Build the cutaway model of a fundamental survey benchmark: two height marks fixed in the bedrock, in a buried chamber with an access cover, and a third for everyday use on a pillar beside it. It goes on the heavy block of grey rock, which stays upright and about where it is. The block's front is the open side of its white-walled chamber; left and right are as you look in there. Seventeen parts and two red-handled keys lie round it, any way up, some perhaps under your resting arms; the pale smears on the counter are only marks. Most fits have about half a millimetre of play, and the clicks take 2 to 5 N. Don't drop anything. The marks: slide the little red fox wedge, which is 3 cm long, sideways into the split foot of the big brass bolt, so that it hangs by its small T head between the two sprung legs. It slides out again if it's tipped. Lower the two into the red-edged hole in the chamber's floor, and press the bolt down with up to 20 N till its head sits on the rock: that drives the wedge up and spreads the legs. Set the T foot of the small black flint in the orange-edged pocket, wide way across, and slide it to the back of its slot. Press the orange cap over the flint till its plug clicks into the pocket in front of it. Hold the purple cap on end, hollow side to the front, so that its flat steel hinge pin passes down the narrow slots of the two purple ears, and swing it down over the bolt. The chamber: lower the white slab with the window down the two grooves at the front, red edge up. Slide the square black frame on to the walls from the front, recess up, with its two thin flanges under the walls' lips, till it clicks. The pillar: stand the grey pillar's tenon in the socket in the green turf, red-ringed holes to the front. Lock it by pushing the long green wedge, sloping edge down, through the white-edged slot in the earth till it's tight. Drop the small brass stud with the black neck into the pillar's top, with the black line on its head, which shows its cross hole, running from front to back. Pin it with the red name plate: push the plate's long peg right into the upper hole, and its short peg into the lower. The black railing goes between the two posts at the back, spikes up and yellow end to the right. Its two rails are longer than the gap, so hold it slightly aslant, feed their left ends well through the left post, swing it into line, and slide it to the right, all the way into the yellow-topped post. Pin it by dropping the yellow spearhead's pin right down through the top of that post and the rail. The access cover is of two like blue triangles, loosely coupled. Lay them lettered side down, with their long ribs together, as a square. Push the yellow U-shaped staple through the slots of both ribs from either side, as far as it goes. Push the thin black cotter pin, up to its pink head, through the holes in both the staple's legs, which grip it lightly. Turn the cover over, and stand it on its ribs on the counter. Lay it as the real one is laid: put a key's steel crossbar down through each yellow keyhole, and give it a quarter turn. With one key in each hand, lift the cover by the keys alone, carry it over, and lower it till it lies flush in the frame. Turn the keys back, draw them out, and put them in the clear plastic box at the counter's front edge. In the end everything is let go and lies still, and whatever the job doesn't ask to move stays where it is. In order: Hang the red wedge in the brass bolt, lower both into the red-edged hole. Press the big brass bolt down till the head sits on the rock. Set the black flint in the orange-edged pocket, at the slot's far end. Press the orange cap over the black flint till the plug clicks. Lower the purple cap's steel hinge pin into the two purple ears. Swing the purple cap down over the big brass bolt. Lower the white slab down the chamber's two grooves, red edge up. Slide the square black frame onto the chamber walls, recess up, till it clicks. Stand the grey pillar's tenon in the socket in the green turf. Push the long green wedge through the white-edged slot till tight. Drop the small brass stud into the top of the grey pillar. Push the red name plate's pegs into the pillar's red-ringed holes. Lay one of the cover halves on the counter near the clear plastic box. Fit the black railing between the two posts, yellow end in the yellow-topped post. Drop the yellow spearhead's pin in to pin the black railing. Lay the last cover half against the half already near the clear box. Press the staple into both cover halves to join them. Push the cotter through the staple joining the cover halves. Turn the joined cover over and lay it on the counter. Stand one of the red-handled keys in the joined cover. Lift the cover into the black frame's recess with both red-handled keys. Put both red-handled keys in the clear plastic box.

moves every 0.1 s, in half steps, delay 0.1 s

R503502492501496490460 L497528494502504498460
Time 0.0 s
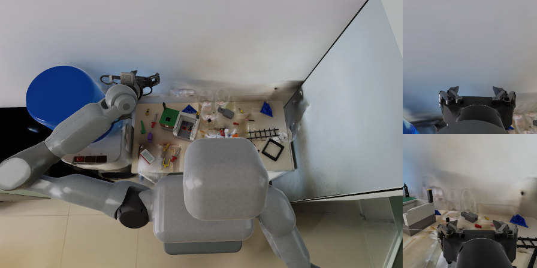C571 R547783335482525595598499518090e588727183 L441715393509561579599502488089e362675279

R505502487504490480460 L494558485502510498460
R510506483504488478460 L490584477498512498465
R507508487501492486467 L496556483498508498484
R506506485502492484479e501482494 L496554479498506498494
R506504483504490480489e501478494 L496560477502508498500e488534464
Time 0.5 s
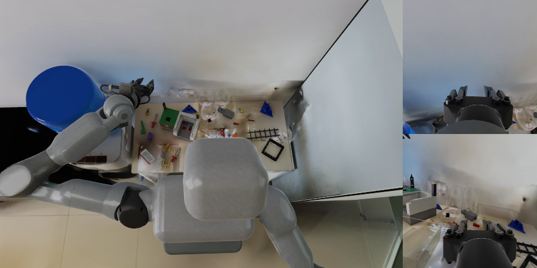C571 R548783333479524595596485525036e590723183 L439727390515559580598502481045e359683274

R512506481504490478500 L493580471500510496500
R507506487501494486500 L498554480498508496500
R507506487502492484500 L498552478498506496500
R508504483504490480500 L499558474502508496500
R510504481504488478500 L498576464500508496500
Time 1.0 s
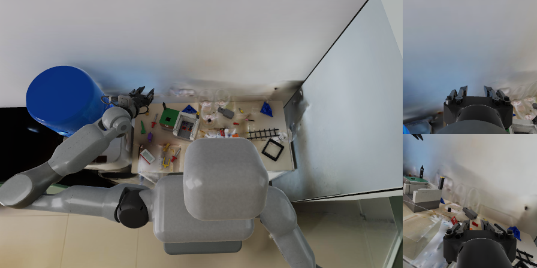C571 R549784329475525594589467532029e592718183 L438742385523556580596500473045e356693264

R505504487501492486500 L499552474
R505504487502492484500 L501550472498504496500
R506502483504488480500 L501556468502508496500
R510504481504488478500 L500574458500508496500
R509504487501492486500 L501550470
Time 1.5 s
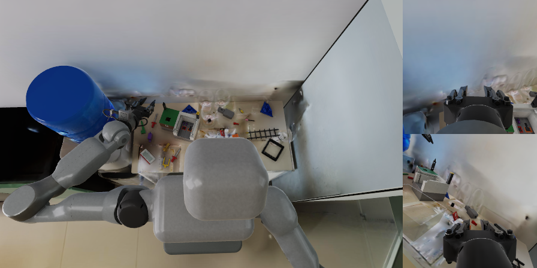C571 R551784325470526592579452539029e593713182 L438756378528553580594499467045e356701254

R507502487503492486500 L503546468498504496500
R506500483504488480500 L506552464502506496500
R508504481502486478500 L503570452500504496500
R505502487501492486500 L504546466
R505500487503492486500 L504544464498504498500
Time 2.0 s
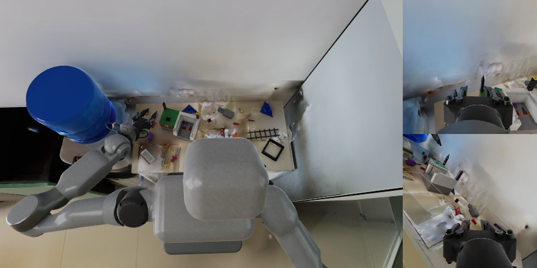C571 R552784322466528590568441544029e595707182 L438768370532552579593497464045e357706245

R506498485504488482500 L506548458502506498500
R510500481504486478500 L506564446500504496500
R507500487501490486500 L504542462e507514471
R507500487501492486500 L504542462500502498500e507512469
R506498485504488482500 L505544456504504498500
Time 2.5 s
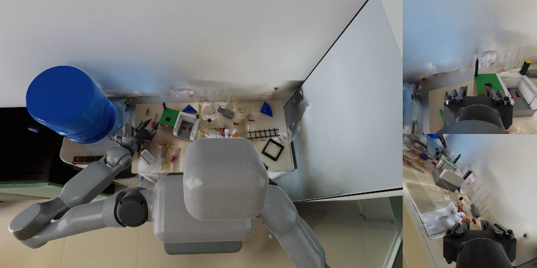C571 R553784319462530588555431547029e595703182 L439778361536549579592497460045e358709238

R508494483504486480500 L506558442
R507498489501490486500 L502542460
R505496488501490486500 L504536460500502500500
R503494486504486482500 L505540452504504500500
R506492483504484480500e515462510 L505556436502504498500
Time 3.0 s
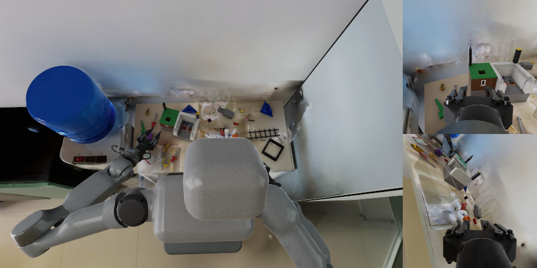C571 R554783315457534584537422550029e596698183 L441788350538546580590499457045e360710232

R505496488501490486500e517468512 L503538456
R501496486501490486500 L503538456
R501492486504486482500 L508536449502502500500
R506490485504484480500 L507550434500504500500
R505494490501490488500e513468513 L503536456e500494502
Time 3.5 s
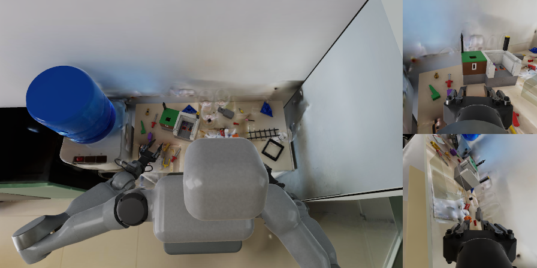C571 R555782312453537580521417551029e597692184 L442796339541544580589499455045e361709228

R505494490501490488500e516464516 L501534456500500502500e500496502
R501492486502486482500 L508534445504504502500
R504490484504484480500 L509546431
R503492488501490488500 L503532456
R505490487502486482500e508458515 L500514484
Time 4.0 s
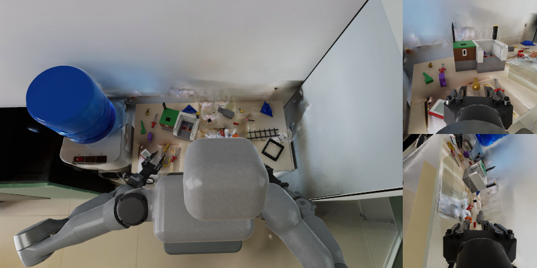C571 R556780309450542576504414550029e598684186 L444805326542544579588501453045e361709226

R504484482505478472500e506444519
R504482480505474468500
R506480481503474470500
R506478483503474470500e492440517
R506476483505472470500e493436523
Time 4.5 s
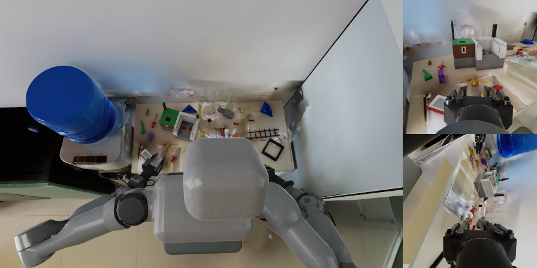C571 R558775305447552567471415543029e597672189 L444806325542544579588500453045e362710226

R502478482503472470500
R504478484503472470500
R503476486503472470500e485440525
R505474488503472472500e486432533
R504478484501470472500
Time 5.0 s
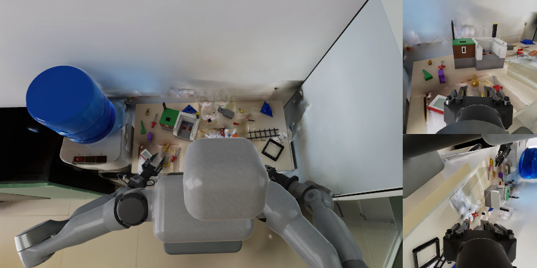C571 R558769302446563556441424529029e593659193 L444806325542544579588500453045e362710226

R506478485501468472500
R509476491503468472500e479442530
R513476493503470472500e479432542
R515480488499468472500
R517478492501468472500
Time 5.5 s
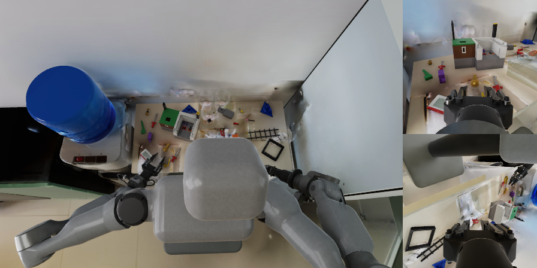C571 R560764299448574544421439510029e589647199 L444806325542544579588500453045e362710226

R520474498501468474500e476444540
R522474500499468474500e472432553
R527478495495468471500
R526474499497466474500
R527472507497466475500e472450551
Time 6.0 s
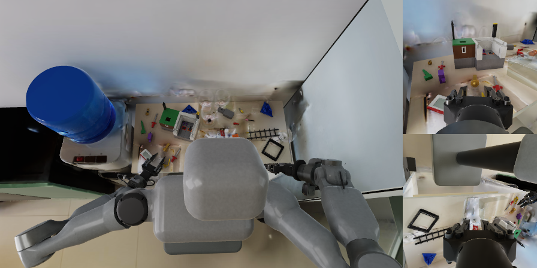C571 R565756298456585528410460483029e583635209 L444806325542544579588500453045e362710226

R527472511497468475500e467440563
R527474507493468473500
R525472511493466475500
R520472516492466477500e474460558
R518474520492466477500e467458563
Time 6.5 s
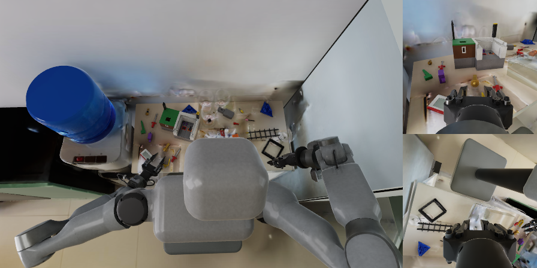C571 R570750301467593515412475460029e579627218 L444806325542544579588500453045e362710226

R518476518491466475500
R514476524491466475500
R509478527490466477500
R507482529488466479500
R505486533488466479500e476474576
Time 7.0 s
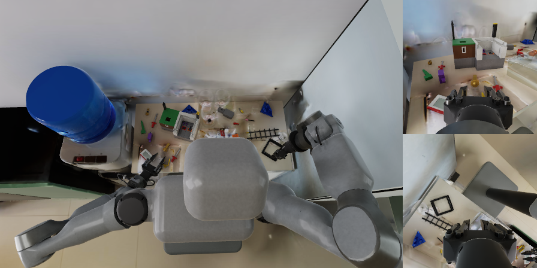C571 R573743308485599499425488435029e574619235 L444806325542544579588500453045e362710226

R502488536488466479500e472476577
R500494540488466479500
R497498544488466481500
R493506550488464481500
R490512555488464483500
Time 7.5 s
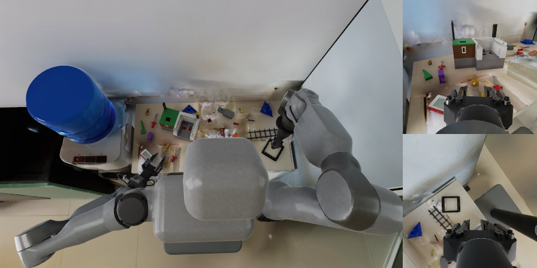C571 R573741317503599489444492418029e569615253 L444806325542544579588500453045e362710226

R486524559487464487500e499506604
R483532563489466491500e509514604
R481530546492476495500
R483536542496480500500
R485544551498480502500
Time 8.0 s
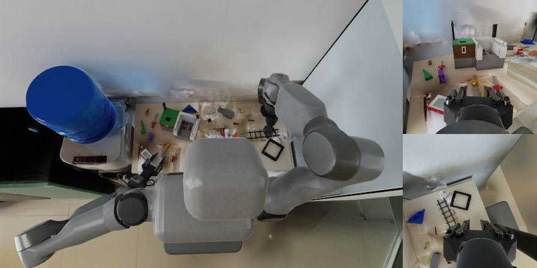C571 R570748332517597484468490406029e568616276 L444806325542544579588500453045e362710226

R482550554496480502500e522528581
R486534535496486502500e526524555
R483538530499490506500
R482548540503490508500
R479558544501490510500
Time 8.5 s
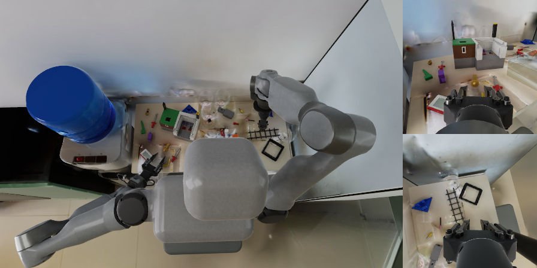C571 R567757342516598486480489403029e571621289 L444806325542544579588500453045e362710226

R485540529499494506500
R485542527501496508500
R480552536505494513500e536534540
R478562538504496515500e539542546
R482544522503498510500
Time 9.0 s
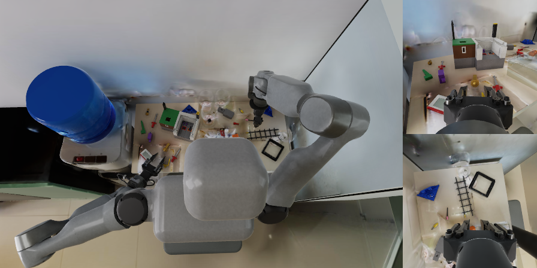C571 R563768351509599490486491401029e576628300 L444806325542544579588500453045e362710226

R484544520503500512500
R477552530504500515500
R476564532504500517500
R482544520503500512500
R482546520503502510500e507528529
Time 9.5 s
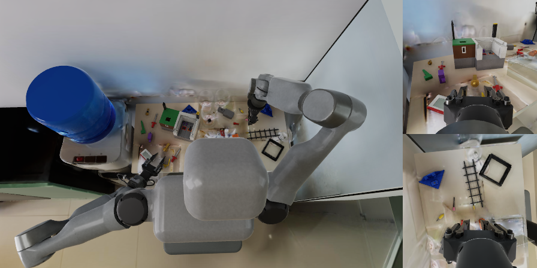C571 R558782359497600494488494401029e582637309 L444806325542544579588500453045e362710226

R473554529507502513500e504534535
R475562525506502515500
R482544516503502510500
R484536514501504508500
R480534518503502508500
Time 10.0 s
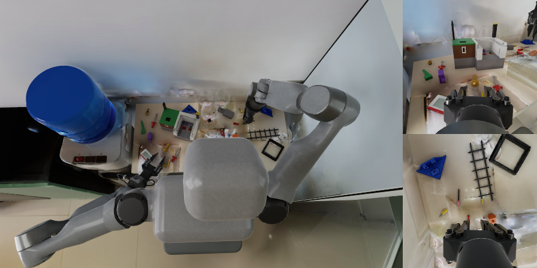C571 R553792365488599499487498401029e585644315 L444806325542544579588500453045e362710226

R483532512503502508500
R485526508501502506500e496516516
R487520507502502504500e492512515
R493518507
R494516503502500502500
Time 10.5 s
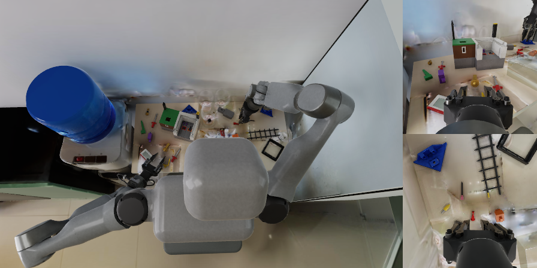C571 R549798368483599502485500401029e585649319 L444806325542544579588500453045e362710226

R491514505
R491514505502500504500
R491514505
R496510504
R498504502
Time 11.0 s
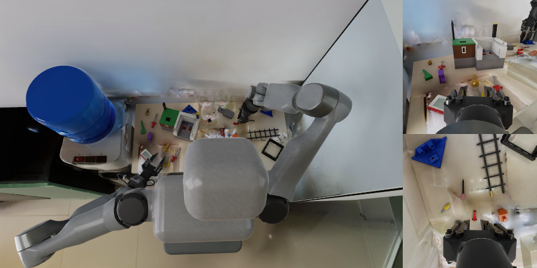C571 R547801369481598503485501401029e585651321 L444806325542544579588500453045e362710226

hold
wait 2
L502502504
L503504510
L503506510
L505506509
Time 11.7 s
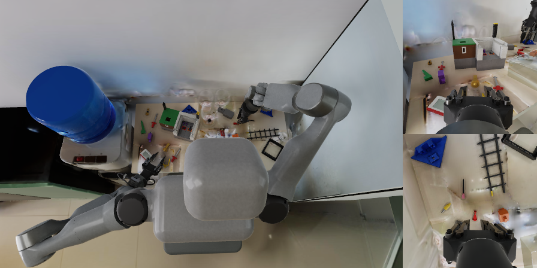C571 R547801369481598503485501401029e585652321 L444806326542544580588501453045e362711226

L505508509502498500500
L505506509
L503506508
L505506511
L505506509
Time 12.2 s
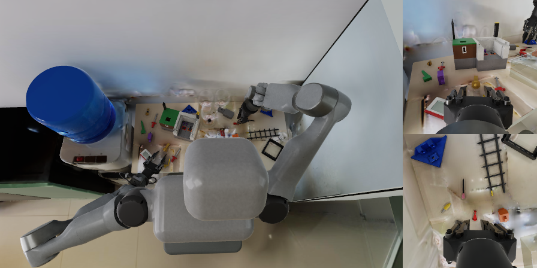C571 R547801369481598503486501401029e585652321 L445808328541543581589501454045e363715225

L505506509
L507506511
L507506509
L507506509
L507506509
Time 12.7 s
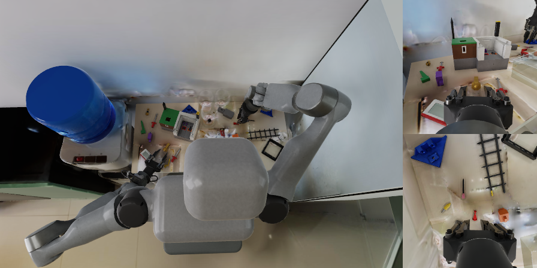C571 R547801369481598503486501401029e585652321 L447809331541543581589501454045e364719225

L505504509
L503504506
L504504504
L504504502
hold
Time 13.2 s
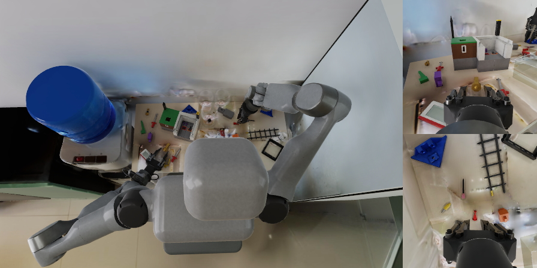C571 R547801369481598503486501401029e585652321 L447810333541543581589501454045e365722224

hold
hold
hold
L500500500498500500460
L500500500498500500460
L500498500500502500467
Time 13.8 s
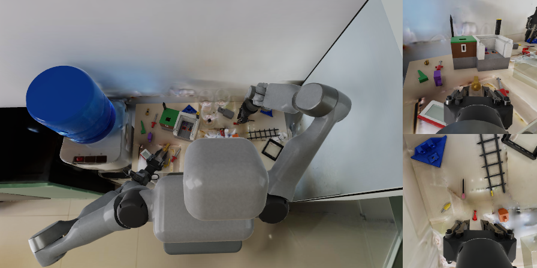C571 R547801369481598503486501401029e585652321 L448811333541544580589501454024e365722224

L502496500502502500477
L500498500500500500477
L500498500500500500477
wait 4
R498506500500502502500
R496512500
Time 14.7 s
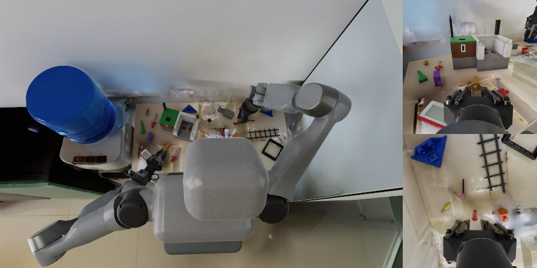C571 R547802370481598504485501401029e585652321 L448810333541543580589501454024e365722224

R496512498
R494512497
R494514499500502500500
R496512500
R498512500
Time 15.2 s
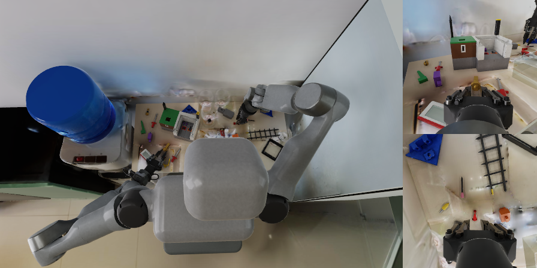C571 R546804369479598504484500401029e586654322 L448810333541543580589501454024e365722225

R498514500
R498514498
R498514498
R498514502
R498512500
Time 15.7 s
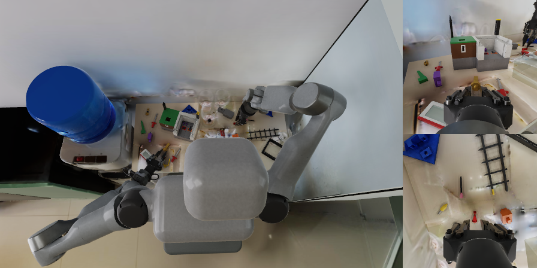C571 R546808369480598504484500401029e585656324 L448810333541543580589501454024e365722225

R496512500
R496514500
R496512500
R498510500
R498508502
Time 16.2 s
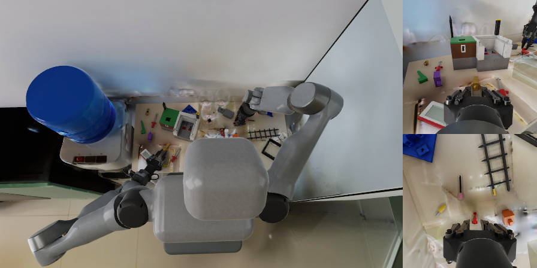C571 R545811369480598504484500401029e584658326 L448810333541543580589501454024e365722225

R498506500e487498505
Re490496503
hold
hold
hold
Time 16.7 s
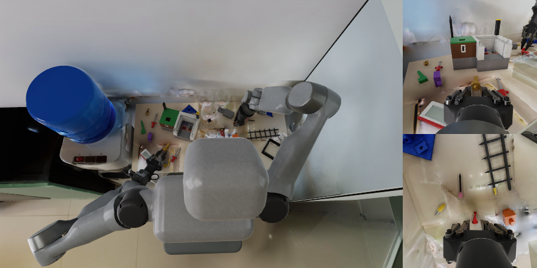C571 R544811369479598504484500401029e583658327 L448810333541543580589501454024e365722225

R502500500500500500471
R502500500500500500471
R502500500500500500481
R502500500500500500488
R500498500500500500488
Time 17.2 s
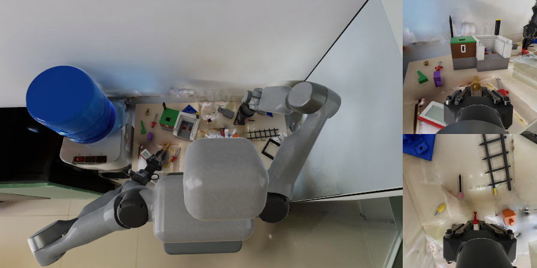C571 R545811369480598504484500401013e583658327 L448810333541543580589501454024e365722225

R500498500500500500488
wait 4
R500500500500500500516
R500500500500500500516
R500500500500500500513
hold
hold
hold
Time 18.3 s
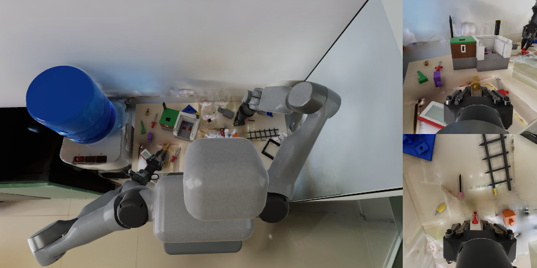C571 R545811369480598504484500401027e583658326 L448810333541543580589501454024e365722225

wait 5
R504480498
R508462499
R512450503
R512448503
R508468501e494472483
R504488502e490486495
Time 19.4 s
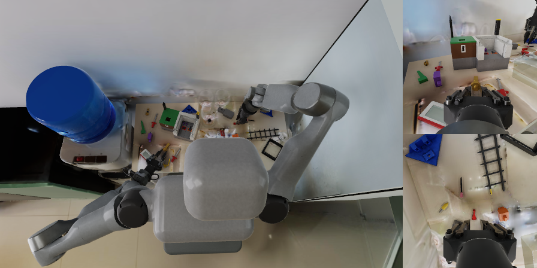C571 R546802369479598503484500401027e585652322 L448810333541543580589501454024e365722225

hold
hold
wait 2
R498506500
R498512500
R498514498
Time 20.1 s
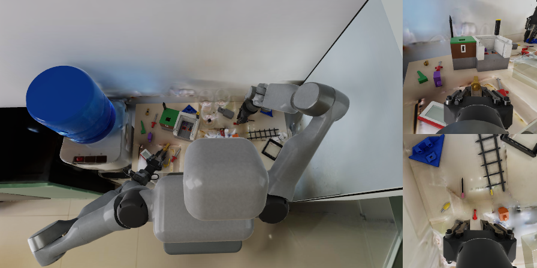C571 R547802369480598504484501401027e583651322 L448810333541543580589501454024e365722225

R498514498500498500500
R498516500
R498514500
R498514500500498498500
R496516502
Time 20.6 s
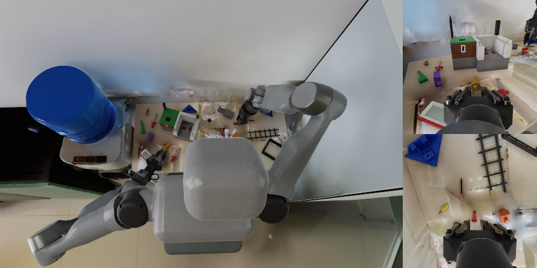C571 R547805369480598504484501401027e583653323 L448810333541543580589501454024e365722225

R496514500
R498514498
R498516500
R496514500
R496514500
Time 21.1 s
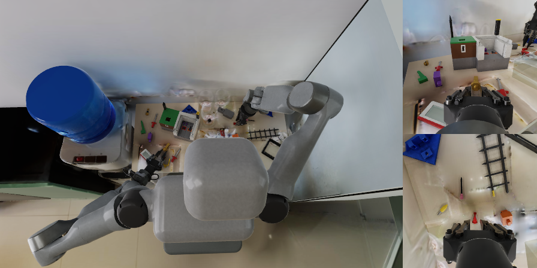C571 R546808369480598504485501401027e582655325 L448810333541543580589501454024e365722225

R496516502
R496514500
R496512500
R496510502
R496508500e489504507
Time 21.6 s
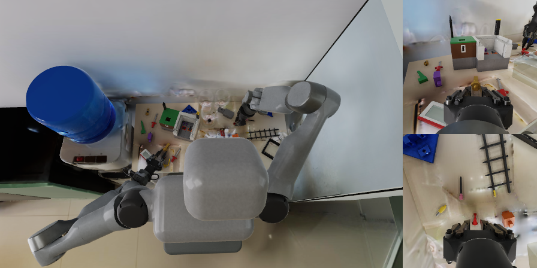C571 R546811369481598504485501401027e582657326 L448810333541543580589501454024e365722225

R496504500e489500505
hold
hold
hold
R500502500500500500473
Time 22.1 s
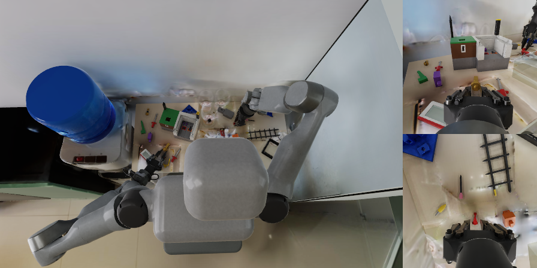C571 R545811369480598504485501401027e580657327 L448810333541543580589501454024e365722225

R502502500500500500473
R502502500498500500482
R500502500498500500492
R500502500500500500491
R500502498500500500492
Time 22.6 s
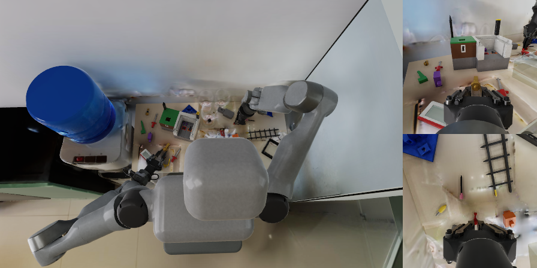C571 R545811370480598504485501401010e580656327 L448810333541543580589501454024e364721225

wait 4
R500482498 L500482500
R500462498 L500462500
R496452496495508508491 L510448501504506500490
R495454489489516513491 L520446502510512503490
R494462483484522518491 L530450503515520510490
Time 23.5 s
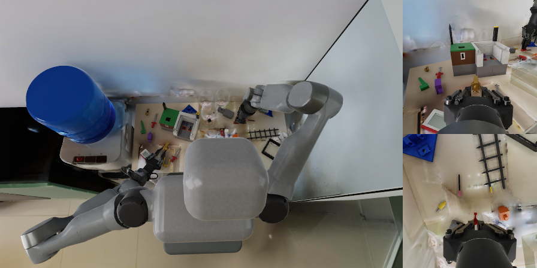C571 R544805368477597501482497402010e582654324 L449803333543542580587503451024e362715228

R490466483482526520491 L540452504519526512490
R488470481478528520491e521502488 L540454506521528512490
R484470480476526518491e515504494 L538458506523528512490
R482472482476524516491 L535464508523528514490
R478472482476524518491 L533466510520528516490
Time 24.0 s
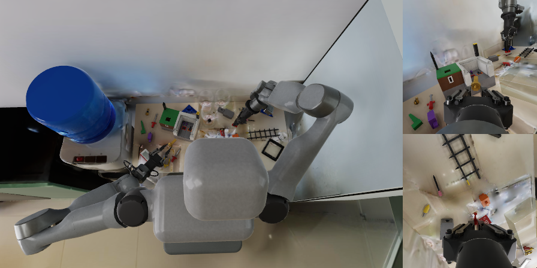C571 R540797361460591489464473411010e588654321 L458791334557534575572523435024e359710236

R474474479476524520491 L529466513522528516490
R474478479474524517491 L527470513522528516490
R474478479472524517491e510518505 L523476512522526516490
R472478481472522517491 L518474516522526516490
R474482479472522515491 L516478516522526518490
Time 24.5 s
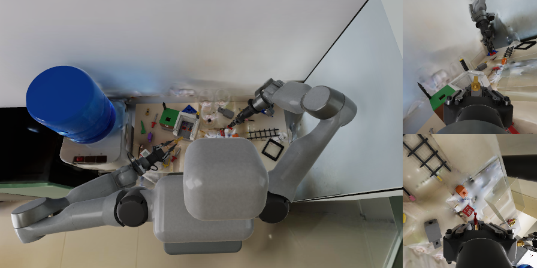C571 R532789356441578478452445432010e593658321 L466783337572529563547548426024e357706245

R472482481472522517491 L514480518524526519490
R470482483472522517491 L512482515522526520490
R469484485472522517491 L510482517522524520490
R467484484470522517491 L508480519524522521490
R469484485470522517491 L508484517522524520490
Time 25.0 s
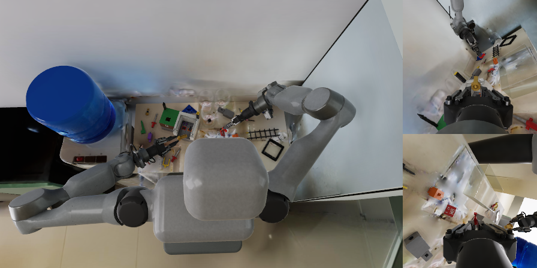C571 R525784352427563474451425455010e596663322 L470778340579530553522567429024e356703251

R469486487472522519491e497522514 L506486517522524520490
R467488486472522519491e492522515 L504486519522524522490
R471494485470522515491 L504486519522524522490
R467492484470522517491 L504486519524522523490
R467492484472522517491 L500488516522522522490
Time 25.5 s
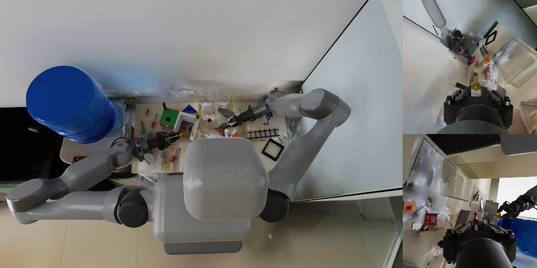C571 R516780349413544477458410485010e596669325 L472775343583537541493581442024e356699259

R467492486472522517491e492524515 L500488516522522522490
R465490488472522519491e488522517 L500486520522522522490
R467498486470522517491 L500488516522522524490
R467498486470522515491 L498488516522522524490
R465496488470524515491 L498486516522522524490
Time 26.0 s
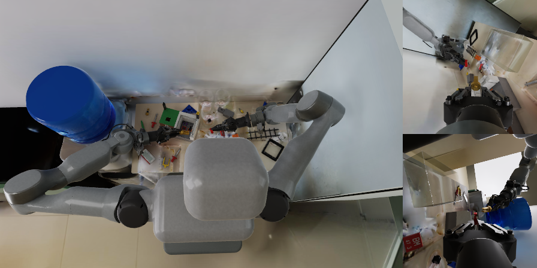C571 R507777348403524490474405518010e596676327 L472773346582549531462586465024e357692266

R463494492470524517491 L498488516522522524490
R465494490470524517491e495528512 L498486516522522524490
R465496492470524515491e491524511 L496488516522522524490
R465498492470522513491 L496486516522522524490
R465498492470522513491 L496486516522520524490
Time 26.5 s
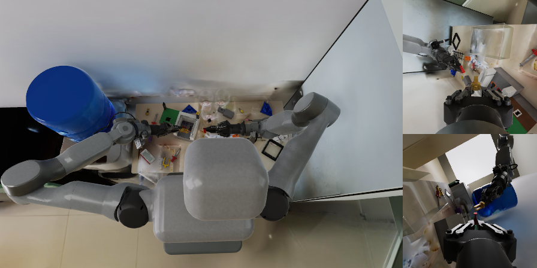C571 R498776348401510508494411545010e596683329 L472770348575562524439578491024e358685273

R462496494470522515491 L496486516522520524490
R462496494470524515491 L499486512520522524490
R464496494470524513491 L499486514522522524490
R464496494470522513491 L497484514522522524490
R464496496470522513491 L497484512522520524490
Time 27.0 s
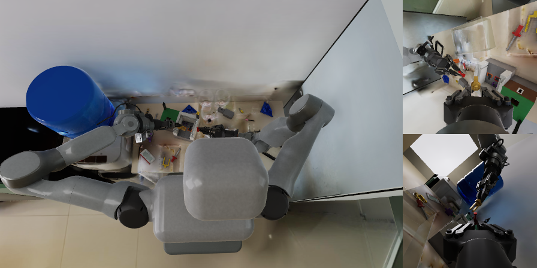C571 R490775350404504529516426565010e595689331 L471768351565573523424562518024e362677279

R466496496468522513491 L497484514522520524490
R466494496468522513491e502526500 L499484512519522526490
R466492496471522511491e506526499 L497484512521522526490
R470490499471524511491 L497484514522520524490
R472490497468524513491 L497484510522520524490
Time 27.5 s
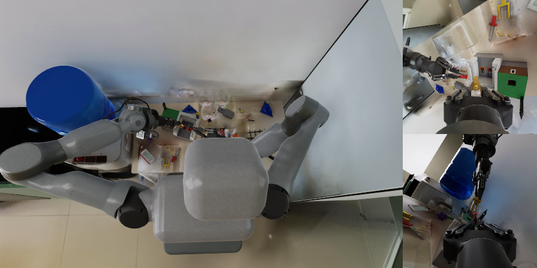C571 R484774351411505546536445575010e594694332 L470765354553581526418540540024e366669284

R470492497468522513491 L497482512521522526490e531446515
R472492495468522513491 L497482510519522526490e535440516
R472488495471522511491e502530498 L495484512519520526490
R475488493471522511491e506530497 L495484510522520524490
R480486496468524513491 L495482510522522524490
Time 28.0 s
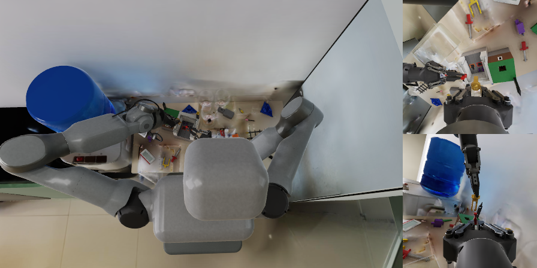C571 R478773352424514563559472576010e592699334 L469761356537587533423509563024e373657288

R482490500481514508491 L497488506512512515490e532454503
R478490502493502505491 L500494504504502504490e528460501
R483496508 L498498504
R487496511 L498498504
R487496509498502502491e500506500 L500498504
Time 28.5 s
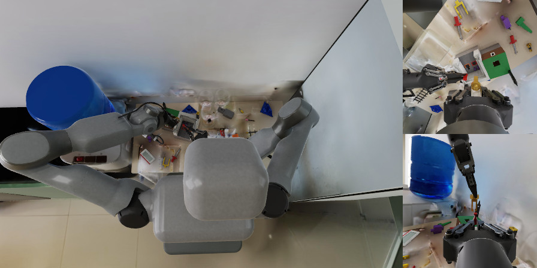C571 R475772353427517567564481574010e590702334 L469759357533588535426501567024e378650288

R487496511e500508500 L500498504e512482497
R489496507 L500498504e516478498
R495498506 L498498504
L498498504
L500498504
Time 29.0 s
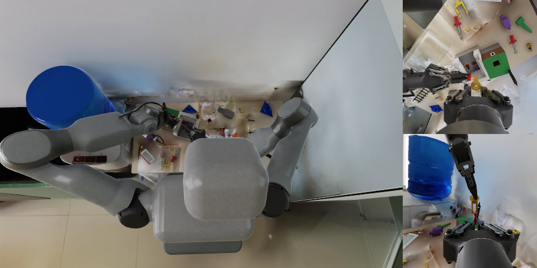C571 R473772355428517567565482574010e590703335 L469759357533588535426501567024e380648288

L500498504
L500498504
L500498504
L500498504
L500498504
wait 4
R498498502
R498496504504502496492
R495496506
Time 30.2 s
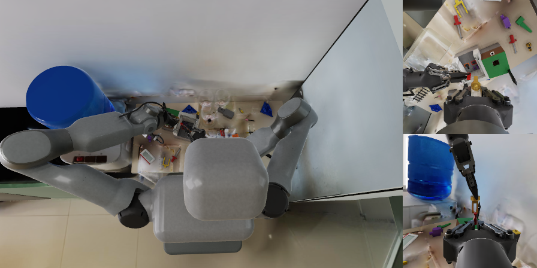C571 R472772355428517568565482574010e589703335 L469759357533587536426501567024e380648288

R492498503
R494500503
R494500503
R493500505
R491500507
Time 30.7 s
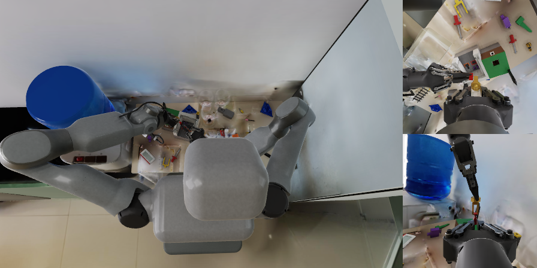C571 R471771356429517568565480573010e588703336 L469759357533587536426501567024e380647288

R489498511
R489498511
R493498505
R496498502
hold
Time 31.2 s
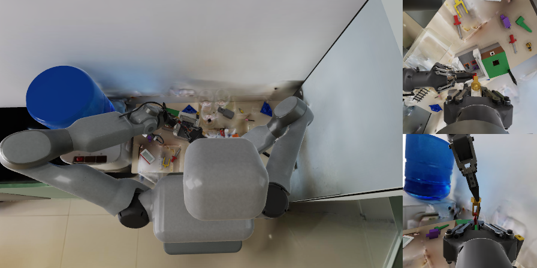C571 R469771358429517568565480573010e586703336 L469759357533587536426501567024e380647288

hold
hold
hold
R500498502
R498498502
hold
R498498502
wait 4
R498500502
R498500504
hold
hold
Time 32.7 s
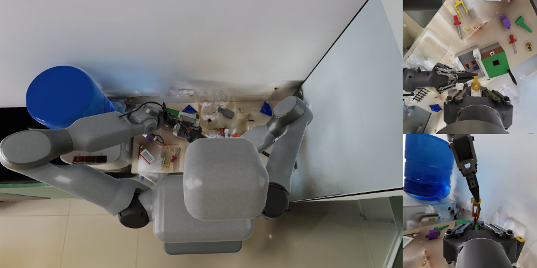C571 R468771359429517568565480573010e586703336 L469759357533587536426501567024e380647288

hold
hold
R500500500500500500514
R500500500500500500513
R500500500500500502511
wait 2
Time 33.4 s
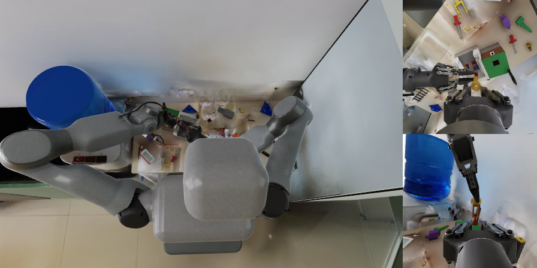C571 R468771359429517568565480573022e586703336 L469759357533587536426501567024e380647288

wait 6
R515496488
R529494473
R538498468500498496500
R537498472501496494500
R536506486507486487500 Le510486497
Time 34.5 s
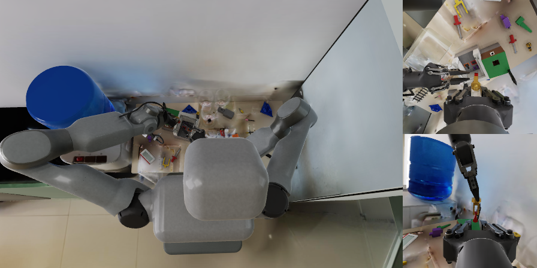C571 R474770353427517567564479574022e591700334 L469759357533587536426501567024e380647289

R533514495514476479500 Le512484497
R539516512519474474500 L517510496498516498490
R538512518519474474500 L537520492496530496490
R538510522519476476500 L537522492494534495490
R538510524519476476500 L535518494496534496490
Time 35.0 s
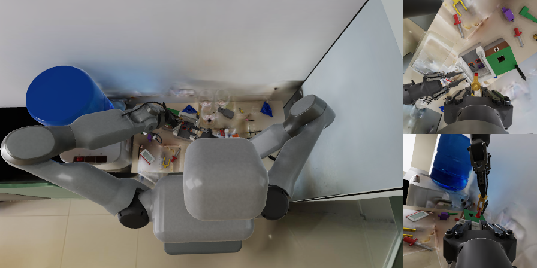C571 R481775352417525550538459583022e597685329 L475761356541587527439504579024e382647292

R542510525519476474500 L527512495496534498490e519498528
R545508527521476474500 L525510493496536498490e523494527
R550506525519478472500 L515506496498534500490
R554508526517478472500 L507508495498534500490
R558506526519478470500 L502504496498534500490
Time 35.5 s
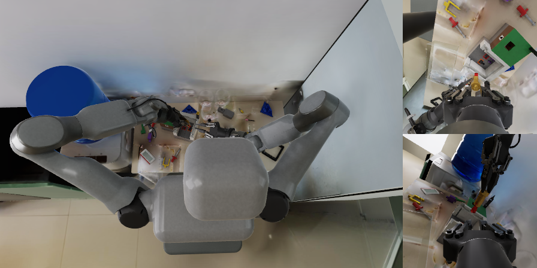C571 R491778355415538535508442581022e597669324 L481763353549586510469507595024e386647298

R563508531519480470500 L496504500498534502490
R565508529517480470500 L488508501500534504490
R569506530518480468500 L484514502502534504490
R573504528518482468500 L475526505501534506490
R573502528516484467500e489450469 L471536507499532508490
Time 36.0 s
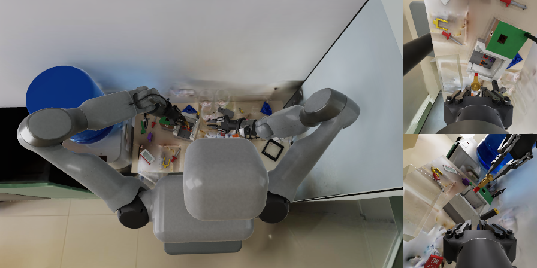C571 R507782360422556527476433570022e594656318 L478766352547588494501506600024e391648304

R546500519510492479500e498470478 L479526508499518506490
R548496523512494481500 L489534509501518508490
R563504517513488473500 L493548509503526510490
R552500520511492477500 L497540506501520508490
R552496522510492479500 L500528520507516511490e545496531
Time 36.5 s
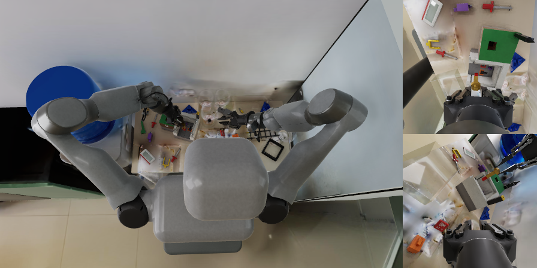C571 R520783363431568525458434562022e592648313 L475774354539591487519506598024e397649311

R566500519511490473500 L502526534510520515490e559490534
R558500520511494477500 L503522528509514513490
R554496518512494477500 L498526518505506507490
R567498515513492473500 L497534510
R557496514511494477500 L495532506
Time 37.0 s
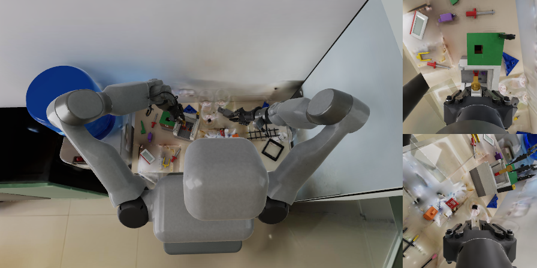C571 R536783367446579527439440552022e587641309 L475781360529595489530501595024e406649318

R559494514511494477500 L496518502
R569494513511494473500 L498506502
R563494513511496477500
R561492513511494477500
R565490511511494475500
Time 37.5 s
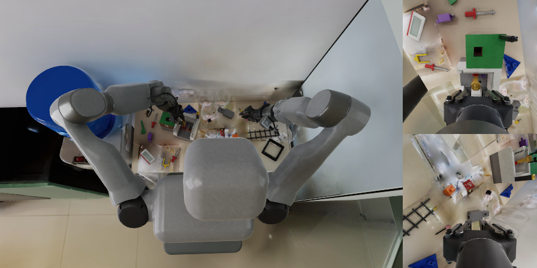C571 R549783370460586532426449544022e583635306 L475783360529595489530502595024e407651319

R563488513511496477500
R536492506505498487500
R530494505505498488500
R534492506505498488500
R536490506505498488500
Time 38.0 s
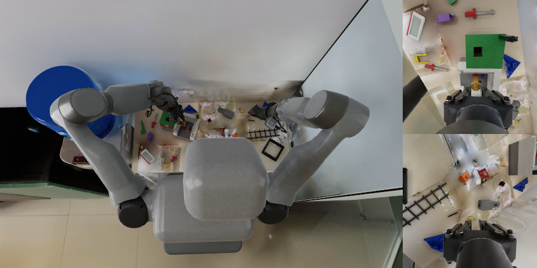C571 R561782371472589536418459539022e580632304 L475783360529595489530502595024e407651319

R530492505505498490500
R522494504505498492500
R518494502505500492500
R516494502503500494500
R516494502503500494500
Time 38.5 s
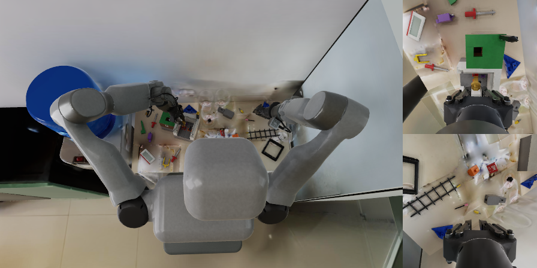C571 R567781372477589539415463536022e579631302 L475783360529595489530502595024e407651319

R518494504503500494500
R516494504503498494500e509498489
R510496503e511500491
R501496506
R499496506
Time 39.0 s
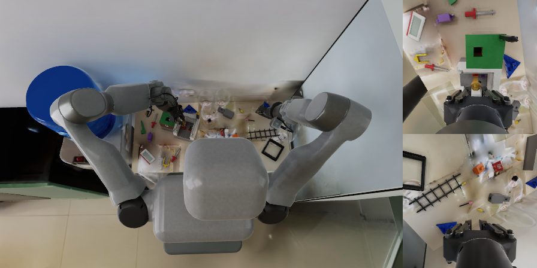C571 R569780372480590539413466535022e579630301 L475783360529595489530502595024e407651319

R500496504
R500496504
R500496504
R500496504
R500496502
R500496502
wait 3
L500502498
L500506498
L500508496
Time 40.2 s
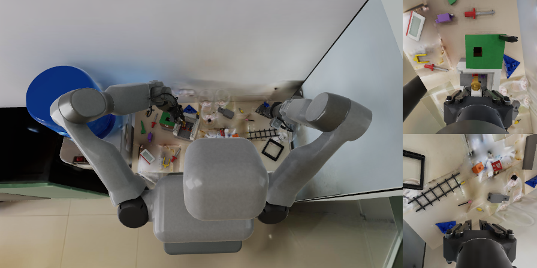C571 R569780372480590539413465535022e579630301 L475784360529595489530501595024e407651320

L498510496
L500510498
L500510498
L500510498
L500512500
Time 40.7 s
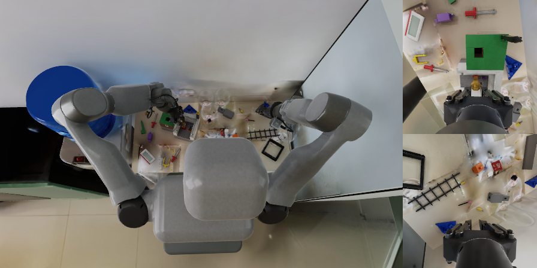C571 R569780372480590540413465535022e579630301 L475786359529595489530502595024e407652321

L500514500
L500514500
L500512500
L500510500
L502510500
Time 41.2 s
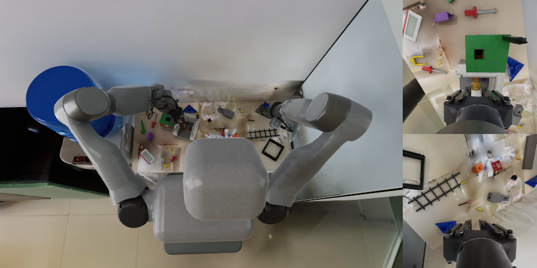C571 R569780372480590540413465535022e579630301 L475789359529595489530502595024e407654322

L502510502
L502508502
L500508502
L500510500
L500512500
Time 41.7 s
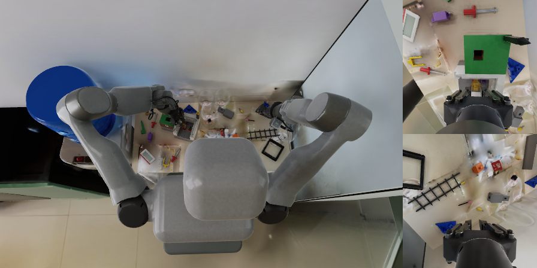C571 R569780372480590540413465535022e579630301 L475792360529595489530502595024e408656323

L500512500
L500512500
L500514500
L500512500
L500512500
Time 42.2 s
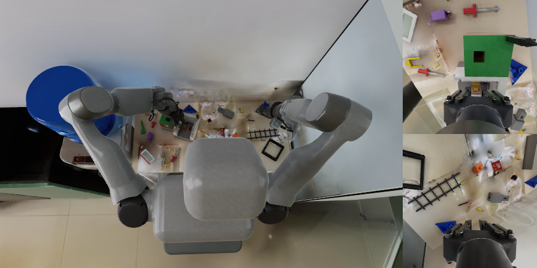C571 R569780373480590540413465535022e579630301 L475795360529595489530502595024e408658325

L500514502
L500514500
L500506500
L500502500
hold
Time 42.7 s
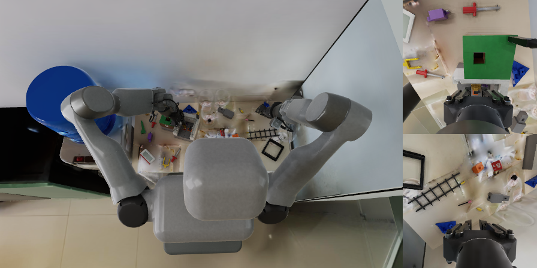C571 R569780373480590540413465535022e579630301 L475797360529595489530502595024e409659326

hold
L500504502
L500508502
L500508500
L500508500
L500510500
L500512500
L500500500
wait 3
L500502500500500500514
L500502500500500500506
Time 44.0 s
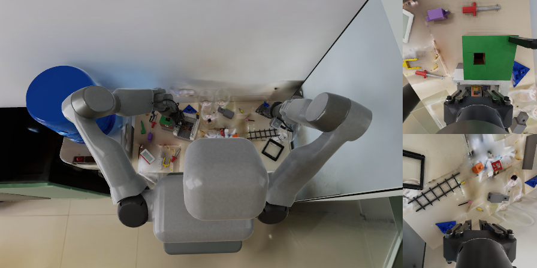C571 R569780373480590540413465535022e579630301 L475798360529595489530502595024e409659326

hold
hold
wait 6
L496488502505500511500
L492476503508500519500
L500478502507502513500
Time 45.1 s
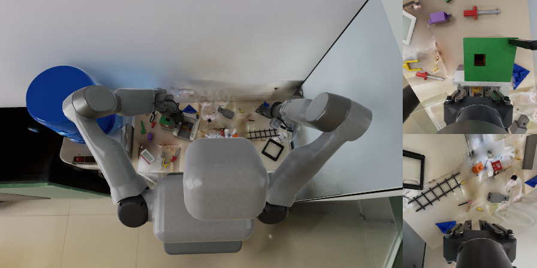C571 R569780373480590540413465535022e579630301 L473797360524597491530502595030e410658326

L504492500
hold
hold
hold
L502498500500500500485
L502498500500500500485
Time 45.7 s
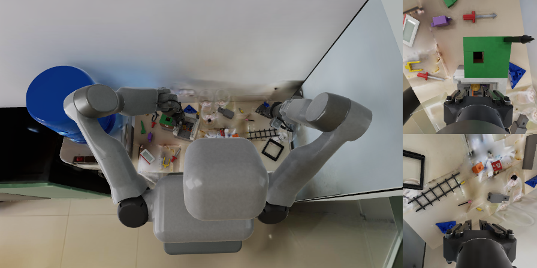C571 R569780373480590540413465535022e579630301 L474795360521598492530501595027e413655325

L502500500500500500490
hold
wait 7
L500502500
L500504500
L500508500
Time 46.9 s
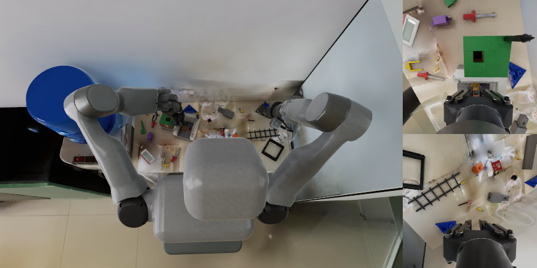C571 R569780373480590540413465535022e579630301 L474796360521598492530501595016e413655325

L500508500
L500508500
L498508500e488514503
L498510500e487516505
L498512498
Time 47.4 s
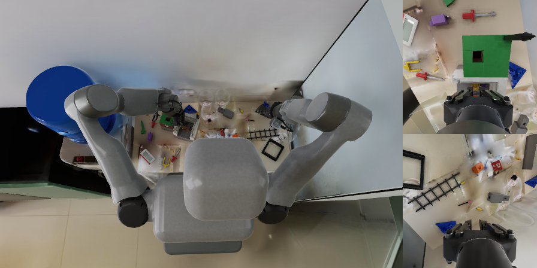C571 R569780373480590540413465535022e579630301 L474796360521598493531501595015e412656326

L500500500
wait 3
L498502500
L496502498
L496504498
L494504497
L494504497
L494504497
L494506497
L494506497
L494506497
L494508497
L496510498
L496510498
L496510498e492512503
L496512498e490512503
L500500500
hold
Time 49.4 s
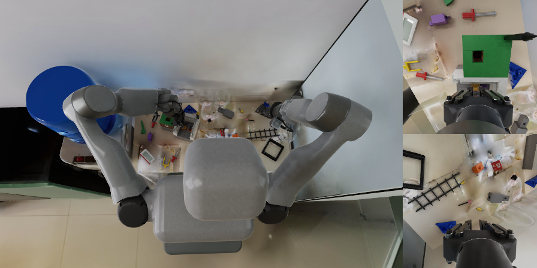C571 R569780373480590540413465535022e579630301 L474797360521598493530501595015e410658326

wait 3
L500502500
hold
L498504500
L498504500
L498506500
L498508500
L498508498
L498508498
L496508498
L496508498
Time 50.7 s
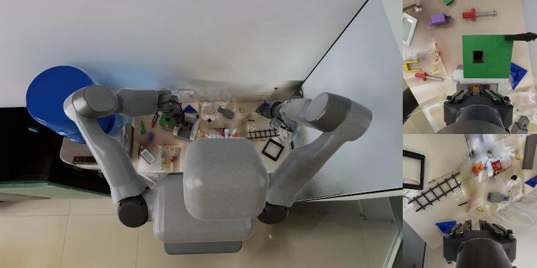C571 R569780373480590540413465535022e579630301 L474798360521598493530501595015e410659326

L498506500
L500506500
L498506500
L498506500
L498508500
L498508498
L498510498
L498512498
L498512498
L500500500
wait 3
L500480500
L500458500
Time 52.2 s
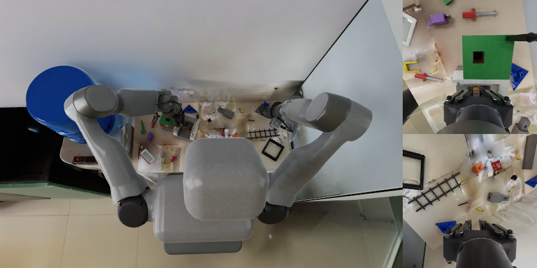C571 R569780373480590540413465535022e579630301 L474798360520598492530501595015e410658326

L500466502
L500488500
L498502496
hold
hold
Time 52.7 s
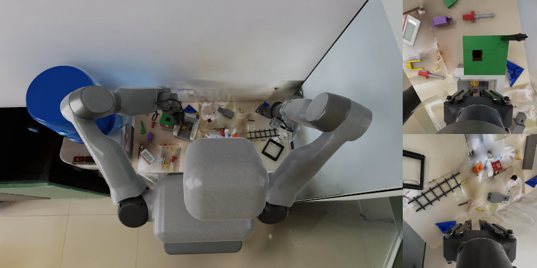C571 R569780373480590540413465535022e579630301 L474793361521598493531501595015e408655323

hold
L510478499511496487510
L522454500523492476510
L537448490525492471507
L550456481523494470500
L561466474523492470500
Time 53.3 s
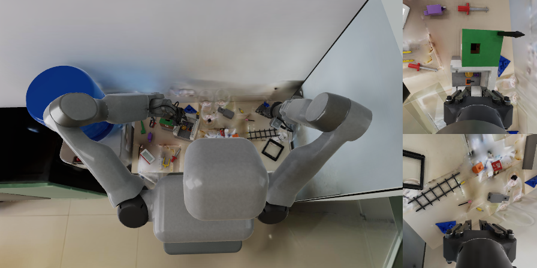C571 R569780373480590540413465535022e579630301 L479785361536593509523481595024e399654317

L569470473523492470500
L543486474512496483500e488508497
L545496479512494483500e499516510
L561494490519488476500
L545500477510494483500
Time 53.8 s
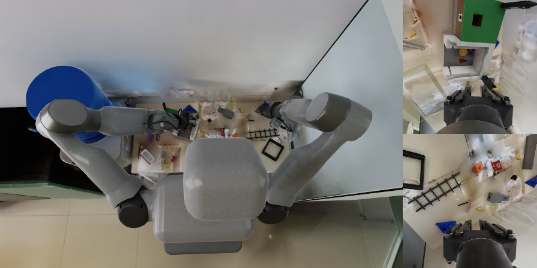C571 R569780373480590540413465535022e579630301 L493779359553579530509460591024e393659315

L544510485508488485500
L558512504514478479500
L567532493510472479500
L563536497506470481500
L556540500500468486500
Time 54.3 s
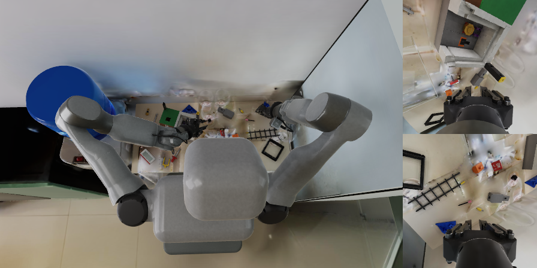C571 R569780373480590540413465535022e579630301 L507782360558565549484450585024e397675326

L547542511495464491500
L544540519488464497500e570572546
L538538522484466500500e569556536
L531530531482468502500
L523532531477470504500
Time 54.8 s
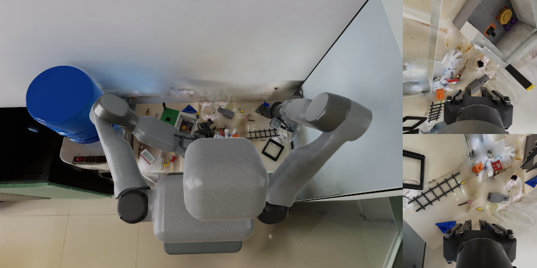C571 R569780373480590540413465535022e579630301 L516793363542569559456459580024e411694337

L514526536475474505500
L509524533473478507500
L498520534469480509500
L495518532467482509500
L490510535471486509500
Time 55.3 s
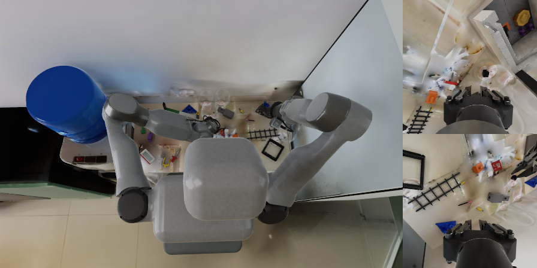C571 R569780373480590540413465535022e579630301 L517802369525586544442477578024e419697340

L489504531473490509500
L489500523481492506500e524464505
L490496521487494505500e522458502
L486498515487496507500
L484498514487496507500
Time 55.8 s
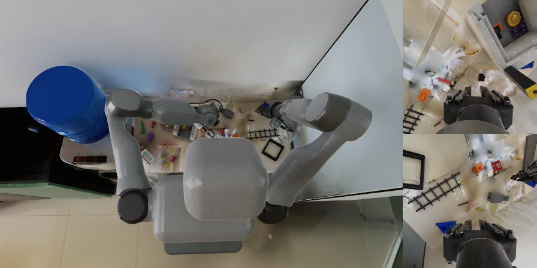C571 R569780373480590540413465535022e579630301 L514803373516595527437489577024e424691341

L487496513487496505500
L489496511487496505500e524458501
L495494512494498503500e528454499
L495494513
L495500506
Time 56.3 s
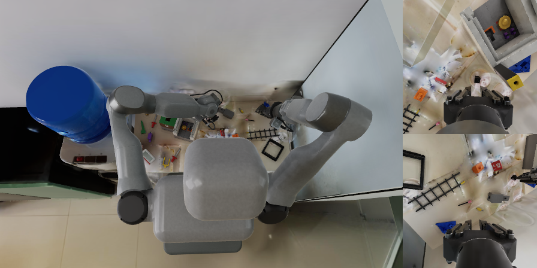C571 R569780373480590540413465535022e579630301 L511803375512598518436494576024e427685341

hold
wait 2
L500506500
L498512500
L496512498
L496514498e510486499
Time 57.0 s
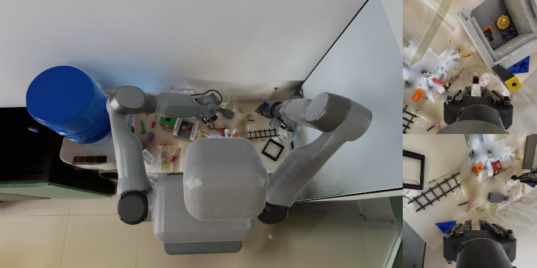C571 R569780373480590540413465535022e579630301 L510804375511598518436494576024e428685341

L496514498e512484499
L494510501500500500500
L494512501
L496514502
L494514499e506496501
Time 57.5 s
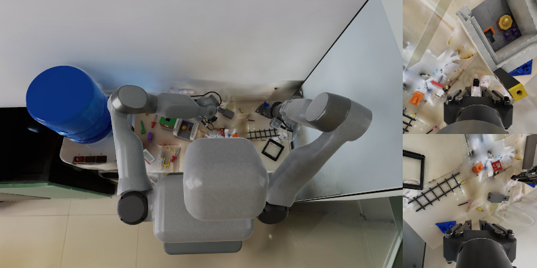C571 R569780373480590540413465535022e579630301 L510807375512598518436494576024e429684341

L496510500e508494501
L498508502
L500504502
hold
hold
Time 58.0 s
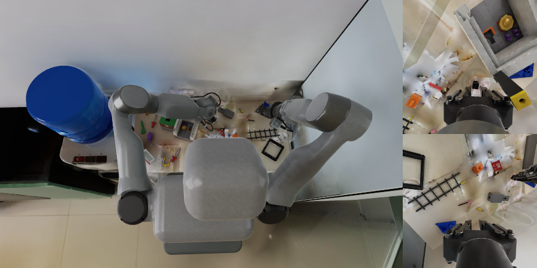C571 R569780373480590540413465535022e579630301 L509809375512598518435494576024e430684341

hold
L500502498500500500476
L500502498500500500476
L500500500500500500485
L500500500500500500485
L500500500500500500485
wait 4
Le482524500
Le466550500
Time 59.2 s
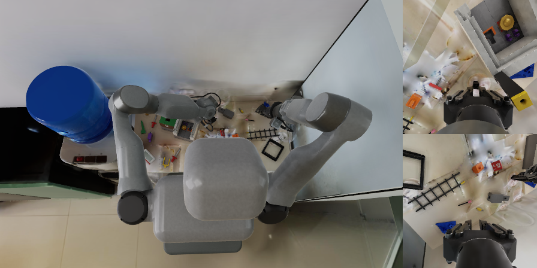C571 R569780373480590540413465535022e579630301 L509809375512598518436494576016e430685341

Le458562500
Le472544497
hold
hold
hold
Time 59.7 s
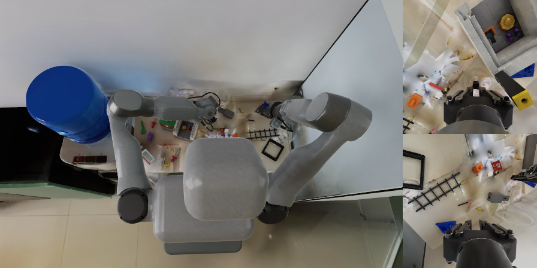C571 R569780373480590540413465535022e579630301 L510809375512598518435494576016e424693341

hold
L502482500
L506466501
L510444515503502490490e497440494
L511436529506504483490e483430488
L493426548511504477490
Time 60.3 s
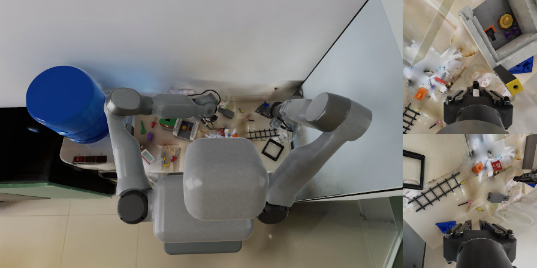C571 R569780373480590540413465535022e579630301 L512802376517597517436497577016e422688340

L487424551509506469490
L475424546510510467490
L470426539510514467490e424452456
L456432519509520471490e427446448
L434438511511524477490
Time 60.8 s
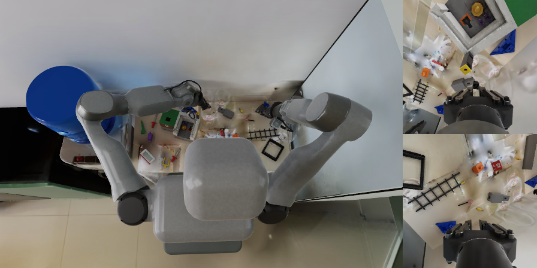C571 R569780373480590540413465535022e579630301 L507783386545587522445508583016e403679331

L430454493506524485490
L436464481505524490490
L448468478505522494490
L445476472504522500490
L444480462504526502490
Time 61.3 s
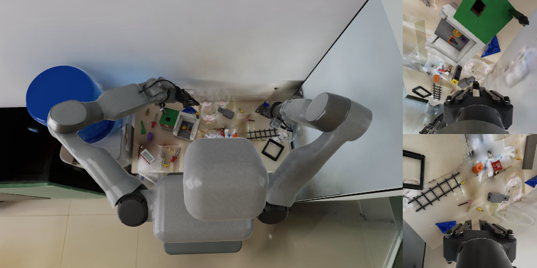C571 R569780373480590540413465535022e579630301 L490773382558580514468507594016e387673318

L453486467504522502490
L456496461503524508490
L457502449504530515490
L463512450504532519490
L475520451502532520490
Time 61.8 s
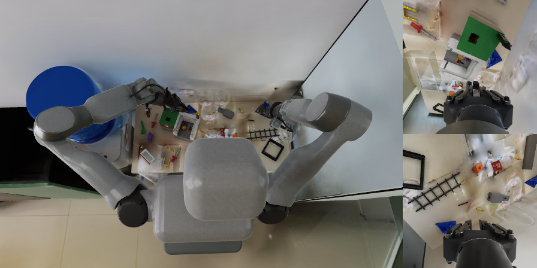C571 R569780373480590540413465535022e579630301 L478773371552586502491502600016e384668312

L489530455502530522490
L498534460504528523490
L510544461503530525490
L518548464503530525490
L523548470502524522490
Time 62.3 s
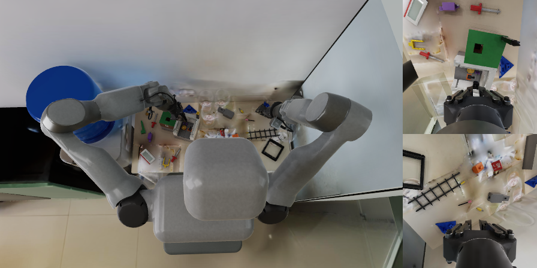C571 R569780373480590540413465535022e579630301 L478782363534594495515500599016e392664317

L520542478502518518490
L518534484502516514490
L513522489503512510490
L509520495501506506490
L504518498
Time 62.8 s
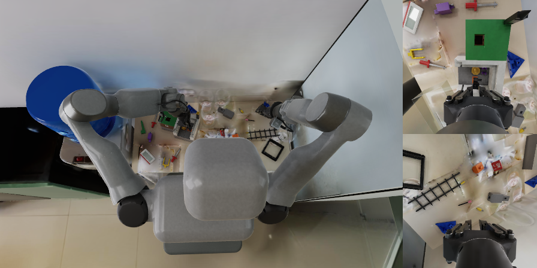C571 R569780373480590540413465535022e579630301 L482791358520598493529501596016e404663326

L502518498
L500516500
L500516500
L500516500500502502490
L502516498e515500508
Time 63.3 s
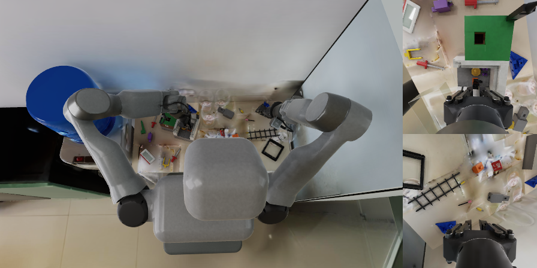C571 R569780373480590540413465535022e579630301 L482795357520598493529501596016e405665327

L502508500
hold
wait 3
L500504500
L502506500
L502508500
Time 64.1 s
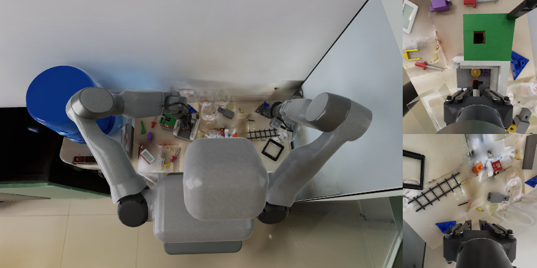C571 R569780373480590540413465535022e579630301 L483797358519598492530502595016e407665328

L500508500
L500508500
L500508500
L500508500
L500510498
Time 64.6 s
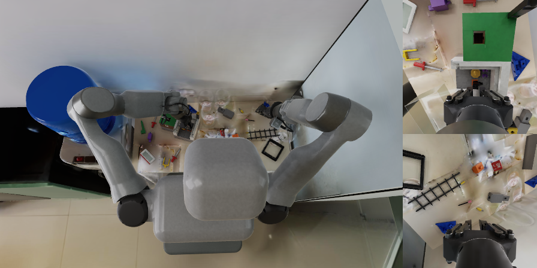C571 R569780373480590540413465535022e579630301 L483798358519598493530501596016e408666329

L500500500
hold
L500500500
hold
hold
L500500498
hold
L500500498
L500500496
L500500496
hold
L498500498
hold
L498502500
hold
L500500502
hold
hold
L502500500
hold
L502502498
hold
L502500498
L500500498
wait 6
L500502500
L500504500
L500506500
L500508500
L500500500
hold
L500500500
hold
hold
L500500498
hold
L500500496
L500500496
L500500496
L498500496
hold
L498500498
hold
L498500500
hold
L498500502
hold
hold
L500500504
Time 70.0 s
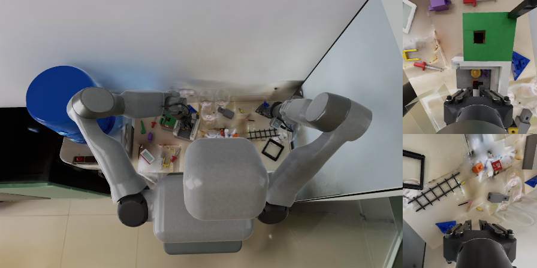C571 R569780373480590540413465535022e579630301 L483798357519598493530501595016e407666329

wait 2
L502500502
hold
L502500500
L504500500
hold
L502500500
L502500498
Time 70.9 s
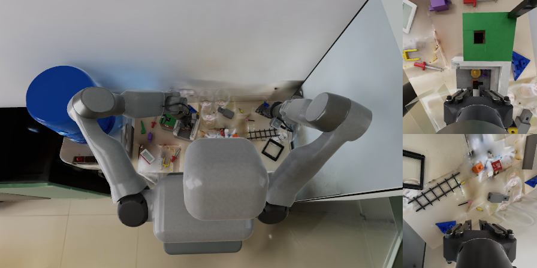C571 R569780373480590540413465535022e579630301 L483798358519598493529502596016e408666329

hold
L502500498
L500500496
hold
hold
L500500498
hold
L500500500
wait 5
L500502500
L500504500
L500506500
L500508500
L500500500
L500500500
L500500500
hold
L498500500
L498500498
hold
L498500496
L498500496
L498500496
L496500498
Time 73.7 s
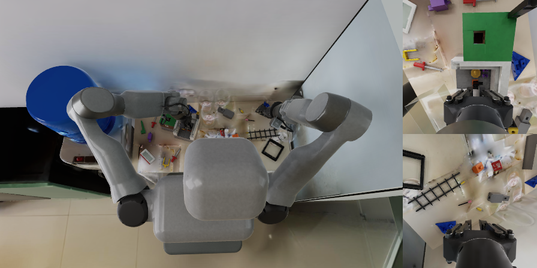C571 R569780373480590540413465535022e579630301 L483798357519598493530501595016e407666329

L496500498
L496502500
L496502502
L496502504
L496502504
L498502504
L497502506
L497502506
L499502506
L499502506
L499502506
L501502506
L501502506
L502502504
L504500504
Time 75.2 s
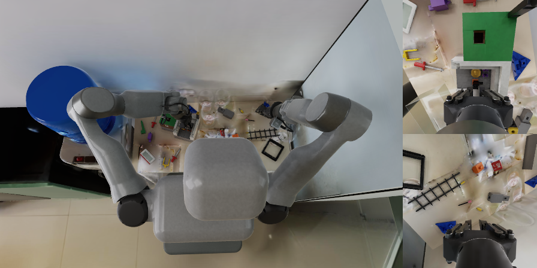C571 R569780373480590540413465535022e579630301 L483798357519598492530502595016e408666329

L504500504
L504502502
hold
L504502500
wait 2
L500500500
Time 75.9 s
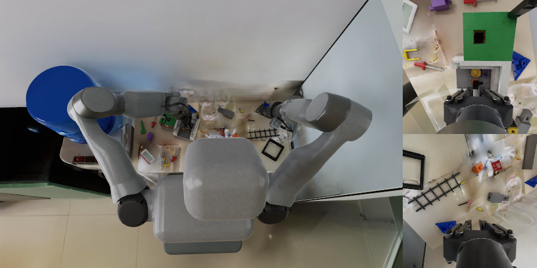C571 R569780373480590540413465535022e579630301 L483798357519598492530502596016e408666329

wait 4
L500502500
L500504500
L500506500
L502508500
L500500500
hold
L500500500
hold
L500500502
hold
L498500502
L498500504
L498500504
L497500506
L497500506
L497500506
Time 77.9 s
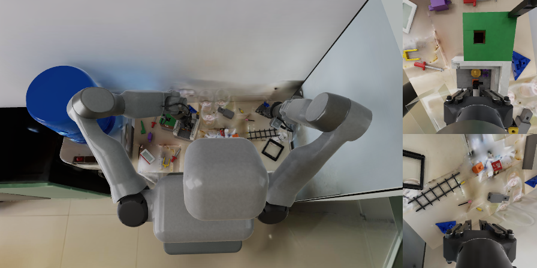C571 R569780373480590540413465535022e579630301 L483798357519598492530502595016e408666329

L497500506
L499500506
L502500504
hold
L504498502
L504498502
L504498500
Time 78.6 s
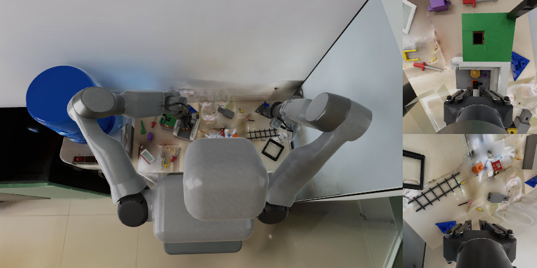C571 R569780373480590540413465535022e579630301 L483798358519598492530502595016e408666329

L504500500
L504500498
hold
L504500498
L504500498
L504500496
L504500496
L504498496
L505498494
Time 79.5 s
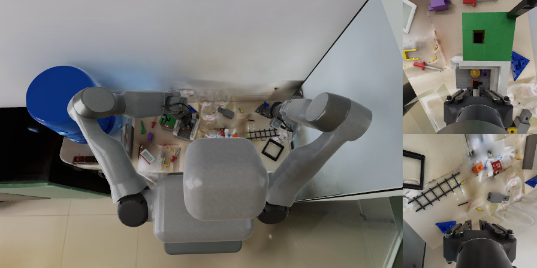C571 R569780373480590540413465535022e579630301 L483798358519598493529501596016e408666329

L503500494
L503500494
L503498492
L503498492
L501500494
L501500494
L501500494
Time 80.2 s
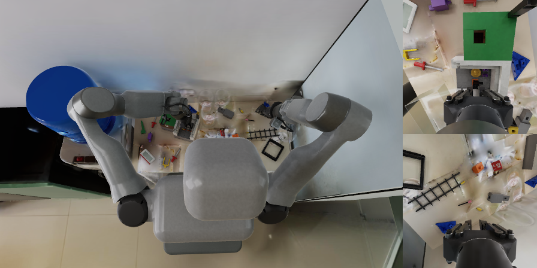C571 R569780373480590540413465535022e579630301 L483798357519598493530501596015e408666329

L498500496
L498500496
L498500496
L496500498
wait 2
L496500500
L496500500
L496500502
L496500502
L496500504
L498500504
L497500506
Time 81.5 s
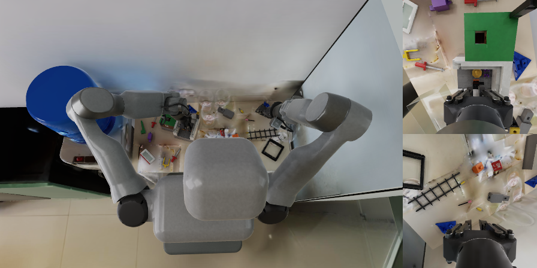C571 R569780373480590540413465535022e579630301 L482798357519598492530502595015e407666328

L499500506
L499500506
L502500504
L502500504
L502500504
hold
L502500502
L504500500
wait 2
L504500498
L504500498
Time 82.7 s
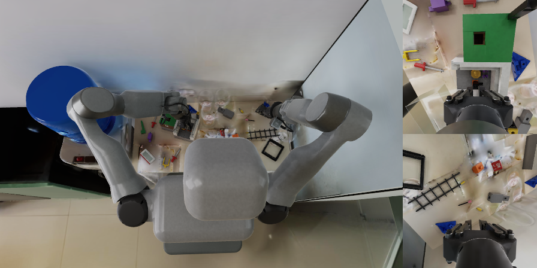C571 R569780373480590540413465535022e579630301 L482798358519598492530502596015e408666329

L502500496
L502498498
hold
hold
L502500498
L502502498
L500504500
L500506500
L500506498
L500506498
L500508498
L500500500
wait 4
L500502500
L502502498
hold
L502502496
L500500500
hold
hold
hold
L500502500
L500504498
L500506498
L500506500
L500500500
hold
hold
hold
L500498500
hold
L500496498
L500496498
L500496498
hold
hold
hold
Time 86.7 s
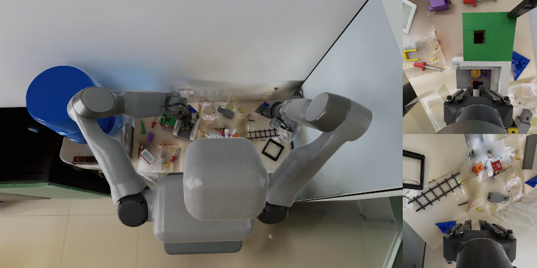C571 R569780373480590540413465535022e579630301 L483798357519598493530502595015e408666329

hold
hold
L500500500
L500502500
hold
L500504500
L500504500
L500504500
L500506500
L500508500
L500500500
L500500500
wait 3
L500502498
hold
L500502498
L500502496
L500502496
L500502496
L501502494
L501504494
L500504496
L500506496
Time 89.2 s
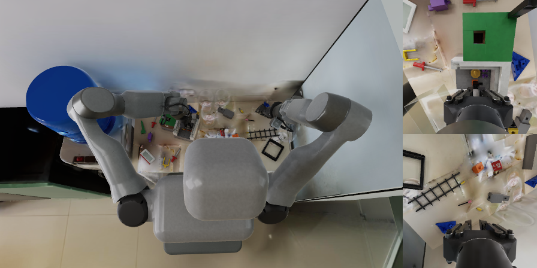C571 R569780373480590540413465535022e579630301 L483798358519598493529501596015e408666329

L500508496
L500508496
L500508496
L500510496
L500510496
L500508496
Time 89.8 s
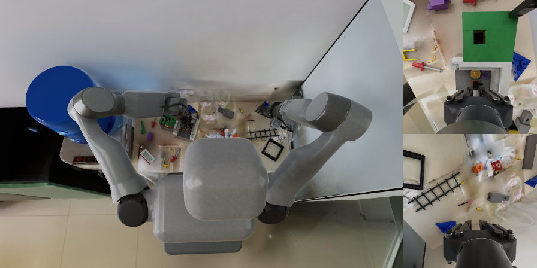C571 R569780373480590540413465535022e579630301 L483799358519598493529501596015e408667329

L500506496
L500506496
L500500500
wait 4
L502500502
L503500506
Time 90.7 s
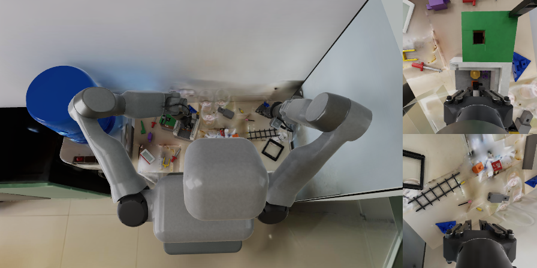C571 R569780373480590540413465535022e579630301 L483799358519598493530501596015e408667329

L503500510
L505502513
L500500500
L500500500500500500490
L500498500
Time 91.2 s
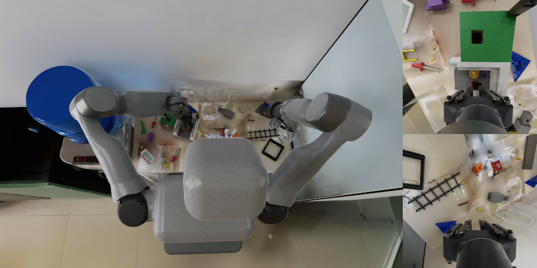C571 R569780373480590540413465535022e579630301 L483799358519598492530502595015e409667330

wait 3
L500500502
L500500500
L502502500
hold
L502502502
L502502504
L503502506
L500500500
hold
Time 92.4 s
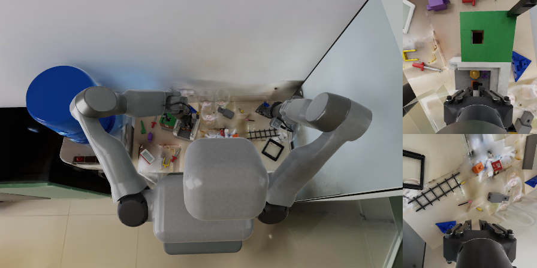C571 R569780373480590540413465535022e579630301 L483799358518598491530503595015e409667330

hold
hold
hold
L500500500500500500514
L500500500500500500505
hold
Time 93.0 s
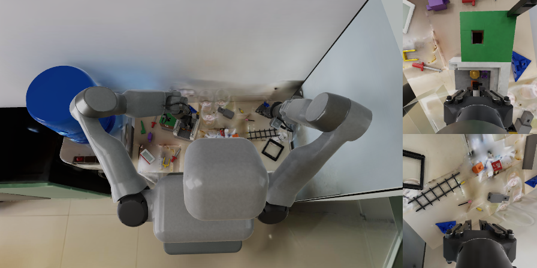C571 R569780373480590540413465535022e579630301 L483799358519598491530503595022e409667330

hold
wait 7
L500502502
L500504502
L502504502
L501504506
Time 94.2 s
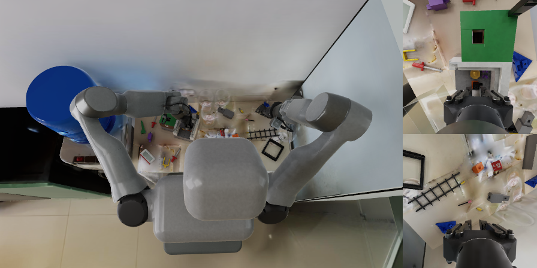C571 R569780373480590540413465535022e579630301 L483800358519598491530503595020e409667330

L501502508
L503500508
L503500508
L503500508
L503498510
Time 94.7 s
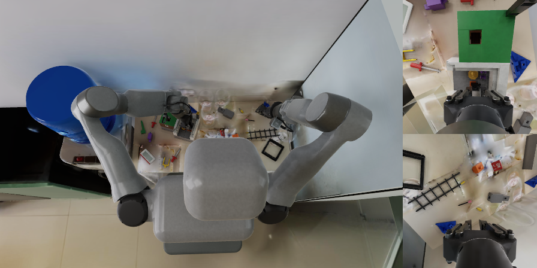C571 R569780373480590540413465535022e579630301 L483800359519598491530503595020e410668331

L505498511
L505500511
L505500509
L503498508
L503498508
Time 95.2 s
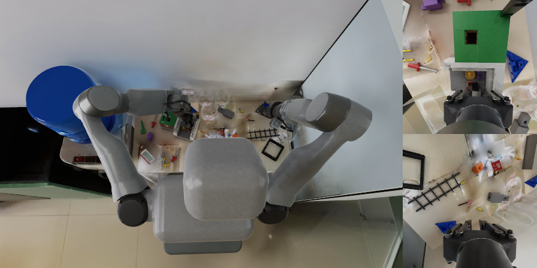C571 R569780373480590540413465535022e579630301 L483801361518598491530503595020e411668331

L505498509
L505498511
L500500500
L500500500500500500500
hold
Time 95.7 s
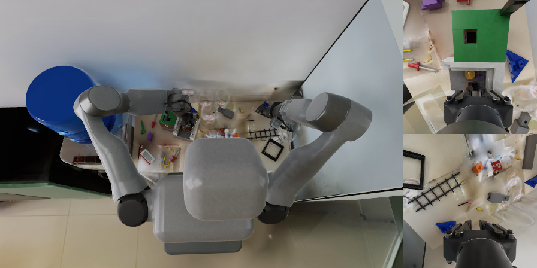C571 R569780373480590540413465535022e579630301 L484801361518598490530504595019e411668331

L500498504
hold
hold
L500496500504500498500
L500494500510500497500
L498496500512500497500
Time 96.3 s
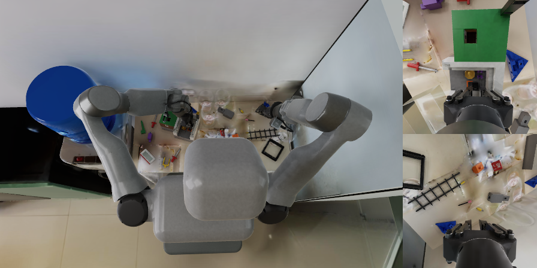C571 R569780373480590540413465535022e579630301 L484801361519598492530502595019e410668331

L500498498510500497500
L500500500506500497500
hold
L498500504
L500500504
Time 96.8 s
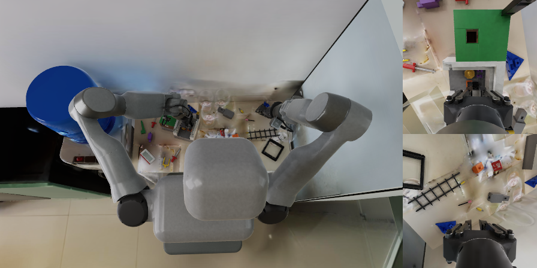C571 R569780373480590540413465535022e579630301 L484800361521598498530495595019e408668330

L499500506
L499500506
L499500508
L501500508
L501500508
L499498508
L500500500
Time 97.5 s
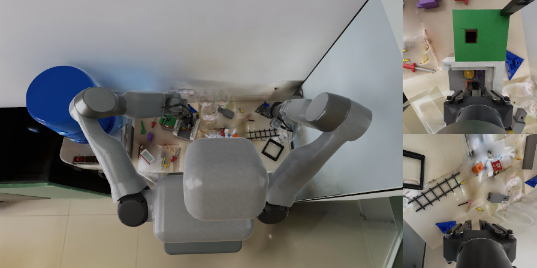C571 R569780373480590540413465535022e579630301 L484800361521598498530496595019e408668330

hold
hold
hold
hold
L498478500
L498456498
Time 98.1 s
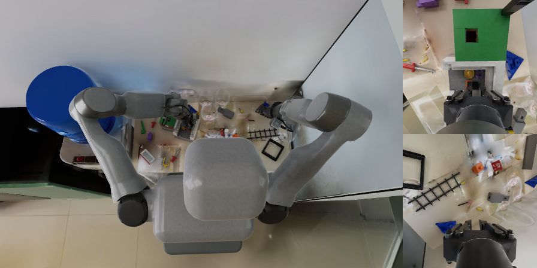C571 R569780373480590540413465535022e579630301 L484799361521598498530495595019e408667329

L500464498
L502486498
hold
hold
hold
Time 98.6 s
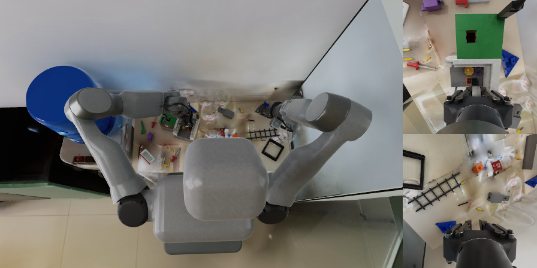C571 R569780373480590540413465535022e579630301 L484795361521598499530495595019e403664325

L485476490499488490508
L469450485502476480508
L475444485505470476506
L494450477505470474500
L514460477503470476500
L528466481503470476500
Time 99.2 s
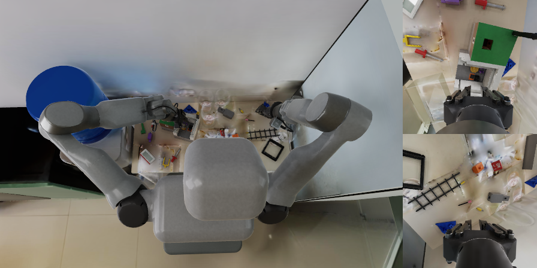C571 R569780373480590540413465535022e579630301 L480784358538592508505489599027e388665315

L544476485501470476500
L550484483498470478500
L562492488496470481500
L567498493496468481500e517526530
L571506496494468485500e532526544
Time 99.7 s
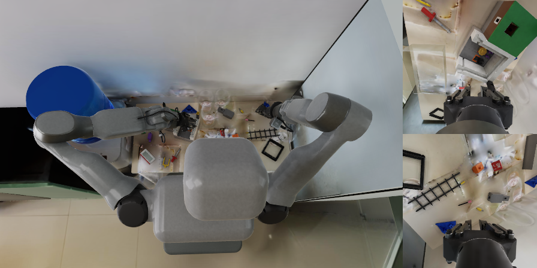C571 R569780373480590540413465535022e579630301 L492779357550584522473491596027e381673312

L571510494491468487500
L573512496491468487500
L571516496491466487500
L567520495489466489500
L563522493489466491500
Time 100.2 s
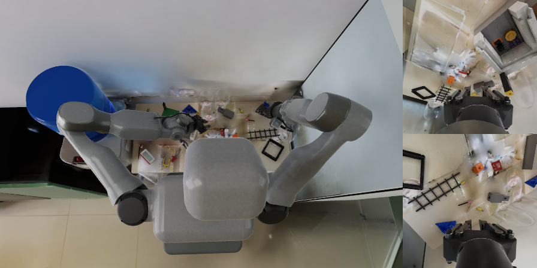C571 R569780373480590540413465535022e579630301 L511782357551579533441504581027e393683325

L555520494489466491500
L551522491487466491500
L543524491485466490500
L541522488485468490500
L537522490485466490500
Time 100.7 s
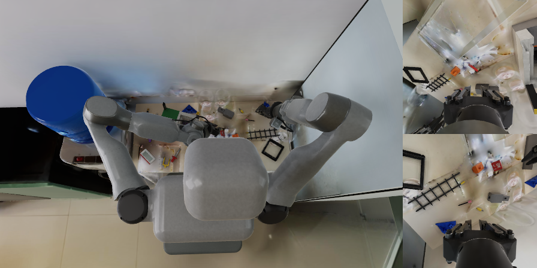C571 R569780373480590540413465535022e579630301 L522788355546580539420518557027e407695335

L537520488483466490500
L536520486483468490500
L536518486483468492500
L534520484481466492500
L536516484481466492500
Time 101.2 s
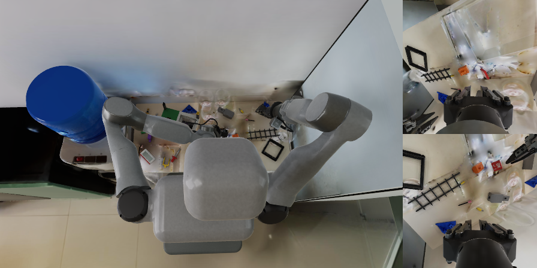C571 R569780373480590540413465535022e579630301 L530793352540583539409532526027e418705339

L532516483483470494500e547518511
L528512487485476494500e541506508
L519510492488480495500
L512504499494488497500
L511506493494492499500
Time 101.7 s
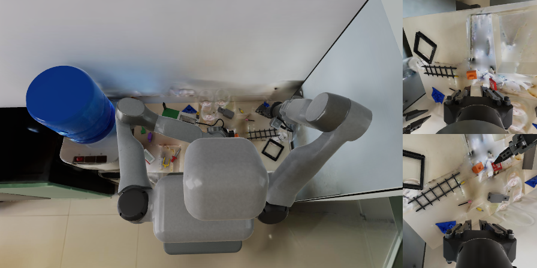C571 R569780373480590540413465535022e579630301 L535795349536586537407538504027e426710341

L511504495494490497500
L513506491492488497500
L513506491492488497500e522502504
L513506491492488497500e522500504
L508504497496490500500
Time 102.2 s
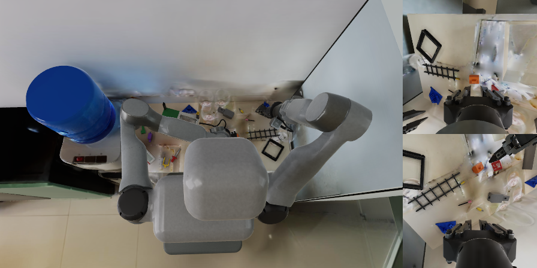C571 R569780373480590540413465535022e579630301 L538797346535587534409540491027e429713341

L504502500
hold
hold
hold
L504506500
L506512501
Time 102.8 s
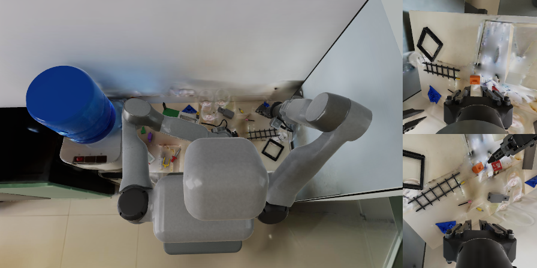C571 R569780373480590540413465535022e579630301 L539797346534588535409539489027e431713341

L506512503
L506512503
L508512503500502500500
L506514503
L506514505
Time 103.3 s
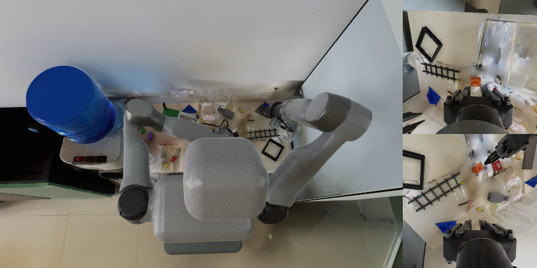C571 R569780373480590540413465535022e579630301 L540800347534588534409539489027e433714341

L506514503
L506512503e508492503
L506512505e508492503
L505512509
L503512506
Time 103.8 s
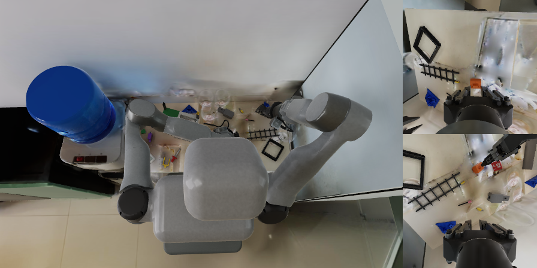C571 R569780373480590540413465535022e579630301 L542803348534588534409539489027e434715341

L504514502
L506514503
L506512505
L504510504
L504510502
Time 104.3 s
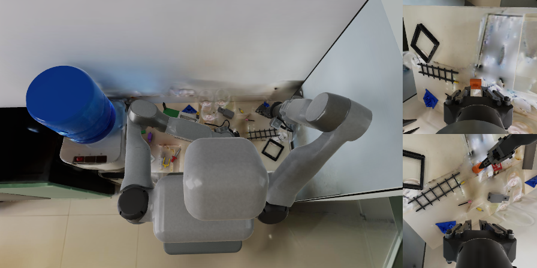C571 R569780373480590540413465535022e579630301 L542806349534588534409539489027e435716341

L504508500
L502504500e504490502
Le502488502
hold
hold
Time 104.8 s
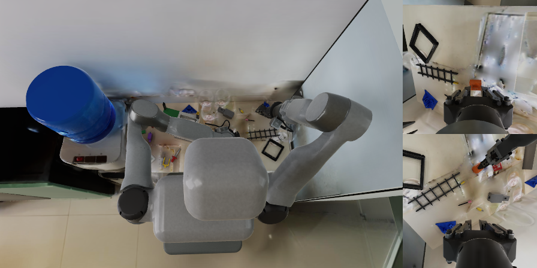C571 R569780373480590540413465535022e579630301 L543807349534588534409539489027e436715341

hold
L500498500500502500473
L500500500500500500473
L500500500500500500483
L500500500500500500488
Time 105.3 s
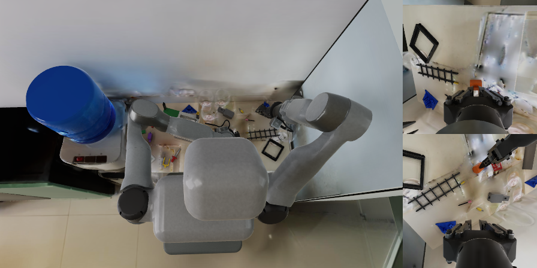C571 R569780373480590540413465535022e579630301 L543807349534588534409539489013e436715342

L500500500500500500488
L500500498500500500488
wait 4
L500482500
L500462500
L495454510502508496490
L486460515505514494490
L471472523511522493490
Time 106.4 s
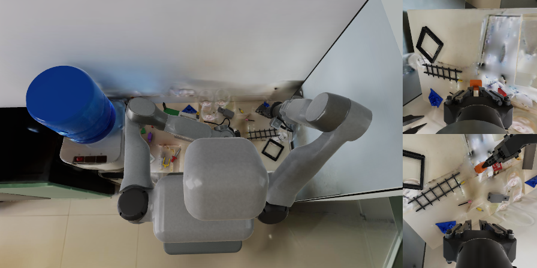C571 R569780373480590540413465535022e579630301 L542801349536587533409540493013e433711342

L469476523515532492490
L459484522515534494490
L464482520515534496490
L466482514514534498490e443452486
L468480515514534498490e449450485
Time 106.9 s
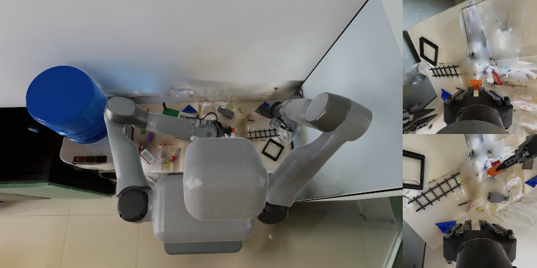C571 R569780373480590540413465535022e579630301 L535794355552580530415545528013e415702338

L468478515514536500490
L468478513514534500490
L469474511516534502490
L467474509514536501490
L467470509514536501490
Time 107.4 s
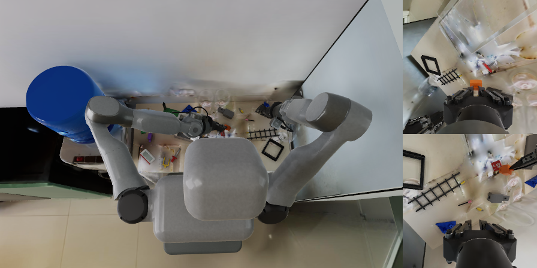C571 R569780373480590540413465535022e579630301 L529789356561576522429540557013e405693334

L461472510514532503490
L459470506514534503490
L455470505512534503490
L451470507512534505490
L449470507513534505490
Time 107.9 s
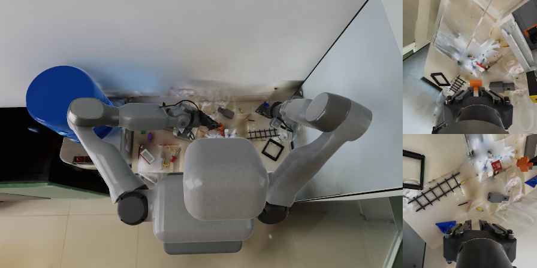C571 R569780373480590540413465535022e579630301 L520782356565576509452531582013e395683328

L445468506513534507490
L443470504511532509490
L443470506513532509490
L439472506513532511490
L435478507513530513490
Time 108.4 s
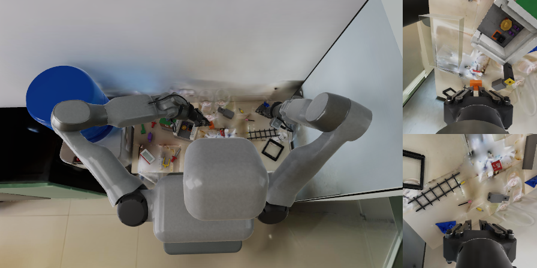C571 R569780373480590540413465535022e579630301 L505774354559581496483517597013e390673320

L432482511512530515490
L432492513512530515490
L432500519514530518490
L440520520512530519490
L448532521512530519490
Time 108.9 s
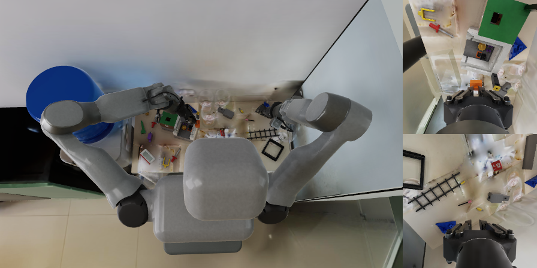C571 R569780373480590540413465535022e579630301 L489773357544589491510505599013e391665317

L462544518508526519490
L476546514506520517490
L487542509505516513490
L489530505501512508490
L494524503502506504490
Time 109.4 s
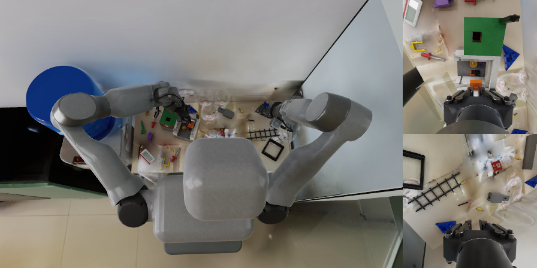C571 R569780373480590540413465535022e579630301 L483783359531594490527502596013e398663321

L496522504
L498522500
L500520498
L500518500500502502490
L498516502
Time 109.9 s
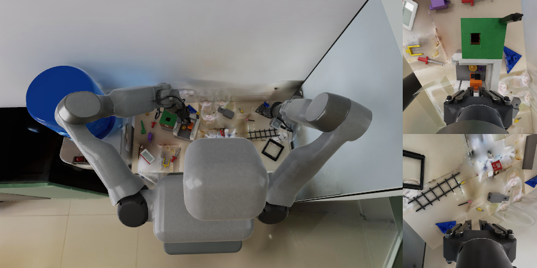C571 R569780373480590540413465535022e579630301 L483788359529595489529502596013e400665324

L498516502
L498514502
L500508502
hold
hold
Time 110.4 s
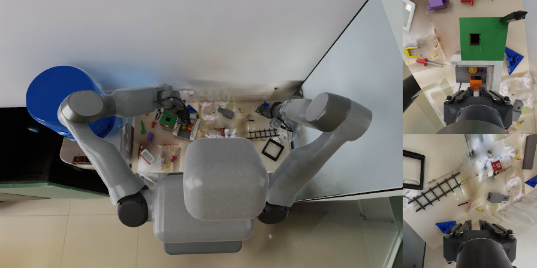C571 R569780373480590540413465535022e579630301 L483790360529595489530502595013e401666325

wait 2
L498502502500502500490
L498504502
L496506502502502502490
L496506500
hold
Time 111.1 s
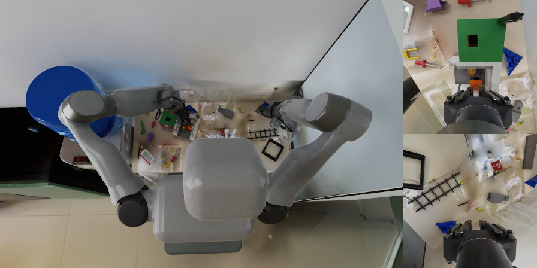C571 R569780373480590540413465535022e579630301 L482791360528595490531501595013e401666325

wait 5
L500502500
L500504498
L500510498
L500512498
L498512500
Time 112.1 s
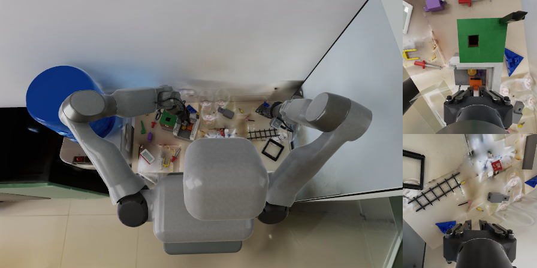C571 R569780373480590540413465535022e579630301 L482792360528595490531501595013e401666326

L500510502
L500508502
L502506500
L500506500
L500506500
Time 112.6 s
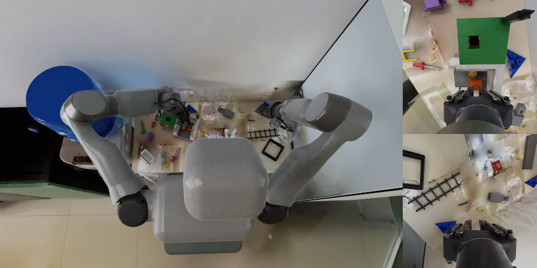C571 R569780373480590540413465535022e579630301 L482795360528595490531501595013e402668326

L500506502
L500508500
L500510500
L500510498
L498510498
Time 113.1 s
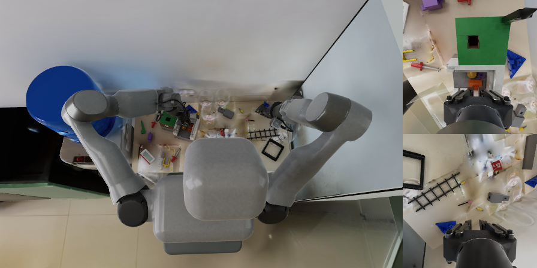C571 R569780373480590540413465535022e579630301 L482796360528595490531501595013e402668327

L498510498
L500510498
L500500500
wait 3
L500502500500500500514
L500502500500500500509
L500502500500500500506
hold
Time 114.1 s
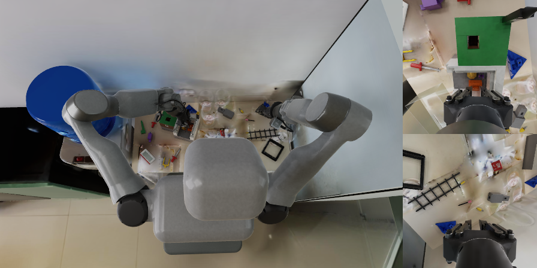C571 R569780373480590540413465535022e579630301 L482797360528595490531501595021e402668327

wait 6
L490466503
L481432506
L487444509
L498478504
L500498496
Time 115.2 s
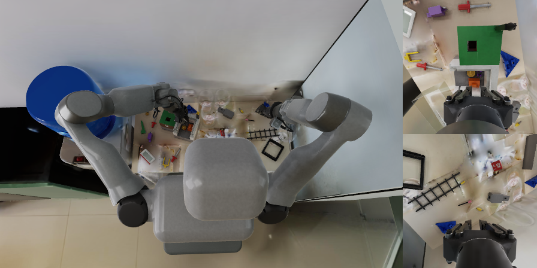C571 R569780373480590540413465535022e579630301 L480789361528596490531500595021e399664323

hold
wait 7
L480488482505498490509
L460480463508494481509
L451480450508494481506
L457476453508488479500
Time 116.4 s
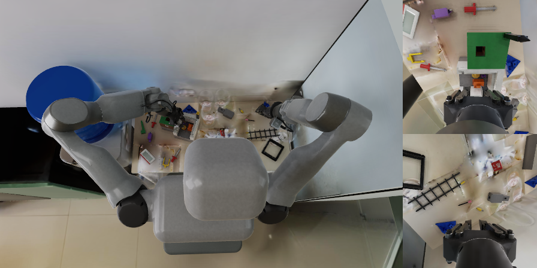C571 R569780373480590540413465535022e579630301 L474786357536593495528494596028e389665314

L456470461509480475500
L454478475511472477500
L459484486510470479500
L461498488508468483500
L461512492506466485500
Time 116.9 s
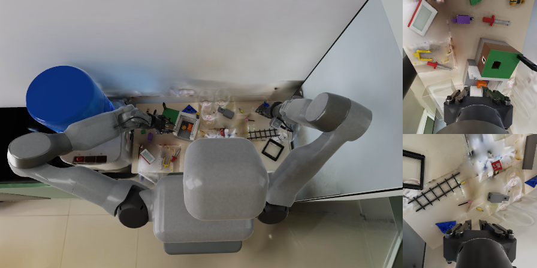C571 R569780373480590540413465535022e579630301 L463780352553584513504482598029e367673288

L463534486503466486500
L464552482503466488500
L480538482501480492500
L488536483499480490500
L483542492503470488500
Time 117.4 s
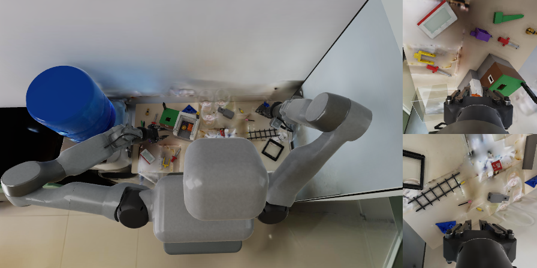C571 R569780373480590540413465535022e579630301 L454789351555577533474478594029e357689268

L482548484502466484500
L487538487502466484500
L487526495504466482500
L486520497506468483500
L486514500506468483500
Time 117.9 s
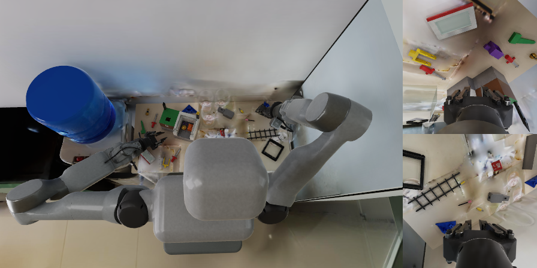C571 R569780373480590540413465535022e579630301 L449797350553568551446481582029e356699258

L488510501506468483500
L484506498504468482500
L483506490502470484500e499496510
L479502488502466484500
L478500484501466486500
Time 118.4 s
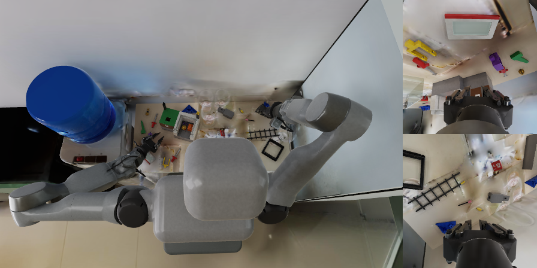C571 R569780373480590540413465535022e579630301 L444798351545556569422487561029e356700256

L474500477500464486500
L471502473498464486500e498480534
L463508466495468489500e498484516
L457512465495470493500e500500480
L463512470494476495500e503514454
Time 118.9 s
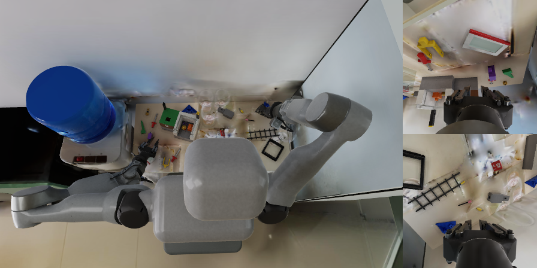C571 R569780373480590540413465535022e579630301 L436798345528553580406497534029e356702255

L476512475494484499500e505524434
L475506485496486500500e506526424
L482506484496490500500e507528416
L483506488496492500500e507530412
L483504490498492500500e508532408
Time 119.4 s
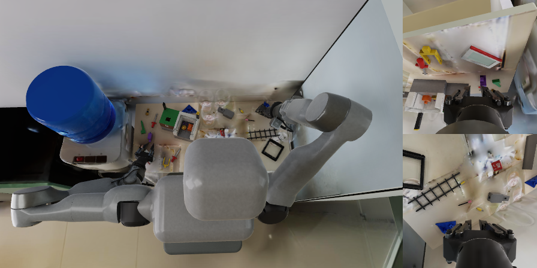C571 R569780373480590540413465535022e579630301 L430801340518556581402500522029e356701255

L481502490498490500500e508534404
L481504490498490500500e511536401
L481504488498490500500e511536399
L483504490498490500500e511536399
L489502493498492500500e510536405
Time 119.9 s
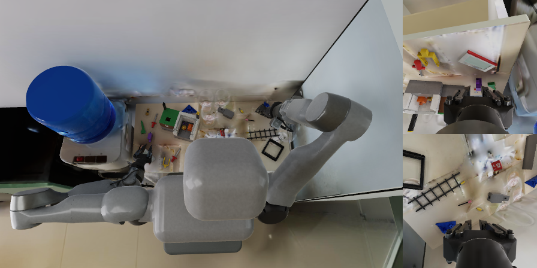C571 R569780373480590540413465535022e579630301 L426802338514557581401500517029e356701252

L502502496e510536427
L510498503e505522468
L506498503
L502500500
hold
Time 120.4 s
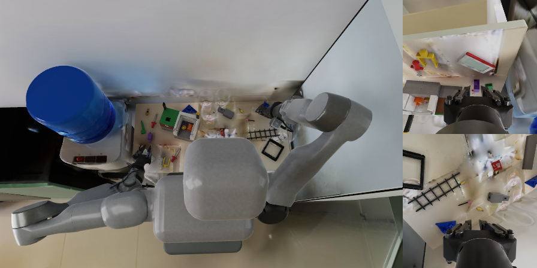C571 R569780373480590540413465535022e579630301 L425803337512558581401501514029e357705242

hold
hold
L499502506
L501504510
L499506510
L499508510
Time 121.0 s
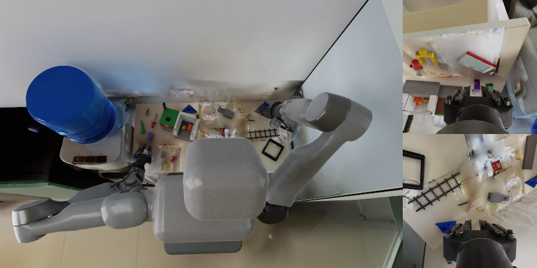C571 R569780373480590540413465535022e579630301 L426803339512558581401501514029e357706243

L501510510e513538449
L501508510e517544437
L499506510
L499506514
L501508510e519536456
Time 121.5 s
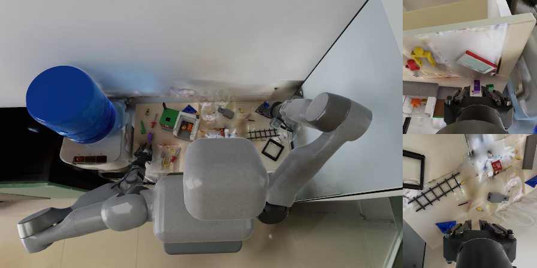C571 R569780373480590540413465535022e579630301 L426805341512558581401501514029e359714235

L499508510e526544446
L497506512
L499504514
L501508510e522536468
L501510510e529542459
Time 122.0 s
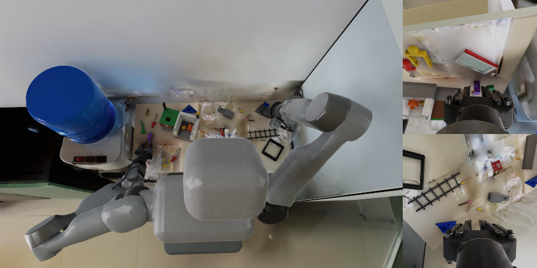C571 R569780373480590540413465535022e579630301 L427807344512558580401501515029e364722227

L497506510
L499502510
L501506508e523530474
L502506504e523526472
L496502502
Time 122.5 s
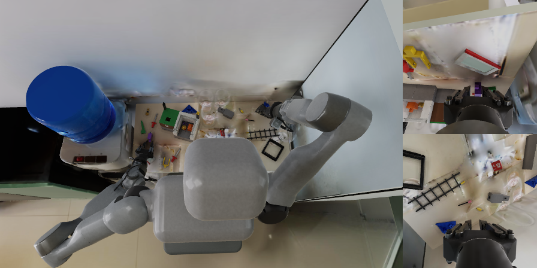C571 R569780373480590540413465535022e579630301 L427809346512558581401501514029e368728222

hold
hold
hold
L500500500500500500471
L500500500500500500471
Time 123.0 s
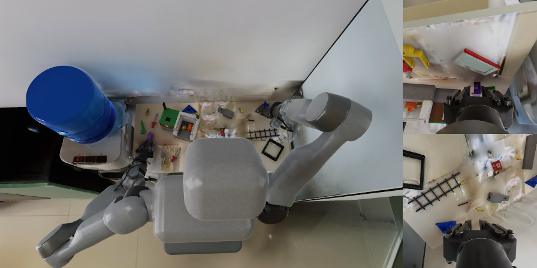C571 R569780373480590540413465535022e579630301 L427808346512558581401501514019e369729221

L500500500500500500481
L500500500500500500492
L500500500500500500492
L500500500500500500492
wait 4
L500482500
L500462500
L502448500
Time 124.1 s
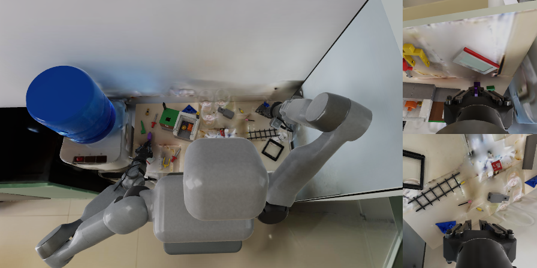C571 R569780373480590540413465535022e579630301 L426805346512558581401501514009e369728221

L502448500e502482480
L504454517489498493492e502504500
L508458535475494485492
L507450547474496483492
L506450541474496481492
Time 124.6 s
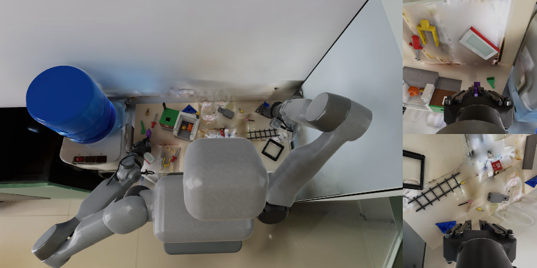C571 R569780373480590540413465535022e579630301 L428796349516570570401512510009e366726225

L501456532474494481492
L499458530474492481492e459456584
L497460524474492481492e448418595
L494460519471492485492
L498460516469488485492
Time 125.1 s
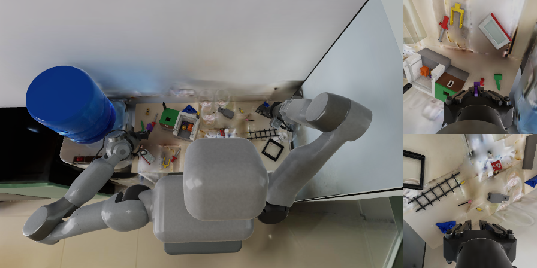C571 R569780373480590540413465535022e579630301 L429788353526581552405531498009e360719241

L498458516471488487492
L501458510471486489491
L501460508469484489491
L505460507469484489491
L509460509471484491491e518416560
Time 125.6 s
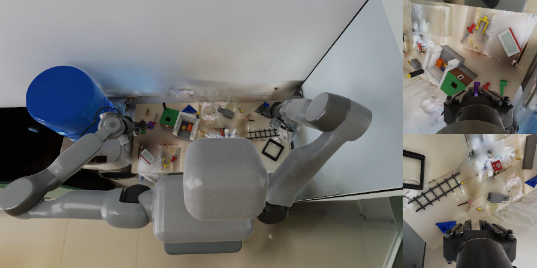C571 R569780373480590540413465535022e579630301 L432778354534589530412542476009e357690262

L515464510471482491491e522432561
L523466509469482491491
L527470513469480491491
L531474515471478493491e531450564
L535482516471478493491e533464564
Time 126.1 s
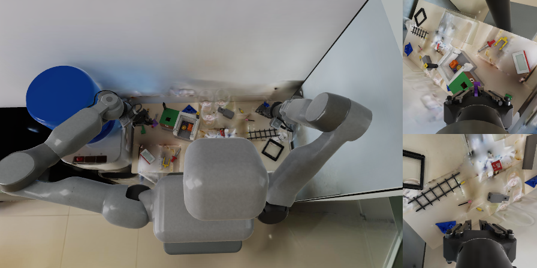C571 R569780373480590540413465535022e579630301 L439769355541591511423540450009e363671278

L542486517471478491491
L546492521471476493491
L550496521472476495491
L554502524472476495491e539498569
L556508524472476495491e535512568
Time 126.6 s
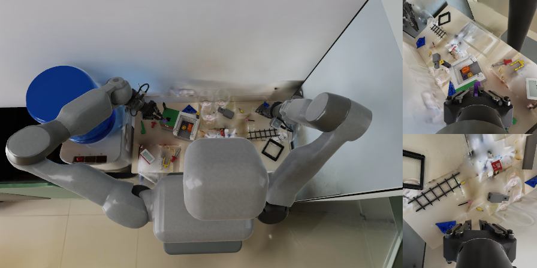C571 R569780373480590540413465535022e579630301 L452766359547588496440529426009e373663294

L562514525472474495491
L564518525472474497491
L537514514482486498491
L535520514484486500491e520524538
L548524517480478498491e525532545
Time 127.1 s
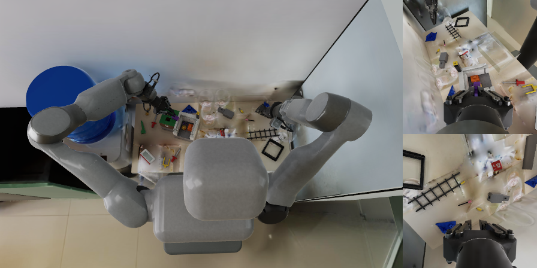C571 R569780373480590540413465535022e579630301 L466769365552584488459512410009e383666310

L543522511484484498491
L527528511488490501491
L525530511490490499491
L523534507490492499491
L514522503494494501491
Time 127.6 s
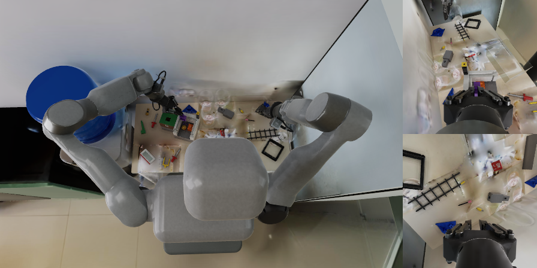C571 R569780373480590540413465535022e579630301 L475775367555582484469503405009e387671317

L506518501e501520508
L502518500e496522504
L502520498
L500516498
L500514500
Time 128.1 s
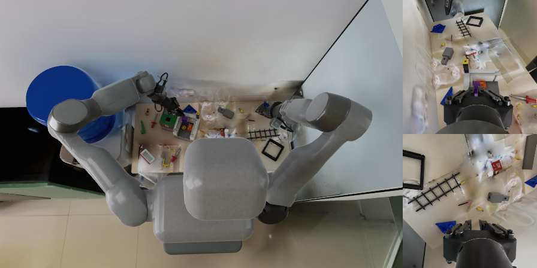C571 R569780373480590540413465535022e579630301 L476781367555582484471501404009e388675319

L500516498
L500518498
L502512498
L500506498
hold
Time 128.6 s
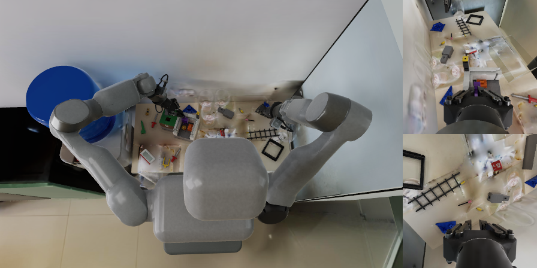C571 R569780373480590540413465535022e579630301 L476783367555582484471501404009e388676320

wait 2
L502506498
L502508498
L502512498
L500512500
L500512498
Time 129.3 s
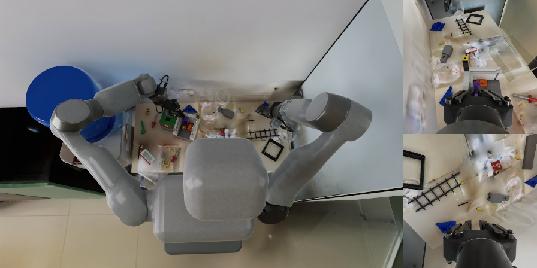C571 R569780373480590540413465535022e579630301 L476785367555582484471501404009e388677321

L500510500
L500508498
L500508500
L500508498
L500508498
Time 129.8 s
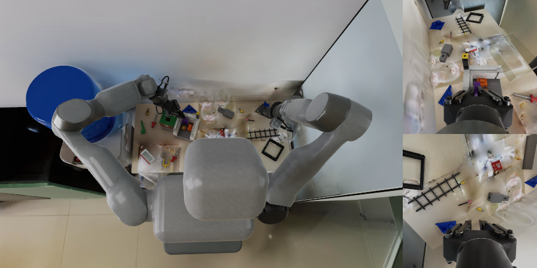C571 R569780373480590540413465535022e579630301 L476787367555582484471501404009e389678321

L500508498
L500510498
L500512498
L500514498
L500500500
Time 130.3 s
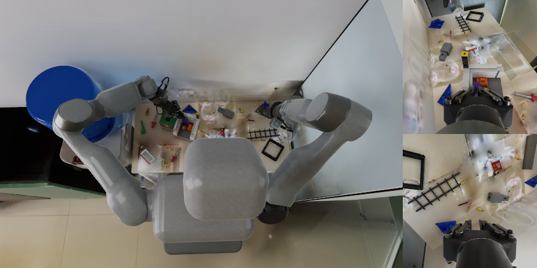C571 R569780373480590540413465535022e579630301 L476788367555582484471501404009e389679322

hold
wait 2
L500502500500500500514
L500502500500500500510
L500502500500500500507
hold
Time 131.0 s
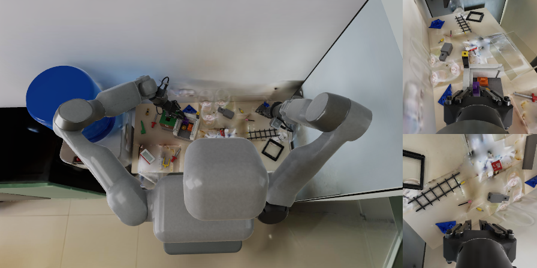C571 R569780373480590540413465535022e579630301 L476788367555582484471501404018e389678321

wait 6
L490484503
L477466506
L473456505508512501500
L478458502516526500500
L485464494520532502500e486490484
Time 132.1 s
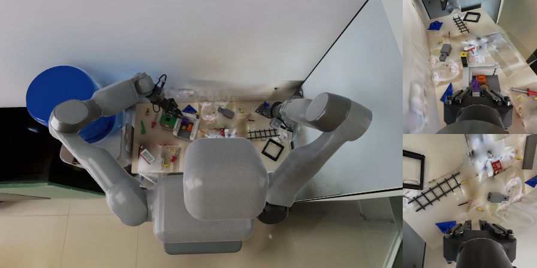C571 R569780373480590540413465535022e579630301 L472783368554583483464504407018e387676319

L487470495520532502500e486496484
L493474491518534502500
L493478491518536504500
L493482491519536506500
L497484492519534506500e495496493
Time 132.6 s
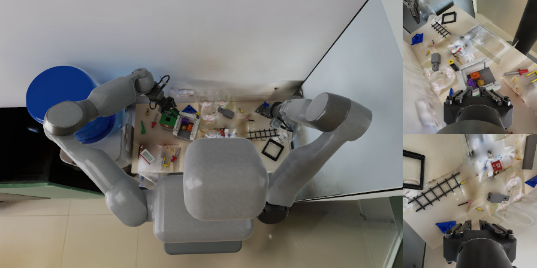C571 R569780373480590540413465535022e579630301 L468778366545588482437517424018e386673317

L499486492519534506500e494502495
L499488492517534506500
L499494492517534508500
L500492496519534508500
L505494494519536508500
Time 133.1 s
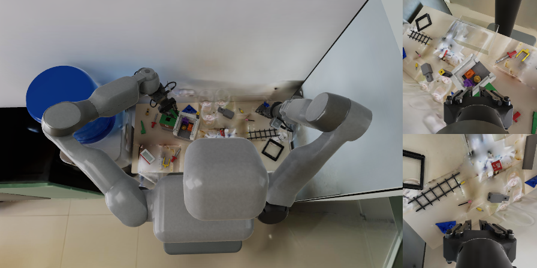C571 R569780373480590540413465535022e579630301 L467776365533593486416522450018e386672316

L504496496519534508500e498504500
L508498497521532510500e498510502
L511502495521532510500
L513504493521532510500
L515504496521532510500
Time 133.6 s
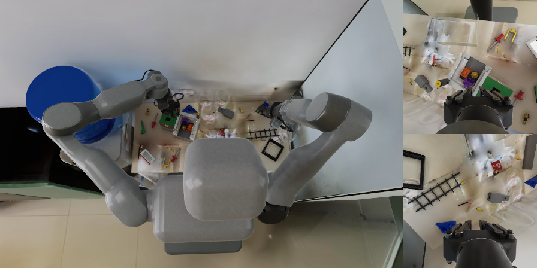C571 R569780373480590540413465535022e579630301 L467777365520598497403519485018e387671317

L516506498523532512500
L520506500523530512500e509510511
L522510500523530511500e507516513
L524514499523530509500
L526514497521528508500
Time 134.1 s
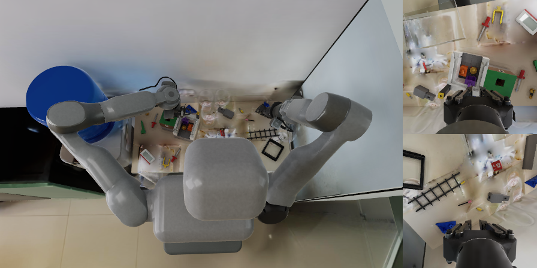C571 R569780373480590540413465535022e579630301 L471779367511598513401509512018e389672320

L525512497517524508500
L518512498513520505500
L510512499508510503500
L504514498504504500500
L504514500e499520506
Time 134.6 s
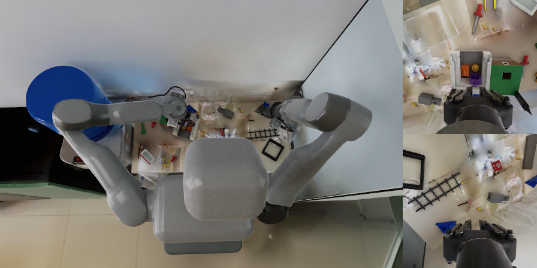C571 R569780373480590540413465535022e579630301 L475782368509596525404502529018e392674322

L504516500502502502500e499520508
L502512504
L502504504
hold
hold
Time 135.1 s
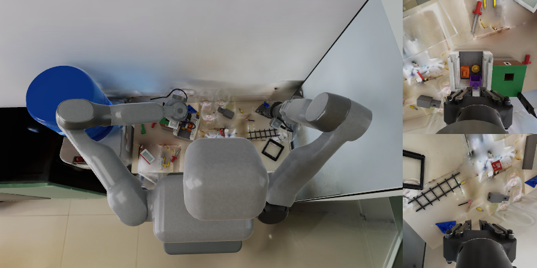C571 R569780373480590540413465535022e579630301 L476785368509596526405501530018e393677324

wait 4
L500504502
L502510504
L502514504
L502514504
L500516504
L500516504500500498500
L500510502
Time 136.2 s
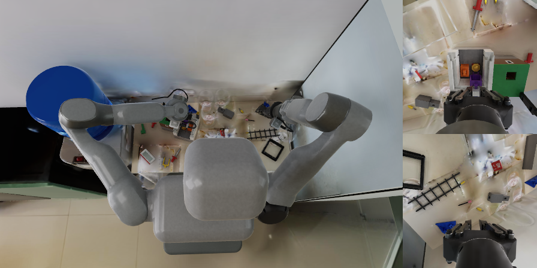C571 R569780373480590540413465535022e579630301 L477788369509596526405501530018e393678325

L498504500
hold
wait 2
L498502500500500500495
L500500500500500500495
L500500500500500500494
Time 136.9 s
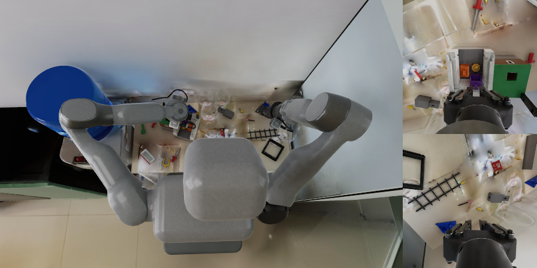C571 R569780373480590540413465535022e579630301 L476788369509596526405501530015e393679325

L500500500500500500495
L500500500500500500495
L500500500500500500495
L500500500500500500495
L500500500500500500495
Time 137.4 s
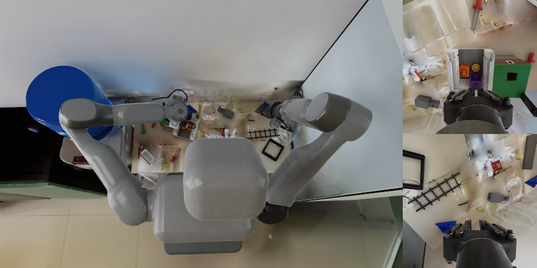C571 R569780373480590540413465535022e579630301 L476788369509596526405501530008e393679325

L500500500500500500495
L500500500500500500495
L500500500500500500507
hold
hold
hold
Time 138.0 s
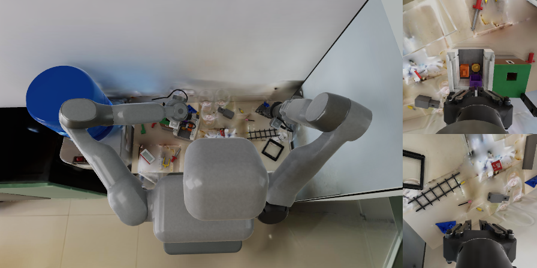C571 R569780373480590540413465535022e579630301 L476789369509596526405501530008e393679325

L499500494502500498500
L495498487504500498500
L496500485
L498500486504500498500
L496500483506500499500
L496500481
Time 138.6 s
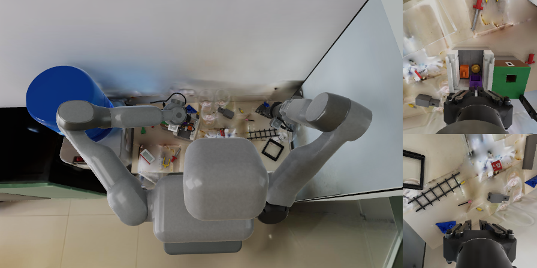C571 R569780373480590540413465535022e579630301 L476788368511595530404501530008e391679323

L496502481504502500500
L496504481504502498500
L496504481
L496506481504500498500
L496506481e485518492
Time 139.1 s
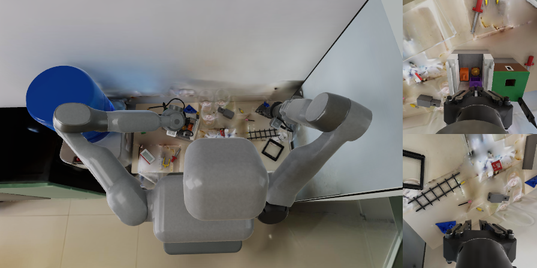C571 R569780373480590540413465535022e579630301 L475788366512593535405501530008e388680321

L496506479502502500500
L496508479502502498500
L496510479504500498500
L496510479
L496512479502502500500
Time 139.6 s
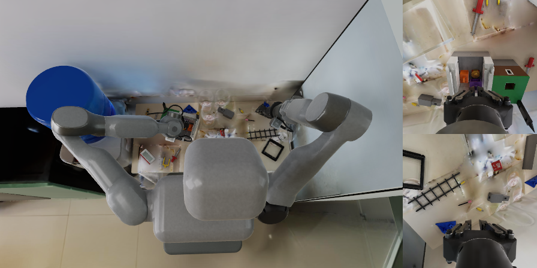C571 R569780373480590540413465535022e579630301 L474789363513591539405501530008e385683320

L494512479504502498500
L494514477
L494516477500500500500
L496516479502500498500
L500500500
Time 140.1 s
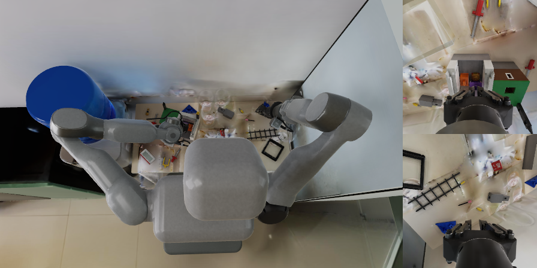C571 R569780373480590540413465535022e579630301 L473790361515589544405501530008e384684319

L500500500500500500500
hold
hold
hold
hold
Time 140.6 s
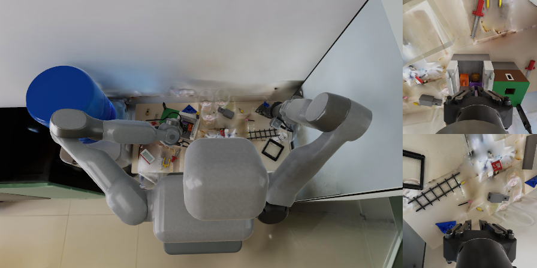C571 R569780373480590540413465535022e579630301 L473790361515588544405501530008e383685318

L499504494498500502500
L499508490494500503500
L499508488494500503500
L497508490500502502500
L497510488504502498500
L496512485
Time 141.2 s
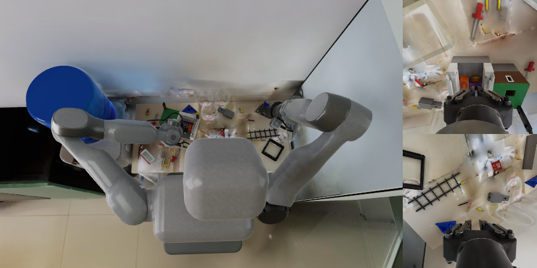C571 R569780373480590540413465535022e579630301 L473791360515588545405500531008e384685319

L496514485502500498500
L496516485
L500500500
L500500500500500500500
hold
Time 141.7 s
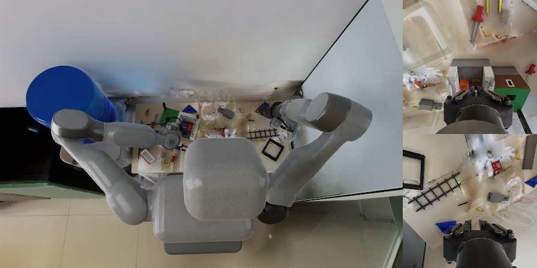C571 R569780373480590540413465535022e579630301 L473792358515588545405500531008e383687319

hold
hold
hold
L498504496500500500508
L497508494
L497512490502498498500
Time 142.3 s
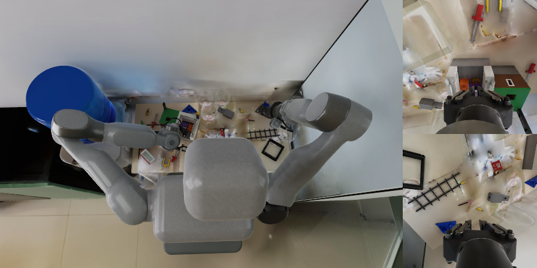C571 R569780373480590540413465535022e579630301 L473792358515587547405500531008e383687319

L497514490504498496500
L495518487
L497516490504500498500
L497516492
L497518490504500498500
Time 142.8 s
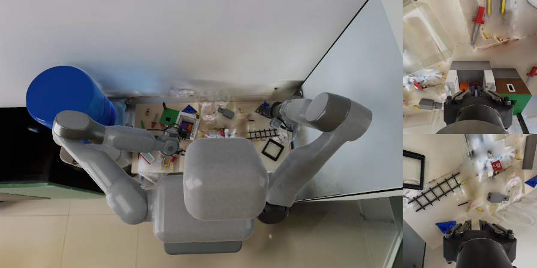C571 R569780373480590540413465535022e579630301 L472796356517584551405500530008e383691319

L497516492506500499500e494524497
L497518492504500498500
L499518494504500498500
L498516496504500498500
L498512496
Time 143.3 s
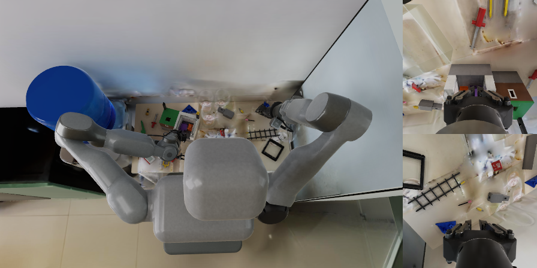C571 R569780373480590540413465535022e579630301 L472799356518581556405500531008e382695319

L498506496
L498504498
L498504498
L498504498
hold
L500502498500500500514
hold
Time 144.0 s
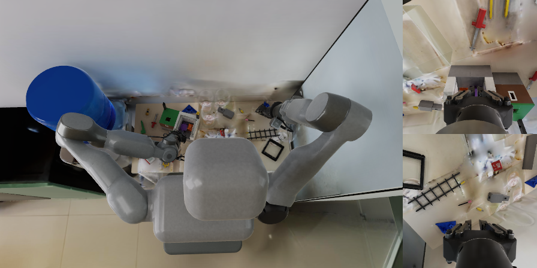C571 R569780373480590540413465535022e579630301 L472800355518581556405500531011e382695319

hold
L496502502500498500494
L496502504500498500492
L496500504500500500494
hold
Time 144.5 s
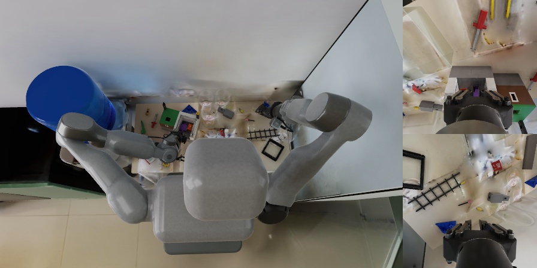C571 R569780373480590540413465535022e579630301 L472800355519581556405501531013e382695318

hold
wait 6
L496480485
L491460473
L490448465
L492448463
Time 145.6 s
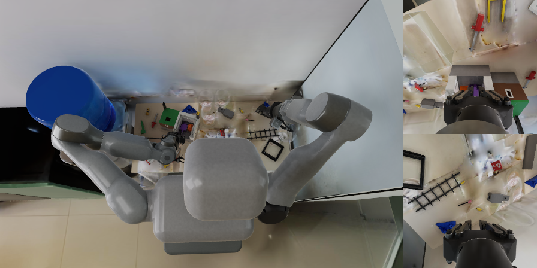C571 R569780373480590540413465535022e579630301 L470795352518581556405501531012e379694316

L497468475e480502478
L503488490e491512489
hold
hold
hold
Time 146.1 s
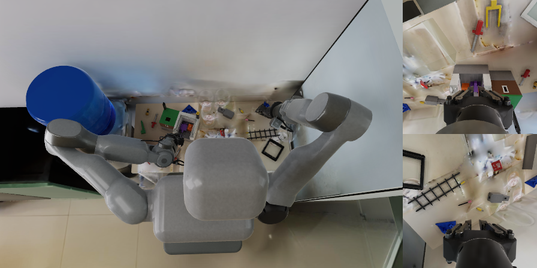C571 R569780373480590540413465535022e579630301 L470789348519581556405501531012e376692311

hold
L492510481489512507540
L484520466481524512540
L479518472479526512537
L478518476478526514518
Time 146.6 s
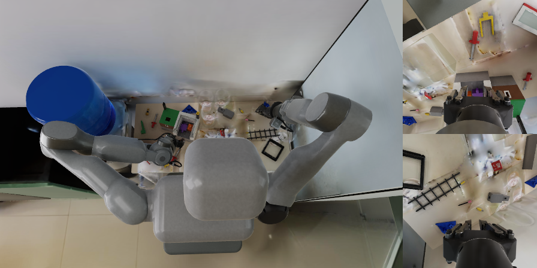C571 R569780373480590540413465535022e579630301 L468792343520587545409499542047e374690308

L476512483479524512507
L475512485477524512500e486488476
L471506489475522511500e494484485
L475502489473520509500
L471494489471514511500
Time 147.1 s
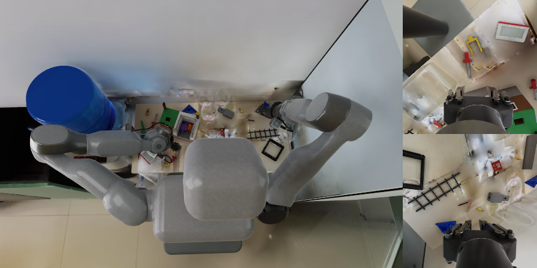C571 R569780373480590540413465535022e579630301 L462796335518597516423504564059e373682305

L470490483468510513500
L474480483469500511500e538426522
L476474481469490509500e567382527
L470472483473480509500
L469472487479474510500
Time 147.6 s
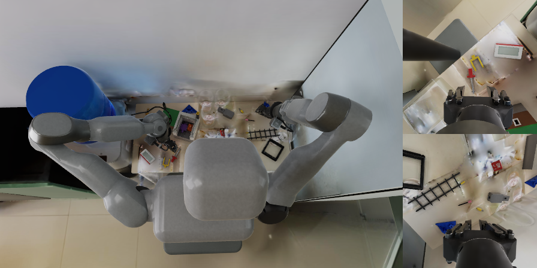C571 R569780373480590540413465535022e579630301 L457792328511599488422516561059e380667308

L477474486481470508500e547426497
L481474488483468508500e547430495
L481476492487464509500
L483478494491464507500
L482484496493464507500
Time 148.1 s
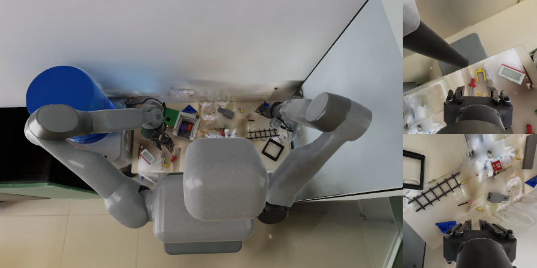C571 R569780373480590540413465535022e579630301 L452785323511596474406519529059e390651307

L484488496493462507500
L484492500497462508500
L484496502499462506500
L482502500499462506500
L482508500501464508500
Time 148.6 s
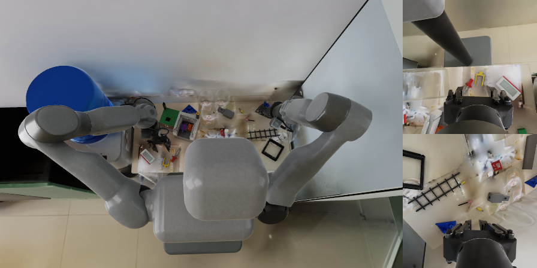C571 R569780373480590540413465535022e579630301 L449783322515596475401515498059e393645303

L478514502503464510500
L475516503503464510500e483506488
L469522505505464511500e475514489
L469526507507464509500
L460534502507464511500
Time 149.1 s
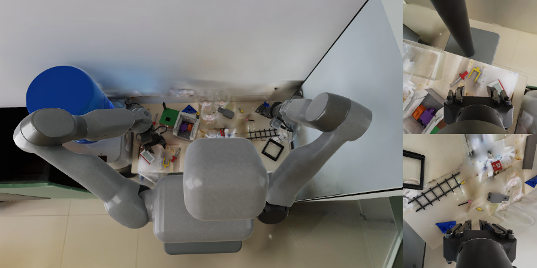C571 R569780373480590540413465535022e579630301 L443787324514598484406508466059e390645301

L453536503509464513500
L447538502509468513500
L450534501509472511500e471526493
L460526500507478509500e471526491
L468520497505484507500
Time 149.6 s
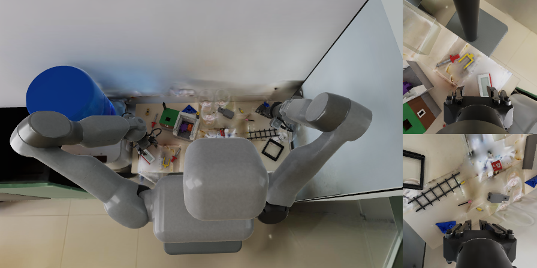C571 R569780373480590540413465535022e579630301 L431796326506600495419502441059e386648300

L470516499503488506500
L474514497504490504500
L480512500504492504500
L484510498502494502500e483516492
L486508500502494502500e479518490
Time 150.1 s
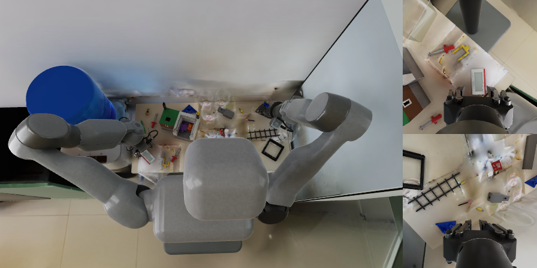C571 R569780373480590540413465535022e579630301 L425799326502600499425501434059e383651299

L486508500504494502500
L486508502504496502500
L486508499502494502500
L490506499
L496502500
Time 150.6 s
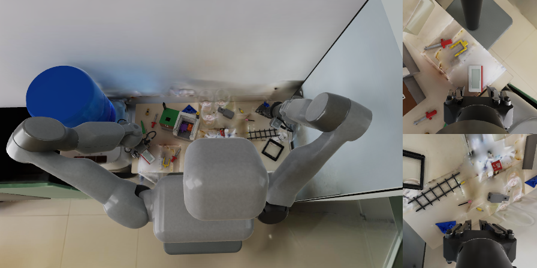C571 R569780373480590540413465535022e579630301 L421801326500600501428501431059e380654297

Le492508495
Le492508495
hold
hold
hold
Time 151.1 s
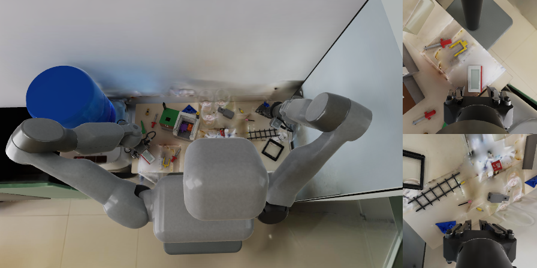C571 R569780373480590540413465535022e579630301 L421801326500600501428501430059e379655297

L500506502
L500512502
L500512500
L500512502
L500514502
L500512502e492518503
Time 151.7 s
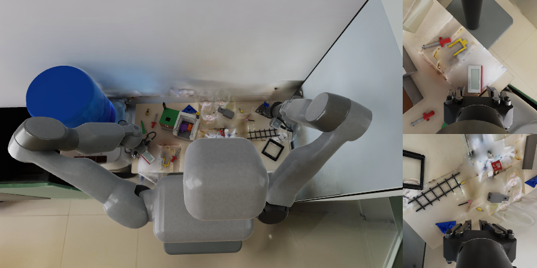C571 R569780373480590540413465535022e579630301 L421804326500600501428501430059e379657298

L502512502e490518503
L502514502
L500512500
L500512500
L500514502
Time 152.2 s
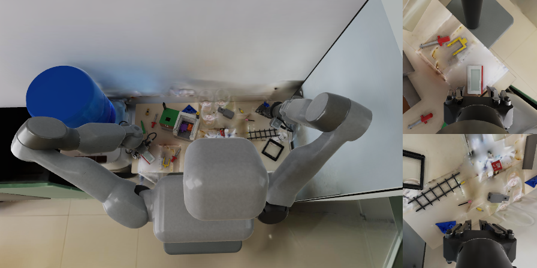C571 R569780373480590540413465535022e579630301 L421807326500600501428500430059e378660300

L500512500
L500512502
L502514502
L500512502
L500512500
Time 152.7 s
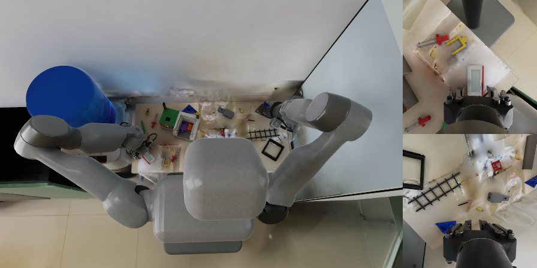C571 R569780373480590540413465535022e579630301 L421810326500600501428501430059e378662302

L500512502
L502510500e494514503
L502508502e494512501
L500506500
L500502500
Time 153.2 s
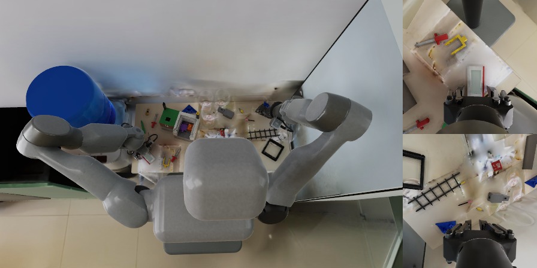C571 R569780373480590540413465535022e579630301 L421812326500600501428501430059e378664303

hold
hold
L500500500502500500460
L500500500502500500460
L502500500500500498460
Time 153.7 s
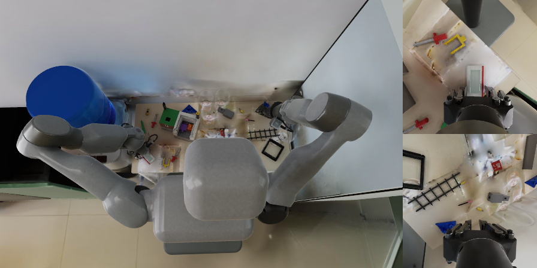C571 R569780373480590540413465535022e579630301 L421812326499600501428500430043e378664303

L502500502500500500460
L500500502500500500460
L500500500500500500460
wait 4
R470508497499498506500 L500488500
R443514492501496510500 L500476500
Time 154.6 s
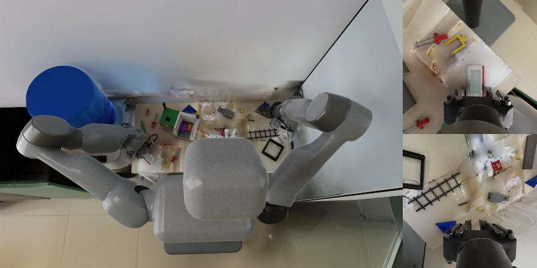C571 R568780373480590540413465535022e579630301 L421812326499600502428501430043e378664302

R425518486500494514500 L502468500
R424518482499494514500 L502468498
R425514482498494516500 L500468498
R424512480500494516500 L500468500e486490466
R426510478500496516500 L514472501498492498490e486500476
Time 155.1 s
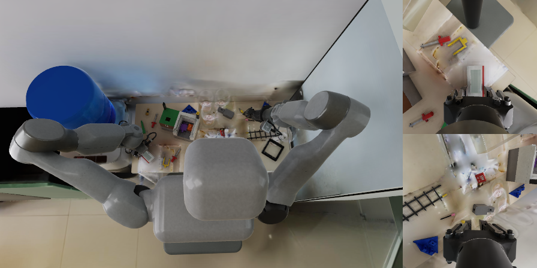C571 R551783370468586539416455530022e581633304 L420805326499600501428500430043e377659298

R425506472498496518500 L531474507496484496490
R426504474500494518500 L535476510496480496490
R429502472502494518500 L533480512496478498490
R427500468500494518500 L533482508494478497490
R429496466500496520500 L533482510494478495490e493516505
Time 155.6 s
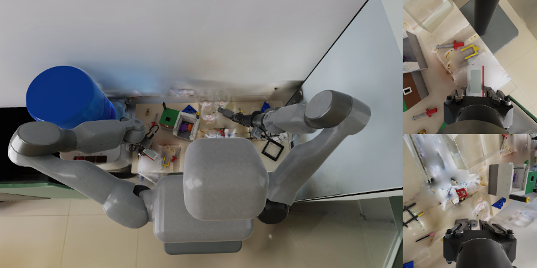C571 R531783363452579538423441526022e585637307 L429798327503600497443499418043e376660296

R431490464500496520500 L533482510494478495490e492518503
R434488459500496520500 L535484508494476495490
R434486461502494520500 L533484510494478495490
R436482457500494522500 L531486509492478495490
R440478455500496522500 L531486509492478495490
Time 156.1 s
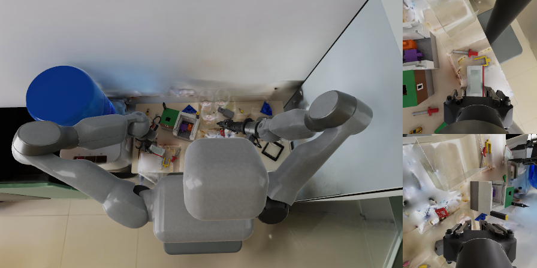C571 R515779355437569536434428522022e590642309 L437794329508599492461496408043e375663298

R442474458502496520500e513516507 L531484509492478495490
R445470454500496520500e513514505 L533484510492478495490
R449468450500496520500 L533484510494478495490
R451466452502496520500 L531486509494478495490
R449468454500496520500 L537484512491474493490
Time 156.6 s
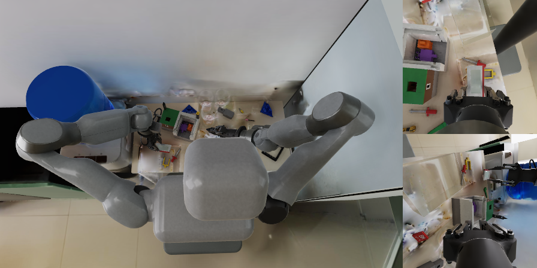C571 R503772345426557535446418518022e594645309 L444791330514598488479491403043e376664300

R446468456500498520500 L543482515489470493490
R463478470500498514500 L529486515494480495490
R465502490497498506500 L533486516494478495490e520482516
R458520514 L543482515489470493490e526480521
R469518509 L544480521488468495490
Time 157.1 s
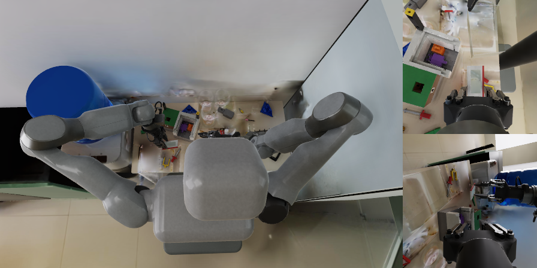C571 R492768339419548534455412517022e596650312 L454787332524596483502482402043e378665304

R488508499 L546480523489466493490
L550480521487466493490
L550480523487466493490e526488521
L548482521488470495490e532478522
L534486520492476497490
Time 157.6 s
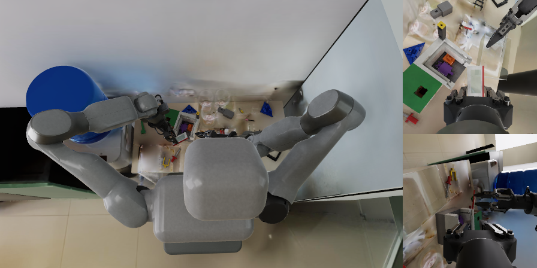C571 R490770340419548534455412518022e595653316 L468781337536591481532468411043e383663308

L529490515494480497490
L517494508496488500490e527474511
L515494506496492500490e535464512
L511494511496490500490
L511496511496490500490
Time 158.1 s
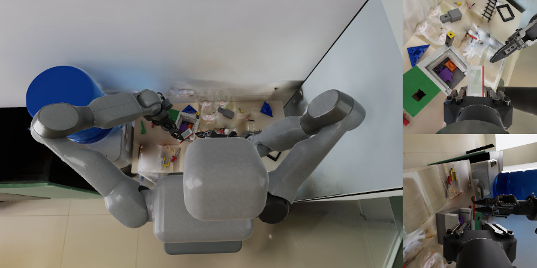C571 R490770340419548534455412518022e595653316 L473779339540590481542464416043e388659311

L511496507498490500490e531470507
L515496506498492498490e541460508
L510496505498492500490
L510496505496492500490
L506496505e536470506
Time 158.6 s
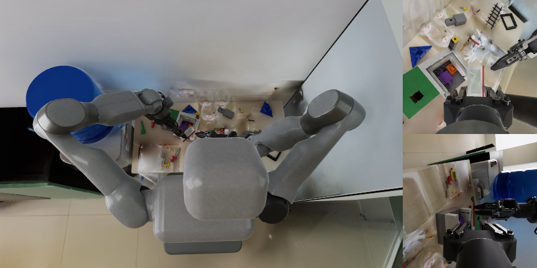C571 R490770340419548534455412518022e595653316 L477778341542589482548461422043e394654312

L504498504e534470504
L496500502
hold
hold
hold
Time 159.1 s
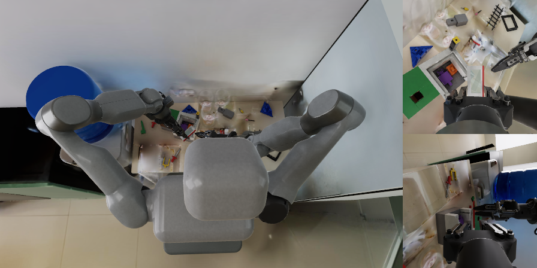C571 R490770340419548534455412518022e595653316 L477778341542589482549461422043e397651313

R494504501
R489506505
R492508503
R492508503500498502500
R490508503
R490508501
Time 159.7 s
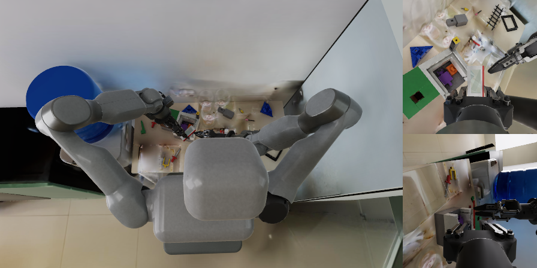C571 R487771341419548533455412517022e594655318 L477778341542589482549461422043e397651313

R490508501
R490508503
R492506503
R490508501
R490508503
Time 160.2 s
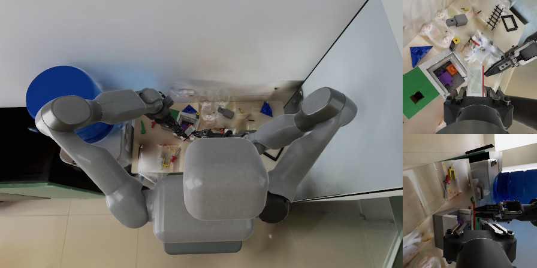C571 R485772342418547533456412517022e592657321 L477778341542589482549461422043e397651313

R490508501
R490508503
R490508503
R492506503
R496504500
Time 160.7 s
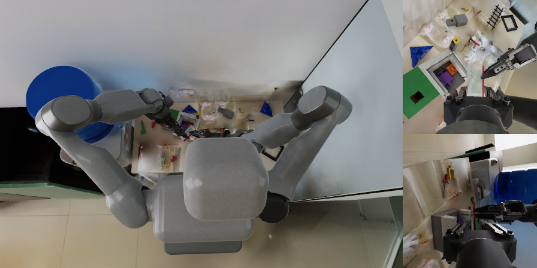C571 R483774343418547533456412517022e591659323 L477778341542589482549461422043e397651313

hold
hold
hold
R500502498498498500478
R500502500500498500478
R500500502500500500487
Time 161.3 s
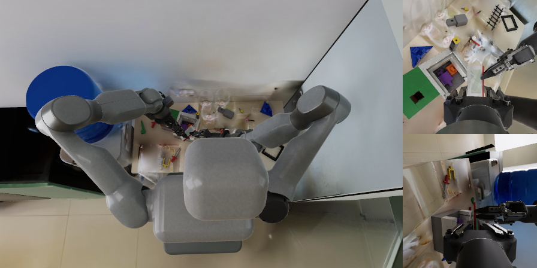C571 R482774343418548532456412517010e590659323 L477778341543589482549461422043e397651313

hold
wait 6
L500500500500500500514
L500500500500500500514
L500500500500500500512
hold
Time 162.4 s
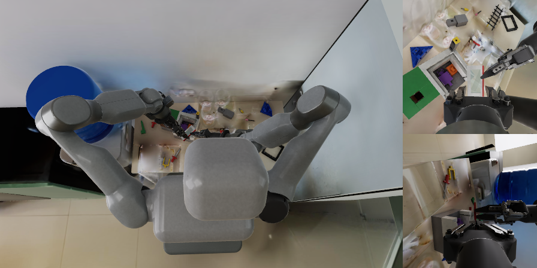C571 R482774343418548532456412518005e590659323 L477778341543589482549461422054e397650313

hold
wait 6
L492482503
L483464506
L478456514e513458471
L476458514e523452472
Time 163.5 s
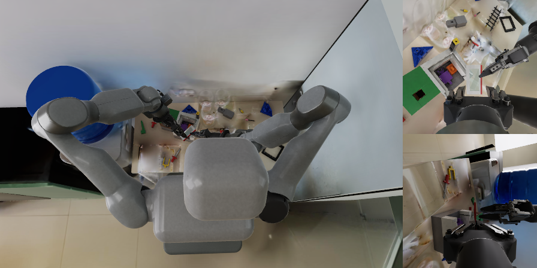C571 R482774343418548532456412518005e590659323 L475772342543588481549460422055e396648310

L485464512502502496500
L495468512503504488500
L513476505507510477500e489500491
L526480503507514469500e482514498
L525484495508516467500
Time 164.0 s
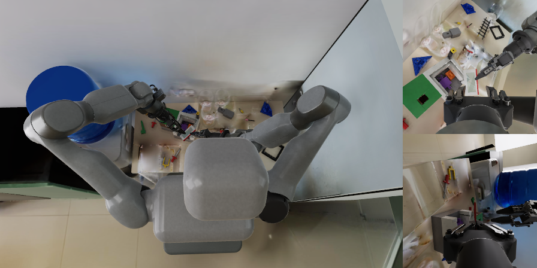C571 R482774343418548532456412518005e590659323 L476765343553583481539457418055e396644306

L527482495510516465500
R493500507490512499496 L525476493512516467500
R486498517480524500496 L521472490512516467500
R479490512475526503496 L515472488514514467500e446550482
R481492510474526503496 L511472487516514467500e444554480
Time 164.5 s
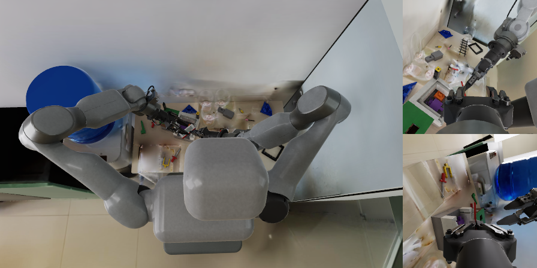C571 R481774346423552537458415531005e591659323 L482759341573566479512458410055e386653304

R485494508474526503496 L510466483518514468500
R485490508473526505496 L504466480519514470500
R485490508471524505496 L496466477523514472500
R487490509472524503496e498494498 L491466475525514475500
R487488509474524503496e496490498 L481466474529510477500e445548436
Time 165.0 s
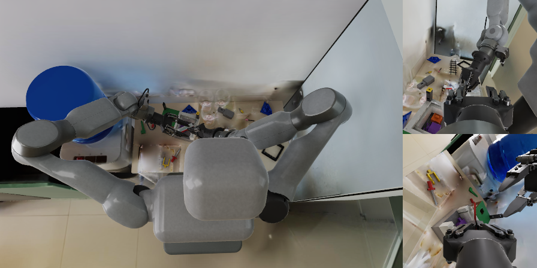C571 R479773349432561541472427563005e593660322 L482749336586546479488478403055e372665293

R487486507474522503496 L471470475532508481500e440556419
R489488505474524503496 L460478480535506490500
R491484509474524503496 L454486483537504496500
R491486505471522505496 L449506490535500508500
R493486509473524505496 L448522496532496518500e463594397
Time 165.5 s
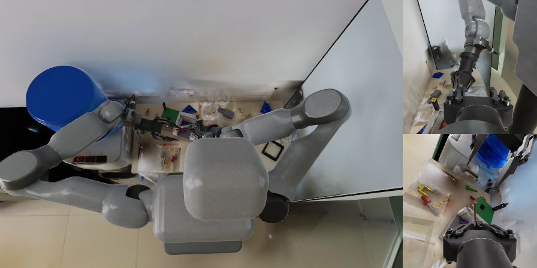C571 R477771350439569538488444582005e593659321 L472747331588546488483507402055e361677275

R493490507472524503496e494490497 L451530505525492525500e473600415
R492494501470522503496e490486499 L455534511521490526500
R494496503472520503496 L458536514519490530500
R494500501472520503496 L458538514515490532500
R494506499472522501496 L459534512513488534500
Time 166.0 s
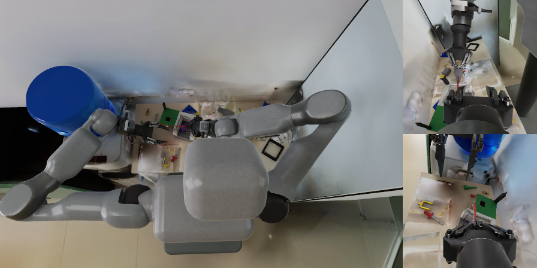C571 R476770351445578529509471595005e592658321 L457758334571570507486523404055e356698257

R494512497472520501496 L461530512511486531500
R496510498482510500496e483492506 L481514506506492517500
R498514498484510500496e481488506 L482510502506492515500
R500516496482514500496 L472514503506490521500
R498516496482512500496 L478510502506490517500e501512492
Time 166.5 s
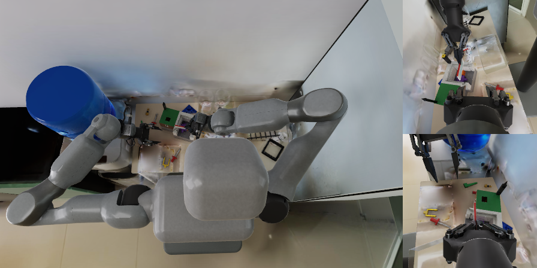C571 R475772351447582522521488597005e590657322 L449764336555582517491527404055e356706253

R498514496486508499496 L484508502505494513500
R498516498492506499496e483496506 L496504498
R498516496494504499496e483494506
R502520496494502499496
R500516498494502499496
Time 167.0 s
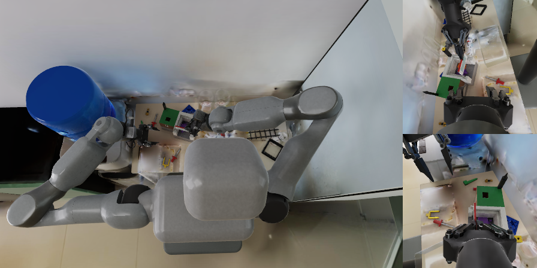C571 R475776350449584518527496596005e587657324 L447765336548585521492528404055e356706252

R500520496494504499496
R499520494494504499496
R500514496
R500506498
R500504498
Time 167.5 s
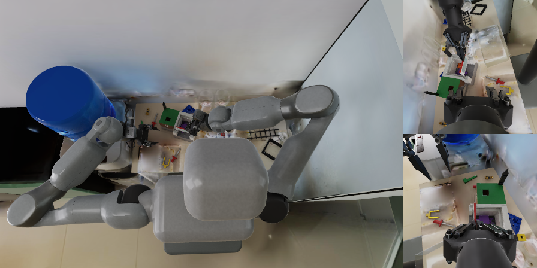C571 R475779350450585516529499596005e586659325 L447765336548585521492529404055e356706253

R500504496
R500504496
R500504496
R498504498
R498504496
R500502498
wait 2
R498506498498500502496
R498508498498500504496
R500508498
R502504498
hold
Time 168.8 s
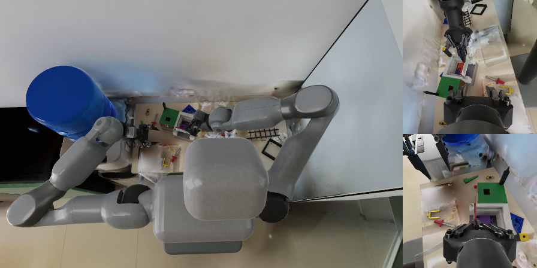C571 R475780350449584515530501596005e586660326 L447765336548585521492529404055e356706253

hold
R500504498
R500506498
R500508498
R500508498
R500508498
R500508500
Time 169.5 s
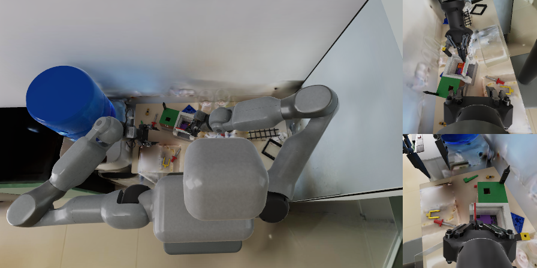C571 R475781350448584515530501596005e586661326 L447765336548585521492529404055e356706253

R498510500
R498512500
R500514498
R500516498
R500514498
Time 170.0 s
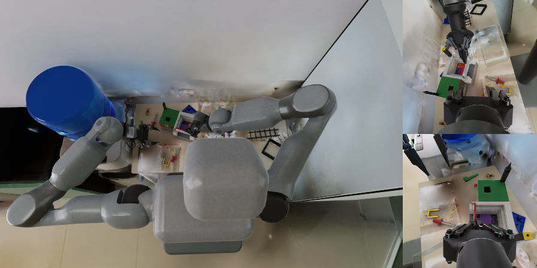C571 R475783350448584515530501596005e586662327 L447765336548585521492529404055e356706253

R500516498
R498516500
R500514498
R500514498
R500516498
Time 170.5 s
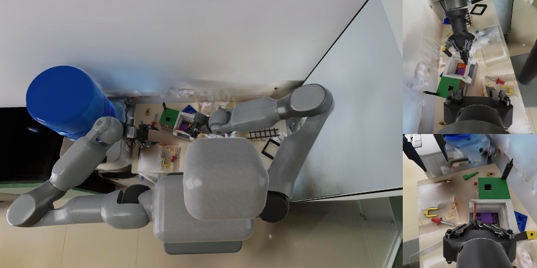C571 R475786350448584515530501596005e585664329 L447765336548585521492529404055e356706253

R500516498
R500514498
R500516500e487500507
R500514500e487498505
R500514498
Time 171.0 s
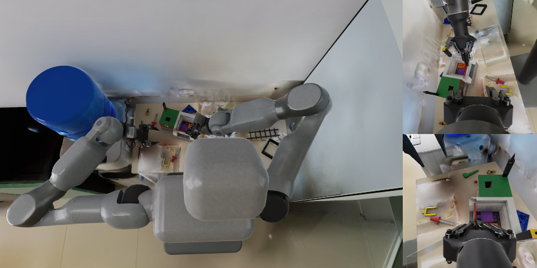C571 R475790350448584515530501595005e584665330 L447765336548585521492529404055e356706253

R498516498
R500516498
R500508498
R500500500
hold
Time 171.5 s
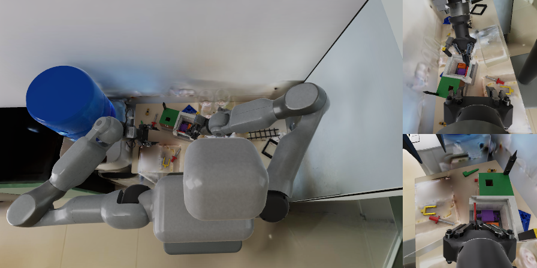C571 R475792350448584515530501596005e582666331 L447765336548585521492529404055e356706253

R502498500
hold
R500500500500500500514
R500500500500500500512
R500500500500500500510
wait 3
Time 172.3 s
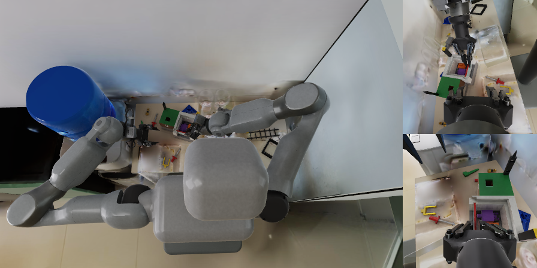C571 R475792350448584515529501596016e583665330 L447765336548585521492529404055e356706253

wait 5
R510484497500500500512
R521468492500500500512
R537448490502494498509
R545438489502486498500
R558448488505476494500
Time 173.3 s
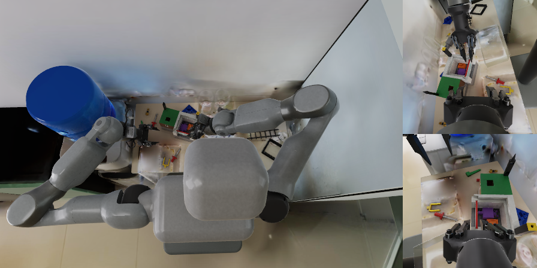C571 R481783346448585512524501597028e588660324 L447765336548585521492529404055e356706253

R566464485507472491500e528442443
R549480491505482492500e510456461
R549494491505478488500
R558508482506470485500
R568516485506468481500
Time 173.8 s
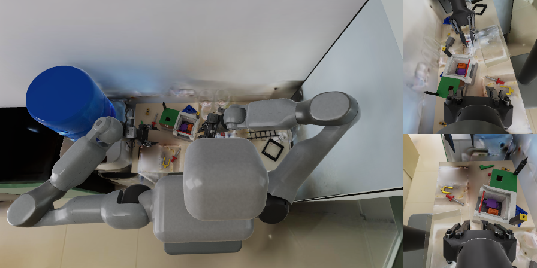C571 R493780342454588504502496600028e593651315 L447765336548585521492529404055e356706253

R570520485506468479500e478464484
R572522490508470479500e469462487
R573522492508470479500
R545514493503482486500
R545514497503482486500
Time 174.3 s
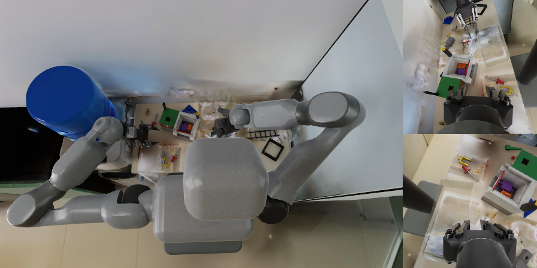C571 R511785338470595499473493596028e589643311 L447765336548585521492529404055e356706253

R561518496506474483500
R551514497505480487500
R551514497503482486500e474480495
R563518497506476483500e468478497
R558516500506480485500
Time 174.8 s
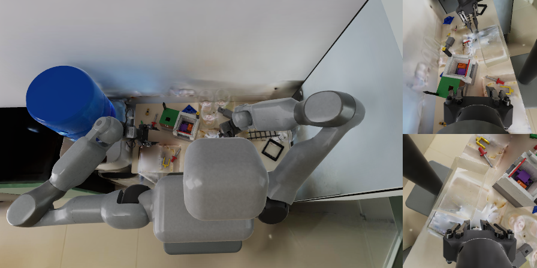C571 R523789337481598498455493589028e585640311 L447765336548585521492529404055e356706253

R557516498503482486500
R566520501504478484500
R566520499504480484500
R566520501505482487500
R568520501507480487500
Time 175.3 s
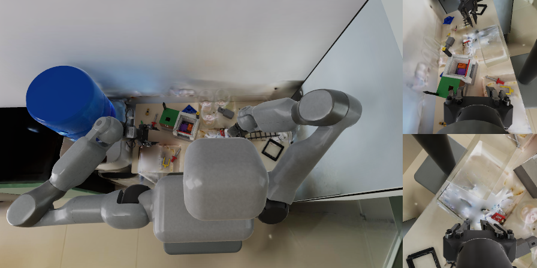C571 R540794338495600501437496578028e581638311 L447765336548585521492529404055e356706253

R572522500505480487500e480492502
R547514497503488492500e482494502
R551512497505490490500
R562516499509486487500
R575520496510484485500
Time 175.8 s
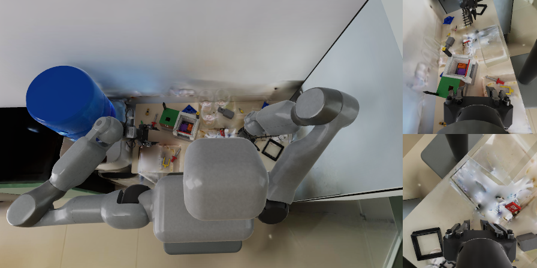C571 R553798339503600507428498569028e579637311 L447765336548585521492529404055e356706253

R549514493505490490500
R552512487507492491500
R564512489513490487500
R569514477512490485500
R547510479507494491500
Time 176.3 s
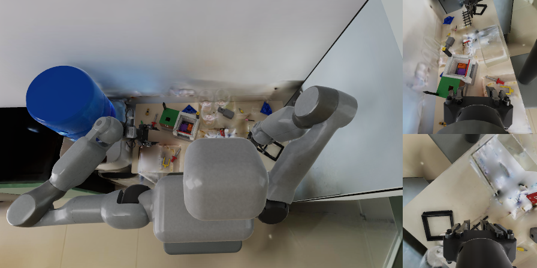C571 R569801338513598518421499561028e578637312 L447765336548585521492529404055e356706253

R537504478507496493500
R532500481509496493500
R529502475507498493500
R522502480507498495500
R518502482504498496500
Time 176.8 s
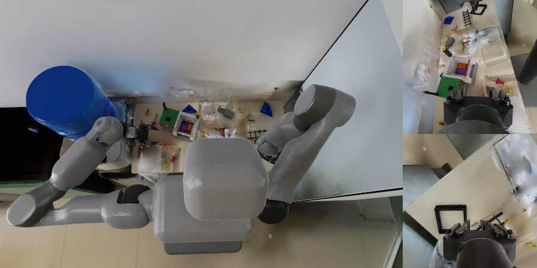C571 R578802334519594527418500558028e578639313 L447765336548585521492529404055e356706253

R516500486502500496500
R513500487504500496500
R513500489504498496500
R514502485502498496500
R511500491
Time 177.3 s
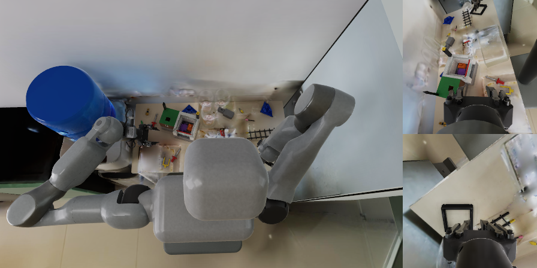C571 R581802332521593531418500557028e579640314 L447765336548585521492529404055e356706253

R505502492
hold
hold
hold
R500506500
R502512500
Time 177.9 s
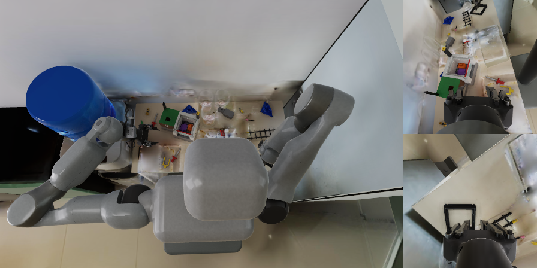C571 R582802331522593531418501557028e579640315 L447765336548585521492529404055e356706253

R502514502
R502514504
R502514504
R500512504e490514517
R500512504e486514519
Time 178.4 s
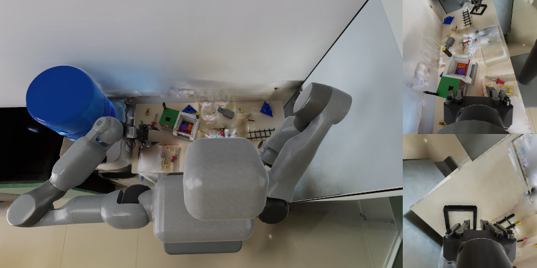C571 R583805331522593531418500557028e579644318 L447765336548585521492529404055e356706253

R504512504
R504512504
R503512506
R501514506
R501512506
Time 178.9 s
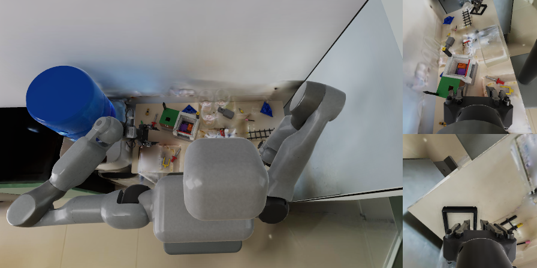C571 R583808332522593531418501557028e578647321 L447765336548585521492529404055e356706253

R501512506e488514517
R501514508e486516519
R504512504
R504510502
R502508504
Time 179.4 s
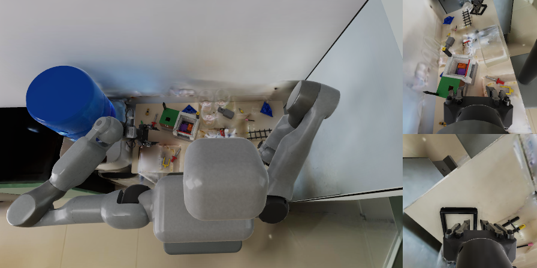C571 R584811333522593531418501557028e577650323 L447765336548585521492529404055e356706253

R502506504
R500502504
R500500500
hold
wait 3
R500500500500500500473
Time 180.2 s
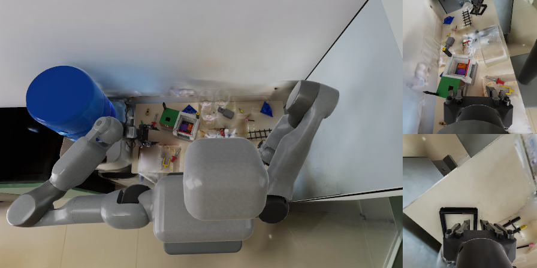C571 R584812333522593531418501557028e577651324 L447765336548585521492529404055e356706253

R500500500500500500473
R500500500500500500482
R500500500500500500492
R500500500500500500492
R500500500500500500492
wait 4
R500480500
R500460500
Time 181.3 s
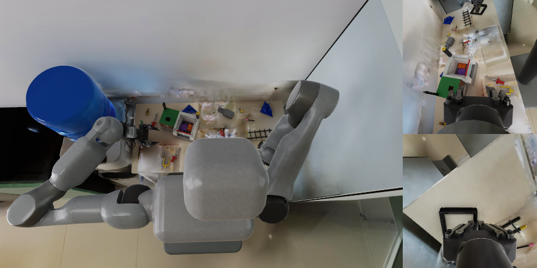C571 R584811333522593531418501557010e577649323 L447765336548585521492529404055e356706253

R487438507500502502492
R475426509500502504491
R450414515495500506492
R432406513493500507492
R416404517491492505491e490420384
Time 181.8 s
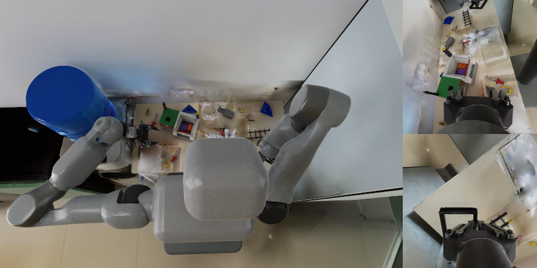C571 R577797331519595524419501559010e572633309 L447765336548585521492529404055e356706253

R410410511486484500491e506440392
R398418511484476500491
R398422509482472496491
R407430500483468494491e490482465
R410436496483466492491e504494480
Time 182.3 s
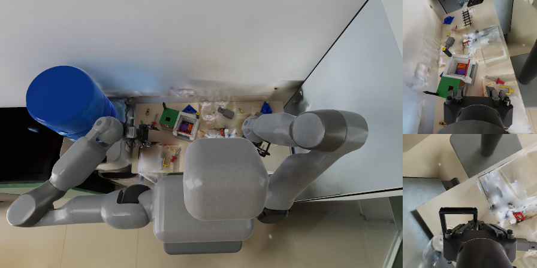C571 R556777329518598509411512543010e567620289 L447765336548585521492529404055e356706253

R407442488480466496491
R409444488482464498491
R419446485484464498491e500502504
R422448482484464498491e510508515
R420454477484462502491
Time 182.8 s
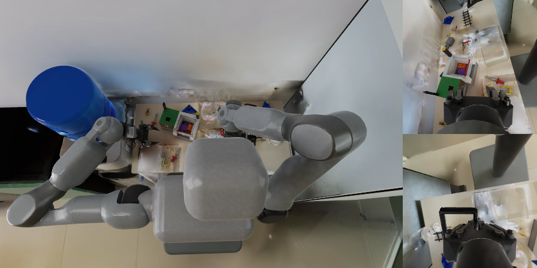C571 R536763324521598497403522512010e566619288 L447765336548585521492529404055e356706253

R426458476485462504491
R436460479487462505491e520516524
R440462479489462507491e533522534
R438470479489462513491
R444476482491464513491
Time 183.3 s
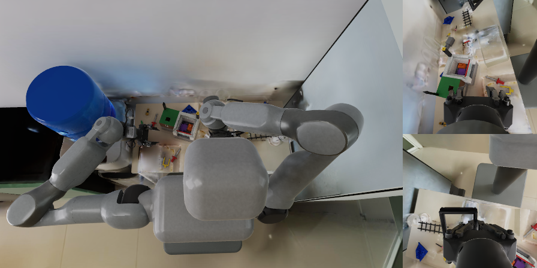C571 R519753317519598491405516473010e571623294 L447765336548585521492529404055e356706253

R449484487492464515491e544536543
R451492489494464517491e555548554
R449504490496464522491
R450512495500464522491
R450526497504464521491
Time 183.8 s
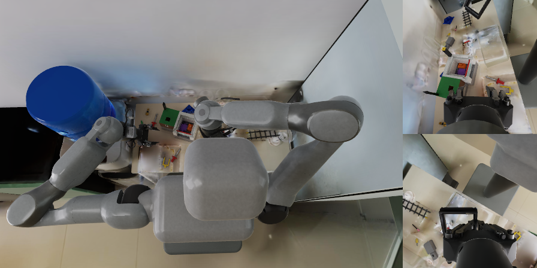C571 R508751316508599493416503446010e579631303 L447765336548585521492529404055e356706253

R448536498506466521491e529570567
R446546500506468521491e520576573
R441550502506472521491
R462536498503482512491
R462536498503482510491
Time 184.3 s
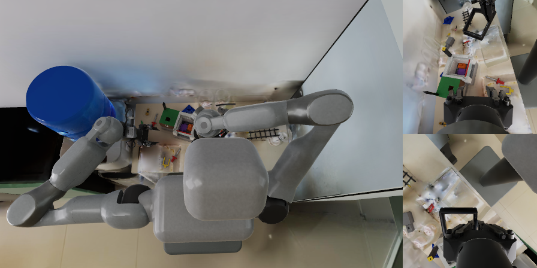C571 R495762318492600501435495425010e584647318 L447765336548585521492529404055e356706253

R453542509508478515491
R458542501507480513491
R458542500507480513491e479524526
R449546507508478515491e471518525
R463546506509480509491
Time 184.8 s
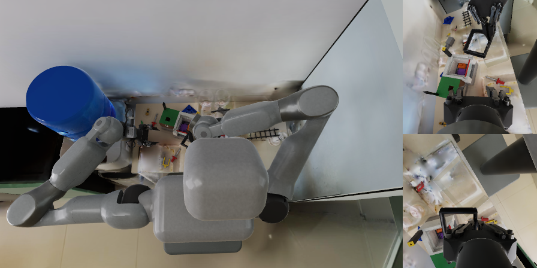C571 R484770322479598507449495414010e582656326 L447765336548585521492529404055e356706253

R463546504507482509491
R459542506509482511491
R463538504507484511492e466504514
R474530499503488506492e463484504
R489526509506490501492
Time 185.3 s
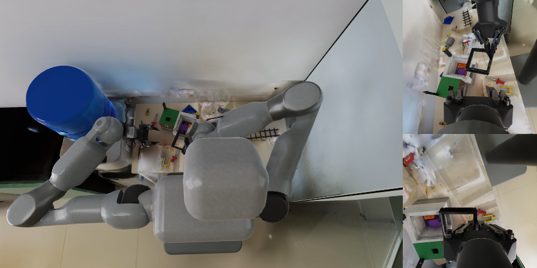C571 R474780324468594510463497407010e576662332 L447765336548585521492529404055e356706253

R487522507506494503492
R490520501502496502492
R492518499502496502492e483498504
R492516501502496502492e484496502
R496514504
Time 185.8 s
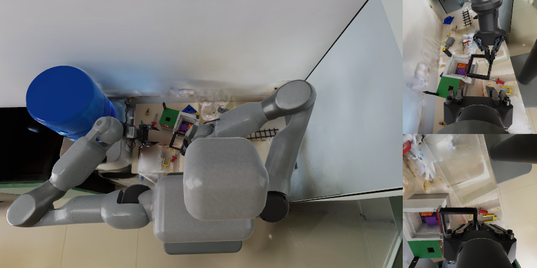C571 R471786325465593511468500405010e572663333 L447765336548585521492529404055e356706253

R493512505502496502492
R492512503
R498508500
hold
hold
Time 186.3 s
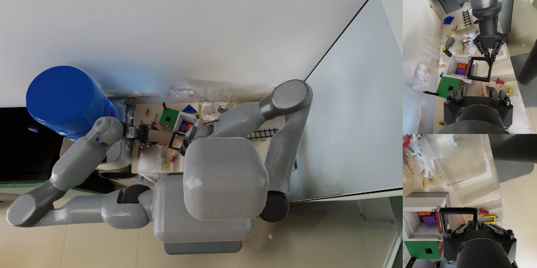C571 R470788325464593511470500405010e571664334 L447765336548585521492529404055e356706253

hold
R500502504
R501502508
R503502512
R504502515498500502492
R505502511
R505504509
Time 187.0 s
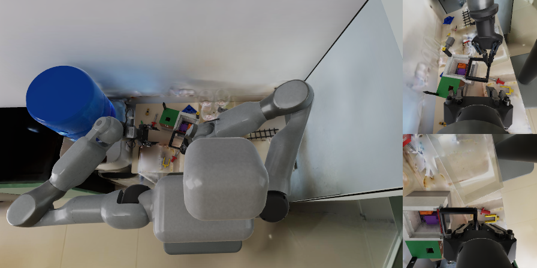C571 R470788327463592511470499405010e572665334 L447765336548585521492529404055e356706253

R504504504
R504504504
R504502504e494492497
R504502504e494492497
R500500500
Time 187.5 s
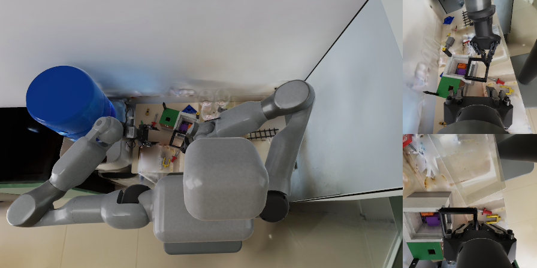C571 R471789328463592510470498405010e572665334 L447765336548585521492529404055e356706253

hold
R500498500
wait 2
R502498502
R504498502
R503498506
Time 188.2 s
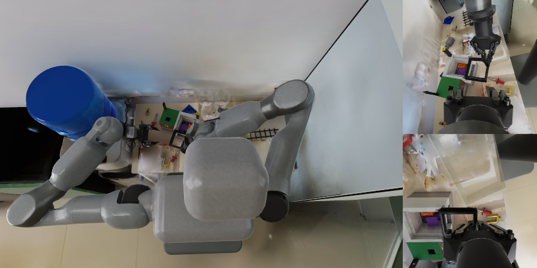C571 R471789328463592510470499405010e572664334 L447765336548585521492529404055e356706253

R505500509
R505500513
R505500513
R505498513
R506500515
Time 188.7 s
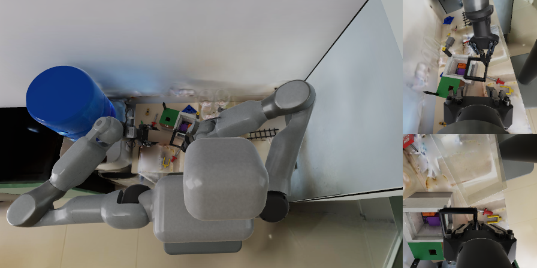C571 R471788329463592510470498405010e573664333 L447765336548585521492529404055e356706253

R506500519
R504500517e499486494
R504500517e497484494
R506500519
R504500515
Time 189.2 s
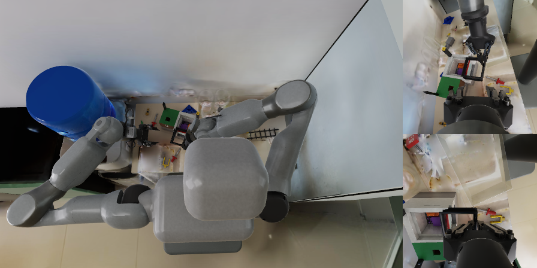C571 R472789332463592510470498405010e573663333 L447765336548585521492529404055e356706253

R504498517
R506500521
R506500523
R506498517e499488494
R506498519e497484494
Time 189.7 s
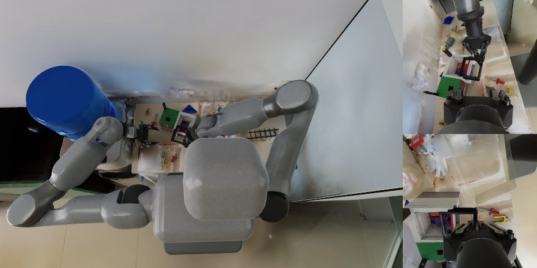C571 R473789335463592510470498405010e574662332 L447765336548585521492529404055e356706253

R506500519
R504500519
R506500521
R506500521
R506500519
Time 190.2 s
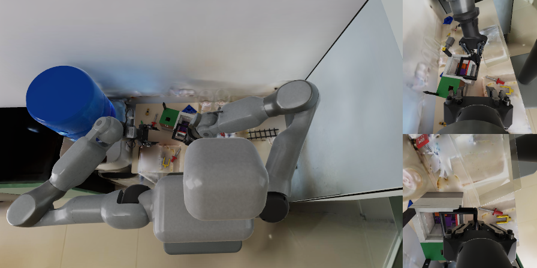C571 R474789338463592510470498405010e574661332 L447765336548585521492529404055e356706253

R506498517
R506500519e497486494
R508500523e495486493
R509500529506502499491
R507500527
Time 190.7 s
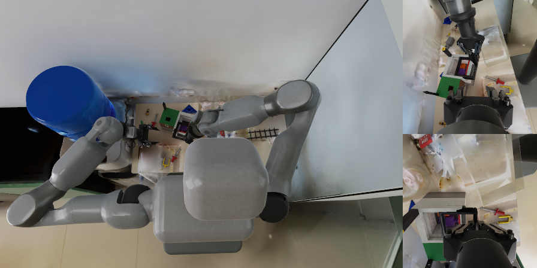C571 R475789340463592509471498404010e573659331 L447765336548585521492529404055e356706253

R506498523
R504498517
R504498517
R504498519
R504498519
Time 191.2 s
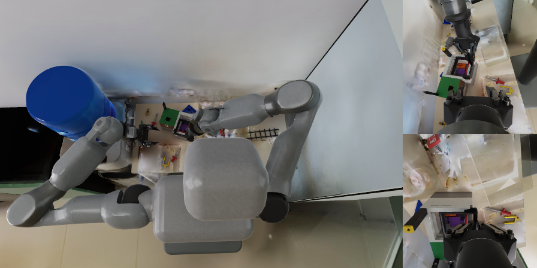C571 R476789344463592511470500405010e574659331 L447765336548585521492529404055e356706253

R504498519e494488495
R503498512e494488495
R503498508
R501498506
hold
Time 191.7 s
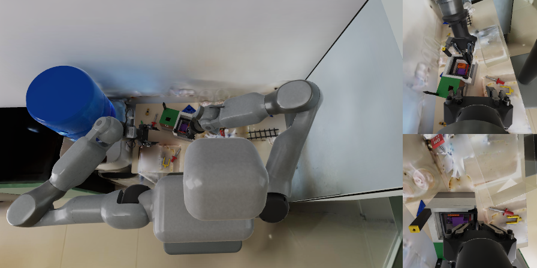C571 R477789346463592511470500405010e573658330 L447765336548585521492529404055e356706253

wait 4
R501498506
R501500508
R503500512
R504500515
R504500517
R504498517
R504498515
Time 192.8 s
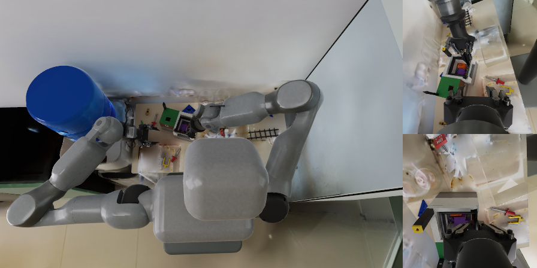C571 R477789348463592511470499405010e574658330 L447765336548585521492529404055e356706253

R504500515
R504500517
R504500519e496494498
R504500517e496492498
R501498508
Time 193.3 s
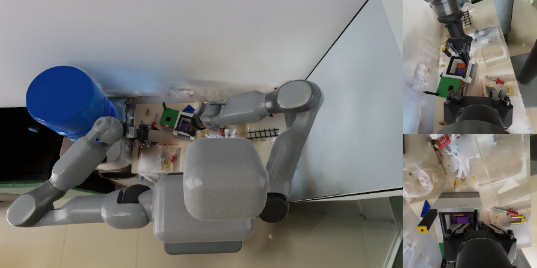C571 R478789350463592511470499405010e574658330 L447765336548585521492529404055e356706253

R499498506
R499498506
R499498506
R499500506
R500500504
R500500504
R500500504500500500514
R500500504500500500514
R500500504502500500511
hold
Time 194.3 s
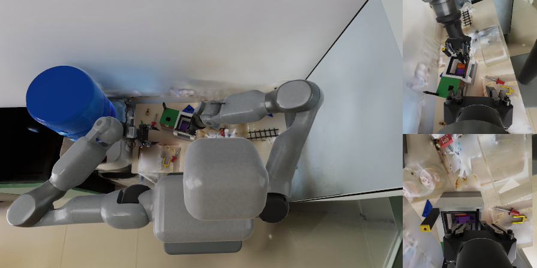C571 R478789352463592512470500405022e573657330 L447765336548585521492529404055e356706253

R501502494
R501502494
R499502494
R499502494
R501502494
R501502494
R499502494
R499502494
R501502494
R501502494
R499502494
R499502494
R501502494
R501502494
R499502494
R499502494
R501502494
R501502494
R499502494
R499502494
R501502494
R501502494
R499502494
R499502494
R501502494
R501502494
R499502494
R499502494
R499484490498500500530
R497466488498500500530
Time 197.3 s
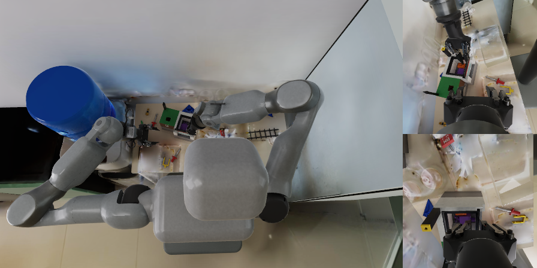C571 R478788352463592512470501405026e574657329 L447765336548585521492529404055e356706253

R511456489499500506522
R529458493499502510507
R554476504499504512500e557476458
R567490511499506512500e559480456
R581500513499508508500
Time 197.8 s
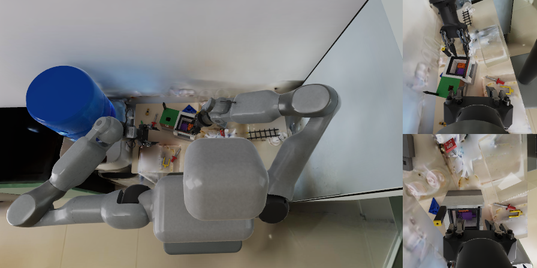C571 R484780352457589513468499405052e583652322 L447765336548585521492529404055e356706253

R573508518498506504500
R566516523498506502500
R563520531
R561526535498506498500e507498493
R558530538499506494500e490494503
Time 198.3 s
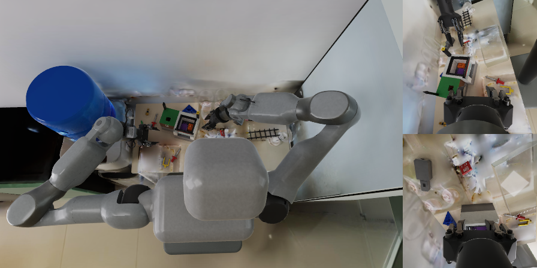C571 R503783361456588515463498407052e594653316 L447765336548585521492529404055e356706253

R556532538497504492500
R554532538497504494500
R554534538497506492500
R553536534497506492500e484506516
R555534534495506491500e478504518
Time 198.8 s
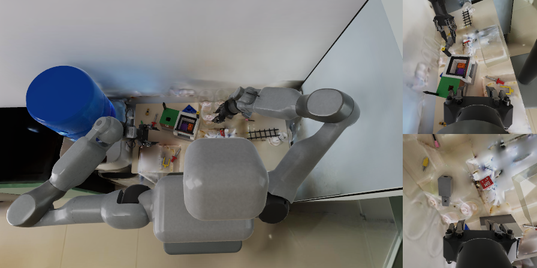C571 R516789372462591517459500409052e592654318 L447765336548585521492529404055e356706253

R557534534493506489500
R553532532495506489500
R532524518497504494500
R527520509495504493500
R527518507493504491500
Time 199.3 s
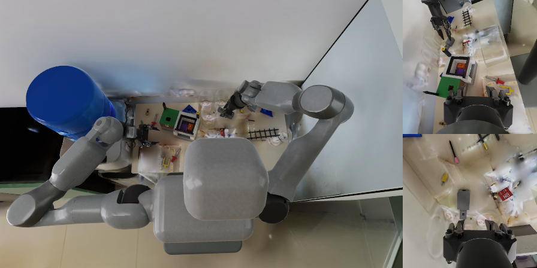C571 R526794380469594517455501411052e589655321 L447765336548585521492529404055e356706253

R527518509495504493500
R521516506494502495500
R518514502494502495500e481498510
R514512500496502496500e479496508
R510510497
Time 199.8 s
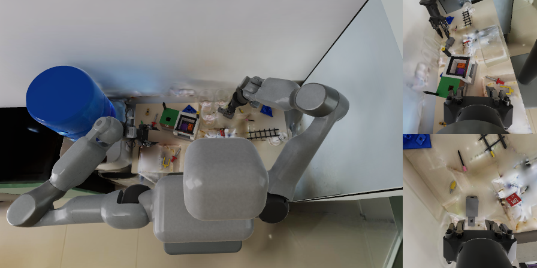C571 R532796384474595515452501412052e587655323 L447765336548585521492529404055e356706253

R510508499496500496500
R510508501
R510510499496502496500
R507512495
R501510490
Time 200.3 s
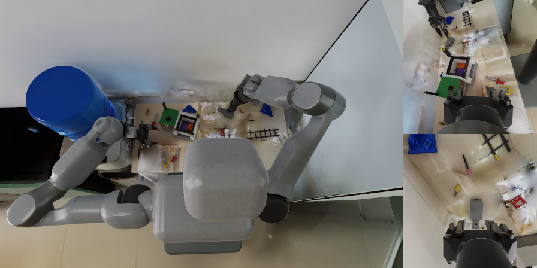C571 R535797386477596515451502413052e584655324 L447765336548585521492529404055e356706253

R499508490
R499508488
R499508488
R499508488
R499508488
R499508488
R499506492
R498504496
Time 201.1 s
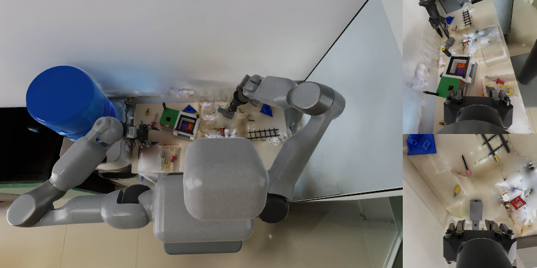C571 R535797385477596514451501413052e584655324 L447765336548585521492529404055e356706253

hold
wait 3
R498506498
R498510498
R496512500
R494512501
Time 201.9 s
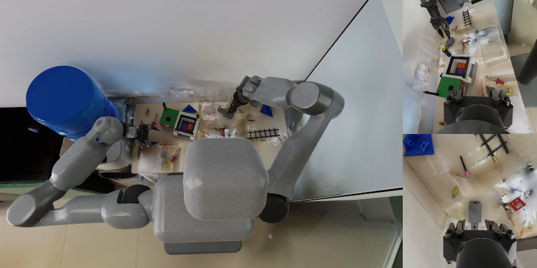C571 R535799384478597513451500413052e584656325 L447765336548585521492529404055e356706253

R494512501
R494512499502502502500
R494512501
R494514499
R494512501
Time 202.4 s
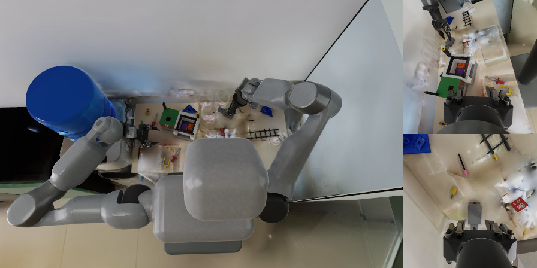C571 R534802384477596514450501413052e584658326 L447765336548585521492529404055e356706253

R496510504
R494512503
R494512503e487504509
R494512503e485504508
R498514504
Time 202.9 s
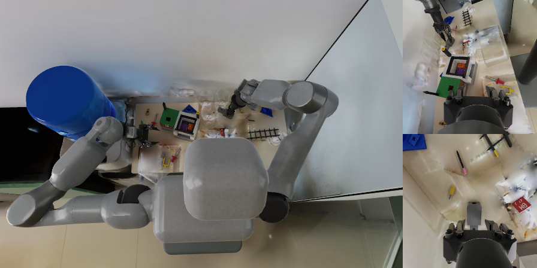C571 R533805385477596514450500414052e582660328 L447765336548585521492529404055e356706253

R498512502
R498510502
R498508504
R498506502
hold
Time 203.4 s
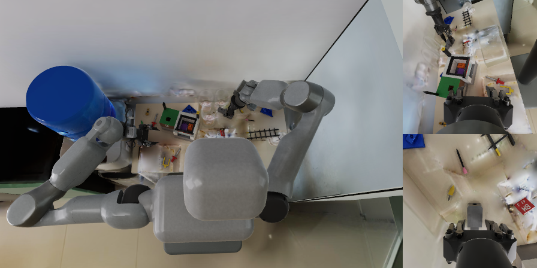C571 R533808385477596514450501413052e581661329 L447765336548585521492529404055e356706253

hold
hold
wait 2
R498500502500500500460
R498500500500500500460
R500500500500500500460
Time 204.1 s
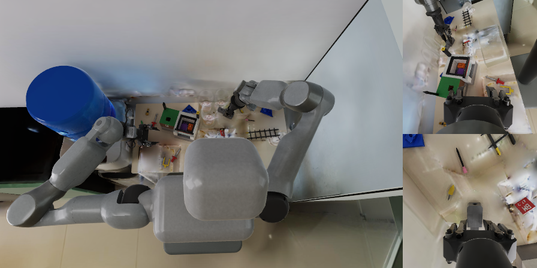C571 R533808385477596514450501413039e581661329 L447765336548585521492529404055e356706253

R500500500500500500465
R500500500500500500465
R500500500500500500465
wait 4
R500480500 L499496506508508505500
R500460500 L499492512513518509500
R493442489497504506490 L500490516515522512500
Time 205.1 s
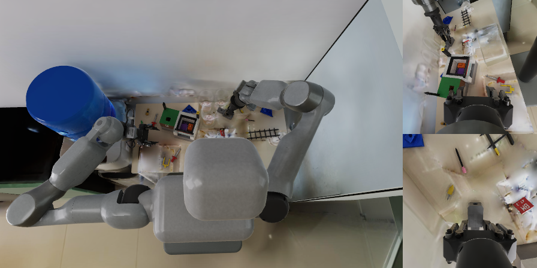C571 R532805384477596513450500413036e582659328 L447764337547586522485532407055e356704254

R484438476493510511490 L500488518517520514500
R474446459488514515490e513464469 L500490516515518512500
R467452454488514517490e511468473 L503490512511516509500
R469458450486514515490 L501490512511514509500
R465460450484514514490 L500490514511514509500
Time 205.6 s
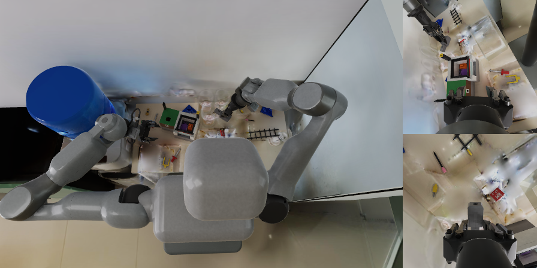C571 R526794376467594508443487419036e585653322 L447762341542587525469540414055e356696258

R461462450484514516490 L505490513511514507500
R461462452484512516490 L503492512511514509500
R461462450482514516490 L503492510509516509500
R459460451482516516490e504480480 L505490513511516509500
R462464458484512514490e496478483 L503492512509514509500e502490514
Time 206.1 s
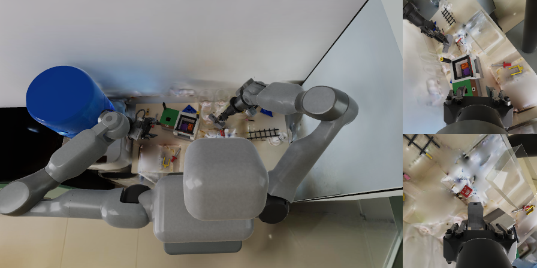C571 R515784361453588497436463433036e589650317 L447760344538588528453545424055e356689262

R466466460482512514490 L505492511509516509500e502490516
R462462456478516518490 L507490513511518509500
R471472467485514512490 L505492511509512507500
R469470473484516514490e493486491 L505492511511514509500
R459462467478520518490e487484495 L509490513513520511500
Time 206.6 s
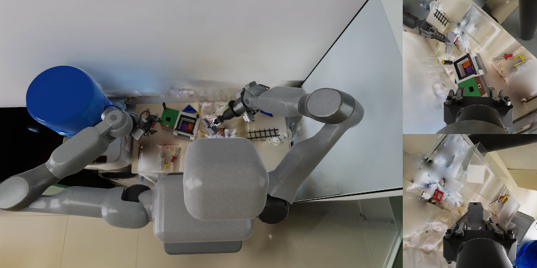C571 R507778352442581491434447447036e591648314 L448758347536588531441547434055e357685265

R463466472474522517490 L512486515513522513500
R462468478474522517490 L510486515515522514500
R465470488474524517490 L510486515515522514500e506482519
R465474492474524517490e489498507 L513488511513522513500
R466476500476526518490e483498510 L513488511513522513500
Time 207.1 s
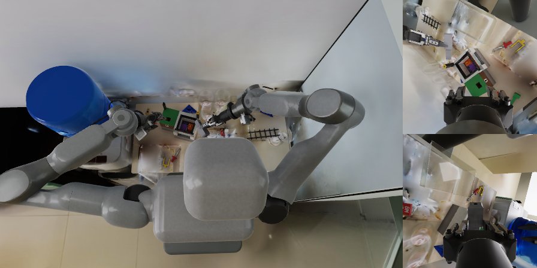C571 R496769348427568488436427475036e590647314 L451754351531588535425546453055e359678270

R469482505476526516490 L515486512515522514500
R469484511478526518490 L515486512515522514500
R468486515478526518490 L517486510515522514500
R468486521478528518490e490512517 L517486510515522514500
R467486525478530518490e486510517 L517488510513522513500e508490519
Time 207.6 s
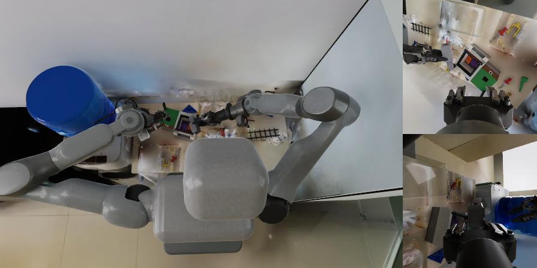C571 R487763351415553495447416506036e589650317 L454751354528587541412540475055e362672274

R469494527478530516490 L517486510513522513500e508492519
R471496527480528516490 L517486508513522513500
R469496529480528516490 L519486506515522514500
R469496531480530516490 L519488506515520514500
R470496533482530516490 L519488506513522513500
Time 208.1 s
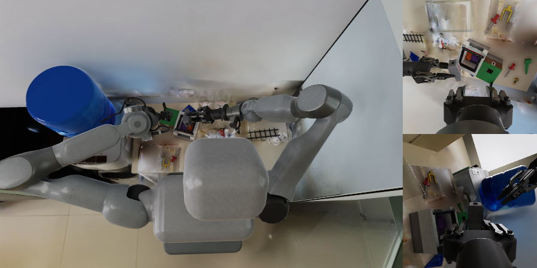C571 R479761361409539513468413537036e587654322 L459747357525584548404529499055e365668279

R470498533482530516490 L519486506512522515500
R472500533482532514490 L519490506513520513500
R473500531482530514490 L519492506513518511500e506500519
R480498514489516509490 L512498503507510507500e500508514
R485500512491516509490 L510504503504508504500
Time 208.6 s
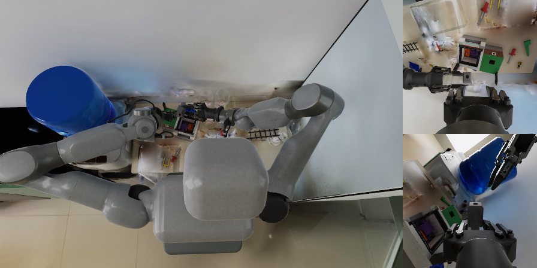C571 R473760369410532531489417554036e586660326 L463744359524582552403518517055e367665283

R486500523489520509490 L509508507504508504500
R484502516489518509490e482512514 L509508507504506504500
R489498509495510506490e485504510 L505504507
R494500499 L503508506
R498500500 L503510508
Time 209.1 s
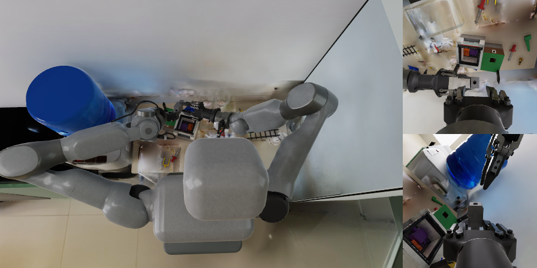C571 R470760373413529540501420560036e584662328 L465746360524581553403514521055e368664286

L503514508
L503514508
L503514508
L503512508
L502508504
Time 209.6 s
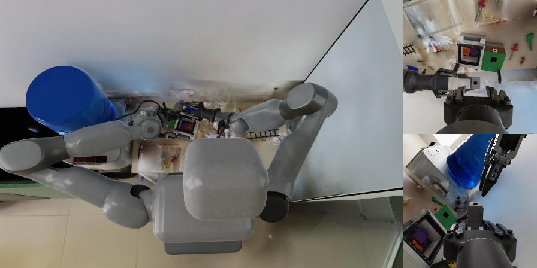C571 R470760373413529540501420560036e584662328 L466748362524581553403514521055e370664288

L500504502
hold
hold
L500506504
L501512506
L501510506
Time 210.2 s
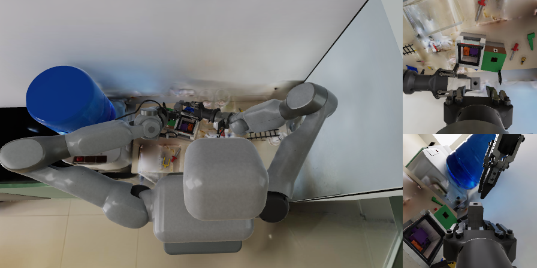C571 R470760373413529540501420560036e584662328 L466750363524581553403515521055e370664290

L503510506
L503512508
L502512504
L502510504
L503512506
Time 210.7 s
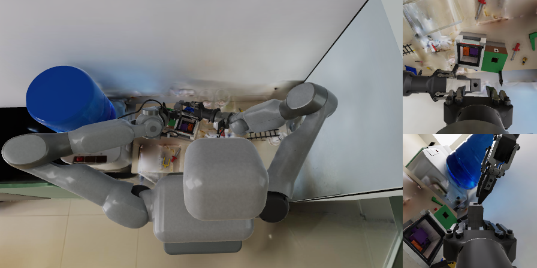C571 R470760373413529540501420560036e584662328 L467752364524581553403515521055e372664292

L501510506
L501510506
L503510508
L501510506
L501512506
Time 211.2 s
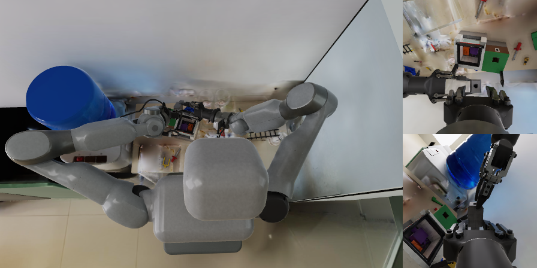C571 R470760373413529540501420560036e584662328 L467755366524581553403515521055e373664295

L501512508
L501510506e501512510
L500504502e497512506
L500500500
hold
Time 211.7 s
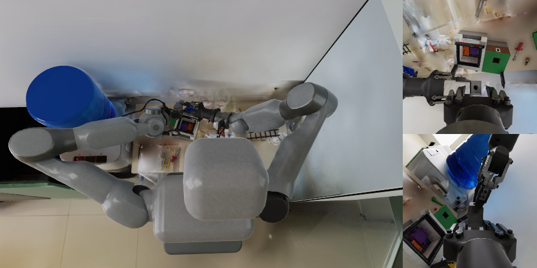C571 R470760373413529540501420560036e584662328 L468757367524581553403515521055e373665297

hold
hold
L500500502500500500460
L500500502500500500460
L500500500500500500460
L498500500500500500471
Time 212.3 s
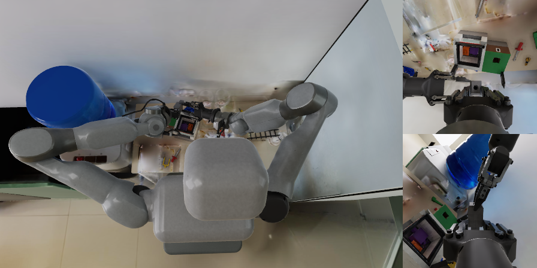C571 R470760373413529540501420560036e584662328 L468757367524581553403515521030e373666297

L498500500500500500471
L498500502500500500471
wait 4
R500500498500500500519
R500500498500500500519
R500500500500500500517
R500500498500500500506
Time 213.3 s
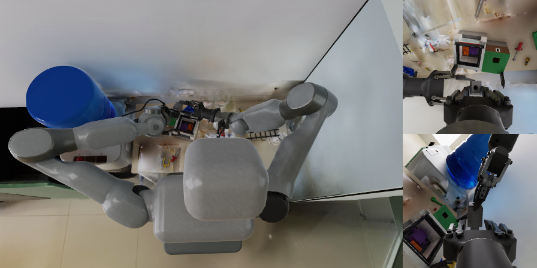C571 R470760373413529540501420560051e584662328 L468757367524581553403515521030e373666296

hold
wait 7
R517496492
R534490486
R544486483
R546482483
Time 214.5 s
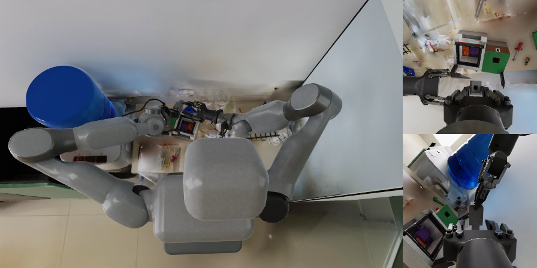C571 R475759370413529540501420559054e587660325 L468757367524581553403515521030e373666297

R551504477503494490500 L492500497490490499490
R557526474506486479500 L486500497482480496490
R546524481506488481500e494464479 L489494505486484497490
R549524489508490479500e488462481 L487494505487484495490
R556532486509486473500 L486496500483480494490
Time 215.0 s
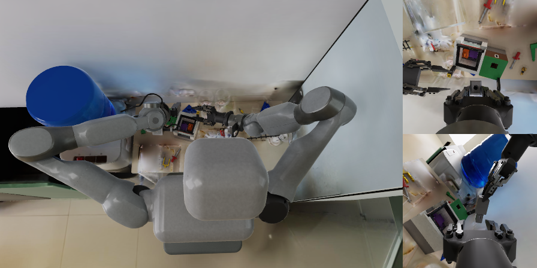C571 R487763365414539534484418555054e591654319 L465758366520587545402519506030e374665297

R547526493506490479500 L490494503486484497490
R550520503508492479500 L492492503486484497490e499508506
R560526504511490475500 L488494499485482494490e497510506
R555520510510492479500 L492496501487484495490
R559518512510492479500 L490496501487482495490
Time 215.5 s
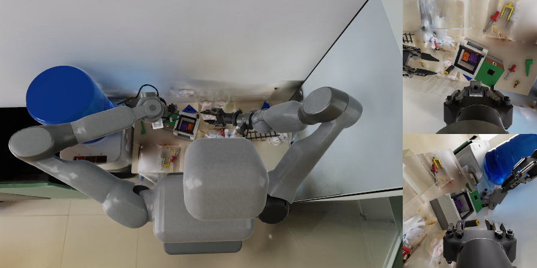C571 R500770364421553530463419546054e588647315 L461757365517592535403523488030e374665298

R567520513511490475500 L490494499485480494490
R563518515511494477500e477470488 L492494501486482497490
R563514515511494477500e475470487 L494492503486484497490
R569516511509490473500 L492494501485482494490e501510508
R569512515511492475500 L492494503487482495490e499512508
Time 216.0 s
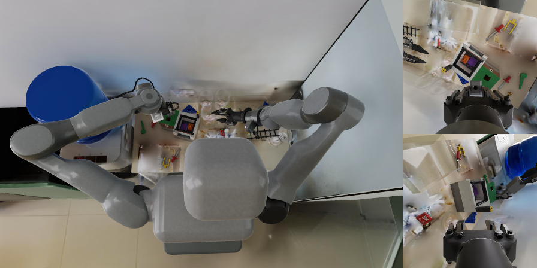C571 R516775365431567529443426536054e585641312 L459756364516596525408524468030e375665299

R569508517511492477500 L494496501487480495490
R573510514509492475500 L492496501485480494490
R573508516509492475500 L492496501486482497490
R573506516511492477500 L494496503486480497490
R575504516511492475500 L496498504487480495490
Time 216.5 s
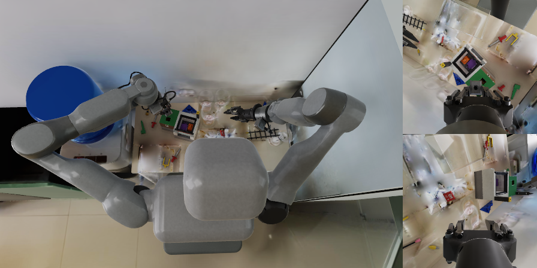C571 R532777368442576530428436526054e582637309 L457756363517597516416522451030e375666300

R575504514509494475500 L493498505487480495490
R575500514509492477500 L494498503486480497490
R577498514509492477500 L496498504486482497490
R579496516509492475500 L496500504487482495490
R549496511506496485500 L498500504492488497490
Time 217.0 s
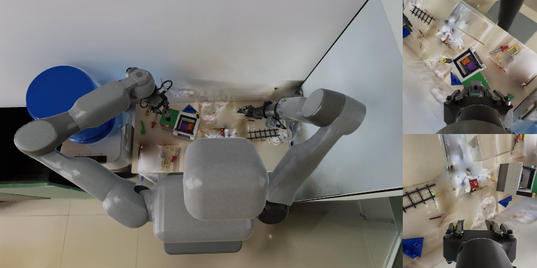C571 R550779370457584532415451516054e579633306 L455755363519598506426518435030e376666302

R551494510506496485500 L498500504492486497490
R564494507506494481500 L500502502490484497490
R569490511506494481500e504490482 L497502506490484497490
R553492510506496485500e510494485 L498502504492488497490
R527494507505500494500 L497504506488480495490
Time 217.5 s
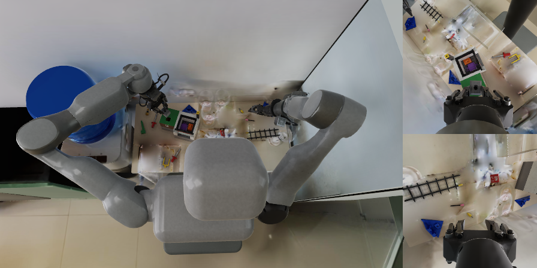C571 R566777372469589534407465508054e577631303 L454755364522598501437515424030e377667303

R508498503 L497506506483470494490
L497510510481468494490e509498511
L499510512483468492490
L498512516485466492490
L498512516485466494490
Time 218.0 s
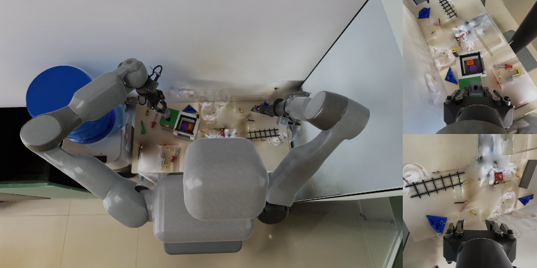C571 R567777373470589535407465508054e579630302 L454757366529595493462505408030e378668305

L499516510490480497490
L499518506496494498490
Re511500493 L502518502
Re511500493 L502516502
L502516500
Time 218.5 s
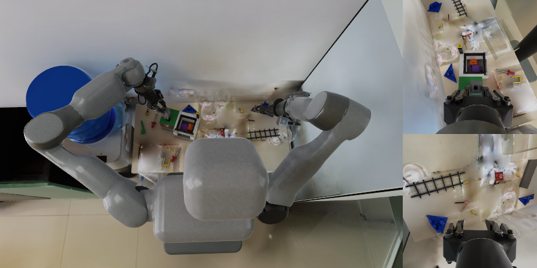C571 R567777373470589535407465509054e579631302 L453761367531595491471501404030e378670306

L502516500500498500490
L502512500
L502506498
L504502500
L502502500
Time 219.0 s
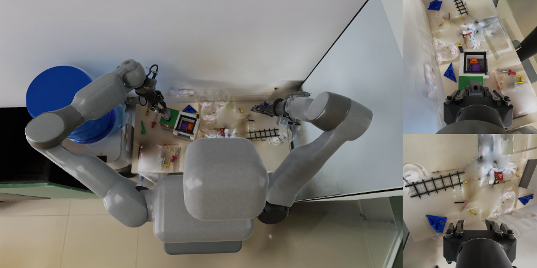C571 R567777373470589535407465509054e580631302 L453763367531595492472501404030e378671307

hold
hold
hold
L504504500
L504508500
L502506498
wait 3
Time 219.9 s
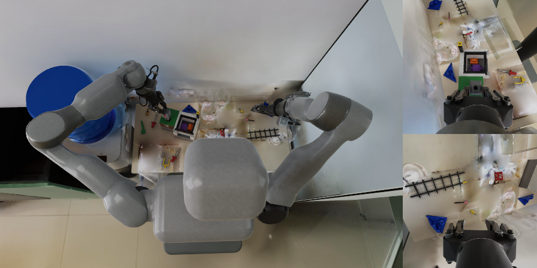C571 R567777373470589535407465509054e580631302 L454764367532595492472501404030e378671307

L502502500
L502506500
L502510500
L500510498
L500508498
L500508500
L500508500
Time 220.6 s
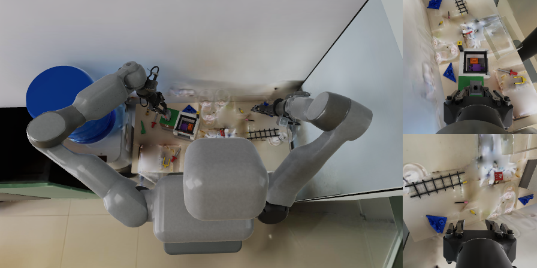C571 R567777373470589535407465509054e580631302 L454766367531595492472501404030e378672308

L500506500
L500508500
L500510500
L500514500
L500516500
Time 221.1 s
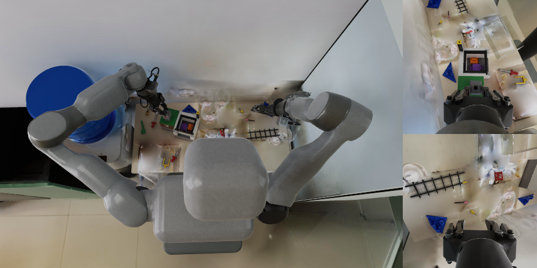C571 R567777373470589535407465509054e580631302 L454768367532594492472501404030e378672308

L500512500
L500512500
L500514500
L500514500
L500512500
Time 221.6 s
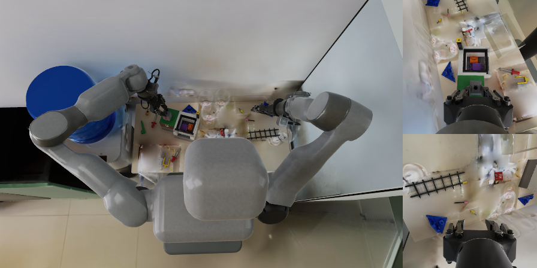C571 R567777373470589535407465509054e580631302 L454771367532594492472501404030e378674309

L500514500
L500514500
L500514500
L500514500
L500512500
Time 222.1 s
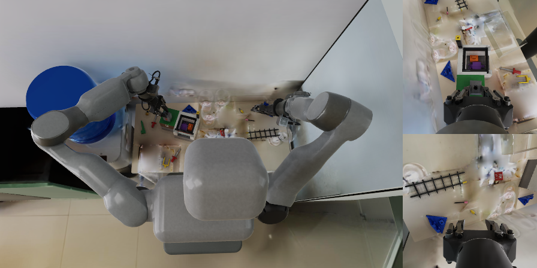C571 R567777373470589535407465509054e580631302 L454774367532595492472501404030e378675309

L500512500
L500514500
L500512500
L500500500
hold
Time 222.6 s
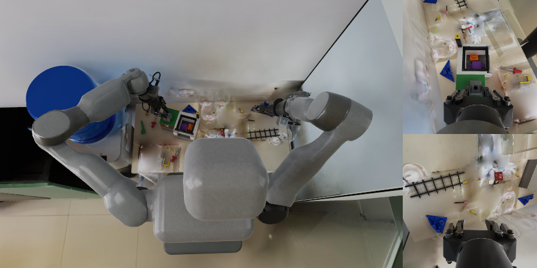C571 R567777373470589535407465509054e580631302 L454776367532594492472501404030e378675310

hold
hold
L500502500500500500517
L500502500500500500517
L500500500500500500515
L500500500500500500505
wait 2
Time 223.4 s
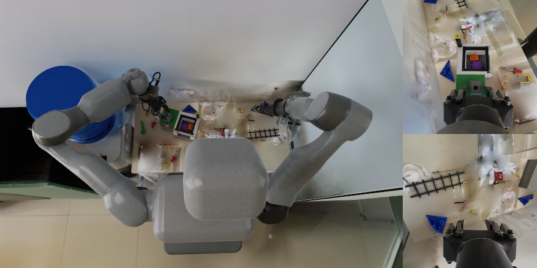C571 R567777373470589535407465509054e580631302 L454776367532594492472501404045e378675309

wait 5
L494482501
L487464505
L472454497506494499500
L463456486513488495500
L455470465519480492500e421534391
L451482454523474490500e416560364
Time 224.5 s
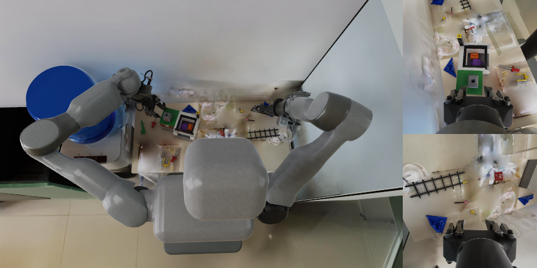C571 R567777373470589535407465509054e580631302 L447768366533594500478507403045e372675300

L476490465515484492500
L483496474515486490500
L466504476519476488500
L457514471518470484500
L468518476518472482500
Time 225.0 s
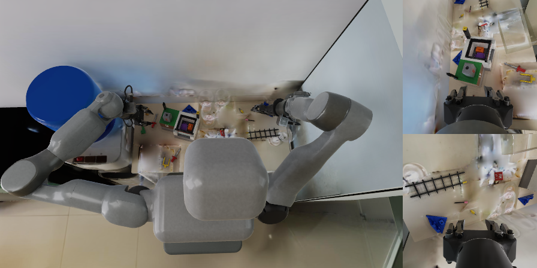C571 R567777373470589535407465509054e580631302 L437768359539589523500525403045e358690272

L470520483518470480500
L472524483516470480500
L475528485514470479500
L475528485514470479500
L477528486514470479500
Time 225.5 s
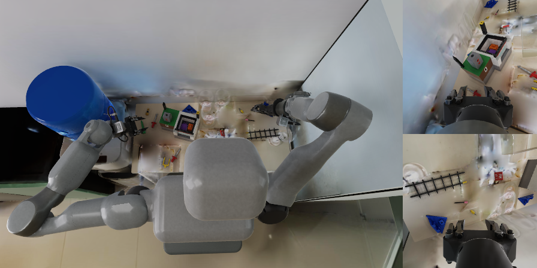C571 R567777373470589535407465509054e580631302 L428774356543575551535538414045e358709241

L477528488514468479500e525524412
L479528488512468481500e526510424
L479530486510470481500
L483528488512468481500
L483530488510466481500
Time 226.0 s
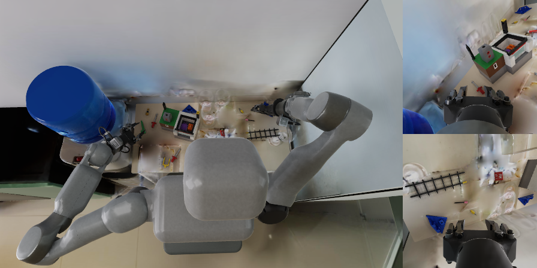C571 R567777373470589535407465509054e580631302 L422780355538561570561540432045e364716222

L491528491510468479500
L490528495510468479500e524516464
L490528497510468481500e521520474
L492528495510468481500
L496528500510466479500
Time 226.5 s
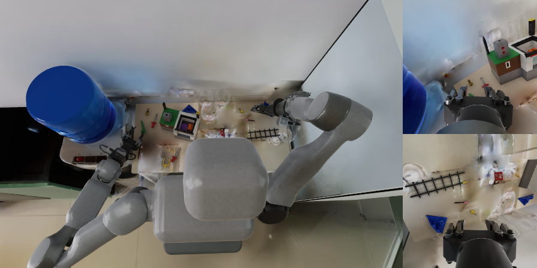C571 R567777373470589535407465509054e580631302 L418787354523548585584534458045e372723212

L496528502510466479500
L497530506508466479500
L497530508508466481500
L499528512510466481500
L501530512510466481500
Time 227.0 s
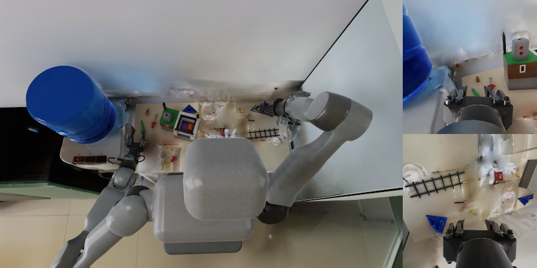C571 R567777373470589535407465509054e580631302 L416794356500536593598519492045e383739207

L505530513508468483500
L507524513506474485500
L505518513505480487500
L501510508503488492500e553540494
L501508506503490494500e559538492
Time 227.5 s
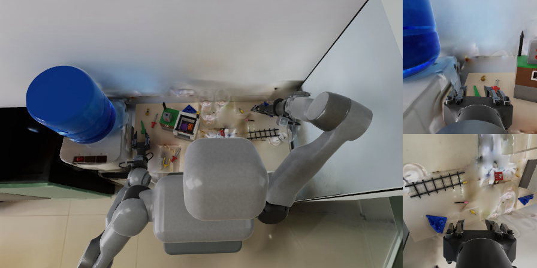C571 R567777373470589535407465509054e580631302 L416800358485533593599508513045e397754206

L499508508503486494500
L501512510503484492500
L505512509503484492500
L503510508503486492500e570536500
L503506506503494494500e553524496
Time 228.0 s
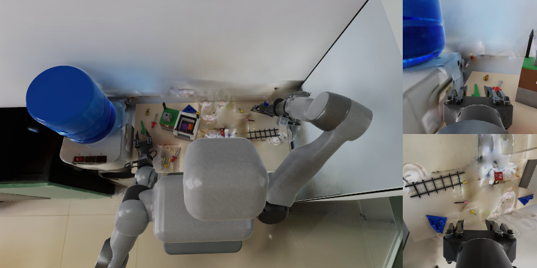C571 R567777373470589535407465509054e580631302 L416802360476532592597502525045e409762206

hold
L496498502
hold
hold
L498504500500502500500
L496510500500506500500
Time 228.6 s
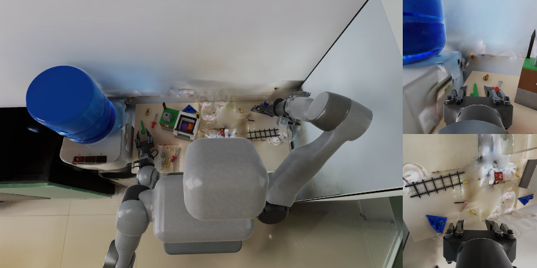C571 R567777373470589535407465509054e580631302 L417803360475532592596500526045e415764205

L494512499
L494514499500504502500e517502494
L498516500e525506495
L494516497
L496514498
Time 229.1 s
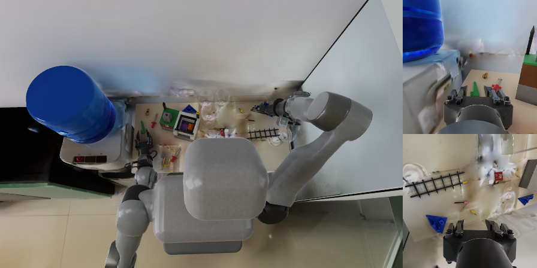C571 R567777373470589535407465509054e580631302 L416805360478531592597501523045e416764205

L498514500
L500514500
L502514502
L502514502e516508500
L502512502e518506500
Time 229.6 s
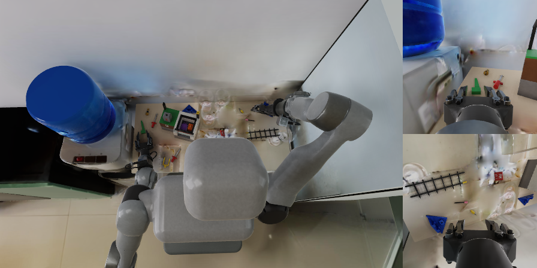C571 R567777373470589535407465509054e580631302 L416809360478531592597501523045e416765205

L498510500
L498508502
L498506502
hold
hold
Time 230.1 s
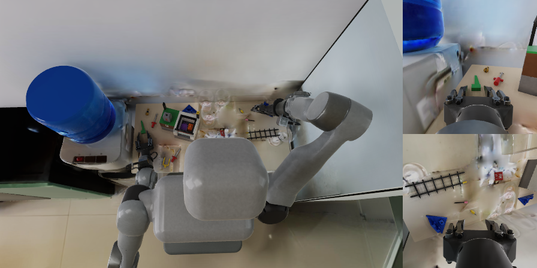C571 R567777373470589535407465509054e580631302 L416811360478532592597501523045e418765205

hold
hold
L500500500500500500460
L500500500500500500460
L500500500500500500466
L500500500500500500478
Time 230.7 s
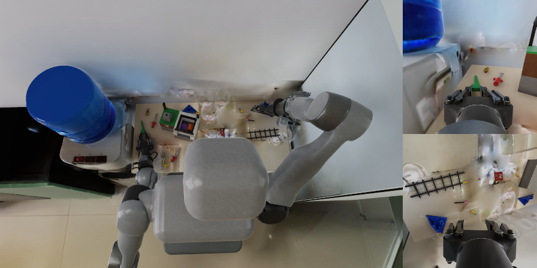C571 R567777373470589535407465509054e580631302 L416811360478532592597501523023e418765205

L500500500500500500478
L500500500500500500477
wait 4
L500480500
L500460500
L507452495503504506490
L509458489504506515490
L518472478507510525490
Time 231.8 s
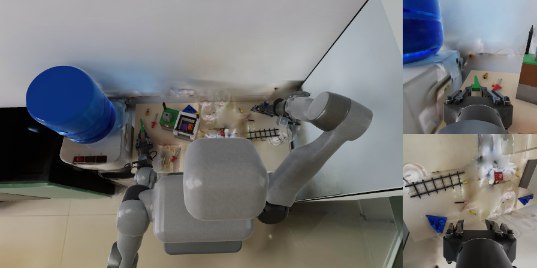C571 R567777373470589535407465509054e580631302 L416803360478529593598505521023e417763203

L527478473511514531490e497474472
L530492467509516533490e501474470
L528496467509516531490
L530494467507516533490
L528494467506516535490e503476474
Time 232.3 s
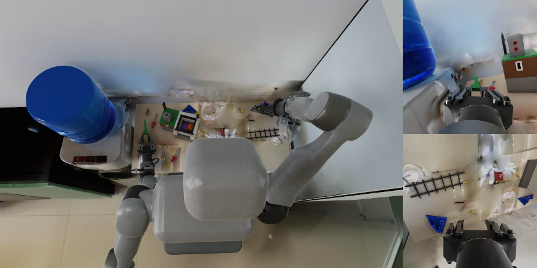C571 R567777373470589535407465509054e580631302 L422798354484515598595530511023e415758198

L529492469509518533490e513478473
L524494468507516533490
L522492468506514535490
L524490468506514535490e504478480
L527492471506516535490e512480479
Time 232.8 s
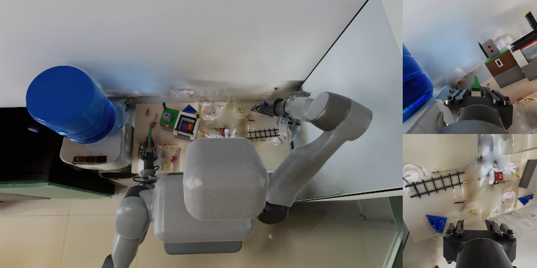C571 R567777373470589535407465509054e580631302 L430794346497503600579561500023e414751192

L521492474506514535490
L519490476506512535490
L520488478506510535490
L522488482506510537490e512488485
L524486486504510537490e518490486
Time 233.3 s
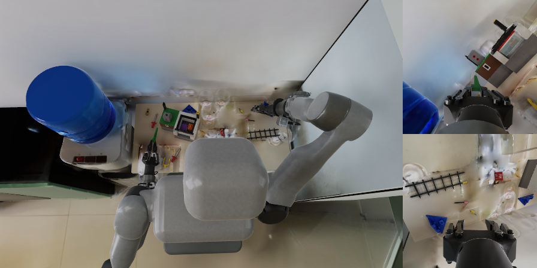C571 R567777373470589535407465509054e580631302 L435791341508498600557582497023e414748189

L517488490504504537490
L517488494506502537490
L521490496504500537490
L520494498504496537490
L522500500502490534490e543510493
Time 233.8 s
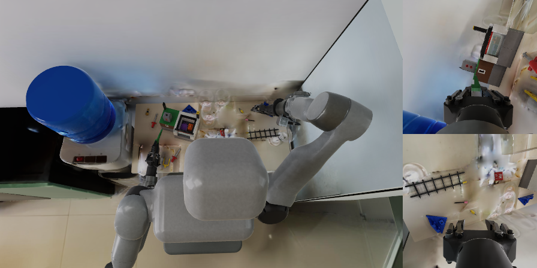C571 R567777373470589535407465509054e580631302 L440789339512498599524597499023e418747187

L522508502501488532490e551516495
L514504501500492518490
L509502507501496508490
L509506509501496506490
L511506511500496504490
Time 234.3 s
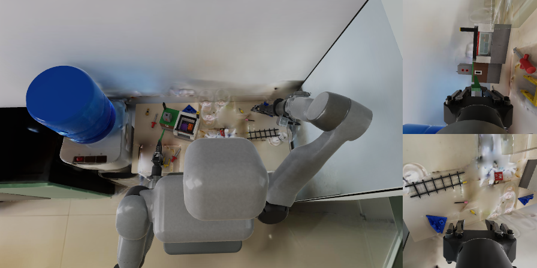C571 R567777373470589535407465509054e580631302 L443790340505499600504600501023e425749187

L509506511500496504490
L509504513499496506490
L507506509500496504490e497512510
L506500505e493506505
L506500501
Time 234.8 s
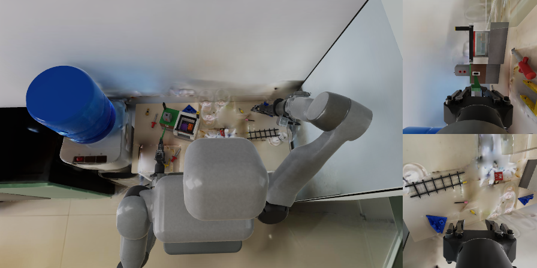C571 R567777373470589535407465509054e580631302 L445792342501499600500600501023e427753189

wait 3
L502498502
L504498504
L505498509
L505500511
L503500510
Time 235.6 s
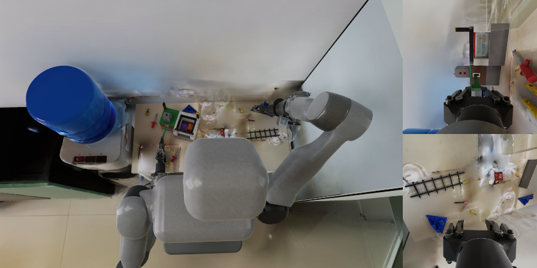C571 R567777373470589535407465509054e580631302 L446791344501499600500600501023e427753190

L501502508
L501500506
L504500504
L503500506
L503500508
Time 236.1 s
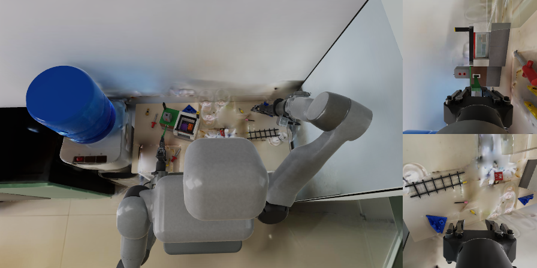C571 R567777373470589535407465509054e580631302 L447791346501499600500600501023e427755191

L503500510
L505500513
L505500513
L505500513
L505502513
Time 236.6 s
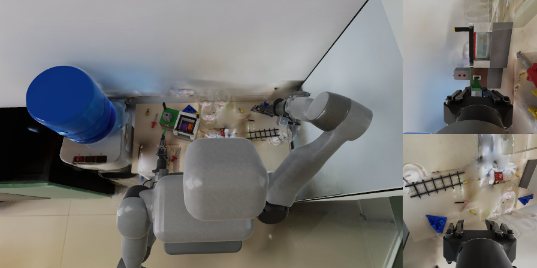C571 R567777373470589535407465509054e580631302 L447791348501499600500600501023e428758193

L503502512
L503500512
L505500513
L505500513
L501502506
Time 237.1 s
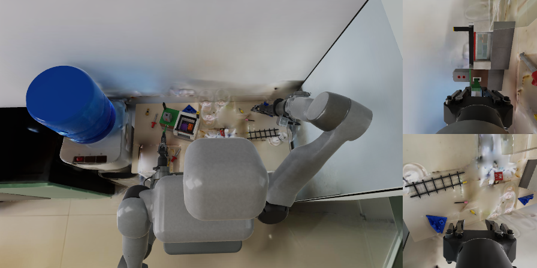C571 R567777373470589535407465509054e580631302 L448791352501499600500600501023e429760195

hold
hold
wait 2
L501500506
L505500511
L505498513
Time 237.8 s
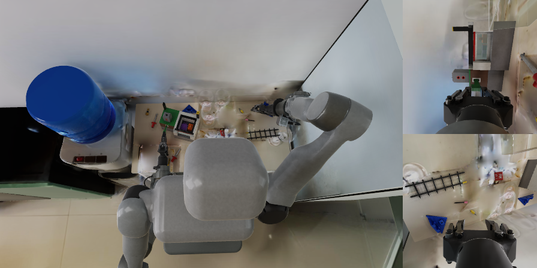C571 R567777373470589535407465509054e580631302 L449792352501499600500600501023e429761196

L505498513
L505500513
L503500512
L503500512
L505498513
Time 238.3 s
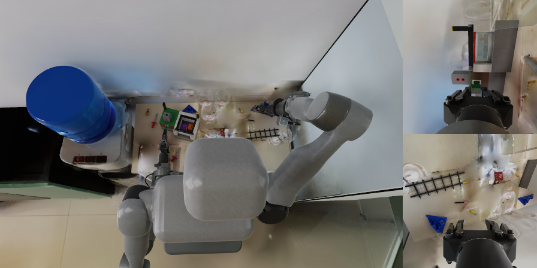C571 R567777373470589535407465509054e580631302 L449792355501499600500600501023e430763198

L503498512
L503498508
L503500508
L503500508
L501500506
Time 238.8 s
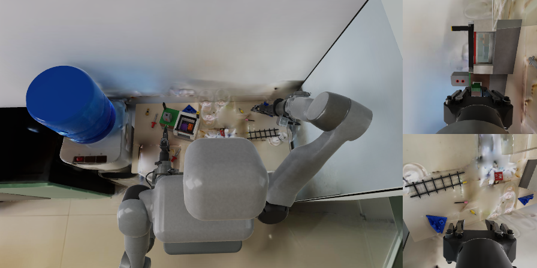C571 R567777373470589535407465509054e580631302 L450791358501499600500600501023e430765200

L501500506
L502500504
L502500504
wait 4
L502500502500500502514
L502500502500500502511
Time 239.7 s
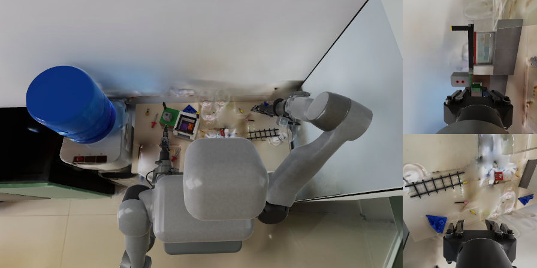C571 R567777373470589535407465509054e580631302 L450791359501499600500600501024e430765201

L502500502500500500509
hold
hold
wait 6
L498500480
L498500460
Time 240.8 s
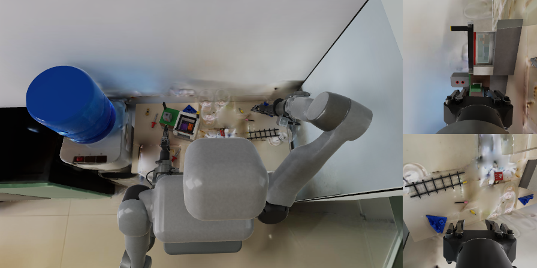C571 R567777373470589535407465509054e580631302 L451791358501499600500600502033e429764199

L486498440499506494500
L475492435497510490500
L478492459498506496500
L476486461499510492500
L469478450498514486500
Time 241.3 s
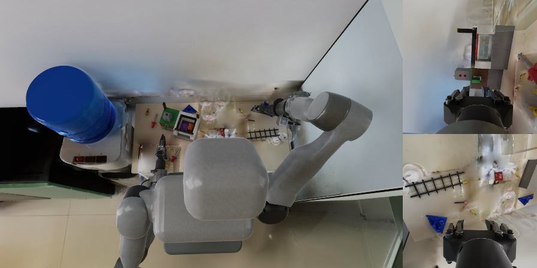C571 R567777373470589535407465509054e580631302 L447790346508499600508600500033e423753190

L456480439496516485500e454422459
L474484461499510490500e477450473
L470482463497508490500
L469474452496514483500
L462470444494516483500
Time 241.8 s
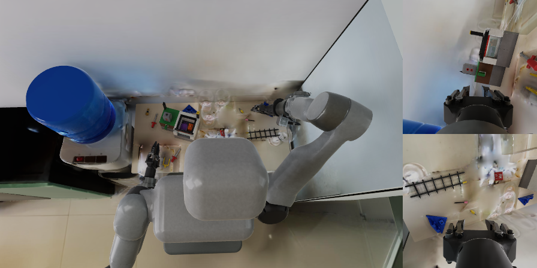C571 R567777373470589535407465509054e580631302 L440786335517501599520598496033e415739184

L456462439492516477500
L453452435489518471500e454388481
L452450439487518470500e451382491
L453450447485516472500
L460456463483514472500
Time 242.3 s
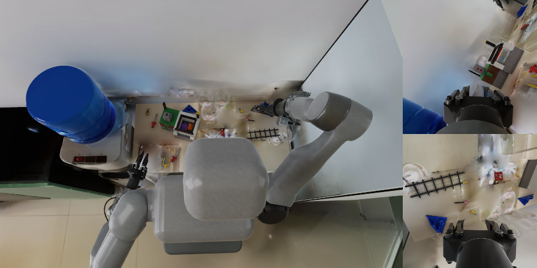C571 R567777373470589535407465509054e580631302 L428775320531503595543589483033e401714181

L467462474481512472500
L475470491481510470500e417402560
L477478504479508470500e412408573
L488492523477504471500
L490504537477498471500
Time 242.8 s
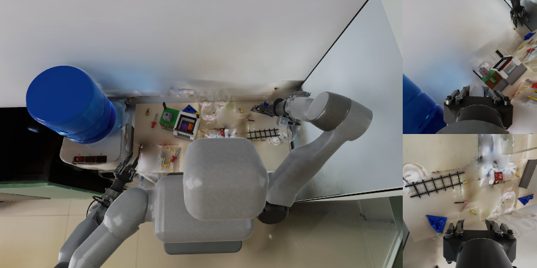C571 R567777373470589535407465509054e580631302 L419767317539508592565568466033e384691192

L500512554479496474500
L503522563476494475500e435496582
L507516543486496484500e458500556
L512518541487496487500
L506528555482490484500
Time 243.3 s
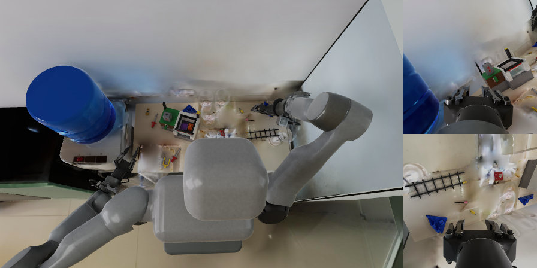C571 R567777373470589535407465509054e580631302 L417772331534518592581545461033e370688210

L514524558483494486500
L512524558485494486500
L510530561485490486500
L509532563483490486500
L510532561483490488500
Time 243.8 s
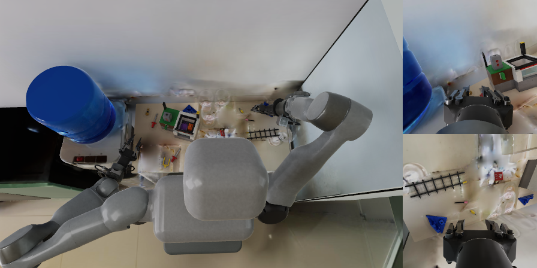C571 R567777373470589535407465509054e580631302 L419781346529529591589527463033e362694226

L509532563483490490500
L510532561483488490500
L505532563483488490500
L505536563481488492500
L504532559483488494500
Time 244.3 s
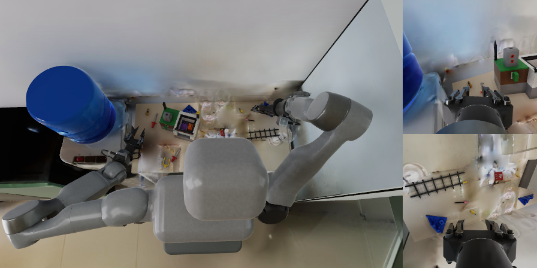C571 R567777373470589535407465509054e580631302 L419791361521543588595512471033e357699245

L506532559483486494500
L502534555482486496500
L505526549484490496500
L501516532490494497500
L499512528492494499500
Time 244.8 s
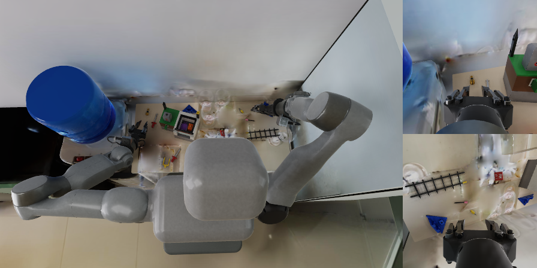C571 R567777373470589535407465509054e580631302 L420799371514555582598504480033e356702262

L499516524490492499500
L503510526494494499500e503514528
L502510520494494499500e504514519
L500512514494494499500
L504508515496496500500
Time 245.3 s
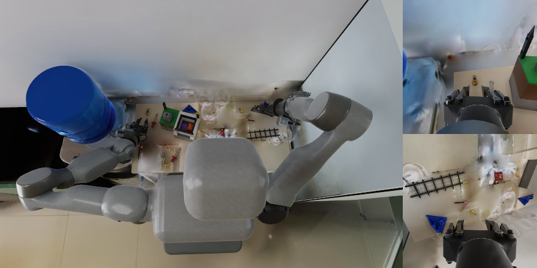C571 R567777373470589535407465509054e580631302 L419802377509561579599502487033e357704269

L503510512496498498500
L503510512494498497500
L501508512494496499500
L503500510
L504498504
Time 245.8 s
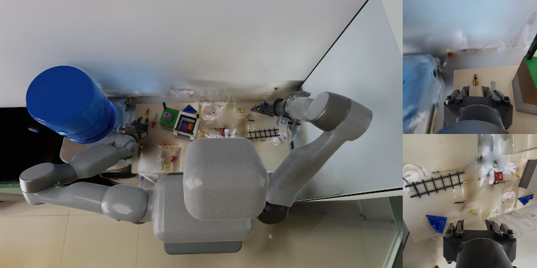C571 R567777373470589535407465509054e580631302 L419805379508564576599501489033e357704273

hold
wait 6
L501502506
L503506510
L501508510
L499510510
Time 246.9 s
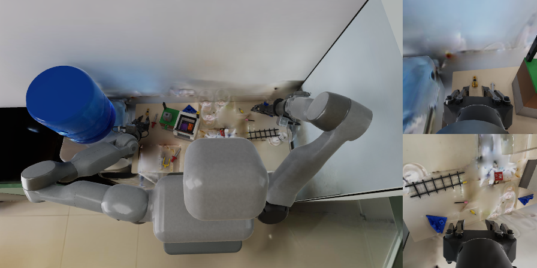C571 R567777373470589535407465509054e580631302 L420805381508564577599501489033e358705275

L499510510
L501508510
L501508508
L501510510
L499510508
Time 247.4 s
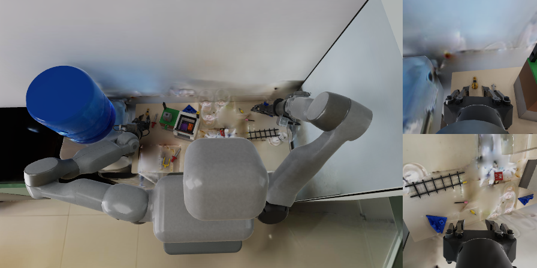C571 R567777373470589535407465509054e580631302 L420807383508564577599501489033e359706278

L499510510
L499510510
L501508510
L501508510
L501510510
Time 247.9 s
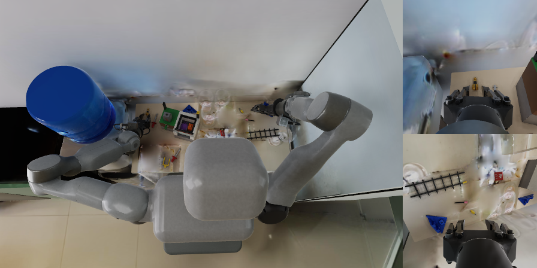C571 R567777373470589535407465509054e580631302 L420809386508564577599501489033e360707281

L499510508
L499508506
L499506506
L500504504
hold
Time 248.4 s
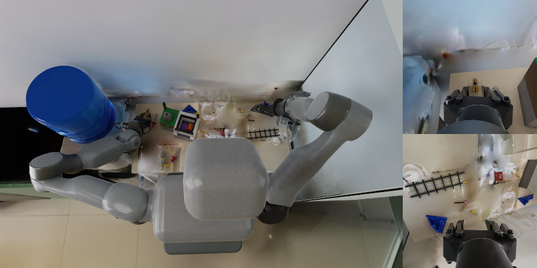C571 R567777373470589535407465509054e580631302 L420810388508564577599501489033e360707283

hold
hold
L500502500500498500467
L500502500500498500467
L500500500500500500478
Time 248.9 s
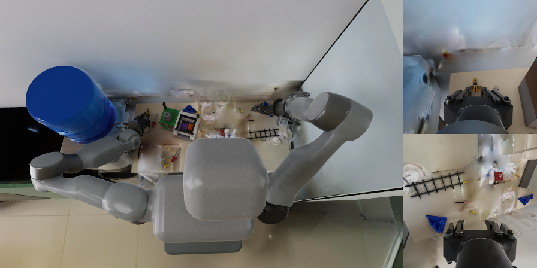C571 R567777373470589535407465509054e580631302 L420811388507564577599501490019e360707283

L500500500500500500484
L500500500500500500484
L498500500500500500484
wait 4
L500480500
L500462500
L504442502506506503490
L506436503508512505490
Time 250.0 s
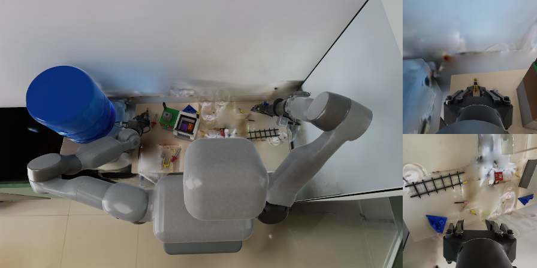C571 R567777373470589535407465509054e580631302 L421805388508563577599502488017e359706280

L512430501509522509490
L518422504515528514490
L520424502516530516490
L524432501514530518490e493500457
L526434503514530518490
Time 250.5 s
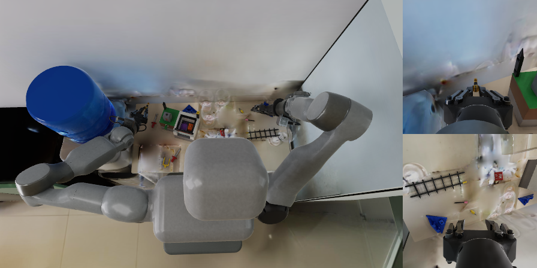C571 R567777373470589535407465509054e580631302 L424789388518557580593515468017e357702271

L528438503516530518490
L526444503516528520490
L528446505516528520490
L530450505514528520490
L525452507514526520490
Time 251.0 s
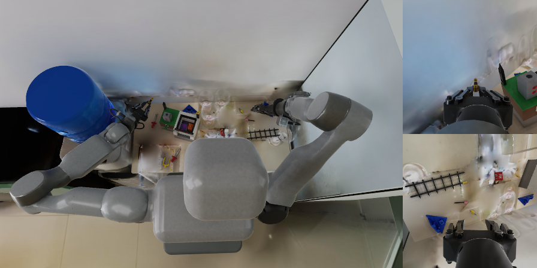C571 R567777373470589535407465508054e580631302 L432775388532551580575538446017e356702265

L527454507516526522490
L527460507516528522490
L528464505514528522490
L525466507516526522490
L527468507516526524490
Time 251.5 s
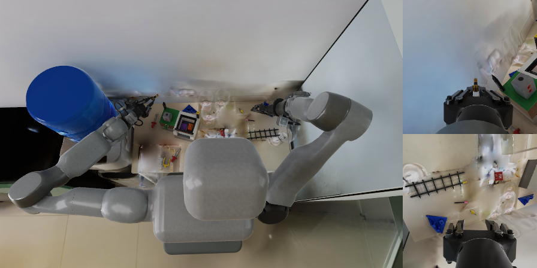C571 R567777373470589535407465509054e580631302 L438767389541548577553557437017e356701265

L527472507514528524490
L527474507514528524490
L523478507514526524490
L526482503512526523490
L524484503512526523490e502508514
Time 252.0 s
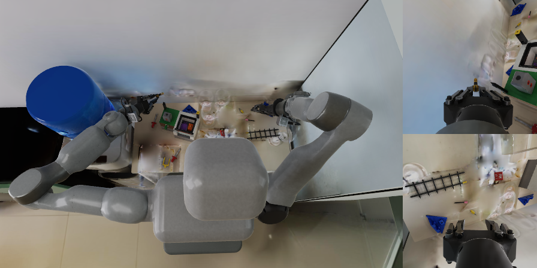C571 R567777373470589535407465509054e580631302 L445762390549550572522572435017e356701268

L522486500511526525490e502508514
L520492498511526525490
L521492496511528525490
L518490498511526525490
L516490498509524525490
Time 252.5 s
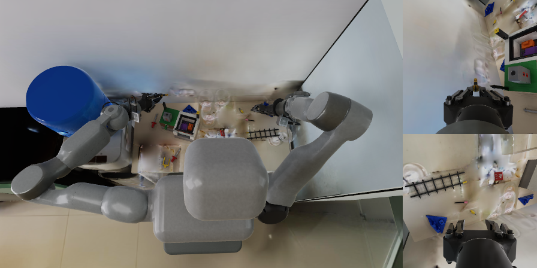C571 R567777373470589535407465509054e580631302 L450760389553556563485580442017e357701273

L519492494509526525490
L517492494511526527490
L515494492511526527490
L515492490509526527490
L513494487509524527490
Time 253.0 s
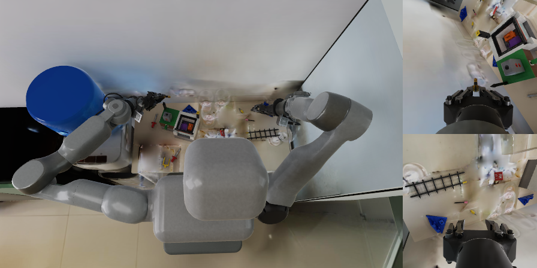C571 R567777373470589535407465508054e580631302 L453760386552565556453576455017e358700277

L513492487509524527490e504504517
L512494485509526527490e504506517
L512496485509526527490
L510498483509524527490
L510494481509526527490
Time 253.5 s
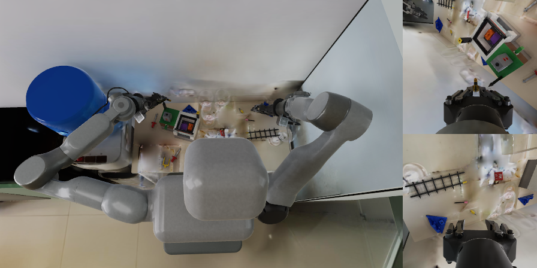C571 R567777373470589535407465509054e580631302 L455759383545573550427563474017e359699281

L508494481509526529490
L506496481509524529490
L508496479509524527490
L507498477509524529490
L505498476509524529490
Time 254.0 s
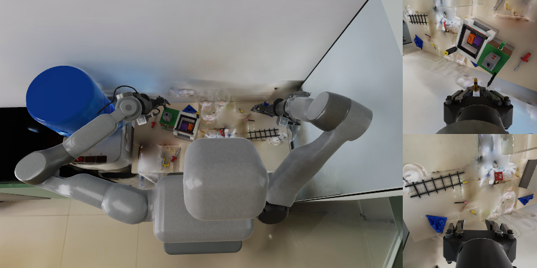C571 R567777373470589535407465509054e580631302 L455759378537580547411545494017e361697285

L505498476509526529490e504504515
L501498476509524529490e504504515
L503498476509524529490
L503498474509524529490
L501498474509524529490
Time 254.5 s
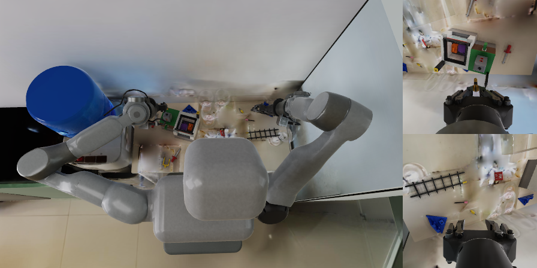C571 R567777373470589535407465509054e580631302 L454759372523585548403516518017e362696289

L499498474509524529490
L502506484504516517490
L505514492501506506490
L502516496
L503518494
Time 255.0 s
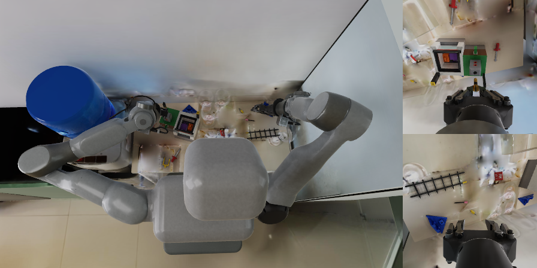C571 R567777373470589535407465509054e580631302 L453760369516586549404502529017e363696291

L502516496500502502490
L502518496
L504512496
L504506496e500488498
L504502498e500488498
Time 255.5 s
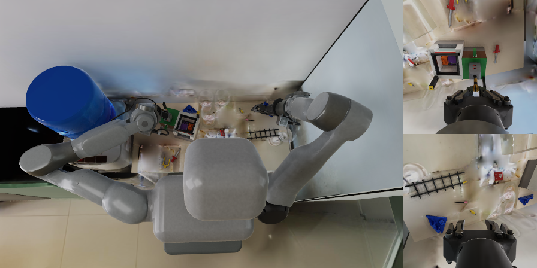C571 R567777373470589535407465509054e580631302 L453763369515586549404501529017e363696291

hold
hold
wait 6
L500502500502502500490
L500506500
L498512496502500498490
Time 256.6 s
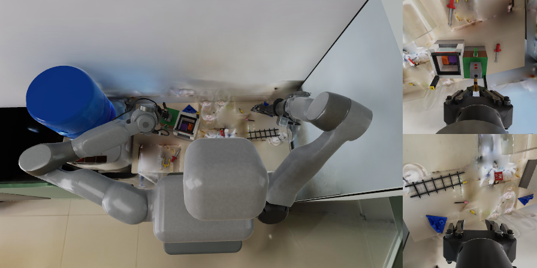C571 R567777373470589535407465509054e580631302 L454763369516585550405500530017e363695291

L498514496
L498512496
L498510498
L498510500e502488502
L498510500e502486502
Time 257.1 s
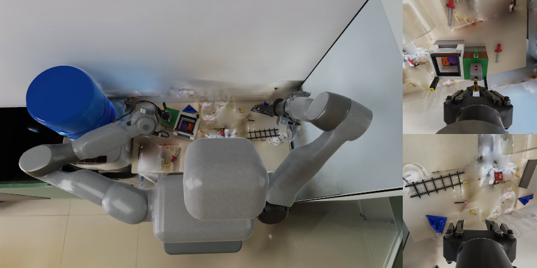C571 R567777373470589535407465509054e580631302 L454766369517585551405501530017e363696290

L498510500
L498512498
L500500500
L500500500500500500490
hold
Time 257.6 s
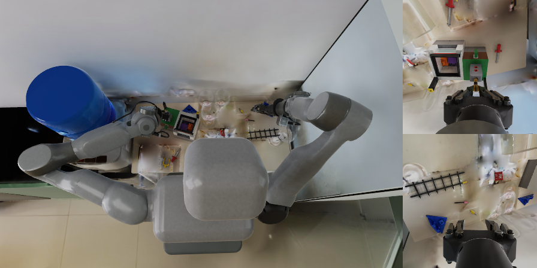C571 R567777373470589535407465509054e580631302 L454766369517584551405500530017e363694290

hold
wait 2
L498502498
L496500496
L496502496
L496502498
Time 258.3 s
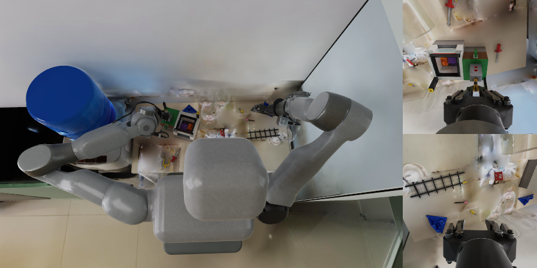C571 R567777373470589535407465509054e580631302 L454766369517584551405500531017e363694290

L498504500
L498504500
L498506500
L498508500e500488498
L498512498e500488498
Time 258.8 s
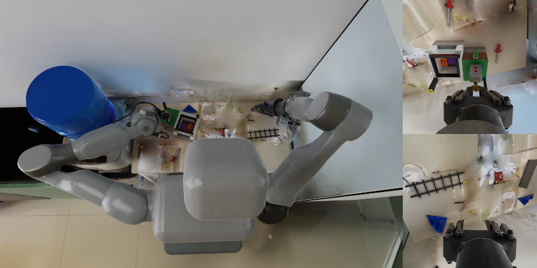C571 R567777373470589535407465509054e580631302 L454767369517584551405500530017e363695290

L498512498
L500514498
L500516498
L500516498
L498516498
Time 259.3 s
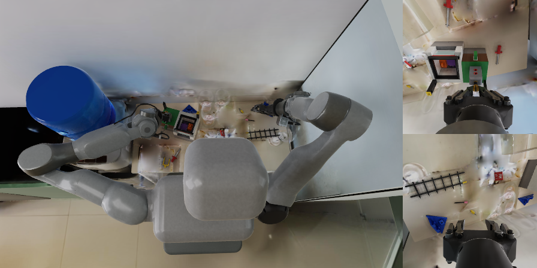C571 R567777373470589535407465509054e580631302 L454770369517584552405500530017e363694290

L498516498
L500516498
L500516498
L498516498
L498512498
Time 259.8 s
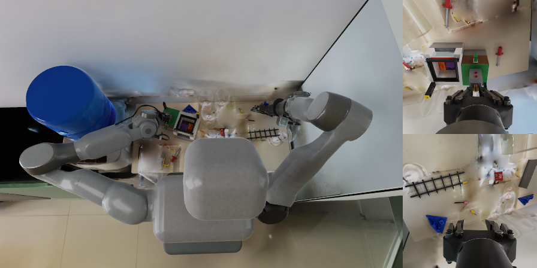C571 R567777373470589535407465509054e580631302 L454773369517584552405500531017e363695291

L498508498
L500500500
hold
L498500500
hold
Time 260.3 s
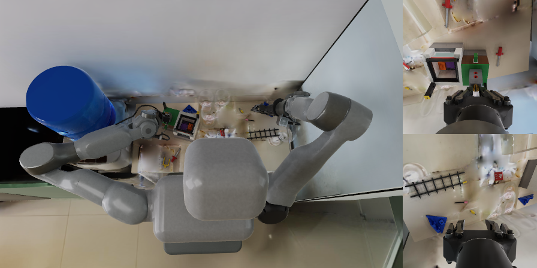C571 R567777373470589535407465509054e580631302 L454773369517584552405500530017e363695291

hold
L500500500502500500514
L500500500502500500512
L500500498500500500510
hold
hold
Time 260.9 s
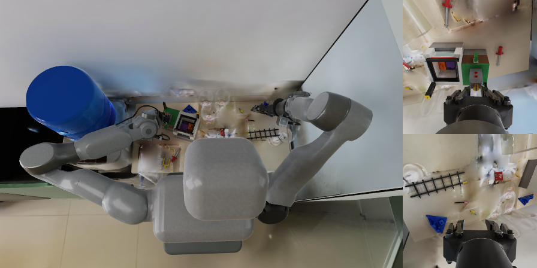C571 R567777373470589535407465509054e580631302 L454773369517584552405500531027e363695290

hold
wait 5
L495484489500500500516
L492468481500500500516
L515450488506506499512
L537444496511514495500
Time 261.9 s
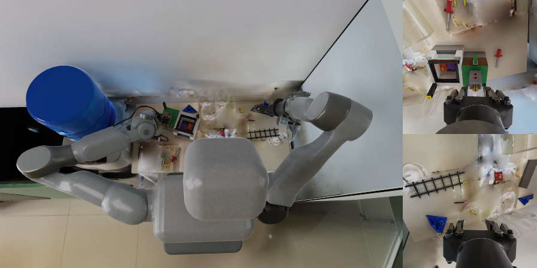C571 R567777373470589535407465509054e580631302 L453769366517584551405500531041e362694289

L559458498511522493500
L568472503511524493500
L574480502511524495500
L575488498509526495500
L577494496507528495500
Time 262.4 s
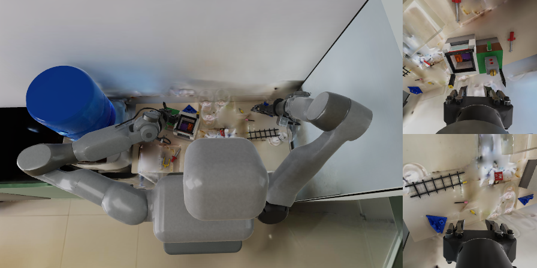C571 R567777373470589535407465509054e580631302 L468761366531579554413501549043e363693292

L571498496504524496500
L571504496504526496500
L573508494504528496500
L565512495504524498500
L565518493502526500500
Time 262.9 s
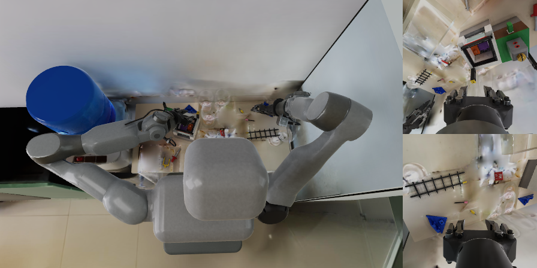C571 R567777373470589535407465509054e580631302 L488762364547575547428501569043e369693302

L568524489502528502500
L559524492502526502500
L555532490500526504500
L555540492497526506500
L551540489498524504500
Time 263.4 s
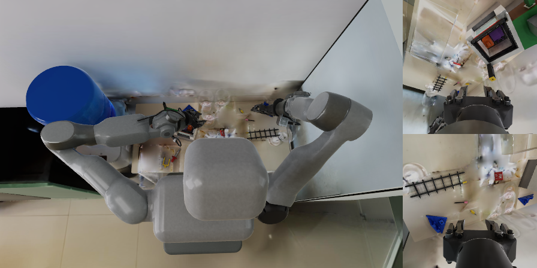C571 R567777373470589535407465509054e580631302 L502768361554576536445500584043e377693312

L545544493497524506500e547484547
L545554491497524510500e557478552
L541550496499524510500
L537554496497522510500
L531560495497520512500
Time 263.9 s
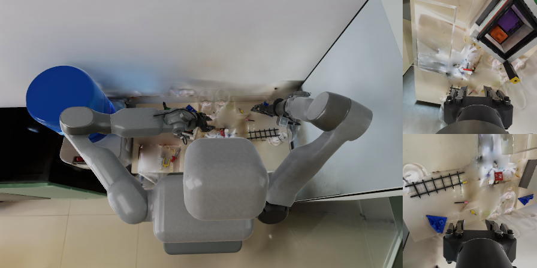C571 R567777373470589535407465509054e580631302 L514782357555581520467499594043e390691325

L529560493497520512500e566484543
L518540498497514508500e551472530
L512530503499510508500
L512528501499510508500
L515526496499512506500
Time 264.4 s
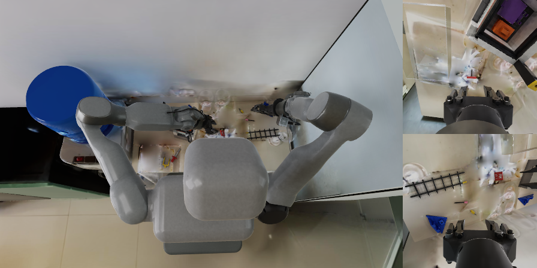C571 R567777373470589535407465509054e580631302 L519792356550586511478500598043e401689332

L512524497499508506500e540480516
L510520497500506504500e541474514
L510512501502506504500
L506512503500506504500
L508512499500506502500
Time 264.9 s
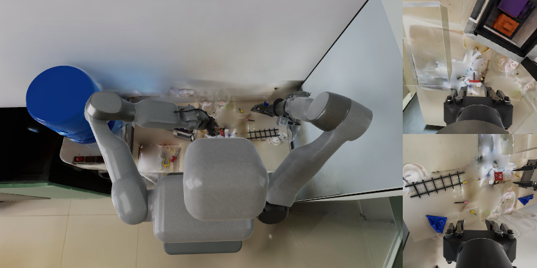C571 R567777373470589535407465509054e580631302 L521797354547588507484500599043e409686336

L508514501500506502500
L508512497e529484507
L506506499e523482507
hold
L502498504
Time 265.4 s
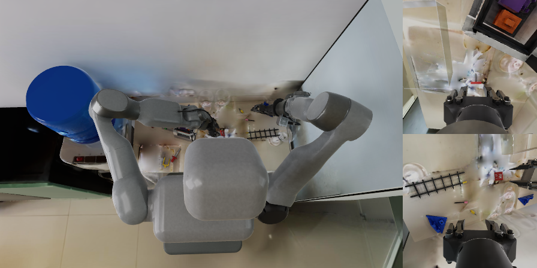C571 R567777373470589535407465509054e580631302 L522800354546589505487501599043e414684337

L504496502
L504496502
L504498502
L504498502
L504498502
L504498500
L504498500
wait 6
L504504500
L506510501500498502500
L506512501
L506512499500496500500
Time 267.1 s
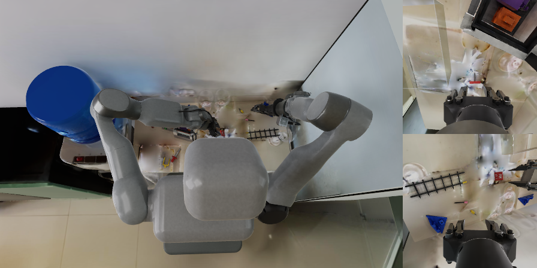C571 R567777373470589535407465509054e580631302 L523801354545589506487500599043e415685338

L506512501
L506512497498496500500
L508512499
L508514501
L506514501
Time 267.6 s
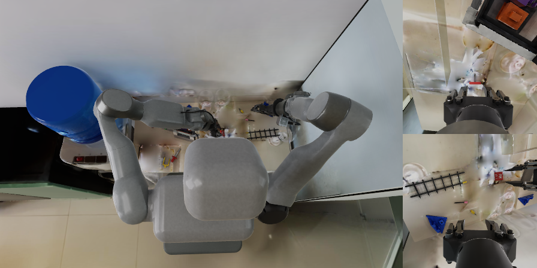C571 R567777373470589535407465509054e580631302 L525803355545589507484500599043e416687338

L506514501
L506514501
L504514498
L504514500
L504516500
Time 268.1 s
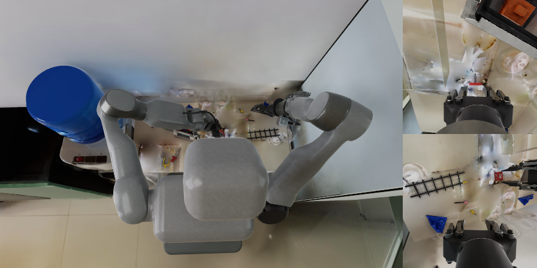C571 R567777373470589535407465509054e580631302 L526806355545589507484500599043e418689339

L504514500
L502512498
L502510500
L500508498
L500506498
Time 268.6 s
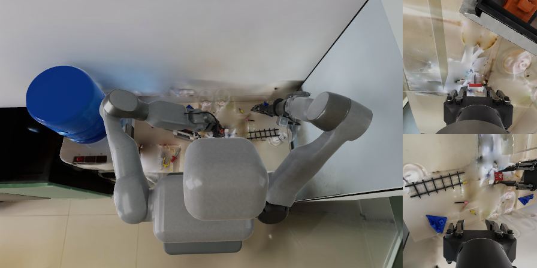C571 R567777373470589535407465509054e580631302 L527808355545589507484500599043e420691340

L500504498
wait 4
L498502500500500500495
L500500500500500500495
L500500500500500500492
L500500500500500500492
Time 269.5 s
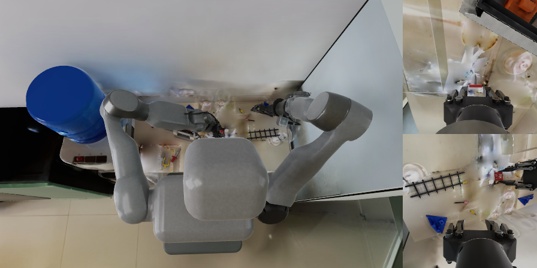C571 R567777373470589535407465509054e580631302 L527809355545589507484500599039e420691340

L500500500500500500492
L500500500500500500492
L500500500500500500492
L500500500500500500492
L500500500500500500495
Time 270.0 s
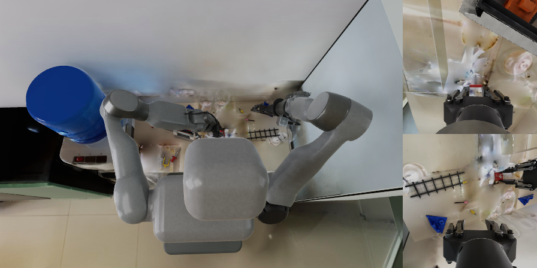C571 R567777373470589535407465509054e580631302 L527809355545589507484500599032e420691340

L500500500500500500506
hold
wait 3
L500480500500500500490
L500460500
L496446500494494497490
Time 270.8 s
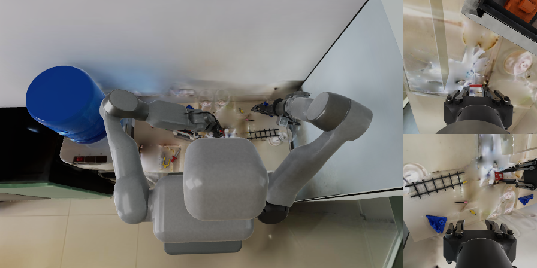C571 R567777373470589535407465509054e580631302 L527806355545589507484500599032e418690339

L490448497488490495490
L483450494481484492490
L479448492473480491490
L479446494471478491490
L481446494471476493490
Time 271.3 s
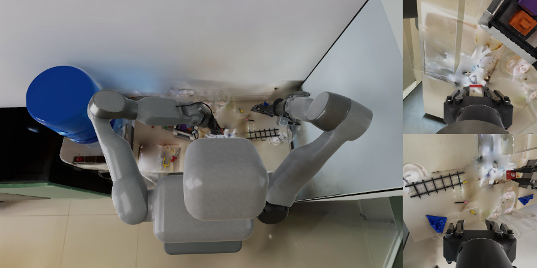C571 R567777373470589535407465509054e580631302 L523794352550586497470521593031e410684335

L481448494470476495490e474466481
L483448494471478493490e480460482
L478452502470476495490
L474458503470474497490
L477460504472474497490
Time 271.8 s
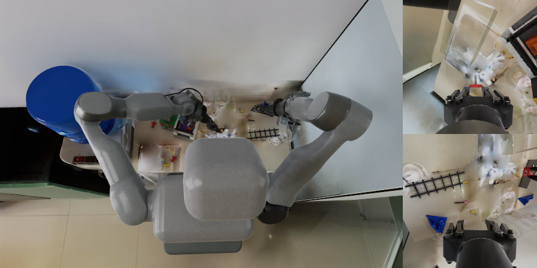C571 R567777373470589535407465509054e580631302 L519783350556582485454545577031e403679331

L477460504474474495490e486460480
L477462504474474495490e490454479
L473468505474472497490
L475472503474472497490
L475472503476470495490
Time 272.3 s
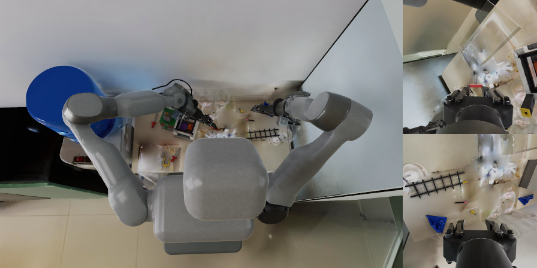C571 R567777373470589535407465509054e580631302 L513774350563575479441564549031e398673326

L478472502476470495490e482470476
L478476502476470495490e486468476
L481478504478470498490
L482482502478468498490
L484482500480468496490
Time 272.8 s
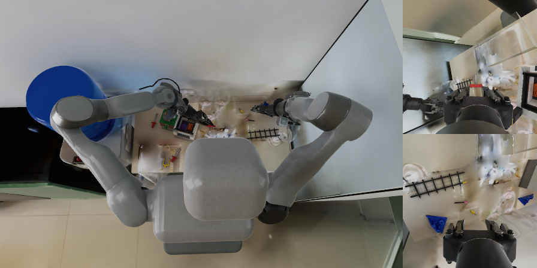C571 R567777373470589535407465509054e580631302 L509768351571568483434574516031e393668321

L482484500480468496490
L484484498480468498490
L488484501480468498490
L488486499480466498490e465510472
L488490501480466498490e459518469
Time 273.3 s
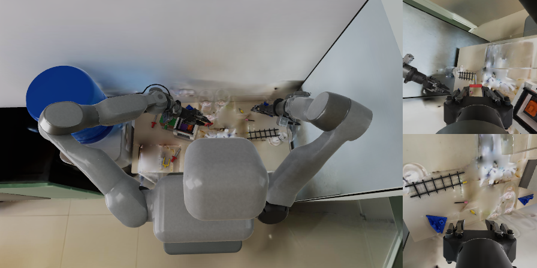C571 R567777373470589535407465509054e580631302 L504764352577564495437575479031e387665314

L492486497480466496490
L492488497482468498490
L488490497482468498490
L488492497482466498490
L488492497482466500490e471516471
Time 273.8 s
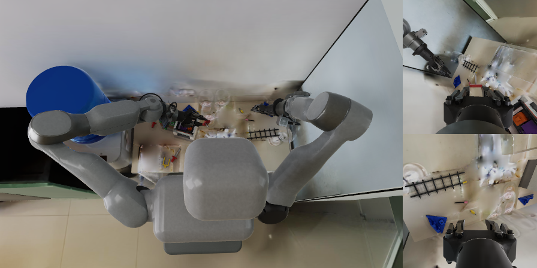C571 R567777373470589535407465509054e580631302 L502762352578562507449570451031e380667308

L488492495482468500490e471520473
L490490495482466498490
L489494493482466500490
L487492493484468500490
L486492497484468498490e478518478
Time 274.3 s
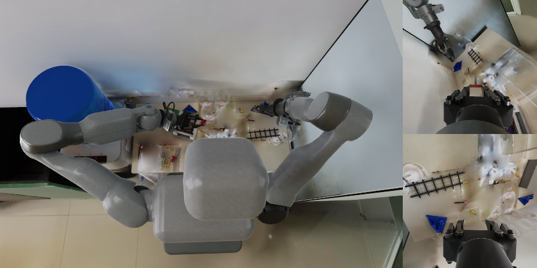C571 R567777373470589535407465509054e580631302 L498762352573565521468559426031e374670302

L484494496484466500490e478522478
L483496494482466500490
L483496490482468500490
L479498494482466500490
L477498493484466500490
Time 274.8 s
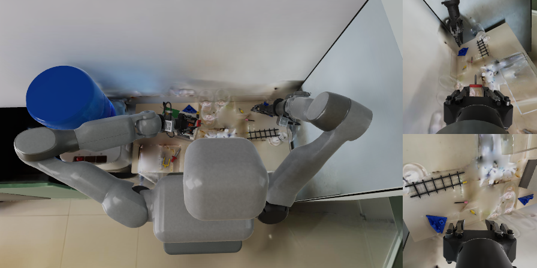C571 R567777373470589535407465509054e580631302 L493762351564570531494545411031e370673297

L475500493484466502490
L473502493484468502490
L472502495484468502490
L468506495484466502490
L469506493484466502490
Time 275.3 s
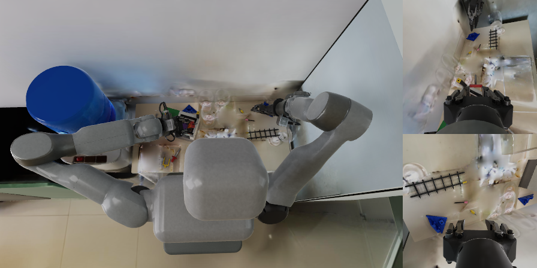C571 R567777373470589535407465509054e580631302 L485763350551577537522530407031e369674295

L467510492482466502490e503482492
L464510494484468502490e507474495
L460514498485468504490
L460516496483466504490
L460518496481466504490
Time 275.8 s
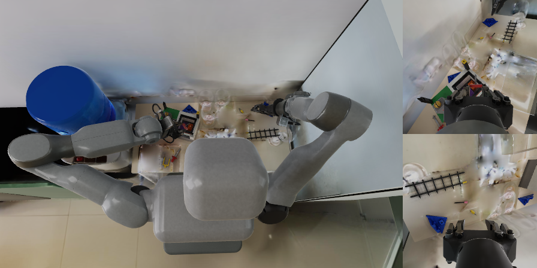C571 R567777373470589535407465509054e580631302 L476767348537585538550516415031e369671293

L460516500483466504490e514466501
L457518503483466504490e520456502
L453518507485466504490
L453520511485466504490
L455522509483464504490e523462511
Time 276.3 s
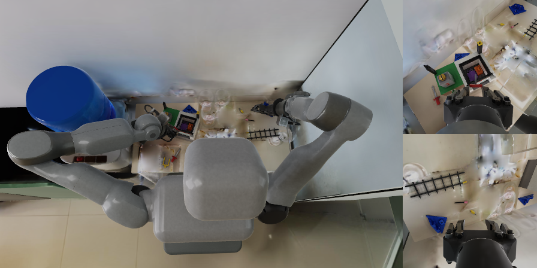C571 R567777373470589535407465509054e580631302 L464773347522592532576504435031e372665294

L452522513485464506490e531452513
L448520517487466509490
L466512513491480505490
L472508513494482503490
L471512509492480503490e529464509
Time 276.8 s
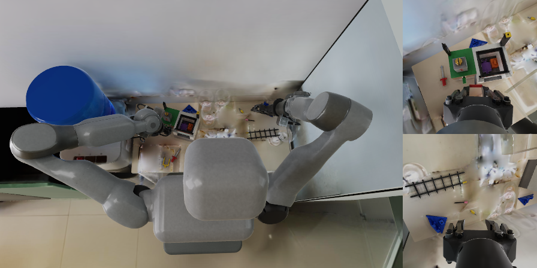C571 R567777373470589535407465509054e580631302 L455777349512596526589501454031e376660297

L471512511494480503490e533460512
L475506511496486504490
L485504512498490504490
L492502517498494502490
L496504516498494502490e527478515
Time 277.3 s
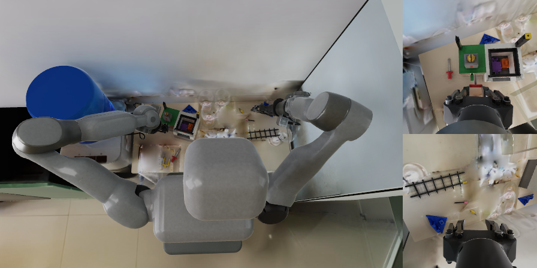C571 R567777373470589535407465509054e580631302 L450779351507597522594501466031e381654299

L496502516498494502490e531474515
L494502517
L494500517500496500490
L497500508
Le512490503
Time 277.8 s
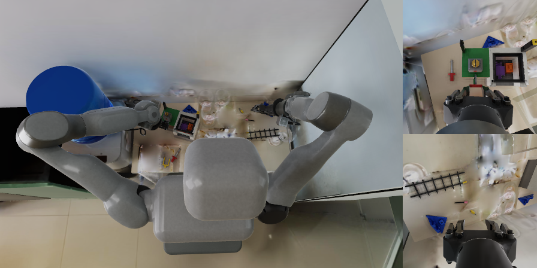C571 R567777373470589535407465509054e580631302 L450780355506598521595501469031e386651302

Le512490503
hold
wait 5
L502500504
L501502506
L501502508502500500490
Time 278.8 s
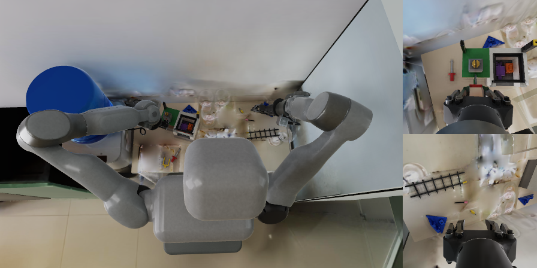C571 R567777373470589535407465509054e580631302 L450780355505598521595501470031e387650302

L501502506e514488503
L502500504e512488501
hold
hold
hold
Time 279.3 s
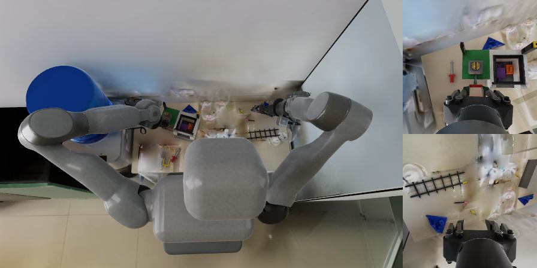C571 R567777373470589535407465509054e580631302 L450780356506598521595501469031e389649303

hold
L500500502
L502498504
L501500506
L503500506
L504502504e519484506
L503500506e524482505
L499500510
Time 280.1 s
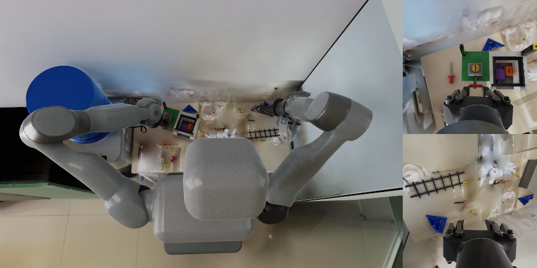C571 R567777373470589535407465509054e580631302 L451780358506598521595501469031e391648304

L501500512
L503500512
L504498515
L504498517e519490508
L504500517e521488508
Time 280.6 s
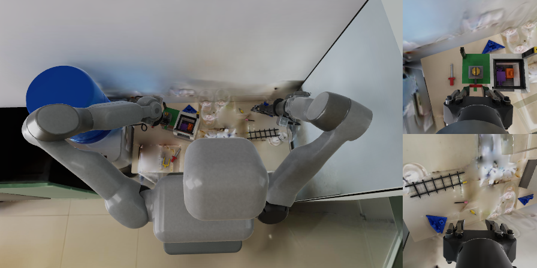C571 R567777373470589535407465509054e580631302 L451780360506598521595501469031e393647305

L502498514
L504498515
L504500517
L504500517
L503498510
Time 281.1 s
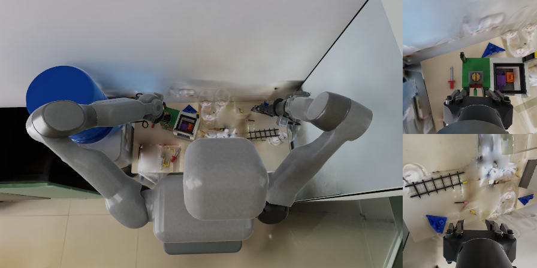C571 R567777373470589535407465509054e580631302 L452780363505598521595501470031e396645307

L501498506e510492501
L502498504e510492501
L499498506
L499498506
L502498504
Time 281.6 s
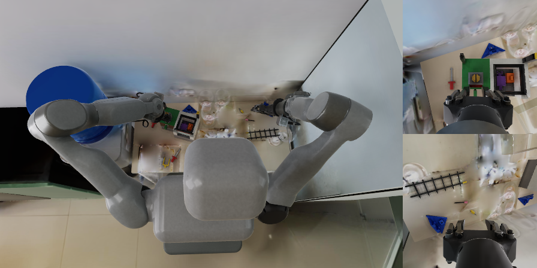C571 R567777373470589535407465509054e580631302 L452780363505598521595501469031e398645308

L502498504
L501498506
L499498506
L500498504
L502498504
L501498506
L499498506
L500498504
L502498504
L501498506
L500498504
L500498504
L501498506
L501498506
L500498504
L500498504
L501498506
L502498504
L500498504
L500498504502500500514
L501498506502500500512
L502498504500500500509
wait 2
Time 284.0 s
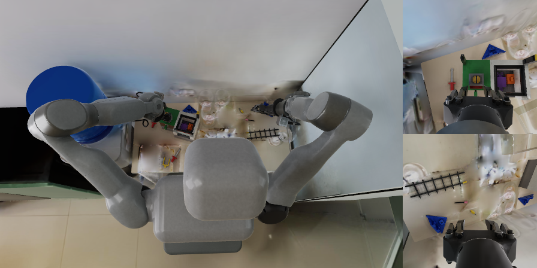C571 R567777373470589535407465509054e580631302 L452780364505598521595501470042e398644307

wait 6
L494482481
L488462463
L489470473
L495490489
L496500498
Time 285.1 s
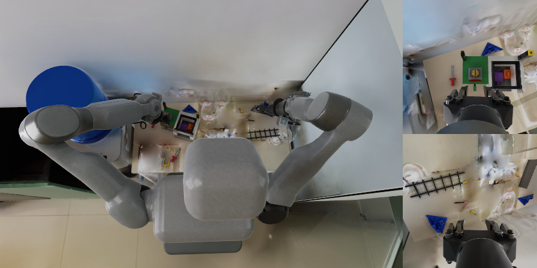C571 R567777373470589535407465509054e580631302 L451775359506598521595501469042e396641302

L496500498
hold
hold
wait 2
R500500500500500500486 L504472515512512499486
R500500500500500500486 L509446527524522501486
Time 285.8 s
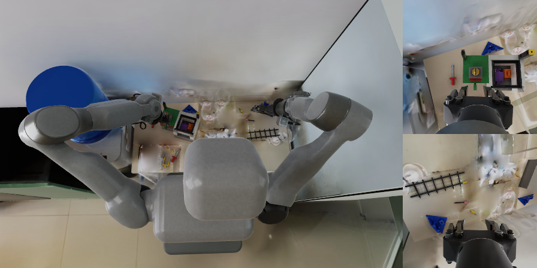C571 R567777373470589535407465509052e580631302 L451774360506597522595502468040e395641301

R500500500500500500490 L510458517518514500490
L513464513516516502500
L514454524524524505500e501478468
L517446530528528503500e500476462
L513454526528526505500
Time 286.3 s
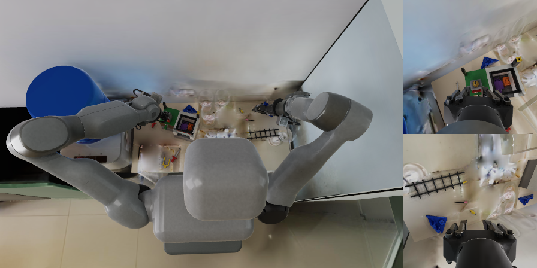C571 R567777373470589535407465509041e580631302 L454761367510590542586514450029e392638292

L512464523526526505500
L514468520526528505500
L514474520525528507500
L514478518523528507500e493500487
L514484516521530506500
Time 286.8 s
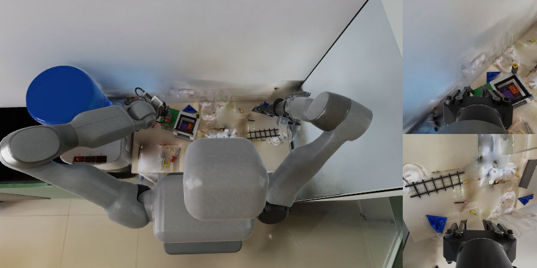C571 R567777373470589535407465509041e580631302 L456753373517580558571531437029e389637287

L513488513521528508500
L513492509521528508500
L515494508521530508500e480516498
L513498505521530508500e480520500
L516500504519530508500
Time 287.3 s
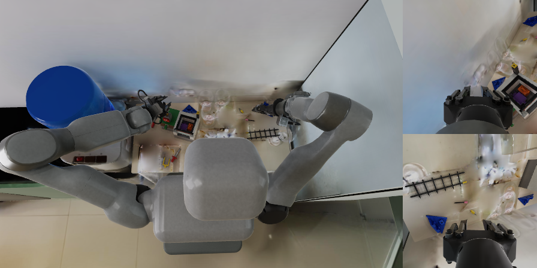C571 R567777373470589535407465509041e580630301 L460749378528568568549551429029e386639285

R497498492507490489500 L514504500517530510500
R492496483516480480500 L514504500519530510500
R486494476518476478500e484480476 L514506498517530510500e486516502
R491496475518476478500e490482477 L513506495517530510500e482518500
R486494478522476478500 L513502495517532510500
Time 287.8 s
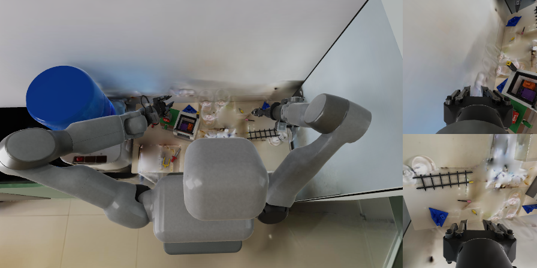C571 R566777370478587543403480490041e576627299 L465749378544557569521569430029e384641286

R486494476522478480500 L511504493517532510500
R482496476522480480500 L507504493517530512500
R482496478524480480500e503498494 L507504493515530512500
R468502482528482485500e519510506 L507502491515532512500e483516494
R455504491531486491500 L505502490517532512500e479522494
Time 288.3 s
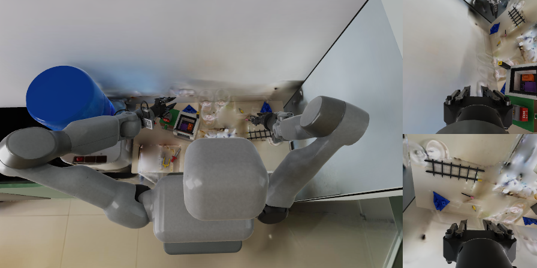C571 R563775367484580558404501471041e574627299 L468749376557552563496579439029e383643285

R441524502523494494500 L503502488515526508500
R438538512516502498500e520562577 L501504488511522507500
R436538519516502500500e539572571 L501504490509520507500
R437536523512508505500 L501502492511520507500e483516494
R439538528507514509500 L499502490511520509500e479520490
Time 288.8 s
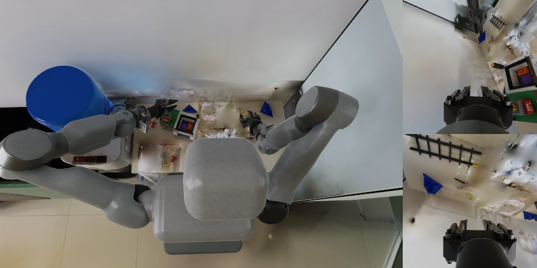C571 R551779372487566574405513472041e579638312 L469749372567550555476585452029e380645284

R436532537507516509500e548592555 L501502488509520507500
R455522521503510506500 L501500494506514505500
R455520523501514508500 L499502494508514505500
R454520537501522508500e510570541 L500504486511520507500e481518490
R439520540501520510500e507576543 L498502486509520507500e477524488
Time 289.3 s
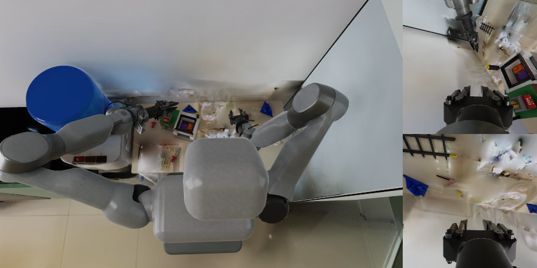C571 R540784380495562579401510487041e584654323 L470749369573550547464586464029e377648283

R440520538497524514500 L498502486511522509500
R438520538495526513500 L498500482513526511500
R442512534497518510500 L496500485509520507500
R442510532491518509500e497558524 L494502485509518507500e479524486
R440510536487524511500e500560522 L494504479513524511500e476528483
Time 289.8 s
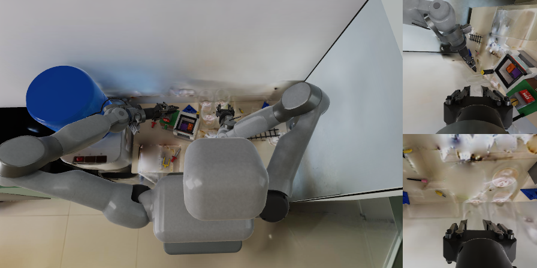C571 R527788390506564576400501507041e581668332 L470750364577552537452585481029e374651281

R446504532491520513500 L496500485511520507500
R441508526485512510500 L493500487511518507500
R435512521475512507500 L492504479511522511500
R437502525481510508500 L494502481509520509500
R432504515481502506500 L492502483509520509500e487516489
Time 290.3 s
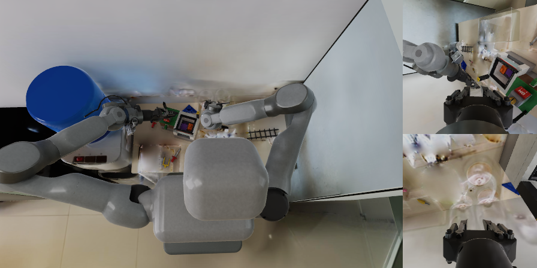C571 R514790396512576564403496522041e578677337 L468751358579555527443582500029e371655278

R430516500473498505500 L490504477511524511500e485518486
R436510501477498506500 L492502483511520509500
R436514499477494504500 L492500481511520509500
R432524493474488503500 L491504473513524511500
R444518496480490502500 L492502481509520509500
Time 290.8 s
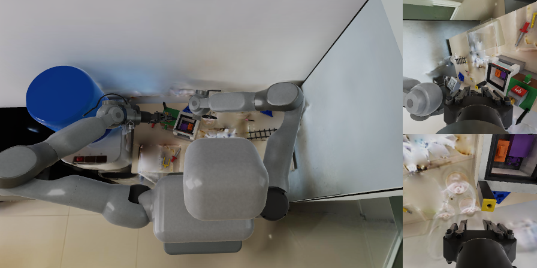C571 R496795395506590544402498518041e570681340 L466753351577561515437574522029e369656275

R446520494480486502500 L490504477509522511500e512482501
R441524488476482501500 L487506472511526513500e516474502
R456518493482488500500 L488504481507518511500
R460510494486488500500 L488504483507516509500
R461508488486486499500 L488504481509518509500
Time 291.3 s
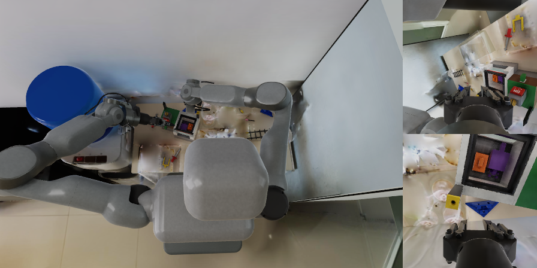C571 R486799393502596528400500506041e562685342 L464754345574567506436566539029e371654275

R474504495492492499500 L493502489504510504500e516478504
R488502499 Le517478508
L496504502
hold
R498502496
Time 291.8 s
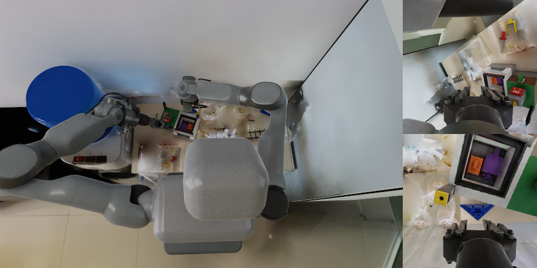C571 R482799393501597525400500503041e560688343 L463754344573569504437565543029e372651275

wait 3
Re516526502
Re528554503
R498504498e532570501
R498504496e530574499
R496504496e525574497
R496504496e521574494
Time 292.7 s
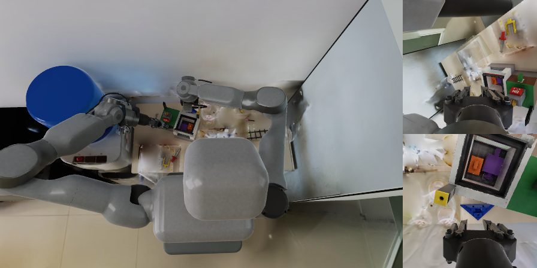C571 R483798393502597526400501502041e564700343 L463754344573569504437565543029e372651275

R496506496e515560494
R498506496
hold
hold
hold
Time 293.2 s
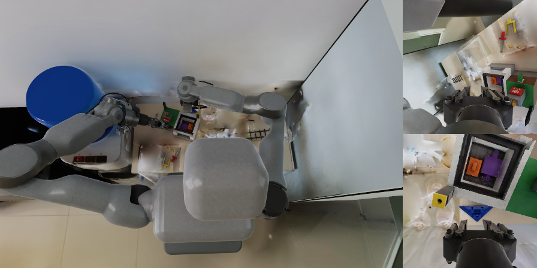C571 R482799392501597525400500503041e566708342 L463754344573569504437565543029e372651275

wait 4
R490500499498496500500 L497502492504508504500
R482502496494492501500 L494504483507514507500
R480502496494492501500e479464508 L494502483505514507500
R488502499e481452506 L494500485503512506500e522472504
R501494508 L493500487503512506500e527466507
R501494506 L489500489503512506500
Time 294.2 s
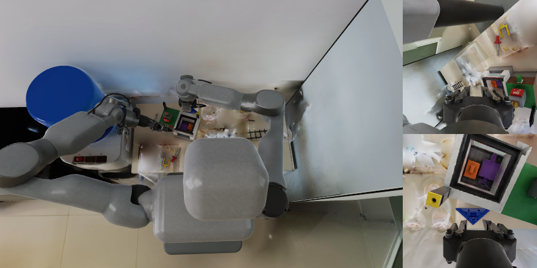C571 R479800391499598521400500498041e563704343 L461755341569572499439559552029e374648275

L489500489504510504500
Re492468503 L493500493504506504500
Re492468503 L498500496e512484501
R503494508 Le512486503
R502496504
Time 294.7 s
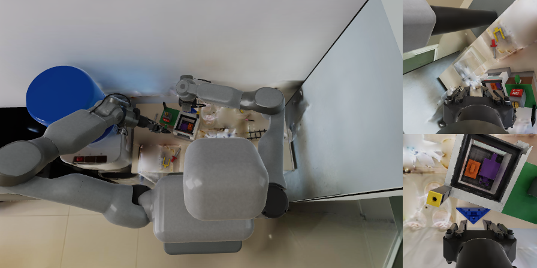C571 R480800391500598521400500498041e562700343 L460755339566575496440556557029e377645276

hold
hold
R500498502
R500498502
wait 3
R498504502
R498510504
R500512504
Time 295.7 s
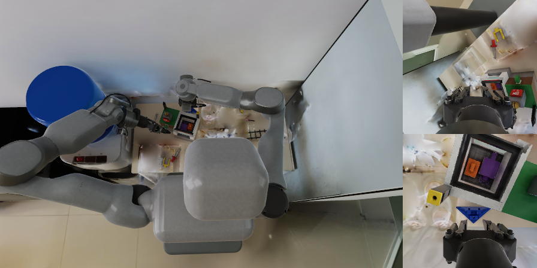C571 R479800392499598522400500498041e562699344 L460755339566575496440556557029e377644276

R502516502
R500518502e490496501
R500518502e488494501
R502514504
R499512506
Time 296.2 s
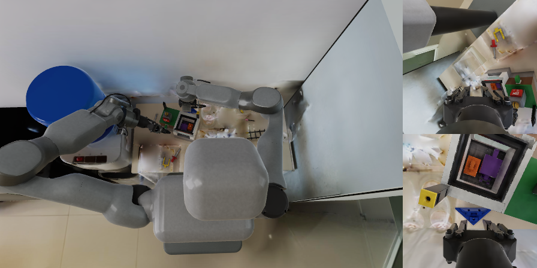C571 R479804393499598522400500498041e561699344 L460755339566575496440556557029e377644276

R500512504
R500516500
R500518500
R500516500
R502516502
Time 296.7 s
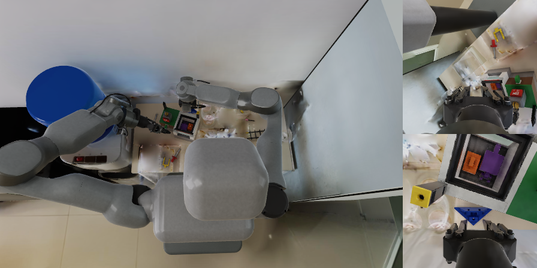C571 R479806393500598522400500498041e560701344 L460755339566575496440556557029e377644276

R502518502
R502516500
R500514500
R498508500
R500506498
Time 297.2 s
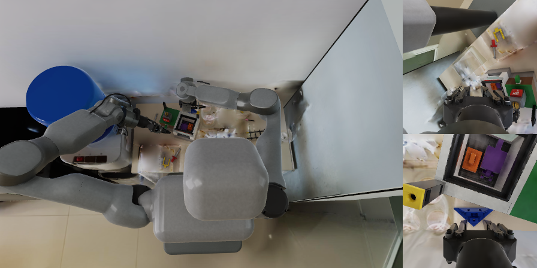C571 R479809394500598522400500498041e559702344 L460755339566575496440556557029e377644276

R500504498
R500504498
R500504498
R500504498
R500504498
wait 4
R500502500
R502504500504500498500
R502506500
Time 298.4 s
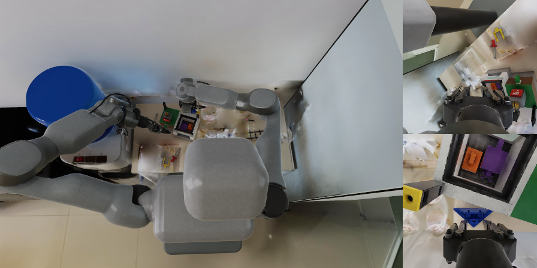C571 R479809394500597522400500498041e559702344 L460755339566575496440556557029e377644276

R498506496504500498500
hold
R498502496
hold
hold
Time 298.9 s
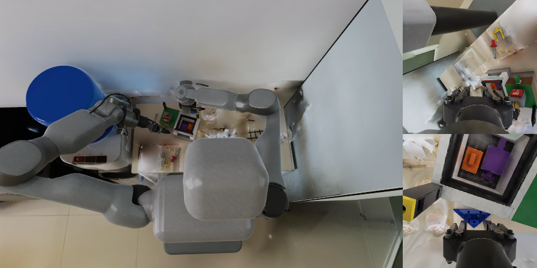C571 R479810394501597525400501498041e559703344 L460755339566575496440556557029e377644276

hold
R500500500500500500460
R500500500500500500460
R500500500500500500471
R500500500500500500478
R500500500500500500478
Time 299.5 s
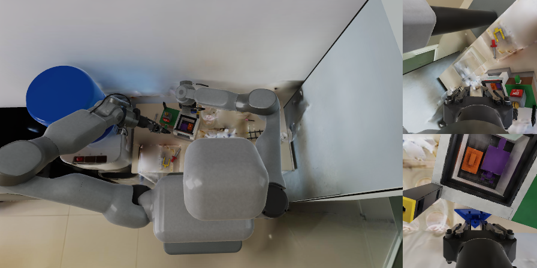C571 R479810394501597525400501498023e559702344 L460755339566575496440556557029e377644276

R500500500500500500478
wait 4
R500480500
R500462500
R514444500495500506490
R528436499489502509490
R542416499484502518490
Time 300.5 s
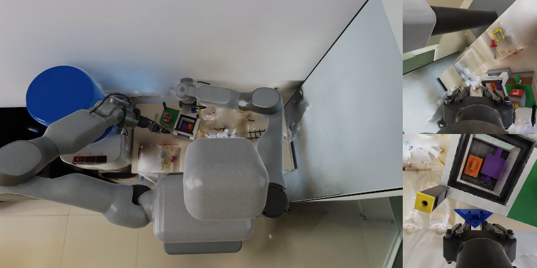C571 R482803392499598520400499498023e565698343 L460755339566575496440556557029e377644276

R543398495481500526490
R521386494487492531490
R495384491497484532490
R468400482505478531490
R458414479509476527490
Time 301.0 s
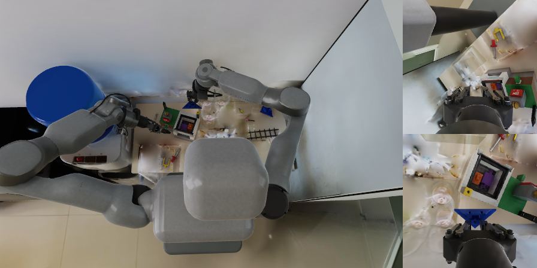C571 R484781388476597509403477489023e581692338 L460755339566575496440556557029e377644276

R454434477513474526490
R452442479516472524490
R456456475518472522490
R456464475518474522490
R461472472518472520490e524502486
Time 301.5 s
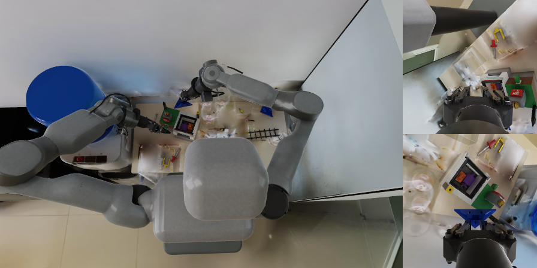C571 R472766383453588513416461462023e590693334 L460755339566575496440556557029e377644276

R463476472518472518490e521496488
R471480473521472514490
R473482473521472514490
R477486469519472514490
R481490470519470514490e517484490
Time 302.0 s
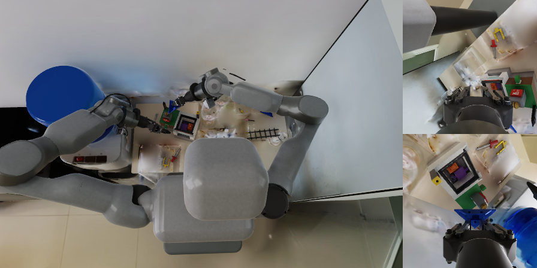C571 R463761376438577513436459435023e595696332 L460755339566575496440556557029e377644276

R487492470519468512490e513468489
R499496476521470506490
R501496476520470504490
R503500470518468504490e505468494
R509506471516468502490e501452494
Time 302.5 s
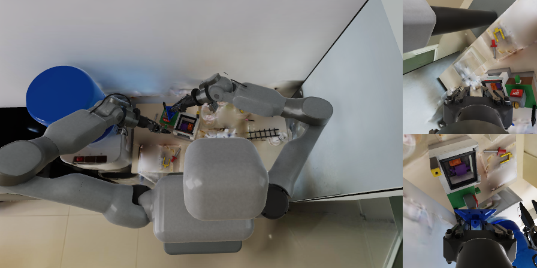C571 R460761367428569505464468412023e598693330 L460755339566575496440556557029e377644276

R517506476518466498490
R521504476519466496490
R523506476517466496490
R527508475515466496490e490450497
R533512475515468494490e486444497
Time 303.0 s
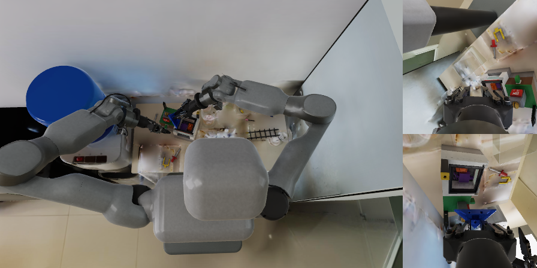C571 R465763359429570491494482402023e597685329 L460755339566575496440556557029e377644276

R541518474515466488490
R541518470513466487490
R545520473513466487490
R551522473511466487490
R557524474512468485490
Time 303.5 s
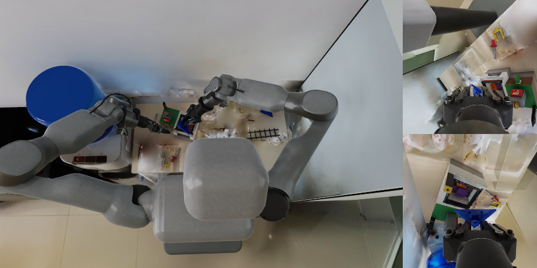C571 R475769352441578481521492403023e595677328 L460755339566575496440556557029e377644276

R561524478512470485490
R538512486507480491490
R541512492507484491490
R557518494509478489490
R559518494507480489490
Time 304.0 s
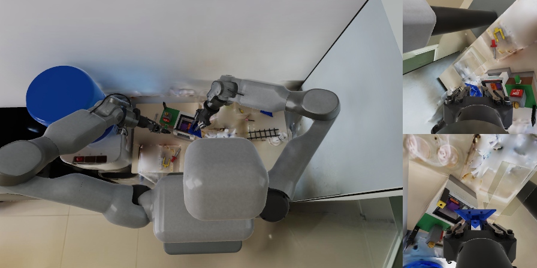C571 R490775347457587475544496410023e595672327 L460755339566575496440556557029e377644276

R556522502507484489490
R560528506509484491490
R565532509509482489490
R542518504505490492490e501484494
R535522508507492495490e496488498
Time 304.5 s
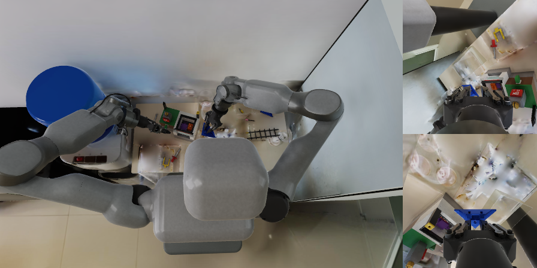C571 R504782347467591475555497417023e596670325 L460755339566575496440556557029e377644276

R545536513509488493490
R555546512507484491490
R535532508505490494490
R531540507505490494490
R533550508507486495490
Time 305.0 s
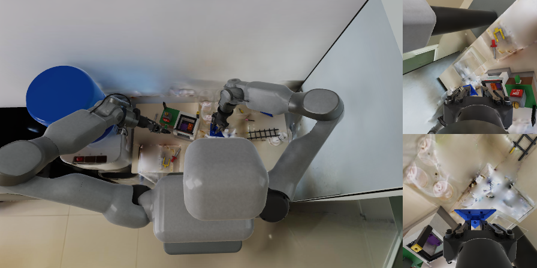C571 R514791351476595479565499424023e595670326 L460755339566575496440556557029e377644276

R536554506505486492490
R528544505505488494490
R514538503504490496490
R506532499502494498490
R502526498500496500490
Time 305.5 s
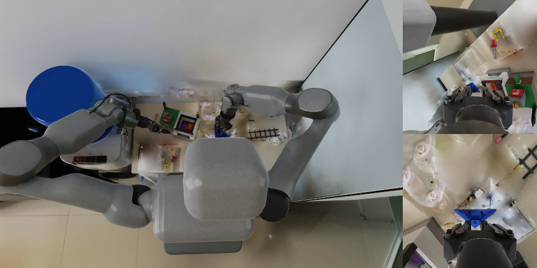C571 R520802352482596480571499430023e594673328 L460755339566575496440556557029e377644276

R502522500500496500490e481496510
R502518502e479490510
R504514502502496498490
R502510504
R502512502502496500490
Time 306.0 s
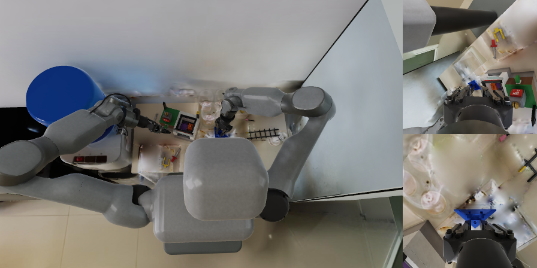C571 R521807351483597480573499432023e590673330 L460755339566575496440556557029e377644276

R502514500
R500508500e487494505
Re487492505
R500498504
R497496506
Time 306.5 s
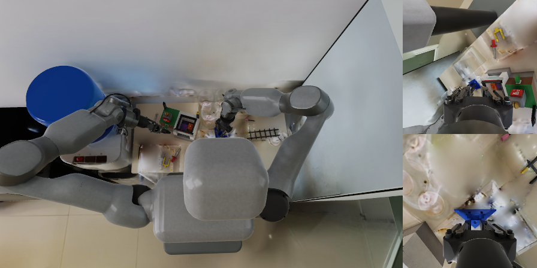C571 R521809351483597480575499433023e589673331 L460755339566575496440556557029e377644276

R498496504
R498496504
R498496504
R498496504
R498496504
R498498504
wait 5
R500502502
R500504502
R500504500e485494504
R500506498e483492504
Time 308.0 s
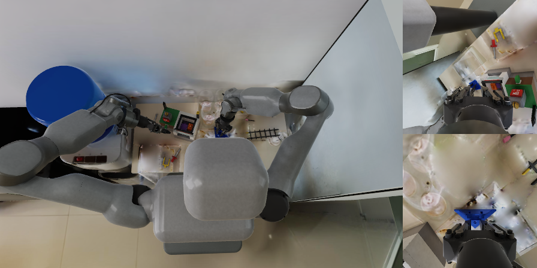C571 R521809352483597481574500433023e588673331 L460755339566575496440556557029e377644276

R504506500
hold
R500500500
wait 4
R502500500500500500514
R502500500500500500514
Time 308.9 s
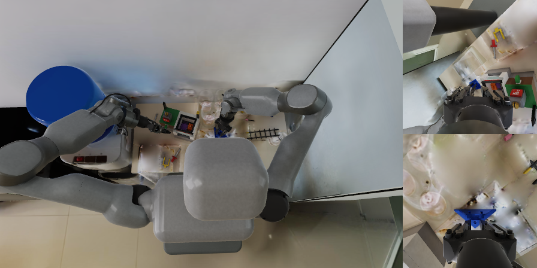C571 R521810352483597481575500433024e587672331 L460755339566575496440556557029e377644276

R500500500500500500512
hold
hold
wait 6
R500466500
R500430500
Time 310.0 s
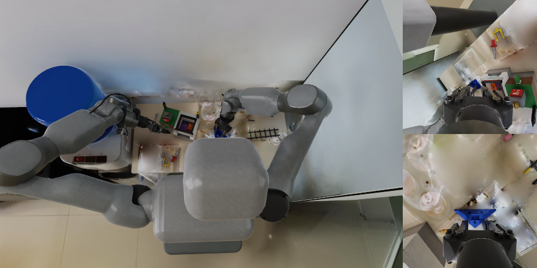C571 R521809351483597480575500433035e587671331 L460755339566575496440556557029e377644276

R497444506
R497478508
hold
hold
hold
R512492499498516496477
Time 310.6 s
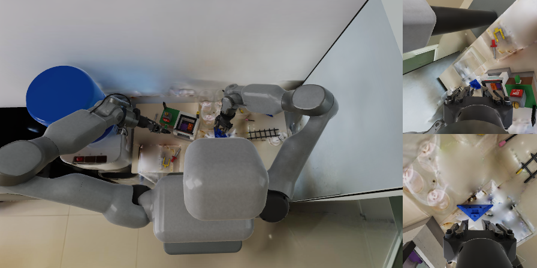C571 R521801352483597481575500433035e589666328 L460755339566575496440556557029e377644276

R522484502499532494477
R527482507499538492483
R529486507499538492495
R530490505499538490500
R532492503499540490500
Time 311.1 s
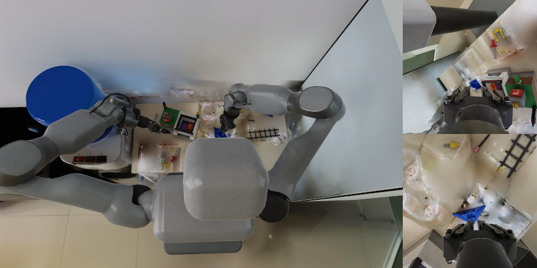C571 R527798353485598485549494413013e593664324 L460755339566575496440556557029e377644276

R532494503499538492500
R536498504497538492500
R538500504497538492500
R538500506497538490500e509492487
R540502506497538492500e507490489
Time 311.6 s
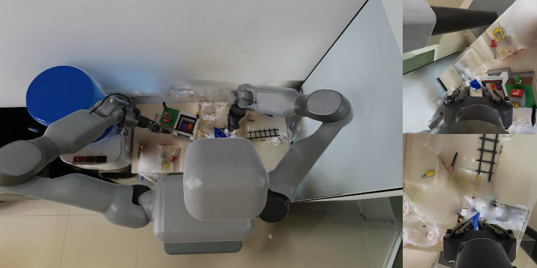C571 R535798353488598487519489402013e597664321 L460755339566575496440556557029e377644276

R543504509497538492500
R549506509497540490500
R549506509499540492500
R549506509499540494500e501482488
R551508508497540494500e493474489
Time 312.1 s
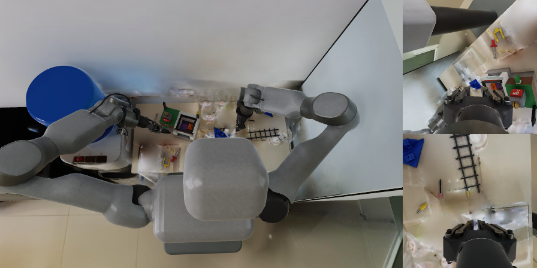C571 R545799354490599487483486402013e601663318 L460755339566575496440556557029e377644276

R559508510499538492500
R557508508499538492500
R558508504499540494500e506484485
R556506506500540496500e495476487
R562504507501540492500
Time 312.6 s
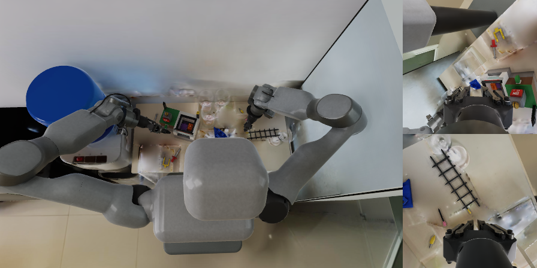C571 R558801355490599489449485415013e603660314 L460755339566575496440556557029e377644276

R560504506501540492500
R556506502503540494500e504484484
R556504502503540494500e493474487
R562500499503538492500
R559500498503538492500
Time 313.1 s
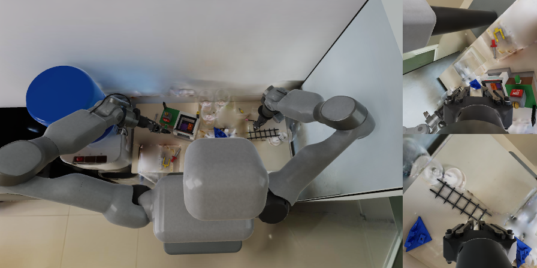C571 R573802356493600494420491441013e604656310 L460755339566575496440556557029e377644276

R555500494503538494500e489474489
R553500494503538494500e474466497
R541496496501522492500
R532496497503518494500
R530496499502522496500e469474507
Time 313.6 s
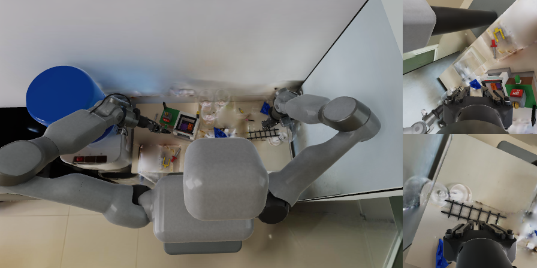C571 R584802355496600497406496465013e602652308 L460755339566575496440556557029e377644276

R535498496502524496500e461470512
R528496497501512494500
R520496498501510494500
R516498498502512496500e473484509
R516498498502512498500e469482511
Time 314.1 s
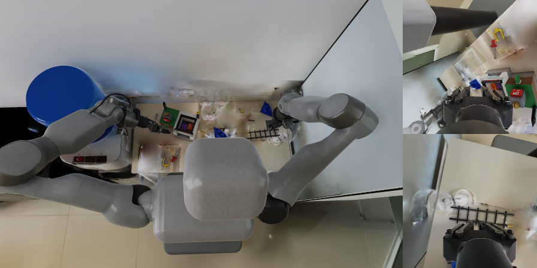C571 R589802355498600500402498480013e598648309 L460755339566575496440556557029e377644276

R521496494500510496500
R518496498500510496500
R516498500500510496500
R514498500502508498500e477490510
R508498499e477490510
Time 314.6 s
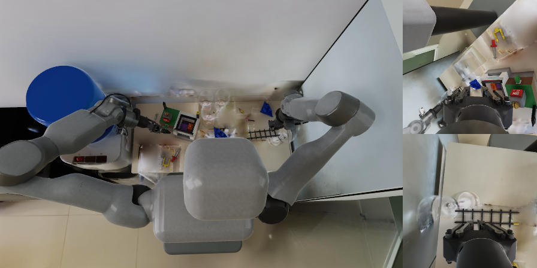C571 R592802354500600500401500489013e594646310 L460755339566575496440556557029e377644276

R508498497
hold
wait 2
R500506500
R500512500
R500512498
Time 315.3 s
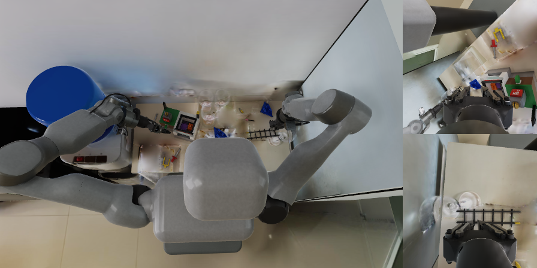C571 R593803354500600501401500489013e591645311 L460755339566575496440556557029e377644276

R498514498e484506516
R498516500e482506518
R502512496
R502512498
R502514500
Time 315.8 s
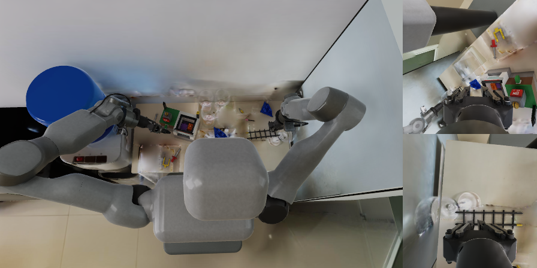C571 R593805354500600501401500489013e590646314 L460755339566575496440556557029e377644276

R500514498
R500514500
R498514500
R500512500e493508513
R498514500e491508513
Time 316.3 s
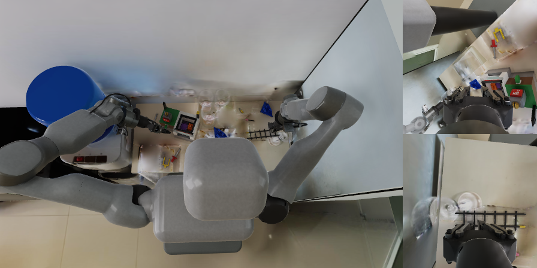C571 R593808354500600501401500489013e590648316 L460755339566575496440556557029e377644276

R502516498
R502512498
R500510500
R500512502
R498512500
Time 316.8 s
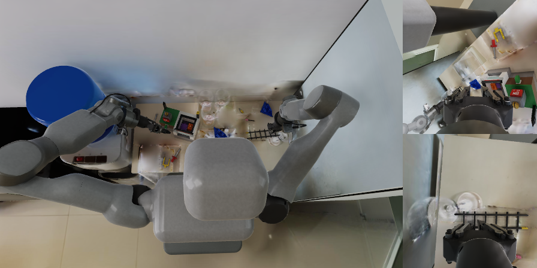C571 R593811354500600501401500489013e589650318 L460755339566575496440556557029e377644276

R500510500
R500506500
hold
hold
hold
R498502500500502500487
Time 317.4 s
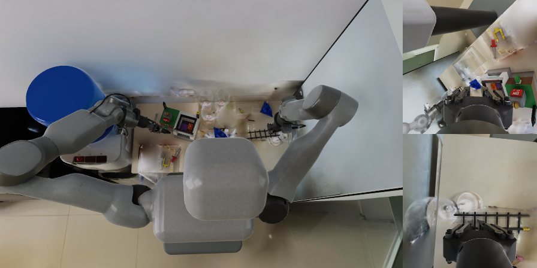C571 R593812354500600501401500489013e589651318 L460755339566575496440556557029e377644276

R498502500500502500488
R498502500500500500494
hold
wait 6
R500482500 L514498501510512497500
R500462500 L530498503521524492500
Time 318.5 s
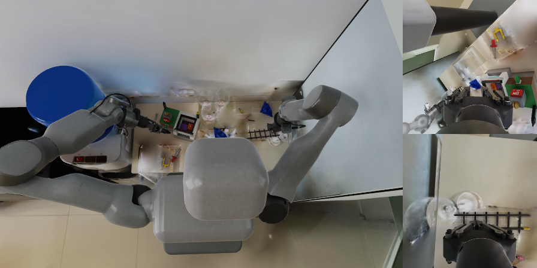C571 R593812354500600501400500490004e589650318 L460755339566575497441555559029e377645276

R500448502 L540498502523530490500
R502446504 L538498502521530490500
R475462507503488508497 L534496502523530490500
R448478513506476517497 L530496501523528490500e484530516
R430488511508470521497 L530496499521528490500e484530516
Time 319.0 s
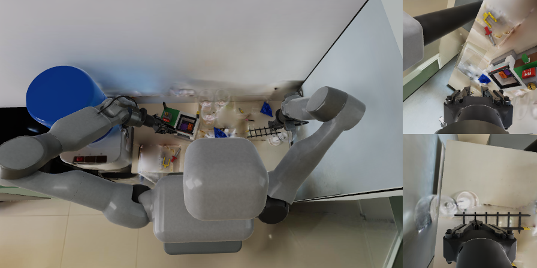C571 R590803354497600502401497484004e588645313 L469754339570571494464544582029e375649281

R426490510508470523497 L530494501521528490500
R453494505504484515497 L518496502515516496500
R455492505505484513497 L516496500513516495500
R437488505506474519497 L522496498519524492500
R453490505504482515497 L516498500513518495500
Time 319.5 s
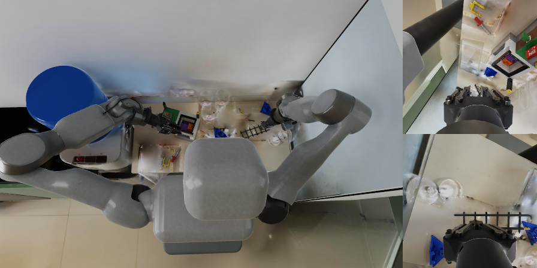C571 R575801356480598504409483462004e592645311 L475753339573567490485531594029e374653284

R455490503502484514497 L514496500513518495500e495516512
R440486500504476519497 L518494498519524492500e493520513
R454488501505482513497 L514496500513516493500
R456488499504482515497 L514496500513516495500
R440482496504474521497 L518494498519524492500
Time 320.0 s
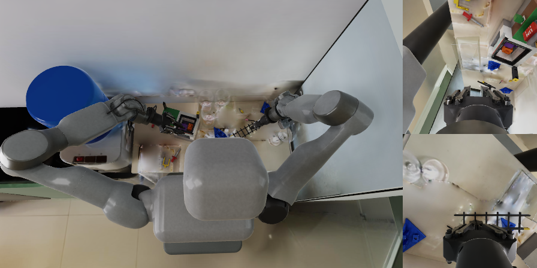C571 R562798356466594503420473446004e594647311 L479752338575565486502518598029e374656288

R456486497502482514497 L514496498515518496500
R458484498505482513497 L512496497513518495500
R443476492504476519497 L516492498519526494500e500516518
R456482495502484514497 L512496499513518495500e497516512
R458480496504482515497 L514492500513516493500
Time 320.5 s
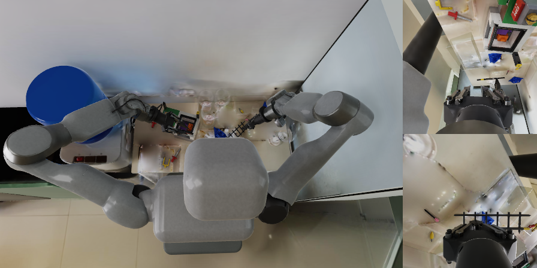C571 R549793354453588498437464431004e596648311 L483751337575564481522503597029e375658292

R447472488504474519497 L516492498519524492500
R459478492502482514497 L512494499513518495500
R460478494504484515497e514512500 L512494499512518497500
R449470487504476519497e514514500 L517492496519524494500
R459476492502482514497 L514494498515518496500e502510514
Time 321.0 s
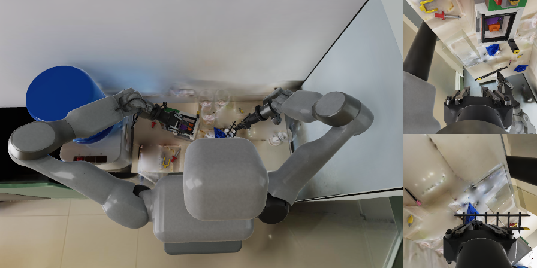C571 R536786351440580490459459418004e597651312 L487748336574563475541487590029e376659296

R461474492504482515497 L514494500512518497500
R452464483504476521497 L518490498517524496500
R463472488502484514497 L514492500515518496500
R465474488504484515497 L514492500515518496500e499520514
R454464481506476519497 L518492498519524496500e498526518
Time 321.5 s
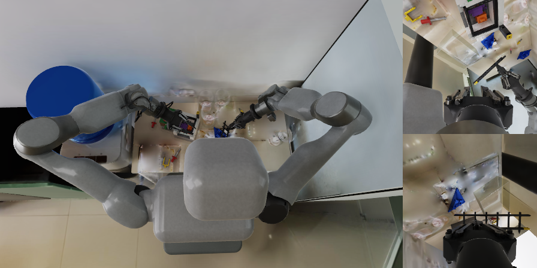C571 R527780348433572482477457413004e598653313 L490747335572564471554476580029e378660300

R463472486502482514497 L516490500513518495500
R465470486502482514497 L514490500513518495500
R458460477506476519497 L516490498519524496500
R465470484504482515497 L514492498514518498500e497526514
R466470482504482515497 L516492498515518496500e490538515
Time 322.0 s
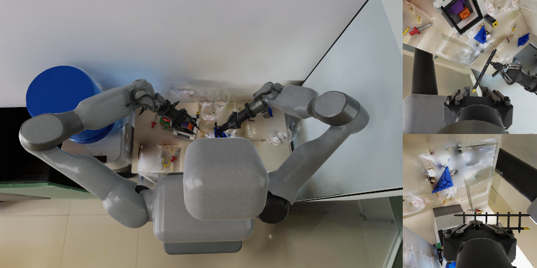C571 R517771344427562472500459409004e598655314 L493745334568566467567463564029e379663304

R460460476506476519497 L516490498519524494500
R468468482504482515497 L514488498515518496500
R473474487503486512497 L514496498510512497500e499526514
R474472483502484514497 L514500498510512497500e494536515
R474472483505484513497 L515498496508512497500
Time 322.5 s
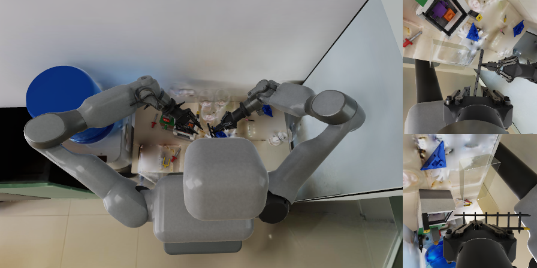C571 R509763339424553462520464409004e598657316 L497743333564568465575454548029e379669307

R481480488503488508497 L510498497506510497500
R491490493502494504497 L511508495504504498500e499528512
L515512496e495536512
L513512491
L511510493
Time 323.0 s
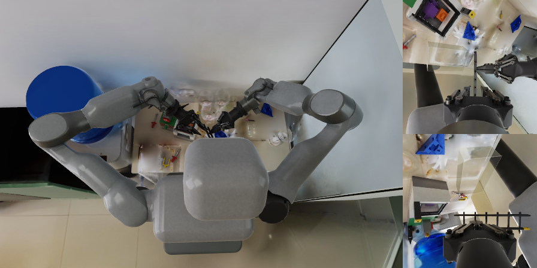C571 R505760337424549458528467410004e597657317 L500745332564569465576451542029e378675310

L511510495
L511510493e499528510
L511510493e497532510
L507506495
hold
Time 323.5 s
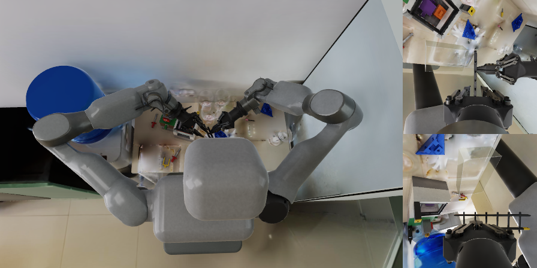C571 R505760337424549458528467410004e597657317 L502747331564568465576451542029e378679311

hold
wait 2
L504504498
L508508497
L507508495
L507510495e501522508
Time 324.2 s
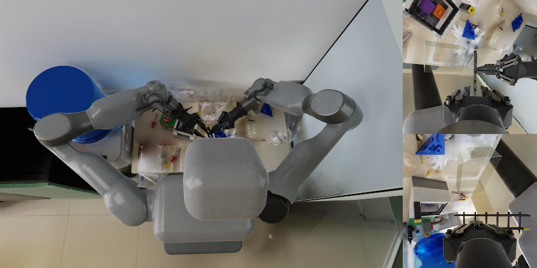C571 R505760337424549458528467410004e597657317 L503748330564568465576451543029e378680312

L509512495500502500500e503526510
L507508493
L507508495
L511508495
L509508495
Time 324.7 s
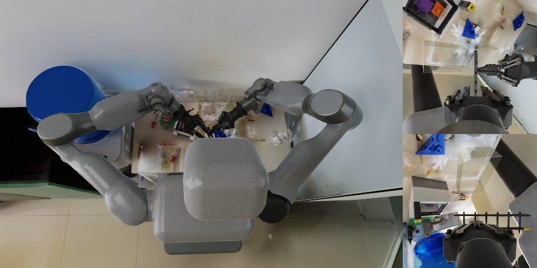C571 R505760337424549458528467410004e597657317 L505751329564568465576451542029e379684313

L509508493e503520508
L509510493e503524508
L507508493
L506508497
L511508495
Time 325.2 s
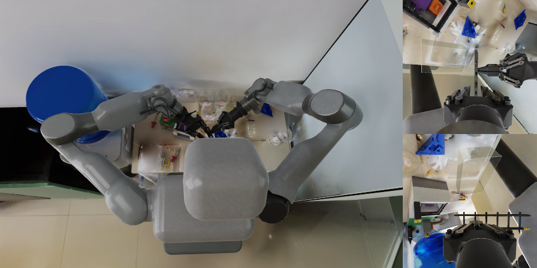C571 R505760337424549458528467410004e597657317 L507753328564568465576451542029e379687314

L509508493
L504504496
hold
hold
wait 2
L500502500500502500471
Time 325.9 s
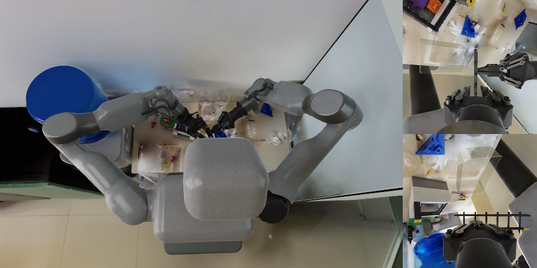C571 R505760337424549458528467410004e597657317 L508754328564568465576451542029e380687315

L500502498500500500471
L500502498500500500482
L500500500500500500493
L500500500500500500493
L498500500500500500493
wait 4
R500500500500500500515
R500500500500500500515
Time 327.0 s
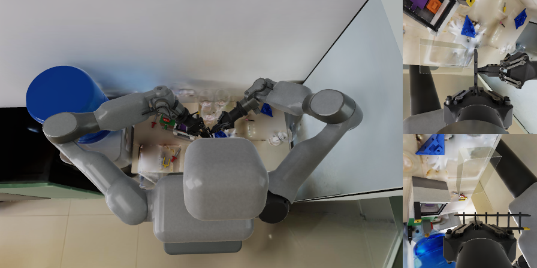C571 R506760337424550458528467410004e597657317 L508754328564568464576451542007e380687315

R500500500500500500513
R500500500500500500505
hold
hold
hold
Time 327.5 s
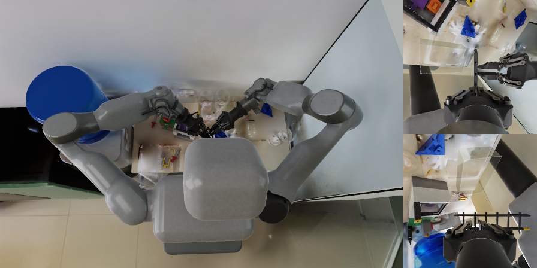C571 R506760337424550458528467410018e597657317 L508754328564568464576451542007e380687315

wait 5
R515490508500500500508
R530480517500500500508
R537476528500500500506
R537476528
R517486528493512493500
R499494528483524488500
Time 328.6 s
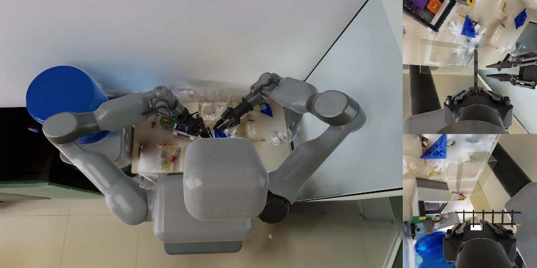C571 R512755340424549457528465411026e599657315 L508754328564568464576451542007e380687315

R492500521479526488500 L486514523497492510493
R492504517479524488500 L471526547494482517493
R495504512487516493500 L477522546496482516493e500506500
R497504510487516493500e509502495 L477522544498484516493e500508502
R495506513481522490500e511504493 L470526551498482518493
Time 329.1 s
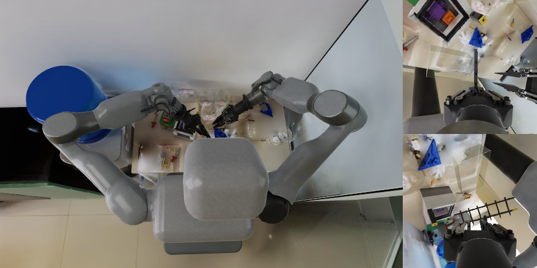C571 R510756345421550465506449414026e598655315 L503758334559574468576460551007e380687315

R495502512487518495500 L475520546499484514493
R497502510486518497500 L473520545500484516493
R497504512481522494500 L468522553500482520493
R499506508485516494500 L475516546500484516493
R499506508485518494500 L471514547500482516493
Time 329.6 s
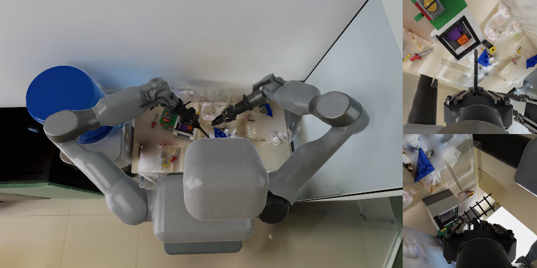C571 R509757348418550472487436424026e600656313 L495765347551583477572473564007e381685316

R501508512481522492500 L464518552498480522493
R501506508485516494500 L471512545498484516493
R503506508485518494500 L471510545500482516493e509498507
R503510512479524494500 L460512552500476522493
R503506506484516496500 L478506540499484514493
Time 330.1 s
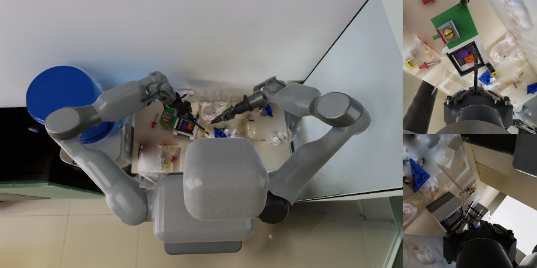C571 R509759351416550478472427438026e600655313 L487768357541590482565485575008e383683318

R503508506484518496500 L480504534499484512493
R505510513479526494500 L470508539498480516493
R509512511475528493500 L470504539498480516493
R511510513475528493500 L474502535497480514493
R511512513474530495500 L478502532497482512493
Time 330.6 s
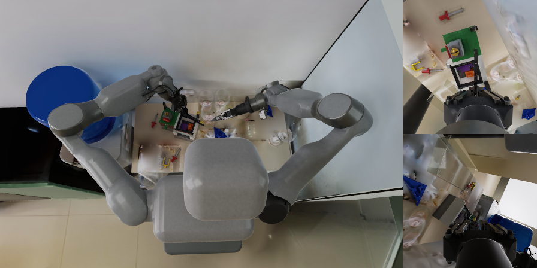C571 R510761354415551488456418464026e601654311 L479770367530594486551496586008e386681320

R513512511476530495500 L481502530497486510493
R515514510476530495500 L483500526497486508493
R515512512476530495500 L483500526499486508493e515478506
R515514512476530495500e482480500 L490508517499490506493e513482505
R517514510478530496500e476476501 L495514513500496504493
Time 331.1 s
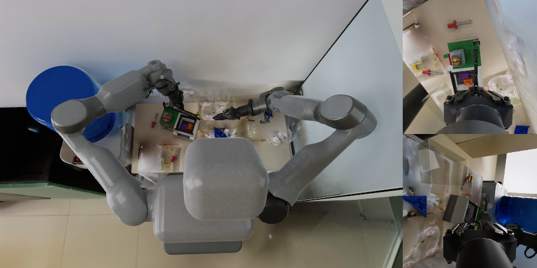C571 R513764358415552501448415496026e600651310 L475771373525596488541501591008e389679322

R519516508478530496500 L497520506
R519516508478530496500 L500524504
R519516508478530496500 L502524502
R519514508478532498500 L502522502
R521514508478532498500 L502512502
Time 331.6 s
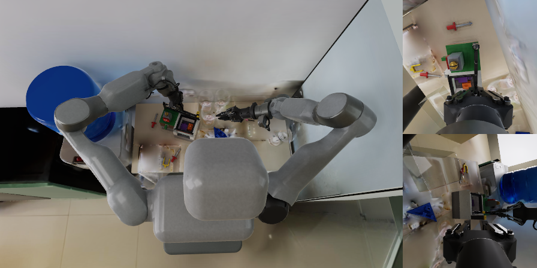C571 R517768361418556513448418525026e596647309 L474776373525596487541502591008e390679323

R521516506478532496500 L502506502
R523516507480532496500
R524516505480532496500
R525516507480532496500
R525516509482532498500e497490490
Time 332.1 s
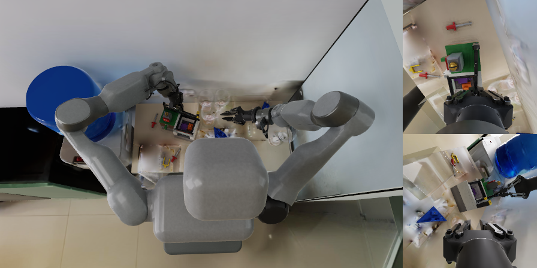C571 R522772364425561526459427554026e592643309 L474777373525596487541502591008e390680323

R527518509482532498500e507494487 Le504488500
R525516509482534498500 Le504488498
R525516509482534498500
R527518507482532498500e503494492
R529520509482532500500e511500489
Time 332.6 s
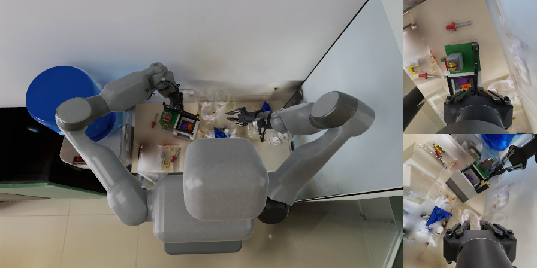C571 R529776367436568537478439576026e590640307 L474777373524596487541502591008e391679323

R525516513482534502500
R525518513482532502500
R525520511482532502500
R529522513482532502500e508506499
R527524511482532502500e512510501
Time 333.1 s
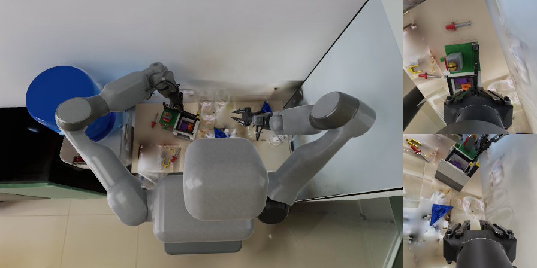C571 R537781370448574542505453588026e590640307 L474777374525596487541502591008e391678323

R526524517481532506500
R526526517481532508500
R530528521483534508500
R530528519483534508500
R530530519483532510500
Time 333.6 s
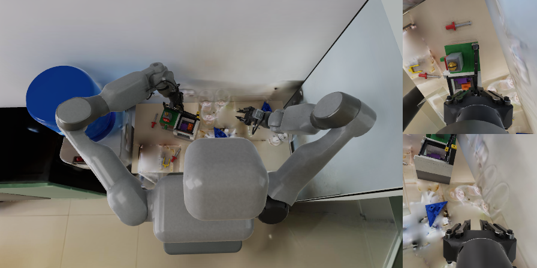C571 R545788375457579544537471588026e594644309 L474777374525596487541502591008e391678323

R530530521483532510500
R532534524485534510500
R529534525485534512500
R530534521485530512500 Le502490498
R526528521489526509500 Le502488498
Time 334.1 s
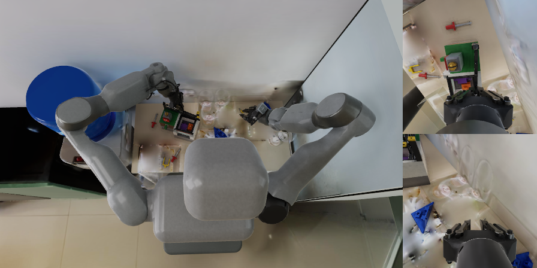C571 R552795380462581544562487578026e598650310 L474777373525596487541502591008e391678323

R522522516491522507500
R511514507495512506500e518518498
R509510507498508504500e519516496
R511512507496510504500
R513512509496512504500
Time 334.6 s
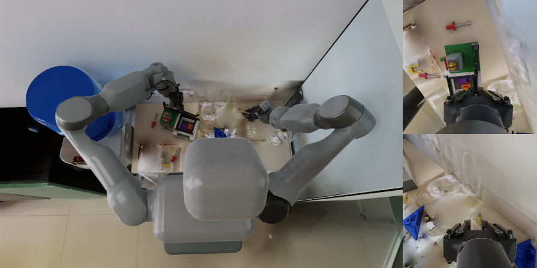C571 R556800383464582545573495568026e603656311 L474777374525596487541502591008e392677323

R511512507496510504500
R509512507495510506500
R511510507495510506500
R510510505498508504500
R506506503
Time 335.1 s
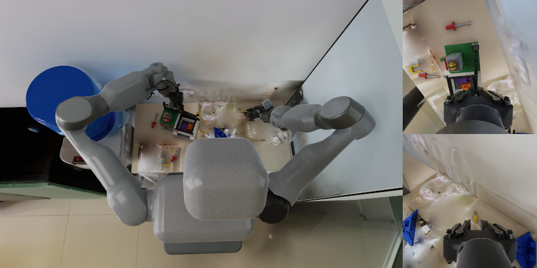C571 R558802385465582545578500562026e604658311 L474777374525596487541502591008e392677323

hold
hold
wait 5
L498498502502496500493
L496498504502494500493
L494498501
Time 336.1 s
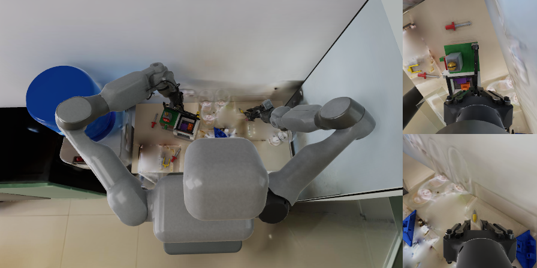C571 R559803385465582545579501561026e605659311 L474777374525596488540501592008e392677323

L492500503
L492500503
L490500503
L490500503
L490500503
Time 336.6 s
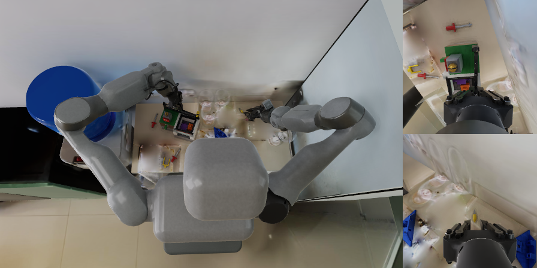C571 R559803385465582545579501561026e605659311 L473777375525596489539501592008e391677323

L490500503
L487500505
L483500506
L481500508
L479500510
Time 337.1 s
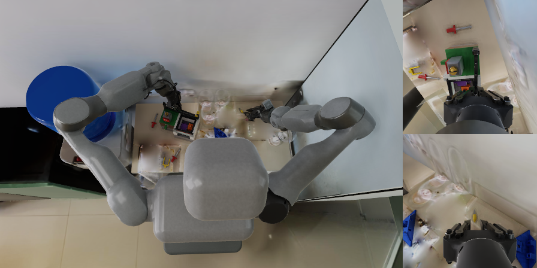C571 R559803385465582545579501561026e605659311 L471777375525596488539501592008e390677322

L481500508
L487500505
L494498503
hold
hold
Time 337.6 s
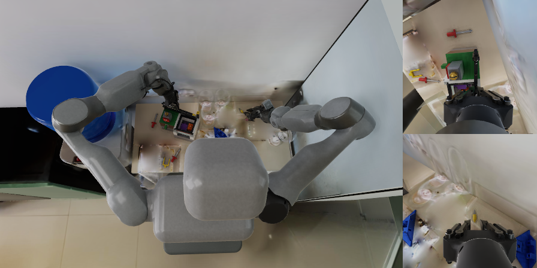C571 R559803385465582545579501561026e605659311 L468777376525596489538501592007e389677321

L496500504502498500493
L495498506502494500493
L497498506500494500493
L500498504500494500493
L500500504500494500493
L502500504500494500493
L502500504500494500493
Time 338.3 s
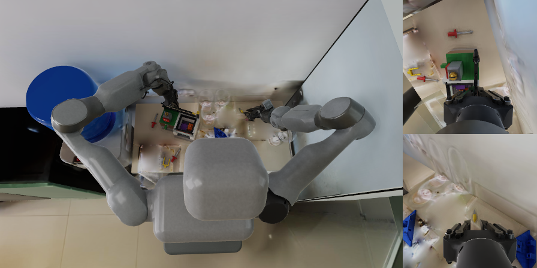C571 R559803385465582545579501561026e605659311 L468777377525596490534501594008e389677321

L502500504500494500493
hold
hold
hold
hold
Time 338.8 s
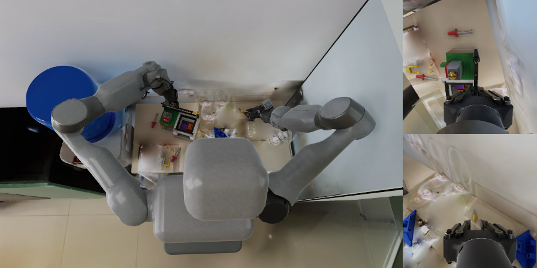C571 R559803385465582545579501561026e605659311 L468777378525596491531501595008e389677321

L502498500
L504498500
L506500499
L508500497
L510500497
L511498495
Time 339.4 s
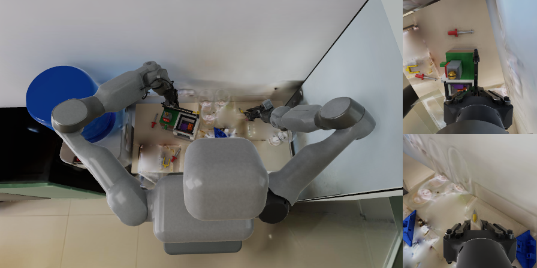C571 R559803385465582545579501561026e605659311 L469777378525596491531501595008e389677321

L511498495
L513500495
L513500495
L515498496
L515498496
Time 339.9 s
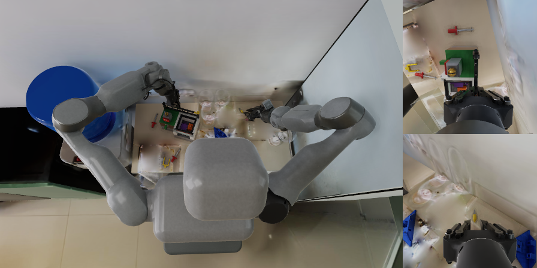C571 R559803385465582545579501561026e605659311 L470777377525596491531501595008e390677322

L515498496
L510500497
L506500497
L506498499
L504498498
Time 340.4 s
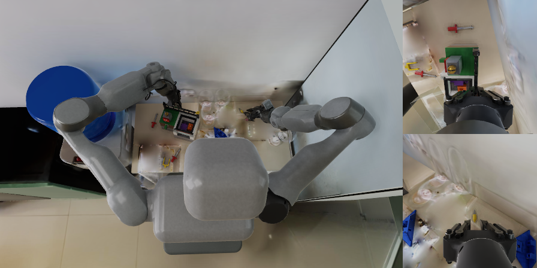C571 R559803385465582545579501561026e605659311 L472777377525596491531501595008e390677322

L504500498
L504500498
L504500498
L504498498
L504498498
L504500498
L504500498
L504498498
hold
hold
L502500498500500500515
L502500498500500500515
L502500498500500500513
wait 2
L496502500
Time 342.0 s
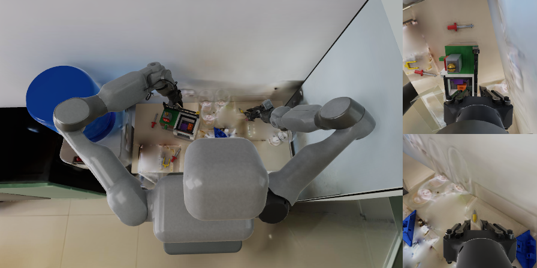C571 R559803385465582545579501561026e605659312 L473777377526596491531501595021e390677322

L496502500
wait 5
R498504504
R495510506
R496510504500502500500
R496512504
R493512505500502500500
R496512504
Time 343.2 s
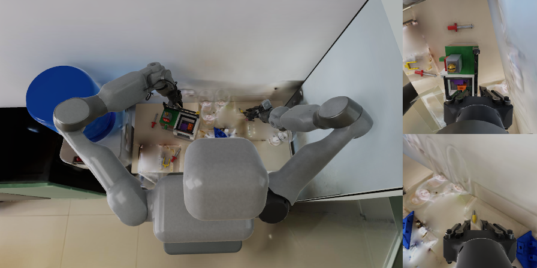C571 R558805386465582546580500560026e604661313 L473777377525596491531501595021e390677322

R494512503
R493512505
R493510505
R495510506
R495512506
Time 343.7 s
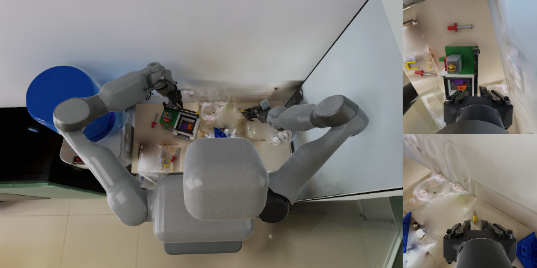C571 R557807387465582546580500560026e604663315 L473777377525596491531501595021e390677322

R495510506
R493512505
R493512505
R496510504
R496508504
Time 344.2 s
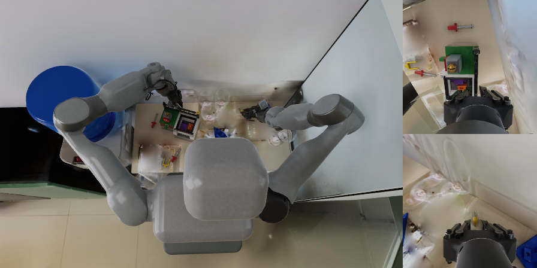C571 R556810389466582546580500560026e603665318 L473777377525596491531501595021e390677322

R495508506
R496506502
hold
hold
hold
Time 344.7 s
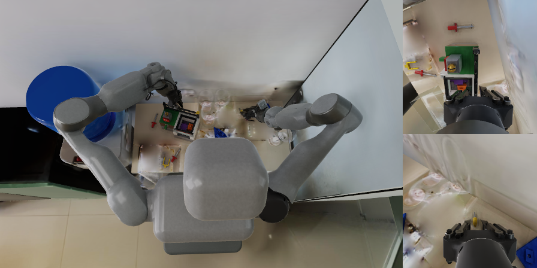C571 R555811389466582546580500560026e602666318 L473777377525596491531501595021e390677322

R498500500500500500475
R500500500500502500475
R500500500500500500484
R498500498500500500491
R498500498500500500491
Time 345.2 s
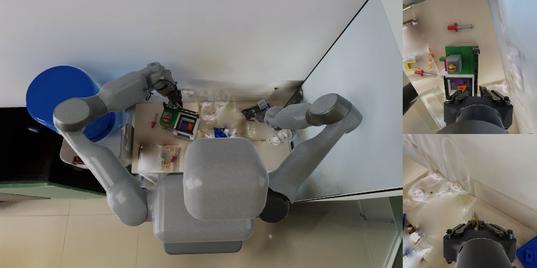C571 R556811389466582546581500559010e602666319 L473777377525596491531501595021e390677322

R498500500498500500491
hold
hold
hold
hold
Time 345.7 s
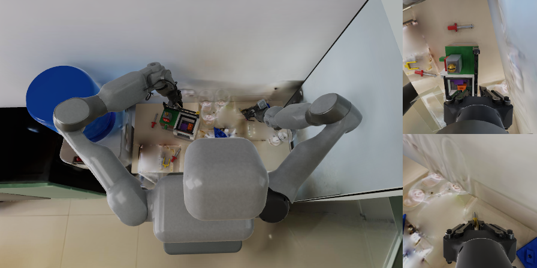C571 R555811389466582546581501559010e602665318 L473777377525596491531501595021e389677321

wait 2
R500480498 L496482502
R500460498 L492462503
R496452504504492498491 L494452503503500492500
R491458507506486499491 L500452498508500485500
R483470504506474497491 L501464490504484482500
R477476506509466495491 L508474485500472484500
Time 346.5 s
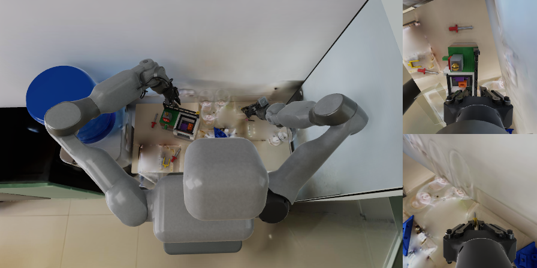C571 R553803389463582544576499565010e602660315 L471768376531595494528497596021e385676317

R479478506511462493491 L506482485498466486500
R479478504511462495491 L508482485496466485500e460528463
R482480502511462495491e496494500 L506484485494466485500e462530464
R482480500511464495491 L506488483494466485500
R480478500510464497491 L504488482492466485500
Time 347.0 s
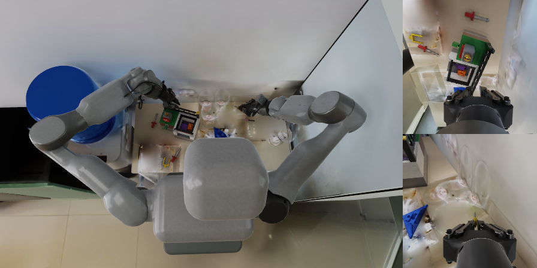C571 R547798388453581536549490587010e599658316 L471763374544590503496499600021e375681307

R480476498510462497491 L504488482492468483500
R484478496511462495491 L502488482490468485500
R486478497511462495491 L500490480490468485500e476506461
R487478495511462495491 L502490482490468485500e480500462
R487480495511464495491 L496492481487468487500
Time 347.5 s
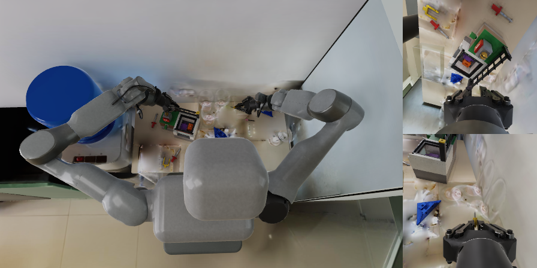C571 R542793386445579525516481597010e596656317 L471760370555583510467511594021e367686297

R487480495511464495491 L496494479485468486500
R487478495511462495491e506502497 L498494480485468486500
R485476494511462493491e513504491 L498496478483468488500e487486468
R482474496513464495491 L496496479483468490500e491482469
R483476494513464495491 L492496481483468490500
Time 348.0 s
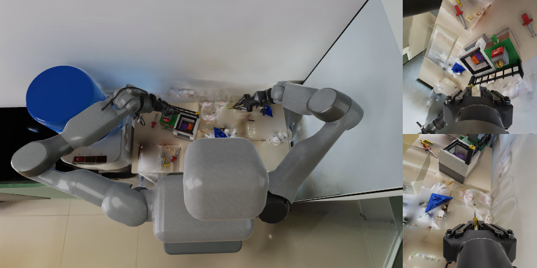C571 R538788383443581512479471593010e596656317 L470758365560578517440530574021e362687288

R485478492513464493491 L492498479481468490500
R483478494513464491491e519508490 L492498479481470492500
R483478494513464491491e530514487 L494498477481470494500e494486479
R478476498515466496491 L494500479478468496500e498482482
R481480492515464494491 L490502479478470498500
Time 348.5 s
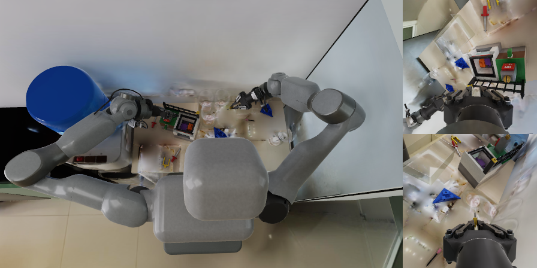C571 R535784381447585503448465578010e597656316 L468758359561577520425547547021e360686281

R481482492515464492491e511504493 L490504479480470498500
R479480494517466492491e517506490 L492504481480468498500
R477482493517468494491 L492504479478468500500
R479486490517466490491 L490506479478470502500
R477484491519466490491e509498491 L490506479479470504500
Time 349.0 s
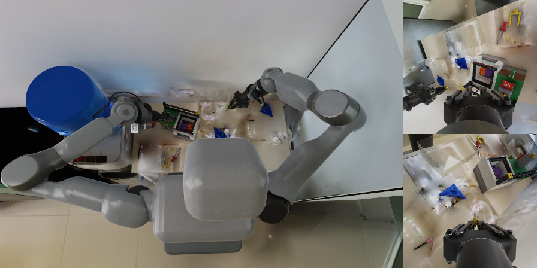C571 R532781379455589500424461552010e599656315 L466759354556580521417554513021e360684278

R473484491521466490491e515502490 L490508479479468504500
R475486493521470490491 L492508479479468504500
R475488491521470490491 L492510479479470504500
R477488493523470490491 L490512479481470506500
R475490493525472491491 L490512479481468508500
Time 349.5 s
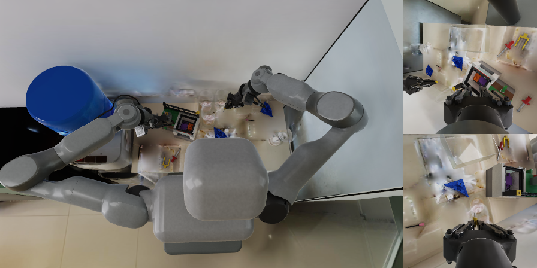C571 R527778378464593507410463521010e599654313 L463761349547586521417551478021e360682279

R475490493525472491491e509496489 L490512477481468506500
R473492491525472491491e509496489 L490514479483468506500e503502512
R473492493527474491491 L490516479483466508500e504506517
R471492491529474491491 L493516475483468506500
R469490489529474493491 L492516477483468506500
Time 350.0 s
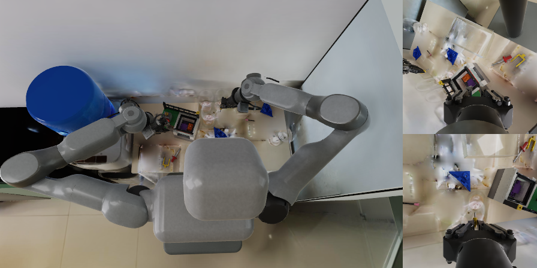C571 R522777378469593521405470493010e600652311 L460764345536591520425541448021e361681281

R469492489529474493491 L490518477483466506500
R469490489529476495491 L490518477485466506500
R467488486529476495491 L490520477485466506500
R463484486530476497491 L490520477487466507500
R462482484532478499491 L490522477487464507500e504512519
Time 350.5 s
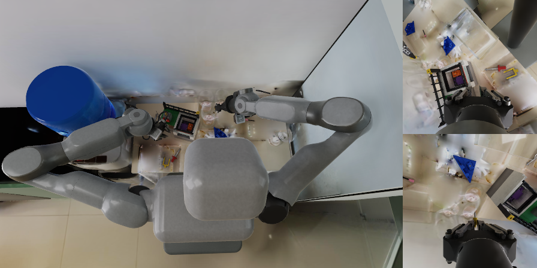C571 R513774378467585542409482463010e600651309 L457769339524595518447528420021e363678286

R458480479532480499491 L492522477489464505500e502516516
R458478477530480501491 L494522477490466503500
R450472477530478503491e506508501 L494522477492466503500
R450468477530478503491e504510504 L492524479492464503500
R443466472527480507491 L478522484493464507500
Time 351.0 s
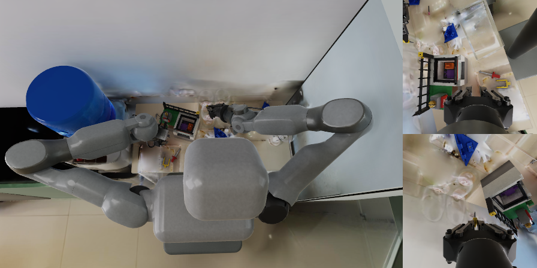C571 R503767375458570557416494446010e600651309 L457774334518597516474520406021e367674290

R441464470527482509491 L473522485495464508500e569390513
R458478475517486506491 L483516488497478506500e547434511
R476514479508492503491 L485518486496476504500
R485534490506496503491 L490522485496466500500
R493538487 L486526482496462502500e540466520
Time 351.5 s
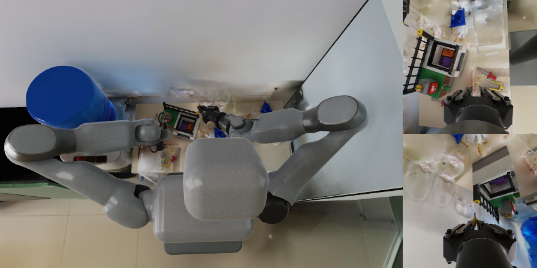C571 R492761372447556564423501436010e599653312 L453779331512598516502516401021e380652294

R501520490 L486526480496464502500e534476522
R502504498 L488526483496464500500
L490528479496462498500
L492530477496462496500e502510516
L494528479498464496500e516498518
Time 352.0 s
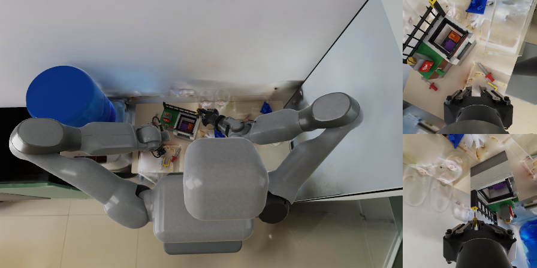C571 R492764371447556563424500435010e597655316 L451785327508598517536513408021e383651298

L490528481498464498500
L492530479496462496500
L494530479497462494500e514504522
L494528481497462494500e518500524
L490528481498464498500
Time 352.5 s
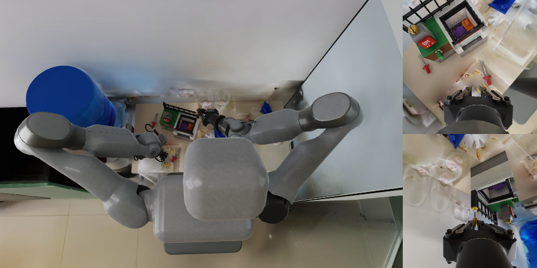C571 R492764371447556563424501435010e597655316 L450792324506598519567510426021e385653302

L494528481498464496500
L498528480497464494500
L498526484497462494500
L499518488498478496500
L501514490498482496500e480532500
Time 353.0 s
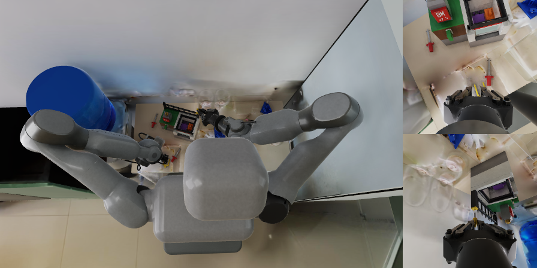C571 R492765371447556563424501435010e597655316 L448798320504598520588506452021e383660306

L501514492500478496500e478536500
L501516490498476496500
L503510490498488498500
L503510494500486496500
L500512496500480496500
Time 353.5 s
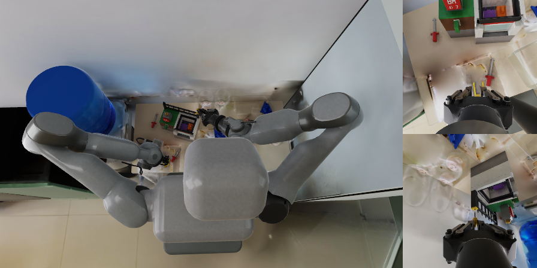C571 R492765371447556563424501435010e597655316 L448801319504598521595503468021e379666306

L499516490498478496500
L503510494498484496500
L503506494498494498500e488518497
Le492510497
hold
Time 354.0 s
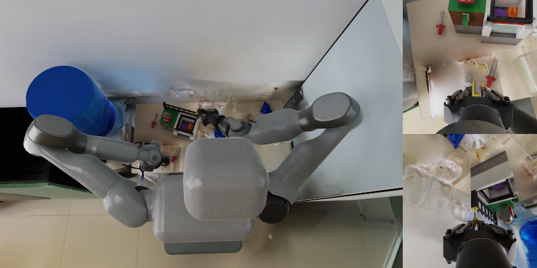C571 R492765371447556563424501435010e597655316 L448803318504598521598501478021e377670306

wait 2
R500502500
R500504500500502496491
R500508500
R496508498
R498508498
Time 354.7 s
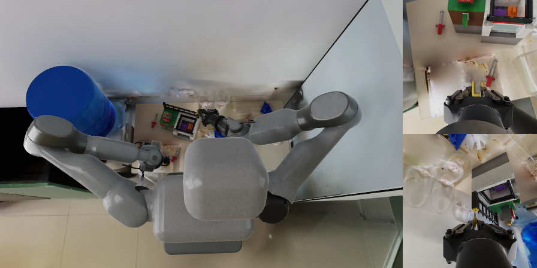C571 R492766371448557564423502436010e596655316 L448803318504598521598501478021e377670306

R500508500
R500508502
R500506502
R500506502
R500508500
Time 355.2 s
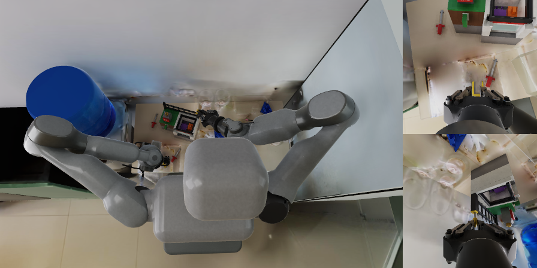C571 R492767370448557564423502436010e595656318 L448803318504598521598501478021e377670306

R500510500
R500512500
R500514500
R500514500
R500514500
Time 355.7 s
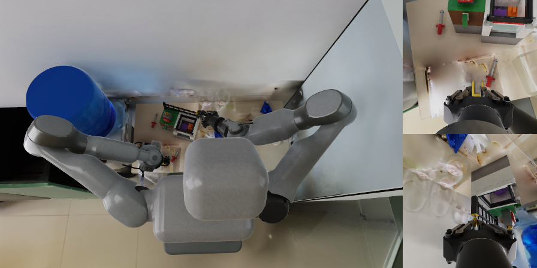C571 R492770370448557564423502436010e594658319 L448803318504598521598501478021e377670306

R500514500e505518509
R500510500e506516505
R500500500
hold
hold
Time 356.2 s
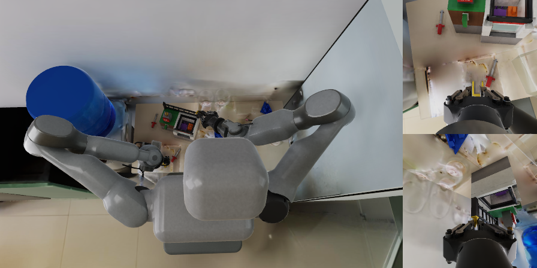C571 R492771371448557564423502436010e595660320 L448803318504598521598501478021e377670306

hold
hold
R500500500500500500514
R500500500502500500511
R500500500502500500508
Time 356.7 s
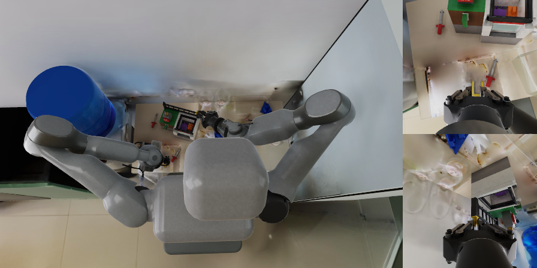C571 R492771371448557564423502436019e595660320 L448803318504598521598501478021e377670306

hold
hold
hold
hold
hold
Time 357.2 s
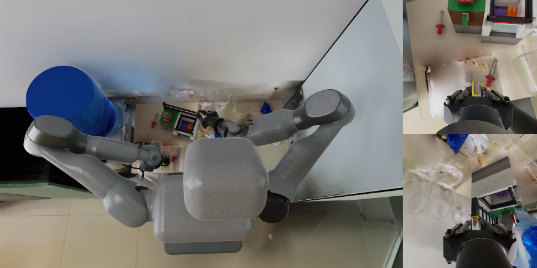C571 R492771371448556564423502436020e595659319 L448803318504598521598501478021e377670306

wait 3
R511488487500500500520
R521476474500500500520
R531478475494504495515
R534486482491506491505
R541496496483512486500
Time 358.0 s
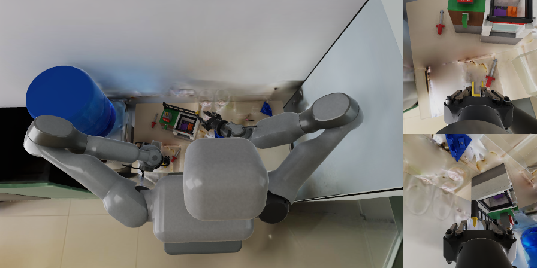C571 R498769365452561563422502438040e598656315 L448803318504598521598501478021e377670306

R550506505478518482500
R550504519477522486500
R554506526477524488500
R555506528477528489500
R555506530479528492500
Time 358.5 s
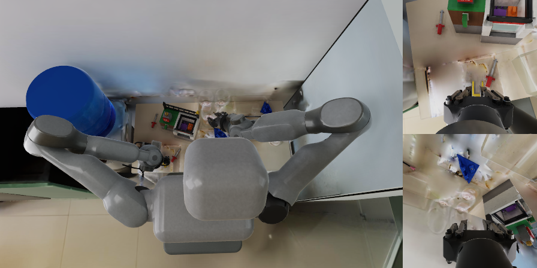C571 R511773366471579554412501453040e599651310 L448803318504598521598501478021e377670306

R555506530480528496500e509504493
R557506530480532496500e510508497
R557508528480534498500
R554510526480534500500
R556512526482534500500
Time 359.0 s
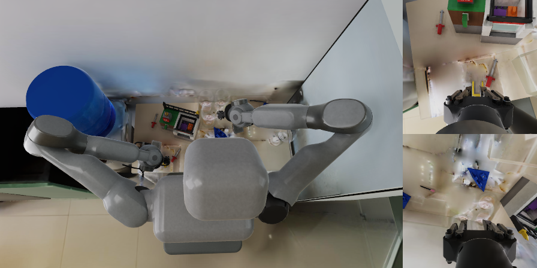C571 R527777372490591541402498482040e600651309 L448803318504598521598501478021e377670306

R558512526484534500500
R558516524486536500500
R558518524486538500500
R556518522488538501500
R556518524490538501500
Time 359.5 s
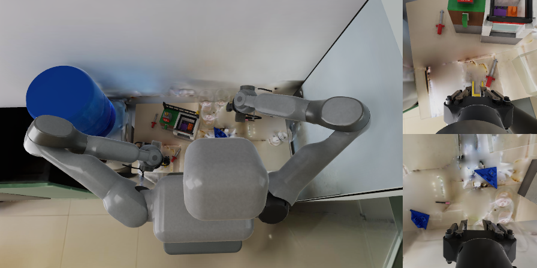C571 R541781377502595530401497514040e600653311 L448803318504598521598501478021e377670306

R556520522492540501500
R556522522494540501500
R556524520494540499500
R556524520494540499500
R554524520496540500500e509528513
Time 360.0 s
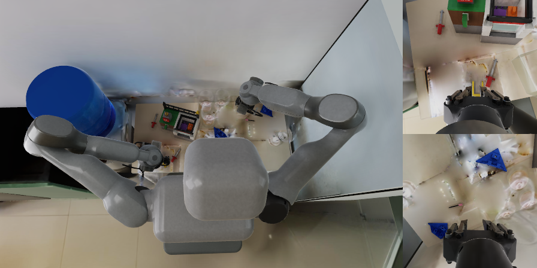C571 R555786382511597522412499548040e601657314 L448803318504598521598501478021e377670306

R554526518498538498500e511530511
R553528516500540500500
R553528516500540498500
R555526516500540498500
R557528514502538496500
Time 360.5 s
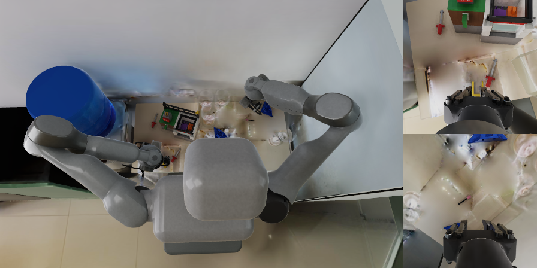C571 R567792385519597517432501573040e602663317 L448803318504598521598501478021e377670306

R553526512502536496500
R546524507500530496500
R537518508502524496500
R522510504502514498500
R516508504502510500500
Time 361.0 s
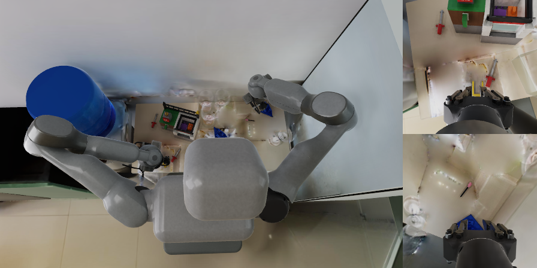C571 R578797388526596513454501589040e601667319 L448803318504598521598501478021e377670306

R518506504502512500500
R520508504502514498500
R516508504500512498500
R514508501500510500500
R512504503502508500500
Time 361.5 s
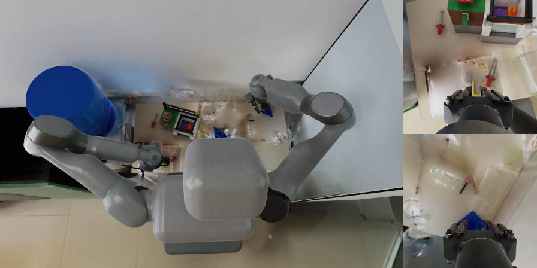C571 R583799388529595511463501593040e602669320 L448803318504598521598501478021e377670306

R512504503502510500500
R510504503502508500500
R506502503
hold
hold
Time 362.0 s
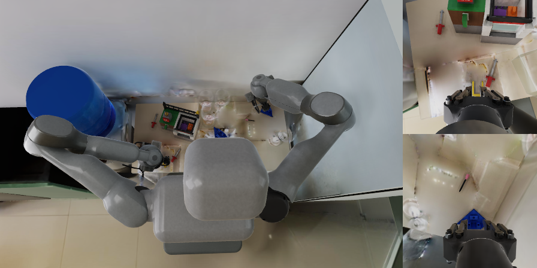C571 R585800389530595510467500595040e602670320 L448803318504598521598501478021e377670306

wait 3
R500506502 L500504496
R502512502 L499506492
R502514500 L499508490
R502514498 L499508488500498500500
R502514498 L499510488
R502512498 L499508488
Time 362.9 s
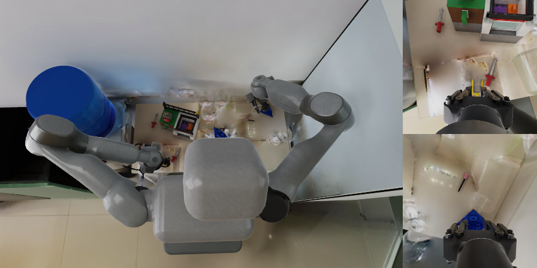C571 R585802389529595511468499595040e602671321 L448805317504598521598501479022e377672307

R504512500 L499508488
R506514501 L499508488500498502500
R504514500 L499508488
R504514500 L501508486
R504514500 L501508488
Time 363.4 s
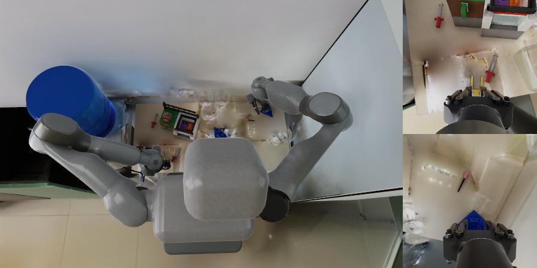C571 R586806389529595511468499595040e602673322 L448807314503598522598501480022e378675309

R504514500e489502509 L499508488e494514499
R504514500e489502509 L499508488e492514497
R504514500 L501508486
R502512500 L501506490
R502512498 L499508490
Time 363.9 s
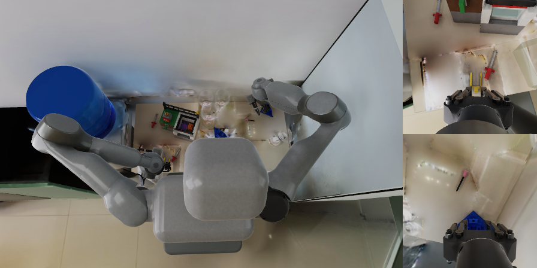C571 R587808390529595511468499595040e601674323 L449809312503598521598501480022e378677310

R502510498 L499512492
R502508498 L497510492
R500504498 L497510494
R500500500 L500500500
L500500500500500500500
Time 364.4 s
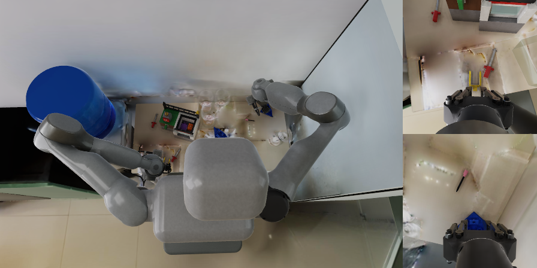C571 R587810390529595511468499595040e601675323 L449810311503598522598501480021e378679311

L498500500
hold
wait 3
R500502498 L498498496
R500502496 L497496494
L495496491
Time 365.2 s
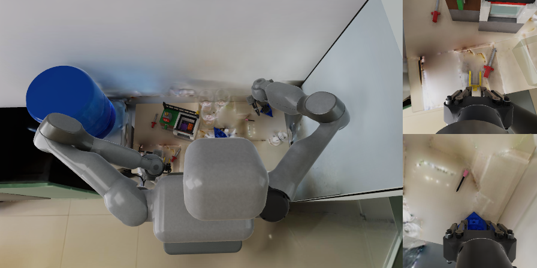C571 R587810390529595510468500595040e601675323 L449810310503598522598501479021e378679311

L495498491498500500500
L497502494
L500504498
L500506500
L500506500
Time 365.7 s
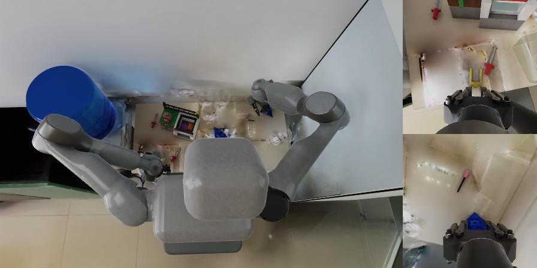C571 R587810389529595510467500595040e601675323 L448810309503598521598501479021e377679310

L500506500
L500508500
Re491496505 L500508500
Re489494505 L500506500
L502506502
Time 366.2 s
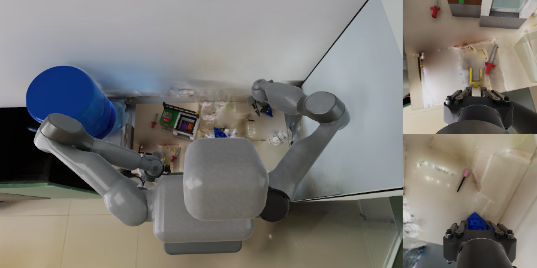C571 R588810389529595511468499595040e600674323 L448812309503598521598501479021e378680311

L502506502
Le494506495
R500500500 L500500500
hold
hold
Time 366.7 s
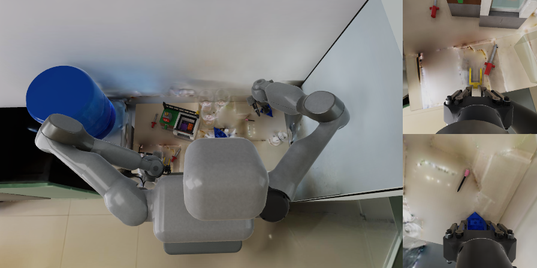C571 R588810389529595511468500595040e600674324 L448812309503598521598501479021e378681311

hold
R498498502500500500460 L500500500500500500478
R498498502498500500460 L500500500500500500478
R498498502498500500471 L500500500500500500487
R498500502500500498478 L500500500500500500490
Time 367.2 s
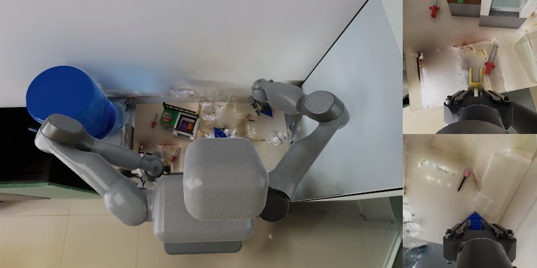C571 R588810389529595510468500595023e600673324 L448812309503598521598501479011e377681311

R498500502500500500478 L500500500500500500490
R498500500500500500478 L500500500500500500490
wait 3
R500482500
R500462500
R490456501498494502490
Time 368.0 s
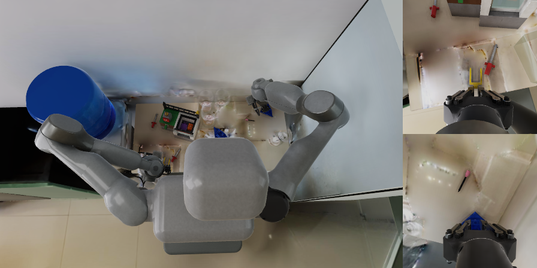C571 R587808389530595509468501595023e599673324 L448812309503598521598501479011e377681311

R478464500495488506490
R460478494491476509490
R449488492487468511490
R443492490487466513490
R443490492489466513490
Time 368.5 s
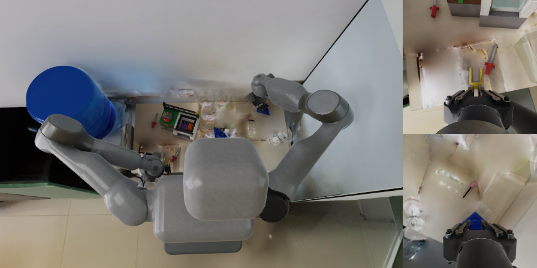C571 R579803386521598506450506587023e599668322 L448812309503598521598501479011e377681311

R445488490489466513490
R443488488491464513490
R443488488493464511490
R441488486493464511490
R441488486493462513490
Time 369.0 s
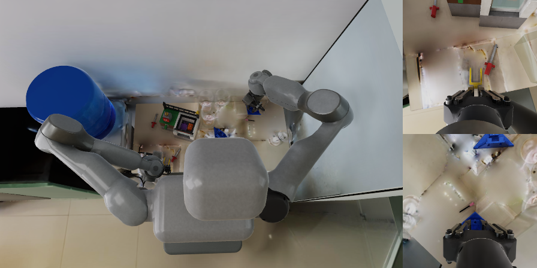C571 R564800382509600501425506566023e599667322 L448812309503598521598501479011e377681311

R441486486495462513490e506506499
R443486484497464512490e506506499
R440490479497464512490
R442492476497462512490
R442492476499462512490
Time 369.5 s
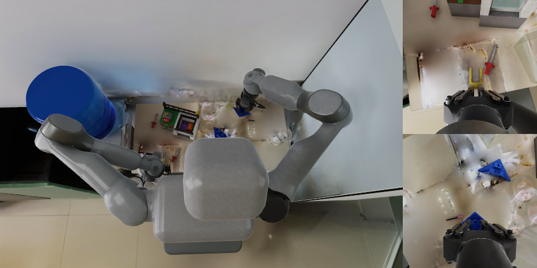C571 R550797378498600498407499537023e599667322 L448812309503598521598501479011e377681311

R442492476499462510490
R442492476501462510490
R442494476503462510490
R444496474503462510490
R446498474505462509490
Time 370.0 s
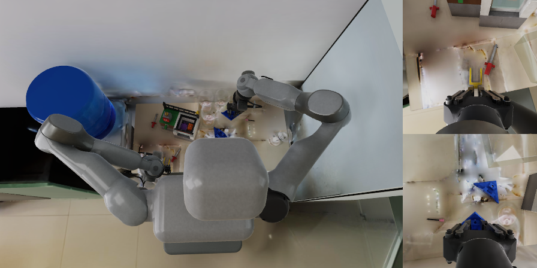C571 R535795372489599497401489499023e599668322 L448812309503598521598501479011e377681311

R446498474507462509490
R448500474507462511490
R450500475507462511490
R454502477509464509490
R456502477509464509490e496500504
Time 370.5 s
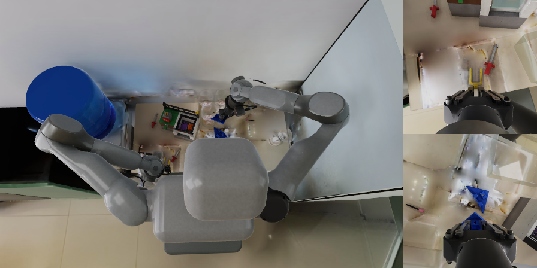C571 R523795367482598501408483465023e600671322 L448812309503598521598501479011e377681311

R460502480509464511490e494492501
R470502483509462509490
R473500485511464509490 L499488506
R473500485509466511490e500494498 L501476512
R479502486509464511490e494486497 L502470520
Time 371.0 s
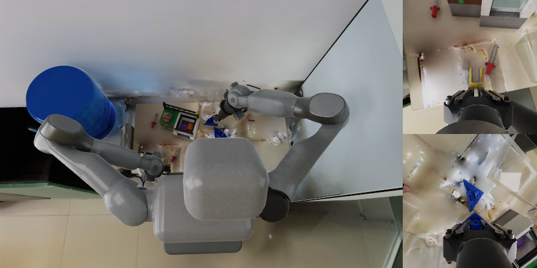C571 R514795363471596502426479436023e601672322 L448811310503598521598502479011e377679310

R488500495511464509490 L503472525
R488498495509466513490 L507472531
R488498495508466515490e492482499 L512470537
R490498497506466515490e479470504 L528464543504502502490e511490509
R500496500507464509490 L542462543504504502490e523492527
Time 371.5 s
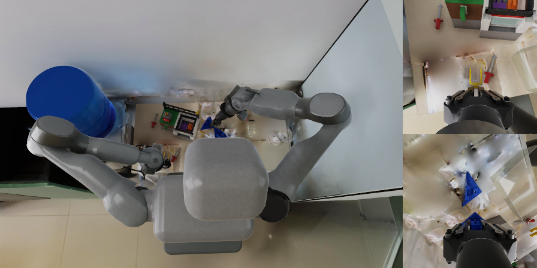C571 R510795361459591498455478414023e600670322 L450803317502598521598502479011e378674308

R499492506507468509490 L557460534504506502490
R500492504507472509490 L559460528504506502490
R500494504505480507490 L552468522504506502490e532502536
R504494502503478506490e490492503 L552468518504506500490e527510531
R506492501505474509490e490492503 L561464513504508500490
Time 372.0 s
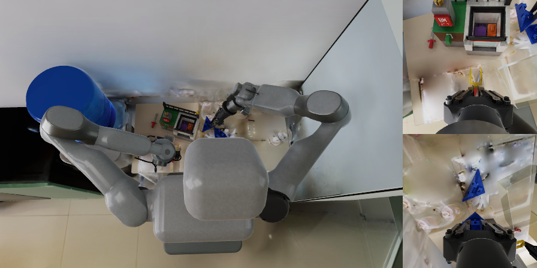C571 R509793360453588491480479404023e598668322 L463794323501597523597505476011e386673317

R510494503505478507490 L555464514504508500490
R512492503506478505490 L555466516504508498490e524514525
R516492504508474505490 L558464520504510498490e520524524
R516492504506476505490 L559470514502510498490
R520494504506476503490 L558474522504510498490
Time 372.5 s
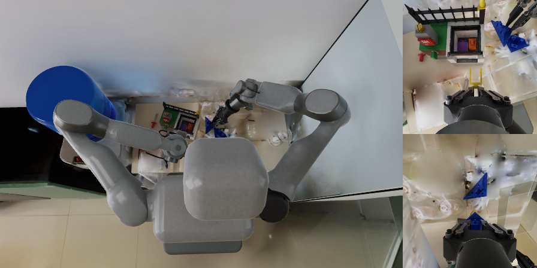C571 R512791360451586485501483401023e597667323 L476787326503597525595505469011e393674323

R522496504508474503490 L562478527504512498490e533520528
R520496504506478503490 L555482528502510498490e524528525
R524498505508478501490 L557494530500510496490
R528502505510472501490 L560502539500512498490
R524502505508476501490 L553504534500512498490
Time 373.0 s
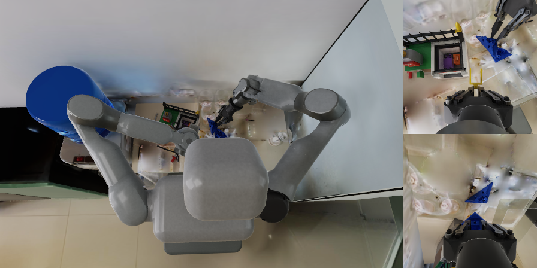C571 R517790360453586479524490403023e597667323 L490783333507596526591504460011e401678329

R525506509508478497490 L549514535500512500490e527542525
R529510507508474497490 L550528536498516500490e529556527
R525510507508478497490 L549530529496512500490
R529518509509476495490 L545534529498512500490
R533524510511470493490 L547544527498516500490
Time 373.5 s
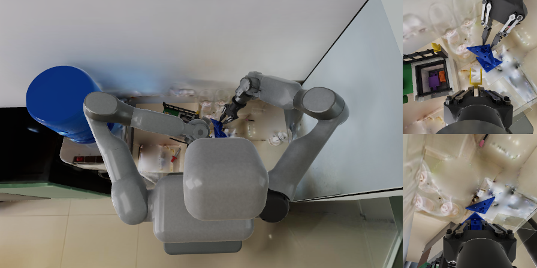C571 R523792362460588476545497411023e595667324 L502788341511596524586504449011e409685335

R525520511509480495490 L530538517496512502490e523544514
R525528513509478493490 L523538509496512502490e517546512
R534538520513470489490 L530542503496514500490
R534550522513468487490 L528542499496512502490
R528550519511472489490 L518534498496508502490
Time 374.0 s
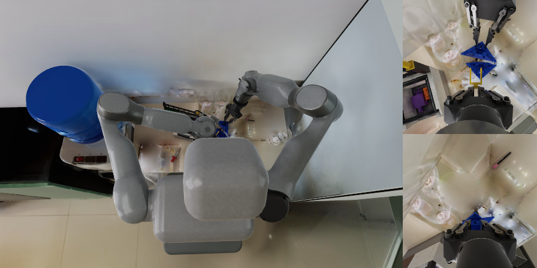C571 R531799366472593478565501424023e591668327 L510798344513597520578502438011e416694339

R521540512507480491490 L512522499498506500490
R502532496503490494490 L508518499
R489526487 L506518497500504502490
R486522482500496500490 L504516496
R490518485 L504512496
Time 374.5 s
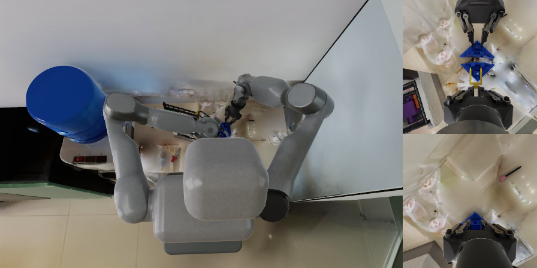C571 R533807367479596479574501433023e586670331 L513803344513597519576502435011e419697340

R495510489 L502508496e510486503
R499506494 L502510496498502500490e510486503
L502512500
L502514502
L502514496500502500490
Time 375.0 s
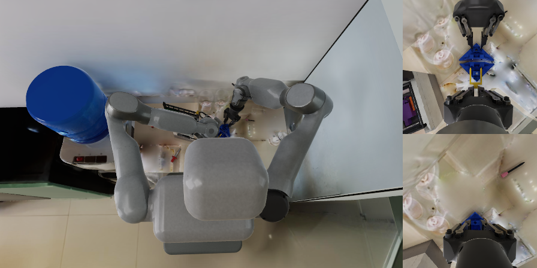C571 R532809365479596479575502434023e586671331 L513806344513598518575502434011e421697341

L502516496
L502510496
L502504498
hold
hold
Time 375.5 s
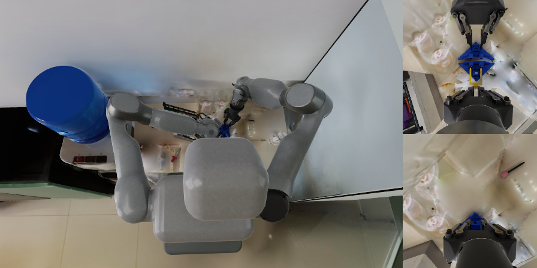C571 R532809365479596479575501434023e586671331 L514808344513598518575502434011e422698341

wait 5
R498502500 L502502498
R498504498 L502504498
R498504496 L502506500
R498504496 L502506500
R498502496 L504504500
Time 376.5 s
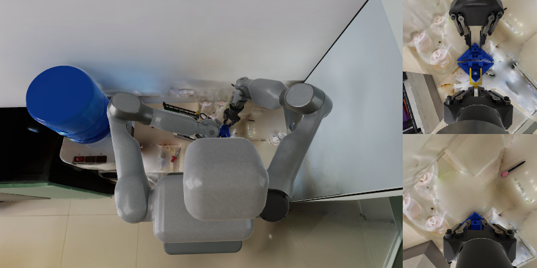C571 R532810364480596479575501434023e586671331 L514809344513598518575502433011e422698341

R496502496 L504502502
R496500496
R494500495
R500500500
R500500500
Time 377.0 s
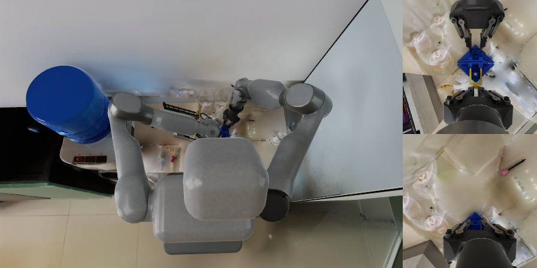C571 R531810364480596479575501433023e586671331 L515809344513598518575502434011e423699341

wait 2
R498500498 L500500502
R498498498 L500498504500498500490
L500498504
L502498504
L503500506
L503500506
L503498506
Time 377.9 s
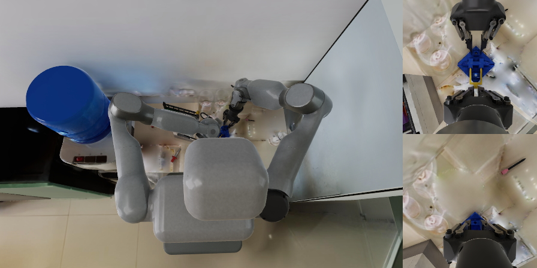C571 R531810363480596479575501434023e586671331 L515809345513598518575502434011e423699341

L506498505
L507498507
L507498509
L509498511
L511500511
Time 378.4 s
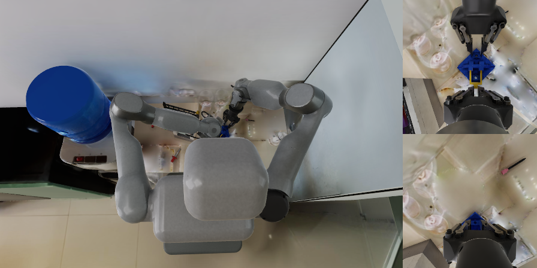C571 R531810363480596479575501434023e586671331 L516809346513598518575502434011e424699341

L507500509e508490501
L507498509e508488501
L507498513
L505498511
L507498513
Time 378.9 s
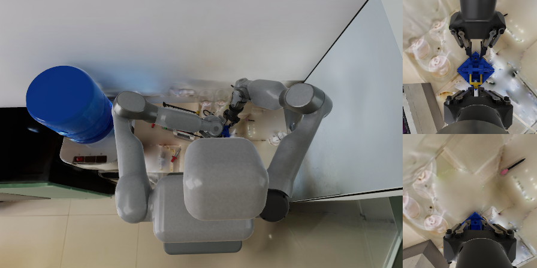C571 R532810364480596479575501433023e586671331 L518809348513598517575502434011e427698342

L508498515
L506498515
L507498511
L509498513
L507498511
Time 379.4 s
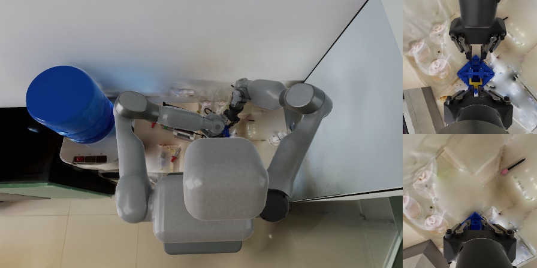C571 R531810364480596479575501434023e586671331 L520809350513598517575502434011e428698342

L505498509
L505500509
L507500509
L505498509
L503498506
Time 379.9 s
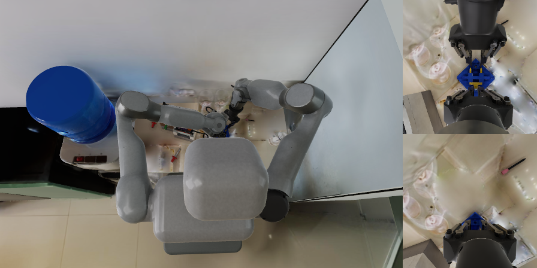C571 R531810363480596479575501434023e586671331 L521809352513598517575502434011e430698342

L501498506
L502498504
L502498504
L502498504
L502498504
L502498504
L502498504
L502498504
L500500504
R498500500502500500514
R498500500502500500512
R498500498500500500510
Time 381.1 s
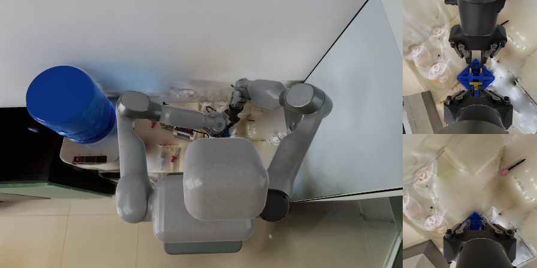C571 R531810364480596479575502434027e586671331 L522809353513598518575502434011e430698342

hold
hold
hold
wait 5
R506482505500500498484
R509464509500500498484
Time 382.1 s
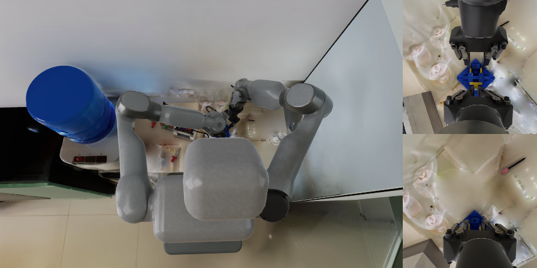C571 R531809363480596479575501433032e586670331 L522809353513598518575502434011e430698342

R506454515500502500488
R505454513500506502500
R497468514500522504500
R490478515498534504500
R489488511494538503500
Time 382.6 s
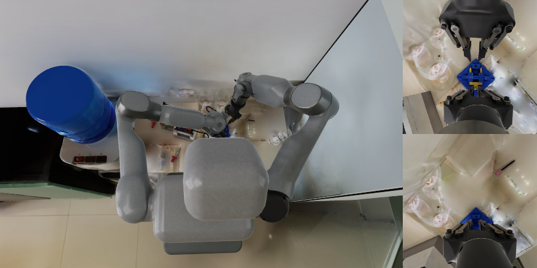C571 R531800366476595481565501424018e588666328 L522809352513598518575502434011e430698342

R489490513494538503500
R490492517494538503500
R490496517494538503500
R490498517494538503500
R490500515491538505500
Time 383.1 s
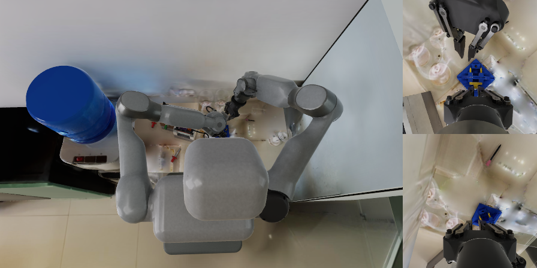C571 R528798370468593484538497408018e591667327 L522809352513598518575502434011e430698342

R492502517491538505500
R492504517492538503500
R492506517492538503500e506506499
R492506517492538503500
R498508518492538501500
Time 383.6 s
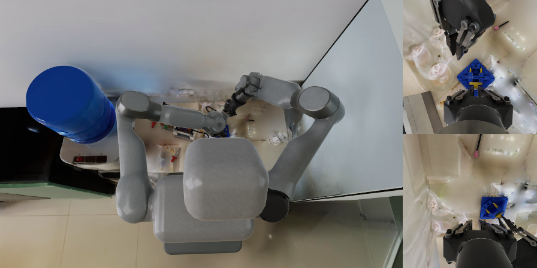C571 R525798374460591490505491401018e594670326 L522809352513598518575502434011e430698342

R496508518492538501500
R494508517490538501500
R494510517490536503500
R496510520490538503500
R500512520490538501500
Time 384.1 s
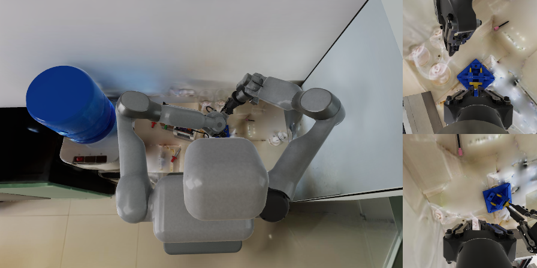C571 R523800380456590498467482407018e597673326 L522809353513598518575502434011e430698342

R500510518490538501500
R502510518490538501500
R504508517490538501500
R504508515490536501500
R504506515488536503500e494494501
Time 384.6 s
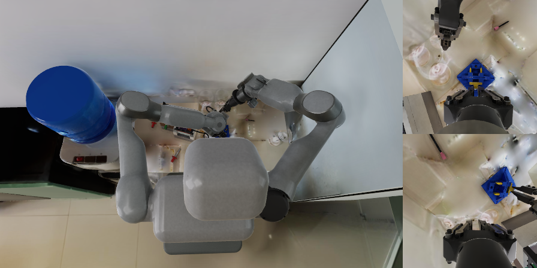C571 R524802385457590505438475426018e599676325 L522809353513598518575502434011e430698342

R507506513488536503500e490488503
R516506518490536497500
R514502516490536499500
R511500511490536501500
R513500511488538501500e490482501
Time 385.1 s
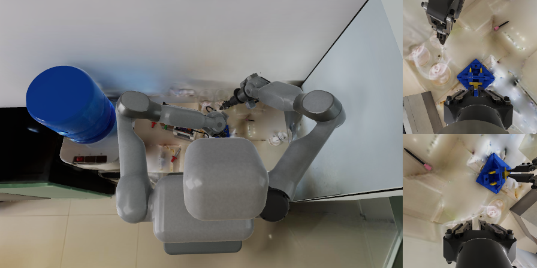C571 R525803389458590510419468450018e598675325 L522809353513598518575502434011e430698342

R513498509488536499500e481474504
R517498512490534495500
R513494511490534497500
R515494508488536499500
R517492508488536499500
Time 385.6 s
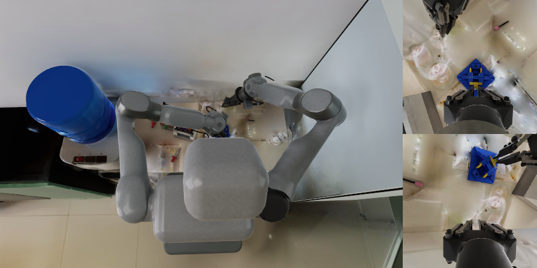C571 R529802392463592514408465484018e597672325 L522809353513598518575502434011e430698342

R517492506488536499500e486478500
R518492504488536497500e484478500
R520492502488534495500
R518490502488534497500
R520490500486536497500
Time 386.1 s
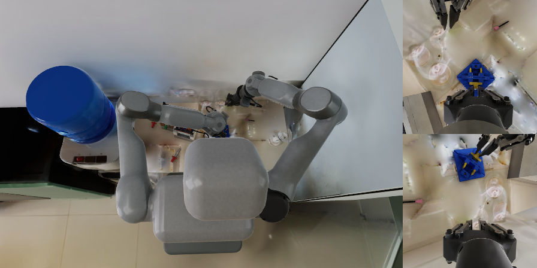C571 R533801393469594515408467519018e595668325 L522809353513598518575502434011e430698342

R520490498486536497500
R520488498488536497500
R523488494488536495500
R521490490488534495500
R519490490488534497500
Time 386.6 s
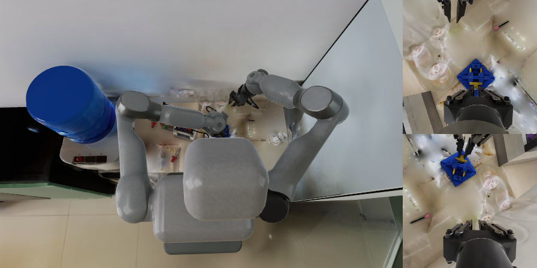C571 R538798392478597512421475555018e594665324 L522809353513598518575502434011e430698342

R519492488488536497500
R520494486488536495500
R520496484489536493500
R518496484491536493500e509500495
R518498482491536493500e509502495
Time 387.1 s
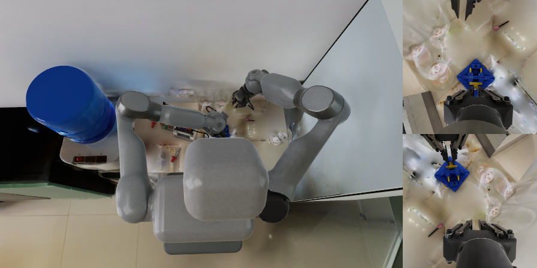C571 R543797389485599509440484579018e593663323 L522809353513598518575502434011e430698342

R514500479492536495500
R516504480493536493500
R518504478493536491500
R520506480493536489500
R523508476493534489500
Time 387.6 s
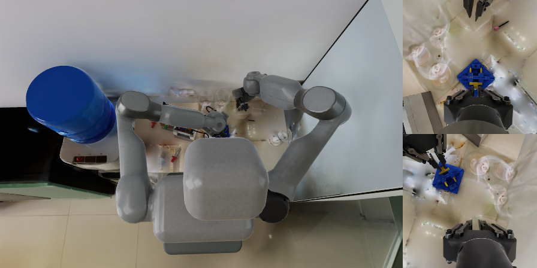C571 R548798385495600505470493595018e594663323 L522809353513598518575502434011e430698342

R525508475495534489500
R529512475495534489500
R529512477495528491500
R522510482497522494500
R520508484498518496500
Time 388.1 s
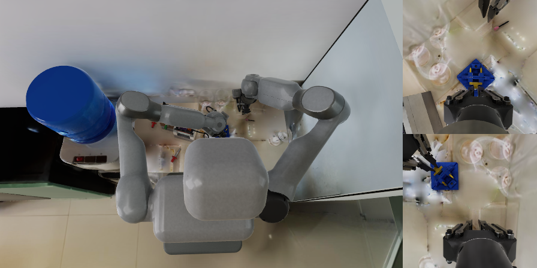C571 R555799380505600501498499600018e593662323 L522809353513598518575502434011e430698342

R518508484498514496500e479482504
R516508486496510496500e469474507
R517502492499508494500
R515500496500510496500
R515502492498510496500e474480503
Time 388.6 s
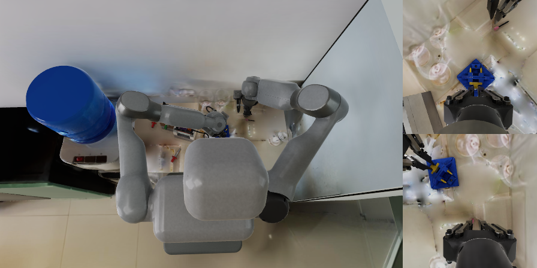C571 R558801377509600499511500599018e589660324 L522809353513598518575502434011e430698342

R515504492498508498500e463474506
R512500499
R508498501
hold
hold
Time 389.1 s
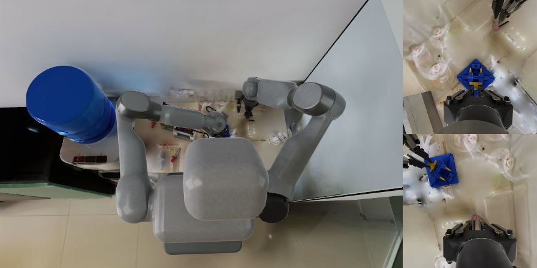C571 R560802376510600498514501599018e585657325 L522809353513598518575502434011e430698342

hold
R500504500
R500512500
R500512498e471492509
R500514496500502500500e463488512
R506512501
R504510500
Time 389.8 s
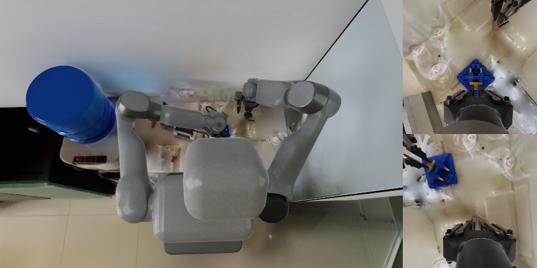C571 R560804376510600499515500599018e581656326 L522809353513598518575502434011e430698342

R502514496
R502516496e471498511
R500514496e464494512
R506512499
R504514500
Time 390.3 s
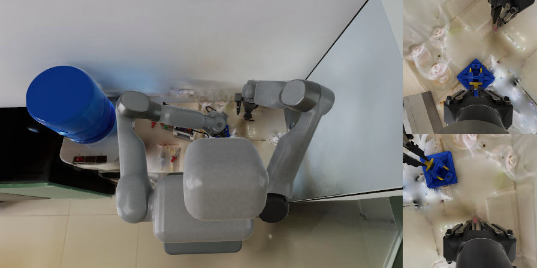C571 R560807376510600499515500599018e577656328 L522809353513598518575502434011e430698342

R502514498
R502516498
R502516498e487508509
R502514498e485504508
R504512498
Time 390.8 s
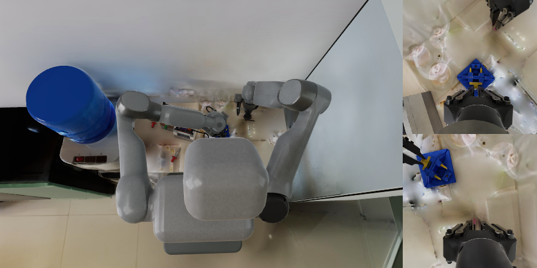C571 R561810376509600499515500599018e576657329 L522809353513598518575502434011e430698342

R502514498
R502514496
R502510498
R502506500
R500504498
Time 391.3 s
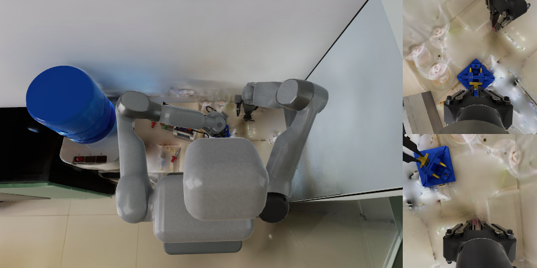C571 R561812376510600499515500599018e575658330 L522809353513598518575502434011e430698342

R500504498
hold
R500504496
R500504496
R500502498
hold
R500504496
R500504498
hold
R500502496
R500504496
R500504498
R500502498
R500502496
R500504496
R500504498
hold
R500502496
R500502496
R500504498
R500504498
R500504496
R500502496
R500502498498500500482
R500504498498500500482
R500504498500500500490
R500502498500500500494
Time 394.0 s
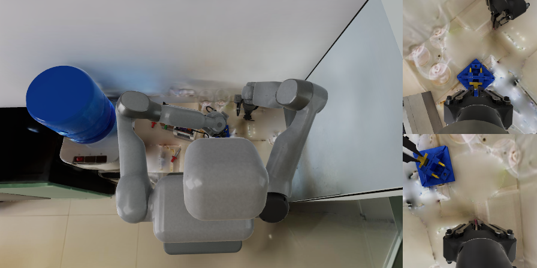C571 R561812376510600498515500599007e575659330 L522809352513598518575502434011e430698342

R500502496500500500494
R500502496500500500494
R500502496
R500502496
R500502496
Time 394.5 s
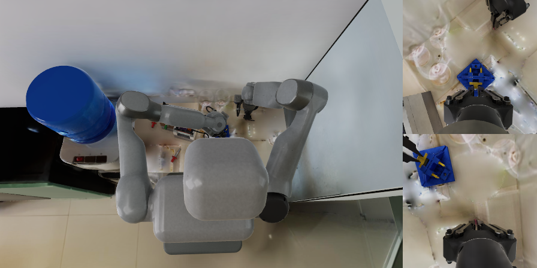C571 R561812376510600499515499599007e575657329 L522809352513598518575502434011e430698342

R500502496
R500502496
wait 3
R500486498
R500468498
R504448502502500502494
R506438505504498504494
R512454499508490517494
R517470494511484527494
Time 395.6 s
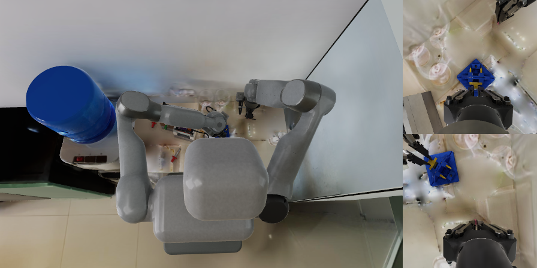C571 R561803375506600500512500599007e578653325 L522809352513598518575502434011e430698342

R518484484511480527494
R505486487511474525494
R494488485512470519494
R491490489510468515494
R483492488509464511494
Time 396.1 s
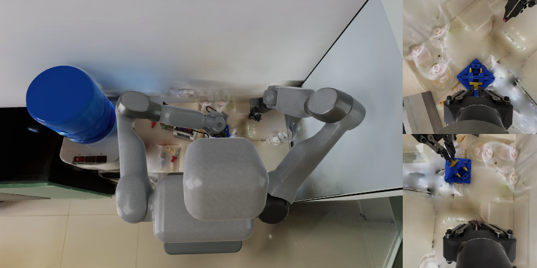C571 R560799371482598508486490598007e593650314 L522809352513598518575502434011e430698342

R483494494511464509494
R479494492509464507494e519504488
R481494492510464505494
R475492493510462505494
R475492493508462503494
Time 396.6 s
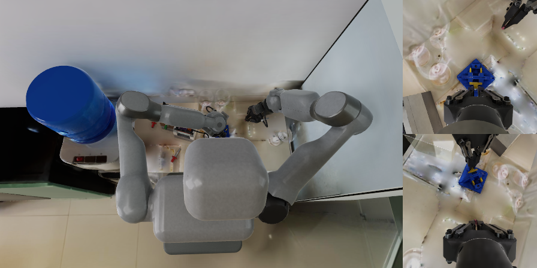C571 R556798369474596508457481588007e597650312 L522809352513598518575502434011e430698342

R477492493508462503494
R477494493510460501494
R479494494510460501494
R477494491508462501494
R479494490508462501494
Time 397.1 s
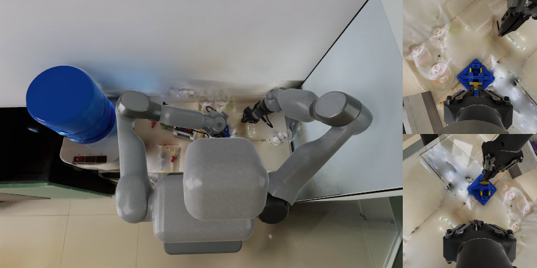C571 R550796366470595506428473564007e597651312 L522809352513598518575502434011e430698342

R479496488508460501494e515510496
R479496488510460501494e519512494
R477496488510462503494
R480496484508462501494
R482498484508462501494
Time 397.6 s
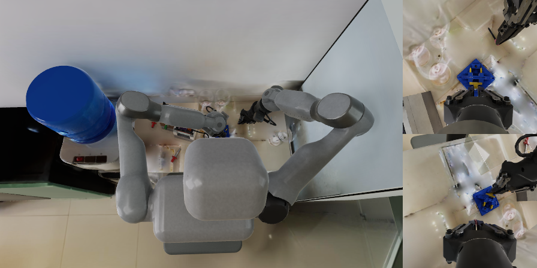C571 R546796363468595502412469535007e599652311 L522809352513598518575502434011e430698342

R482498484510462501494
R484500482510462501494
R486500480510462503494
R486502482510462503494
R488504481508462503494
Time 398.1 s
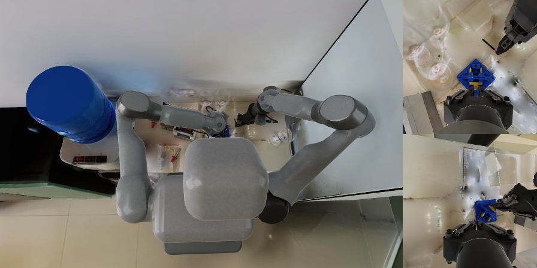C571 R542796358467594499406467496007e602654310 L522809352513598518575502434011e430698342

R488504481508462503494
R494506481510462503494e491498505
R494508479510462503494e483492510
R502512480508462501494
R502512484508462503494
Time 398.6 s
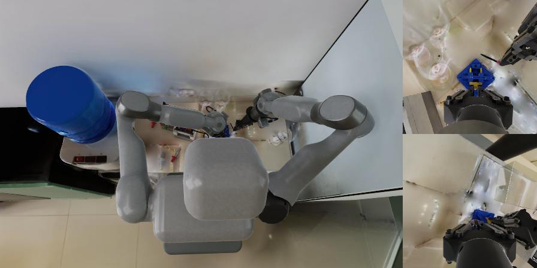C571 R541797352466594494414466461007e601655312 L522809352513598518575502434011e430698342

R502518484508462503494e480500518
R502520484506462505494e471496525
R510526483504464500494
R509528489504472500494
R505520490502482500494
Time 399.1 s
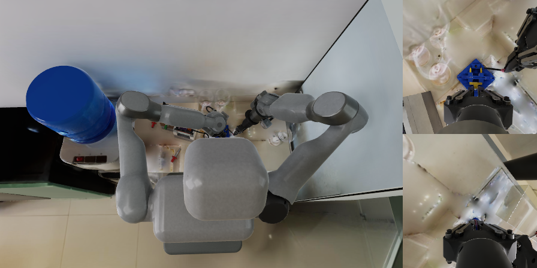C571 R541802348465593488433466434007e598656315 L522809352513598518575502434011e430698342

R502516496500492500494e482504516
R502516502500496500494e482502516
R504518502
R504514502500498500494
R502514502502496500494
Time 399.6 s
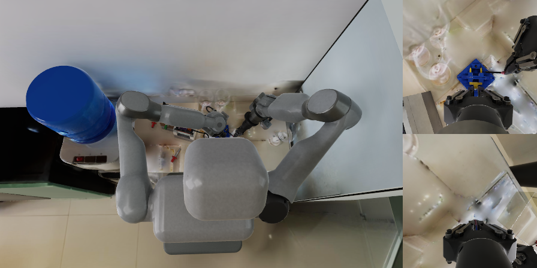C571 R541805347465593486435466432007e596658318 L522809352513598518575502434011e430698342

R502514502
R502514500
R502508502
R500502504
R499500506
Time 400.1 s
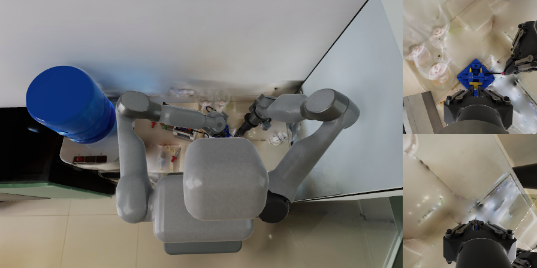C571 R542808347465593486436466431007e596659319 L522809352513598518575502434011e430698342

R499500506
R501500506
R502500504
R500500504
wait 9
R500502502
R500502504
R498502504
R498502504
hold
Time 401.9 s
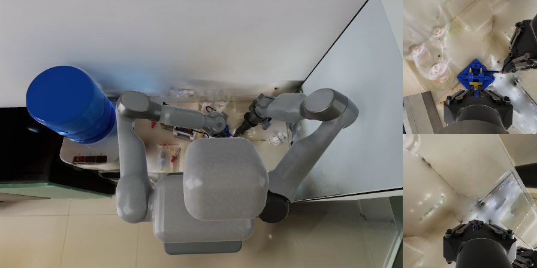C571 R541808348466593487437467430007e595660320 L522809352513598518575502434011e430698342

hold
hold
hold
hold
R498500500
R498500500
R498500498
R498500498
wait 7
R500498502
R498500504
R498500504
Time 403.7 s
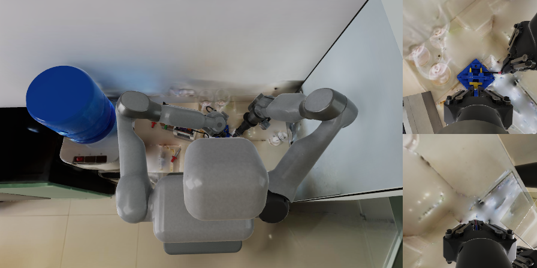C571 R540808348465593487437466430007e595660320 L522809352513598518575502434011e430698342

R498500504
R498500504
R498500504
R498500504
R498502504
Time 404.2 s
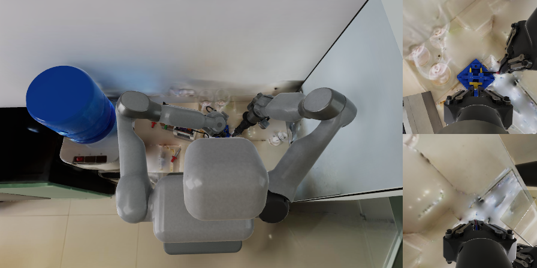C571 R540808349465593487437467430007e594660321 L522809352513598518575502434011e430698342

R498502504
R495502506
R493500507
R491500509
R491500511 L504498498
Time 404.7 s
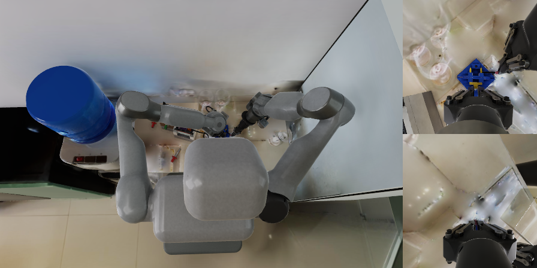C571 R538808350466593487436467430007e593660322 L521809353513598518575502434011e430698342

R491500511 L504498498
R491500509
R491500509
R495500506
hold
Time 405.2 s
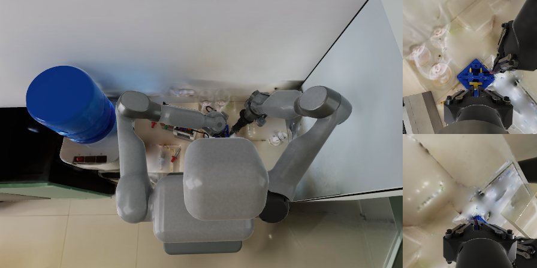C571 R536808352466593487437467430007e592661323 L522809353513598518575502434011e430698342

hold
hold
R498502504
R495500506
R495500506
R495500506
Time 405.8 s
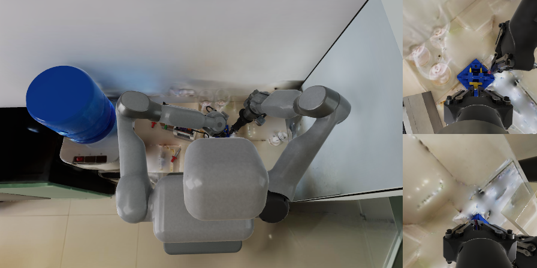C571 R536808353465593487437466430007e591661324 L522809353513598518575502434011e430698342

R495500506
R495500506
R498500504
R496500504
R495500506e483496506
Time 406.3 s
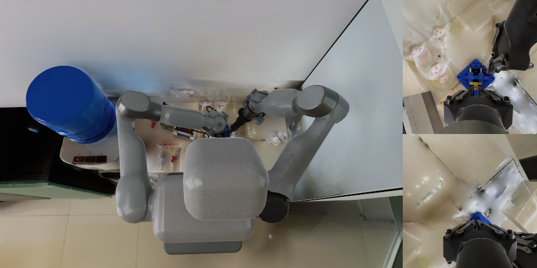C571 R535808354466593487437466430007e590661324 L522809353513598518575502434011e430698342

R493500507e481496508
R493502509
R491500509
R491500511
R500500500
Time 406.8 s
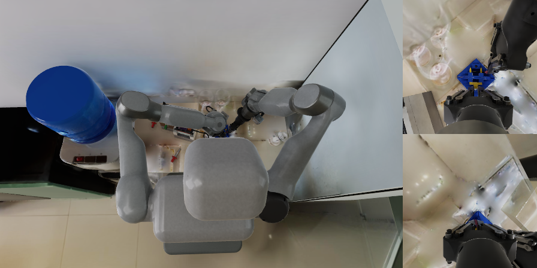C571 R534808355466593486436466431007e588661325 L521809353512598518575502434011e430698342

R500500500500500500494
hold
hold
hold
hold
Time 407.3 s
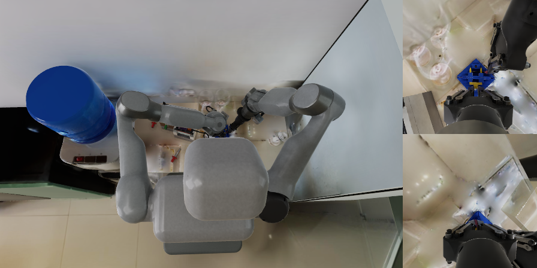C571 R534808354467593485436466431007e587661326 L521809353513598518575502434011e430698342

hold
R498498502
R496498504
R493498505
R493498507
R491498509
R489498511e483496506
R489498511e483496506
R489498513
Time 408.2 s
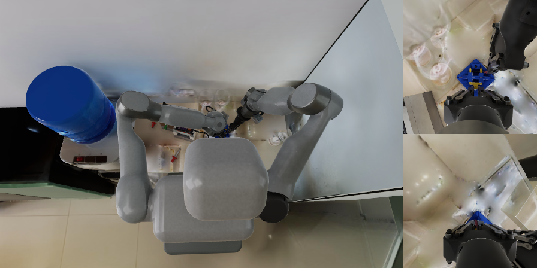C571 R534808355467593484436466431007e586660326 L521809353513598518575502434011e430698342

R500500500500500500494
hold
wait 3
R498498502504498502505
R500498502508498505500
R498498504506500505500
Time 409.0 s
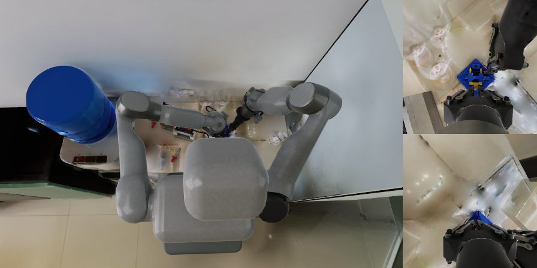C571 R534808355467593486437467430007e585660326 L521809353513598518575502434010e430698342

R498498504
R495498506502500504500
R493498507
R493498509
R491498509
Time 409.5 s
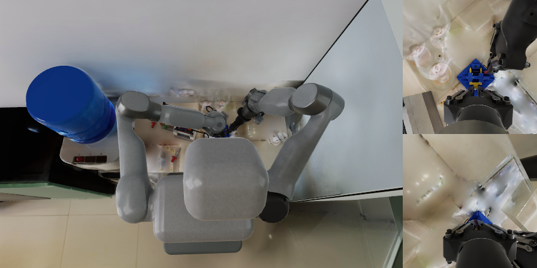C571 R534808355465593486437466430007e587660326 L521809353513598518575502434010e430698342

R489498509
R489496511
R489496511
R487498511
R489498511
R489496509
R491496509
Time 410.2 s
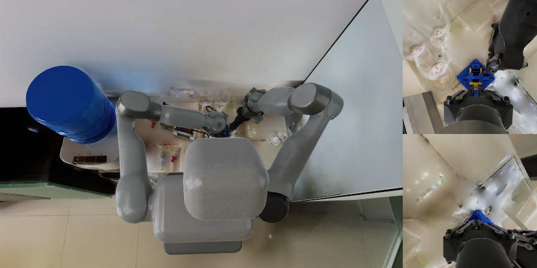C571 R533808355465593486437466430007e586660326 L521809353513598518575502434010e430698342

R491498509
R491498507
R491498507
R491496507
R491496507
R491496509
R491496509504498502500
R491494509
R491494507
R491494507
R491494507
R491494507
R491494507
R491494507
R491494507
R493494507
R493494505
R493494505
R493496505
R493496505
R493496505
R493496505
R493496505
R496498502500500500514
R498500500500500500507
hold
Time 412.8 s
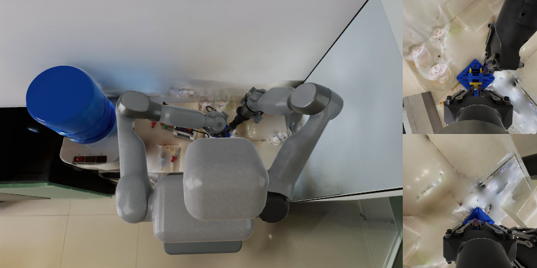C571 R533808356465593487438467429015e586660326 L522809353513598518575502434010e430698342

hold
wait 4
R504490498
R508482499
R522470502
R536462506
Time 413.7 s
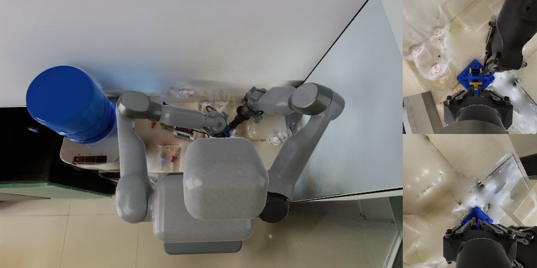C571 R533805356464592487439466429014e587658324 L522809352513598518575502434010e430698342

R551460508
R557460510
R541476508
R521492506
R510502497
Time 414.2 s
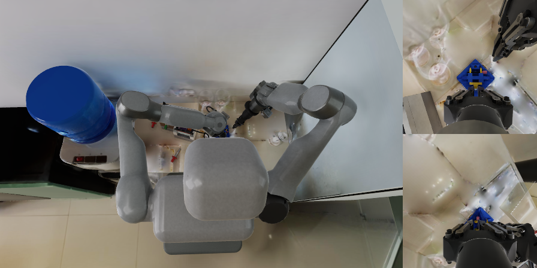C571 R540797358464592487438466429014e590654319 L522809352513598518575502434010e430698342

R510502497
R510502497
R510502497
R510502497
R510502497
R506502497
R504502498
hold
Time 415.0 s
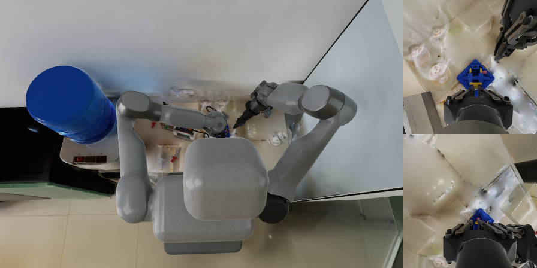C571 R541797358465593487438466429014e591654319 L522809352513598518575502434010e430697342

hold
R505490492491510507540 L498482500
R508480485484518516540 L498462500
R511476487482522520540 L502448502
R509476487482522520540 L504446502
R501474486482522520535e517508494 L483458508515500494490
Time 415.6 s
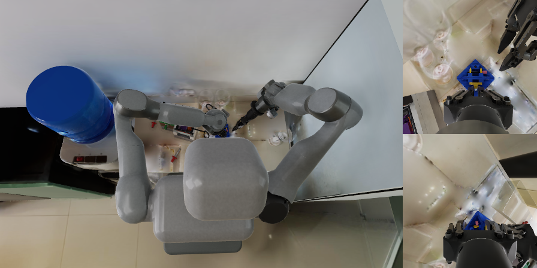C571 R542792355451585481435450443066e596656317 L521801352513598517575502434010e427694342

R494476481480522520523e508506497 L466468518529500491490e439494487
R495484487485516512509 L459478508531502489490
R497490492489512509500 L472478499534504487490
R495492491491510509500 L477474493534506487490
R495492491491508509500e491500507 L483470486532508487490
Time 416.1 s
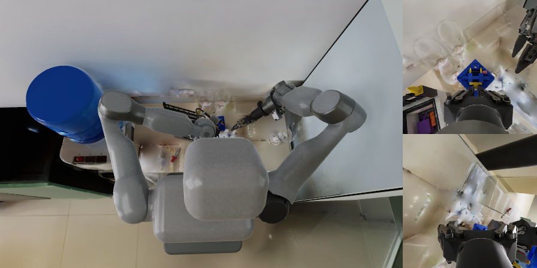C571 R540787352438576479436436458089e598657316 L514793358523586546576513436010e414693338

R495492491491508507500e485496508 L488464481530512485490e446518480
R497494492491508505500 L491460475528516483490e438520475
R495492491491508507500 L488458464522520480490
R493492491491508507500 L486454460520524480490
R495494491493508507500e487498509 L470454461516522480490
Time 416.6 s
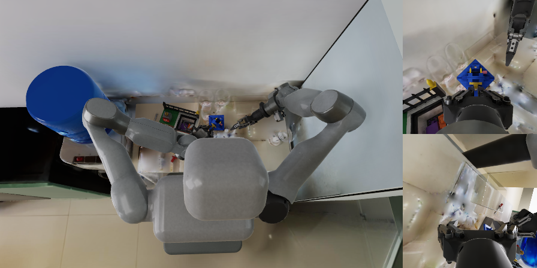C571 R539785350432570478437429467089e598657316 L512783355541569560570518431011e400695331

R493492491493508507500e483496510 L458454461512518479490e386496415
R497498490494504503500 L459464469508512485490e404500419
R495496491493504505500 L459468465498510478490
R493494493491508507500 L458462461495512469490
R494496495494506503500e485498508 L462476478496506481490
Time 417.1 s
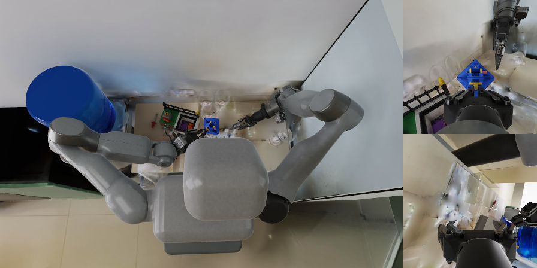C571 R537782349427565479440424474089e597657317 L503773346562554557562510422011e376694311

R493496493494506503500e481494510 L472480481490502479490
R489494491493506505500 L475474475485504470490e442522383
R487492489491508507500 L466476482484500466490e447528378
R485492490491510509500 L473476487484498466490
R485492490491510509500e489500507 L477482489481498468490
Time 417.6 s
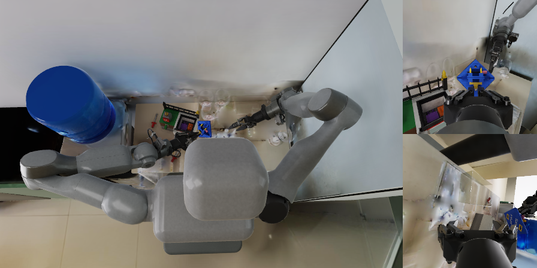C571 R535780348422560480443420483089e595657318 L495766340576542549559486420011e360697283

R485492488491508507500e485498510 L479484490479498468490
R485494486491508505500 L480486496479496470490
R483490490491508507500 L482486498479496470490
R485490490491510507500 L484486496479498470490
R485490492493510507500e491498505 L484488498479498470490
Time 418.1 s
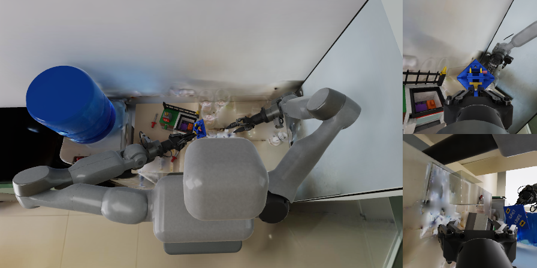C571 R531777346417553483447415493089e595657319 L491762338586527544551455427010e357699270

R485490490493510507500e489498507 L486490500479496470490
R485492492493508507500 L488492501477496469490
R485492492493508507500 L494496501477498469490
R487490495491510507500 L498496504477498471490e504516519
R487490493491512507500 L504502504477498471490e505520527
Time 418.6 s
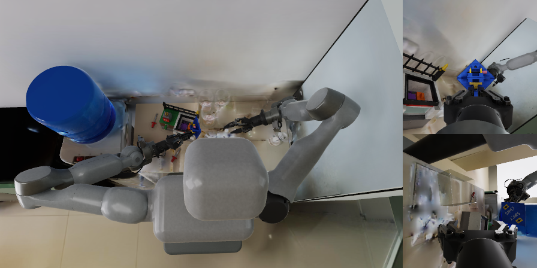C571 R527774345412547487453412502089e594657319 L488758338590510542536428440010e357701271

R487490495493512507500 L507500507477496471490
R476482495489518511500e498496498 L517508506477498471490
R466472496484526514500e500494496 L523510507477498471490
R459472492482530514500 L533518508475498471490
R457470491484530514500 L540518506477496471490
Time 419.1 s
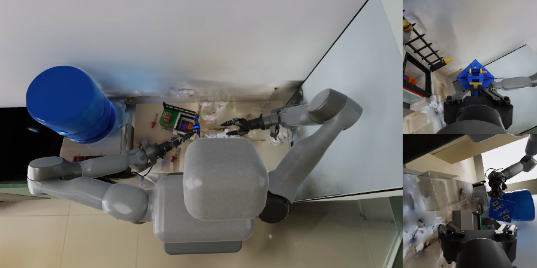C571 R521770345407537499463409519089e596657318 L492759340589496545516410460010e360706281

R453468491487532513500 L526512501488498485490
R452468493487532511500 L510504497496500496490
R469478491491518507500
R475482491495514506500 L502496500
R476482499496518504500 L502496500
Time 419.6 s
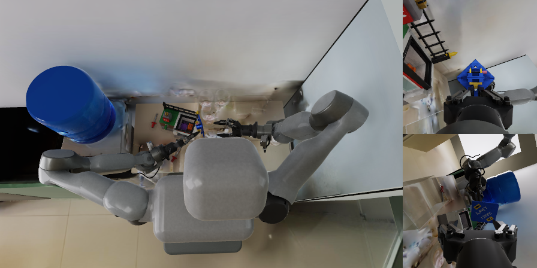C571 R511763344406530518478409535089e597654314 L495762341588492547508406467010e363711289

R473480493494516503500 L502496500
R478484496496512502500
R482488496498506500500
R484490498
R486488500500502500500
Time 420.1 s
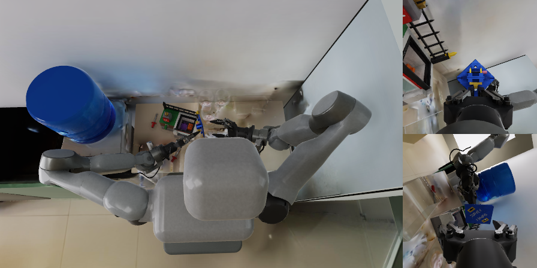C571 R506759344408529528484410540089e596651313 L496761341588491547508406467010e363712290

R486490500
R486490500500502502500
R488492501
R492496499
R496498500
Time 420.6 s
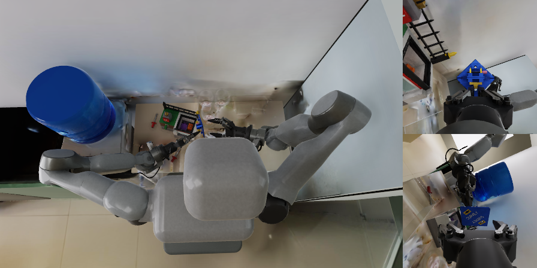C571 R504757345408528529485410541089e595650313 L496761341588491547508406467010e363712290

hold
hold
R494502501500502500500
R488504503500502502500
R486504499
R486506500498502504500
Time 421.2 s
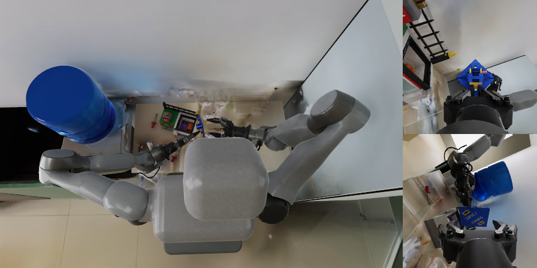C571 R502757345409527530486410540089e595650313 L496761341588491547508406467010e363712290

R486506502
R488506501500502504500
R488506503
R488508503498500504500
R488506503
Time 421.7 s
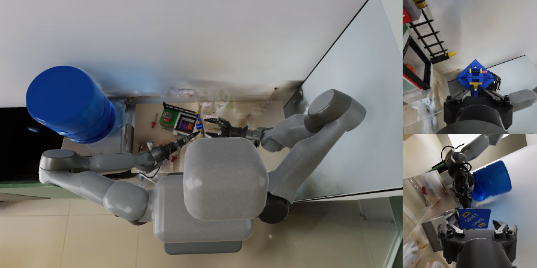C571 R499758346408525531490409541089e595654316 L496761341588491547508406467010e363712290

R488506503
R486504502
R488506503
R488506503
R487506505
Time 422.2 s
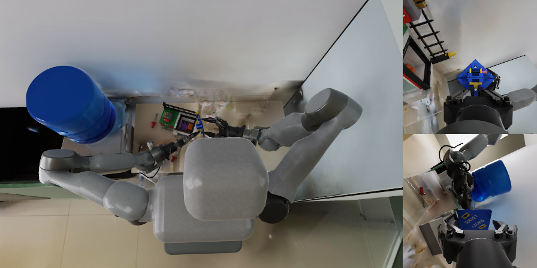C571 R496759347408524531490410542089e594655318 L496761341588491547508406467010e363712290

R488506503
R492504501e506508503
R498504500e508508499
hold
hold
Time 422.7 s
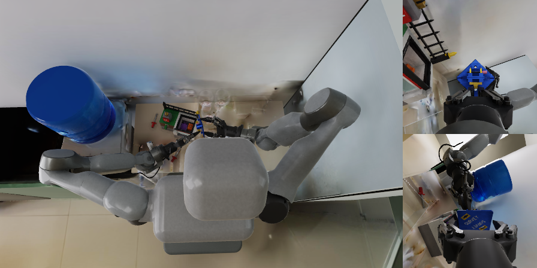C571 R494759348408524531490410542089e594656319 L496761341588491547508406467010e363712290

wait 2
R500502498500502500493
R500500498500502500493
R498500498500500500486
R500500500500500500486
R500500500500500500486
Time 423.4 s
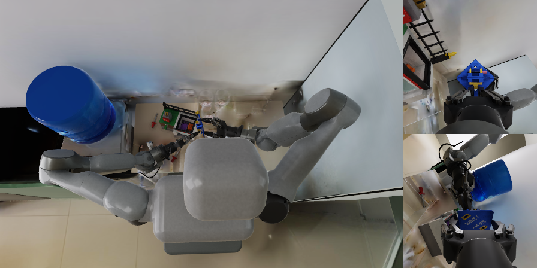C571 R494760348408524531490410542080e594657319 L496761341588491547508406467010e363712290

R500500500500500500486
R500500500500500500493
R500500500500500500493
R500500500500500500493
hold
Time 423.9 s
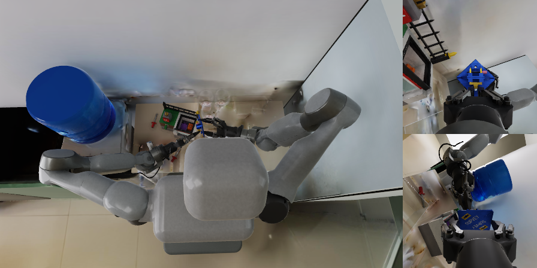C571 R494760348408524531490410542079e594657319 L496761341588491547508406467010e363712290

hold
hold
L500500498500502500514
L500500498500502500512
L500500500500500500510
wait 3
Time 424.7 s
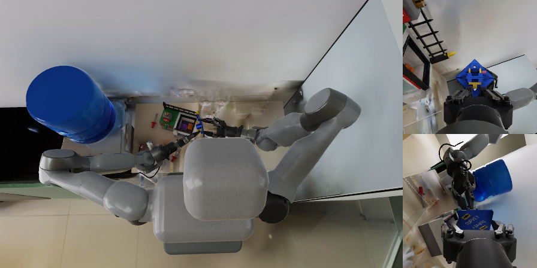C571 R494760347408524531490410542079e594657319 L496761341588491546507406467021e363711288

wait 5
L483504490
L466506482
L456508477
L456506477
R504496496508486501490 L462514476503498510500
R511494491518472502490 L469524475508498521500
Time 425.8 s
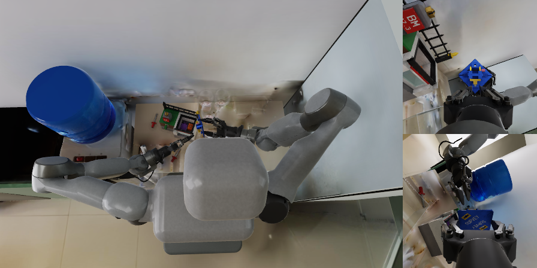C571 R494759346407523527489409539079e595657319 L487764335588493546511407466021e360708279

R522496498522470502490 L477532473509496527500
R526496501522470502490 L478540476513494532500e487488436
R528496503522470500490 L481540474513496534500e488488438
R528496505522470498490 L478542478512494536500
R528496505525470497490 L478540480512496536500
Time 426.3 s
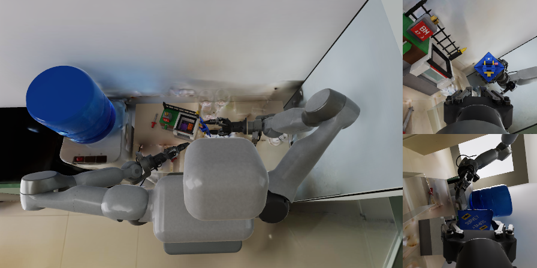C571 R500758345402519504481403516079e596659319 L481775329585514550539418457021e356705266

R530498505525472497490e517510494 L478540480513496534500
R530498505525472497490e521512492 L476542479514496534500
R531496509525472497490 L476542477513494534500
R529500509525474495490 L472544477513494534500
R527504509527474493490 L473542475513496534500
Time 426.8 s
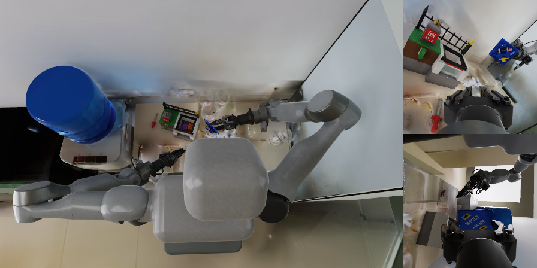C571 R509758345405525483477403489079e598661319 L475786324576533556563441450021e356702257

R527506509529474493490e515508494 L468542476511496533500
R527508511529474491490e519508490 L469540475511496533500
R525508515529478493490 L465540472512496536500
R523510512529478491490 L463540470512496536500
R523516511531478491490 L459540469510496535500
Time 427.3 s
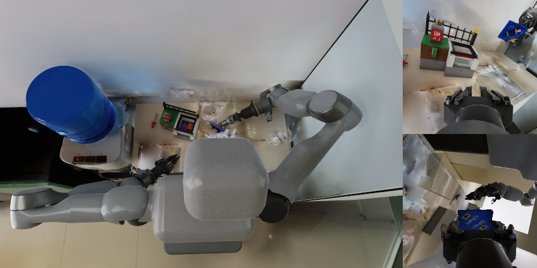C571 R515761346412537470475411463079e599661318 L466796320562547563579469447021e356701254

R521516514533478491490e507496493 L457540467510496535500
R519520514531480489490e511498489 L453538465511496533500
R516520518533482491490 L454538459511498533500
R516526518535482492490 L473524473504500521500
R514530518535484490490 L494512485499500506500
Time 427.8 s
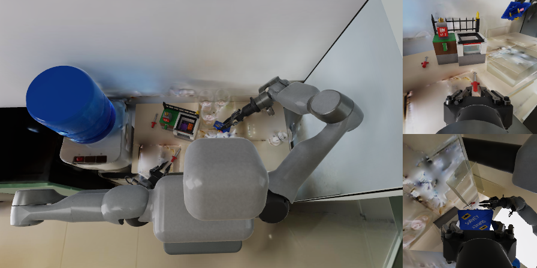C571 R521768348422554468477428434079e599660317 L455804313544555571585499448021e356701255

R510532515533484489490
R509534513533484491490
R506540515533484491490
R504542515533486489490
R500544514535486490490
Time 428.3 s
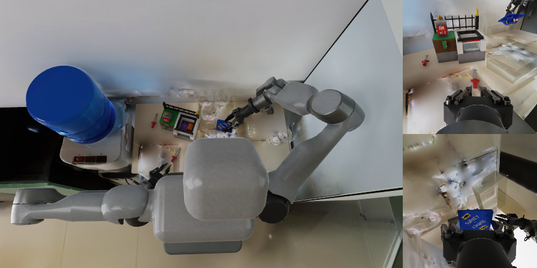C571 R525780354433571479483457411079e597657317 L455805312543556571585501448021e356701256

R499546512535484492490
R497552508533484491490
R494556503533486491490
R491556491529486493490e499510508
R490550483523488496490
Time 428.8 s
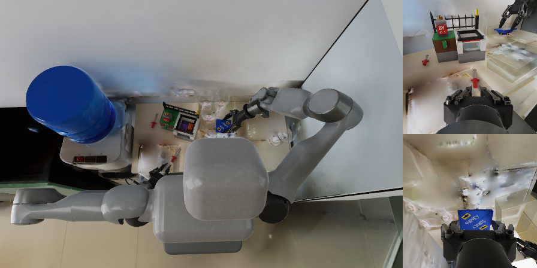C571 R525794357442581495493488401079e596657318 L455805312543556571585501448021e356701256

R488540485518490498490
R491526489510494499490
R495522491
R498520496502498500490
R498520498
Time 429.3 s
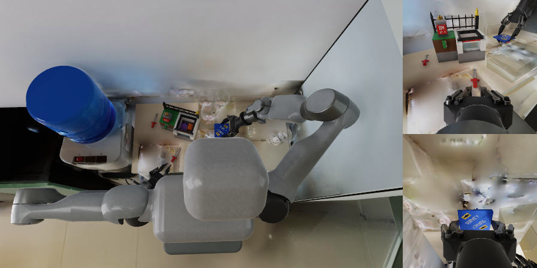C571 R524801355442582499498497400079e596660320 L455805312543556571585501448021e356701256

R498516500
R496516500502500498490
R496514500
R496514496502498500490
R496512498
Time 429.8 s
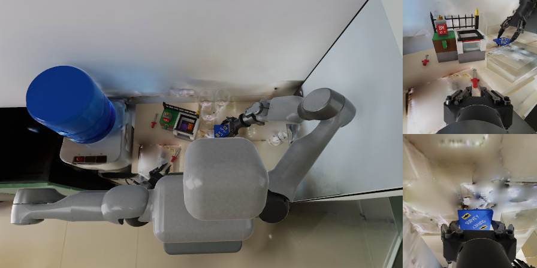C571 R523805355443582500498499400079e595662322 L455805312543556571585501448021e356701256

R496504500
hold
R498498502
hold
R498498502
R498498502
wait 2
R498504504
R498508504
R498510502
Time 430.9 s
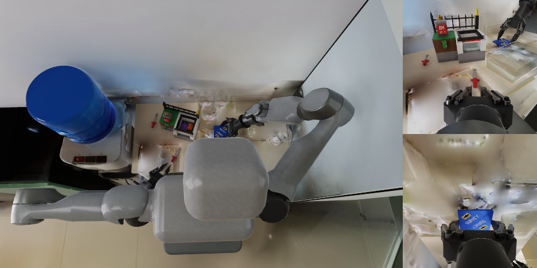C571 R523806355443582500498499400079e595663322 L455805312543556571585501448021e356701256

R500508500
R500506500
R500506500
R498504500
hold
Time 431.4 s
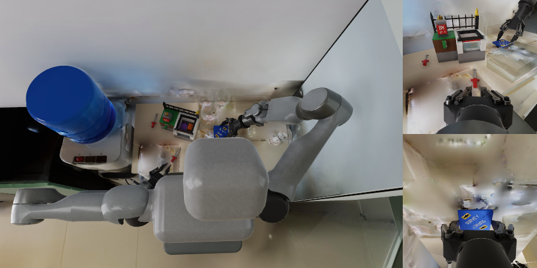C571 R523807355443582500498499400079e594664323 L455805312543556571585501448021e356701256

R500500500
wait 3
R500500500500500500514
R500500500500500500511
R500500500500500500509
hold
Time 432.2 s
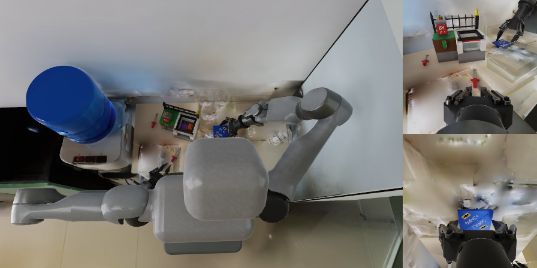C571 R523807355443582500498499400087e594664323 L455805312543556571585501448021e356701256

hold
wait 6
L502502504
L505506509
L505508511
L505508511
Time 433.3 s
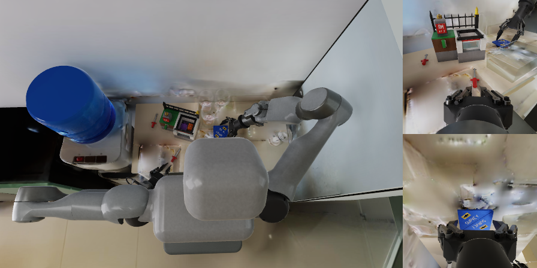C571 R523807355443582500498499400089e594664323 L455806312543556571585500448021e356703258

L503508512
L503506510
L505504513
L507506513
L505504513
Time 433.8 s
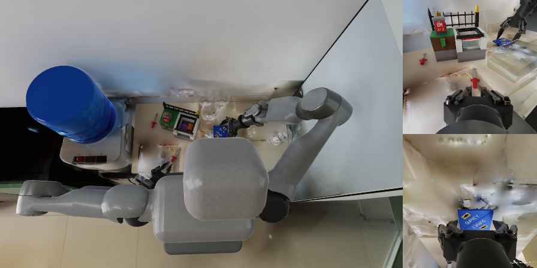C571 R523807355443582500499499400089e594664323 L457808315543556571585500448021e356705263

L505506511
L505506513
L505504511
L505506513
L507506513
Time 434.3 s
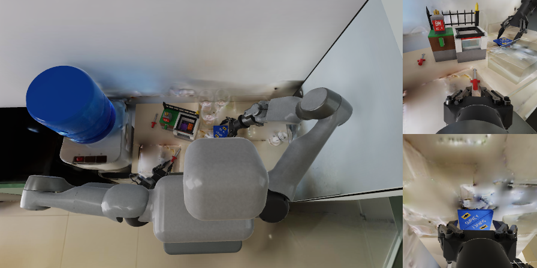C571 R523807355443582500499499400089e594664323 L458810317543556571585501448021e357708267

L505504511
L503504508
L503504508
L503502506
hold
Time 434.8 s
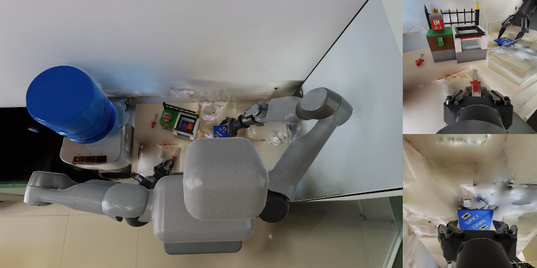C571 R523807355443582500499499400089e594664323 L459811319543556571585501448021e357709271

hold
hold
L500500502500498500479
L500500500500498500479
L500500500500500500487
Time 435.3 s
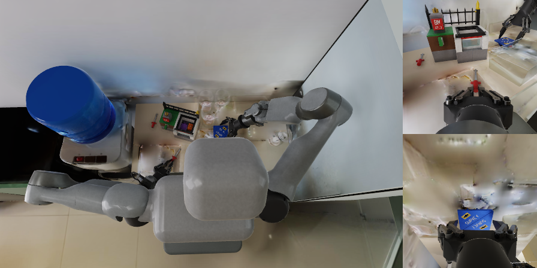C571 R523807355443582500499499400089e595663323 L459811319542556571586501448012e357709270

L500500500500500500488
L500498500500500500488
L500500500500500500488
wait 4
R512484499 L500480500
R522468500 L500460500
R530458503 L502446502
R530456505 L504446500
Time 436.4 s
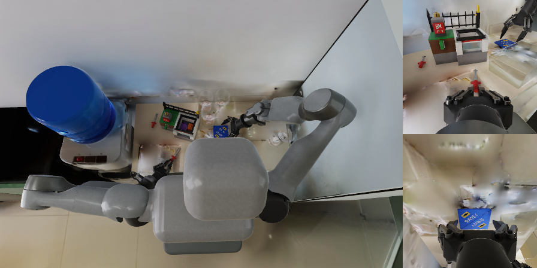C571 R525804355443582500499499400089e595661321 L458807319542556571586501448012e357706265

R536456522501490492500 L498452498506510499490
R542456539501480486500 L494456497514522500490
R537464548504480484500 L484472500514518503490
R533460548503474490500 L486474499515520506490
R534454544502466496500 L494468495517528506490
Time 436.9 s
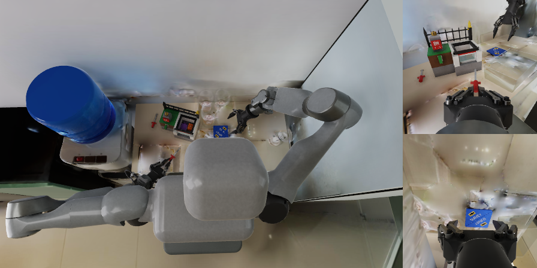C571 R535793360450586490515497401089e594655318 L458796317553550568576507435012e356696245

R524470539504478500500 L490480499512518503490e508476465
R521476526501478506500 L494480501513520505490e506478479
R527470513499470512500 L501478490515530508490
R522480520503482508500 L499474492517532510490
R511496513e531522493 L501476492517532510490
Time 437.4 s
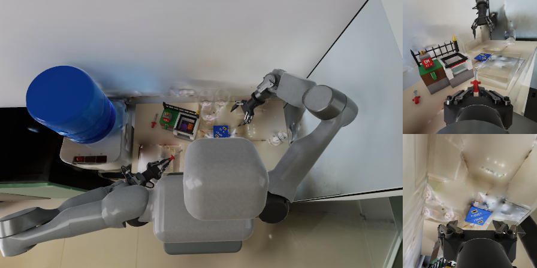C571 R540785366449584480536500407089e593656319 L458791315565545560560518422012e358691236

R500502500e531522491 L507476495519532510490
L506478497519534510490
L511480495517534510490
L510482497517532512490
Re519514496 L517484496519534510490e494502517
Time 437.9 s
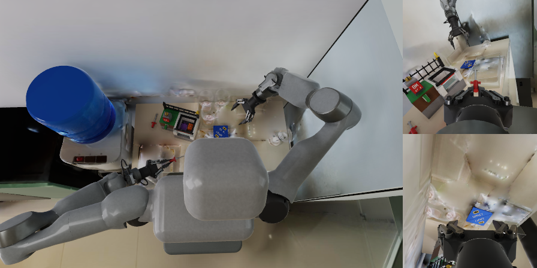C571 R541785367449584481537501407089e597659318 L461786312578544545531535412012e359690232

Re521516494 L520484498519534508490e493506527
L525490495517536508490
L525490495517536508490
L529492495519534508490
L531492495519534506490
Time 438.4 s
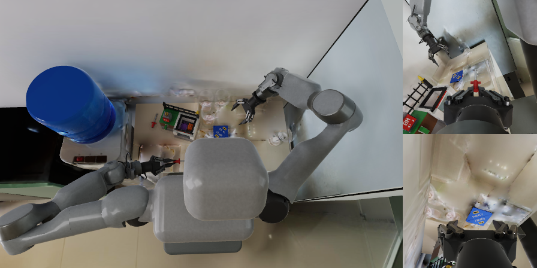C571 R541785367449584481537501407089e600661317 L467783310586544526500550414012e358693239

Re515512496 L535494494520534504490
Re517514496 L534496498519534506490
L539498494520534504490
L543498495522534504490
L545502493522534502490
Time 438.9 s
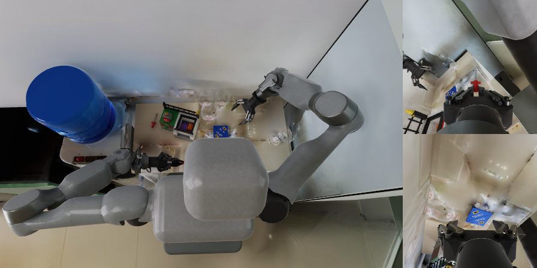C571 R541785367449584481537501407089e602663317 L478782308589546504470565430012e356700253

L549502491522534502490
L553504492524532501490
Re510510497 L557506490524532501490
Re510510497 L562510488524530499490
L566510489526530499490e521552571
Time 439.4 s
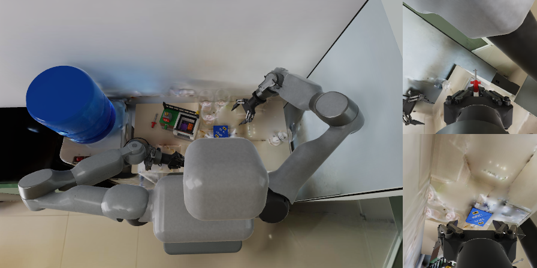C571 R541785367449584481537501407089e602663316 L490784305587547489454576454012e357708270

L568512487525528497490e525558567
L572512488523526494490
L547510491514516498490
L547508491516514498490
L558512488520518498490
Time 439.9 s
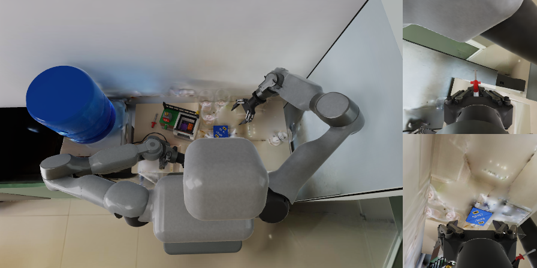C571 R541785367449584481537501407089e603664316 L506787302585549480448584483012e365720288

L558508484517518496490
L555510490518516498490
Re508510497 L564514489520514498490
Re510510497 L570512483520516498490e554560544
L570512487520516500490e558562538
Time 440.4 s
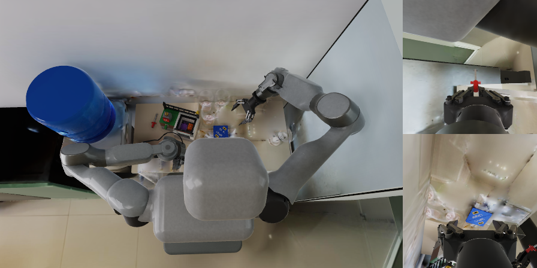C571 R541785367449584481537501407089e604664316 L521789299583551476449586504012e374728301

L573508494520514500490
L573508496522514500490
L545506497514508500490
L544504507516508502490
L557506516525510507490
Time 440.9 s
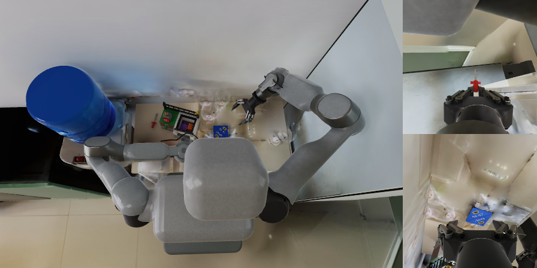C571 R541785367449584481537501407089e604665316 L537791297580555476450583524012e389739311

L553498512522510504490e561524535
L535496530525508507490e549512527
L529496549533508512490
L523484563537510514490
L512482574537508516490
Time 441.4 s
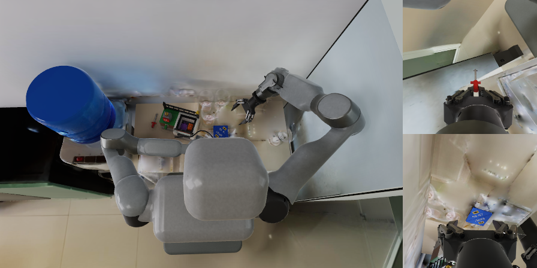C571 R541785367449584481537501407089e604665316 L547791305574566484447571547012e403741321

L505488551523502511490e524488521
L499488548519502508490e515492512
L490490559523502512490
L493486562523500512490
L490484559521500512490
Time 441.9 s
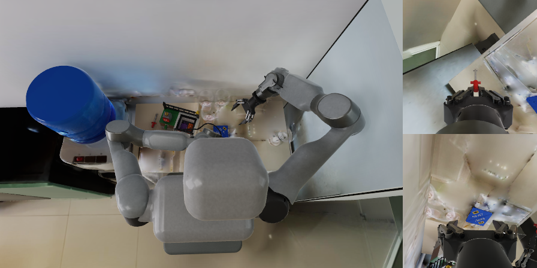C571 R541785367449584481537501407089e604665316 L547788319565576497442552562012e410735328

L481486564523500514490
L478484572525500515490
L476484570523500514490
L474484572521498514490
L472482573521498514490
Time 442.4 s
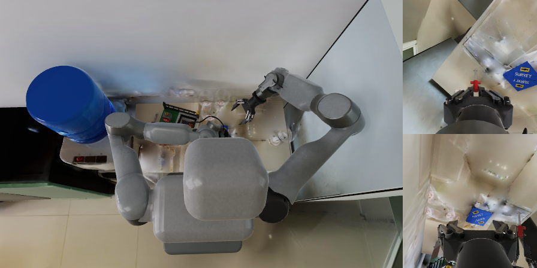C571 R541785367449584481537501407089e605665316 L541785337554583514436530571012e412726333

L483488546513498509490
L479490546513498509490
Re506508499 L472488555517498514490e502448514
Re506508499 L466484571518496516490e502438516
L477488550513496511490
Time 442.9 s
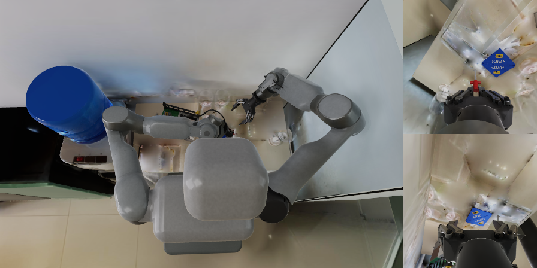C571 R541785367449584481537501407089e605665315 L535781351545585526433513573012e413717336

L478496540511498509490
L478498538511498509490
L477498542509496509490e501454508
L482498534507498507490e503450508
L485496525508500505490
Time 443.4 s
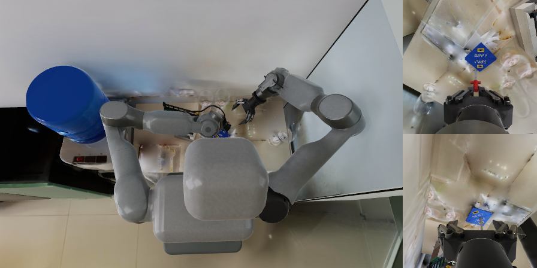C571 R541785367449584481537501407089e605666315 L531780360538586533431503572012e413709337

L493508511
L498514504
L498518502e506482503
L498516500e508478505
L496508504
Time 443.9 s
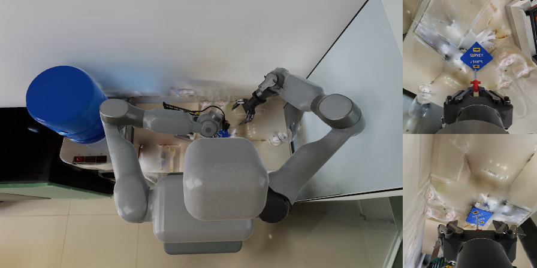C571 R541785367449584481537501407089e605666315 L530783361538586535431502572012e414706338

L498510502
L500512502
L498510502e506488503
L498504500e506484503
L498498504
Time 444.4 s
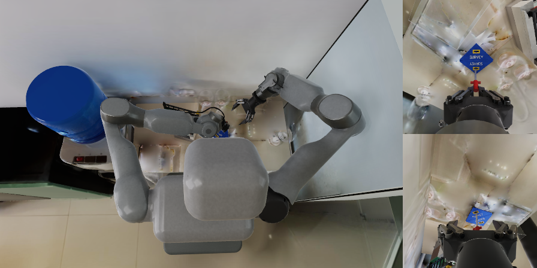C571 R541785367449584481537501407089e605666315 L530785361538586535431501572012e414704338

hold
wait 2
L500502502500498500490
L500504504
L498506504
L498508502
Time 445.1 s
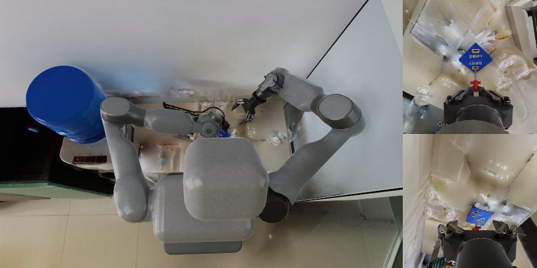C571 R541785367449584481537501407089e605666315 L530786362537586535430501572013e415704339

L500508498
L500510500
L500510500
L498510500e504494502
L500510498e504494502
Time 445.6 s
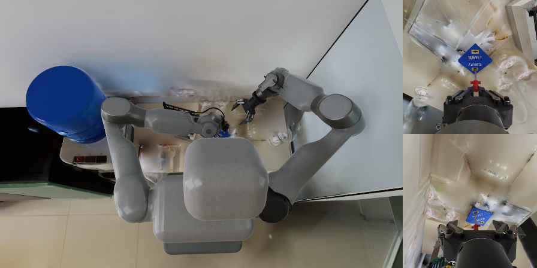C571 R541785367449584481537501407089e605666315 L530787361537586535430501572013e415704339

L498508502
L500508500
L500508500
L500510500
L498510500
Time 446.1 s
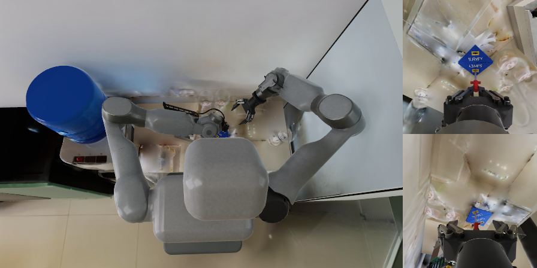C571 R541785367449584481537501407089e605666315 L530789361537586535430501572013e416704339

L498510500
L500508500
L500506500
hold
hold
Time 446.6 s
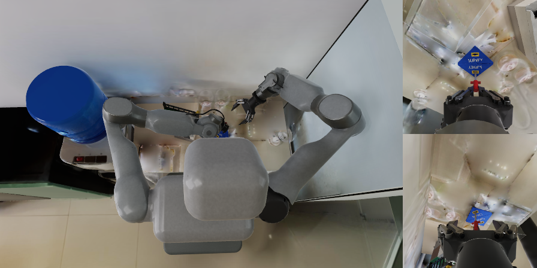C571 R541785367449584481537501407089e605666315 L530791361537586535430501572013e416705339

hold
L500500500500498500514
L500500500500498500514
L498500500500500500512
hold
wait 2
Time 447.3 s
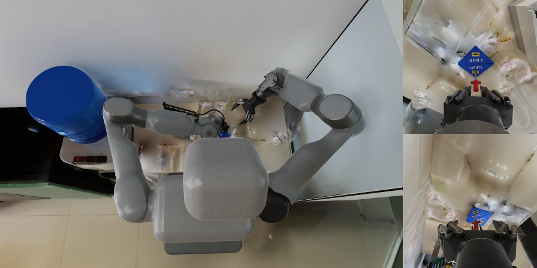C571 R541785367449584481537501407089e605666315 L530791361537586535430501571025e416705339

hold
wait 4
R500500500500500500493 L495484493
R500500500500500500493 L487466487
R500500500500500500486 L484452484
R500500500500500500486 L484452484
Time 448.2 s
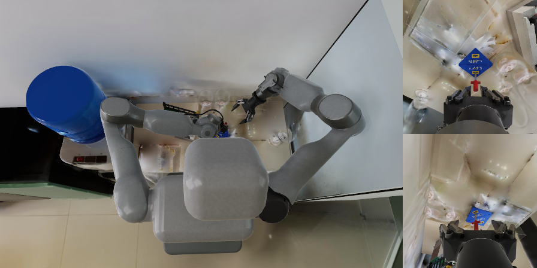C571 R541785367449584481537501407082e605666315 L528787359537586535430501571025e413703338

R500500500500500500486 L466456494496498502500
R500500500500500500486 L447458502492496503500
R500500500500500500486 L438456513492494503500
R500500500500500500486 L463472506496496502500
R500500500500500500486 L461474506494494499500
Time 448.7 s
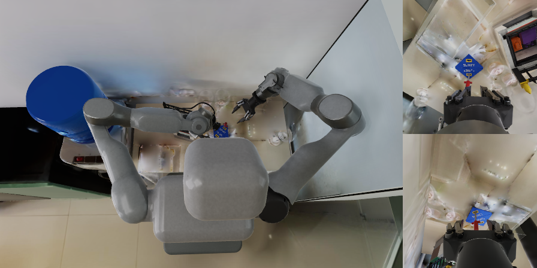C571 R541785367449584481537501407057e605666315 L516777359534589531427504569025e402695333

R500500500500500500486 L444474500490490501500
R500500500500500500486 L431466509490486499500
R500500500500500500487 L457476503494492499500
R496500498500500500491 L456482501492488497500e463476470
R492500495 L444482496488482495500e450478458
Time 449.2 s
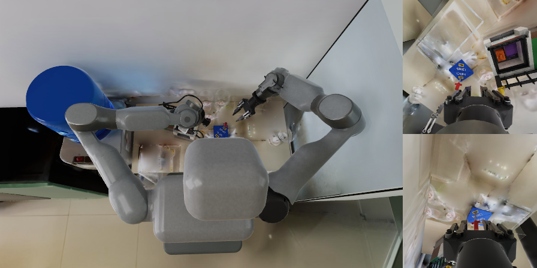C571 R541785367449584481537501407036e605666315 L503772358532591525422511562025e390691325

R489498493 L427482502489478493500
R485496492 L430486495487476491500
R481494492 L428488492487474489500
R483494492 L446490494491480491500
R481494492500496500500 L447494492489478489500
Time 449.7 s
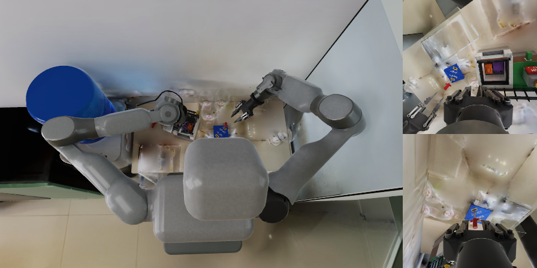C571 R538785365449584480536501407035e605665315 L487769357534591522413522544025e377690313

R479494492 L439494489487472487500
R483494494 L454496495491478491500
R485496492 L459498492491480489500
R485494494 L445498490490472485500
R488494497 L433500491488466483500
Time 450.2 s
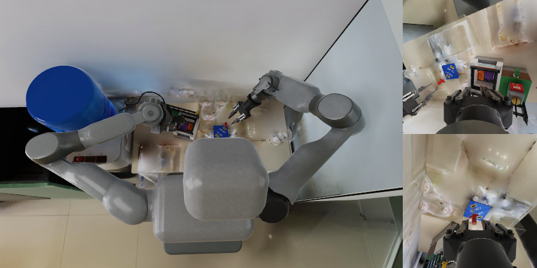C571 R534785362449584479538500407035e604664315 L474768355540589522409535523025e367693298

R494496501 L441504484486468482500
R496498502 L443506486486468480500
R496498502 L445506486488466481500
L447508486488466481500
L451510485488468479500
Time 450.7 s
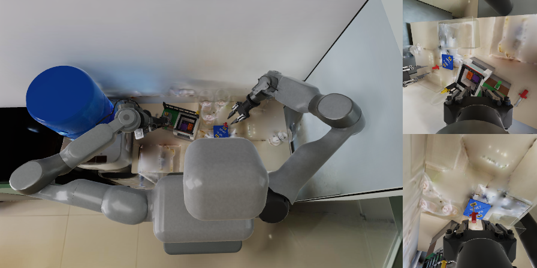C571 R533784362449584479538500408035e604664315 L459769352548584525414551491025e358698274

L453512487488468479500
L455512485490468479500
L457512485490468479500
L459514486490466479500
L461516488490466479500
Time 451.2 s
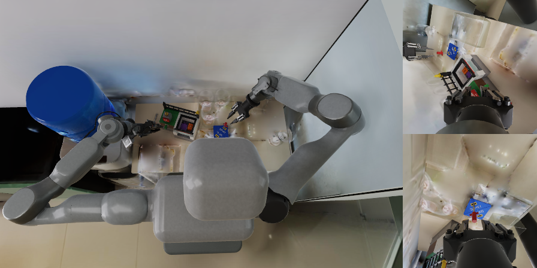C571 R533784362449584479538500408035e604664315 L447771349555577533433564464025e356701253

L465518486490468479500
L467518488490468479500e508486443
L467518488490468479500e510480447
L467520488490468479500
L469520491492468479500
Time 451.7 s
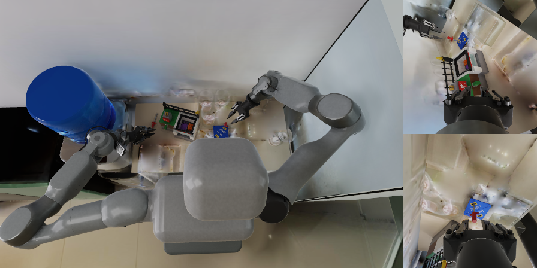C571 R533784362449584480538501408035e604664315 L439774346559568544460571443025e358700237

L471522491490466479500
L475522491490466477500
L479524492492468477500
L479526492490468479500
L479526494490468479500e503480490
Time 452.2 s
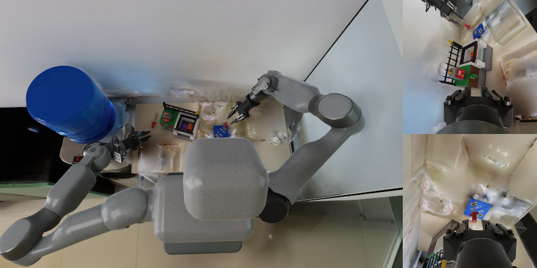C571 R533784362449584480538501408035e604664315 L433779345557559557494572431025e360698228

L480526496492468477500e502480498
L482530496490470479500
L484530496490468479500
L488526501490468477500
L492528499490470477500
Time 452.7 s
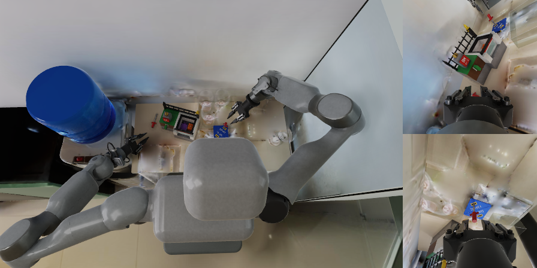C571 R533784362449584480538501408035e604664315 L429784345550552569529565430025e361695227

L494528503490470479500
L493530505488470479500
L495528508490470477500
L497528510490470477500e487502545
L497530512488472477500e487502551
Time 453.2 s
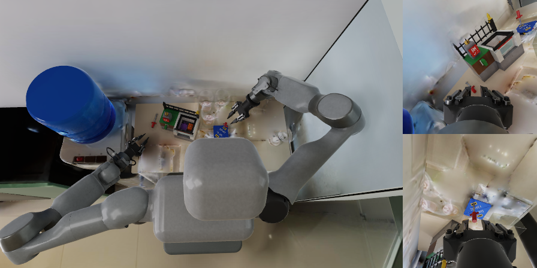C571 R533784362449584480538501408035e604664315 L427790347539548578561550438025e359696232

L499528512488472479500
L498526516488472479500
L502528514486472478500
L504526523488472479500
L503526525488472477500
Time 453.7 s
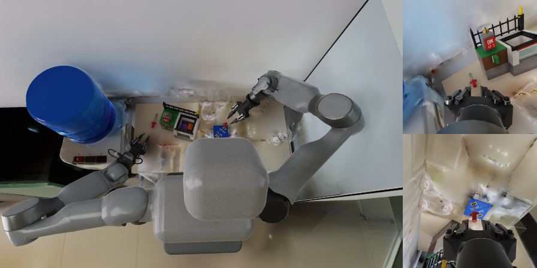C571 R533784362449584480538501408035e604664315 L425797351527550582584529455025e356698244

L505526527488474479500
L505524525490478481500
L508516519494486485500
L504514517493490491500
L502512514493490493500
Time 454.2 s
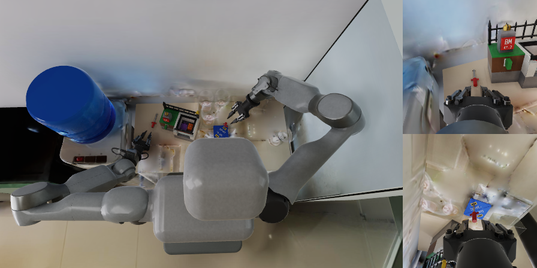C571 R533784362449584480538501408035e604664315 L426802357520553582595510471025e356702257

L504508517497492494500
L504508515497492494500
L504510515497492494500
L504508515497494492500
L503508510497496494500
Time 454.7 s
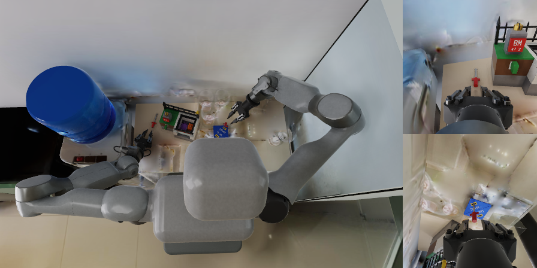C571 R533784362449584480538501408035e604664315 L427804360516556581598503479025e356703263

L501504506
L504500504
hold
hold
R498502500 L501504506
R496506498 L503508510500504500500
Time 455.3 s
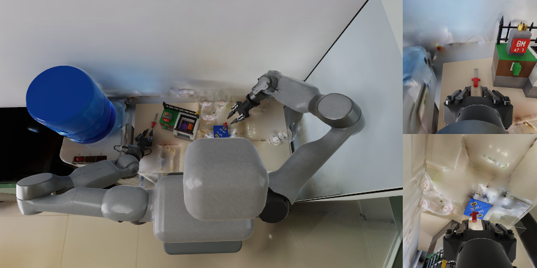C571 R533784362449584480538501408035e604664316 L427805361516556581598500480025e356704265

R496508498 L503508510
R496510496 L501508512500504500500
R494512495 L505506513
R496512496 L501506512500504500500
R497514494 L505506513
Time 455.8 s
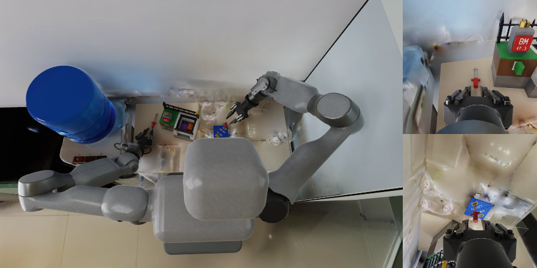C571 R532785362449584480538501407035e603664316 L428807363520556580597500476025e357704268

R494514495 L502508514
R495512493 L505506513
R497512494 L501506512
R496514496 L501508512
R496514496 L503508510
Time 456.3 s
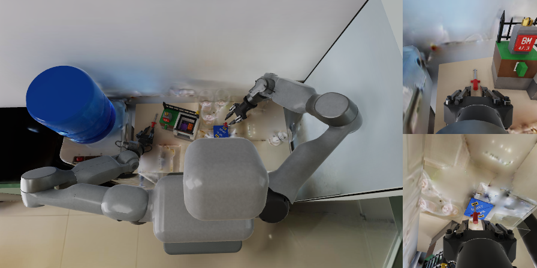C571 R530787362449583480538501407035e603665317 L429809366520556580597500476025e357705271

R496514496 L503508510
R496514496 L503508512
R497512494 L501506510
R497510494 L501506508
R496510496 L501508508
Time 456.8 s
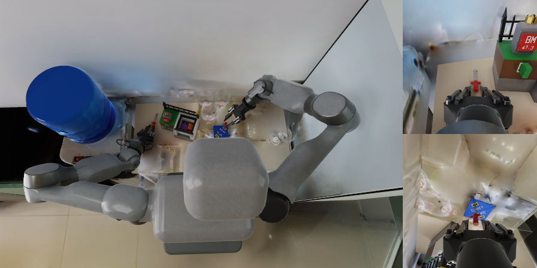C571 R529790361449584480538501407035e602666318 L429811369520556580597500476025e358706274

R498508496 L501504506
R500506496
R500504498
R502504498
R502504498
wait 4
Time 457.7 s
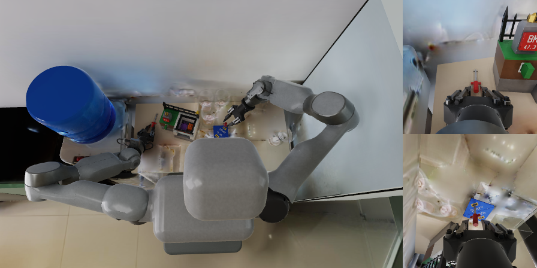C571 R529791361449584480538501408035e602666319 L429811370520556580597500476025e358706275

hold
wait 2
R500500500500500500466 L500500500500500500475
R500500500500500500466 L500500500500500500475
R500500500500500500477 L500500500500500500484
R500500500500500500488 L500500500500500500489
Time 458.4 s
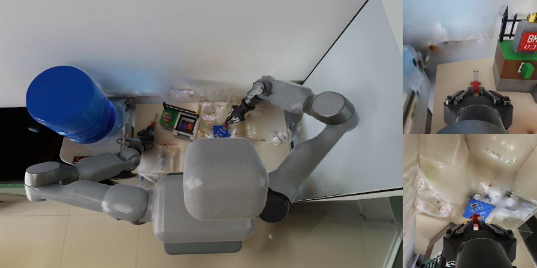C571 R529791361449584480538501408013e602666319 L429811370520556580597500476012e358706275

R500500500500500500488 L500500500500500500489
R500500500500500500488 L500500500500500500489
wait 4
L500480500
L500460500
L502446502
L504444502
L500422514514512503490
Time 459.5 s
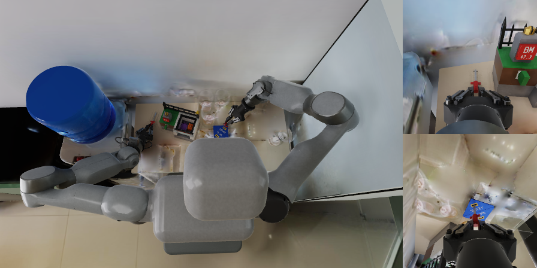C571 R529791361449584480538501408014e602666319 L429804369519557580597501476012e357704269

L497398528525522507490
L493392531527524509490
L497396528527526511490
L503402525527526513490
L504412521527526513490
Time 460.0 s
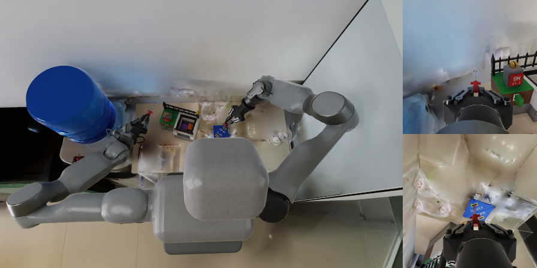C571 R529791361449584480538501408014e602666319 L429781375533542584589515458012e356701254

L513422513525526515490
L513430509522526516490
L524440505520528518490
L524446503520528520490e500490496
L528456497518528520490e500490500
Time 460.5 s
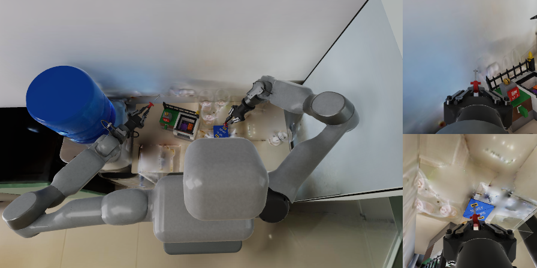C571 R529791361449584480538501408014e602666319 L435763377549532581572537442012e356701248

L531466493516528520490
L535472492516528520490
L539474490516530522490
L541476490516530522490
L539478490518528522490
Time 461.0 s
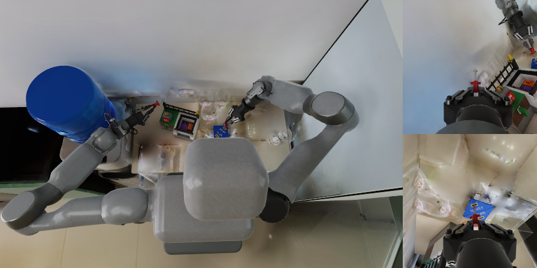C571 R529791361449584480538501408014e602666319 L445756374565532569543560432012e356700250

L539484488516528522490
L542486486516530524490
L541488488516530524490
L539490490516528522490
L537492490516528524490
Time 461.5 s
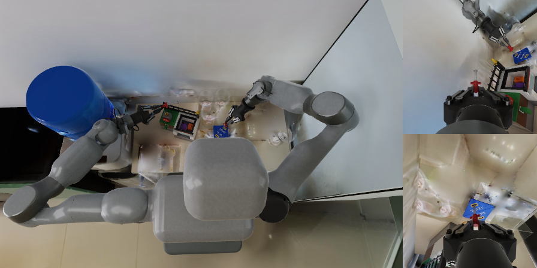C571 R529791361449584480538501408014e602666319 L454754371573538557514573434012e356701255

L537494490514528524490
L537494490516528524490
L537496490516528524490
L537498488516528524490
L537498488516528524490
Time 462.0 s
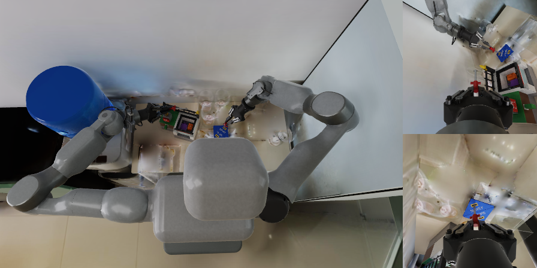C571 R529791361449584480538501408014e602666319 L465754368577549542478581446012e356702265

L537500488516528524490
L539500488518528524490e507512545
L539502488518528524490e509514545
L542504486516528524490
L540506486516526524490
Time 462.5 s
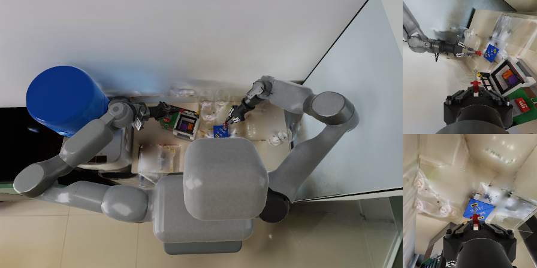C571 R529791361449584480538501408014e602666319 L474755365573561531449579467012e358703277

L540504486518526524490
L540506486518528524490
L540506486518528524490
L537510488518528524490
L540510486518528524490
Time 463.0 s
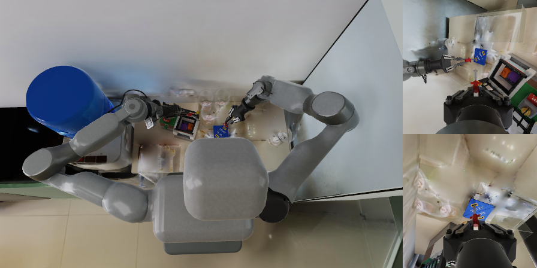C571 R529791361449584480538501408014e602666319 L484757362565572524428569493012e363703291

L540514486518526524490e530510558
L542516484520526524490e532512558
L544518483518528522490
L544518483518528522490
L540520486520526522490
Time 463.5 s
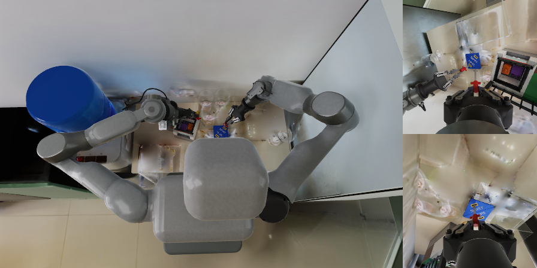C571 R529791361449584480538501408014e602666319 L494762359555580523417551522012e372704306

L542522484522526524490
L542528482520526524490
L546530481520528522490
L546534483522528522490
L548536481522526520490
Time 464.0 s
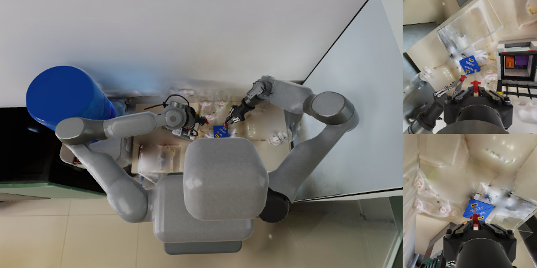C571 R529791361449584480538501408014e602666319 L505768356543586528417526549012e385704321

L551542477522526520490e567520549
L547544477520526518490e566522545
L532532479511518511490
L519528488509512509490
L519528494511510509490
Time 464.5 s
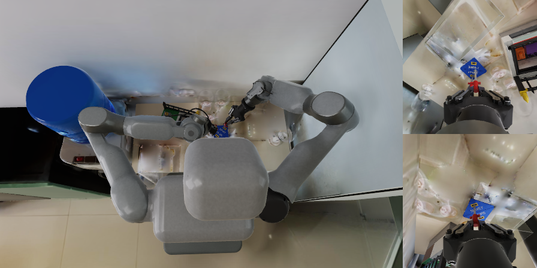C571 R529791361449584480538501408014e602666319 L515776352539586533425508566012e398706330

L519530488509510509490
L515522492507508507490
L506520497
L500518500e504492502
L496518502e502490502
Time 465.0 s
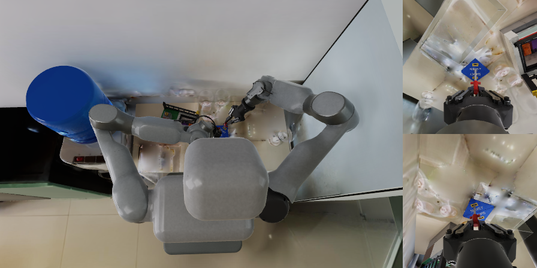C571 R529791361449584480538501408014e602666319 L519781350536586536429501571012e404708334

L498514502
L498510502
L498512500
L498514500
L498512500
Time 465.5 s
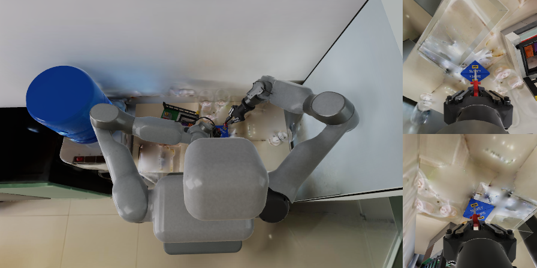C571 R529791361449584480538501408014e602666319 L519784350536586536429500571012e405708334

L498506502
Le500490502
Le500490502
hold
hold
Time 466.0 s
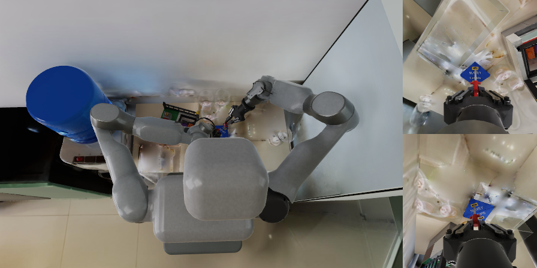C571 R529791361449584480538501408014e602666319 L519786350536586536429500571012e405708334

hold
L500502500498500498490
L500504500
L496506504
L496510502
L496512502
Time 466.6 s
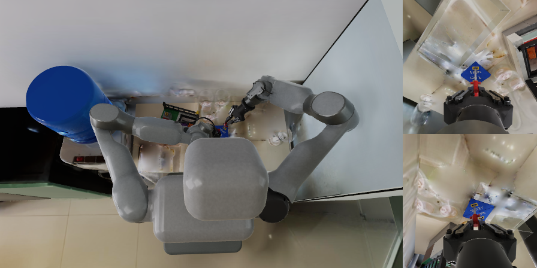C571 R529791361449584480538501408014e602666319 L519786350537586535429501571012e404708334

L498512500
L498510500
L498510500
L500500500
hold
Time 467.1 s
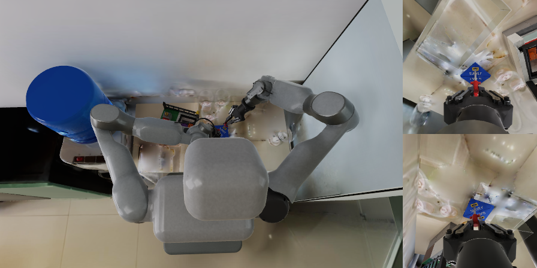C571 R529791361449584480538501407014e602666319 L519787351537586536429502571012e404709334

hold
hold
hold
L500502502502498500490
L500504504
L500506500
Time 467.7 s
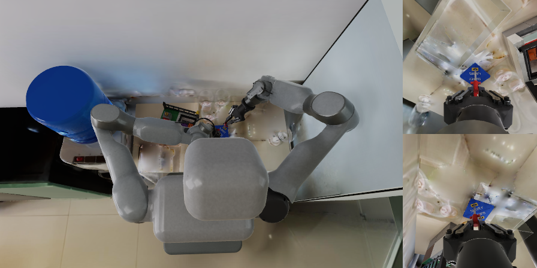C571 R529791361449584480538501407014e602666319 L519787351537586536429501570012e405709334

L500500500
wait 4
L500496500
L500492500
L500490498
L500488496
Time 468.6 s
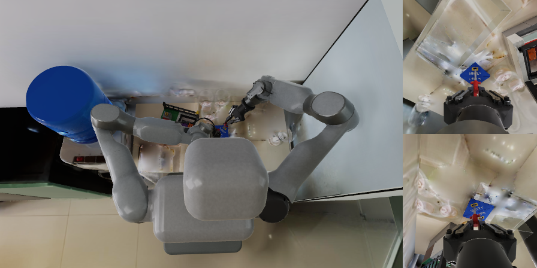C571 R529791361449584480538501407014e602666319 L519787351537586536428501570012e405708334

L500492498
hold
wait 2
L498504498
L498506498498500500490
L498508498
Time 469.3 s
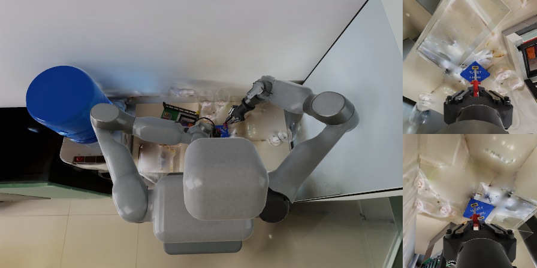C571 R529791361449584480538501407014e602666319 L519785351537586536429501570012e405708334

L498510498
L498512500
L498514500
L498514498
L498512498
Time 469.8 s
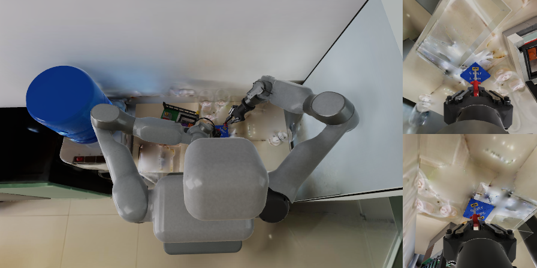C571 R529791361449584480538501407014e602666319 L519787351537586536429501570012e405709334

L498512498
L498512498
L500500500
L500500500
hold
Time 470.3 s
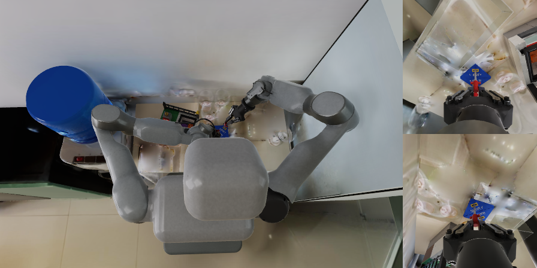C571 R529791361449584480538501407014e602666319 L519789350537586535429502570012e405709334

hold
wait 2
L498504500
L498506498
L500508498
L500508500
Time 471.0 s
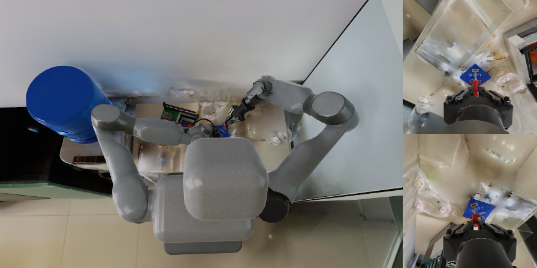C571 R529791361449584480538501408014e602666319 L519789351537586536429501570012e405710334

L500508500
L500508500
L500510498
L500510498
L500506498
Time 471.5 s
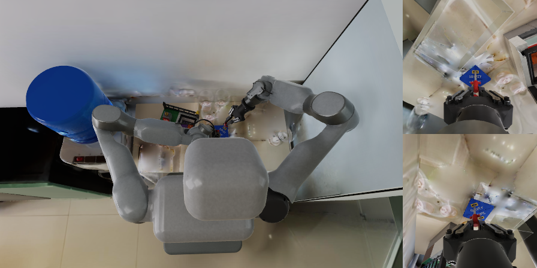C571 R529791361449584480538501407014e601666319 L519791351537586536428501570012e405711334

L500500500
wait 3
Re481480506
Re459462512
Re442454516
Re436456517
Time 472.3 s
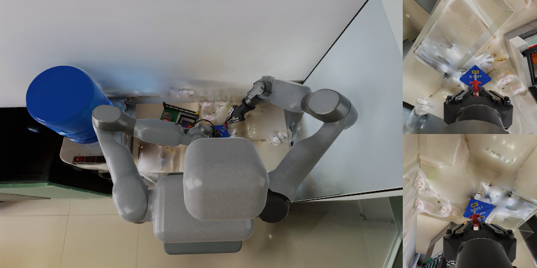C571 R529791361448583480537501407014e595662321 L519791351537586536428502570012e405711334

Re434460517
Re432464517
hold
hold
hold
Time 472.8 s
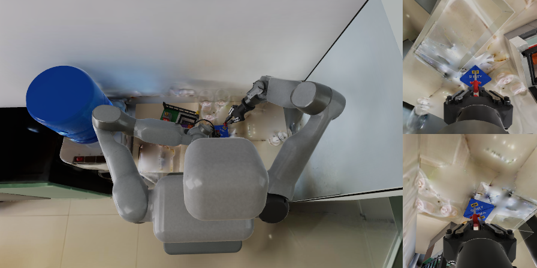C571 R528791361449583480538501407014e584655324 L519791351537586536428502570013e405711334

hold
hold
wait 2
R500500500500516500490 L500500500500516500490
R500500500500532500490 L500500500500532500490
R500498498500538500490 L494500503500536500490
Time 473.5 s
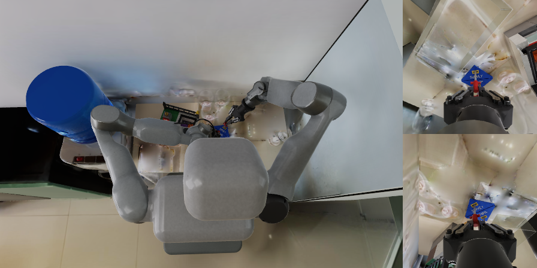C571 R528791361448584484531501405014e585654323 L520791350540586532435502576013e403709333

R500498498498538500490e540490468 L494500503500538502490
R500498498498538502490e540492468 L493500505502538502490e486442497
R500498500500538502490 L495500506502536500490e496434502
R502498498500538500490 L493502507502536502490
R502498498500538500490 L493502507500536502490
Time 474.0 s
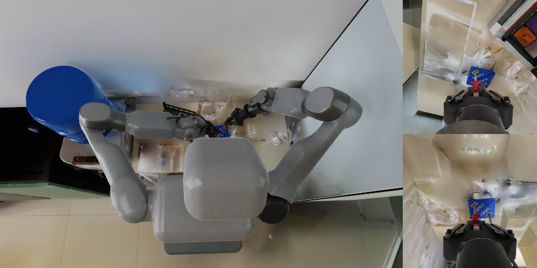C571 R528791361445584502497500400014e592651316 L520791349549586516466502594012e398698331

R502498498500538500490 L493502507500536502490
R502498500500538500490 L495502508502538500490e521438506
R500498500500538500490 L497502506502538500490e531436511
R500498500500538500490 L493502507502538502490
R500498498500538500490 L495502508502538502490
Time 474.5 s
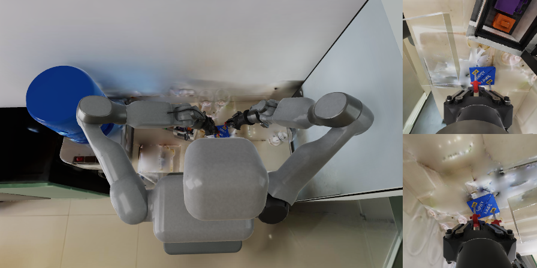C571 R529791362450584522460500409014e597648310 L520791349552585496504502600012e403686332

R502498498500536500490 L497502508502538502490
R500498498500536502490 L497502508500536502490
R500498500500538500490 L497502506500536502490
R500498500500538500490 L497502506502538500490e527504513
R498498500500536500490 L497502506502538500490e527510513
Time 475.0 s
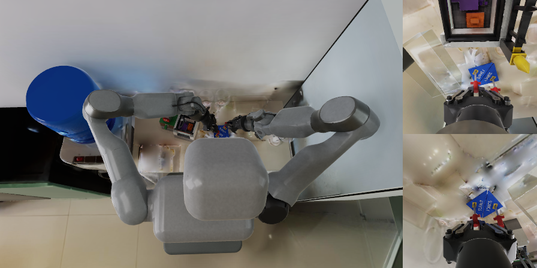C571 R529791361459584537433500425014e599648307 L519791349547586480536502593012e410682335

R498498502500536500490 L502502502500538500490
R496498502502536500490 L504502500500538500490
R496498502502536502490 L502502502500538500490
R494500499500536502490 L498504502500538502490
R494500499500522502490 L500504502500522502490e517524510
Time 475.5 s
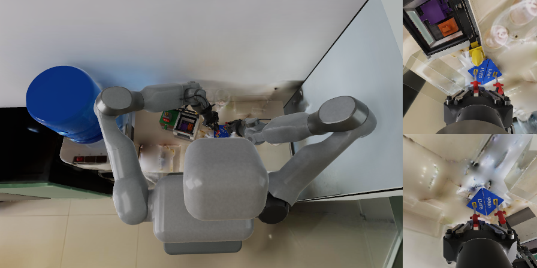C571 R530791361474584549412501452014e600650309 L519791350538586466566501575012e418684338

R494500499 Le498522504
R498500502
hold
hold
R498488502 L500488500500498498490
R498478500500502500490 L498478502500494498490
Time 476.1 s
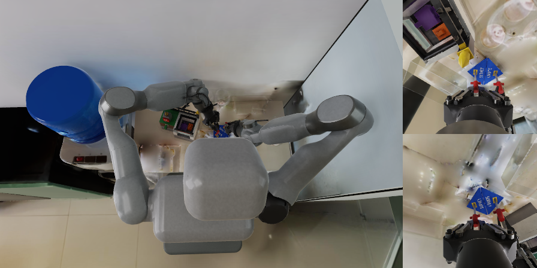C571 R529791361477584550409500458014e599651310 L519791350535586463570502571012e420686339

R498464502502504500490 L498466502
R497454506502506500490 L502456502
R485442504502510500490 L490444503e469488489
R473430505502512500490 L475434503502502498490e460488484
R459424504504510500490 L464430502500504498490
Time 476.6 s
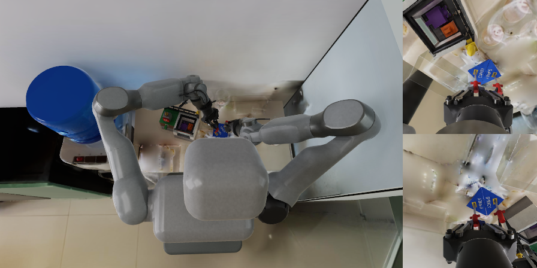C571 R528781360481584550406500466014e599646305 L516780350537586464569501573012e414682336

R451422505504512500490 L458428500500508498490
R442430498504512500490 L448436498502508498490
R434436495504510500490 L440444494502506500490
R429454486502498500490 L435460485
R427466484504486498490 L433470483500504500490
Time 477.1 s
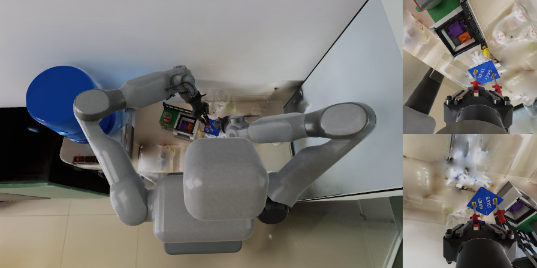C571 R515766358486584552403500475014e591638304 L502766349535586463572501569012e402676330

R447478488502486500490 L453482485
R448484500502486500490 L452488499
R436486511502486500490 L439490508500504500490
R449490511502488500490 L448492513
R450496517500486500490 L454496519
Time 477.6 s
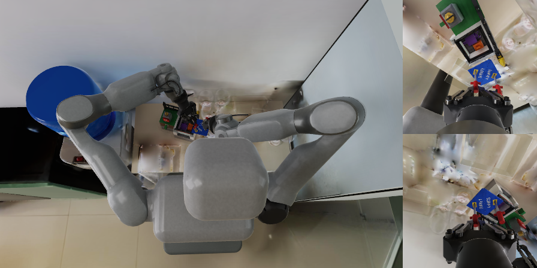C571 R502763357480583552407500464014e584636306 L489763349534586461574501568012e393675324

R445498524500484500490 L447498525
R449496527502486500490 L451498527
R458500520500484500490 L459498522502496500490e490482485
R462500518500482500490 L464500518500494500490e492478485
R466498520502484500490 L466500520500494500490
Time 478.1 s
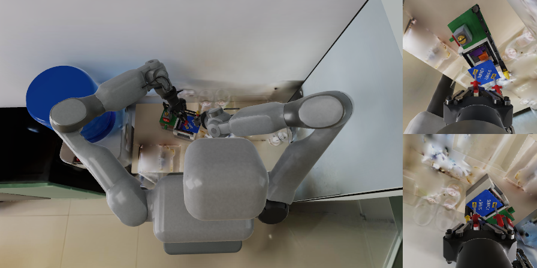C571 R490763362473584548413500450014e578637311 L477763354535586462573501569012e389674320

R474500515502488500490 L476500516500496500490
R481504512500488500490 L481502510502496500490
R483506508500486500490 L485506506502494500490e499482492
R487508509500486500490e511516513 L487506507e503478492
R487508509500486500490e511518513 L487506505500496500490
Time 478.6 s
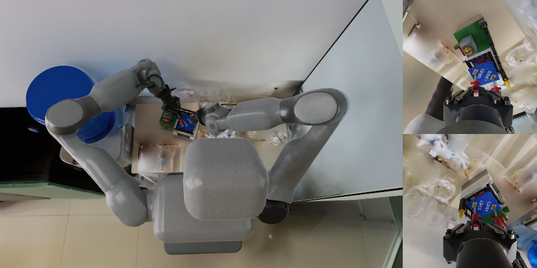C571 R486764364468584545420501441014e577638313 L473764356536586464570501572012e388672318

R491502507500492502490 L494504503
R493504505 L496506504
R495510506 L498510504e510486503
R495510506 L498510502e512480501
R498502504
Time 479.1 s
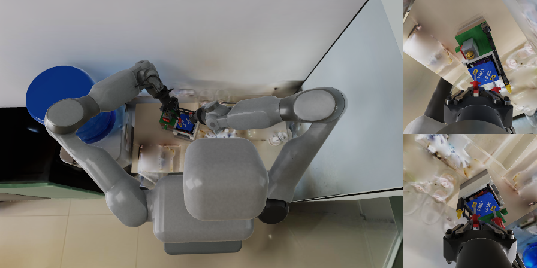C571 R484766364465584543423500437014e578641315 L471766357537586464569501573012e388671318

R498498504
R498498504
R498496504
R500496504
R500498504
R498498504
R498496504
R498496504
R498496504
R498496504
R498496504
R498498504
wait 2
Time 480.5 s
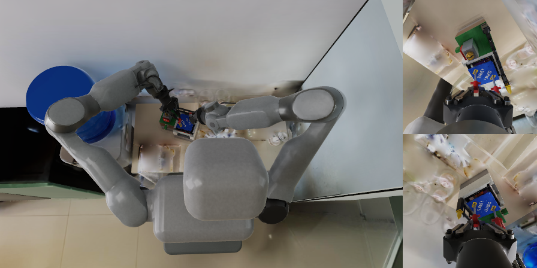C571 R484766365465583543423500437014e577641316 L471766357537586464569501573012e389669318

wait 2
R500504500 L500504500
R500508500 L500508500
R500512498 L500512500
R500514498 L500512500
R500512498 L500512500e512490505
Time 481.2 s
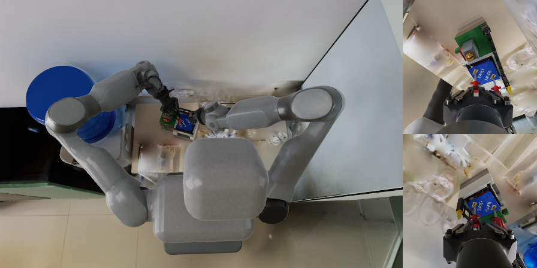C571 R484768365465583543423500437014e577642317 L471768357537586464569501573012e390669319

R502512498 L500512500e513488505
R500510500e507514509 L498508502
R500510498e507514511 L498506502
R500508498 L500508502
R500508498 L500510502
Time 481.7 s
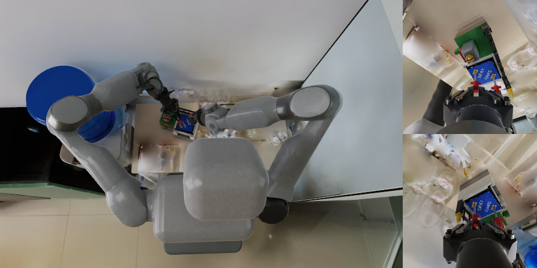C571 R484770365465583543423501437014e577644319 L471770357537586464569501573012e391668319

R500508500 L500510502
R502508500 L500508502e510492503
R502508498 L500506502e512490503
R500506498 L498506502
R500506498 L498506502
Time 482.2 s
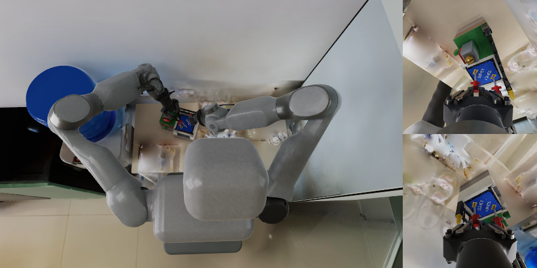C571 R484771365465583543422500437014e577645320 L471771357537586464569501572012e392667320

R500508498e507512507 L498506500
R500506498e507512507 L500504502
R500500500 L500500500
hold
hold
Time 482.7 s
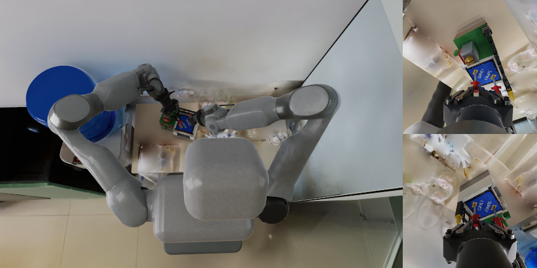C571 R484772365465583543423501437014e578646320 L471772357537586464569501573012e392667319

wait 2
R500502496500490500490 L500502500500486500490
R501502494502478500490 L500502502500472500490
R502502496500474500490 L498502500500466500490
R502502498498476500490 L498502500500466500490
R502500500500476502490 L500500500500468500490
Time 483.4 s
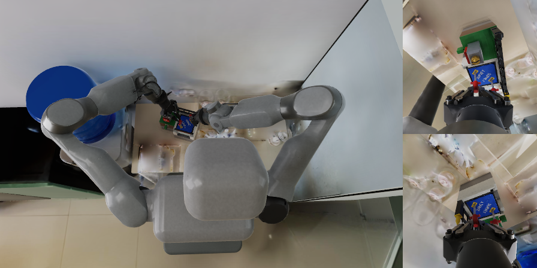C571 R483772365459583537435501424014e581647319 L471772357543586473551501586012e387667315

R502500500500474502490 L500500500500468500490e461512466
R502500500500476500490 L500500500500468500490e457518465
R502500500500476500490 L500500498500468498490
R502500498500474500490 L500500498502466500490
R502500500498476500490 L500500498502466500490
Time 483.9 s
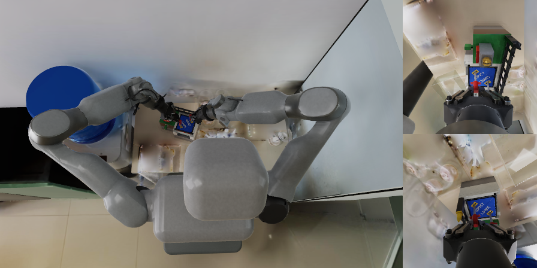C571 R483772365451583528453501412014e585648318 L471772358549586485526502597012e379669307

R502500500498476500490 L500500498500468500490
R500502500500474500490 L500500498500468498490
R502502500500474500490 L500500498500468500490e469524467
R500502500500476500490 L500500498500468500490e469528469
R500502500500476500490 L502500498500468500490
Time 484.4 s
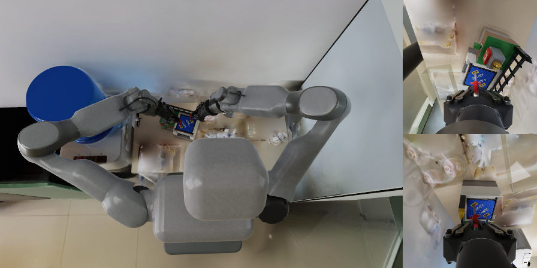C571 R484772364446583514477501403014e585649319 L471772358551586503493501600012e372672299

R500502500500474500490 L500500498500468498490
R500504500500474500490 L500500498502468500490
R500504502500474500490 L500500498502468500490
R500504500498476500490 L502500498500470500490
R500502500498476500490 L500500498500468500490e495498489
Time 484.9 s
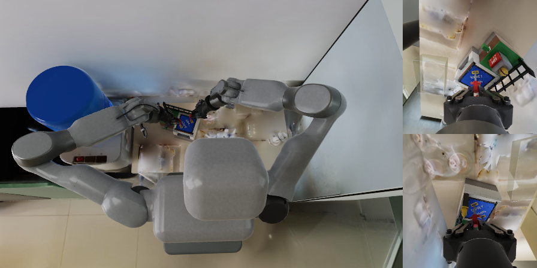C571 R484772364444583502498501400014e583650321 L471772358548586516466501594012e367676294

R500502500500484500490 L500500498500482500490e500492496
hold
R500504498
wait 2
R500502500 L500500500
L498498498
R500498500 L498496498
R502496500 L498494500e514462503
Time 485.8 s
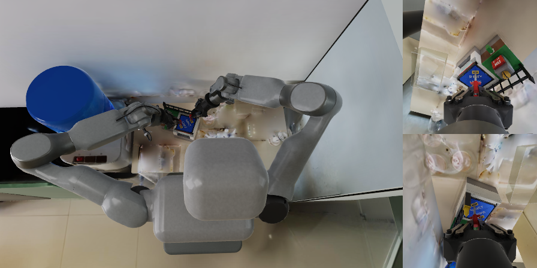C571 R484772364444583497507501400014e581651323 L471772358546586522456501590012e367676293

R502492500 L498494500e518454504
R500490500 L498492500
R500486500 L498490500
R500484500 L500488498
R500482500 L500486498e514466500
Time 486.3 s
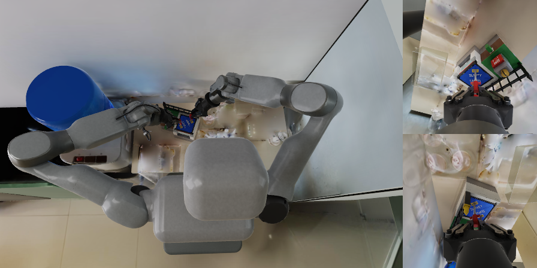C571 R484770364444583496507501400014e581650322 L471770358546586522456501590012e369670293

R500482500 L500484500e518458500
R500484500 L498488500
R500490500 L498494500
R500496500
hold
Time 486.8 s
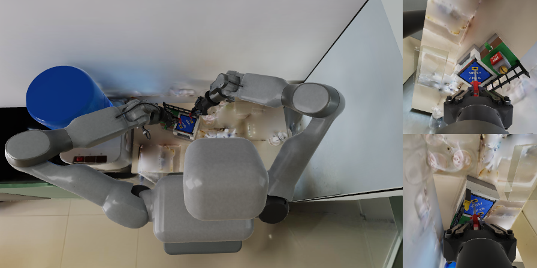C571 R483767364444583497507501400014e581649321 L471767358546586522456501590012e371664292

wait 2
R502480498498504500490 L504482496498498500490
R504462496496508502490 L506464497496494498490
R509460493490518503490 L517464494489484491490
R513470487483528504490 L524476486481474486490e512476497
R516480486479532504490 L522490486481474488490e516472502
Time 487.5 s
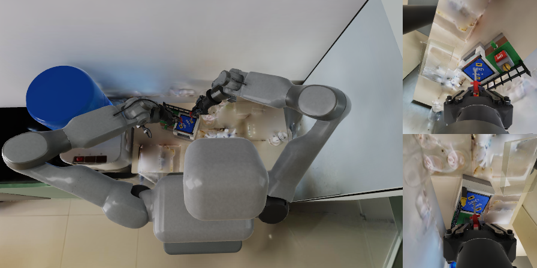C571 R484761363443582497497494400014e584647317 L473762356548585520448510585012e371663290

R517486488477532504490 L514498485483478492490
R515492492477530504490 L512502485481478490490
R513496491477530504490 L512502485481478490490
R511502491478530502490 L510506485481478492490e513480505
R511504491476530501490 L510508483481478492490e517476506
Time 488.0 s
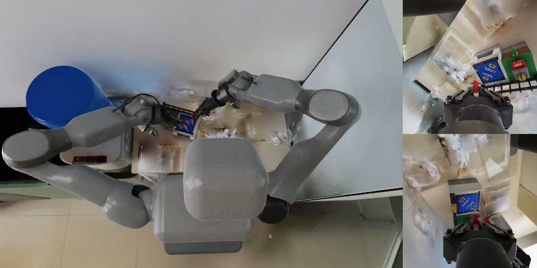C571 R487759359440580497470474408014e590647314 L477761352553583515433530568012e373660291

R511506493476530501490 L508510483481478494490
R511508495475530503490 L508510483481478492490
R511510493474530503490 L508512483481478492490
R511514493474530501490e488488497 L506516483479478494490
R509516493474530501490e480484498 L506516483479478494490e509494509
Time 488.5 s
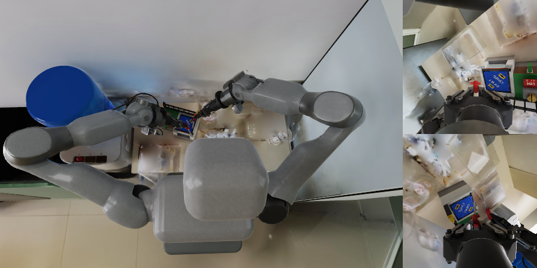C571 R489759357436577495449453428014e593648312 L480763348557582511424546547012e375657292

R511516493476528499490 L506516483478478496490
R511516493476528501490 L504518480478478496490
R509516493476528501490 L504516482480478496490
R509518493476530501490e484488500 L504518480478478496490
R507518491474530501490e480486500 L506518479478478496490
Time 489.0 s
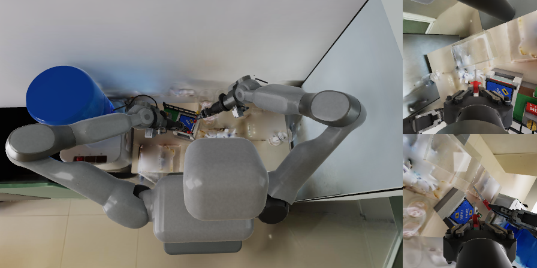C571 R490762356433574496434438456014e592646312 L481766344559580508420557520012e377656294

R511520491476528501490 L504520480478478498490
R509518491476528501490 L504520478478480498490e493518507
R509518489476530501490 L504518480478480498490e491522507
R509516489476530501490 L506514479478478496490
R509516489476530501490e488490499 L506514481478478496490
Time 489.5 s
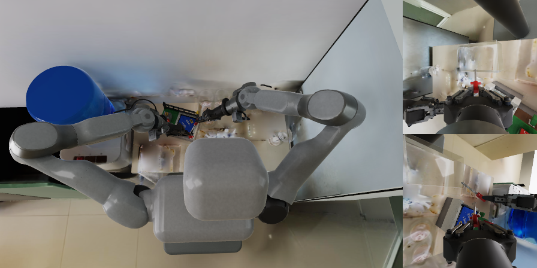C571 R491765354430572497429430490014e590645312 L483770339561579504421561492012e377659296

R507516493476530501490e488490501 L504518478478478496490
R509518489476530501490 L502518480478478498490
R509516489478530502490 L502518478476478499490
R509516489476530501490 L502516478476478499490
R509514489476530501490 L502518478478478500490e490524503
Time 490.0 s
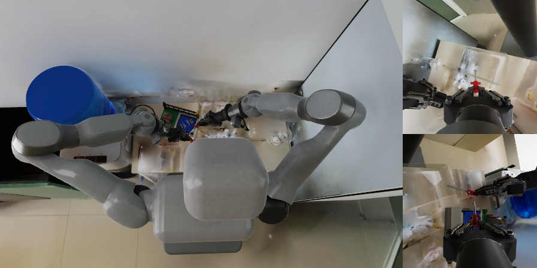C571 R492768351428569502433430526014e589644312 L484774334563578501428559464012e377660298

R511514489478530502490 L504516478478478498490e486528502
R511514487478530502490 L507514477476478497490
R511514487476532501490 L504514478478478500490
R511514487476532501490 L504514478478478500490
R514514485476530501490e515504494 L503516474476478499490
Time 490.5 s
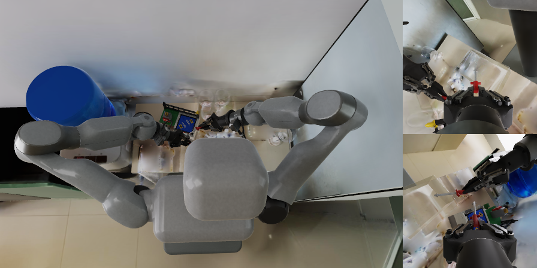C571 R494771349427568508449439560014e589643311 L486777329564577498440549437012e375665299

R516514486476530501490e517504492 L503516476476478499490e488526501
R516512486478530502490 L503516476478478500490e486528500
R516514484478530500490 L504512478478480500490
R518516480476530499490 L505512476476480499490
R518516478476530501490 L502514480478478500490
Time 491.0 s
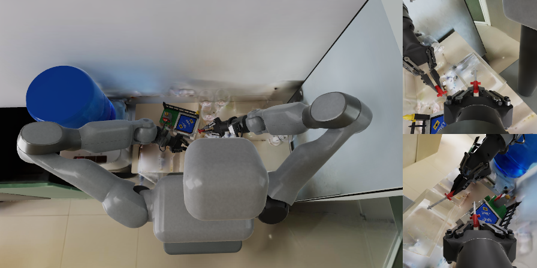C571 R497774345429570513470454583014e592643309 L486781323565576495455534417012e374669300

R523520474474530499490 L502516480478478502490
R525524471474528497490 L503514476476478501490
R528528467474528497490 L503516476476480501490e486530499
R530534463472528497490 L502516478478480502490e484534496
R531536457470526495490 L501518476474476501490
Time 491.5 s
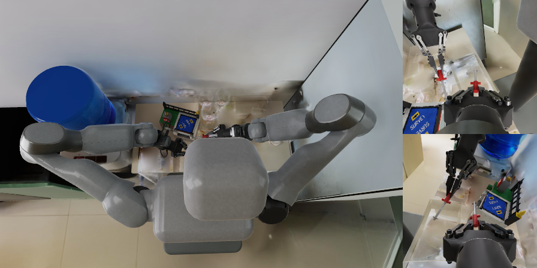C571 R503780339434573515494475597014e594644308 L487785318565575492472514405012e373673302

R529538455470526495490 L501520474472474503490
R523532450470526495490 L526516483482482502490
R520528448468526497490 L551512491492494501490
R495528453480516498490e510524515 L565514493e538532562
R474532463490508499490e500536534 L565522497e538544560
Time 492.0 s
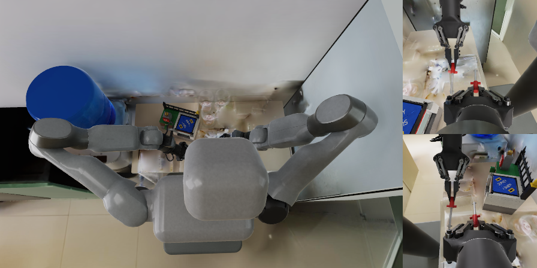C571 R507786329439578511513497599014e595646309 L493788315565575491485501401012e376678307

R471542471494502501490 L547534497
R488552481 L524542499
R497552490 L512544499
R499530494 L506524501
R499524494 L502520498e498524504
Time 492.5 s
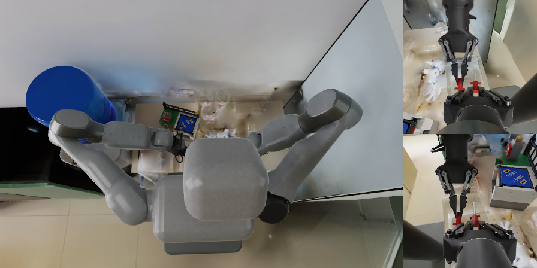C571 R504796325439579510516500599014e594656318 L501797315565575490485500401012e382686318

R500524498 L500522500e496526502
R500528496 L500524498
R500522498 L500520502
R500518496 L502516500
R500518498 L500516500
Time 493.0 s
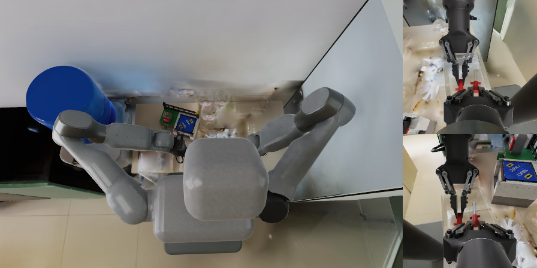C571 R503801325439578510516500599014e593660322 L502801315565575490485501401012e383690319

R500518498 L500518498
R500518498 L498518498
R502512498 L500512498
R502506498 L500506500
Le494508495
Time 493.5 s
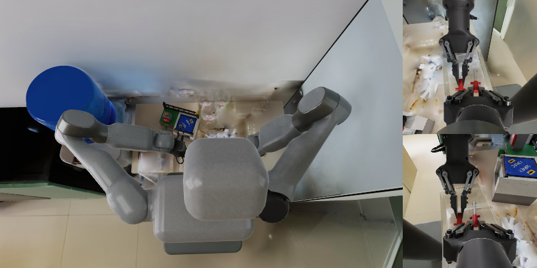C571 R503803325439578510516500599014e593663324 L502804315565575490485501401012e384692320

hold
hold
hold
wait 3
R500504500 L500502500
R500506500 L500504500
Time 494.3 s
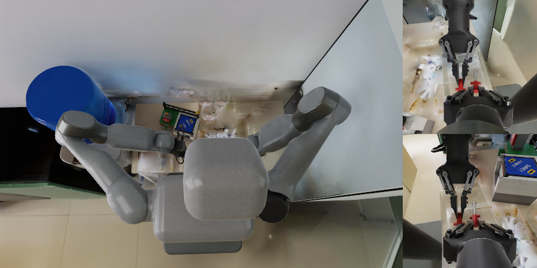C571 R504804325439579509516500599014e593663324 L502804315565575490485501401012e383693320

R500508500 L500506498
R498508500 L500508498
R498506500 L502508500
R498506500 L502508500
L500504500
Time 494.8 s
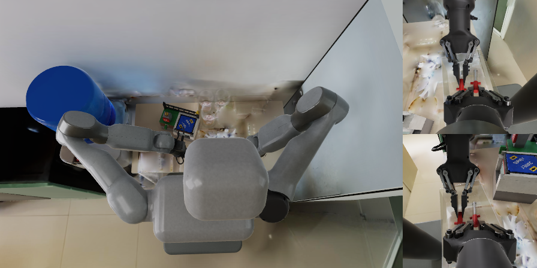C571 R504806325439579509515500599014e592665325 L502806315565575490485500401013e383694320

hold
R500500500
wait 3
R500500500500500500514 L500500500500500500514
R500500500500500500510 L500500500500500500510
R500500500500500500507 L500500500500500500508
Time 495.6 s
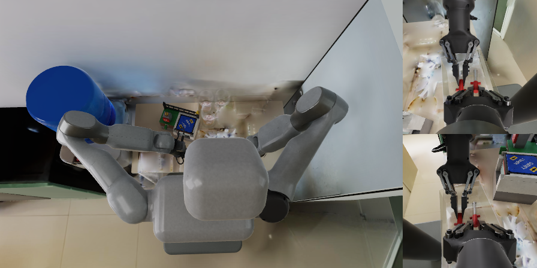C571 R503806325439578509515500599018e592665325 L501806315565575490485500401017e384694320

hold
hold
hold
hold
hold
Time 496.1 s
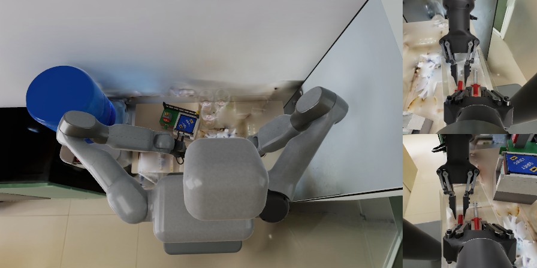C571 R503806325439578509515500599022e592664324 L501806315565575490485500401021e383694319

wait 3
R500474502 L500472504
R500446504 L499446506
R503420512 L499424508
R504412517 L497416506e462478458
R506418519 L495422506e461486456
R508428517e528446427 L495430506
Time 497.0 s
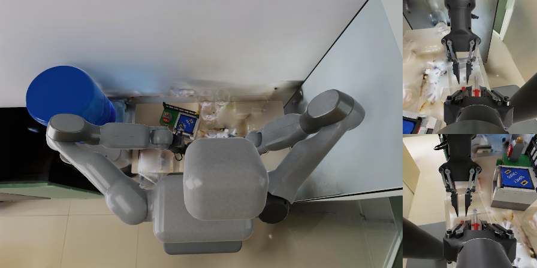C571 R504792325439579508515502599022e595652315 L500792316565576490485500401021e379688314

R511448511e526466442 L494452503
R509462511 L492468503
R507482507 L494486499
R504494504 L498494500e493508491
Le494510495
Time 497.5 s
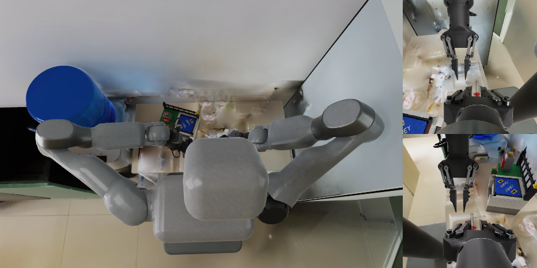C571 R506782327439578509515500599022e599645304 L499783318565575490485501401021e374685308

L500500496
L498500496
L498500496
hold
hold
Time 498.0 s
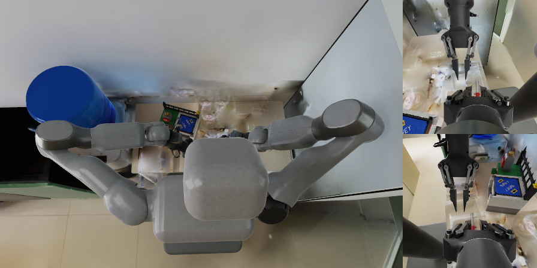C571 R506782327439578509515500599022e599645304 L499783317565575490485501401021e374686308

hold
hold
hold
hold
hold
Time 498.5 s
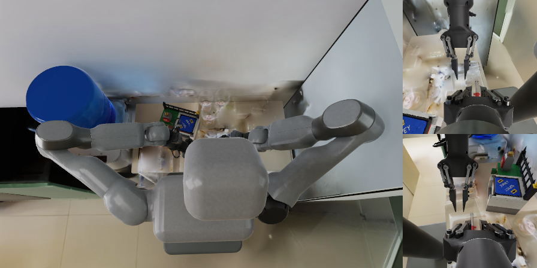C571 R506782327439578509515500599022e599645304 L499783317565575490485501401021e374686308

hold
hold
hold
hold
hold
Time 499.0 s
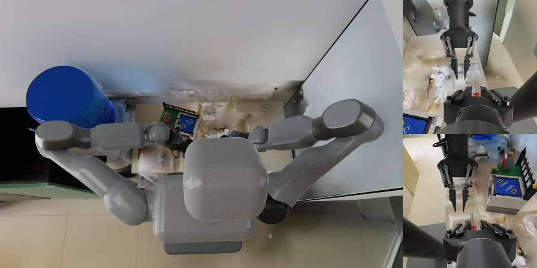C571 R506782327439578509515500599022e599645304 L499783317565575490485500401021e374686308

done
